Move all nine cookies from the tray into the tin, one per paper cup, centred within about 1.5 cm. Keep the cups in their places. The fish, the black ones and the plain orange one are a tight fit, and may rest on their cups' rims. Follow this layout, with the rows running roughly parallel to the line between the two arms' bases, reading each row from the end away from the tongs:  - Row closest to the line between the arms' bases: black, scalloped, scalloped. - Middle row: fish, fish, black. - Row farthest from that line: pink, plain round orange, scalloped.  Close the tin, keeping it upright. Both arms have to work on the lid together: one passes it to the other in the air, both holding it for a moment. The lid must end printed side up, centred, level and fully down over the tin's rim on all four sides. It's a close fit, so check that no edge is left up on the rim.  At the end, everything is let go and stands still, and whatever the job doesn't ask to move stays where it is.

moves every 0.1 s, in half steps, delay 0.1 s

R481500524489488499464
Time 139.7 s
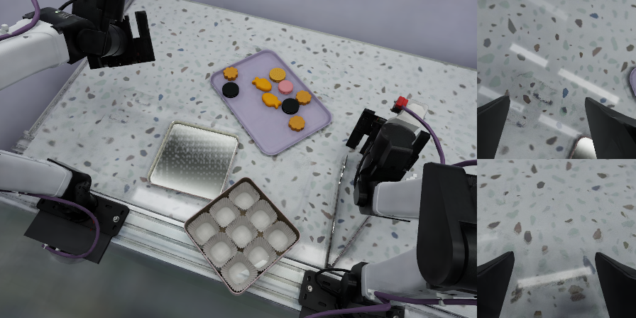C562 R589656349548530582587496450087 L438636388495568573599495511087

R462500549478476499464
R464496548479478501473
R452490563477470499500
R441504558468466498500
R450508546470472498500
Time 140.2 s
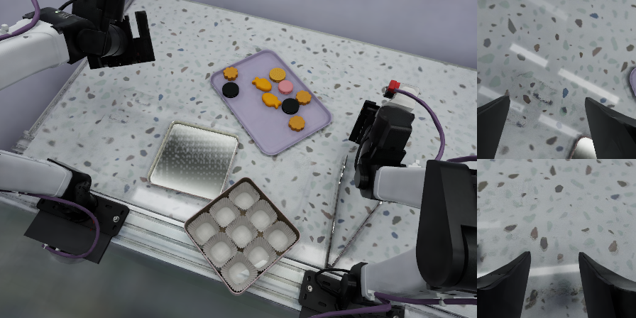C562 R584655357539539583592492461052 L438636388495568573599495511087

R441506552470468498500
R436510549465464497500
R448510541470470498500
R440504548470466498500
R433506544467462496500
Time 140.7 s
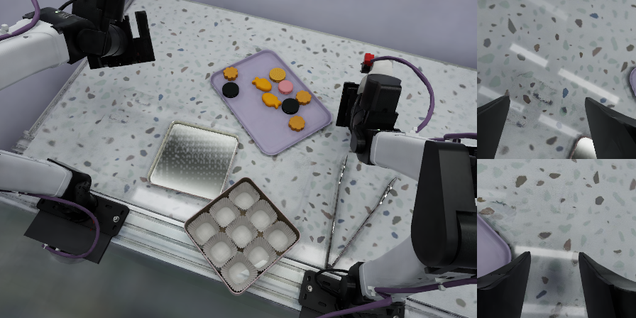C562 R574655367524552582597487480052 L438636388495568573599495511087

R443506538473468496500
R433502540472464497500
R428504537470462498500
R441502533474468498500
R431498534473462496500
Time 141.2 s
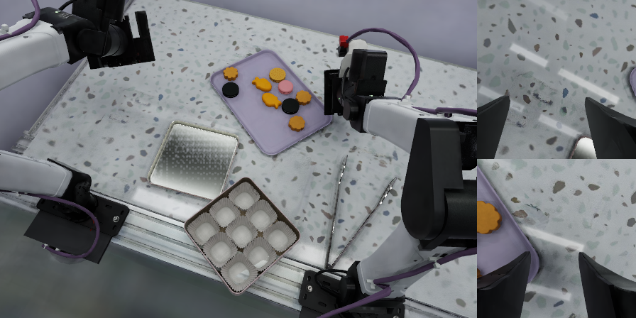C562 R564655377509565576599484502052 L438636388495568573599495511087

R425502528469460496500
R440500522475466496500
R430500524473462496500
R425502515470458498500
R413498523467452496500
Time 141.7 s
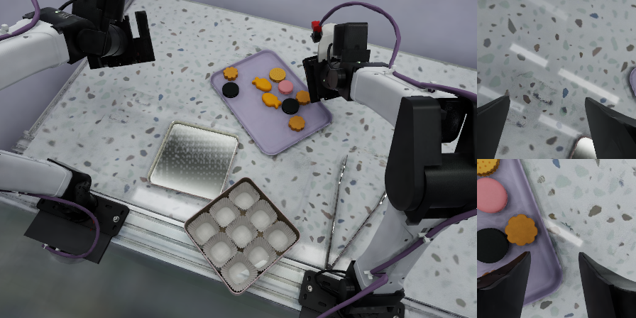C562 R554655383496575566596484524052 L438636388495568573599495511087

R401498521465448497500
R399502502463446496500
R404504490460446495500
R432506479467458496500
R441506469469462496500
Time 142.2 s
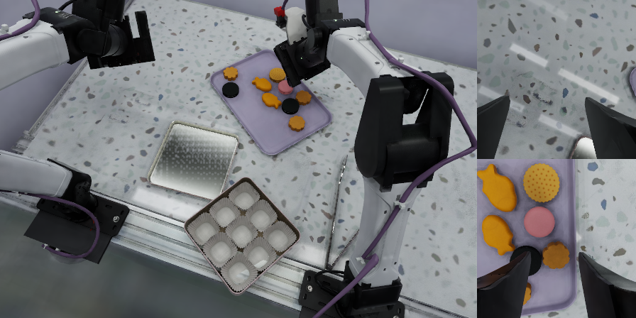C562 R537653391481584550585488552052 L438636388495568573599495511087

R448506465469466496500
R449500473473466496500
R454500477478472499500
R459504467478474499500
R466502467480478498500
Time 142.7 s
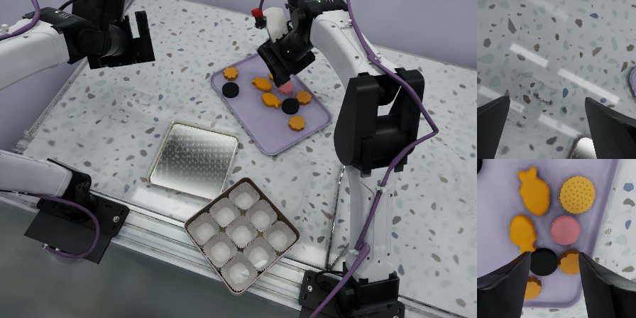C562 R530654388476590536575494566052 L438636388495568573599495511087

R468498473483480499500
R468498475485480501500
R468500473485480501500
R468500475485480501500
R469500477485482501500
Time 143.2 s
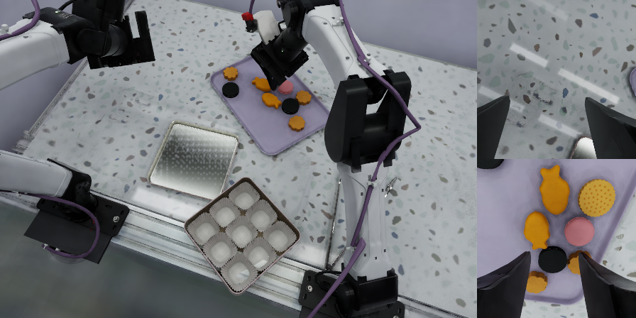C562 R526654387474592528569497572052 L438636388495568573599495511087

R474500479488486502500
R480500477488488502500
R484500478490492501500
R487496486494494502500
R487498486494494502500
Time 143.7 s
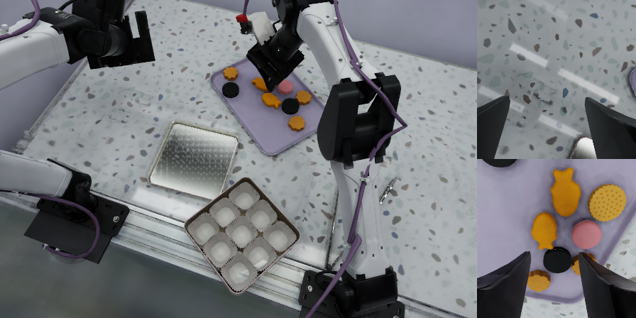C562 R525654386473593524566500575052 L438636388495568573599495511087

R485498488496494501500
R486498490497494503500
R489498493
R495500497
R500500500
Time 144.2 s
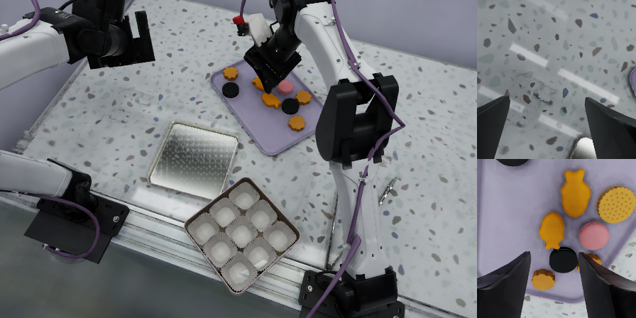C562 R522653384472594521564502577052 L438636388495568573599495511087

hold
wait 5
R500526494497502499500
R498550488495504497500
R499548490
R497526503
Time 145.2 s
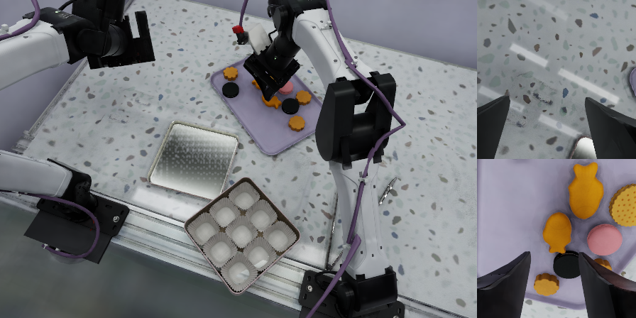C562 R523663380473595513564507577052 L438636388495568573599495511087

R492506520513504502500
R494510519513504502500
R494512515511504501500
R494498515513504502500
R495496516513504502500
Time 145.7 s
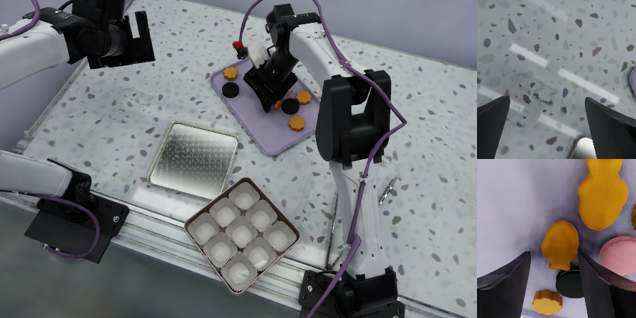C562 R523668380473595514564506577051 L438636388495568573599495511087

R494504515511504501500
R494508515509502501500
R494514513508502499500
R495512510506502500500
R495512510506502500500
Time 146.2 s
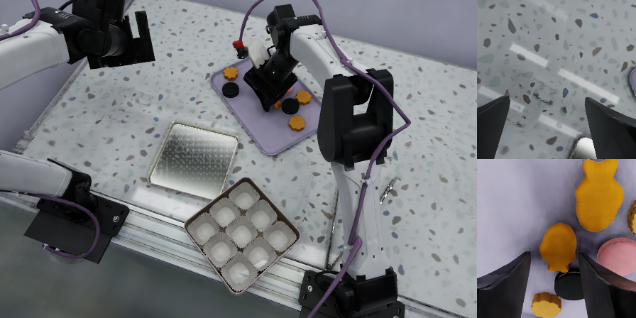C562 R523668381472595517564505577051 L438636388495568573599495511087

R495506516508502499500
R493500522509502501500
R494500519509502501500
R494500515506502500500
R496500512
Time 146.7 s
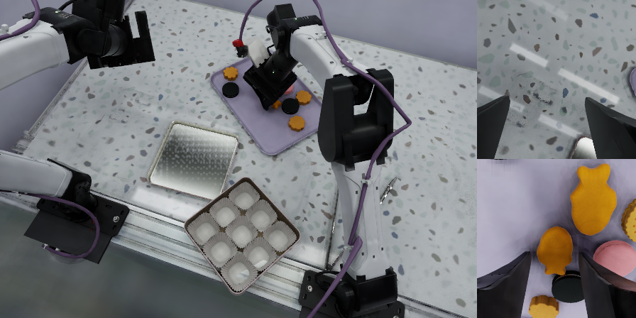C562 R523668382472594519564503577051 L438636388495568573599495511087

R494502508
R496502508
R496502508
R496502508
R497502503
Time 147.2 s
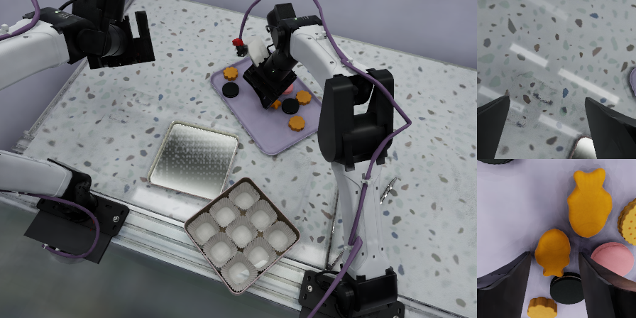C562 R522668383472594521564502577051 L438636388495568573599495511087

hold
hold
R502504499
R504504499
R504504499
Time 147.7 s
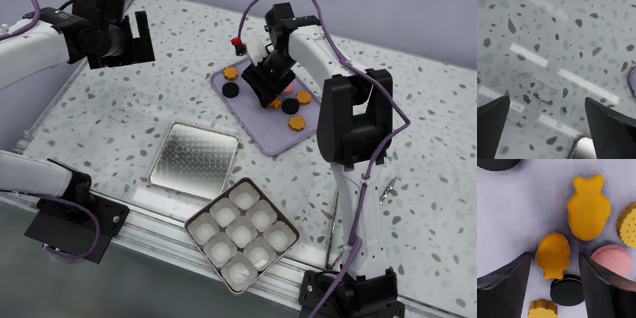C562 R522668384472594522564501577051 L438636388495568573599495511087

R502504499
R502504499
hold
hold
hold
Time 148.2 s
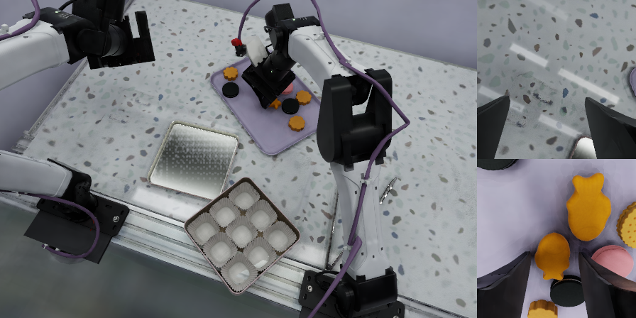C562 R522668384472594521564502577051 L438636388495568573599495511087

hold
R502500499500500500460
R502500499500500500460
R501500497500500500460
R501500497500500500467
R501500497500500500467
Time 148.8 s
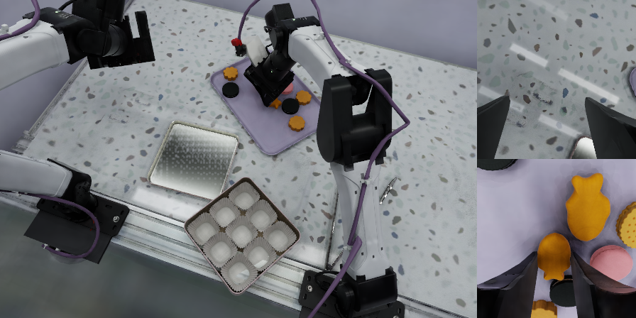C562 R522668384472594522564501577034 L438636388495568573599495511087

R499498498500500500467
R501464496
R501428496
R490406459500492500490
R482392428503486501490
R475408396500480500490
R468408393503476501490
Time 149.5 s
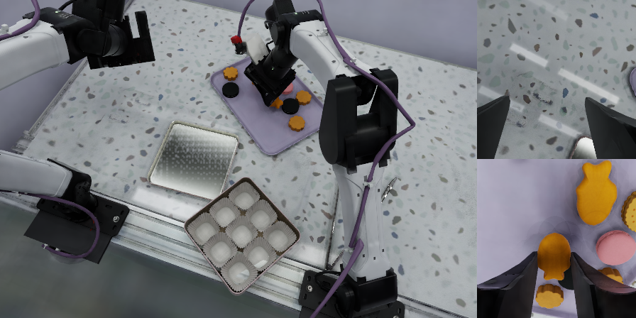C562 R521662375473595516563504578034 L438636388495568573599495511087

R465412410510476505490
R477436444510482505490
R479448446510482505490
R475450445511480507490
R471448426508476506490
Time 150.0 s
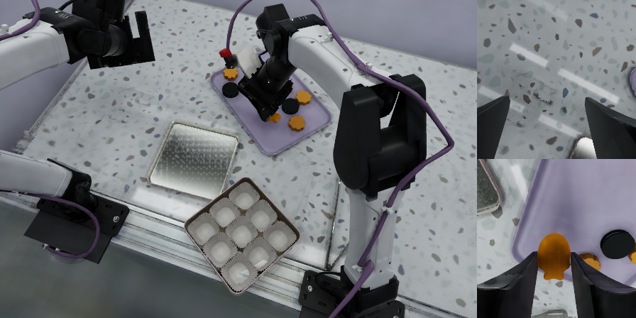C562 R518655360473595513555505583034 L438636388495568573599495511087

R471442446511480507490
R468436450514480510490
R472442442511480509490
R473450420509478508490
R474452441509480508490
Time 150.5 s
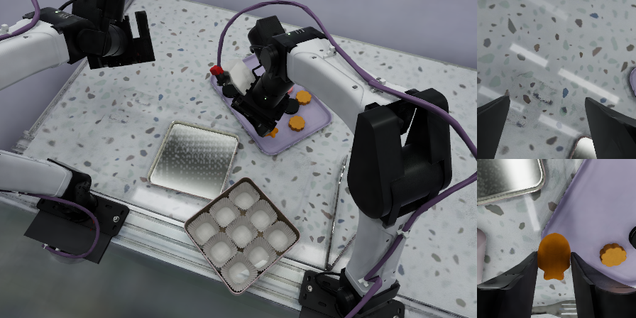C562 R514650346471595511547504588034 L438636388495568573599495511087

R471454440509480508490
R472458438509480508490
R474466416506478506490
R476466436506480506490
R473464439509482508490
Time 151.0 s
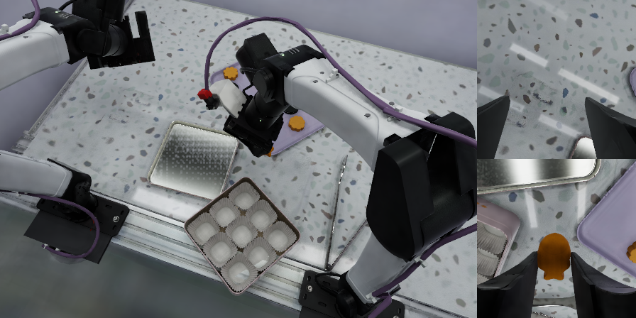C562 R510647332470595508536504593034 L438636388495568573599495511087

R475470439507482508490
R474480416504480507490
R478478436504484507490
R475476439507486508490
R475478439507488508490
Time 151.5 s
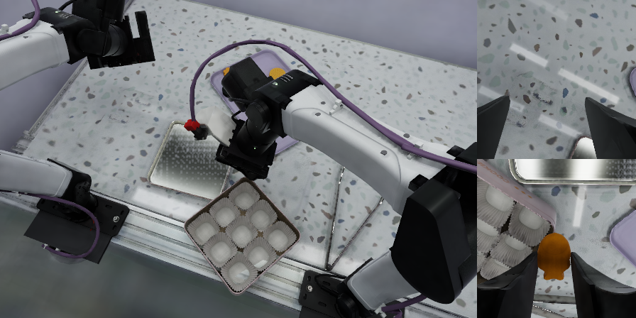C562 R507646320468595506526503596034 L438636388495568573599495511087

R474484418504484507490
R477480438504488505490
R479480444506490506490
R483484449506492504490
R484490440506490504490
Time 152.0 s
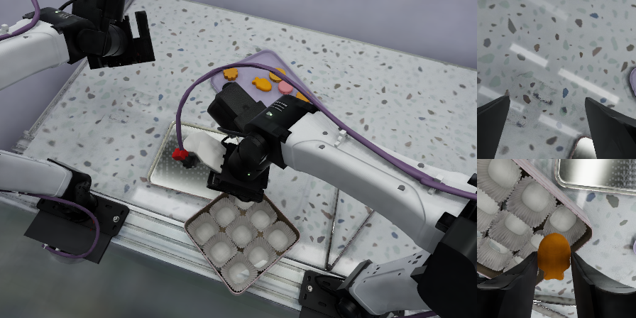C562 R503646307467594503517503598034 L438636388495568573599495511087

R482488441504490505490
R487484467504496507490
R489492480506500504490
R491498486506502504490
R492504484506500504490
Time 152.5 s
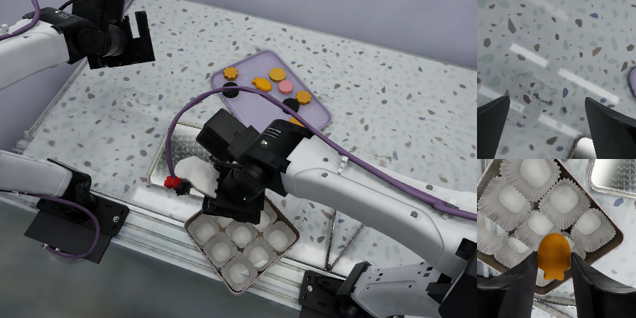C562 R501647298467595501512503599034 L438636388495568573599495511087

R490500484504500507490
R490496489507500508490
R487494492507500508490
R489494491506500506490
R487494492506500506490
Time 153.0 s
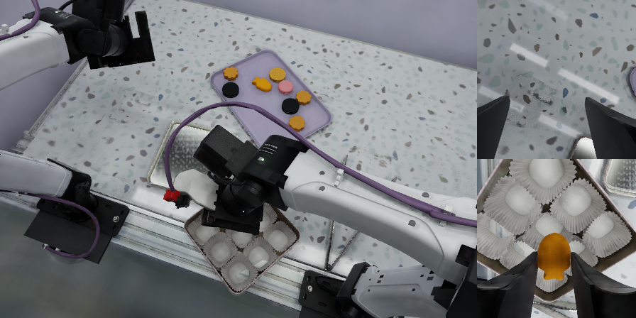C562 R501650294468595500511503599034 L438636388495568573599495511087

R490492495506500506490
R491490499504500507490
R493486504504500507490
R493484504504500507490
R493484504504500507490
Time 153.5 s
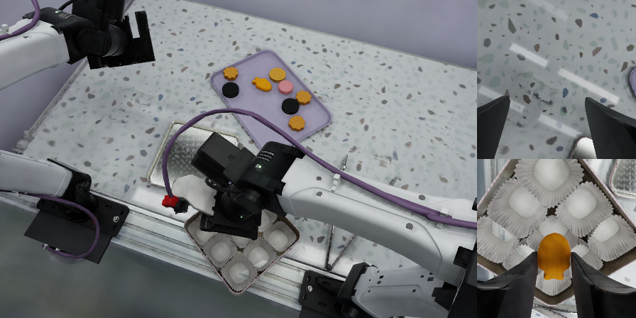C562 R500651293468595501510503599034 L438636388495568573599495511087

R493484504504500507490
R495484504504500507490
R495488504
R496494501
hold
hold
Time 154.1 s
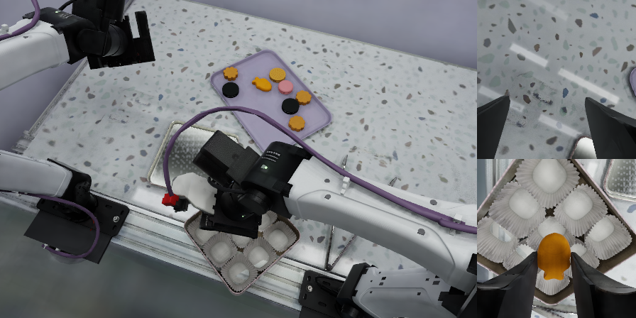C562 R499649294465593503510501599035 L438636388495568573599495511087

hold
R501506497
R502510493
R505516490
R508522485
R506526487
R504528492
R501522497
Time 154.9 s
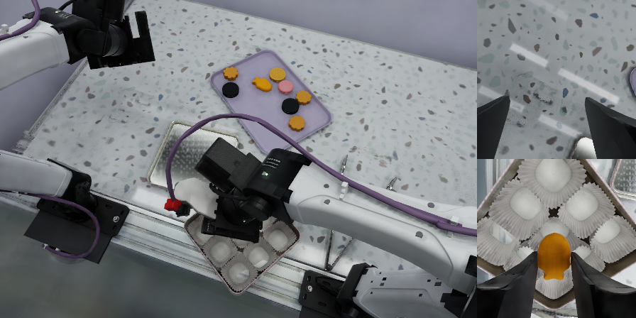C562 R500653292465594502510502599035 L438636388495568573599495511087

R499520498
R500520500
R499524498
R503526497
R501526497
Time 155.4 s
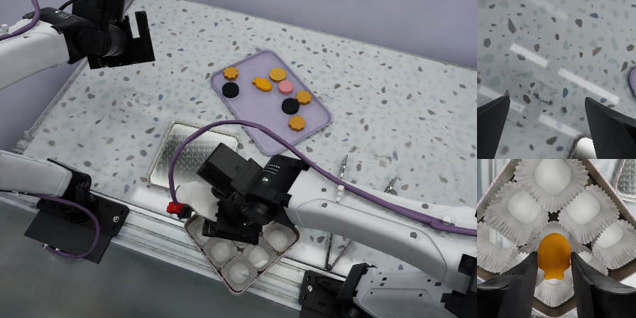C562 R500655292464593503510501599035 L438636388495568573599495511087

R501528497
R503526497
R503522497
R503518497
R503516497498500494490
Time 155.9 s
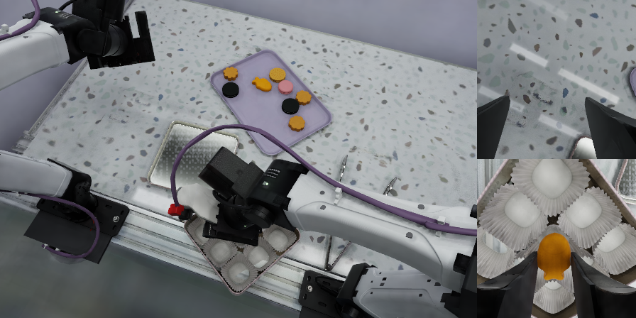C562 R500657292463593504510500599035 L438636388495568573599495511087

R505516496498500494490
R505516496498500494490
R505514496498500494490
R505510496
R504504499
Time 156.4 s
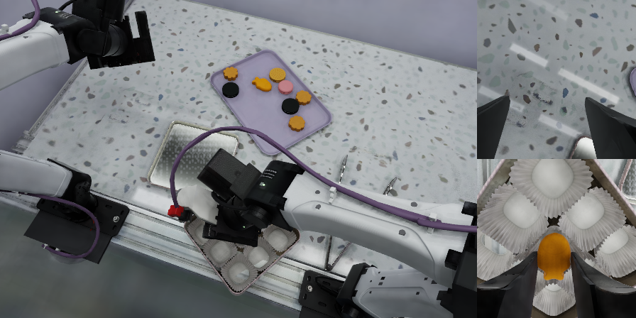C562 R500659292465593503510501599035 L438636388495568573599495511087

hold
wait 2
R500498500500500500514
R500498500500500500506
R500498500500500500505
hold
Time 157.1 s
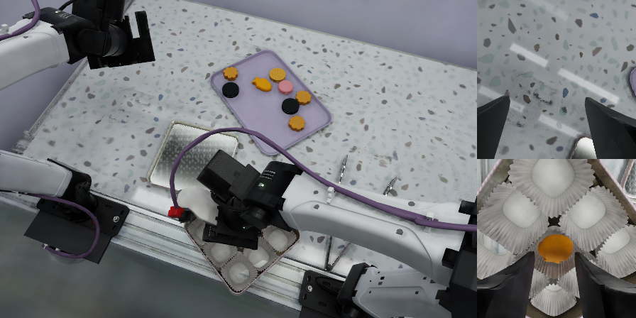C562 R500659292465594503511501599040 L438636388495568573599495511087

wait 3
R494490502501500502500
R489480506501500504500
R491454505
R495428504
R505404520501504502500
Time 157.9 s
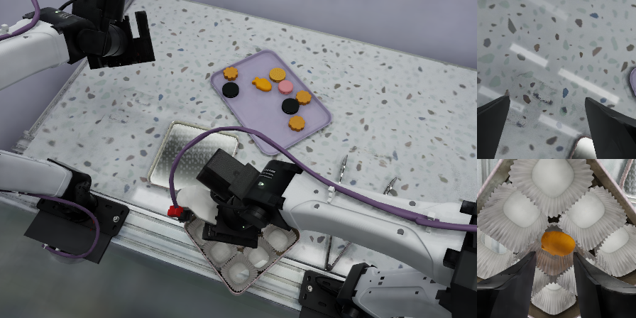C562 R499656293465594503511501599040 L438636388495568573599495511087

R520394533500510500500
R534422556500516500500
R545458571497520499500
R550488578497520499500
R531496555497512499500
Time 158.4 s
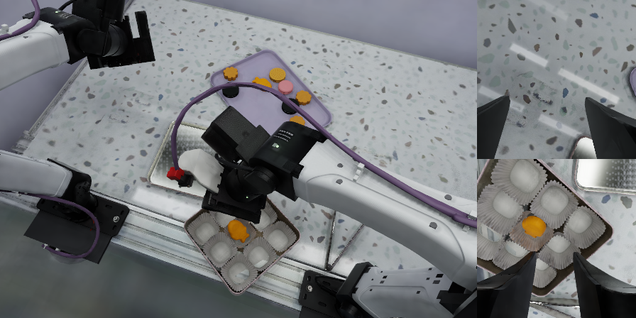C562 R504644304465593509524499597040 L438636388495568573599495511087

R520496559499510503500
R516494566500510506500
R518492585503514508500
R514490573503512508500
R511492575505510509500
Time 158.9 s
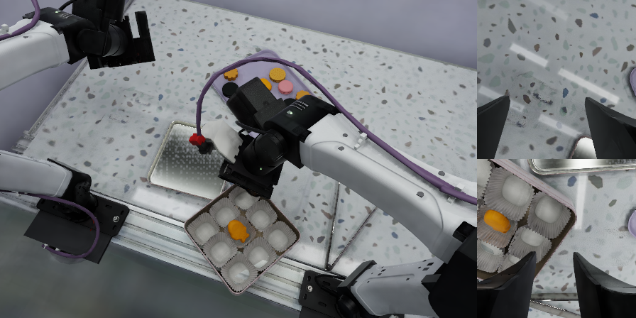C562 R510646316467594512536500593040 L438636388495568573599495511087

R508490580506510511500
R513492595506516511500
R509490583508512510500
R509494582508512510500
R509496582508512510500
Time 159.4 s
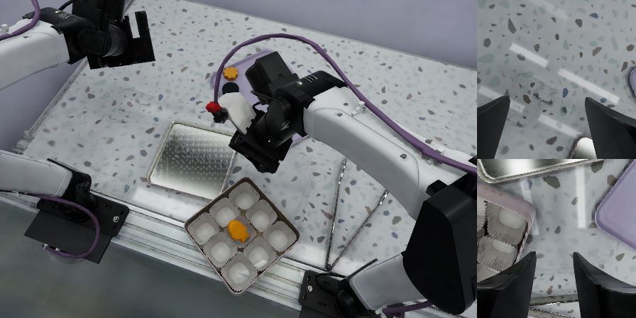C562 R514647328468593516547501588040 L438636388495568573599495511087

R513496599508516512500
R512496585510514509500
R514498584510514509500
R512500585510514509500
R515502600510518509500
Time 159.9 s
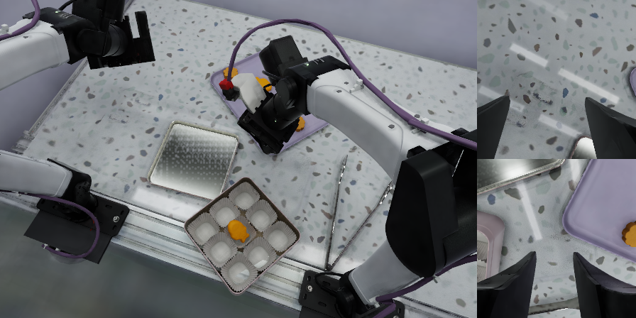C562 R517649340468592521555500583040 L438636388495568573599495511087

R514502584508516510500
R516502583508518510500
R514500586508520510500
R516500602510524511500
R516500585508520510500
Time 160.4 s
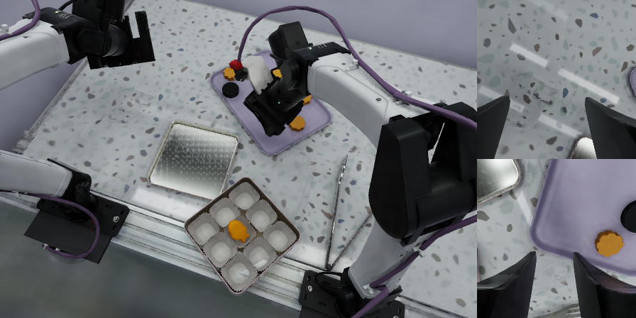C562 R521652355469591527565500576040 L438636388495568573599495511087

R520504584507520508500
R521502586507520508500
R522504602510524509500
R521504581507520508500
R525506580506522506500
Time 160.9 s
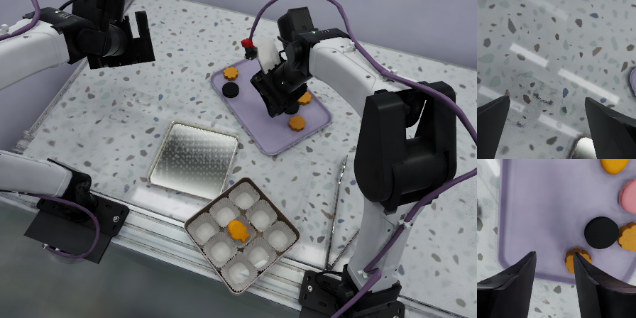C562 R525656369470590532574500567040 L438636388495568573599495511087

R526502584506522506500
R526502597508524506500
R528504577506522504500
R531508561503522503500
R528504552503518503500
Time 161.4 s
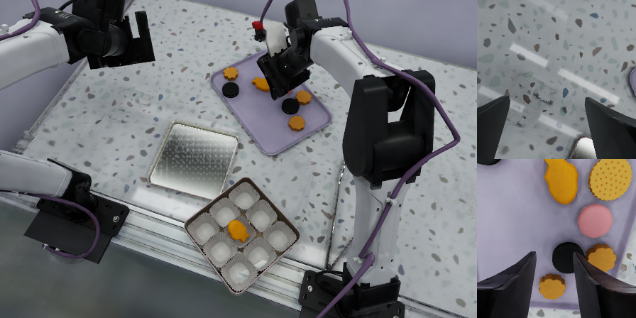C562 R528658382472589537581501559040 L438636388495568573599495511087

R524498553503516503500
R525500549503514503500
R526502538501514502500
R524504528500512500500
R521502525500510500500
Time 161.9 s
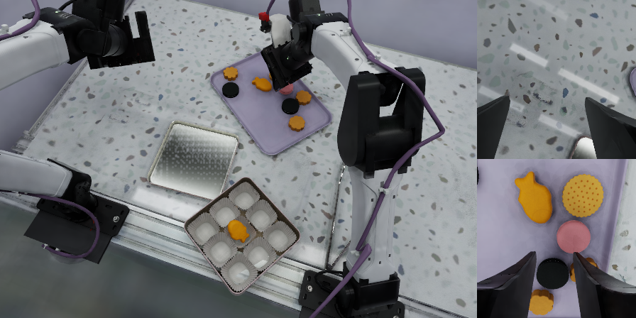C562 R530659390474587541585501553040 L438636388495568573599495511087

R521500525500510500500
R522500526501510502500
R524500526501510502500
R522500520500508500500
R520498514500506500500
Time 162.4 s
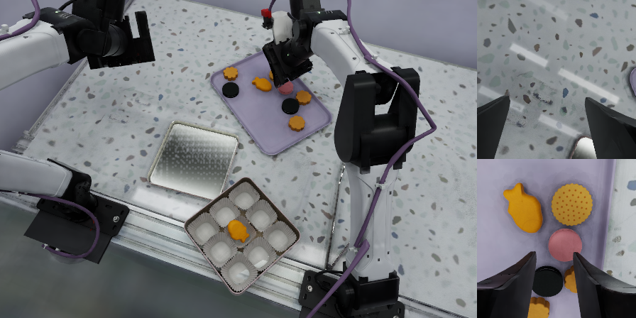C562 R531660393475587542587501550040 L438636388495568573599495511087

R516496509
R515496508
R515496508
R515496508
R513496508
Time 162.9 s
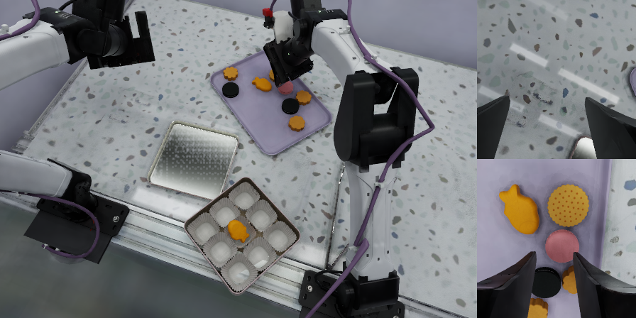C562 R532660394475587542587501549040 L438636388495568573599495511087

R510498505
R505500503
hold
hold
hold
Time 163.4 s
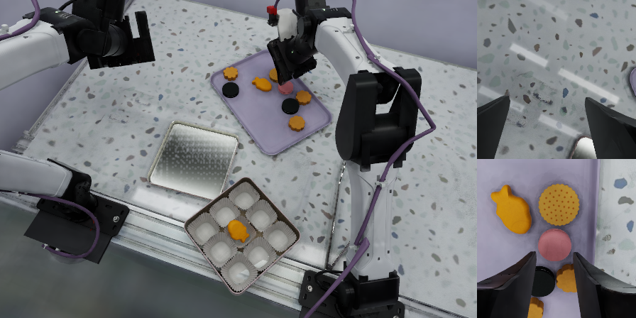C562 R533660395476587542588501548040 L438636388495568573599495511087

hold
hold
hold
R497516497498500501518
R498530494497500499518
R499542492496500499513
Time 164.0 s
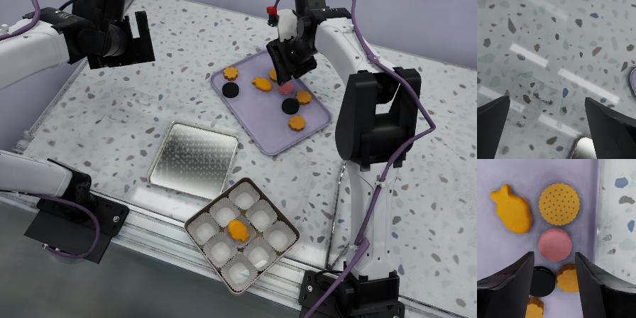C562 R533660394476587542588501548057 L438636388495568573599495511087

R499546492
R500548494
R499542498
R498536501
R498528501
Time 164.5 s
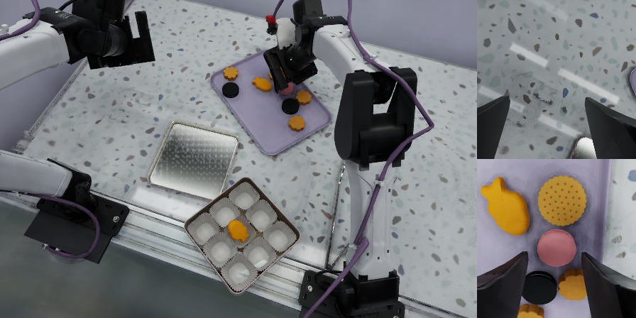C562 R533666393476589540588502548057 L438636388495568573599495511087

R498522501
R498518501
R497508505503500501500
R497502510504500501500
R497502510
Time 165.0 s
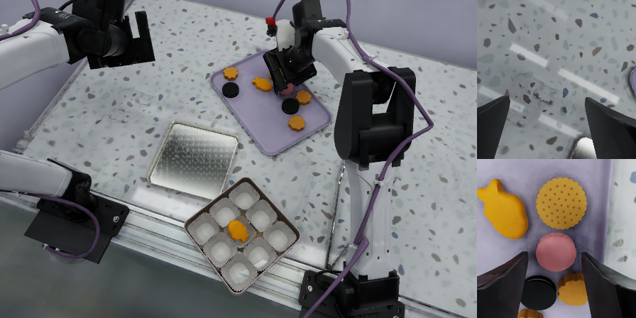C562 R533667393476588540588502548057 L438636388495568573599495511087

R497502510
R497500510
R497500510
R497498510
R497498510
R498500507
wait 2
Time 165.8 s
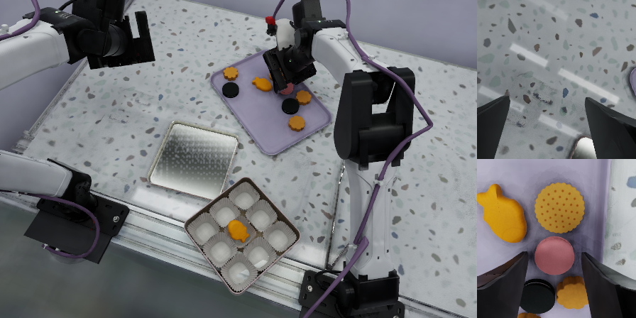C562 R533667395476587542588501548057 L438636388495568573599495511087

hold
hold
hold
R501502497500500500460
R501502497500500500460
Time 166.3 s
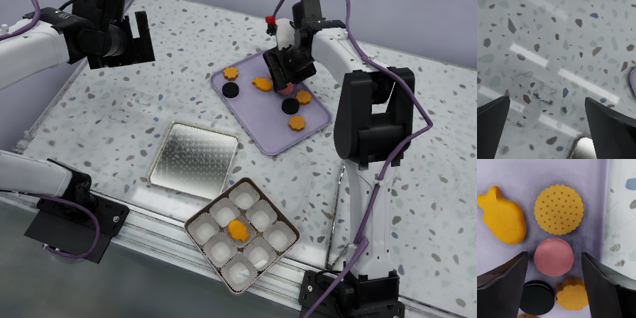C562 R533667395476587542588501548047 L438636388495568573599495511087

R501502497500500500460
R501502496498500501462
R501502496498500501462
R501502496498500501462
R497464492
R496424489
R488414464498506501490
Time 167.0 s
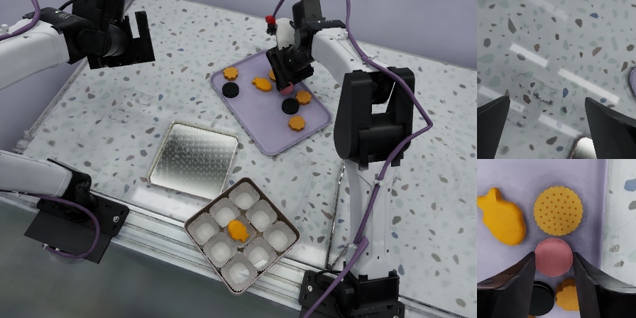C562 R533666395476588541588502548039 L438636388495568573599495511087

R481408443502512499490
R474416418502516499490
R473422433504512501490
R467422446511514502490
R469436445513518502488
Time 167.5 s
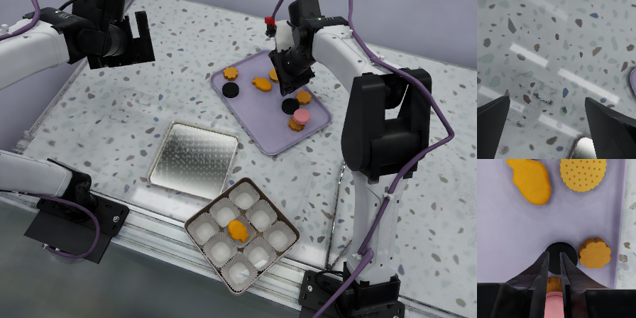C562 R530657383479589541591503542000 L438636388495568573599495511087

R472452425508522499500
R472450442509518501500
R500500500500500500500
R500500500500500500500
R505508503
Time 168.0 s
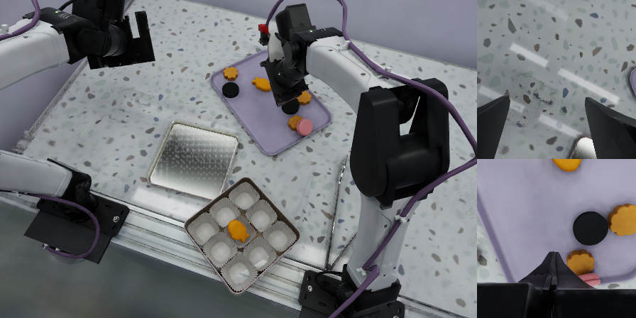C562 R526656373482590540593502536000 L438636388495568573599495511087

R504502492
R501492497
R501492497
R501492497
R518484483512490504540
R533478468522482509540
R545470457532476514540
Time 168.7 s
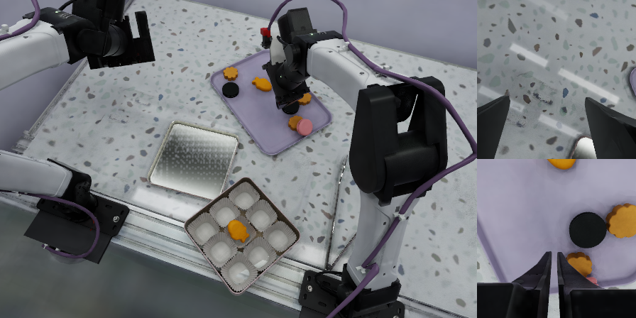C562 R529660368482591537593503538038 L438636388495568573599495511087

R549446475545472521521
R541442497552472522517
R528452501549470521509
R517466501540470518500
R503474508530476513500
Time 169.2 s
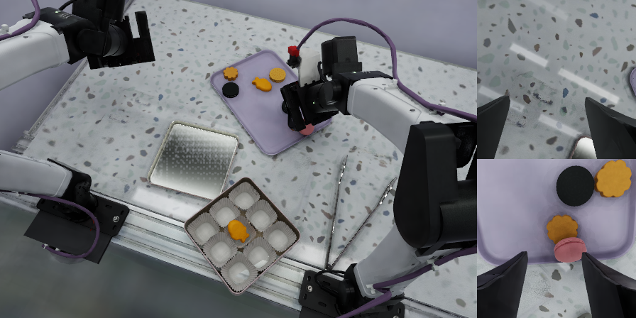C562 R540656359469580551588504548058 L438636388495568573599495511087

R499474511527478512500
R499474509527482510500
R504478501524482509500
R508476499522486509500
R506474504522486509500
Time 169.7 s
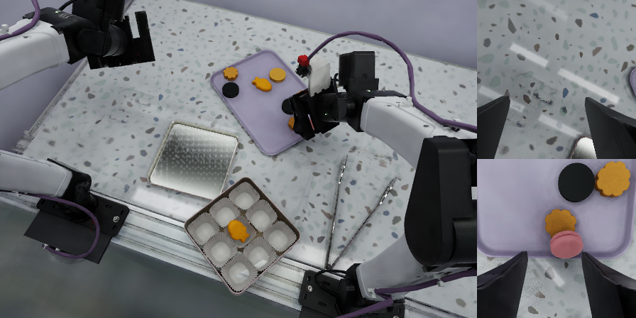C562 R542656357462574555584503554058 L438636388495568573599495511087

R505476503522486509500
R504478501520486508500
R499478504517486507500
R496478508515488506500
R493478511513490506500
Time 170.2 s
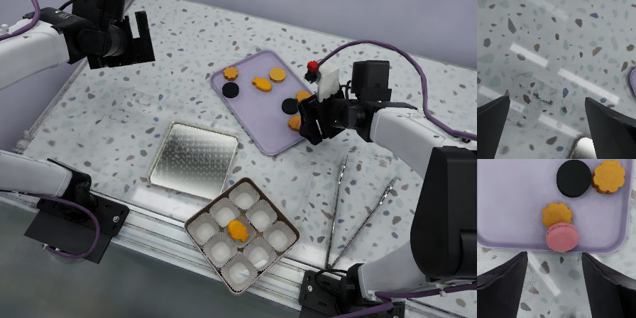C562 R544655356457570558582502558058 L438636388495568573599495511087

R492480509510492505500
R494482508510494505500
R494484506510496503500
R496484506508496504500
R497488505505498503500
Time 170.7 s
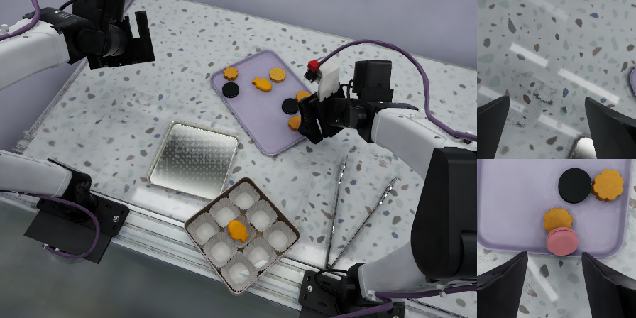C562 R543654357455567559580501560058 L438636388495568573599495511087

R499494504
hold
hold
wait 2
R505508515502488499500
R510518528504476499500
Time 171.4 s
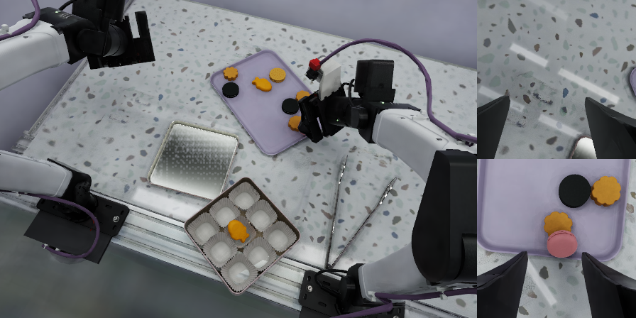C562 R543653357453566559579501561058 L438636388495568573599495511087

R508528531502476499500
R503538527499480498500
R491542510496486499500
R486536509498492501500
R489526510
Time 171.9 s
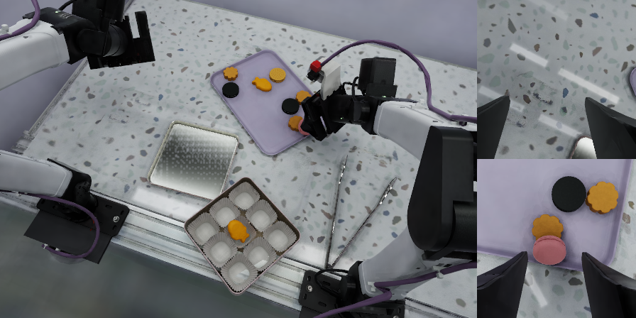C562 R545657361449565556573500568058 L438636388495568573599495511087

R489526510
R490530508
R489536504494498502500
R489534499492498503500
R488530496492498503500
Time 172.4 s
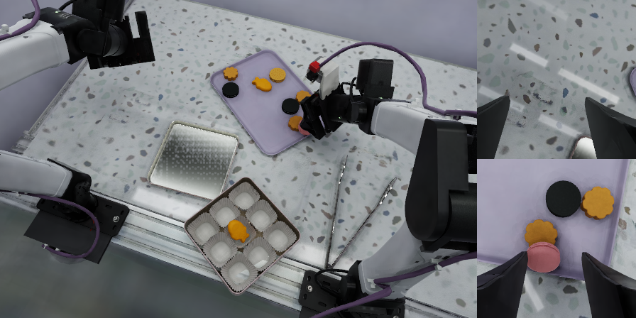C562 R545659364449564557573498568058 L438636388495568573599495511087

R489528491492498503500
R489530485492498501500
R487534479488498502500
R488536477488498502500
R487532481488498502500
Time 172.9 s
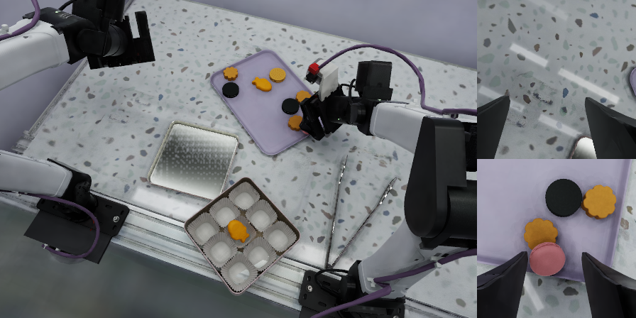C562 R545660363449564557573498568058 L438636388495568573599495511087

R488530483490498501500
R489526485490498501500
R489526487490498501500
R489526487490498501500
R489526487490498501500
R490520489492498501500
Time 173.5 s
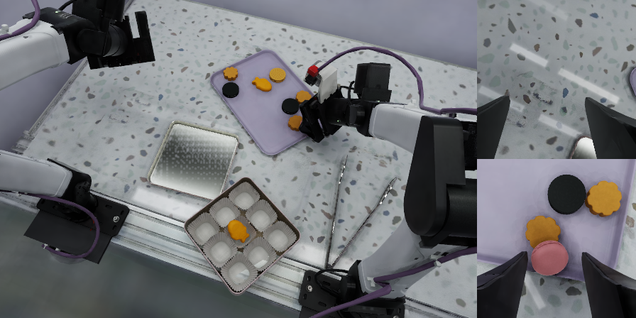C562 R544662362448565556573500568058 L438636388495568573599495511087

R493512492
R498504494
R501500496
R501502496
hold
hold
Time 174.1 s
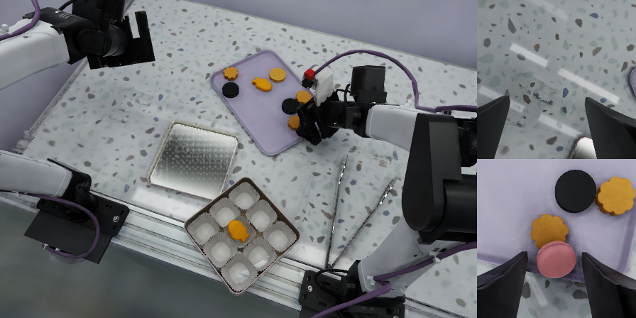C562 R543664361448566554572501569058 L438636388495568573599495511087

hold
hold
hold
hold
R501498502501500502460
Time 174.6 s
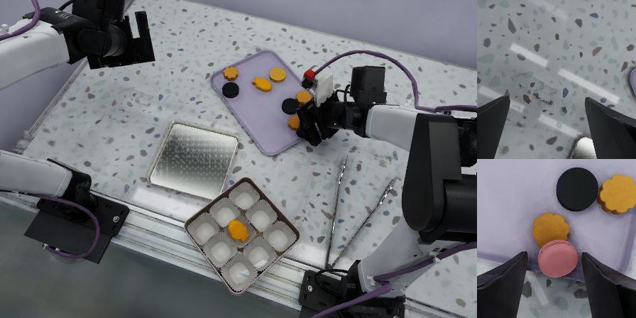C562 R543664361448566553572501569058 L438636388495568573599495511087

R501498502501500502460
R501498502500500500460
R501498502500500500460
R501498502500500500460
R501498502500500500460
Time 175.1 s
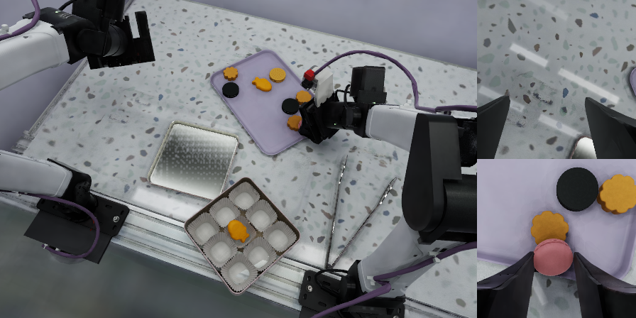C562 R543664361448566553572501569041 L438636388495568573599495511087

R500462500
R499426498
R481408475493514498490
R462394456492526496490
R448408441489536493490
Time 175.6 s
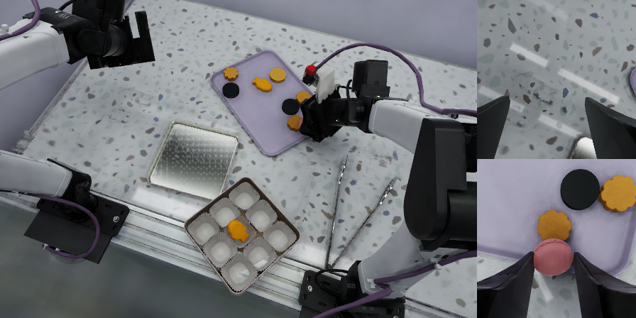C562 R541656358449568552574505567041 L438636388495568573599495511087

R447438431484544491490
R471478440480542490490
R481498437477548489490
R481494439477550489490
R485488448483544489490
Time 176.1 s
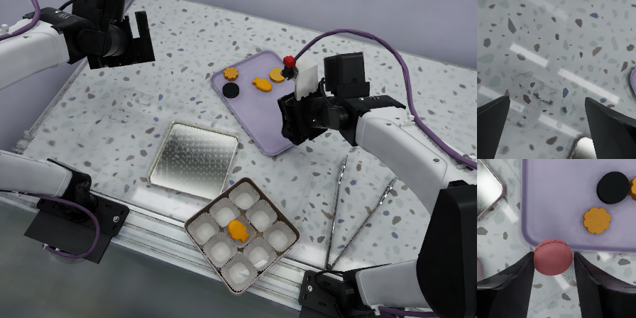C562 R529648346461576552585507552041 L438636388495568573599495511087

R478476446488544489490
R480474448487550487490
R485476455490544489490
R478470453490546489490
R477464457492550490490
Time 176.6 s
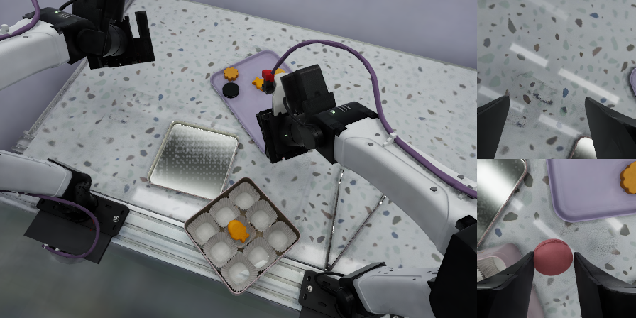C562 R521648333475585547593508536041 L438636388495568573599495511087

R483462468499546490490
R472468461497546491490
R476476455494550487490
R481476464496546489490
R477488463494544489490
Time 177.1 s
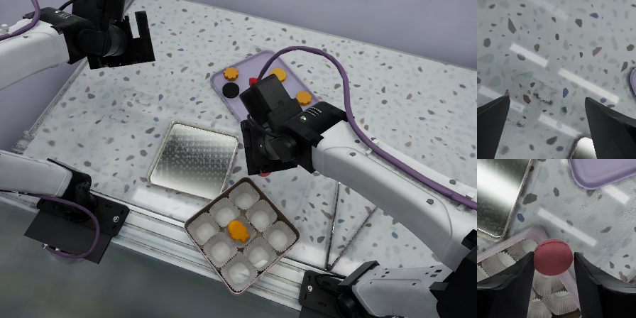C562 R512644322487589544599506516041 L438636388495568573599495511087

R487500467494542487490
R487504468496540487490
R487500475498532488490
R494502487503526490490
R499504498508522491490
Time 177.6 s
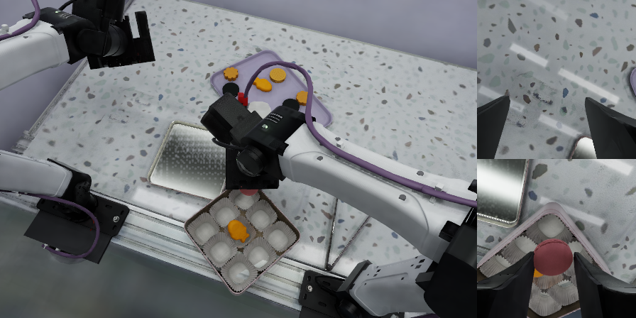C562 R507647313498593537600503499041 L438636388495568573599495511087

R501506504510516492490
R502508506510512492490
R504510505509510490490
R506514506508508491490
R506518504507508489490
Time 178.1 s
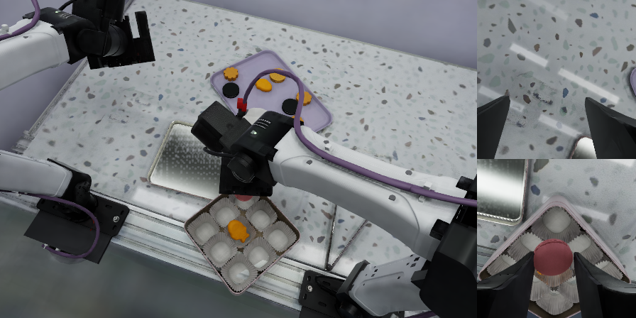C562 R505648311500593537600503493041 L438636388495568573599495511087

R506518504508506491490
R507512508509506490490
R508508510510504492490
R510504516512504492490
R510502516512502492490
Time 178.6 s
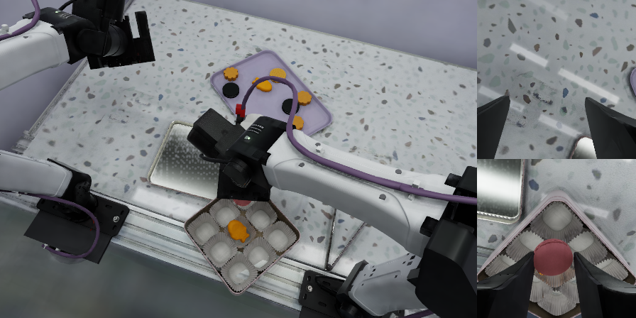C562 R504650310501594535600502491041 L438636388495568573599495511087

R510502516512502492490
R508502516510502492490
R507502515510502492490
R506502513507502496490
R504500507505502496490
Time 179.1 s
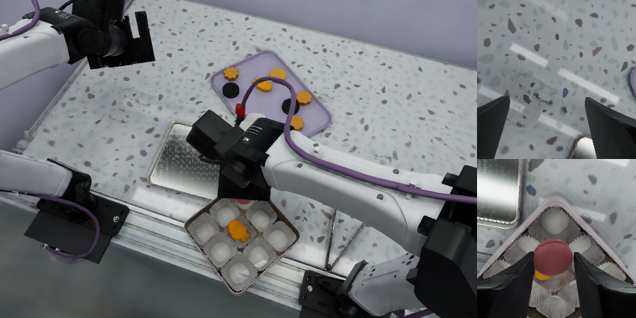C562 R505650311504592539600499491041 L438636388495568573599495511087

R501500504
R501498502
hold
hold
hold
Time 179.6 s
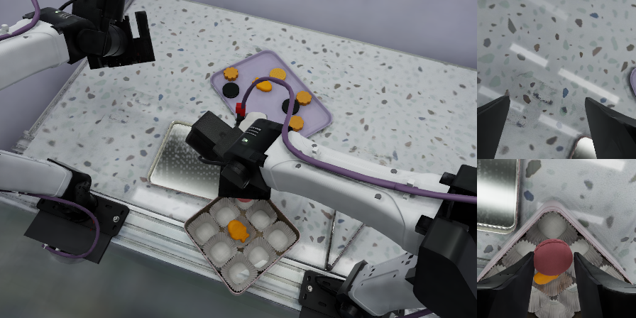C562 R506650312506591540599498490041 L438636388495568573599495511087

R502504506
R504510513
R503524514
R503532509
R506536506
R504530505
R503524508
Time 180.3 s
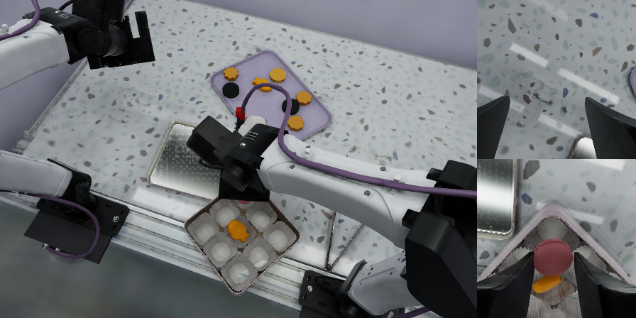C562 R506655313506592540599498490041 L438636388495568573599495511087

R501522508
R503522508
R504522505
R504516505
R504510505
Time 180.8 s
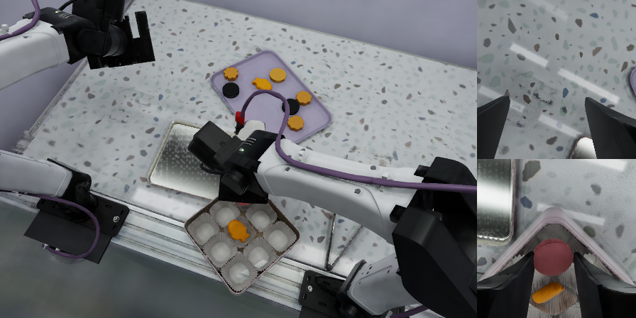C562 R505659313506591540599498490041 L438636388495568573599495511087

R503504503
R503504501
R502504499
R504504499
R504504501
R504504501
R504504501
R504504501
R504504499
R504502499
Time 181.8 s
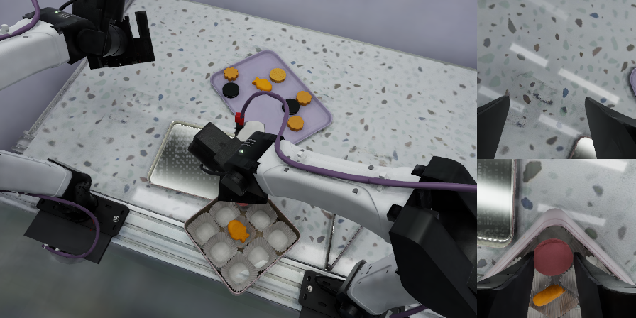C562 R505659313505591541599499490041 L438636388495568573599495511087

hold
hold
hold
hold
hold
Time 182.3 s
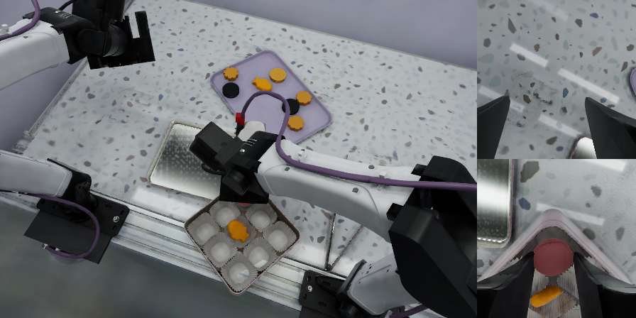C562 R506659313505592540600498491041 L438636388495568573599495511087

hold
hold
hold
R500500500501500502514
R500500500501500502506
R498500501501500502506
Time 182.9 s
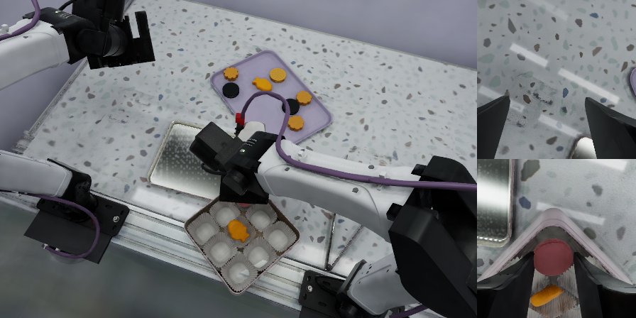C562 R506660313505592539600498491050 L438636388495568573599495511087

R497496503
R497496503
R497496503
R497496503
R494486506503500503500
R489476510
R490452508
R494426506
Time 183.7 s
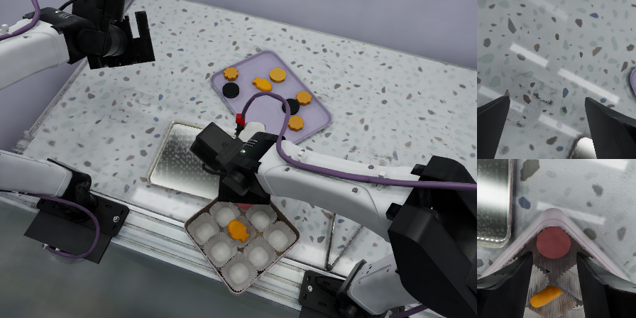C562 R505659313504592540600499491047 L438636388495568573599495511087

R506404517
R521392525499500498500
R531422549500502494500
R538458563499502492500
R541494571499500490500
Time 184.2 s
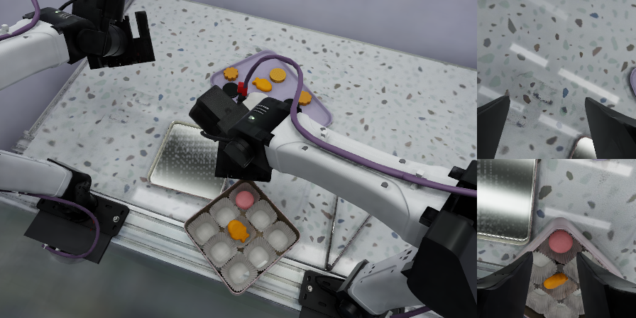C562 R506643323502590544599504488047 L438636388495568573599495511087

R527510550497498491500
R517514557497496492500
R507508570503496497500
R507504590506498500500
R505502577509498501500
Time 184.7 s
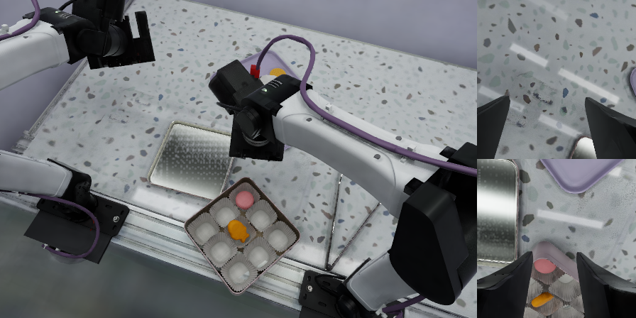C562 R513646334508590542599498486047 L438636388495568573599495511087

R505504578509498501500
R502504580509496501500
R503506596509498501500
R504506581507500502500
R506508580509500501500
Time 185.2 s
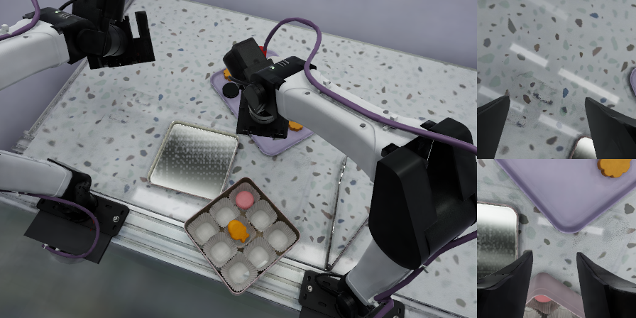C562 R516648348509589544599498484047 L438636388495568573599495511087

R504506581509498501500
R506506597511500501500
R504506581509500501500
R508508580509500501500
R508508580509498501500
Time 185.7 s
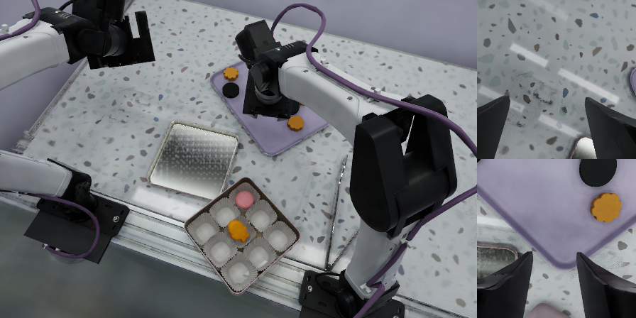C562 R520651360510588547598498482047 L438636388495568573599495511087

R508508599509500501500
R507506582509500501500
R508510580508500499500
R507510578508500499500
R507508597509500501500
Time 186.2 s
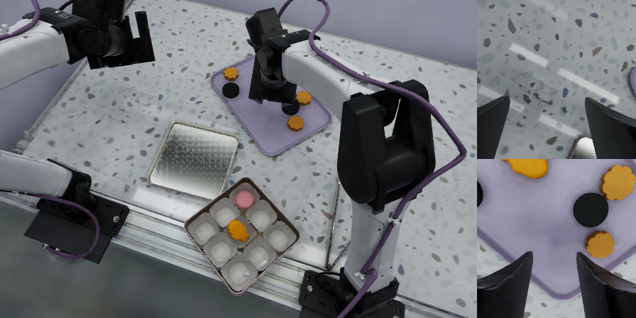C562 R523653374511586550598498481047 L438636388495568573599495511087

R507510578507500502500
R513514576506502500500
R512514574
R509510588508500499500
R510512568
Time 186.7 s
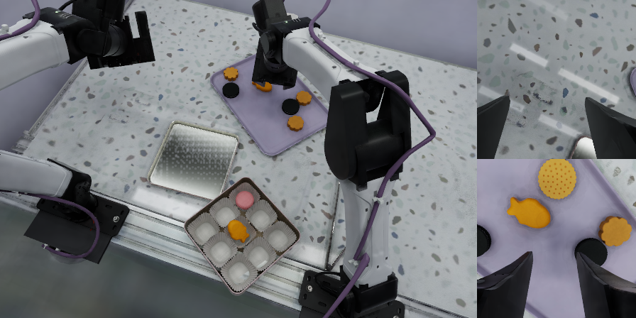C562 R525655391511583555598500479047 L438636388495568573599495511087

R515518550
R512516540497500499500
R506512542
R507514533500500500500
R506514523
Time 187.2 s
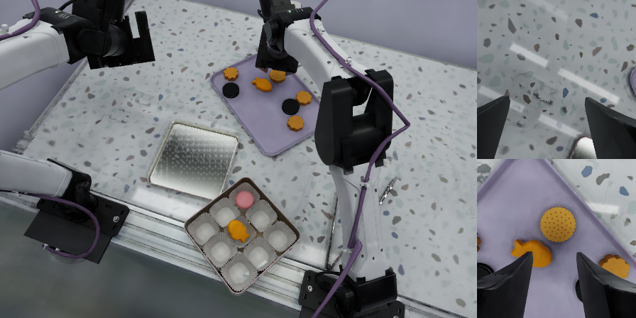C562 R528657401512582557598501478047 L438636388495568573599495511087

R506514517
R503510520
R502510518
R503512516497500499500
R503514514
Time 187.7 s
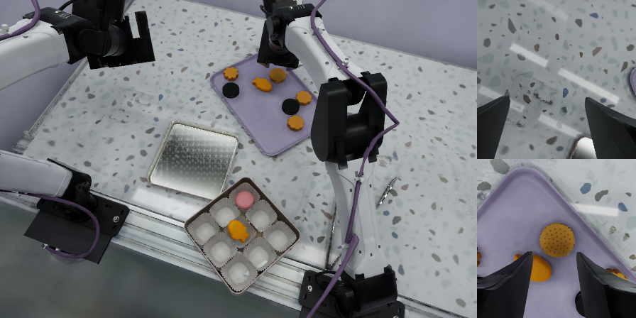C562 R529658405512581557598501478047 L438636388495568573599495511087

R501514508
R501512504
R501510497
R502508499
R500506500
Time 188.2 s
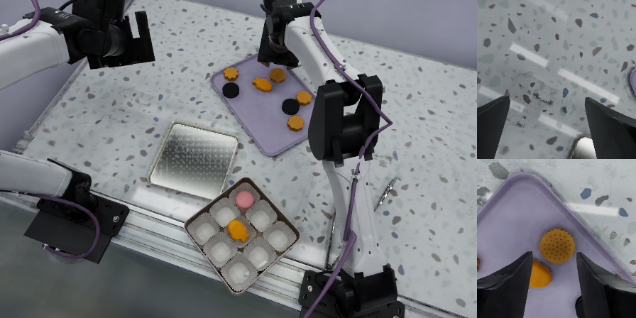C562 R529658406513582556597500478047 L438636388495568573599495511087

R501506502
R498506501
R500506500
R499506498
hold
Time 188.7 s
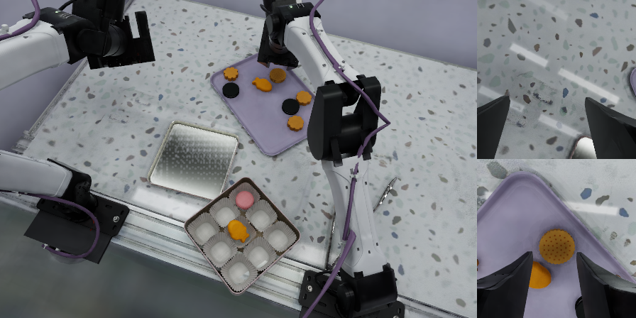C562 R529659406513582556598500478047 L438636388495568573599495511087

hold
hold
hold
R501518497500500500510
R504534494499500498510
R506546492497500499508
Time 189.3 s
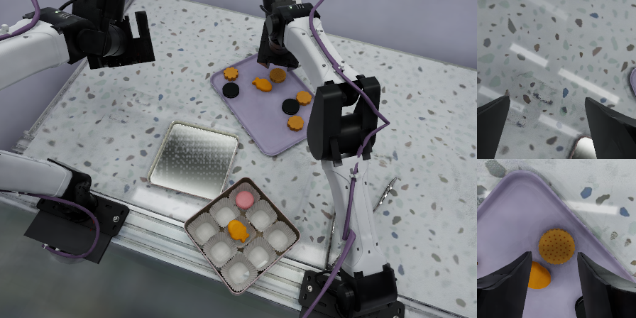C562 R530662405513583554598499478056 L438636388495568573599495511087

R506534494
R503510508509500501500
R501506510509500501500
R501512504
R503516501
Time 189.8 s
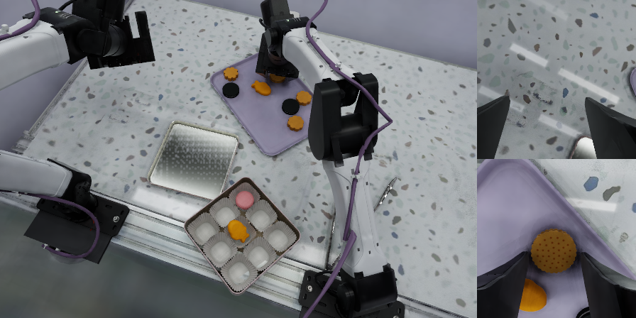C562 R530668405513583554598499478056 L438636388495568573599495511087

R503516497
R504516492
R503508495500500500500
R504500499500500500500
R503500497
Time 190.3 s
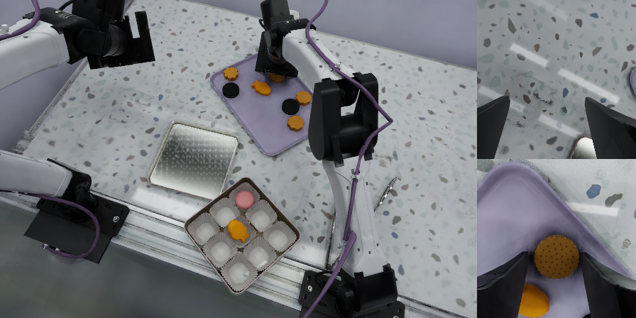C562 R530668406513582556598500478057 L438636388495568573599495511087

R503500497
R503500497
R503500497
R503500497
R503500497
R503500497
R503500497
R503500497
R503500497
R503500497
R503500497
R503500497
R503500497
R503500497
R503500497
R503500497
R503500497
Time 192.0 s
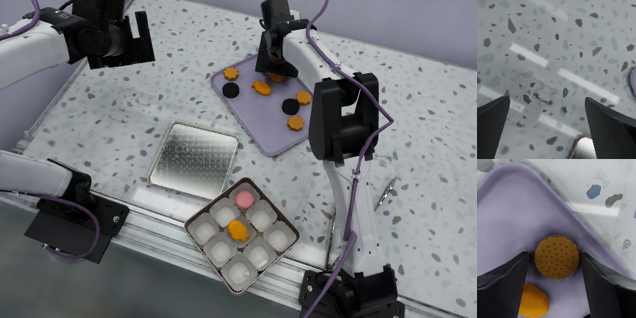C562 R530668406512582556598500478057 L438636388495568573599495511087

R501500497
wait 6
R501500497500502500460
R501500497500502500460
R501502497500502500460
R501500497500502500460
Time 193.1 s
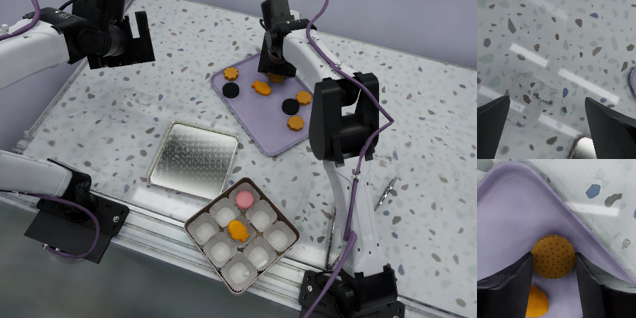C562 R530668406512582556598500478044 L438636388495568573599495511087

R501502497500502500460
R500502500500500500460
R499464498
R497428497
R494416470
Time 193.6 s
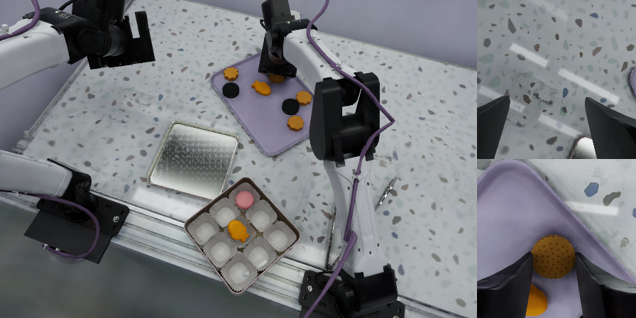C562 R530667404513584553598498478044 L438636388495568573599495511087

R487408456507502502490
R480414441511502502490
R472416438516502505490
R459418446523502507490
R449430450524500509490
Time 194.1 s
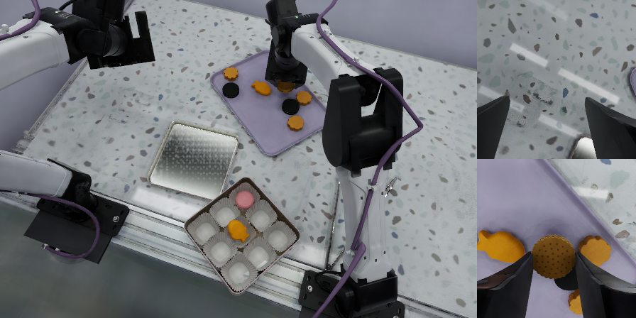C562 R534659387517587547597493477044 L438636388495568573599495511087

R451444479526500508490
R453448480525502511490
R458450476525504511490
R459450455522504509490
R459446474524502509490
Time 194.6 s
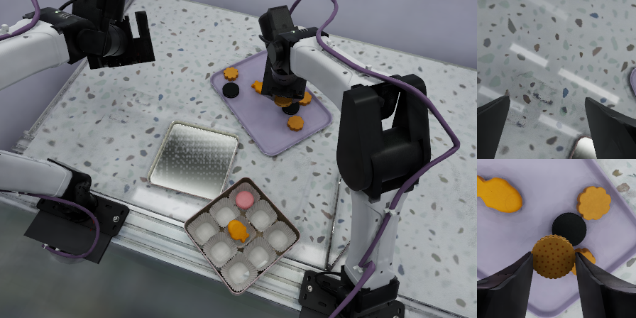C562 R531656373517587546597493477044 L438636388495568573599495511087

R454442477527502510490
R455446473525504511490
R459456453520504510490
R460458469520502510490
R459454467520502510490
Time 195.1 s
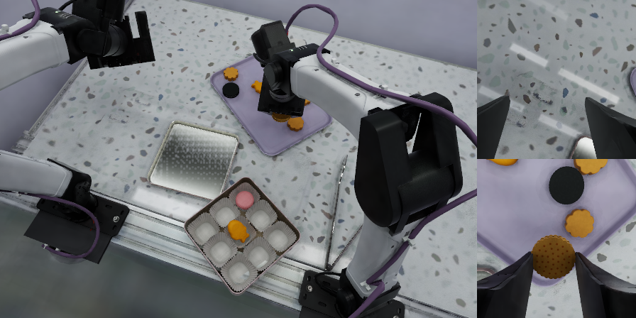C562 R527651360517585549597494478044 L438636388495568573599495511087

R462456462520504510490
R462460445518504509490
R462464462516504509490
R464462462516504509490
R467466454513506508490
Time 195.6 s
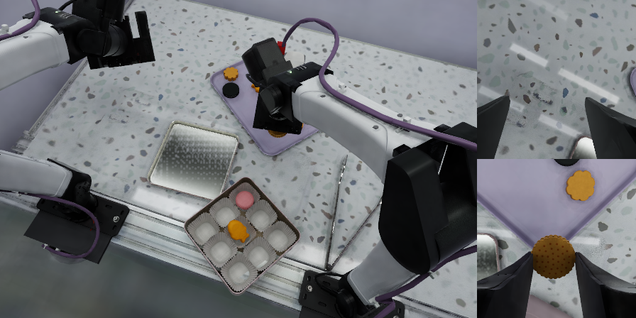C562 R524647349516584553597496477044 L438636388495568573599495511087

R468472431510504505490
R468472450510504505490
R468472450511504507490
R473478446510506505490
R473484427508506504490
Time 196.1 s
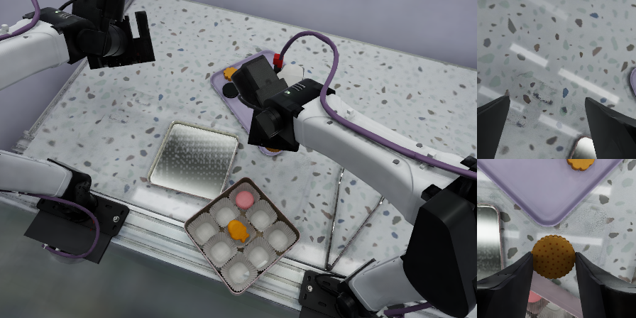C562 R522644336516583553597496477044 L438636388495568573599495511087

R472482444508504506490
R473482446509506508490
R476488443508508506490
R474494424508508504490
R474492443508506504490
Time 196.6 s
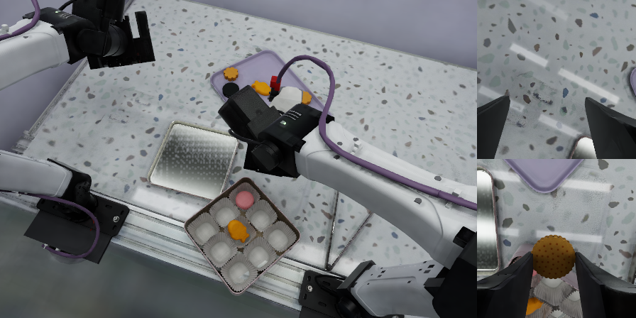C562 R519643321516583554597496477044 L438636388495568573599495511087

R479494444508508506490
R483498449508510506490
R481502445508508504490
R478500448506506504490
R484496472506508506490
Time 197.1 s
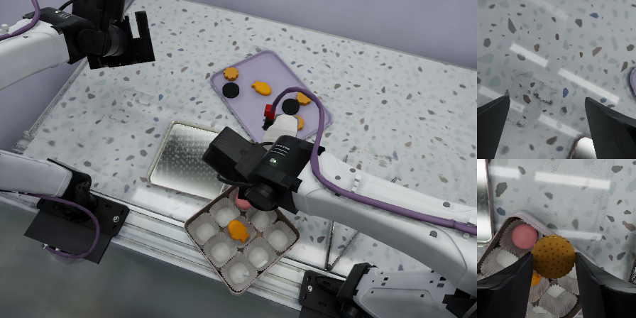C562 R516644309516582554597496477044 L438636388495568573599495511087

R488504483508508506490
R487508487508506506490
R483512489508504504490
R480510492508502506490
R480506496508502506490
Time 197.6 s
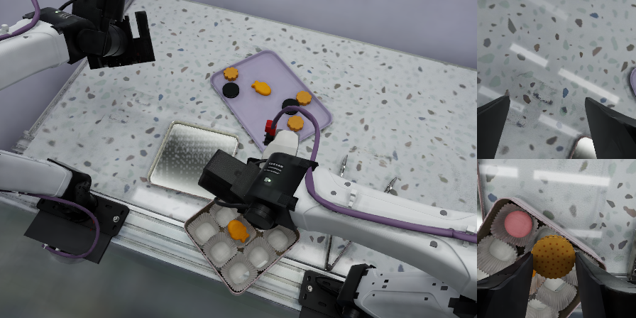C562 R517647304518582554597496475044 L438636388495568573599495511087

R480508496508502506490
R474506498509502508490
R474506498509502508490
R473502503509502508490
R473498507509502508490
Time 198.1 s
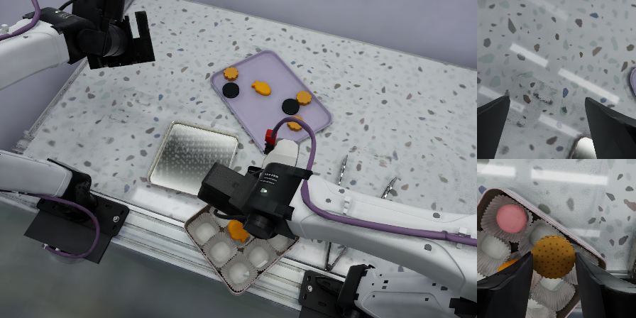C562 R518650302519582553596494474044 L438636388495568573599495511087

R474496511509502508490
R474494511509500508490
R474496511509500508490
R474496511509500508490
R478496510506500506490
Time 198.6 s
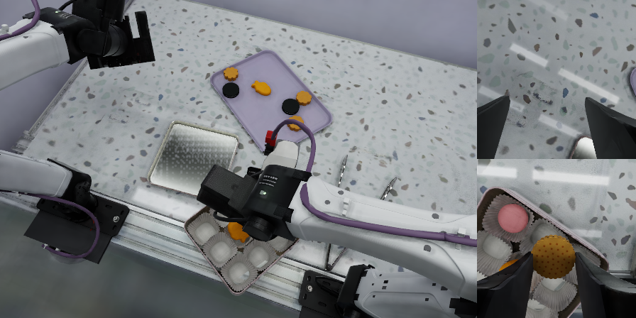C562 R517649302518582555596497474044 L438636388495568573599495511087

R484496508
R489498506
R492496503
R492494503
R494494502
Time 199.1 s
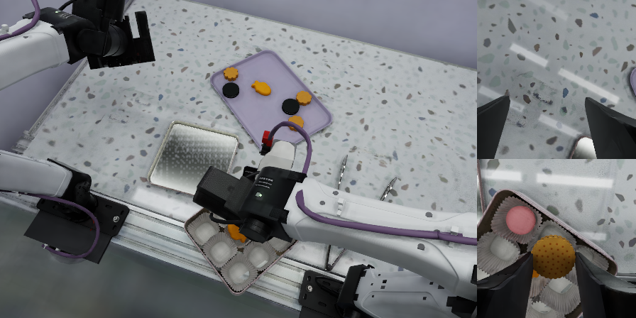C562 R515650303517581556596498473044 L438636388495568573599495511087

R496494501
hold
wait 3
R504510499
R504518501
R504528501
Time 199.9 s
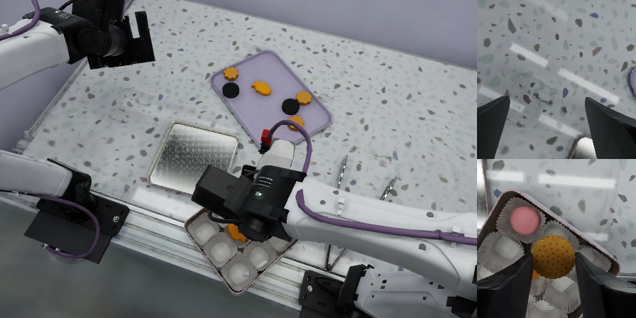C562 R514649303516581557596500473044 L438636388495568573599495511087

R506538500
R509544497
R509536497
R508532497
R508530497
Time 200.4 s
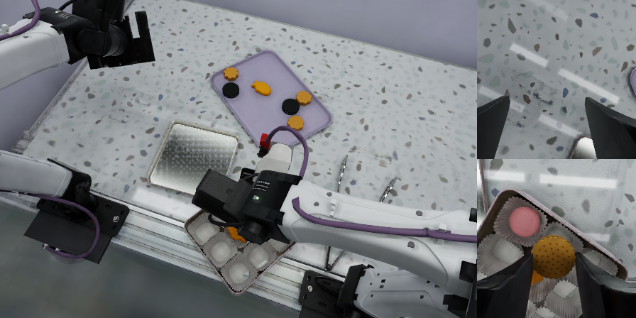C562 R513653303515581557596500473044 L438636388495568573599495511087

R511534496
R513536496
R511534496
R511528496
R512522498
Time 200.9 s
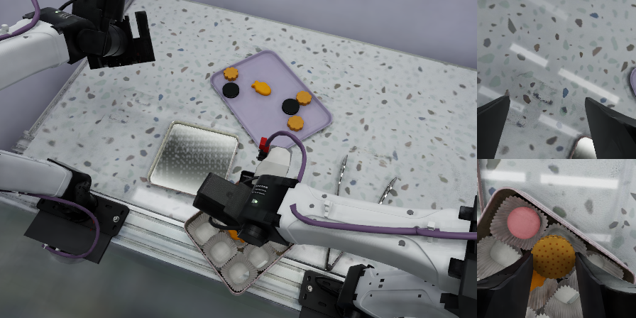C562 R513656303515581557596500473044 L438636388495568573599495511087

R512518498
R513516496
R515516495496498495490
R515516495496498495490
R513514496
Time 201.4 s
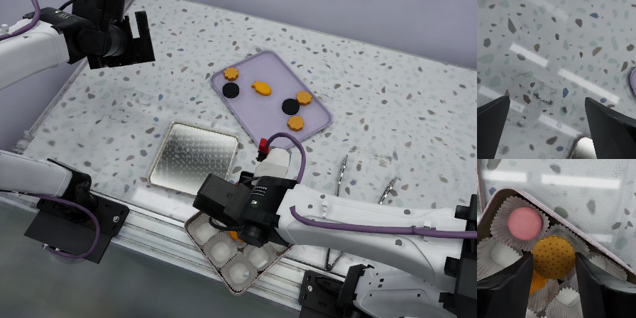C562 R514657303516581557596500473044 L438636388495568573599495511087

R508508497
hold
hold
hold
hold
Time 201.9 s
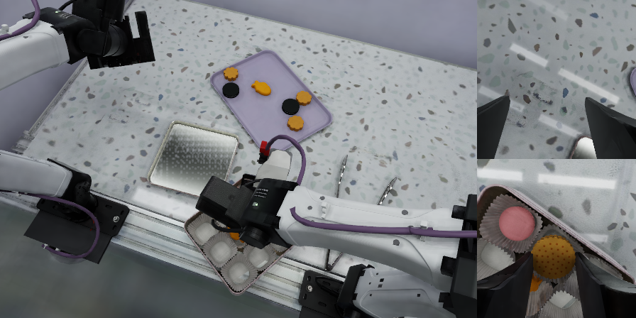C562 R515658303516581557597499474044 L438636388495568573599495511087

hold
hold
R499500498500502500514
R499500498500502500506
R499500498500500500505
R499500498
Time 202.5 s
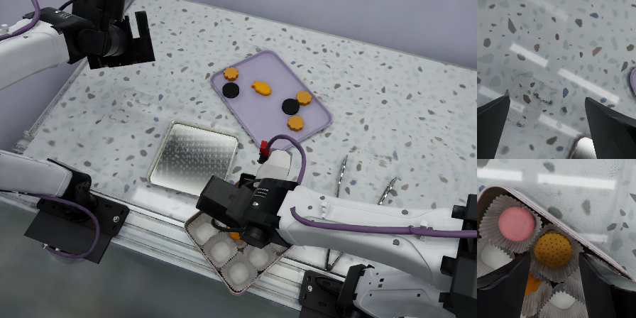C562 R515658303516581557597499474049 L438636388495568573599495511087

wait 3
R494490502501502502500
R487480504501502504500
R491452503
R494422502
R510406522499506503500
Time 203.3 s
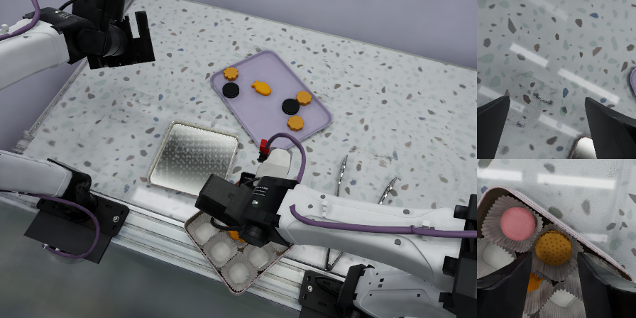C562 R514655304516581557597499474049 L438636388495568573599495511087

R526400540496512501500
R541434560492516501500
R550468572489516499500
R546498573487514498500
R526502557489506499500
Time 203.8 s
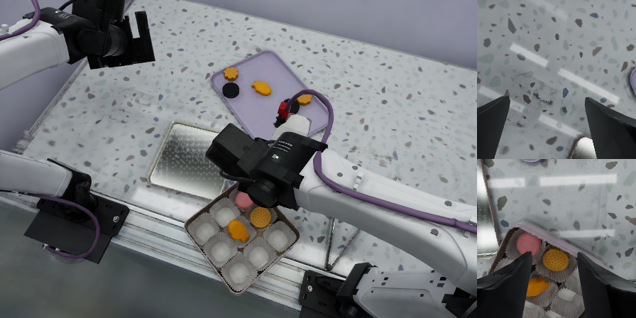C562 R522644314523583552592500460049 L438636388495568573599495511087

R510502566493506504500
R507502576497506510500
R512502591498510511500
R511500581501508508500
R506500580501508508500
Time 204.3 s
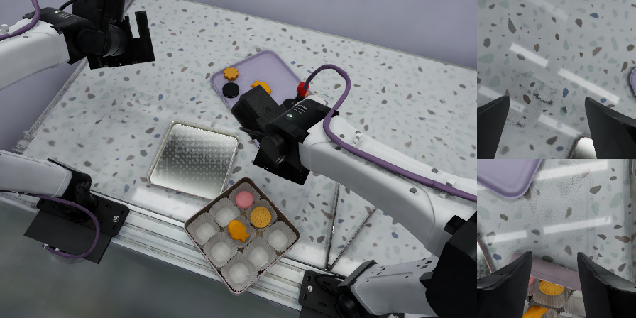C562 R529647326528586543587497450049 L438636388495568573599495511087

R503502583501508510500
R510504598499512511500
R512502585501512510500
R512504585501510510500
R509502583501510510500
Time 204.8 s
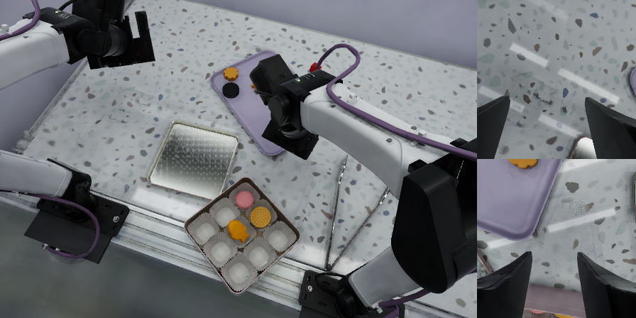C562 R533650339529588538581498442049 L438636388495568573599495511087

R514504599499514511500
R514504584501512508500
R518508578498512507500
R517508576498512507500
R522506590496514508500
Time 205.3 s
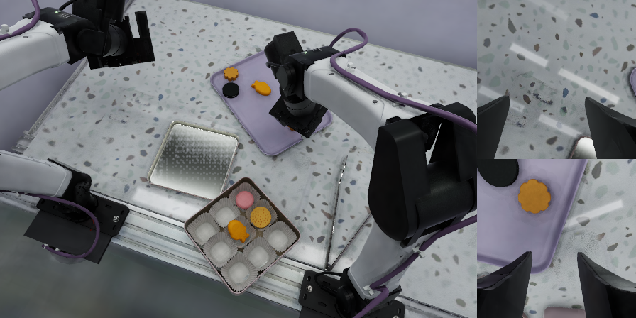C562 R536653354529590533575500434049 L438636388495568573599495511087

R523508573496512506500
R526510565494514506500
R524510564492514507500
R523510575494516506500
R524512564494516506500
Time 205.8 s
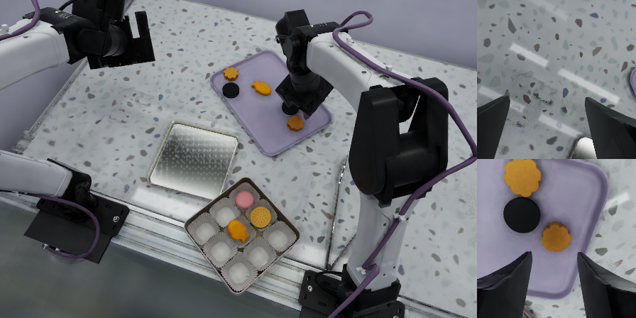C562 R541655370530591529568501427049 L438636388495568573599495511087

R524514547491516505500
R519508536491514505500
R515504537494512506500
R513504532496512506500
R512506521493510504500
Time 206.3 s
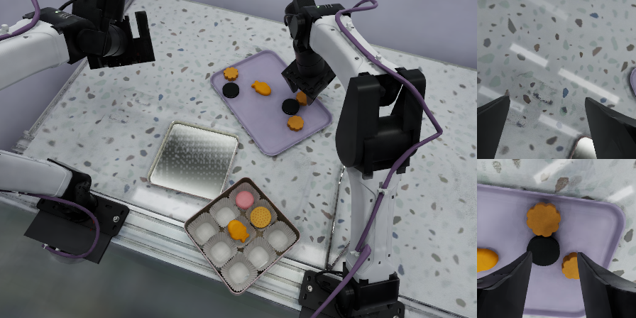C562 R545658380530592524563500422049 L438636388495568573599495511087

R510506518495508504500
R507504515495508504500
R508504512495508504500
R509502514497508503500
R510502516497508503500
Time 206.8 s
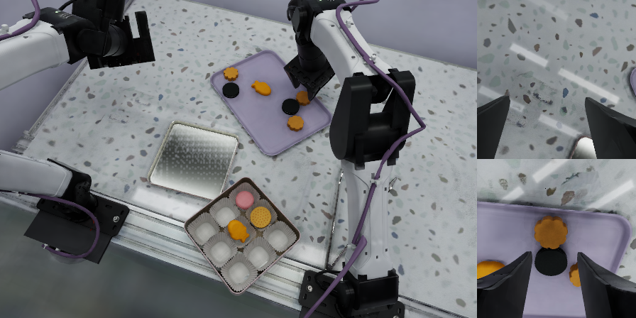C562 R546659384531593522560499420049 L438636388495568573599495511087

R508504510497506503500
R506502504497504503500
R503502497
hold
hold
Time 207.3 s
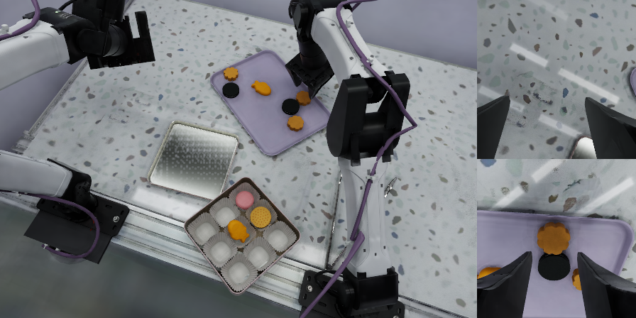C562 R547659384531593520559498419049 L438636388495568573599495511087

R503498503
R503500503
hold
hold
hold
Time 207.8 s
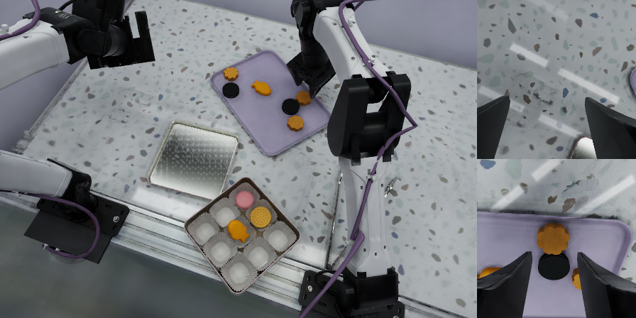C562 R548659385530593519558498418049 L438636388495568573599495511087

hold
hold
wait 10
R500516500500500500508
R502530499498500501508
R501542497497500499506
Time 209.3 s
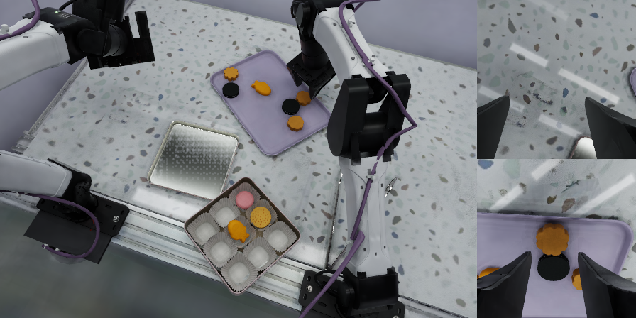C562 R548660385530594519558498418056 L438636388495568573599495511087

R501544496
R502540499
R501534502
R501526504
R501524502
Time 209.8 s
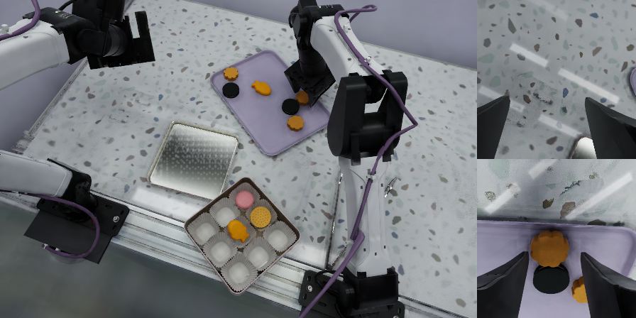C562 R548667384530594517558496418056 L438636388495568573599495511087

R503518501
R503510501
R501500508
R500494513504500501500
R501494510
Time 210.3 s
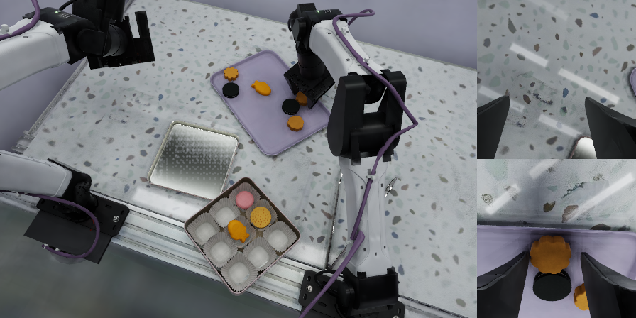C562 R548668385530594518558497418056 L438636388495568573599495511087

R502496506
hold
hold
R503502501500500500460
R503502501500500500460
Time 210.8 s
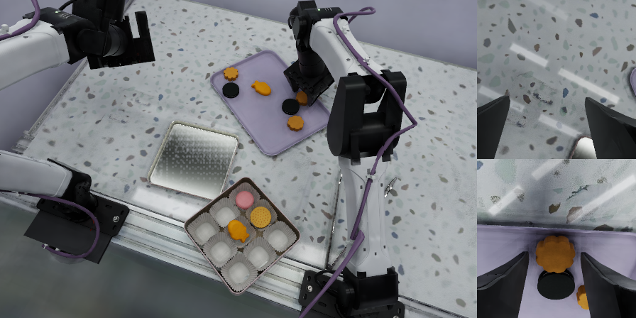C562 R547667385530594519558498418046 L438636388495568573599495511087

R502502499500500500460
R502502499500500500463
R502502499500500500463
R502502499500500500463
R501464497
R501426496
R494416468500492500490
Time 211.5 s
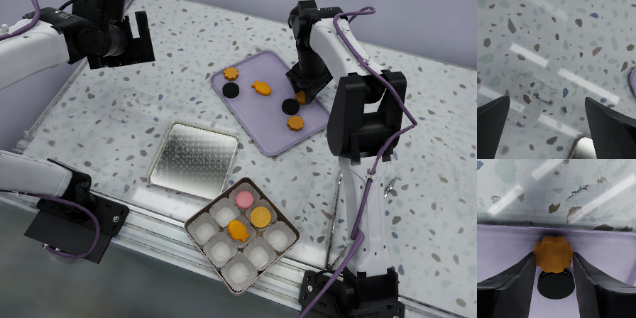C562 R547664386530593520558499418038 L438636388495568573599495511087

R485426437498484501490
R479450400491478499490
R479446433500480500490
R467436452513476502490
R461444452516472503490
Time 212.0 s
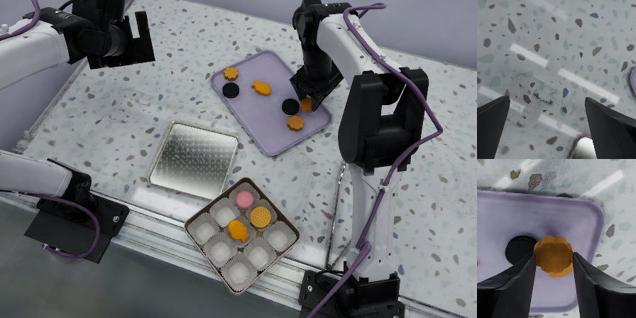C562 R547657374529594517562495422038 L438636388495568573599495511087

R459458423510468503490
R466460442510474503490
R464456449514472504490
R465458446513472502490
R464466424509468501490
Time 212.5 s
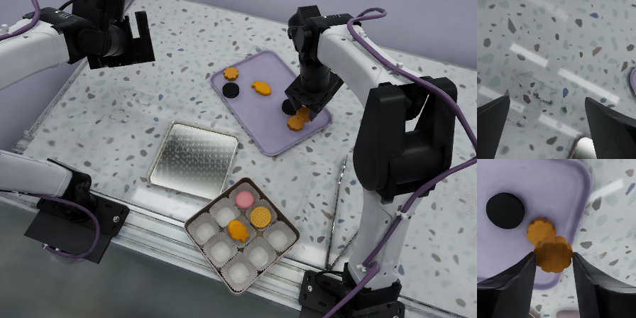C562 R543653360526594522572496431038 L438636388495568573599495511087

R467466439507474502490
R465462440510472503490
R468466437510472503490
R467472416505470503490
R469472434505474503490
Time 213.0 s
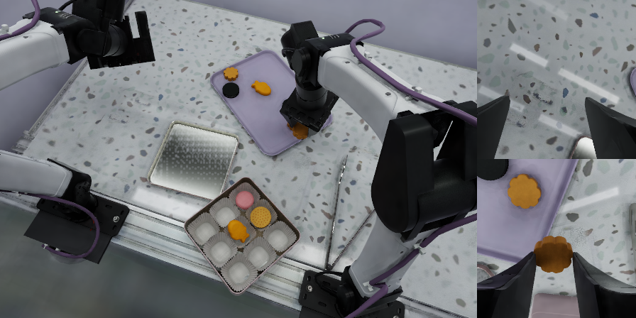C562 R539650345522594525581496442038 L438636388495568573599495511087

R468470437507474502490
R471474432505472503490
R470480411503470501490
R474478429503474501490
R473478427503474501490
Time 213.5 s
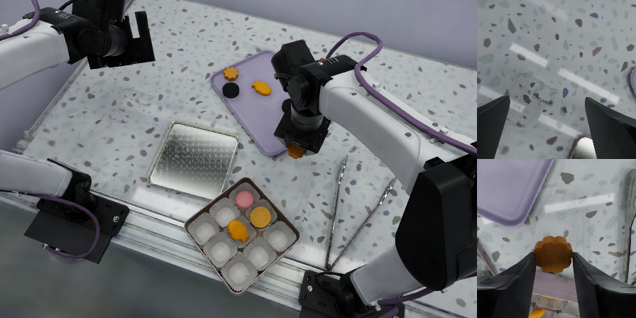C562 R533646333517594531589499454038 L438636388495568573599495511087

R475484420500474500490
R475492401497470499490
R480490416497474499490
R482490417497476499490
R484496415497476499490
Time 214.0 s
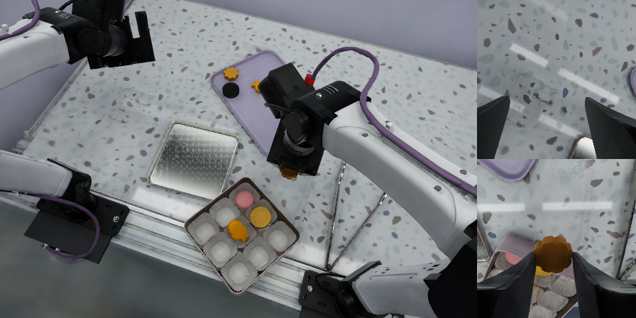C562 R528642321511593535594501467038 L438636388495568573599495511087

R480504399495472497490
R488502413497478497490
R487504418497482499490
R490510421499484496490
R491516418496484495490
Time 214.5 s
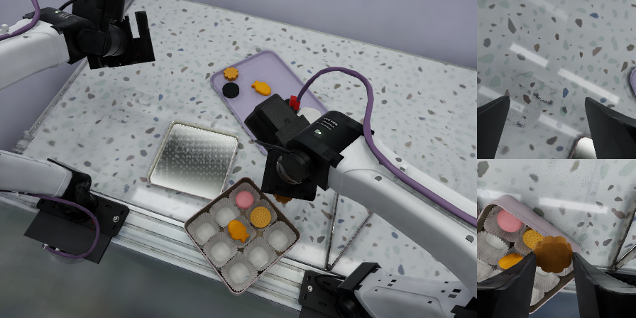C562 R523643306505593535598501482038 L438636388495568573599495511087

R495512428499486496490
R504508454501494496490
R507514466
R510520473502502493490
R511526475502500493490
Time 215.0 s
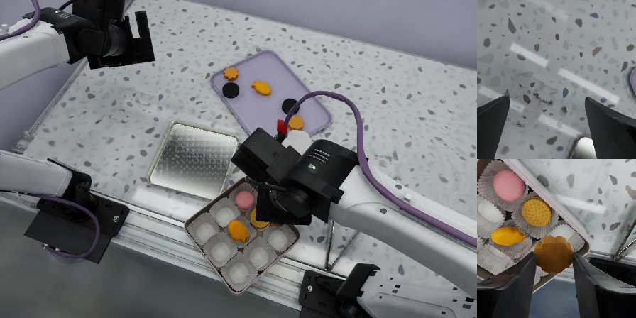C562 R521645297502594534599501490038 L438636388495568573599495511087

R507522478
R505518484
R502514489
R501514489506500500490
R501516489506500500490
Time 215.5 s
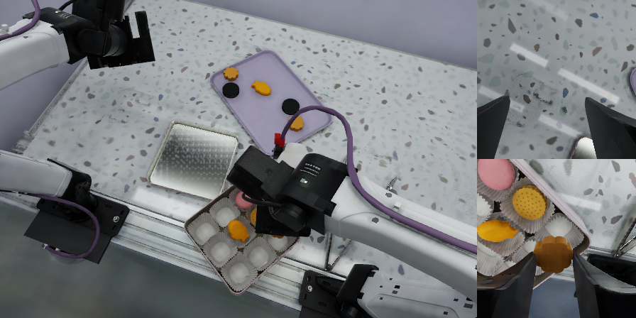C562 R521649293504594533600499490038 L438636388495568573599495511087

R500510494506500500490
R501506497506500500490
R503502501506500500490
R503502501506500500490
R504502501506500500490
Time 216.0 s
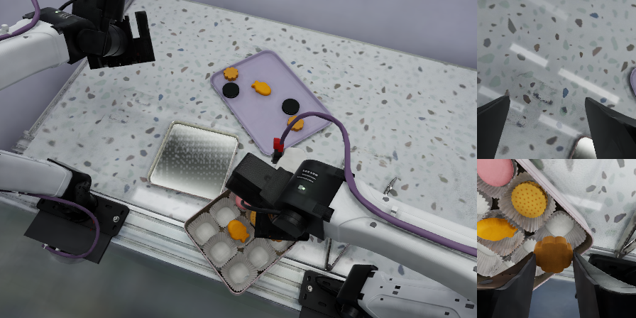C562 R521650292504594533600499490038 L438636388495568573599495511087

R504502501
R504502501
hold
hold
hold
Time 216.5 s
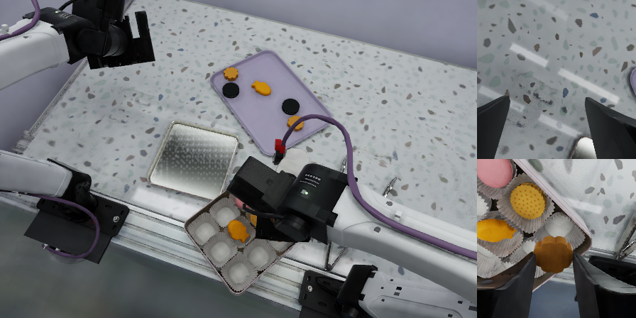C562 R521650292504593535600499490038 L438636388495568573599495511087

hold
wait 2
R504506501
R511512501
R511524501
R507528502
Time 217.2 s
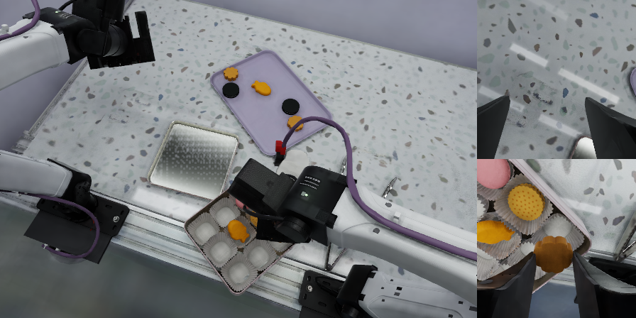C562 R522652292504593536600499490038 L438636388495568573599495511087

R501526504
R498516507
R496514508
R498516507
R501520504
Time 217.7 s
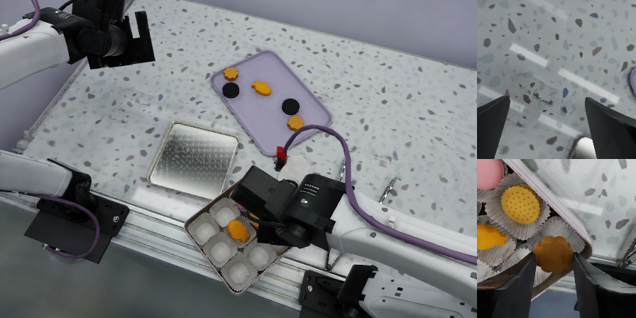C562 R522655292503593536600500490038 L438636388495568573599495511087

R501522504
R501522504
R501516504
R501510504
R501506504
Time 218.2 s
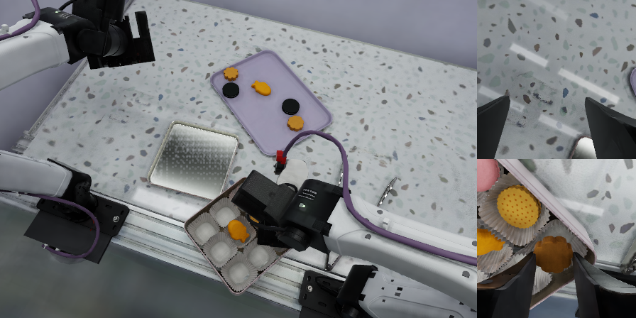C562 R522658291503593537600500490038 L438636388495568573599495511087

R501504504
R503504503
R503504503
R503504503
hold
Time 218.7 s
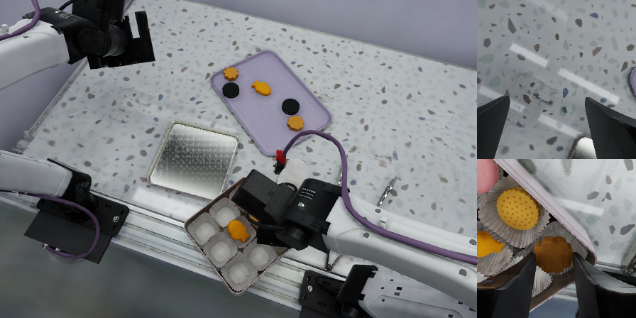C562 R523659292504593536600499490038 L438636388495568573599495511087

hold
hold
hold
hold
hold
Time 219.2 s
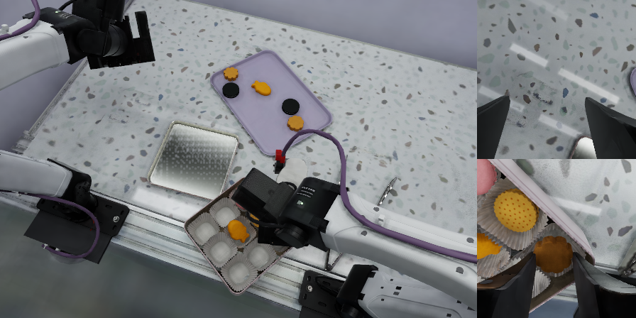C562 R523659292504593536600499491038 L438636388495568573599495511087

hold
hold
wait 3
R498498501500500500514
R498498501500500500506
R498498501500500500505
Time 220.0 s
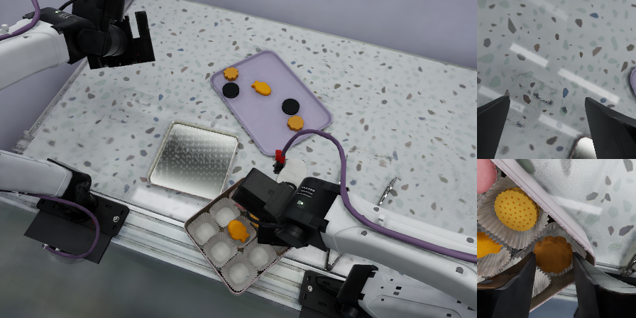C562 R523659292504593535600499491047 L438636388495568573599495511087

hold
hold
hold
hold
R495488504503500501500
R489480506503500503500
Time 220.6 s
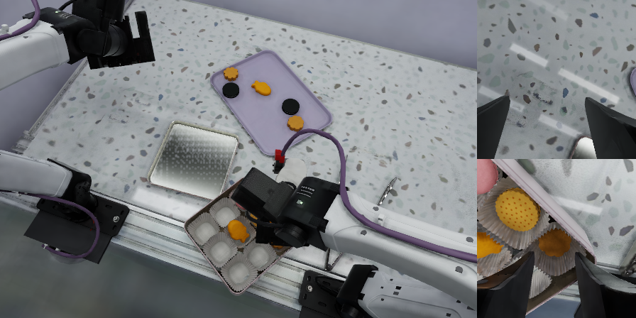C562 R522659292504593536600499491044 L438636388495568573599495511087

R495452504
R503432497
R520420514494500496500
R534416533491500492500
R544450555489500491500
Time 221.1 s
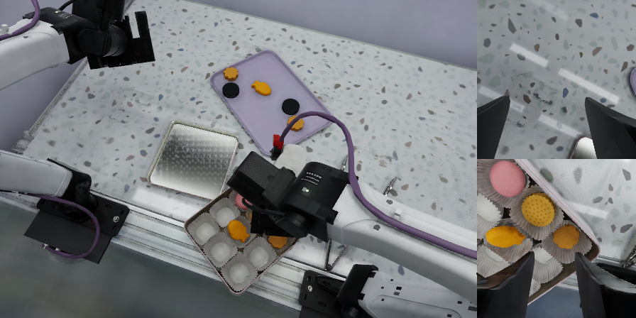C562 R520646297500592538599505489044 L438636388495568573599495511087

R547484562485496488500
R540516562482490489500
R526518546485488492500
R513512557491488499500
R507508570495488504500
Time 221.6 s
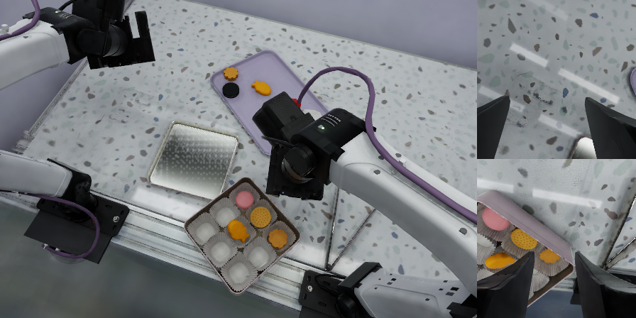C562 R528645311506596529599498486044 L438636388495568573599495511087

R508508586496490506500
R510510573497492505500
R507512570499490504500
R507514571497490503500
R508516586497492503500
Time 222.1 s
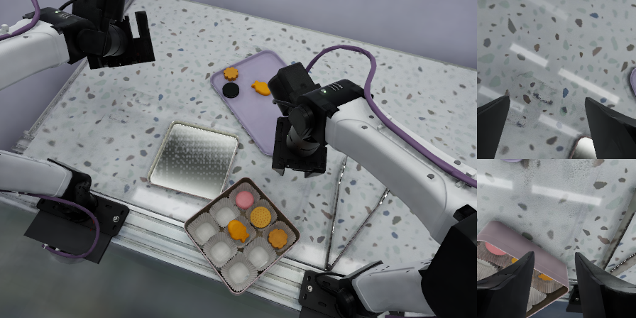C562 R531647323505597525599499487044 L438636388495568573599495511087

R511516575499496503500
R511518570497494503500
R509516571497494505500
R512518585497494505500
R512520566497496503500
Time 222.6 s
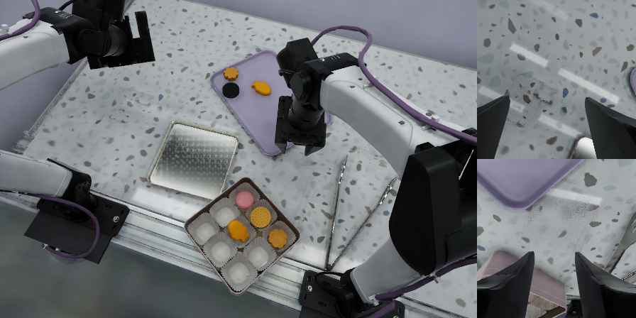C562 R534651339504597522599499486044 L438636388495568573599495511087

R511522564494494502500
R510518568494494502500
R514518578495496504500
R517520557492498503500
R517520538490496501500
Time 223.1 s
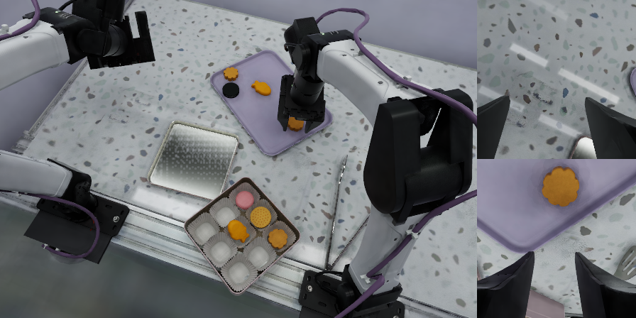C562 R537656355502598521599501486044 L438636388495568573599495511087

R512514528490496501500
R507510527490496501500
R508512523490496501500
R509512514490496501500
R506510506492496501500
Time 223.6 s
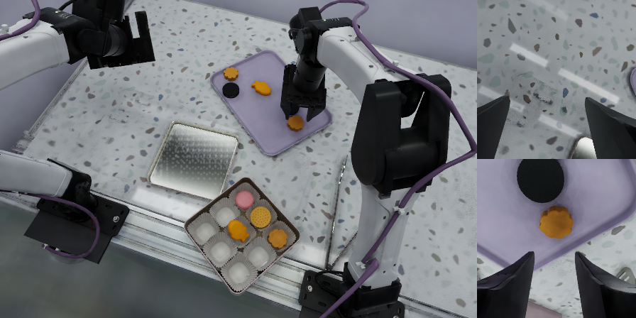C562 R538658364502598519599501486044 L438636388495568573599495511087

R505508503492498501500
R503506503492498501500
R504506505492498501500
R506508504492498501500
R506508498492498501500
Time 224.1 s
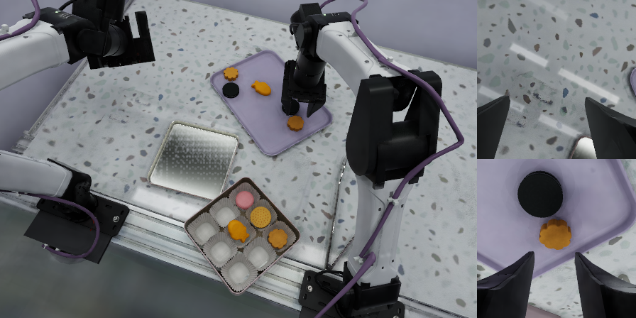C562 R539659367502598518599501487044 L438636388495568573599495511087

R504506494494498500500
R503504490494498500500
R502504489494498500500
R501502489494498500500
R501504489
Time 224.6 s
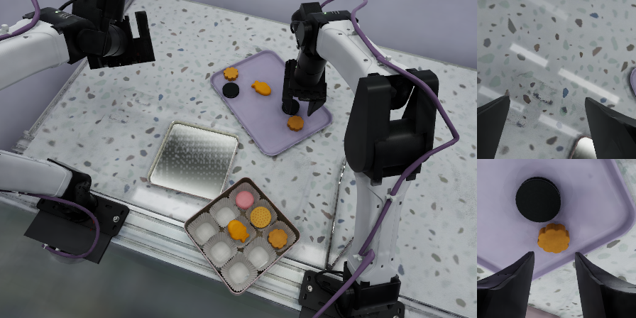C562 R540659367502599517599500487044 L438636388495568573599495511087

R501504491
R500502494
R501502496
hold
hold
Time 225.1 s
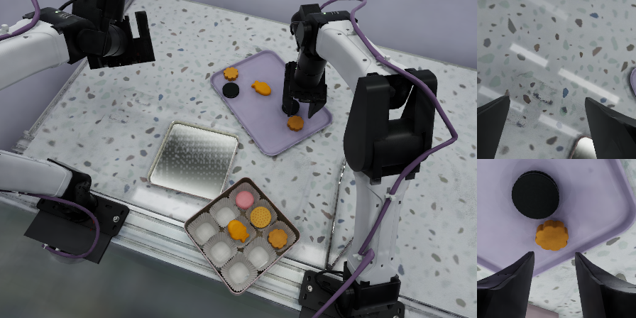C562 R540660366502599514599500487044 L438636388495568573599495511087

hold
R497518497500500500513
R494532494498498501513
R490542491498498501510
R490544491
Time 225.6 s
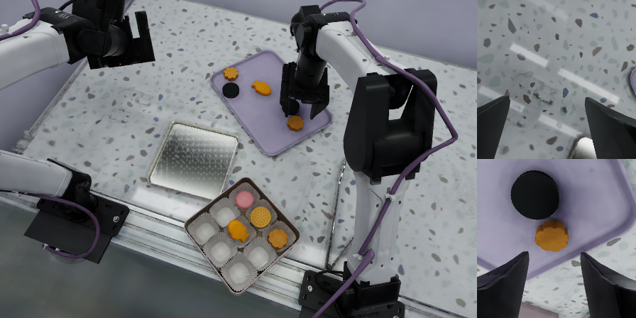C562 R540661365502599513599500488056 L438636388495568573599495511087

R490542495
R492536501
R492534503
R492532503
R492526503
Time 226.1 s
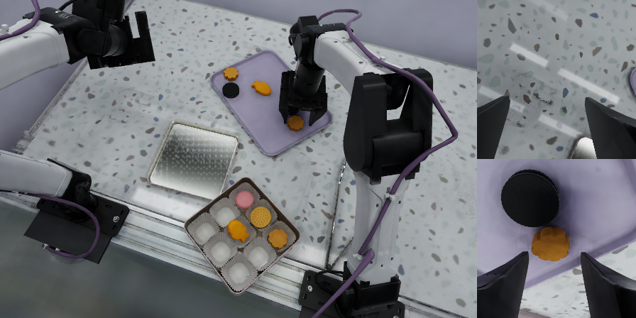C562 R540666364502599513599500488056 L438636388495568573599495511087

R492520501
R496510508
R498504513504502501500
R498502513
R496500512
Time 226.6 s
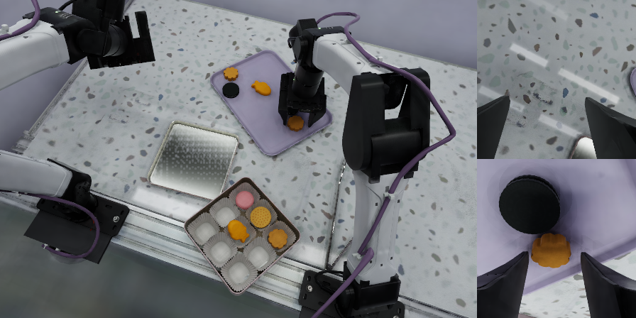C562 R540668365502599512599499488056 L438636388495568573599495511087

R496498512
R496498512
R495498510
R495498510
R495498510
R497498510
R496498506
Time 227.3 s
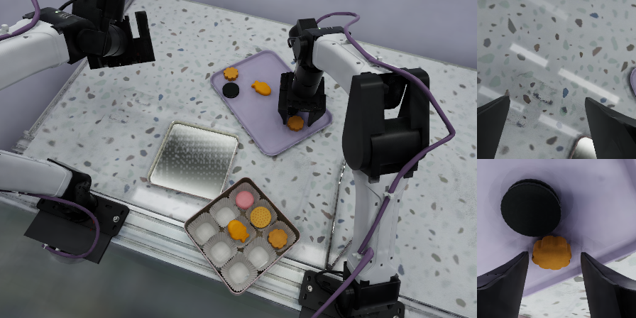C562 R540668366502599514599500488056 L438636388495568573599495511087

R497498503
hold
hold
hold
R500498500500500500460
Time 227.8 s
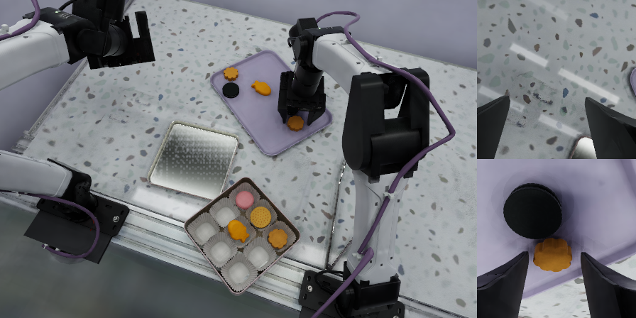C562 R539668366502599515599500488056 L438636388495568573599495511087

R500498500500500500460
R500498500500500500460
R500498500500500500463
R500498500500500500463
R500500500500500500463
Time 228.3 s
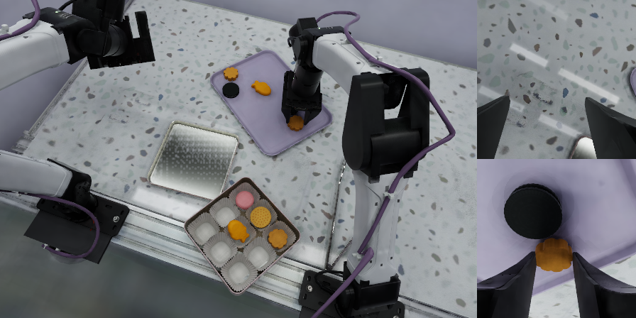C562 R539667366502599515599500488038 L438636388495568573599495511087

R499460496
R497422492
R487412467
R480418435
R472430404493500498490
R473446414493498498490
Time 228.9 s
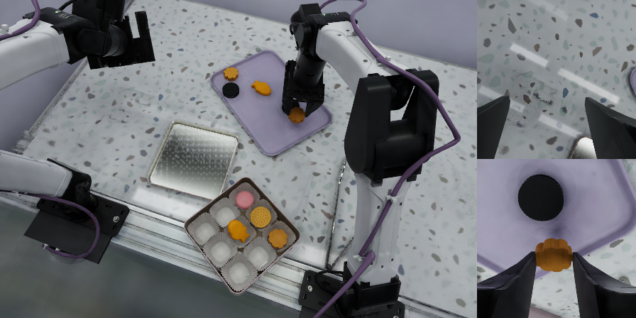C562 R537657363501599516599501487038 L438636388495568573599495511087

R471456415
R474470412
R473474395495500497490
R478472417
R476466422
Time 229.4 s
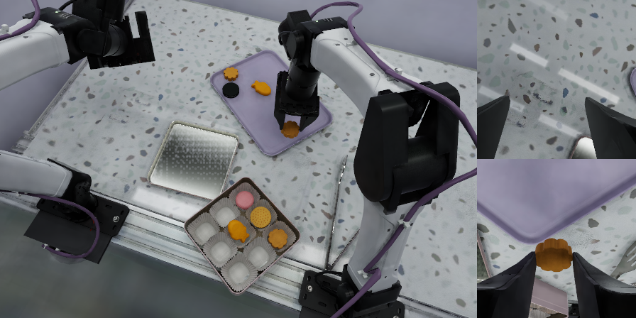C562 R531651349500599514599501489038 L438636388495568573599495511087

R477468421
R474474405
R479478420
R479478419
R484484415498502494490
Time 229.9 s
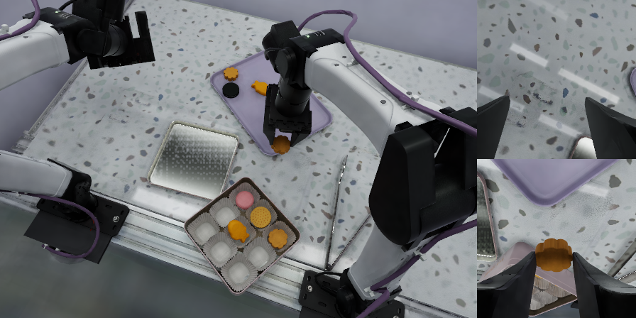C562 R524645337498599517599504490038 L438636388495568573599495511087

R482490398496502493490
R488490413496502493490
R488492413497502492490
R489498413497504492490
R486504397497502491490
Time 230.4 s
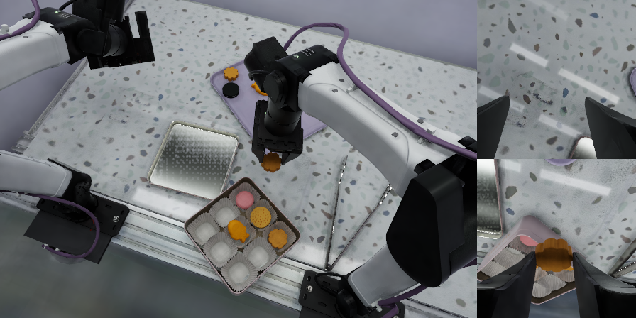C562 R518643323498599516599503490038 L438636388495568573599495511087

R489504413497502492490
R491502417497504492490
R493506416497506492490
R491510404497506491490
R494508415497504491490
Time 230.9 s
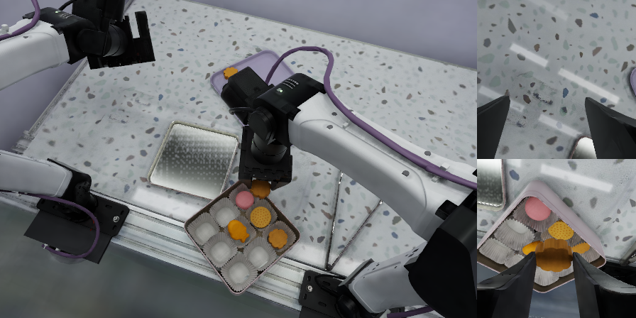C562 R511643308498599516600504492038 L438636388495568573599495511087

R496506419499506490490
R498508418501506489490
R494510407501506489490
R502510419499504490490
R502510425499508490490
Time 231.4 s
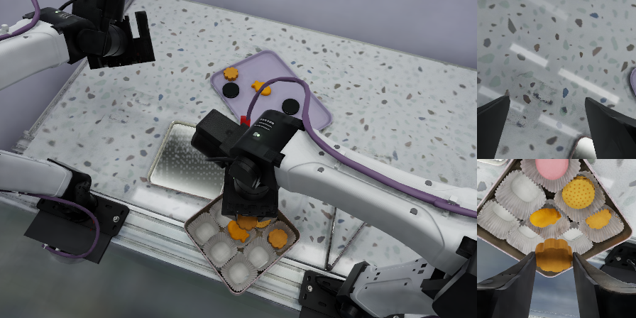C562 R504642292497599515600504494038 L438636388495568573599495511087

R506514430501508489490
R505518427500508487490
R506518430501504489490
R515514457502508489490
R520522472502508489490
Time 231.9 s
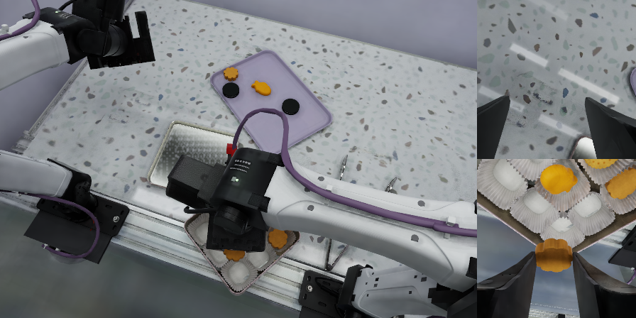C562 R499644281497599514600504493038 L438636388495568573599495511087

R523526480502506489490
R525532479502504489490
R523532480502502489490
R518530485506500492490
R513526489506500492490
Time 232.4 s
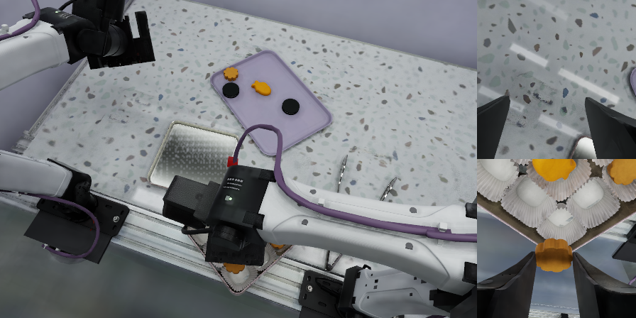C562 R500646277500599513600502490038 L438636388495568573599495511087

R513526489506500494490
R511526490506500492490
R515526493506500492490
R518522496504500492490
R519520500503500490490
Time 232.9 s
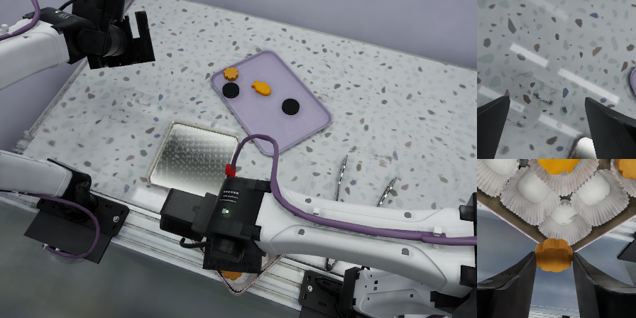C562 R499648275498599514599503490038 L438636388495568573599495511087

R522520501505500490490
R522518501505500490490
R522518501505500490490
R519514500503498490490
R513508500502498493490
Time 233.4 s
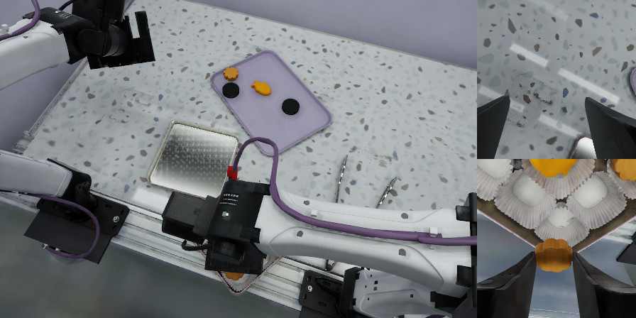C562 R501650275501599515599500490038 L438636388495568573599495511087

R506504500
R506504500
R506502498
R506502498
hold
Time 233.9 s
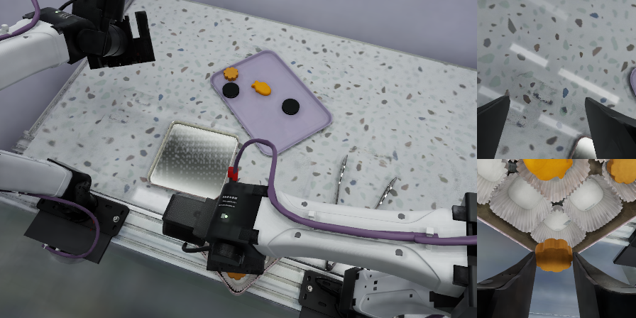C562 R501651275502599516600499490038 L438636388495568573599495511087

hold
R503508497
R507516496500496500490
R505526496
R499528498
R490524501500496506490
R486516503501496508490
R486514503501496508490
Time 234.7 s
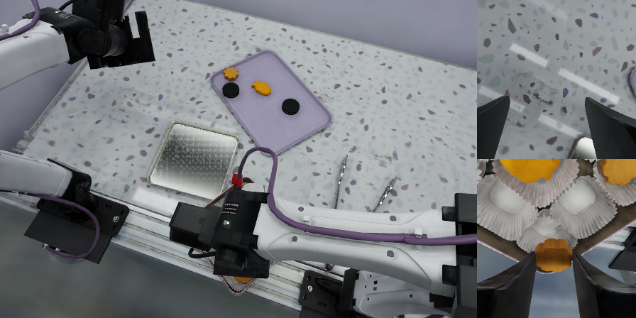C562 R504656274505599515600496491039 L438636388495568573599495511087

R486514503500498506490
R488516502
R488518502
R488516502
R488510502
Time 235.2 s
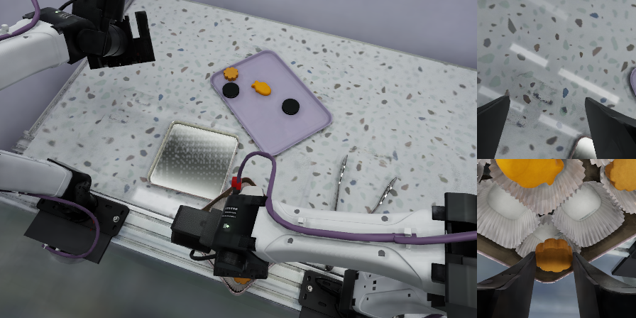C562 R504659274505599516600497491039 L438636388495568573599495511087

R489504504
R491500503
R492500501
R492500503
R492500503
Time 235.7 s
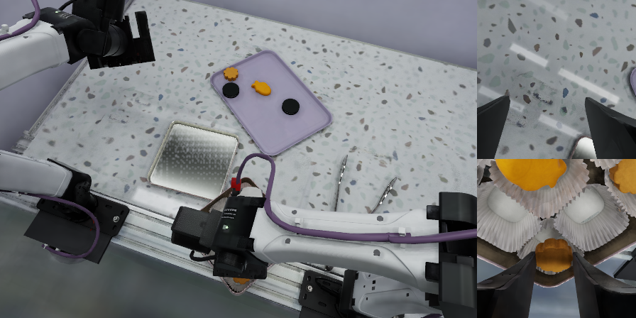C562 R503660274504599516600497491039 L438636388495568573599495511087

R492500503
R496500499
hold
hold
hold
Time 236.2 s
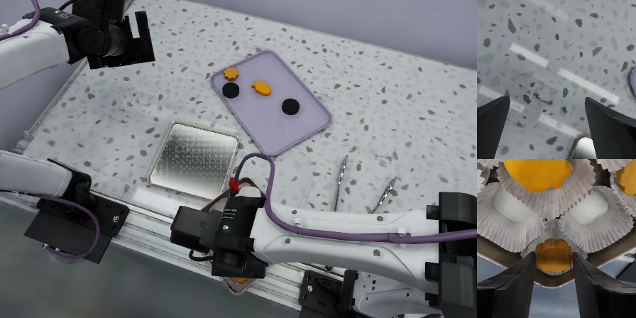C562 R502660274503599516600499492039 L438636388495568573599495511087

R499498498500500500514
R499498498500500500506
R499498498500500500505
hold
hold
hold
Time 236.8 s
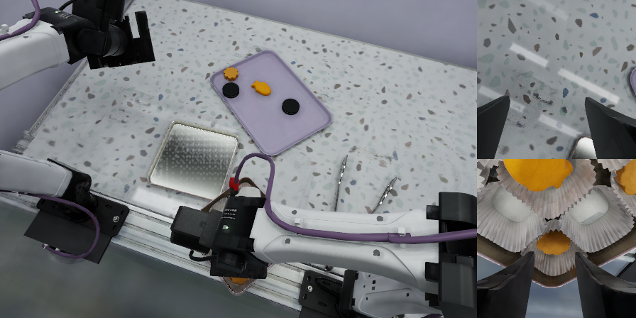C562 R502660274502599516600499492044 L438636388495568573599495511087

hold
R494490502501500502500
R487480504501500504500
R491454503
R491426503
R502402518501496502500
R513390533502492499500
R524418557504486499500
R531452578508480497500
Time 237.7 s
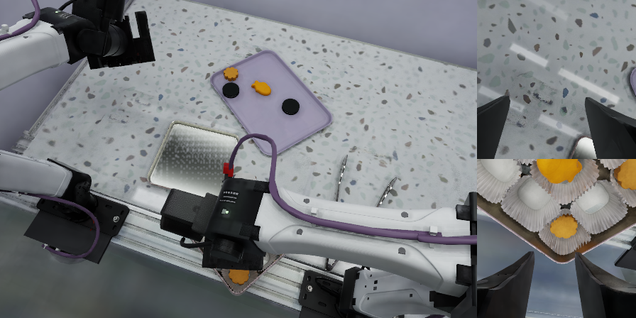C562 R499645279498598518600503494044 L438636388495568573599495511087

R534482588509474497500
R521490569508474499500
R512490572510472503500
R502490582513470506500
R497490598513470508500
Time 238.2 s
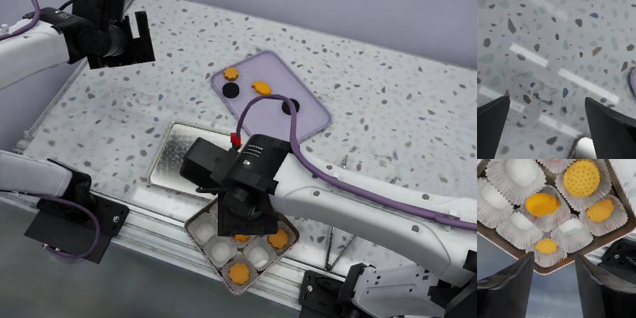C562 R506645292499598519600500505044 L438636388495568573599495511087

R493490585513476508500
R487492587513474508500
R486492589514470510500
R489490605515470512500
R488490591514476510500
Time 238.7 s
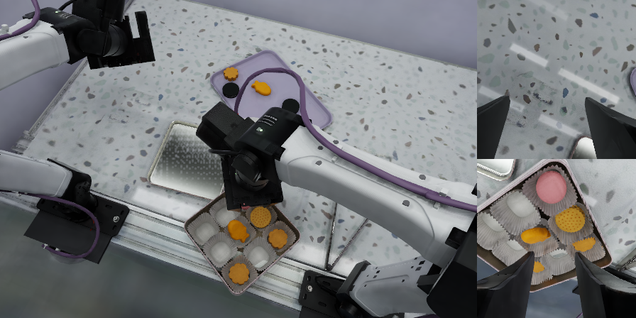C562 R508645306495597522599501516044 L438636388495568573599495511087

R487488591515474512500
R485488594517472511500
R488488608517470513500
R490490594517476511500
R490490594517474511500
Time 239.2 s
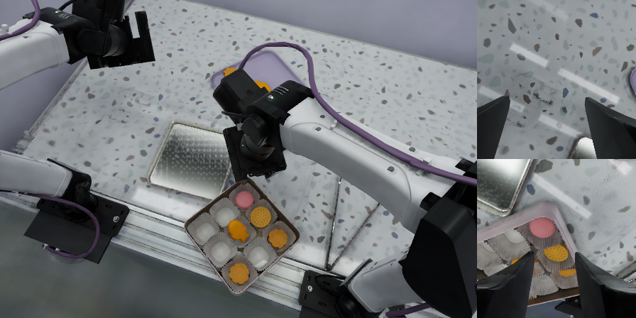C562 R510646321490596524596503527044 L438636388495568573599495511087

R489492597517472511500
R489492611518472511500
R491492598517478511500
R490496596518476511500
R489496597518474511500
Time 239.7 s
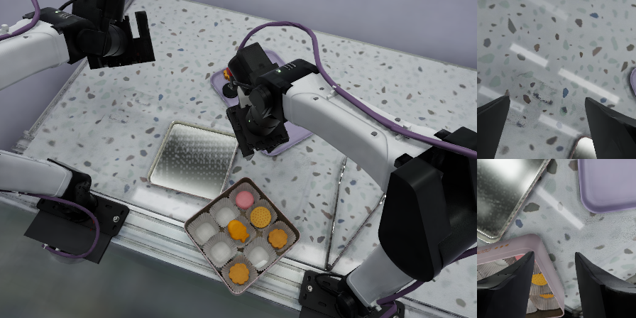C562 R511648334484595526592504539044 L438636388495568573599495511087

R491498611519472513500
R491498598518476511500
R493498597518476511500
R491498598519474513500
R492498613522472514500
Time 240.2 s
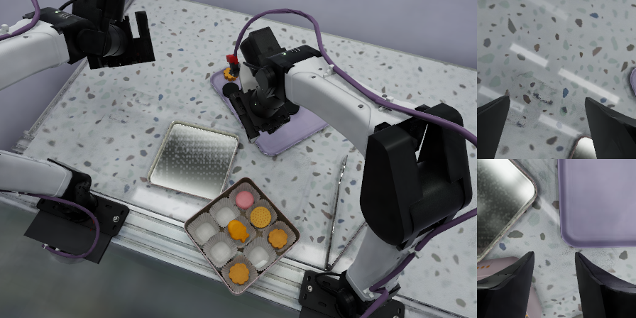C562 R512651348478594527586505550044 L438636388495568573599495511087

R495498599519478513500
R497500598518476511500
R494496599518474511500
R492498613521472512500
R495498590518478511500
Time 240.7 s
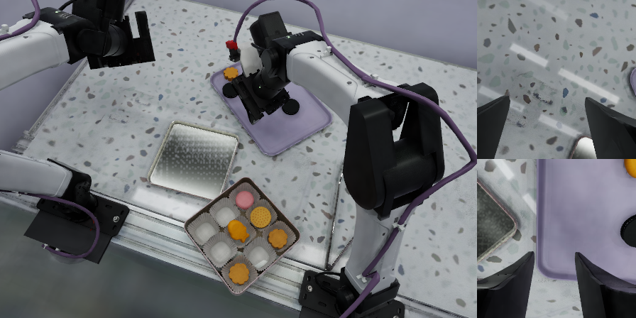C562 R513654365471591530579505560044 L438636388495568573599495511087

R500502587516476509500
R497500592517474511500
R496496605519472513500
R501500584514478510500
R505504564509480508500
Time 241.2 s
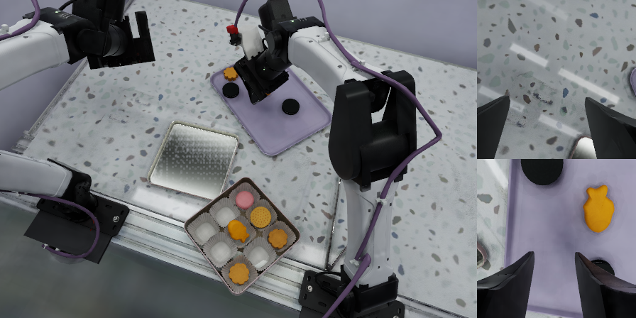C562 R515657381465588533572503569044 L438636388495568573599495511087

R501500552506480506500
R496496552509480508500
R496496546509484508500
R501498535506486506500
R500496532504488507500
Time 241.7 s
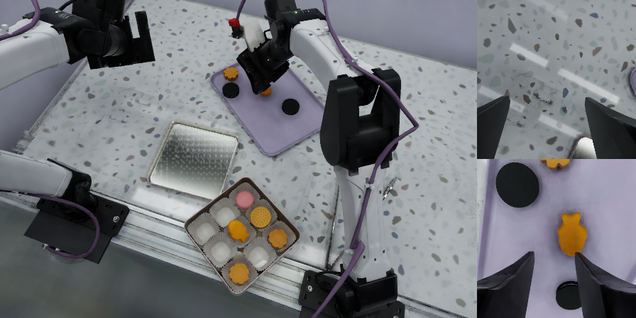C562 R515659389461587532566502575044 L438636388495568573599495511087

R500494530504490507500
R499494528504490507500
R499496523504492507500
R500496525504492507500
R499496522504494507500
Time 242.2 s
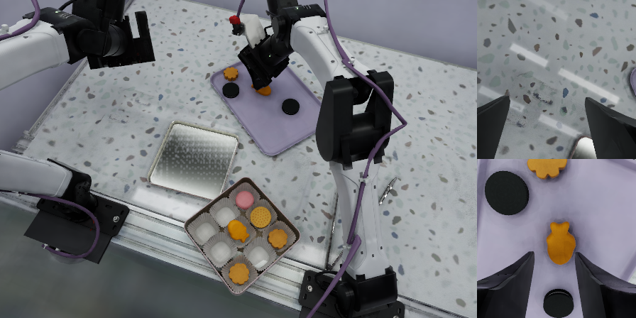C562 R516660393459586531563502578044 L438636388495568573599495511087

R499492517504494507500
R498492511504496505500
R497490510504496507500
R498490511504496507500
R496488512504496507500
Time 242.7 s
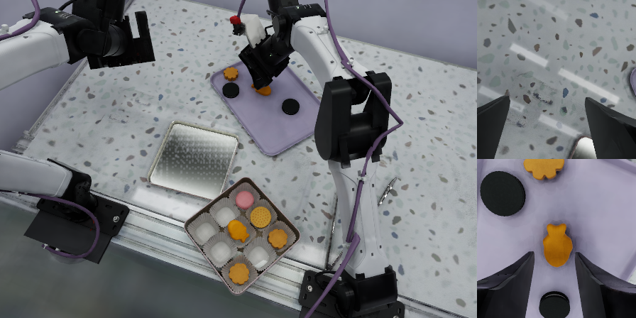C562 R516661393459586530562502579044 L438636388495568573599495511087

R498488513504498505500
R499492509
hold
R499506496
R499506496
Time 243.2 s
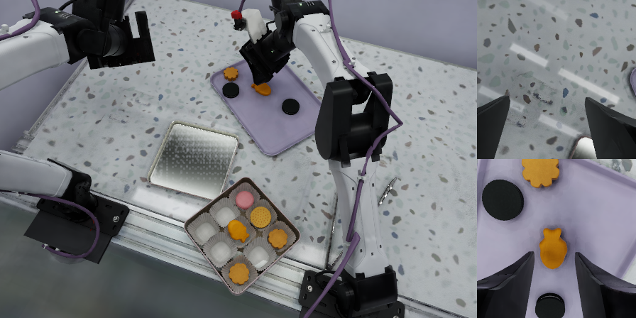C562 R515658395456584532561502579044 L438636388495568573599495511087

R501506497
R501506497
R499504498
hold
hold
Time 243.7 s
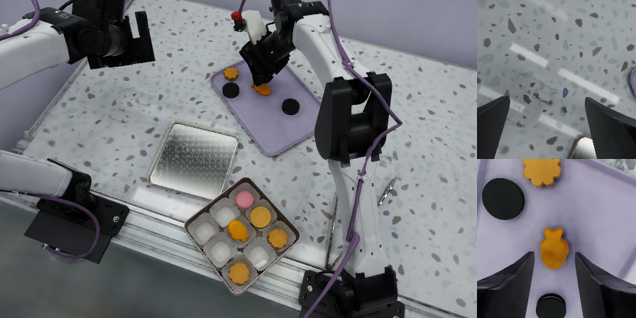C562 R515659395456584531561502579044 L438636388495568573599495511087

hold
R504520492498498501509
R506536487497496499509
R509546484496494499508
R507522496
R504502511510498503500
R499500517511498502500
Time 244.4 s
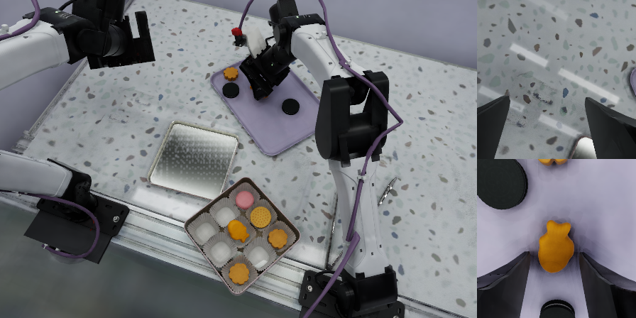C562 R517667391457587525559506580053 L438636388495568573599495511087

R499500511510500503500
R501506508507500502500
R501512504
R501516504
R503516501
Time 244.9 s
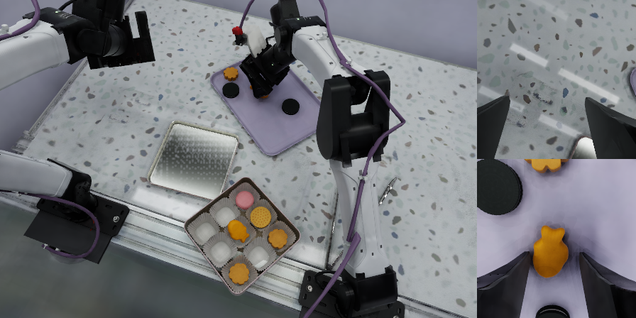C562 R516668393456585528559504581053 L438636388495568573599495511087

R502516499
R503508501502500499500
R502502506504500501500
R502502506
R502502506
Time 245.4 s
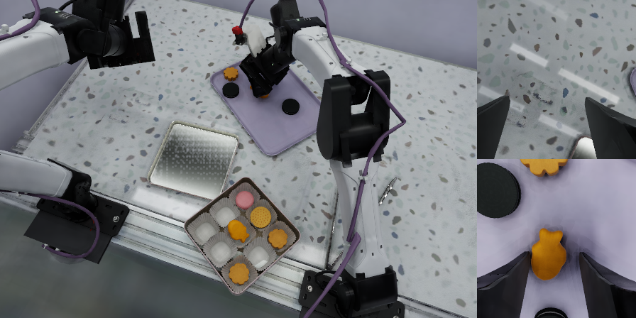C562 R516668393455585529559503581053 L438636388495568573599495511087

R503502503
R503502503
R503502503
R503502503
hold
R504502499
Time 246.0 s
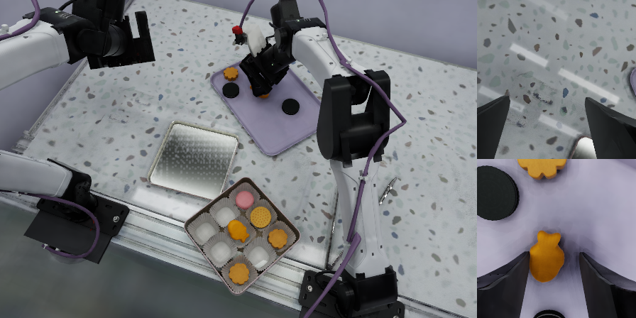C562 R516668394455584530559502581053 L438636388495568573599495511087

R503502497
R503502497
R503502497
R503474495497506497500
R500448494496514495500
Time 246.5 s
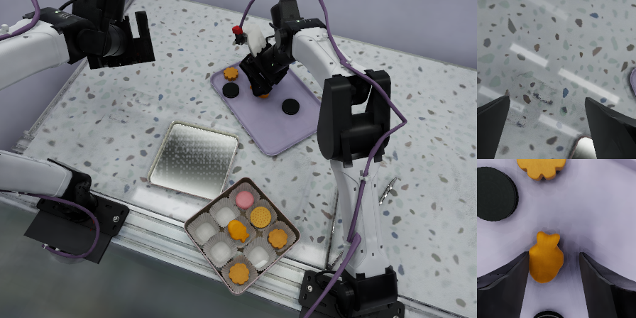C562 R516668394455584531559502581053 L438636388495568573599495511087

R497444492493528492500
R492440494492542490500
R492450496496538493500
R487460494498526494500
R488462496501516497500
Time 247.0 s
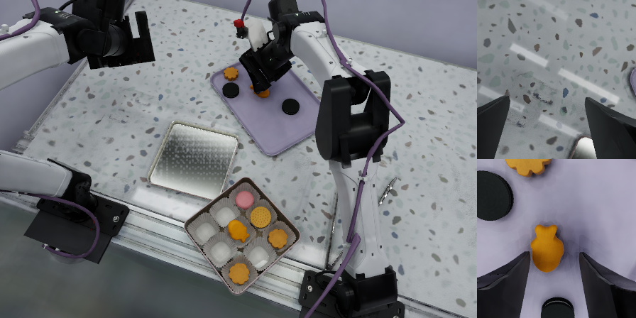C562 R517665393463587532570504571053 L438636388495568573599495511087

R494462500503510497500
R494460500504508499500
R494460500504506499500
R491460503506504500500
R489460506506502500500
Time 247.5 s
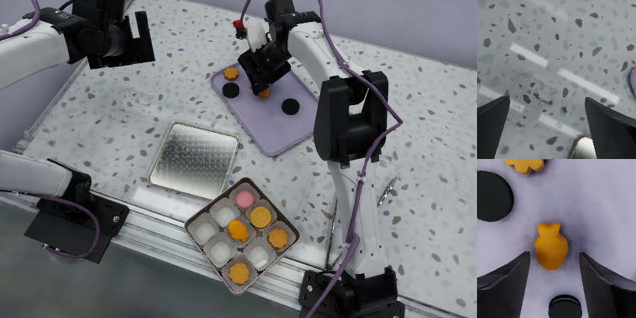C562 R517665392466588532573504568053 L438636388495568573599495511087

R492464507507502502500
R498474507507500502500
R503488503
R504502501
R504516499
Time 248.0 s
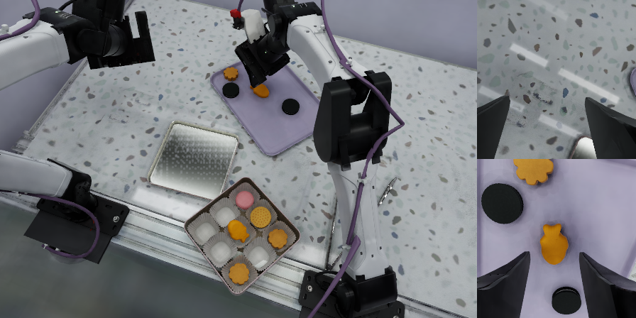C562 R515657393465586536573501568053 L438636388495568573599495511087

R504522499
R504520499
R503514503
R503512503
R501510504
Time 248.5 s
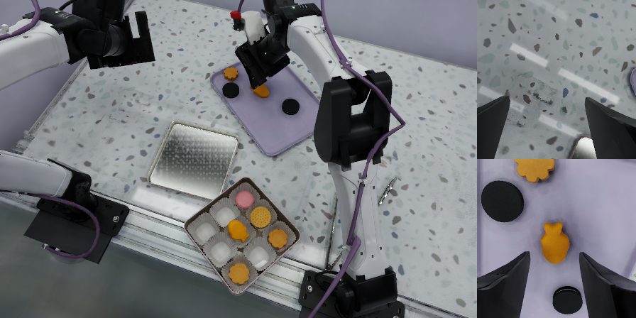C562 R515659393465587535573502568053 L438636388495568573599495511087

R499510503
R498510501
R499510498
R501510497
R499510498
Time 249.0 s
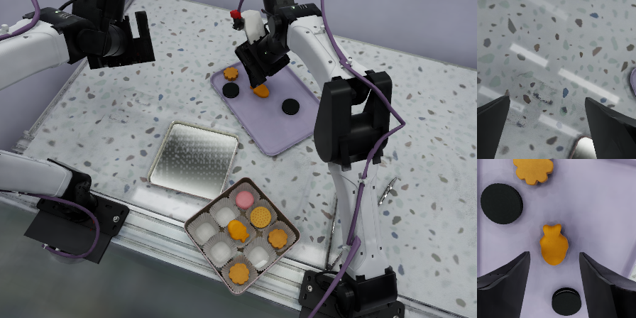C562 R515659393465587536573501568053 L438636388495568573599495511087

R499506498
R499506498
R500504500
R503524497496494499500
R506538494496490499500
R508550493493486498500
R508546493494488500500
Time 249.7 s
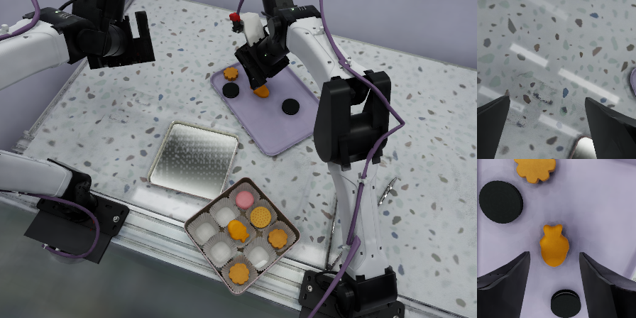C562 R515662392465587534571501571053 L438636388495568573599495511087

R508542497496492499500
R506534500
R503528501
R501526502
R503522501
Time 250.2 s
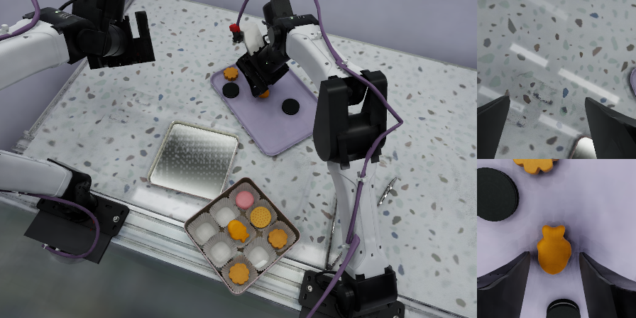C562 R516667392464588532568502573053 L438636388495568573599495511087

R502518499
R497508503501500502500
R491500505501500504500
R491500505
R492500503
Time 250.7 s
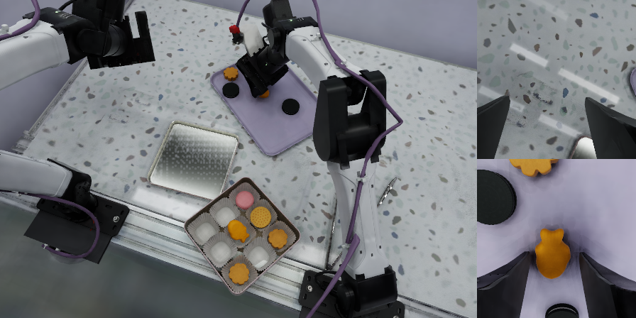C562 R516667393464587532568501573053 L438636388495568573599495511087

R495500504
R495500504
R495500504
R495500504
R497500503
R497496503
R497496503
R499496503
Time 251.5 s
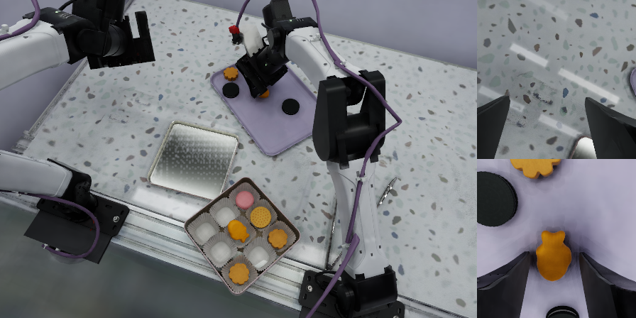C562 R515668393463587532568502574053 L438636388495568573599495511087

hold
hold
hold
R499500498500500500460
R499500498500500500460
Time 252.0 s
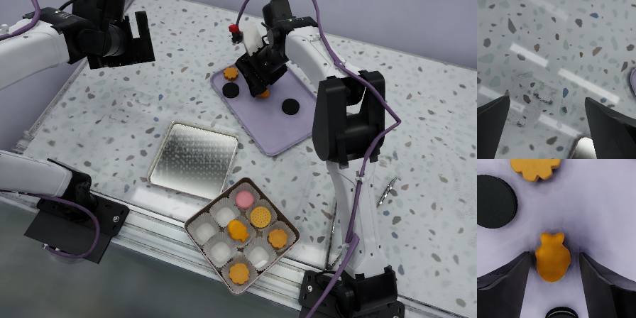C562 R515668393463587532568502574043 L438636388495568573599495511087

R499500498500500500460
R501500497500500500467
R502500499500500500467
R502500499500500500467
R499464496
R498426494
R492414469500494500490
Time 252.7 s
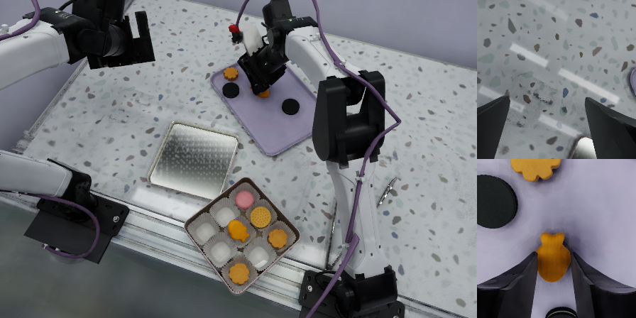C562 R515666393463587532568502574034 L438636388495568573599495511087

R487414443500490500490
R485434412495486497490
R476436398497480499490
R467430403504476501490
R465436404509474501490
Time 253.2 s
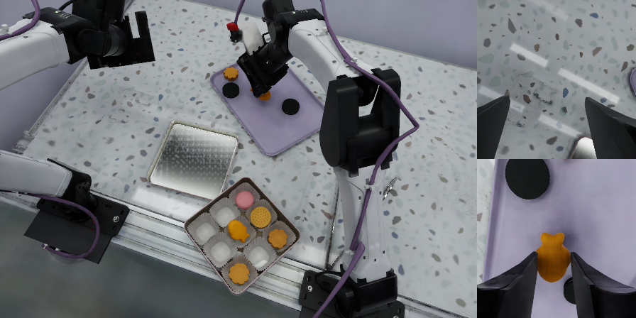C562 R514658380462589526564505576034 L438636388495568573599495511087

R473446439511480502490
R474452443511480502490
R474456441511480502490
R473460420509478501490
R474458437509480501490
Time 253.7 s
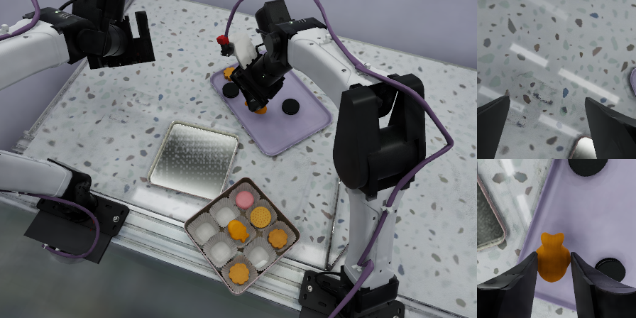C562 R510654365460589522557506582034 L438636388495568573599495511087

R471452438512478504490
R472454436512478504490
R476462415509478501490
R478464434509480501490
R474462435510480503490
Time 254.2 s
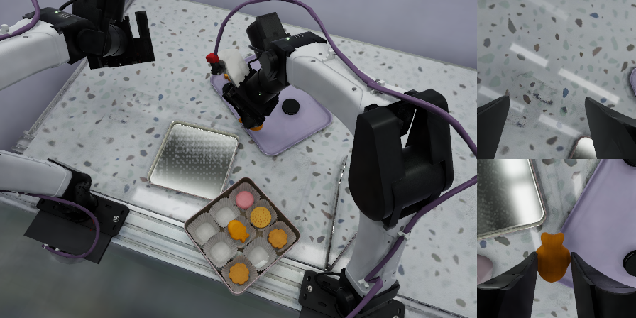C562 R505649352457588519548505587034 L438636388495568573599495511087

R477466432509480501490
R479472414506478500490
R481472432506480500490
R481472432507480502490
R482478428506480500490
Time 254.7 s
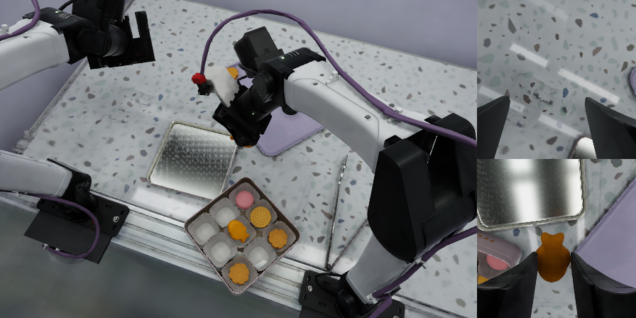C562 R501644340454587517540503592034 L438636388495568573599495511087

R481488407502478499490
R481486426504482501490
R483484430504482501490
R486490429504484501490
R483496413504482499490
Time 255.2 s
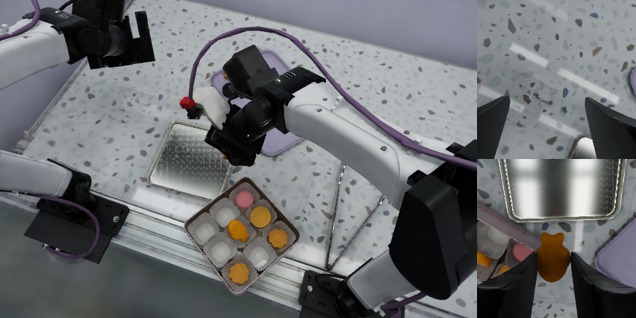C562 R498644326452587512530503595034 L438636388495568573599495511087

R484494429504486499490
R484494436504488501490
R490498444504492501490
R491508437504492499490
R490506440504492499490
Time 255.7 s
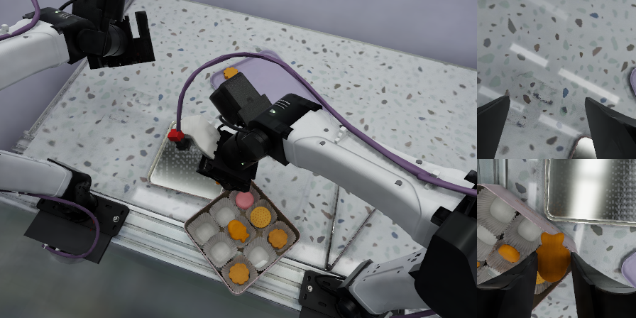C562 R494645311451587506520504598034 L438636388495568573599495511087

R493498467506496500490
R497504480506500500490
R500512487506500500490
R501518485506500498490
R499514485506500498490
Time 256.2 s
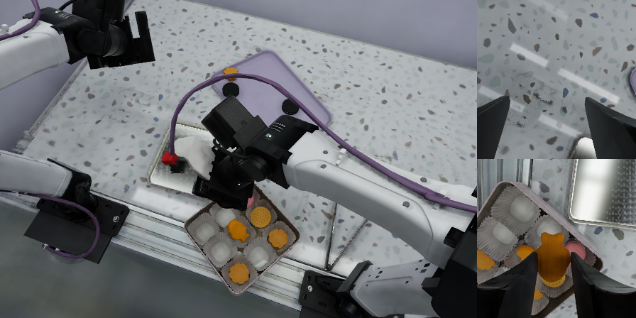C562 R493647305451587504517505598034 L438636388495568573599495511087

R497510491508500499490
R497508492508500499490
R499508492508500499490
R499508492506500500490
R501504496506502500490
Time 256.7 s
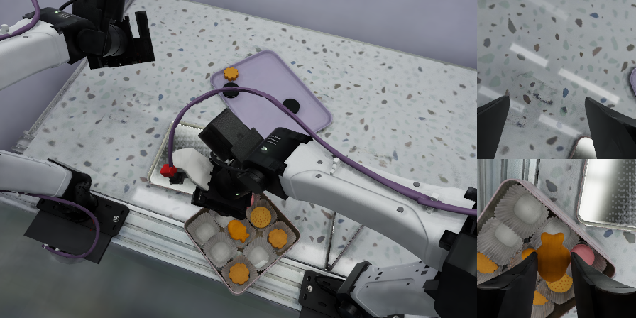C562 R492650302451587504516504599034 L438636388495568573599495511087

R500498500506502500490
R501494502506502500490
R501494502506500500490
R503494501506500500490
R503494501506500500490
R503496501
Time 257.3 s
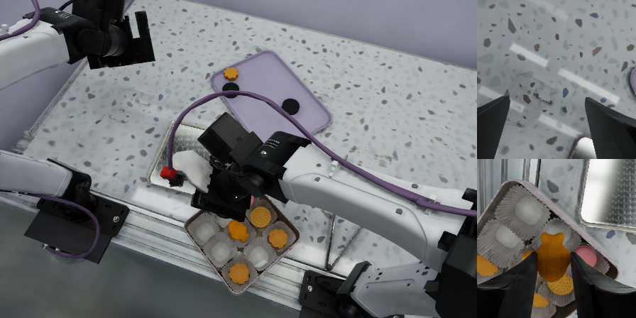C562 R492650302451587505516503599034 L438636388495568573599495511087

hold
hold
hold
hold
hold
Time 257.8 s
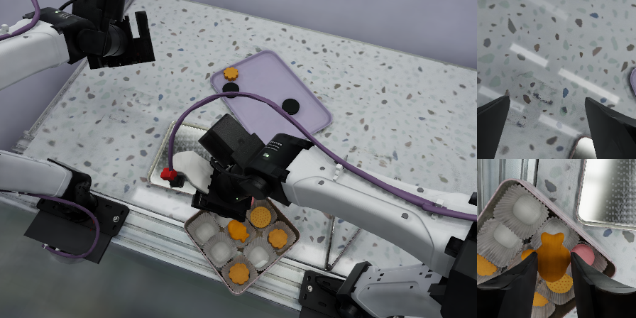C562 R493650302451587507517501599034 L438636388495568573599495511087

hold
R496510499
R494518500500502500490
R494528500
R496534501
R497534503
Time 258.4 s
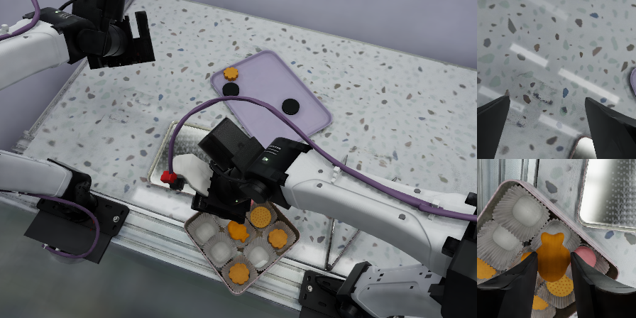C562 R492652302451587508517501599034 L438636388495568573599495511087

R496528506
R496524506
R495524504
R499528503
R499530503
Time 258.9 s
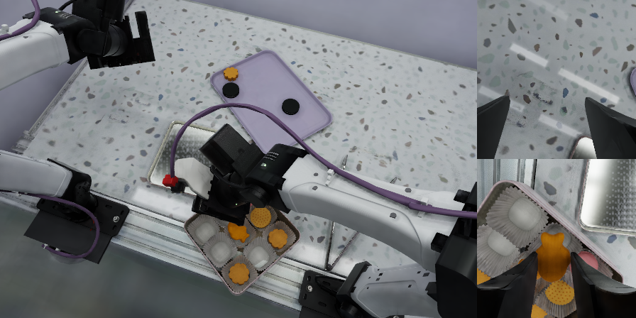C562 R492655302450586508517500599034 L438636388495568573599495511087

R501530502
R499522503
R499516503
R499512503
R499512503
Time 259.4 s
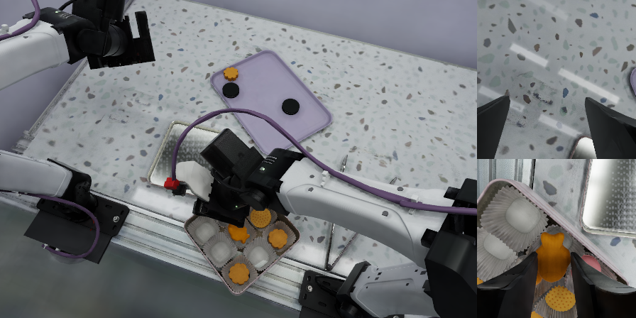C562 R492658302450586508517500599034 L438636388495568573599495511087

R501512502
R502510499
R502506499
R501504502
hold
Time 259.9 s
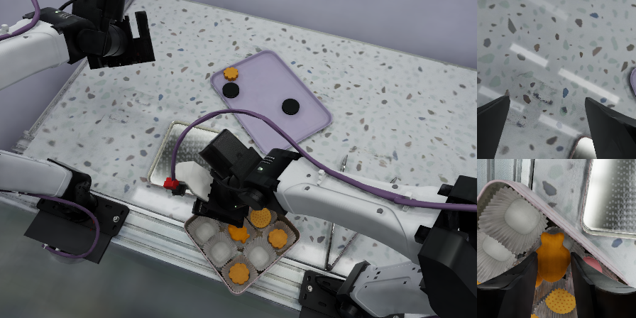C562 R492659302451587508517501598034 L438636388495568573599495511087

R501502502499502498514
R501502502499502498506
R501502502500500500505
hold
R500492500
R498492501
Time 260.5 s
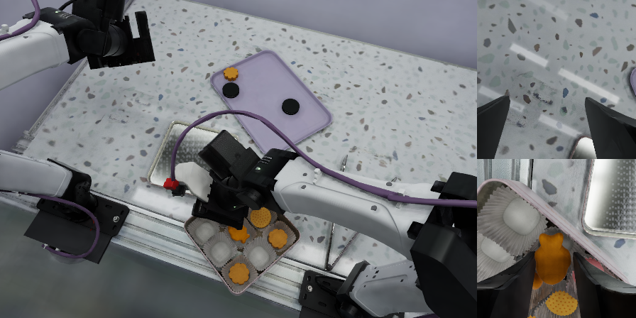C562 R492660302452587507518502598040 L438636388495568573599495511087

R500492500
R495482504
R488472508504500505500
R491442505
R495414504
R502394525
R510390543499500504500
R519430561497498505500
R524472572493494504500
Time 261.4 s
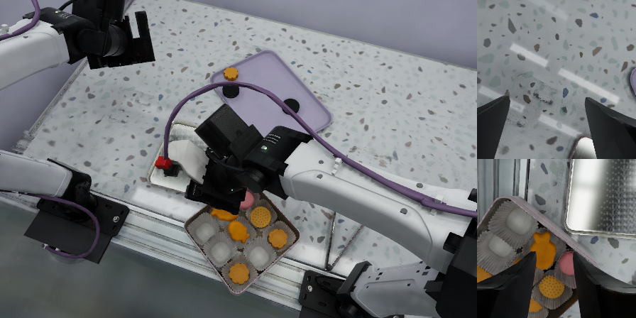C562 R490642311446583513521498598040 L438636388495568573599495511087

R522508571491490505500
R510518547491486503500
R499508553496486508500
R493498561500486513500
R492496581501488516500
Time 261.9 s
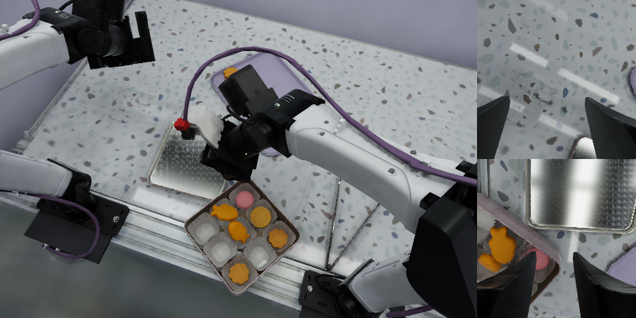C562 R494645323445583511520501598040 L438636388495568573599495511087

R496500569501490515500
R492502570501488516500
R486500572502486518500
R483500588505488520500
R487502574504490518500
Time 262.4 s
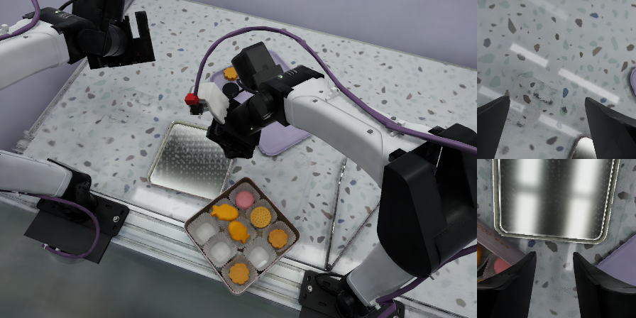C562 R495647339440579510519502598040 L438636388495568573599495511087

R490506571504490518500
R486504572504488518500
R485504587505488521500
R489504573504490518500
R492508568502490518500
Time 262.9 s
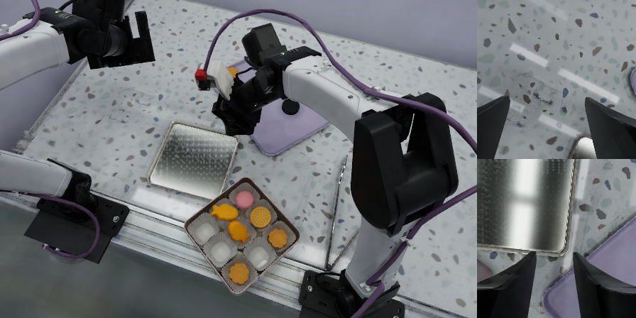C562 R496650354434575511518502598040 L438636388495568573599495511087

R488504572502490518500
R487504585503490520500
R493506566499492517500
R497514558497492516500
R496514556495490516500
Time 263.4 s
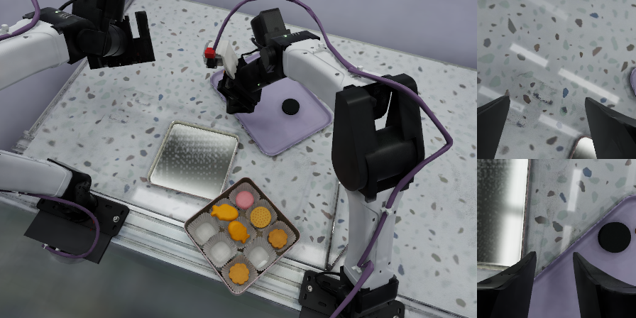C562 R496653369429569513518500598040 L438636388495568573599495511087

R492510568498488518500
R495512554495490516500
R499514540492492515500
R498512526492492513500
R494506527494490513500
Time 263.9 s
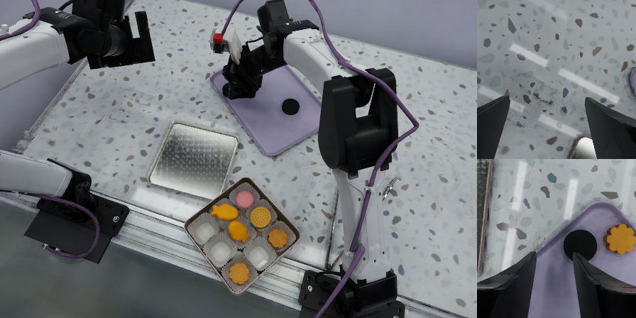C562 R495656383425564513516499599040 L438636388495568573599495511087

R495506523494492513500
R497508516493492511500
R498510507491492510500
R497506505492492509500
R497506503492494509500
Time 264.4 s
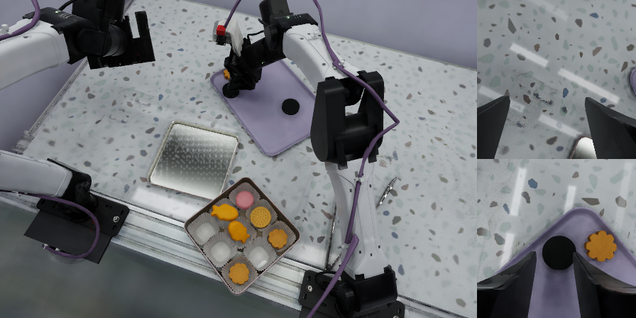C562 R495656390422562513515498599040 L438636388495568573599495511087

R500506500492494509500
R499506503492494509500
R500506500492494509500
R500506494492494507500
R499506485490494508500
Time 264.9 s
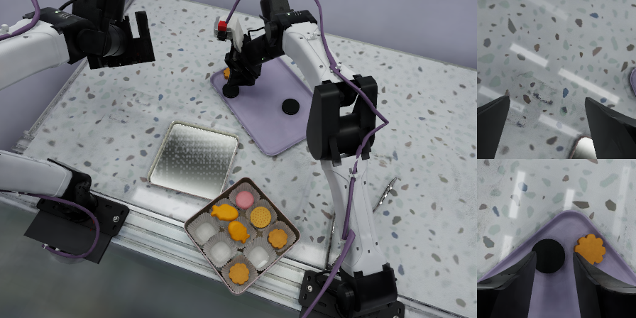C562 R495657393421560512515499599040 L438636388495568573599495511087

R497502486492494507500
R496502489494494506500
R498502488494494506500
R499504490494496506500
R499504492495498504500
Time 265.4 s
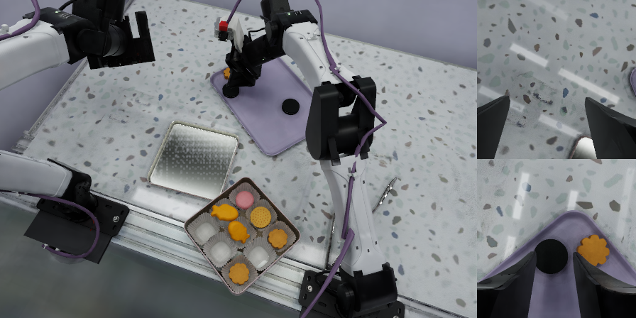C562 R495657391420559510513502599040 L438636388495568573599495511087

R501502496
hold
hold
hold
hold
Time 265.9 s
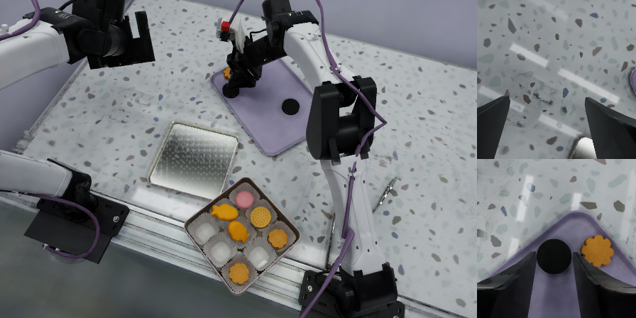C562 R495657391419558509512503599040 L438636388495568573599495511087

R503522495499500498516
R504538492497500497516
R504546492497500497512
R503526501
R501520510506500500500
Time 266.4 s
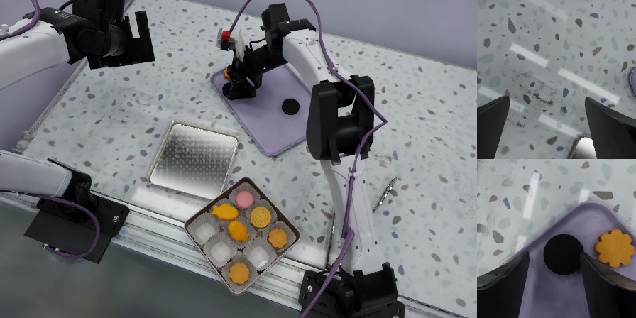C562 R495663389419558506512506599055 L438636388495568573599495511087

R504526505
R505532503502502493500
R507538502502502493500
R508536499499504492500
R509536497497504491500
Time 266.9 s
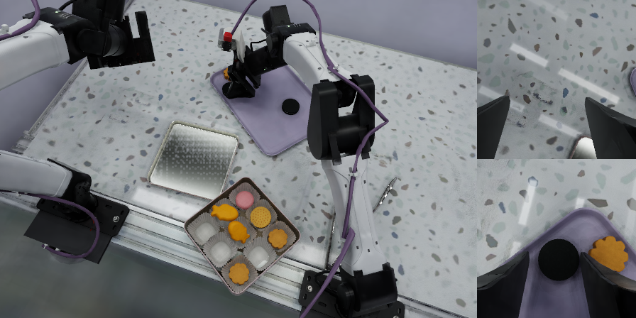C562 R494663390416554506510503599055 L438636388495568573599495511087

R510528499498506488500
R510522503500506487500
R510522503500506487500
R511522502497506486500
R511522502497506486500
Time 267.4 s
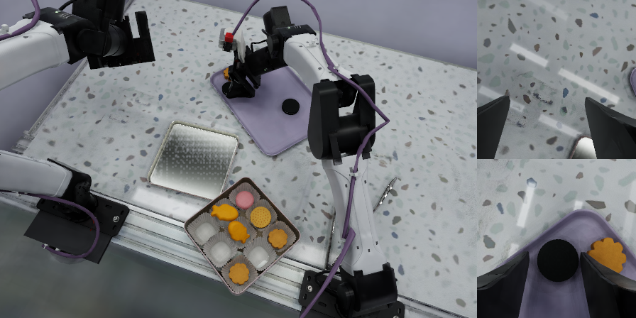C562 R494663390416554507510502600055 L438636388495568573599495511087

R511522502497506486500
R511522502497506486500
R511522502497506486500
R511522502498506488500
R511520502498506488500
R504508501
hold
R497496499
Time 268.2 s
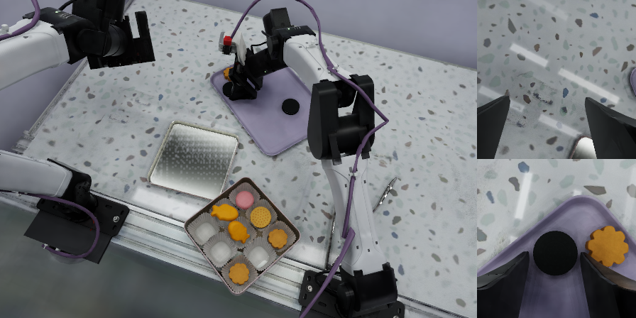C562 R496666391420559509512502599055 L438636388495568573599495511087

R497498499
R497498499
hold
R497498499501500502460
R497498499501500502460
R499498496498500501460
R498498494498500501460
R498496494498500501460
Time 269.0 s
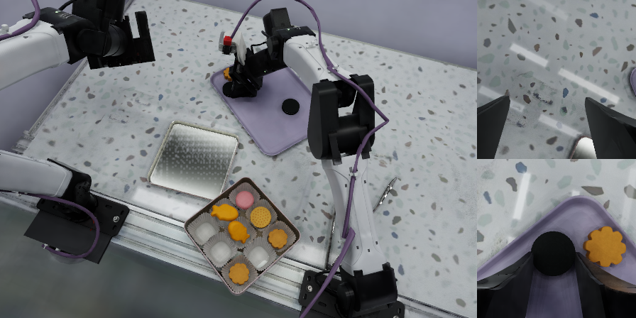C562 R496667391420559510513501599043 L438636388495568573599495511087

R498498494498500501460
R497458492
R498420488
R493410462
R488400439
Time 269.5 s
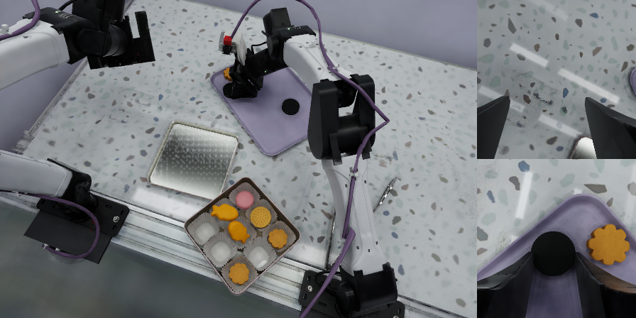C562 R497666389421561508514505599043 L438636388495568573599495511087

R481396424508496504490
R474394456518496509490
R467400465523494511490
R469422460523496511490
R474438437518498509490
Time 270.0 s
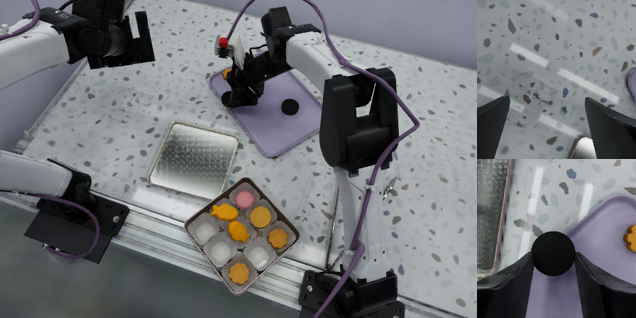C562 R496658373422562504513510599043 L438636388495568573599495511087

R474436456518498509490
R471420463525496511490
R469418466525498513490
R474428443523498511490
R473432458520498510490
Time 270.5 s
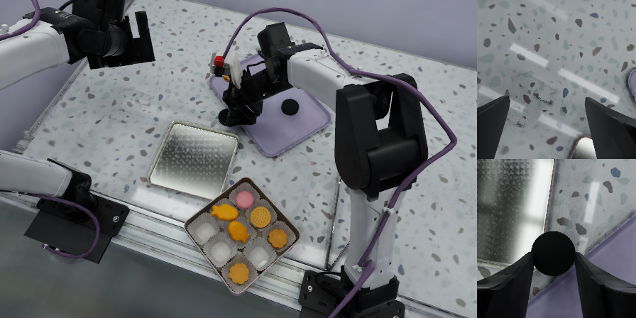C562 R494655355422563503513511599043 L438636388495568573599495511087

R470430462523496511490
R469432460521498512490
R474440441518498511490
R474440456516498509490
R471434459518498511490
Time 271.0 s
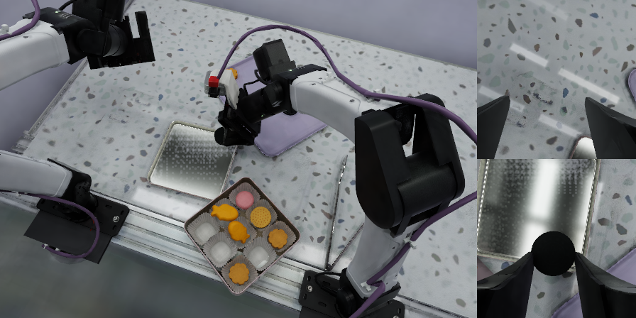C562 R492651342422563503512510599043 L438636388495568573599495511087

R473438457519498513490
R474446437516498509490
R473446452516498509490
R470444455518498511490
R471450453517500511490
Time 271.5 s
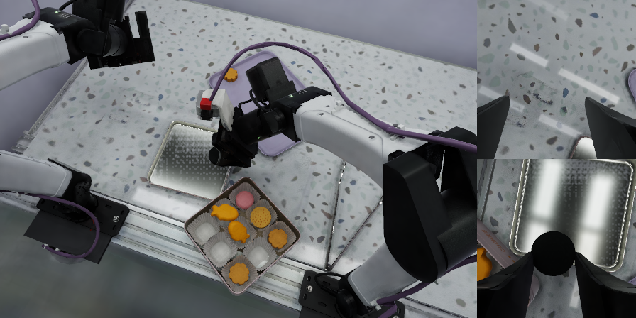C562 R490647330422563503510508599043 L438636388495568573599495511087

R474458435514500510490
R473456452515500512490
R472456455515500514490
R472460455515500514490
R471468438514500510490
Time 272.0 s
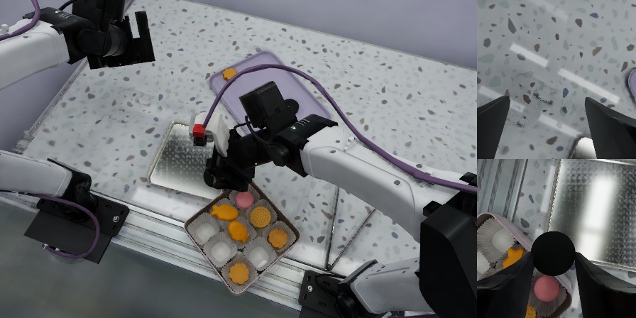C562 R488646315423563503510507599043 L438636388495568573599495511087

R471464453515500512490
R470462455515500512490
R472468461513502514490
R472474455513502513490
R471472457511502513490
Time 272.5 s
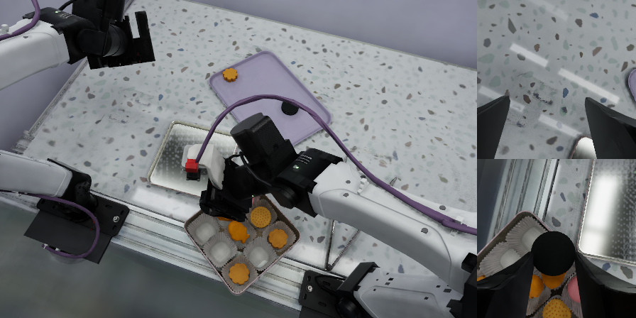C562 R487647300423564502508506599043 L438636388495568573599495511087

R471466484513504514490
R472470499511504515490
R474480505511504515490
R475484502511500515490
R473482501511500515490
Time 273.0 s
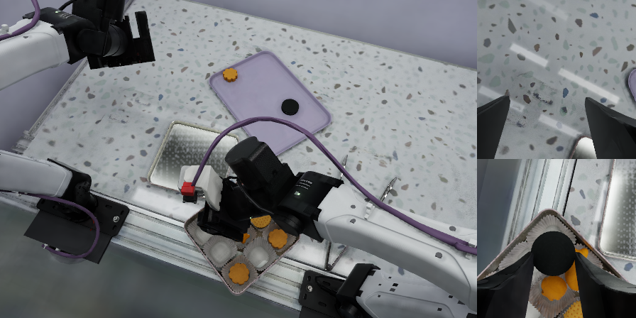C562 R486650294424565503510506599043 L438636388495568573599495511087

R470474504514498516490
R468472506515498518490
R470472504514498516490
R472474505512500517490
R471468508512500517490
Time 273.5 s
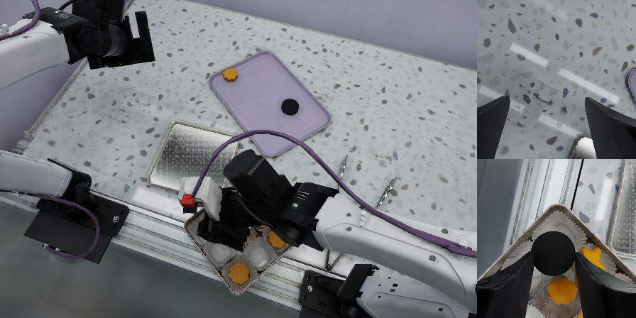C562 R486653291425566503510506599043 L438636388495568573599495511087

R470464512512498517490
R471460514512498517490
R471458514512498517490
R471460514512498517490
R471460514512498517490
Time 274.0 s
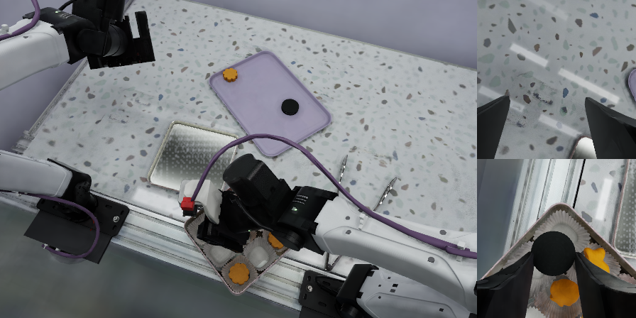C562 R486653291424565504510505599043 L438636388495568573599495511087

R475462513511498515490
R480470511508498512490
R486478509505498509490
R490484508504498505490
R493488504
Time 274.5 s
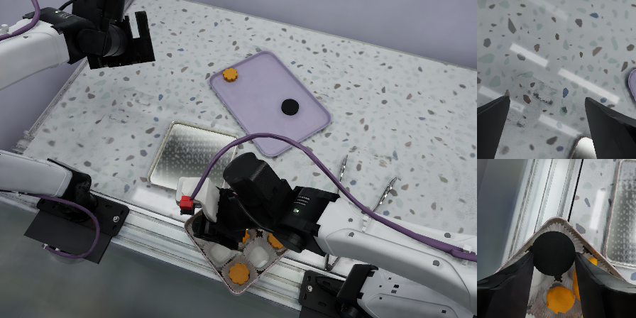C562 R483650293420560507510502600043 L438636388495568573599495511087

R496492501
hold
hold
hold
hold
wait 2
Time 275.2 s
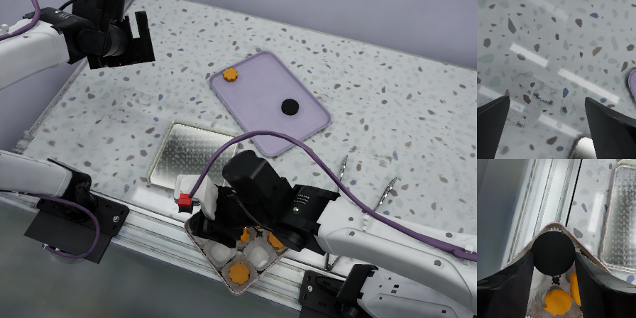C562 R482648293420559507509501600043 L438636388495568573599495511087

hold
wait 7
R502512506497502499490
R501520510
R501532508
R501540508
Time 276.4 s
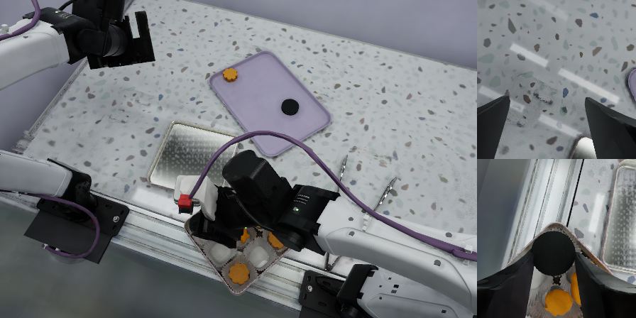C562 R482649293420559506509501600043 L438636388495568573599495511087

R502542506
R503542503
R501536504
R501534504
R501534504
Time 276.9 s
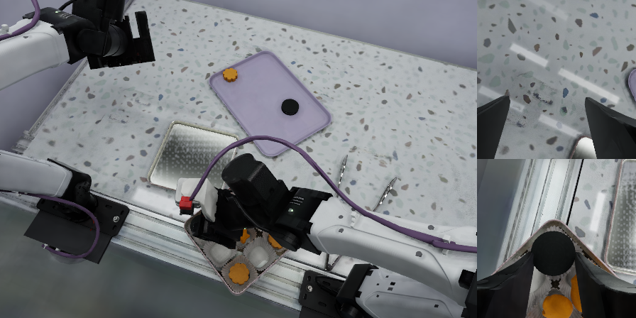C562 R482654293420559506509502600043 L438636388495568573599495511087

R503532503
R503526503
R503522503
R502518499
R503520497
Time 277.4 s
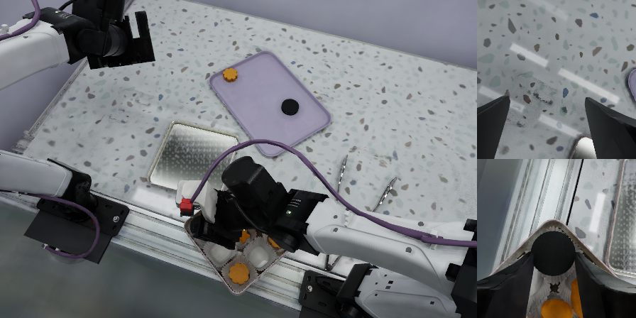C562 R482655294419559506508501600043 L438636388495568573599495511087

R504520494
R505520496
R506520498
R506520498
R506520498
R504518499
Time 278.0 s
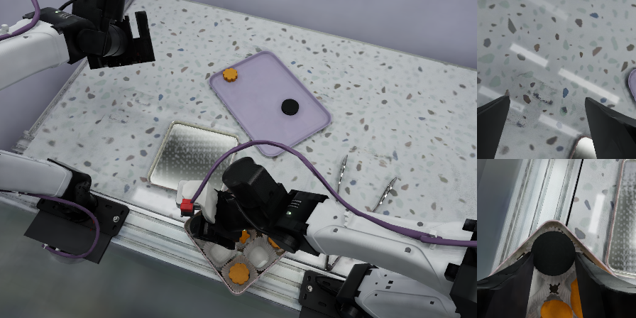C562 R482656293419559506508501600043 L438636388495568573599495511087

R503512501
R501504502
hold
hold
hold
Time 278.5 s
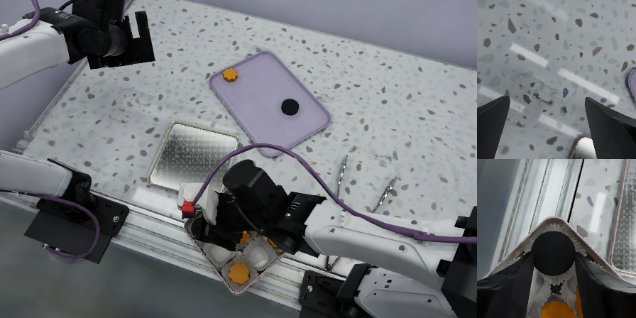C562 R482657293419559506508501600043 L438636388495568573599495511087

R503502501499502498514
R502502499499500498506
R502502499500500500506
hold
hold
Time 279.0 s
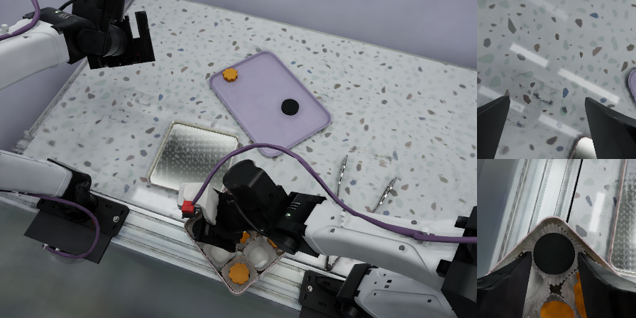C562 R482658293420559507509501600049 L438636388495568573599495511087

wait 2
R495488504
R490476508503500503500
R491448505
R494418502501500502500
R499396528500506500500
R507390551499512498500
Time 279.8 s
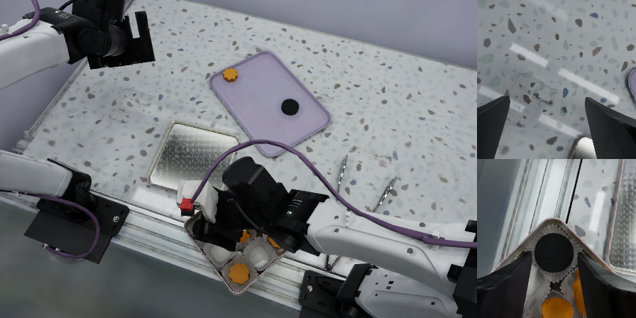C562 R481650294419558507509500600049 L438636388495568573599495511087

R514434573496516493500
R524478583492518490500
R524510583490518489500
R515514556492510490500
R505500559496508495500
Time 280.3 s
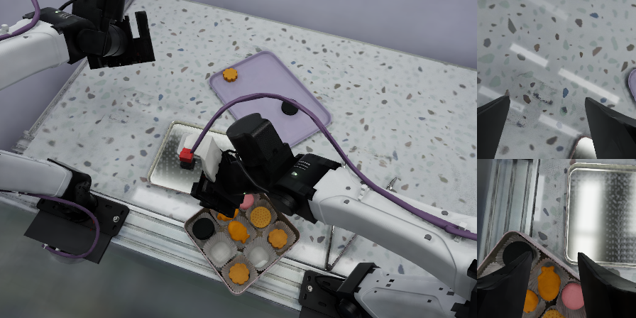C562 R485645311424562518525503597049 L438636388495568573599495511087

R500488570502508499500
R501486590502512499500
R502488575502510499500
R500490574502508499500
R500490576503510501500
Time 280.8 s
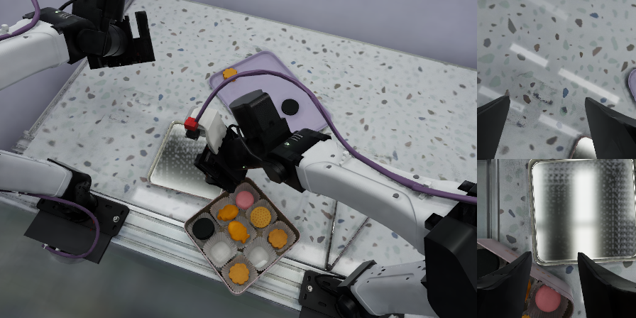C562 R486647323427564524534505594049 L438636388495568573599495511087

R502492594502514499500
R504494579502512499500
R502492580504512499500
R502492582504512499500
R506492599506516498500
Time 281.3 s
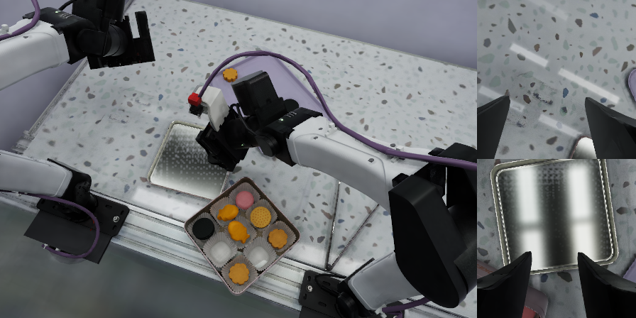C562 R487648337430565529542505591049 L438636388495568573599495511087

R507494584504516499500
R511498581503516497500
R507496584504518499500
R507494601504520499500
R510496585502518499500
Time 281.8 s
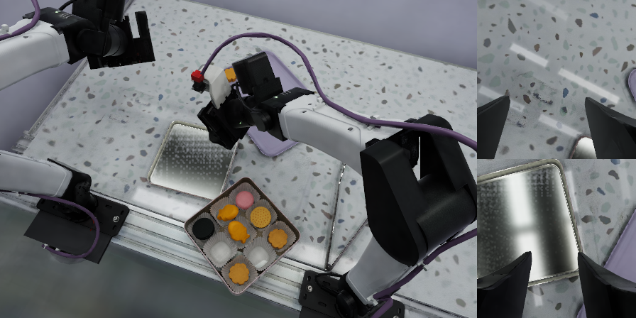C562 R489651354435567537552504585049 L438636388495568573599495511087

R512496585501518497500
R512498585499520498500
R510498598499522498500
R512500578499520496500
R517506575496520495500
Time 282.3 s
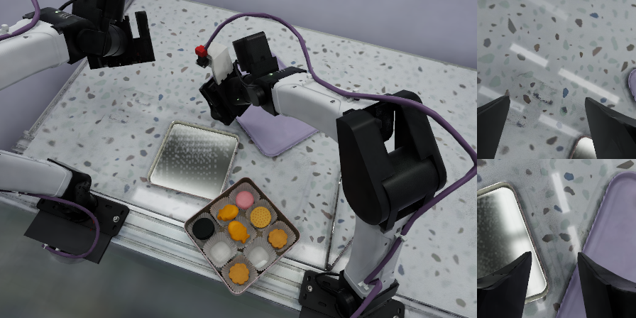C562 R490653369440567544561502579049 L438636388495568573599495511087

R517506575496520495500
R514502592497522497500
R517504576497520497500
R521508573494520496500
R521508573494522496500
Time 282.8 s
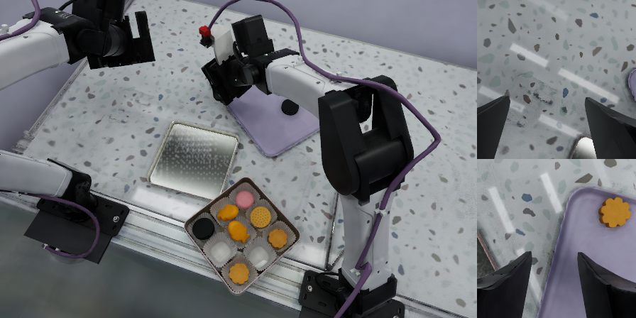C562 R492655383446568549569502572049 L438636388495568573599495511087

R516504585496522495500
R517506570496520495500
R522508558494518496500
R522508547492516496500
R518502547494514496500
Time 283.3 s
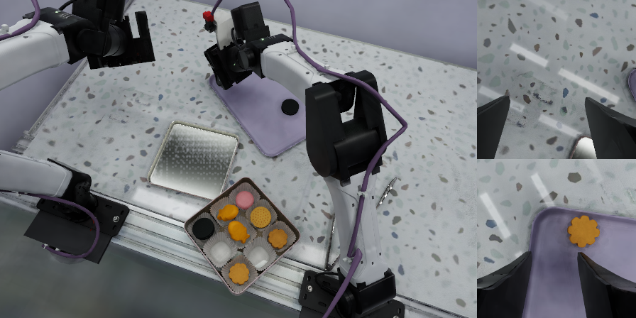C562 R493657396453569554576501565049 L438636388495568573599495511087

R517502543495514497500
R517504532494512496500
R515502525495510497500
R513500521495508497500
R515500520497508497500
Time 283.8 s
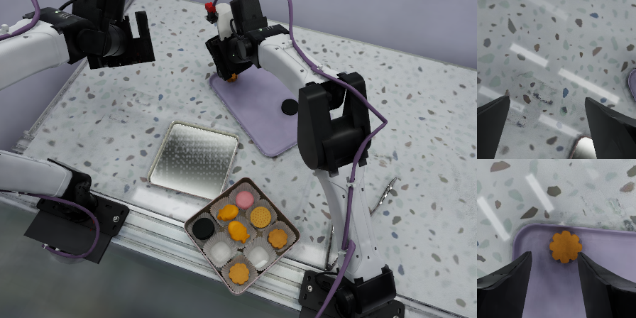C562 R493659403456570556579501561049 L438636388495568573599495511087

R515498520497508497500
R515500520497508497500
R514498516497506497500
R512498511497506499500
R512498504
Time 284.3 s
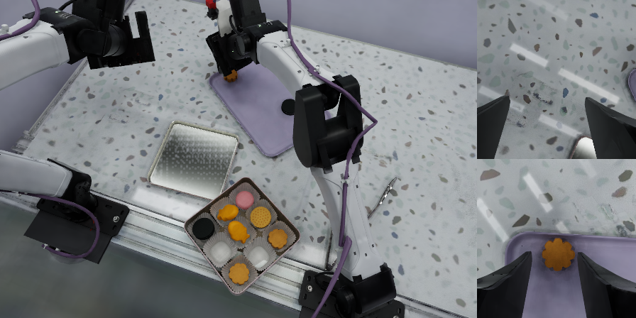C562 R494659406458571557581501559049 L438636388495568573599495511087

R512496504
R512496504
R512496504
R510496505
R506494504
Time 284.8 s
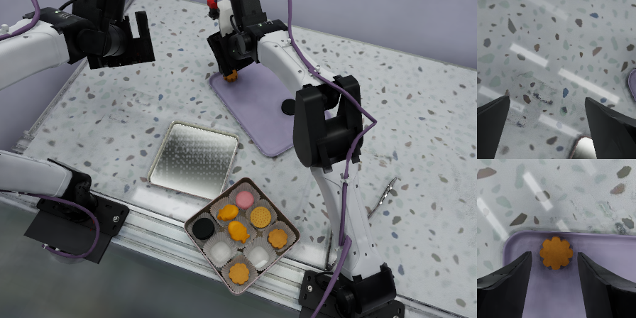C562 R495659406459572557582501558049 L438636388495568573599495511087

R501496502
hold
R497502499
R497502499
hold
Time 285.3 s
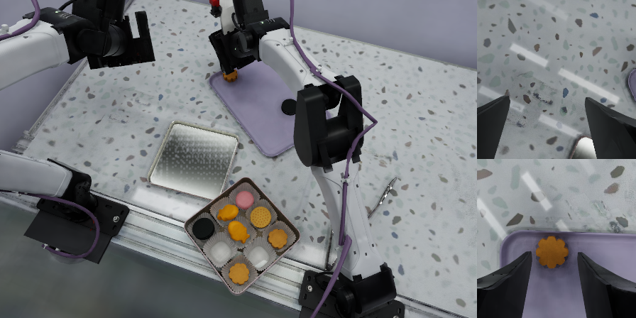C562 R496659406460572557582501557049 L438636388495568573599495511087

hold
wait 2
R494518494499498498507
R492532488497498499507
R493544485497498499506
R493546485
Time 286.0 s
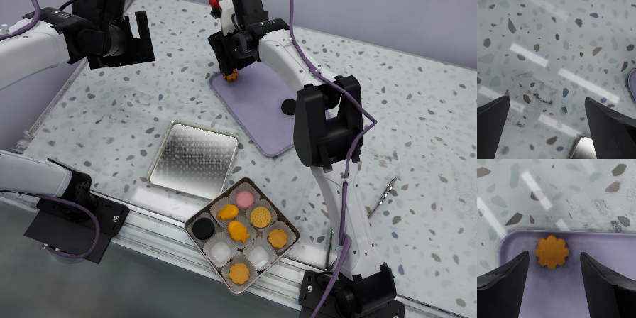C562 R496662405460573555582502557056 L438636388495568573599495511087

R493536492
R489518499
R489512504507498502500
R488508502
R491508499
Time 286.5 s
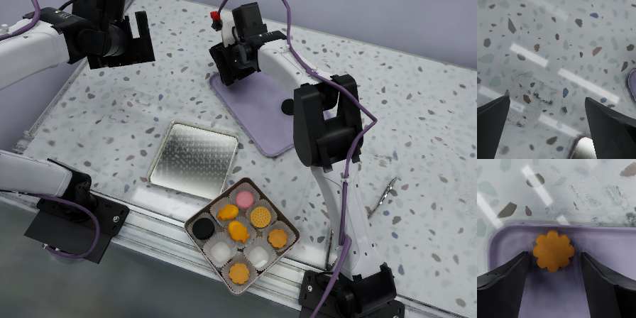C562 R496667405460574555582502557056 L438636388495568573599495511087

R490508497
R494500502
R496492508505500503500
R496490508
R496492508
R496492508
R496492508
R494492508
R494492508
R496492506
R496492506
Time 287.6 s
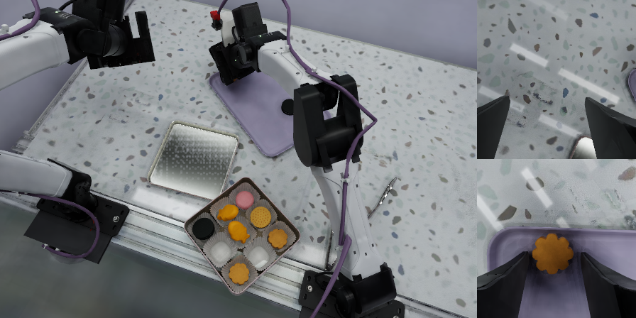C562 R496667405460572556582501557056 L438636388495568573599495511087

R497496503
hold
hold
hold
hold
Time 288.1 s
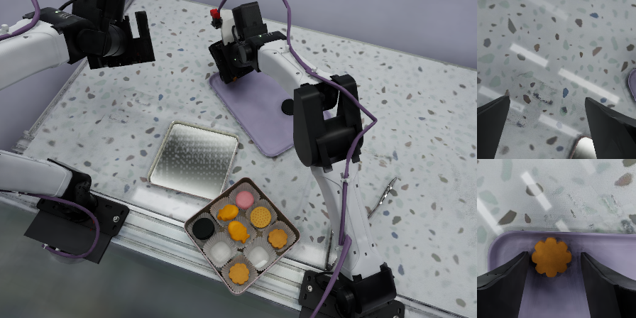C562 R496666406460571557582501557056 L438636388495568573599495511087

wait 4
R499500498500500500460
R499500498500500500460
R499500496500500500460
R499500498499500498462
R499500498499500498462
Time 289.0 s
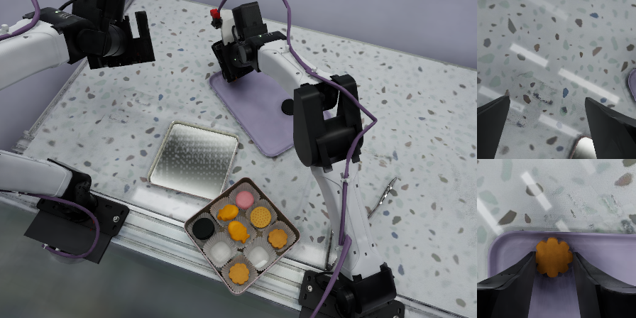C562 R496666406460571557582501557039 L438636388495568573599495511087

R499500496499498498462
R500462494
R499424492
R498414463499492498490
R497408440502486499490
R496418413502480499490
R490426432505482503490
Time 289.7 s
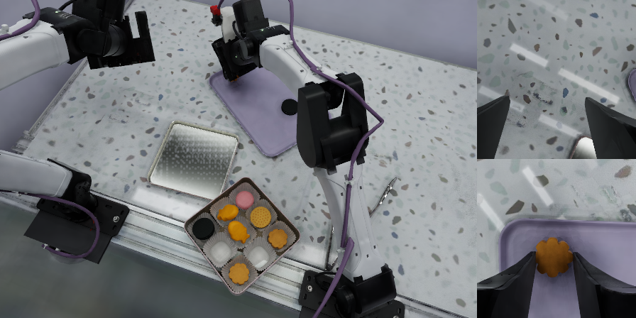C562 R497660396460575552581503559039 L438636388495568573599495511087

R483430438510478505490
R481440439512476504490
R487456418510474503490
R484454436510478503490
R481444439515476506490
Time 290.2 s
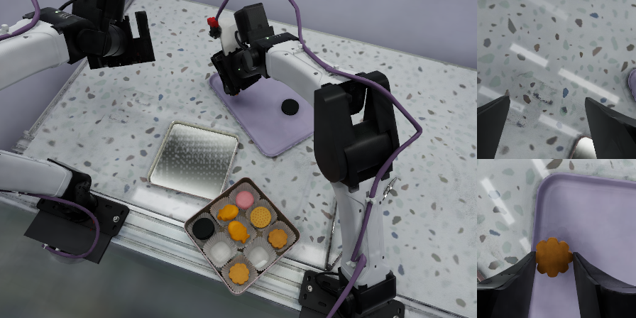C562 R497657382455577546575504566039 L438636388495568573599495511087

R479440439515476508490
R486448420513472506490
R485450437512476504490
R481448439513476506490
R482452434513476506490
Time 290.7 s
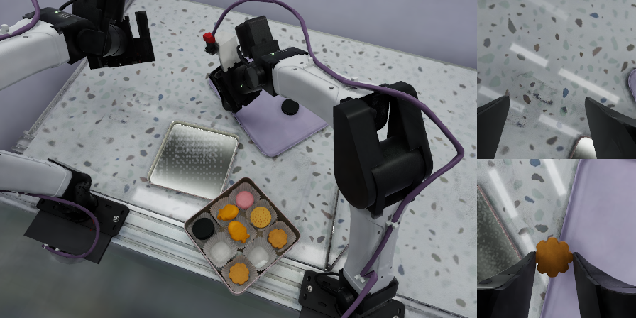C562 R495651370449574544568503573039 L438636388495568573599495511087

R486462414510472505490
R487464430508476504490
R484458434510476505490
R485460431510476505490
R491470410506474504490
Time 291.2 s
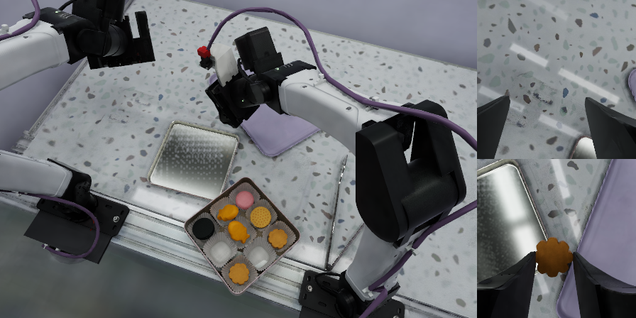C562 R494648356444573539560503580039 L438636388495568573599495511087

R488470426506476504490
R486468427506476504490
R489472424505474503490
R493480403503472501490
R494482420503476501490
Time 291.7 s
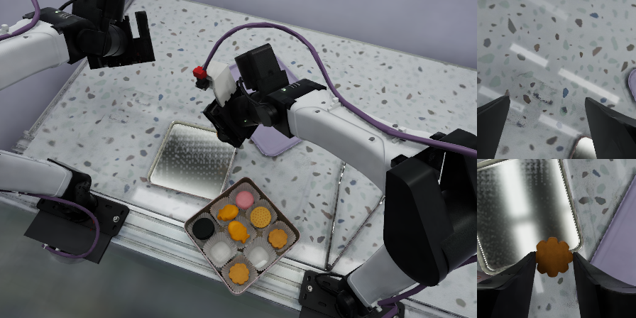C562 R493645341439572534550502586039 L438636388495568573599495511087

R495482417501476502490
R496488415500476500490
R497498398497474499490
R496498413497476499490
R496496415498476501490
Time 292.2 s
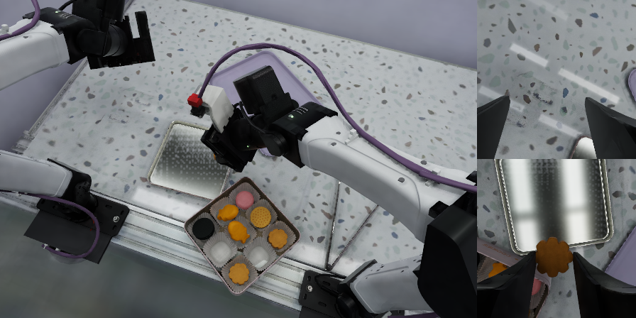C562 R492642326435571527539501592039 L438636388495568573599495511087

R498498414497478499490
R501504398497476499490
R500502413497478499490
R501502417497478499490
R501504417497480497490
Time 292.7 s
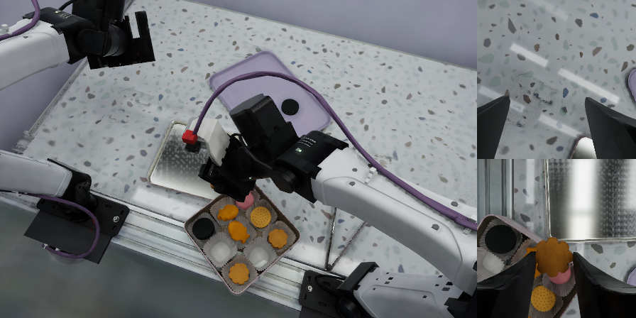C562 R491641312431570521529500596039 L438636388495568573599495511087

R502510400497476497490
R505508416497480497490
R507510420497484497490
R507512428496488495490
R507520422496488493490
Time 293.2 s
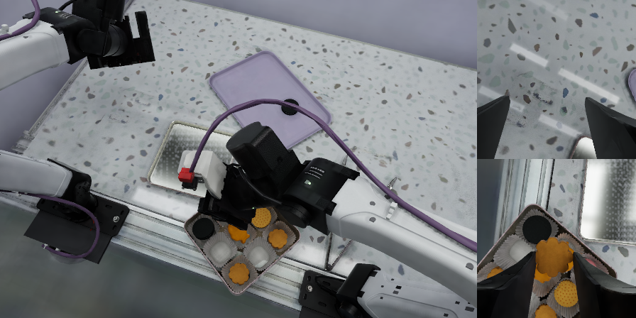C562 R489641296429569511515500599039 L438636388495568573599495511087

R508516432496490495490
R509512459496496495490
R510520473496500495490
R508526480496502495490
R509532478498500494490
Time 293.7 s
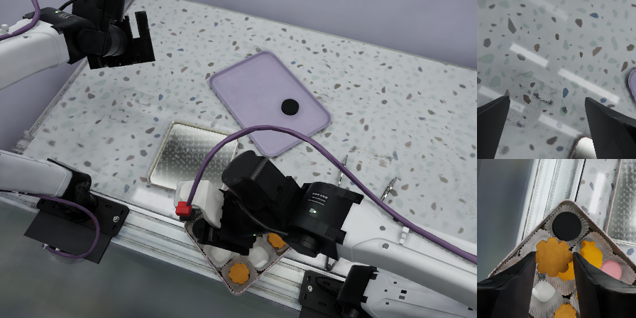C562 R490644287429570506510501600039 L438636388495568573599495511087

R502522482
R498512488
R495510491
R496510493
R495512491
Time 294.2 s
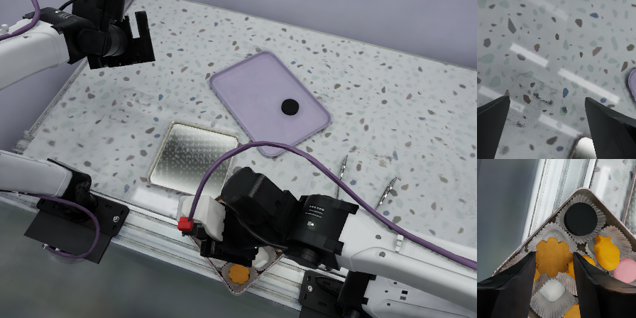C562 R491648283431572505509502600039 L438636388495568573599495511087

R496506495
R496502499
R497498503
R497498503
hold
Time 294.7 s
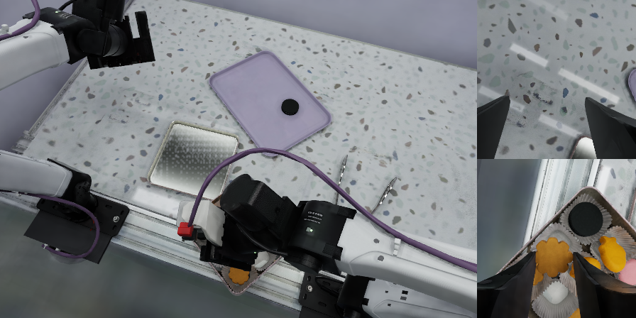C562 R490649282430572506509501600039 L438636388495568573599495511087

hold
hold
hold
hold
hold
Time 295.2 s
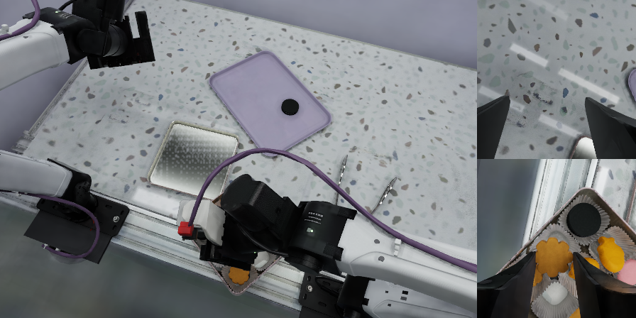C562 R490649283430571507510501600039 L438636388495568573599495511087

hold
R499508503
R499518504
R499528504
R499532504
R497532505
R496522506
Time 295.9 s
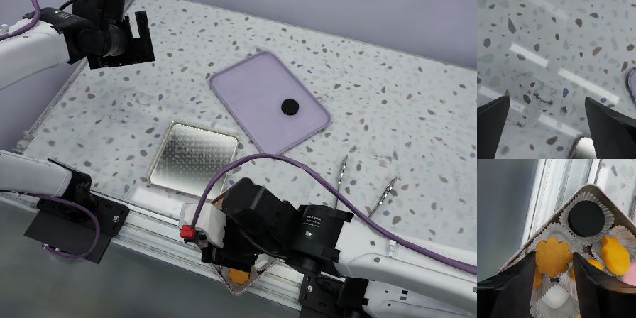C562 R491653282430571506510501600039 L438636388495568573599495511087

R496518506
R496516506
R497522505
R499526503
R499524503
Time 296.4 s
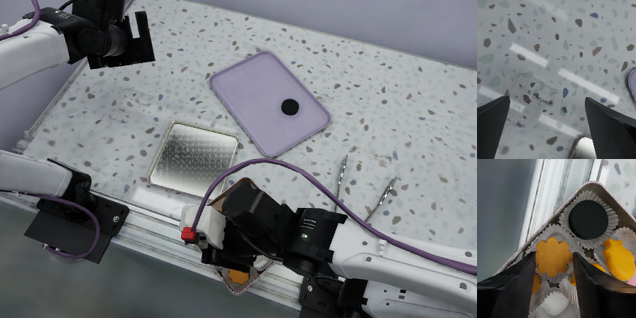C562 R490656283430571507510500600039 L438636388495568573599495511087

R499514503
R497508505
R497504505
R499506504
R501506504
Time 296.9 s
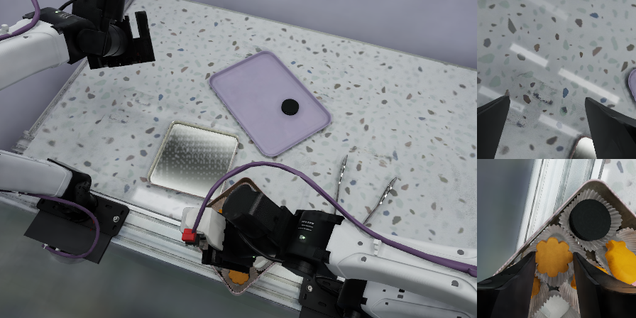C562 R490657283429570507510500600040 L438636388495568573599495511087

R501506502
hold
hold
hold
hold
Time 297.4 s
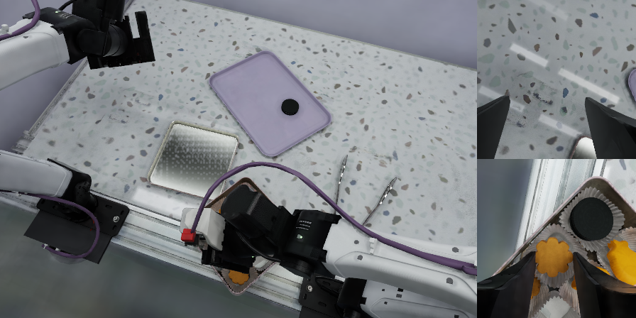C562 R490658283430571506510501600040 L438636388495568573599495511087

hold
hold
hold
R498498501500500500514
R498498501500500500506
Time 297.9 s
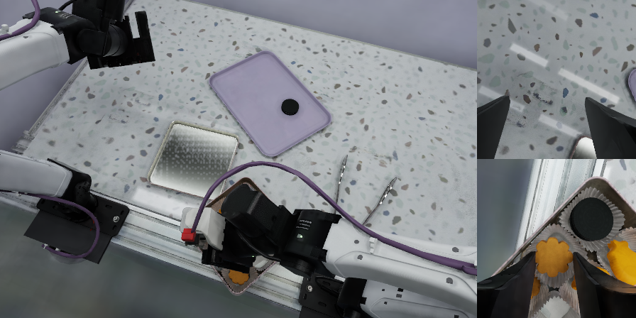C562 R490658283430571506510501600040 L438636388495568573599495511087

R498498501500500500505
R499498503
hold
hold
hold
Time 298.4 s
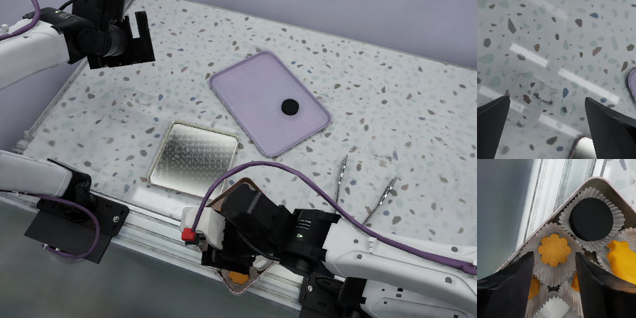C562 R490658283430571506510501600045 L438636388495568573599495511087

R494486502501500502500
R489474506502500506500
R491444503501500504500
R498418501
R518408521498502494500
R539412542496504489500
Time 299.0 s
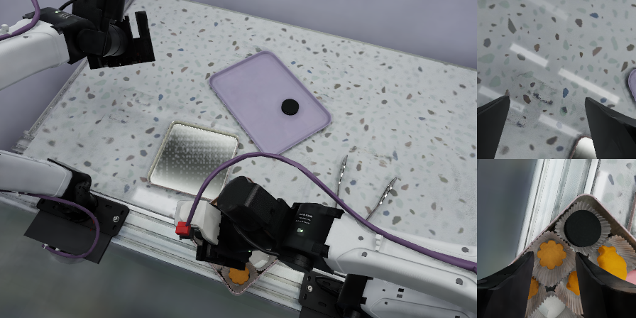C562 R487648285427568507510499600045 L438636388495568573599495511087

R557456563493506479500
R565496562489504474500
R564526557487498473500
R550530534488494477500
R543518538490494484500
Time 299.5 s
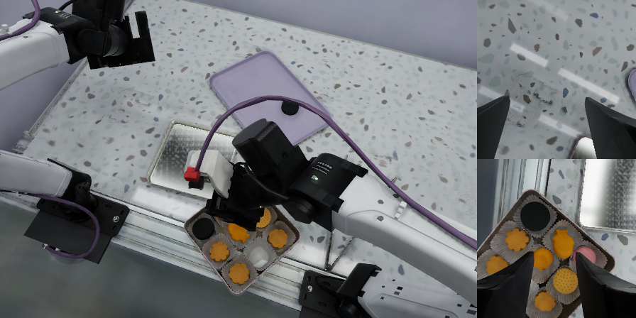C562 R496642302435575512519501598045 L438636388495568573599495511087

R536506545494494487500
R537504559494496487500
R533506548494498487500
R534508543494496487500
R536508543492496488500
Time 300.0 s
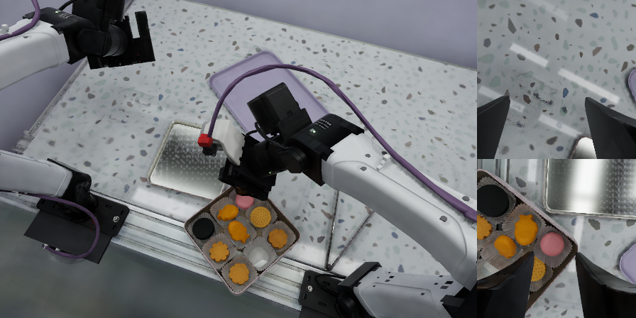C562 R502643314440579512520501598045 L438636388495568573599495511087

R539508559491498486500
R535508547492498488500
R534512543492498488500
R535512541489496487500
R540510556489500487500
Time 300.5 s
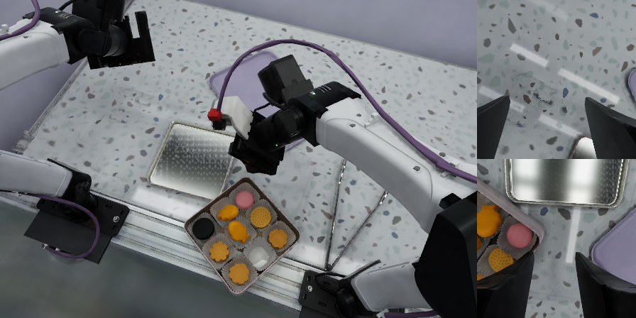C562 R508645328445583512522500598045 L438636388495568573599495511087

R536512545490500489500
R537516540489500487500
R538518538489500485500
R541520554490502484500
R539522542490502484500
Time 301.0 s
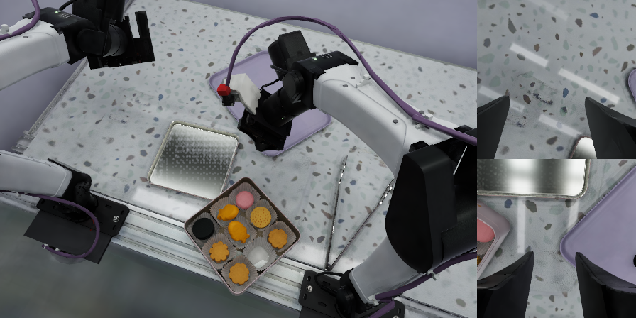C562 R514647344450586512525501597045 L438636388495568573599495511087

R545524540490502482500
R544524542490502482500
R548524555490504482500
R543524540490504484500
R546526537488504483500
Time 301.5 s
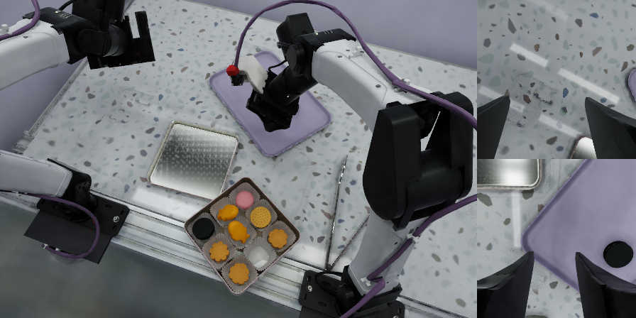C562 R520651357455588513528500596045 L438636388495568573599495511087

R544526538487504481500
R545524550487504481500
R543524538488504483500
R541524522484504484500
R537520511484502484500
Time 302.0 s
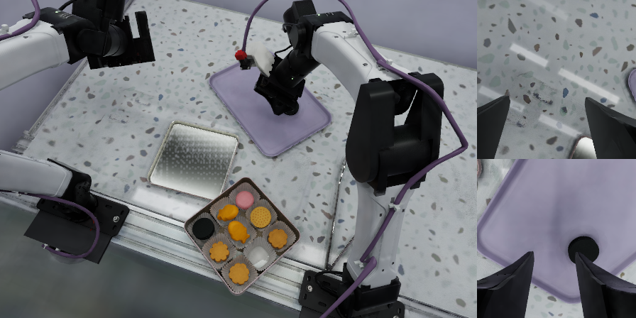C562 R526655370461591513531499595045 L438636388495568573599495511087

R532514512487502486500
R530514507487502487500
R528516497485502488500
R525512492486502490500
R522510490486502490500
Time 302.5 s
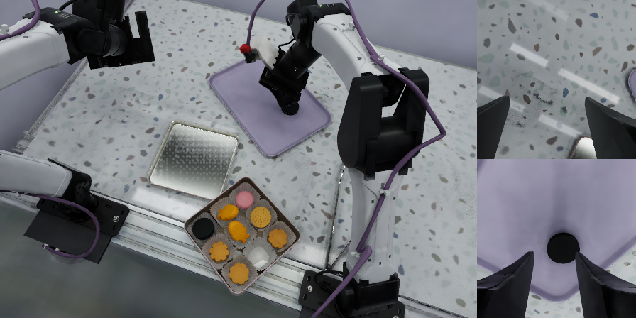C562 R529657376465593513532499595045 L438636388495568573599495511087

R520510491488500489500
R518510492488500489500
R520512489486500490500
R518512485487502492500
R516510480487502492500
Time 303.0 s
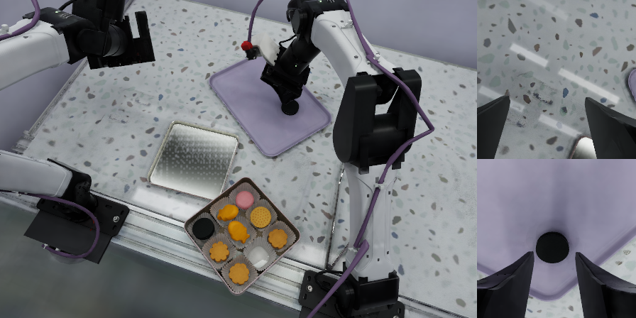C562 R531658380467593513532498595045 L438636388495568573599495511087

R515508476487502494500
R511506475489500493500
R509504478489500493500
R509504478490500495500
R509504478490500495500
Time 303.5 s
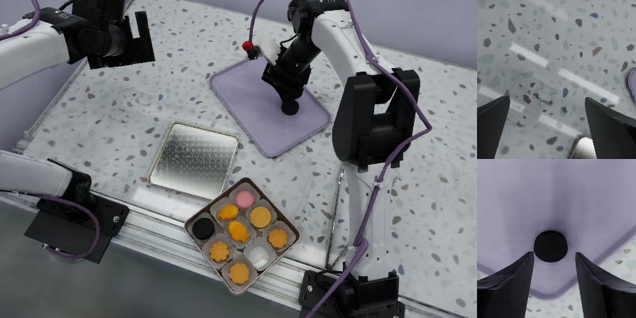C562 R531658379468594512533499595045 L438636388495568573599495511087

R508506480490500495500
R506504485492500496500
R505504490
R501502496
hold
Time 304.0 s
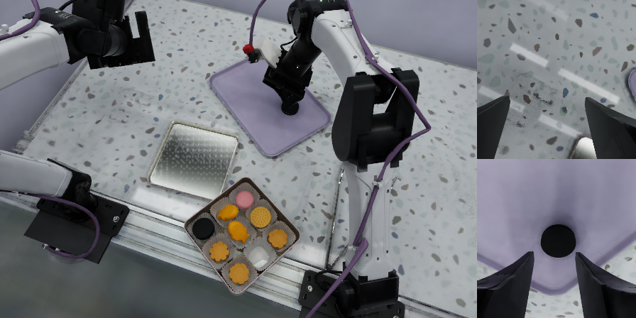C562 R532659377470595508533503594045 L438636388495568573599495511087

hold
hold
R504520499498500501518
R509536497497500499518
R513546496496500499513
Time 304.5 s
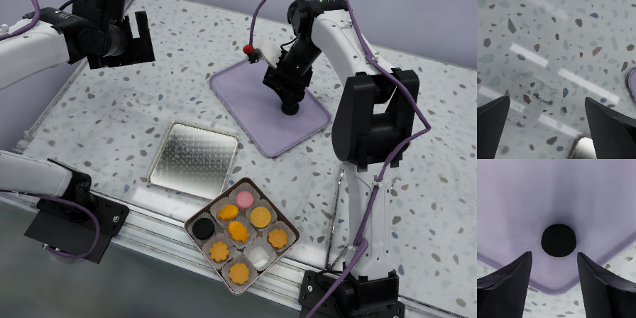C562 R533659376470595507533503595061 L438636388495568573599495511087

R512550498
R506544504
R501532508
R498530507
R496526508
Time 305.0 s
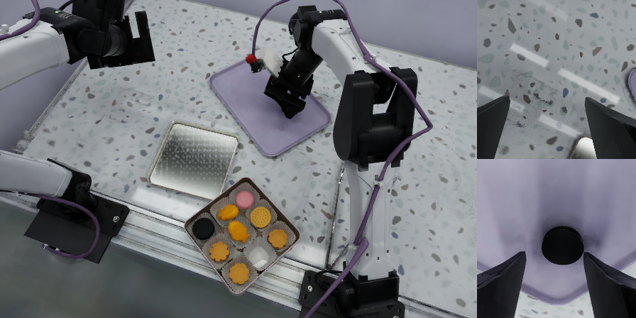C562 R534665375471595505533505594062 L438636388495568573599495511087

R497530505
R497524505
R497520505
R497510510504500501500
R496502514507500502500
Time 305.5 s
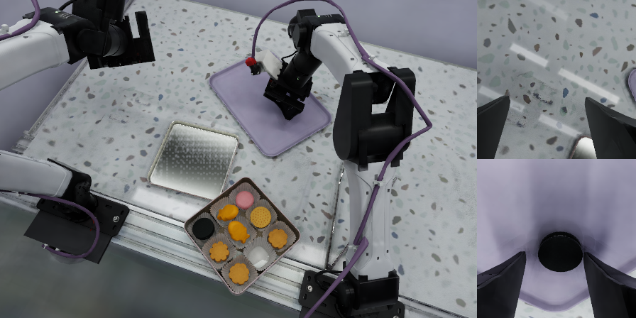C562 R534667376471595505533505594062 L438636388495568573599495511087

R498502511507500502500
R497502510
R498502507
R497502505
R497502505
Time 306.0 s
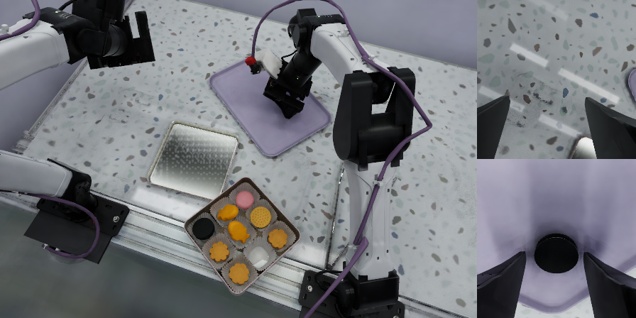C562 R534668377470595507533503594062 L438636388495568573599495511087

R497502505
R499500504
hold
R499496503
R499496503
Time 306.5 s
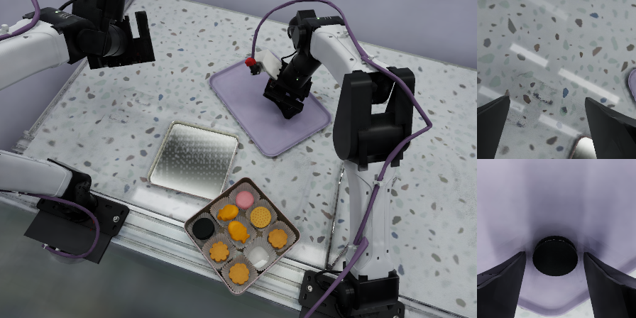C562 R534668377470595508533503594062 L438636388495568573599495511087

R499496503
R499496503
R498496501
R498496501
R500496500
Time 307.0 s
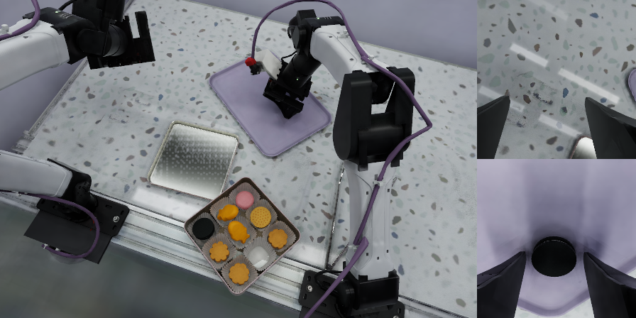C562 R534668377470595508533502594062 L438636388495568573599495511087

R499496498
R499496498
R499496498
R499496498
R499496498
R499496498
R499496498
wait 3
R499496498498500501460
R499496498498500501460
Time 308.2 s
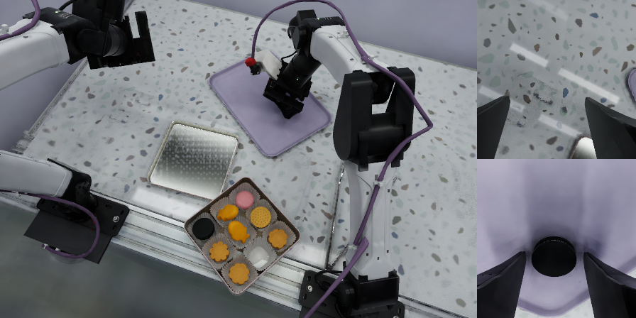C562 R534668377470595508533502594052 L438636388495568573599495511087

R500496500498500501460
R500496500500500500460
R501496502500500500460
R499496503500500500460
R498458501
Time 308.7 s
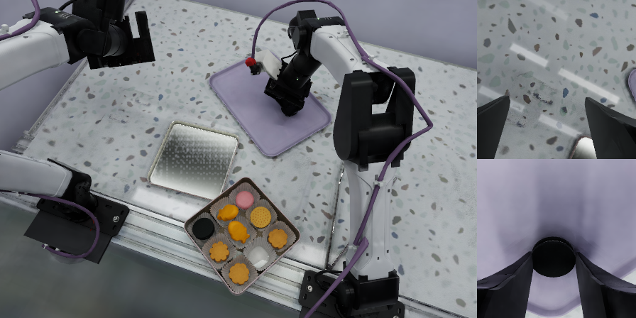C562 R534668377470595508533503594044 L438636388495568573599495511087

R497418499
R491414473
R484430440500502500490
R479450408496504499490
R480468429496504499490
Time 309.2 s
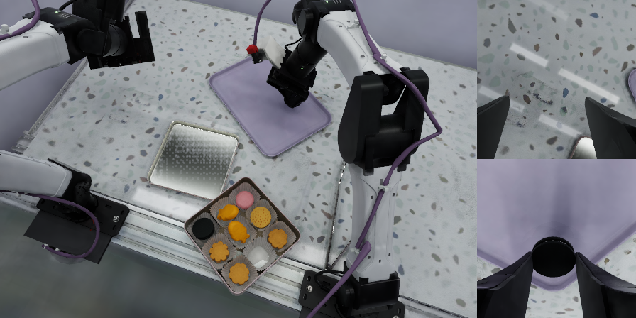C562 R535655371470595508533503594044 L438636388495568573599495511087

R470478436
R465492436500504500490
R467502414497506499490
R470496436502506499490
R469484447508508499490
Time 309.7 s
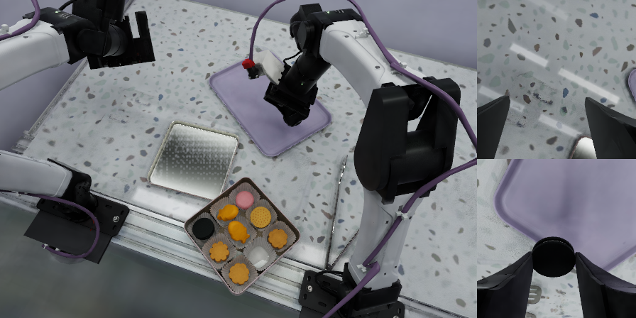C562 R531650354470595505533506594044 L438636388495568573599495511087

R469486447508508499490
R472492429503508497490
R474496443503506497490
R476494443505508496490
R478498440505510496490
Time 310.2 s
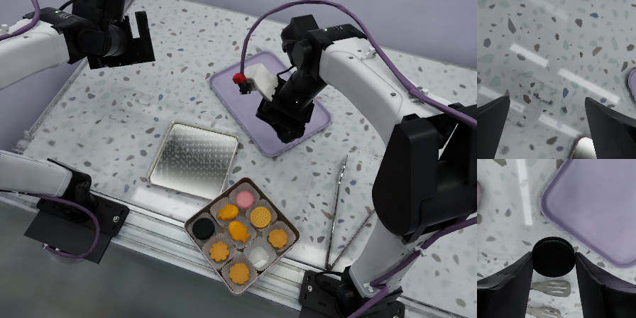C562 R526645342468594508534504594044 L438636388495568573599495511087

R477500425503510495490
R478498442503508495490
R479498444503508497490
R479504439503510495490
R479510420500510494490
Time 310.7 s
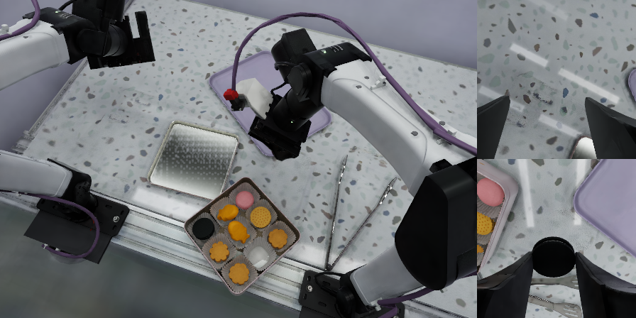C562 R522642328468594509536504593044 L438636388495568573599495511087

R481508437502508493490
R479508439503510495490
R481516439503512495490
R480522422500512494490
R481520439501512496490
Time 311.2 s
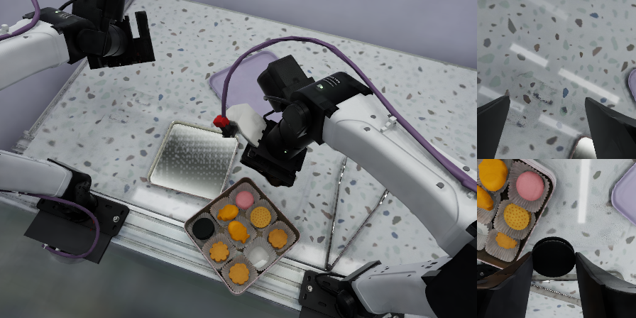C562 R518641312469595508536504593044 L438636388495568573599495511087

R481516443503512497490
R481518443503514495490
R477522427502512493490
R481520443503512495490
R483522443503516495490
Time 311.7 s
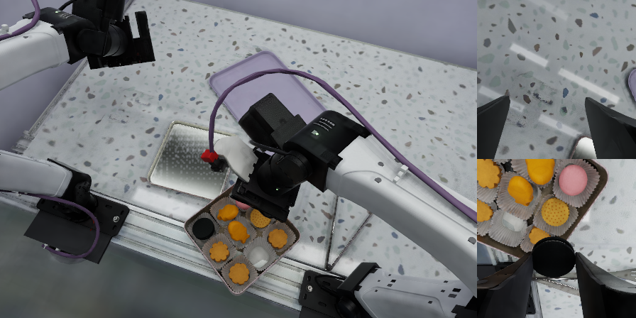C562 R514641297469595509536503593044 L438636388495568573599495511087

R484526446503516495490
R481528443503514495490
R479524450505514496490
R485520475505516496490
R487528487505516496490
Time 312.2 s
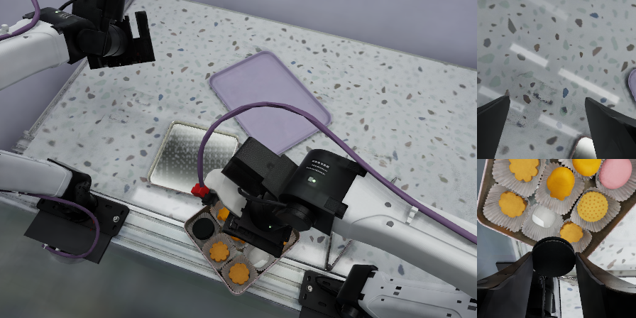C562 R512642285470595508538504592044 L438636388495568573599495511087

R490536495505514496490
R490540495505510496490
R488536496508508497490
R485530501508508499490
R485530501509506501490
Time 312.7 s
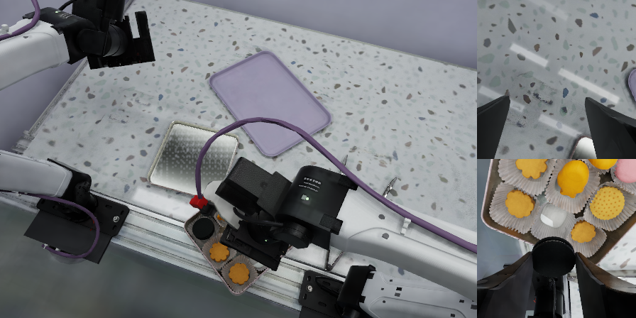C562 R511646282472596508541504591044 L438636388495568573599495511087

R485530501508506499490
R485530501508506499490
R487524504508506499490
R488522508506506500490
R491518510506506500490
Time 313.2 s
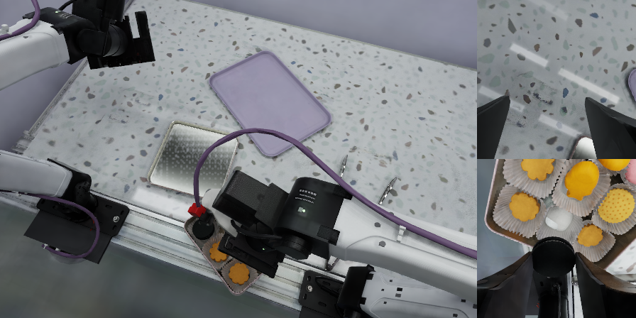C562 R511648280472595509541504591044 L438636388495568573599495511087

R491518511506506500490
R493518511506506498490
R492518509508506497490
R492514509506504498490
R494510506
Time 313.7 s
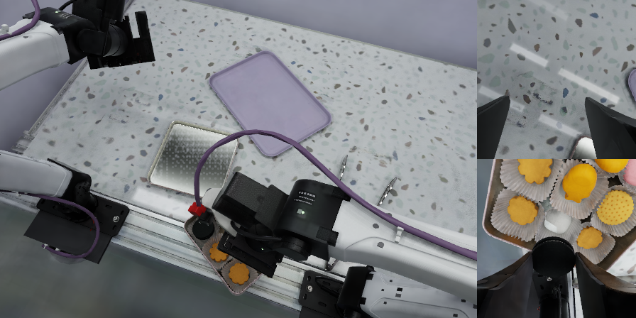C562 R510649281471595511543502590044 L438636388495568573599495511087

R497508505
R499506503
hold
hold
hold
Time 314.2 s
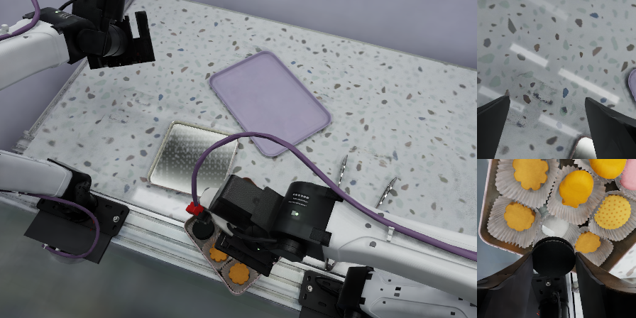C562 R509650282472595513544501590044 L438636388495568573599495511087

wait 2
R504508499
R506518500
R506528500
R503530501
R497526503
R493516504
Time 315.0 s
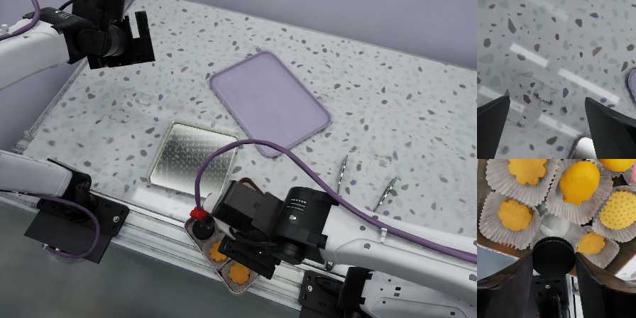C562 R511655281474596512544501590044 L438636388495568573599495511087

R491512505
R494512506
R496516506
R497520503
R495518504
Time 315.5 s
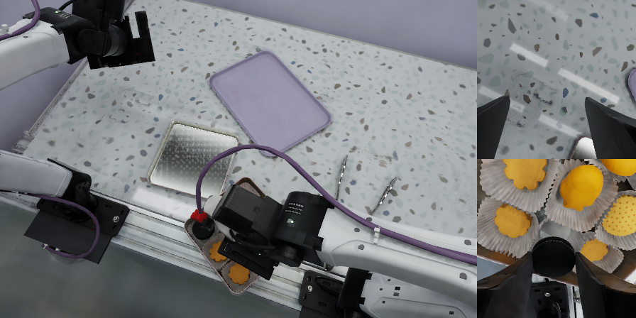C562 R511658281473596512544501590044 L438636388495568573599495511087

R495512504
R496504506
R495500504
R497498503
hold
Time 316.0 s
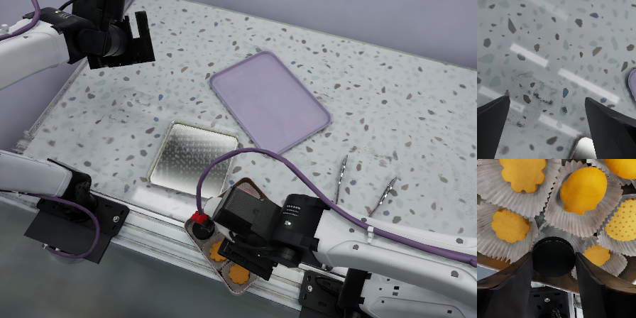C562 R510660281473595512544501590044 L438636388495568573599495511087

hold
hold
R499500503500498500514 L514476487509506495461
R499500503500498500506 L530452475520512489461
R499500503500498500506 L531450473519512487472
R495492504501498502500 L535440467525516485500
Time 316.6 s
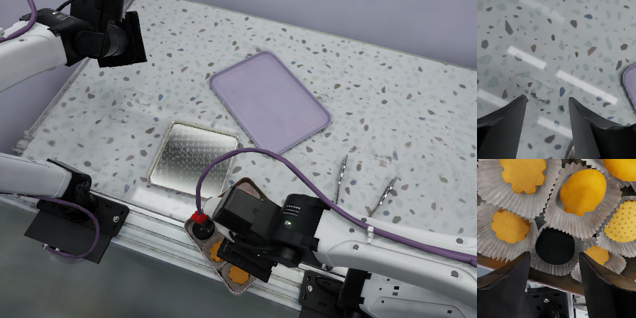C562 R510660281473595513543500590050 L441631385500564577599492506048

R489482506501500504500 L537442466524516483500
R487480504 L538456468520516485500
R491450503 L545442464525518481500
R494420500 L550430462531520479500
R496400508502510499500 L559420455534524476500
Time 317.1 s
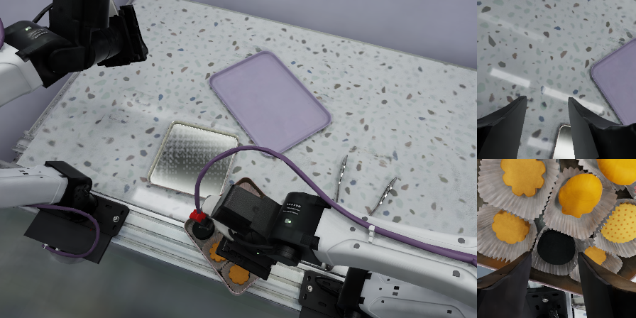C562 R509656282471595513543500590050 L448619379515551585598482493048

R502392512501520497500 L559412455536526475500
R503424520503532495500 L550412462534522476500
R503458528502544493500 L547420465532520476500
R507490527501542489500 L538442474526514483500
R503498535503548490500 L536442475526516483500
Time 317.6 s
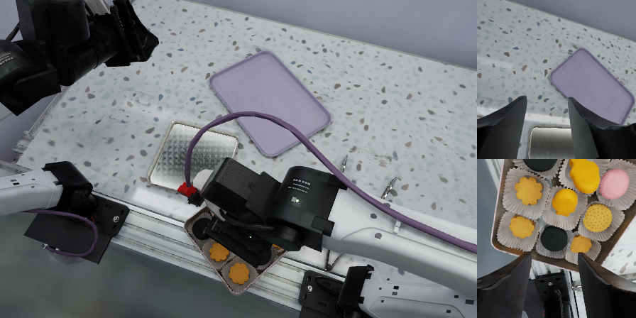C562 R506643287472594519554499584050 L458603369537528589591471471048

R494492544507550496500 L536438475526516483500
R489484544508546499500 L533442478523514486500
R484486552510548503500 L538438474524518483500
R481488557512552504500 L537430473528520482500
R481488551512546504500 L530436477524518483500
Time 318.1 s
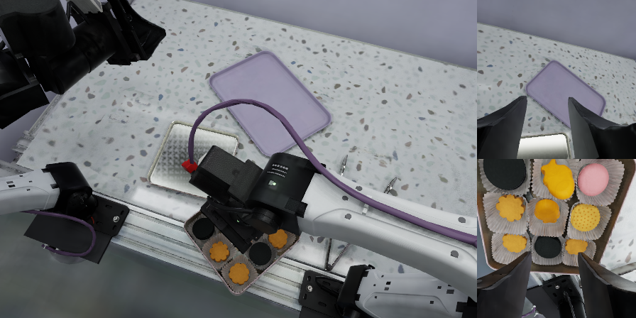C562 R505645293481595526572496569050 L464592364548512587584466458048

R476488561513550506500 L535428471527522480500
R472488567513552508500 L540426468526526478500
R476488561513546508500 L537440471521524482500
R476492567515548508500 L526458478516518486500
R478494571515552508500 L515478489510510492500
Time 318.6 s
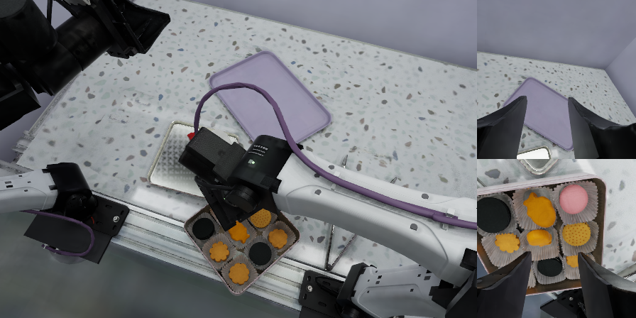C562 R502646302488594533587494550050 L469582359557496582575462446048

R475494587516560509500 L512488492508508497500
R474498598516566509500 L511496494506508500500
R477502601518566509500 L511498494504506501500
R480504602518566509500 L509500495503506501500
R485506600518564509500 L505500496
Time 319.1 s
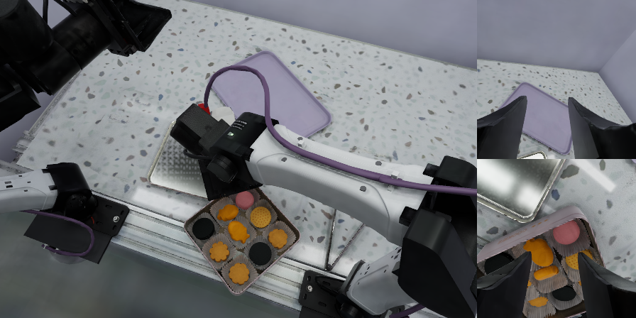C562 R498650316498592539598494518050 L470580359559493580573463443048

R489504592518558509500
R492500581517552507500
R493496568516542505500
R495494559514536504500
R498494549514530504500
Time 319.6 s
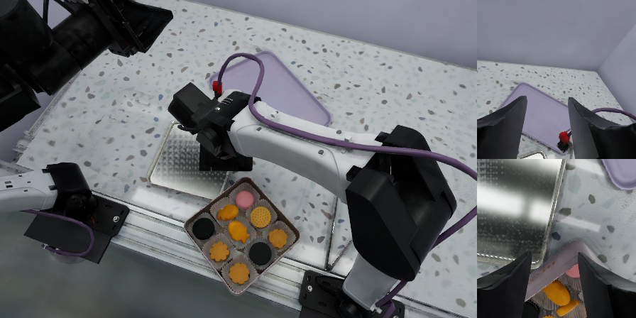C562 R496653329507590542600497492050 L470580358560493579572463442048

R500492544513526502500
R500492538511524501500
R500490536511520501500
R500490536511520501500
R505492532510520499500
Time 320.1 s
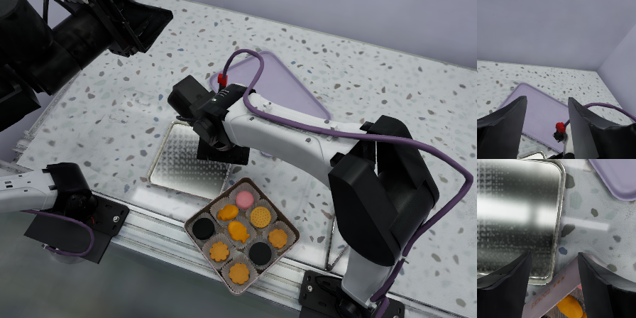C562 R496655334509590543598498482050 L470580358560493579572463442048

R504492530510518499500
R504490524510514499500
R505488520508512497500
R504486518508510499500
R503486516508510497500
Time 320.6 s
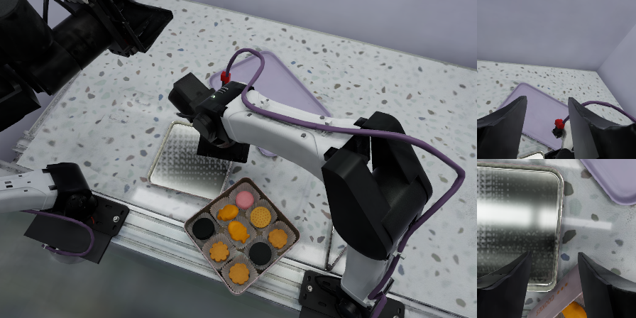C562 R496655336511589544598499478050 L470580358560493579572463442048

R504486513508508497500
R504486513508508497500
R504488511506506498500
R506492506503504497500
R506498500
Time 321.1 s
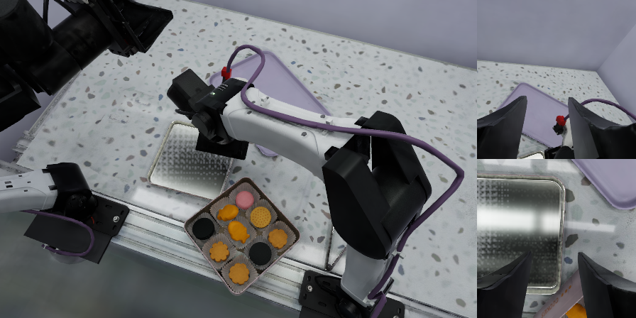C562 R496653338512588547597500475050 L470580358560493579572463442048

R505502496
R505504496
R501502497
hold
hold
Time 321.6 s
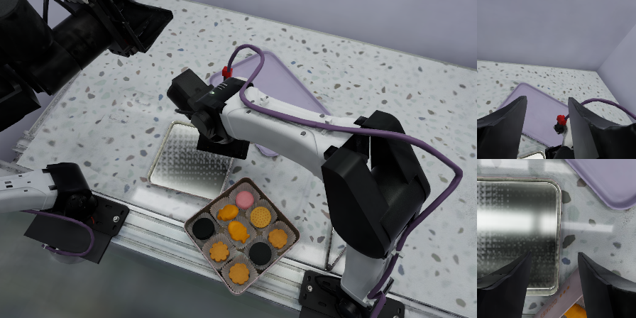C562 R497653338514588546597498474050 L470580358560493579572463442048

hold
R508528491490502501485
R513552483480504503485
R514558480478504503489
R511566477479504505500
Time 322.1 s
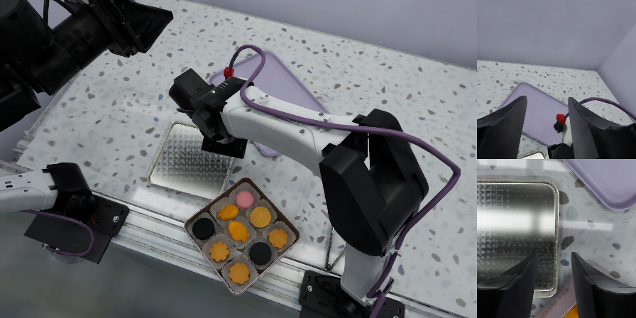C562 R498657338515589542596497472035 L470580358560493579572463442048

R504564475483502506500
R495558480489500506500
R492554488494500506500
R490540491496500508500
R491536492496500508500
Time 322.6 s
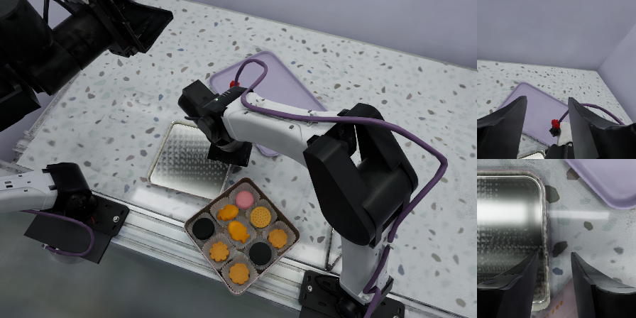C562 R500665336516592537596494472035 L470580358560493579572463442048

R491532492496500508500
R493534492496500508500
R496532489496500506500
R496526489496500506500
R495518491496500506500
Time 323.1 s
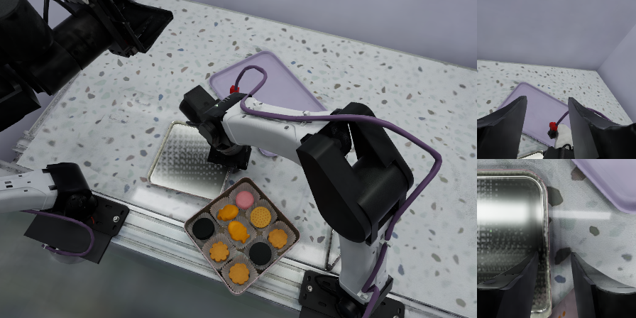C562 R500668336516592537596495472035 L470580358560493579572463442048

R490510497498500507500
R487504500499500509500
R487504500499500509500
R487504500499500509500
R487506500499500509500
R487506498498498507500
R489504498500498506500
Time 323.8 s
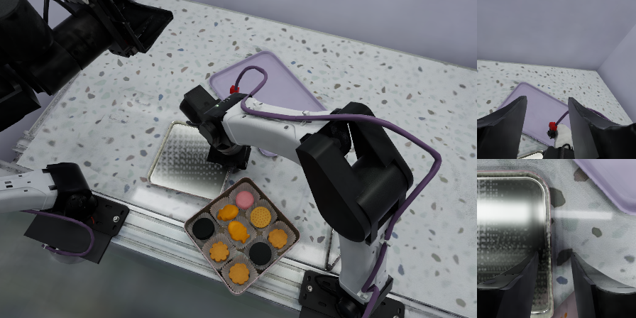C562 R499668336514592537596497471035 L470580358560493579572463442048

R492504496
R497504497
R502506493
R504506492
R506504494
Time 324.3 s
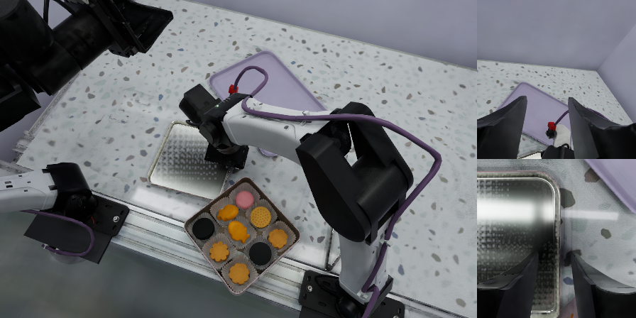C562 R497668337511592538596500472035 L470580358560493579572463442048

R504502494
R504502494
R504502494
R505502496499500498465
R505502496499500498465
R508502493497500497478
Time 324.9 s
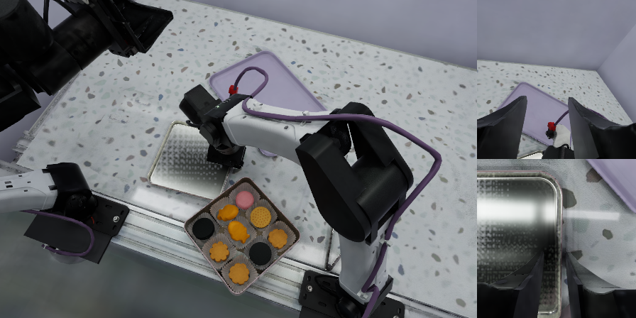C562 R497668337510592538596501472002 L470580358560493579572463442048

R508496493
R508496493
R508498493
R501460504
R494424515
R492412520501510508500
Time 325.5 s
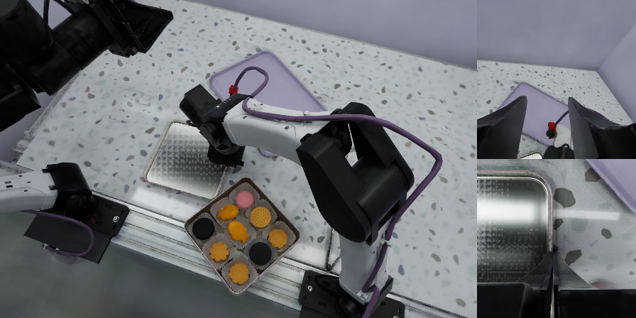C562 R497666337512592536596499472002 L470580358560493579572463442048

R491416524506520523500
R503438514505530534500
R508436512507536540499
R503426520514538546499
R492420532518540553499
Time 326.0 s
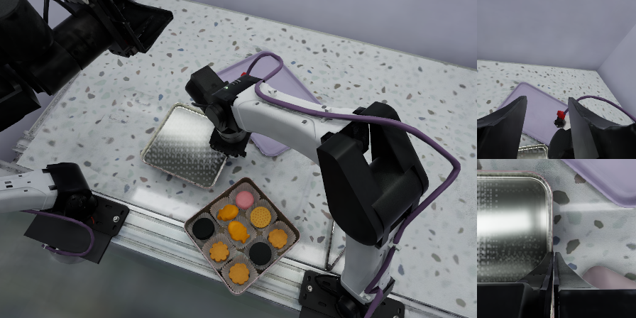C562 R499658339506593536590511457002 L470580358560493579572463442048

R487420542521540554499
R490422550521538556499
R490422558521538556499
R491420562524536557499
R492414568524536557499
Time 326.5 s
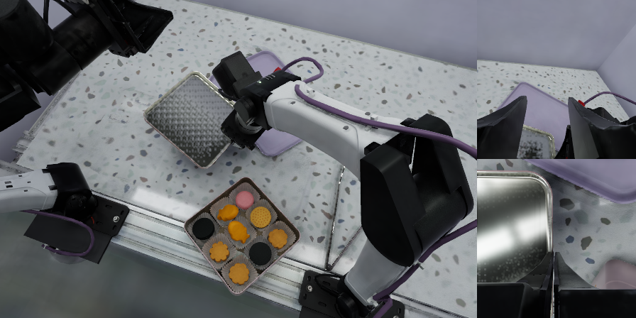C562 R501651344492590542571535439002 L470580358560493579572463442048

R492412575526536559499
R493406580528534558499
R495406586531534559499
R499402589533532559499
R500398593535530560499
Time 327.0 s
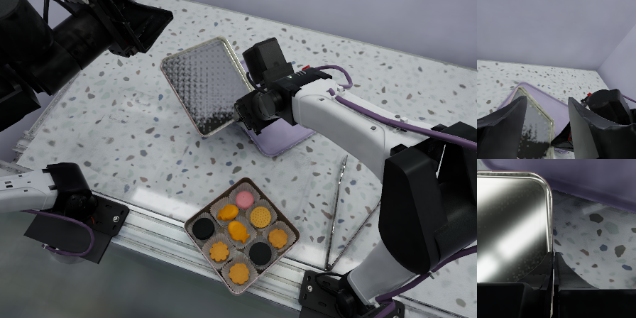C562 R504645355480583552544556429002 L470580358560493579572463442048

R499392591537526559499
R499386591541524560499
R489384561549518557499
R481382532555512557499
R478390516548504543499
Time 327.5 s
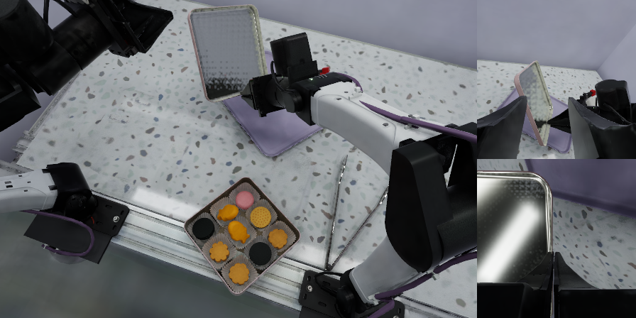C562 R507640365471569566515572432002 L470580358560493579572463442048

R480390522543502532499
R479394532537500523499
R483412525529498518499
R487424519523498513499
R488432515521498512499
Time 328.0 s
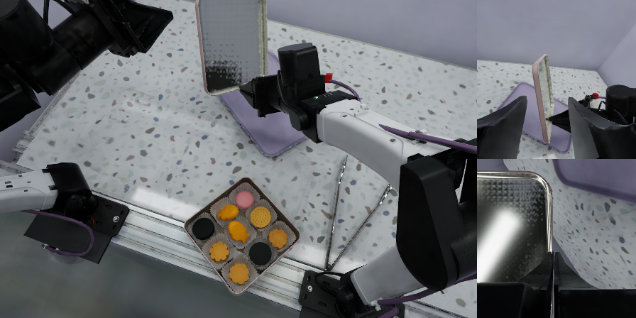C562 R505635366466559573506579439002 L470580358560493579572463442048

R490436514520498510499
R491448511517498507499
R494466508510498505499
R496484508
R497494505
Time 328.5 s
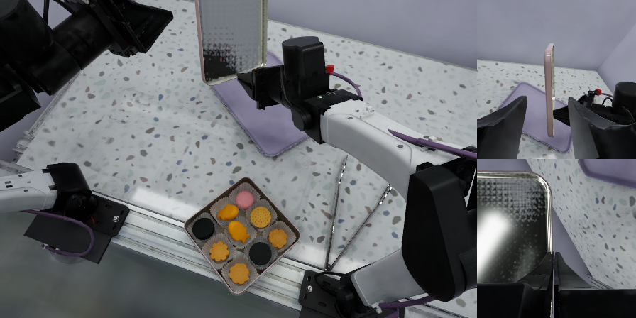C562 R504627368462551577503584446002 L470580358560493579572463442048

R499498504
hold
R500508500
R500508500
R500508500
R502510499
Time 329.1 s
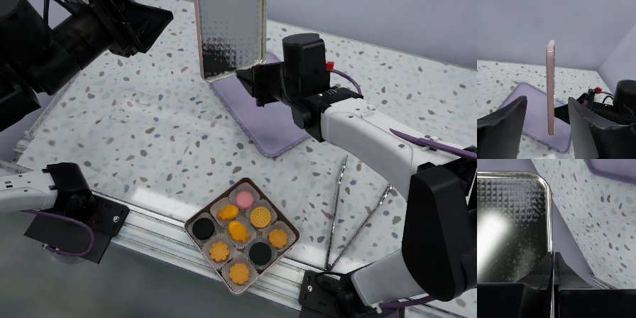C562 R504625368462549578503585447002 L470580358560493579572463442048

R502510499
R501512497
R501512497
R499512498
R501512497
R501510497
R502510499
R500510500
R500508500
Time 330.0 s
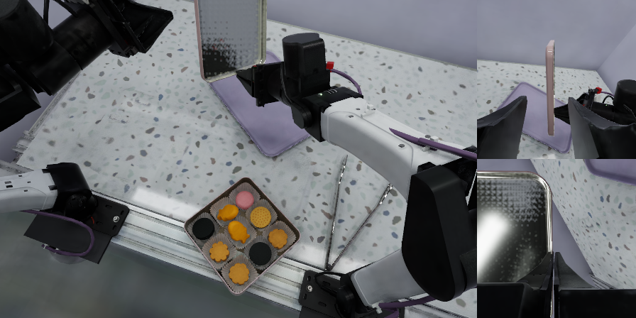C562 R504626368462550578503585447002 L470580358560493579572463442048

R500504500
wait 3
L518520509
L534542518500498500500
L549560526
L552570529
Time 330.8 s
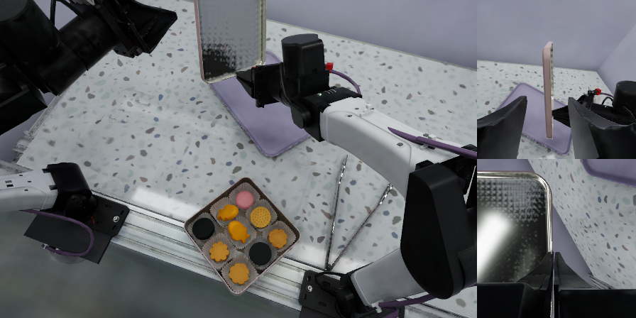C562 R504627368462551577503584446002 L474585360561495579573464442048

L545552527501496496500
L525520519503496490500
L520500514506496487500
L516496516507496489500
L516500516505496490500
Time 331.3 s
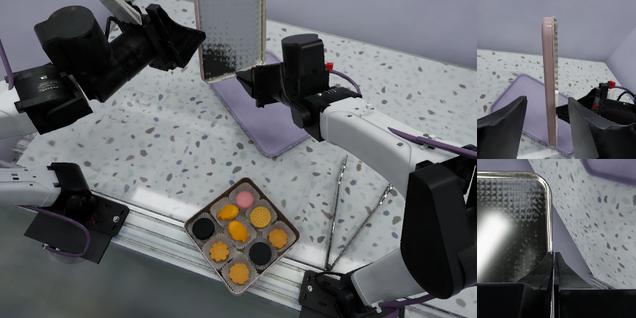C562 R504627368462551577503584446002 L482594365560497580574464443048

L515504514504498492500
L511506513503498495500
L508508512
L508508510
L508504510503498495500
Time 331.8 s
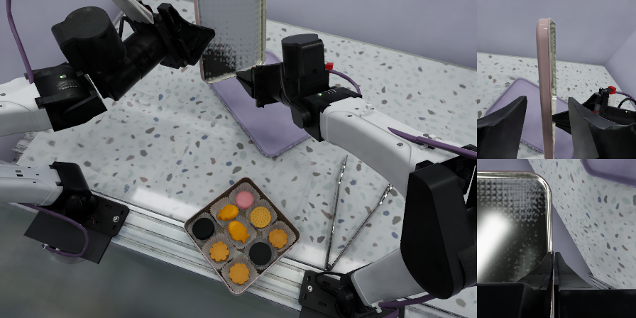C562 R504627368462551577503584446002 L485596367560497580574464443048

L508504510
L504504507
L499502504
L494498502
L494498502
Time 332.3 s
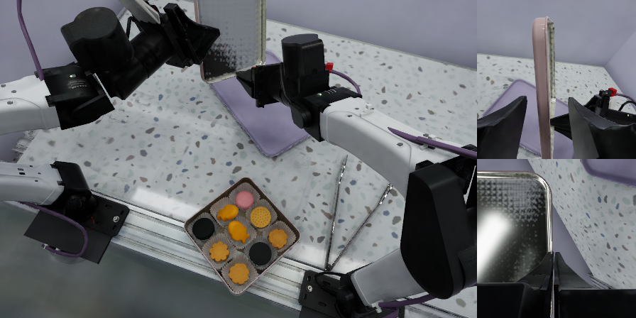C562 R504627368462551577503584446002 L487596368560496580574464443048

L494500502
L494502502
L494502502
L494500502
L496496501
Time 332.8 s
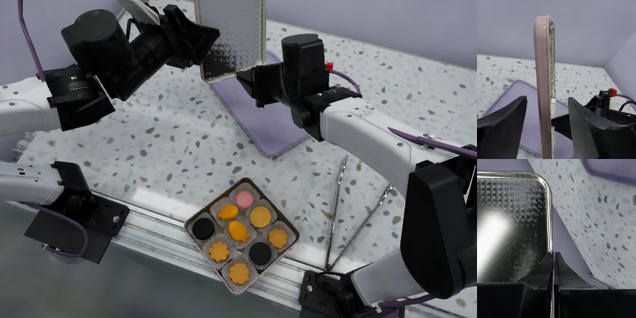C562 R504627368462551577503584446002 L487597368560495580574464443048

L497496499
hold
hold
hold
hold
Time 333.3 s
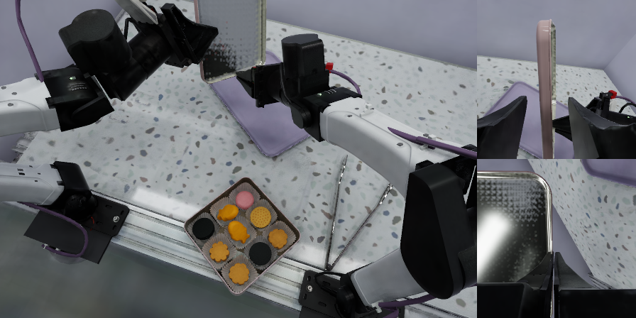C562 R504627368462551577503584446002 L486596368559494580574463443048

hold
L502502499500502500460
L502500499500502500460
L502500499500502500463
L502500499500502500488
L502500499500502500488
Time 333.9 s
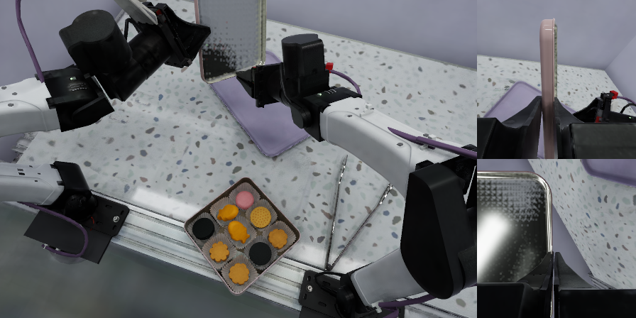C562 R504627368462551577503584446002 L486597369559495581574463444013

L502500499500502500488
hold
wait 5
R500500500502500499529
R500500500502500499529
R500500500500500500525
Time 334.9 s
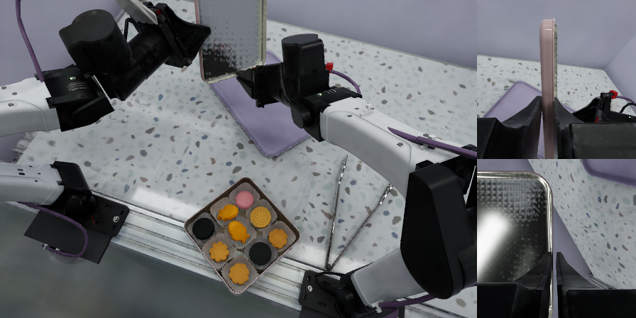C562 R504627368462551577503584446028 L486597368560495580573463443013

hold
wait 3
R521488482
R543476466
R553474457
R562482445504494492500
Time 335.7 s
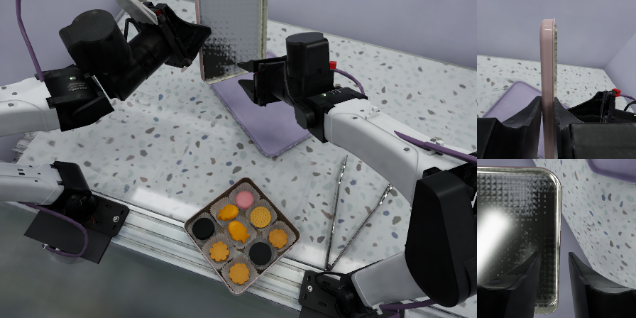C562 R507621366462547579501586449030 L486597368560495580573463443013

R556500441505484484500
R539524436506472475500 L506500473508504512490
R527532436511464469500 L512502447517510524490
R514534428514458466500 L513506426525514536490
R506536418515456463500 L508510419529514543490
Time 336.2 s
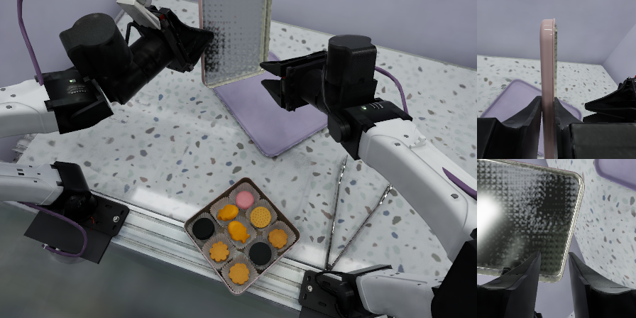C562 R516616358457542580514591460030 L489596362565495575571470436013

R502534406517454463500 L500516426533510546490
R502532400516452461500 L498524431536506549490
R502534394512452462500 L495530434538506548490
R503540391510454461500 L491532437539504548490
R502546413502464468500 L487524462531500536490
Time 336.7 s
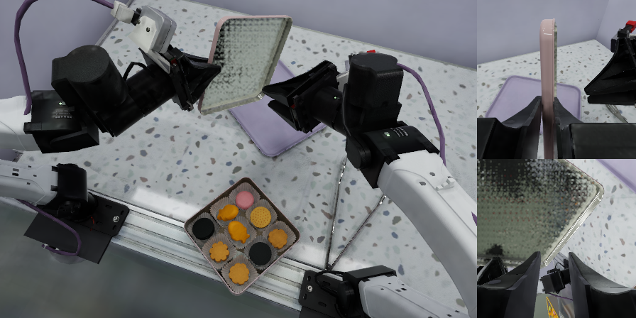C562 R517613342446538575539590483030 L492599345576497565565500424013

R501552409497466467500 L486522465532498533490
R500552407495464468500 L485522463532500533490
R500554413492468471500 L487520467529500528490
R501550404492466469500 L490518457531504528490
R501550398491464467500 L486520458533502529490
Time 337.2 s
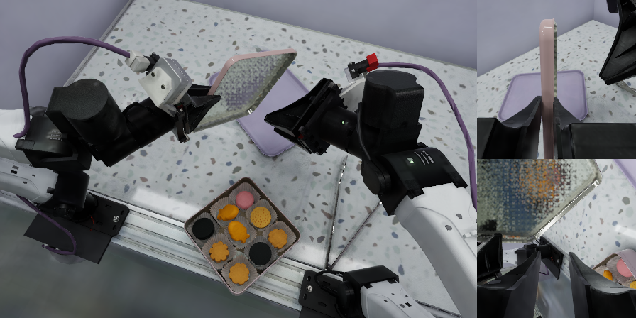C562 R517613328440541568555584497030 L492602335581499559558523422013

R499550410488468470500 L486520465530500526490
R498540401489464468500 L488520458534504526490
R499534399490462463500 L486520458538502525490
R501526415490468470500 L485516469532500519490
R505516414491466467500 L488520458534504520490
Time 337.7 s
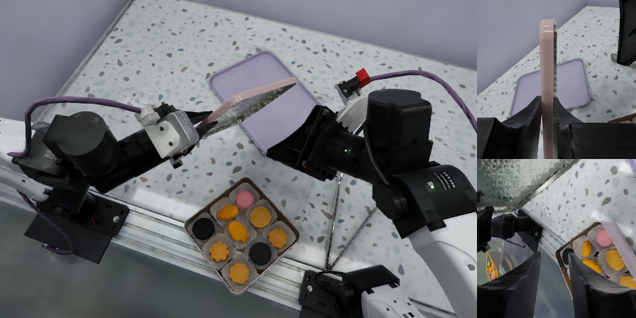C562 R517616313436552557568573509030 L491607323585502552545546423013

R512516411490464463500 L486520458537504521490
R517514406487460456500 L484530446543506526490
R520510404488458451500 L483534436546510529490
R522518429487470460500 L480538441549508528490
R520528453486482471500 L479540444549508528490
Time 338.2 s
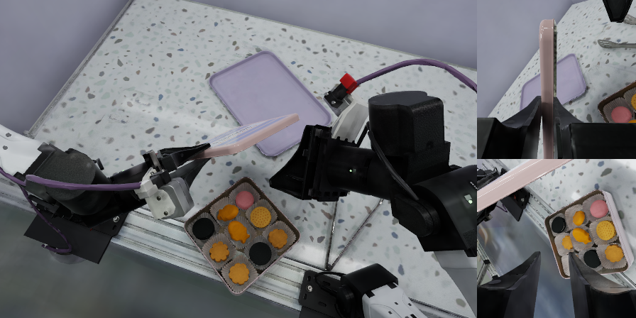C562 R518611299436562545576559527030 L490613311590503543530567432013

R518536473483492480500 L478540446551508525490
R513532481485496486500 L476538447550508523490
R508526487488496489500 L476540447549508521490
R507522489489498491500 L474540448549508519490
R506518492491498492500 L472542448549508519490
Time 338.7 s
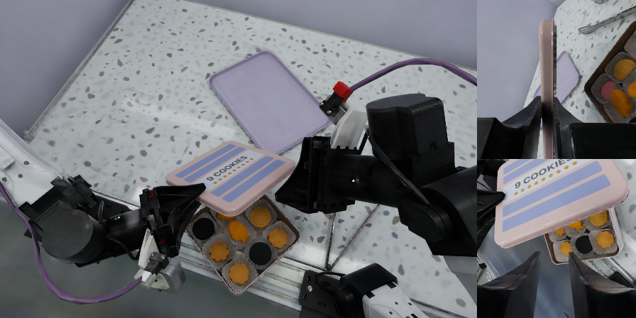C562 R520614296439567541579555527030 L487623296595507532509588453013

R503512495492498496500 L470544449549510519490
R501506497 L472542455546508516490
L473536463541506514490
L476532474535504511490
R497496499 L482518489526500508490
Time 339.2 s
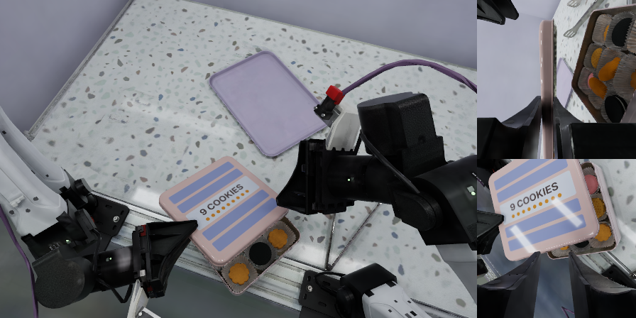C562 R520617296441571537581554525030 L483632284597511522494597476013

R497496499 L484514495523498505490
R497496499 L484514497521496506490
R497496499 L485516494523498507490
R496496499 L486516496521498506490
R496498501 L487512498521496506490
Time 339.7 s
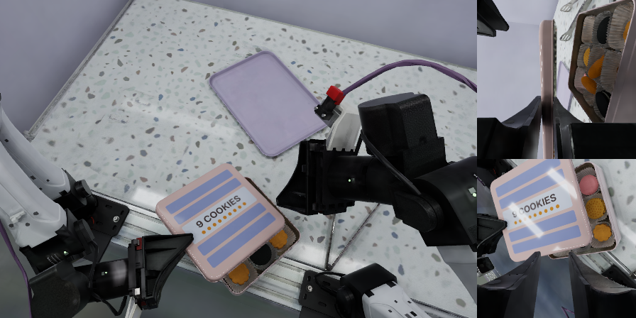C562 R520616296440571537580554526030 L481635281597513519490598484013

L487512498521496506490
L489510498521496506490
L489508498518496504490
L492504503515494501490
L493498504511494501490
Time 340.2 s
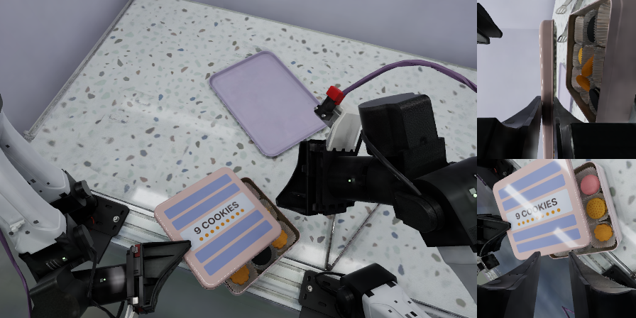C562 R520616296440571537580554526030 L480638279597515517487599492013

L496494506508492499490
L496490508508492497490
L496490508508492497490
L496490506506492498490
L496490506506494498490
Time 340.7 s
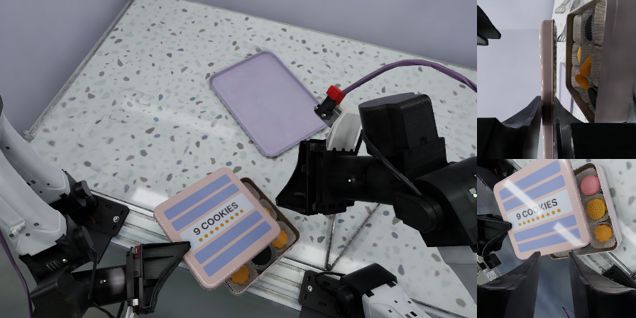C562 R520616296440570538580554526030 L480638279597514518487599493013

L497494503506496498490
L499496503
hold
hold
hold
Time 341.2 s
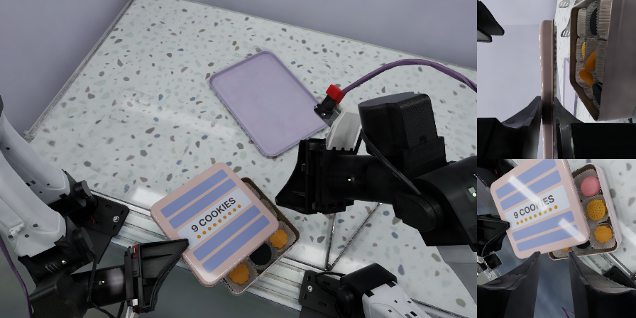C562 R520616296440570538580554526030 L479637280597513521487599496013

hold
hold
L521504495
L544508493499502496490
L560512490501502496490
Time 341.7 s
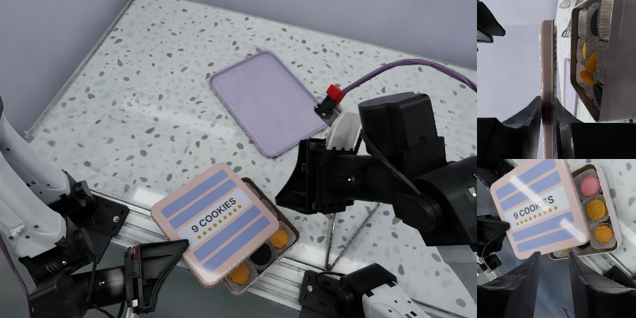C562 R520616296440570538580555526030 L481638279597513522488599497013

L566508488498504494490
L557496481493508492490
L547492478490510489490
L540496480490510491490
L533502485494510494490
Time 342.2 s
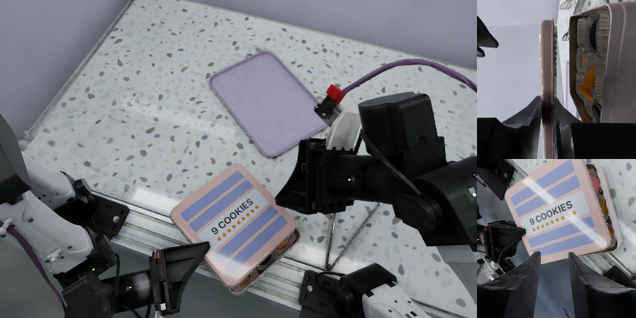C562 R520616296440570538580555526030 L489641279597510524490599499013

L530502488494510494490
L522504490492508494490
L518508492492508496490
L514510491495508497490
L513508494495506497490
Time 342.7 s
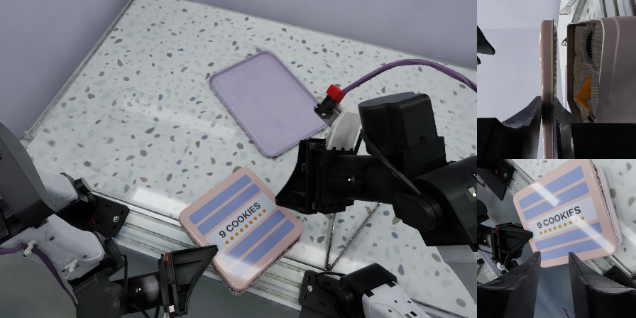C562 R520616296440570538580555526030 L492644278597509522491600499013

L511506494495506497490
L509500495495506497490
L509496495493506498490
L509496495495506497490
L509498497496506499490
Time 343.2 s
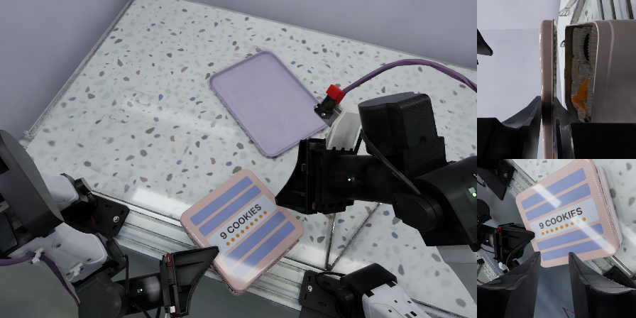C562 R520616296440570538580555526030 L492644278597509522491600499013

L508498497496504499490
L506500498
hold
hold
hold
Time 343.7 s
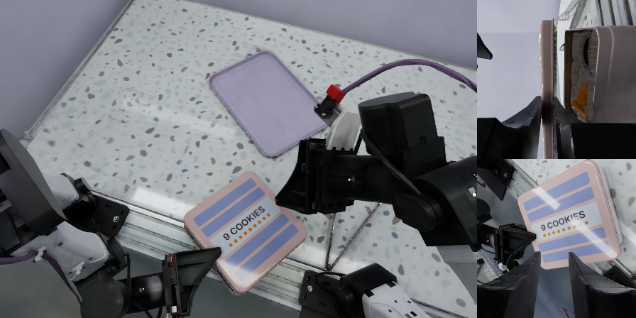C562 R520616296440570538580555526030 L493644277598509519491600498013

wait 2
L499506503
L499512503
L499520504
L499528504
L499532504
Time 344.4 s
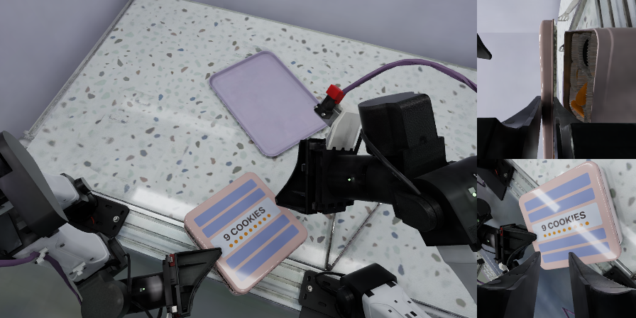C562 R520616296440570538580555526030 L493646278598509520492600497013

L499530504
L499524504
L497520505
L496516506
L492512507
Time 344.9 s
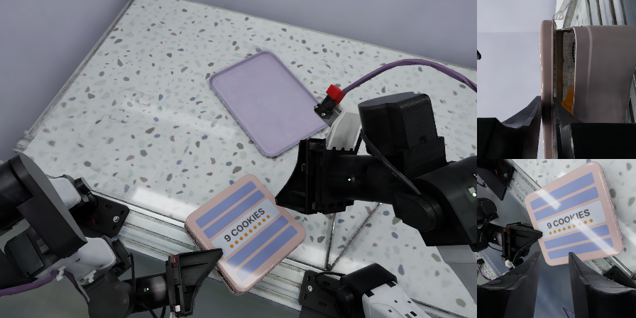C562 R520616296440570538580555526030 L494649278598509520492600497013

L488512508
L486514509
L484514508
L480516505
L480516503
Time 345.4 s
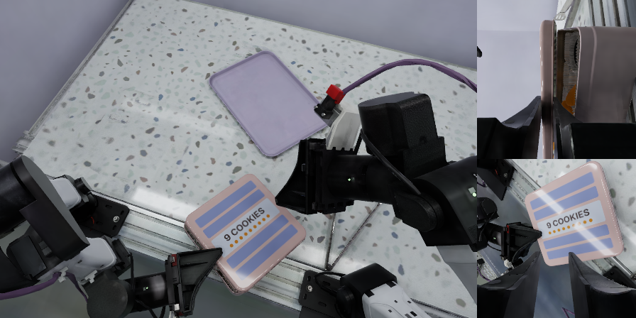C562 R520616296440570538580555526030 L494649278598508520493600495013

L480516503
L480516503
L482516504
L485516505
L485516507
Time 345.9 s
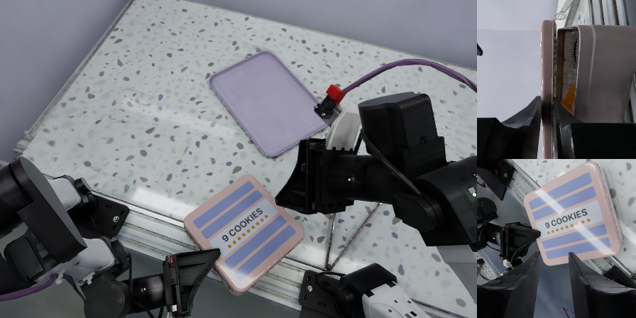C562 R520616296440570538580555526030 L493649278598507520494600495013

L487516506
L487516506
L491512505
L495506504
hold
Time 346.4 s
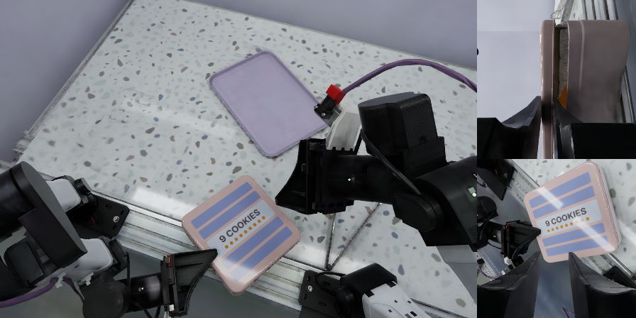C562 R520616296440570538580555526030 L491651278598509519492600496013

L499498504
L499498504
L499498504
L499498504
L499498504
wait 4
L500496500502500499514
L502494499501500497507
L502494499501500497506
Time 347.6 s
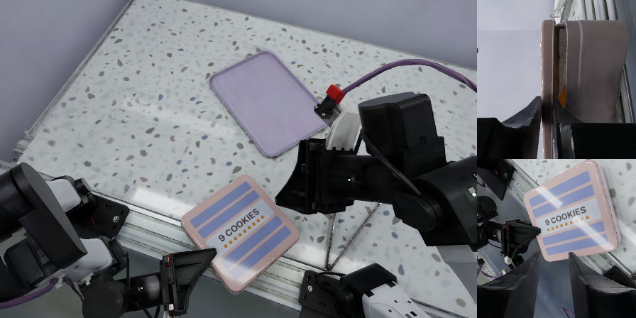C562 R520616296440570538580555526030 L491651279597508521492600497022

L503498495
L496498487
L489498480
L483498476496504499500
L481500470496504499500
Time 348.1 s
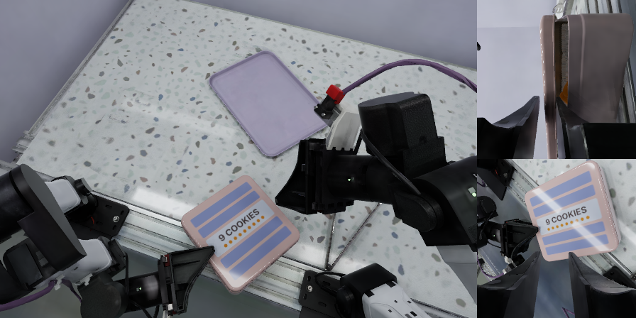C562 R520616296440570538580555526030 L489650278597508522492600499019

L480500471494504500500
L480498471494504500500
L481494470493504498500
L484490472491502499500
L487490473491502499500
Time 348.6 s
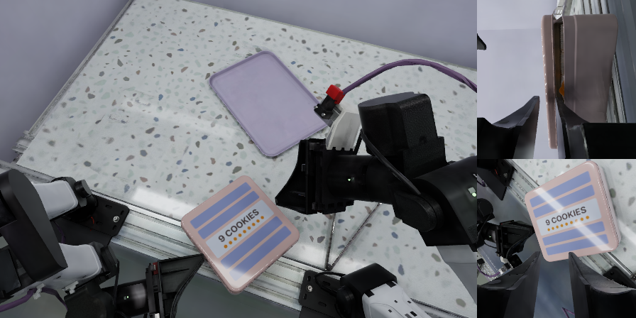C562 R520616296440570538580555526030 L484650275597507521492600501019

L489490474491502499500
L490490472491502499500
L493494473494502500500
L492492471494504500500
L496494476494504500500
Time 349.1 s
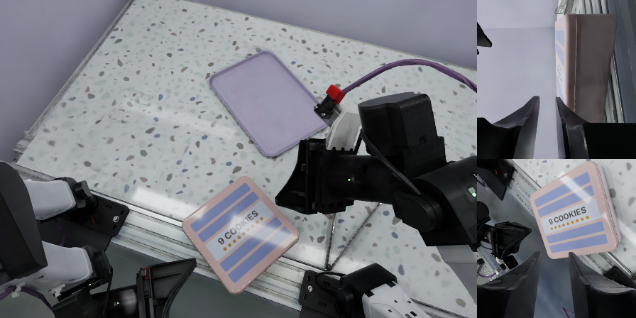C562 R520616296440570538580555526030 L481649273597507522493600500019

L499496479494504500500
L502498482492504501500
L504496482492504501500
L506496481491504499500
L506496481491504499500
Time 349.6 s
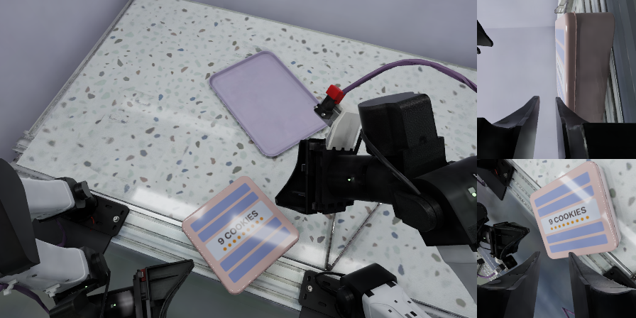C562 R520616296440570538580555526030 L481649273597507522492600500019

L505498484491504499500
L502500489496504499500
L501500491
L502500493
L503500495
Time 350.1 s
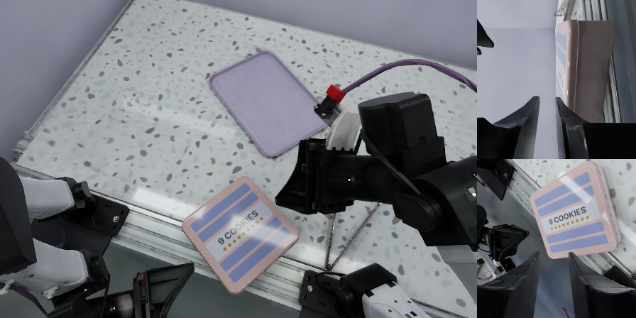C562 R520616296440570538580555526030 L481648271597507521493600497019

L503500497
hold
hold
hold
hold
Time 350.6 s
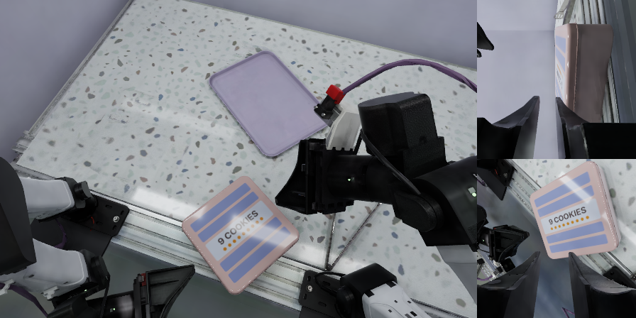C562 R520616296440570538580555526030 L481648270598508520493600497019

hold
hold
hold
hold
hold
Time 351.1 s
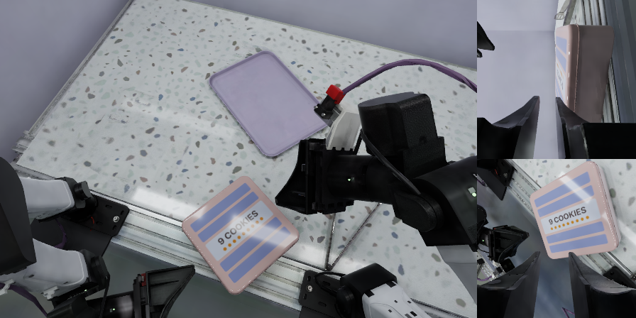C562 R520616296440570538580555526030 L481648270598507520493600497019

R484524501504498488540 L499496498487498500540
R465548503509494476540 L498488494475496500540
R460554505510494473540 L497486492470496500540
R456554521515500470520 L499482492463496498530
R455552536523508469515 L496492495464494500525
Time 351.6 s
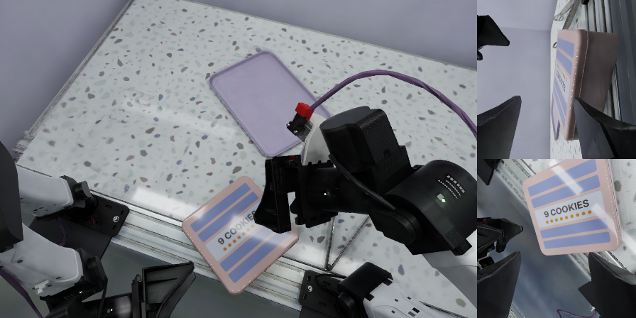C562 R514624292445577532583545534082 L482644269598508520495598483074

R456550538524510471505 L494500496471494501513
R451552536528510469500 L496494493465494501500
R452550539530514469500 L493492492462494500500
R457538540529514473500 L492494494466496501500
R451544536530514471500 L492492494465496501500
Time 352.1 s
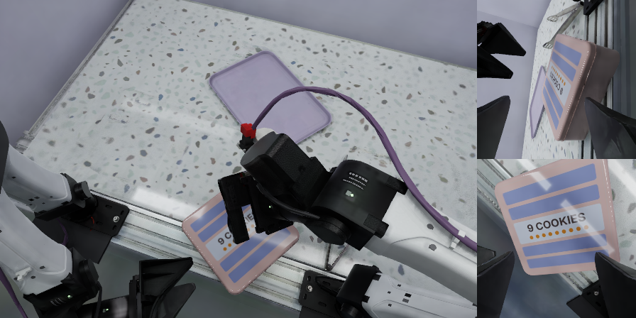C562 R505638294464586537589520541087 L482641267597512521497592462087

R452546538532516470500 L493492492463496502500
R457536534530516477500 L494492494467496503500
R469534532525514487500 L492484490461494503500
R480526534523514499500 L490484491459492503500
R484514529518512504500 L491488492468494505500
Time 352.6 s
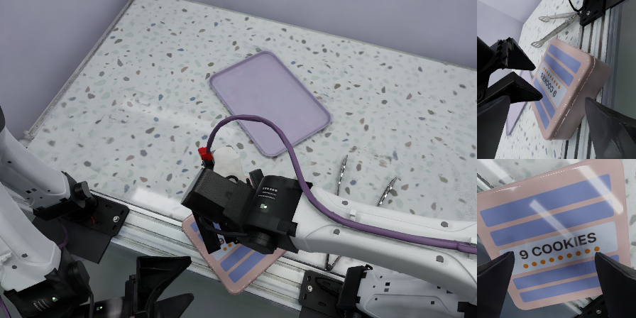C562 R499649296480586546592500539087 L482638265597516520499581442087

R490516520514508504500 L489484491475492506500
R492510515511506502500 L485486494484490510500
R492506513510506505500 L485480492487490511500
R494506513510506503500 L486482496491490510500
R495504510509504501500 L484498508499492509500
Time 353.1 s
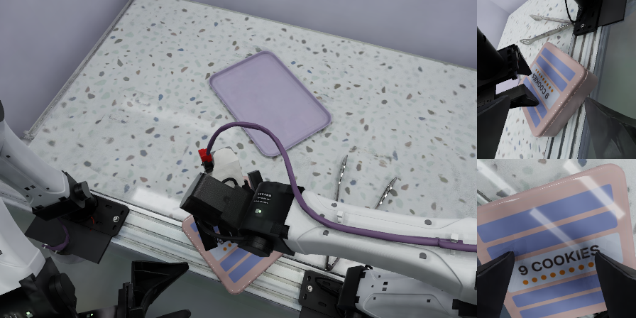C562 R498652297480585549593500537087 L481631260595522521500569428087

R497506510509504501500 L485506511514492510500
R497510510509504501500 L484508510525492511500
R499514509508504499500 L487504506534492512500
R497510510506504500500 L486500509530492509500
R498508507506504500500 L487496517539492508500
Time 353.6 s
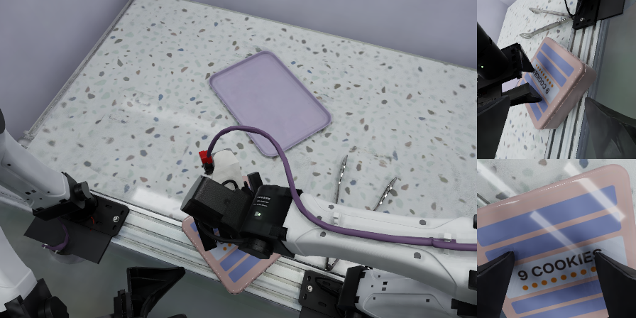C562 R498654298480584550593500537087 L480632259593526525497575434087

R500508506 L486494520546492505500
R501510504 L487492519556492504500
R501510504 L488492521564492502500
R501510504 L489486525568494500500
R503510501 L490480527568496500500
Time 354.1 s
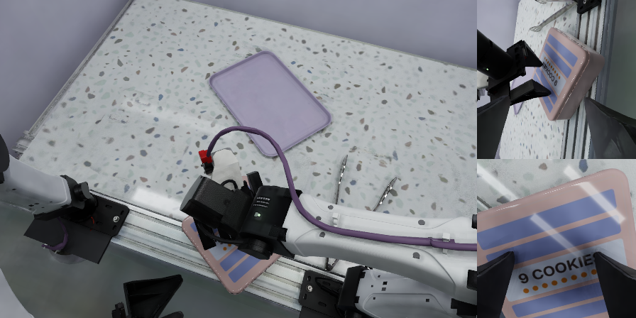C562 R498654298480583551593500537087 L479634258590526535493588454087

R503510501 L491474524552498497500
R503510501 L494468519536500494500
R503510501 L497468516522502490500
R503510501 L499468511516504490500
R503510501 L502474506514504491500
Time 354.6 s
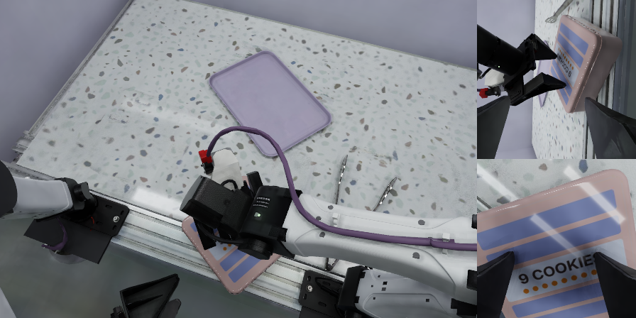C562 R497654298480583551593500537087 L478634261588522542491595469087

R503510501 L501476504514504491500
R503510501 L501478504512504492500
R503510501 L501484502511504494500
R503510501 L501492502508502497500
R503510501
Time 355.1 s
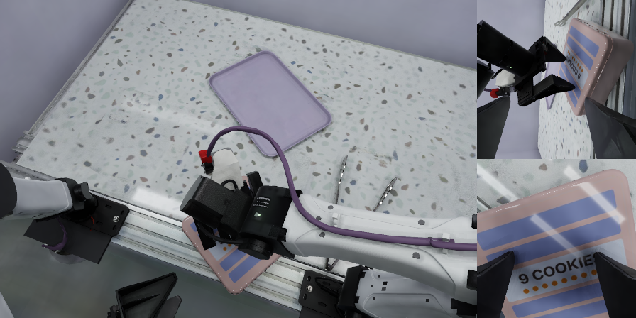C562 R497654298480583551593500537087 L478630261590516541495596474087

R503510501
R503510501
R503510501
R503510501
R503482501
R503452501
R511422496504506499500
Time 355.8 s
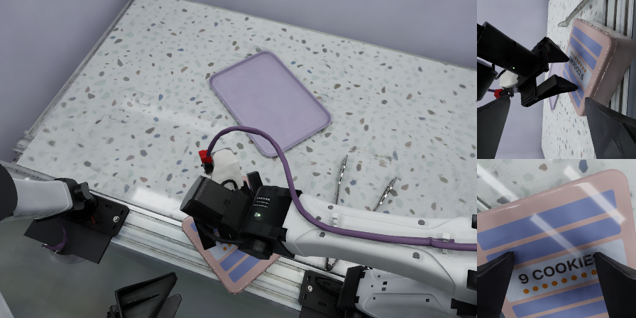C562 R498653298480584551593500537087 L478630261590515541495597475087

R516394492504508501500
R538400476508518504500
R562420466510526503500
R578446463511530501500
R566464478509526497500
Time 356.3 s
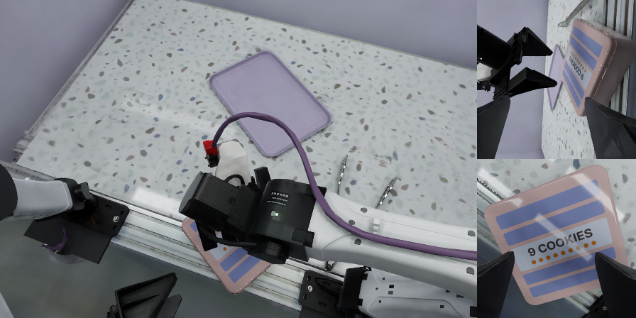C562 R501639293480582553595503531087 L478630261590515541495597475087

R561472486508526497500
R554478490506524498500
R549476490506520500500
R545474491507518502500
R540476495509516501500
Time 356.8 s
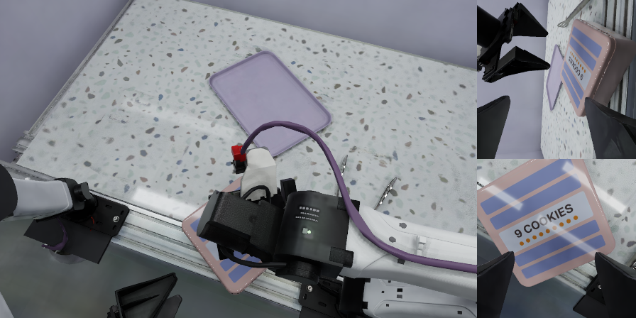C562 R509636289484582555598505521087 L478630261590515541495597475087

R537480496508514499500
R533482497508514497500
R532482500508512497500
R532480500508512499500
R528480503509510501500
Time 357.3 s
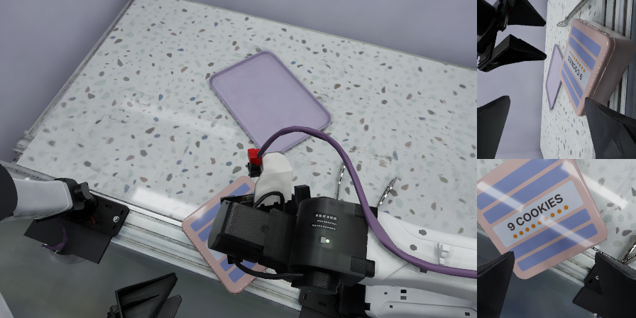C562 R512635287487582555599505516087 L478631261590516541495596474087

R523480505509508501500
R517482507510508499500
R515486508509506497500
R513488508509504497500
R512488511509504497500
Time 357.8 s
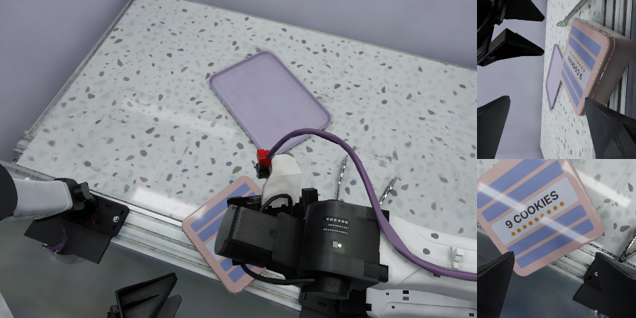C562 R514634286487582556599506514087 L478631261590516541495597474087

R510488509508504497500
R506488506506502498500
R501490504
R499490503
R496496501
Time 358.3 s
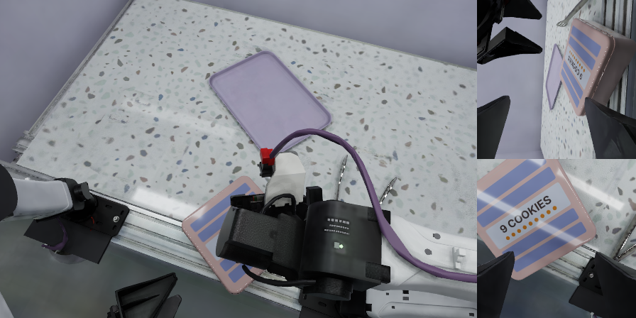C562 R515633287489580559599504512087 L478631261590516541495597474087

hold
hold
hold
hold
hold
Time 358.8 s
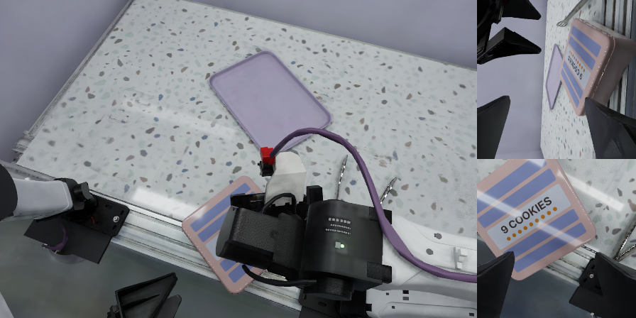C562 R515632288489580559599504512087 L478631261590516541495597474087

hold
hold
hold
hold
hold
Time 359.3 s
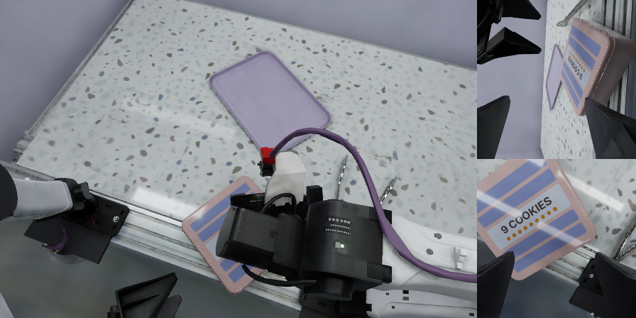C562 R515632288489580559599504512087 L478631261590516541495597474087

hold
hold
hold
hold
hold
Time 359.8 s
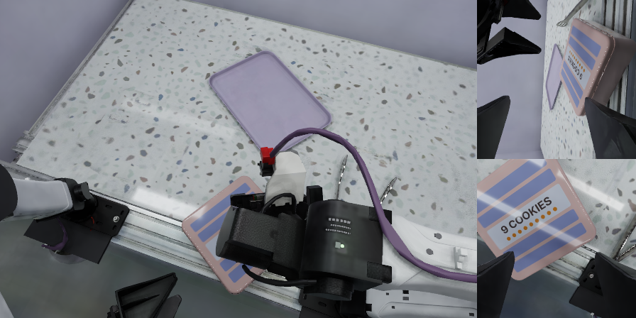C562 R515632288489580559599504512087 L478631261590516541495597474087

done
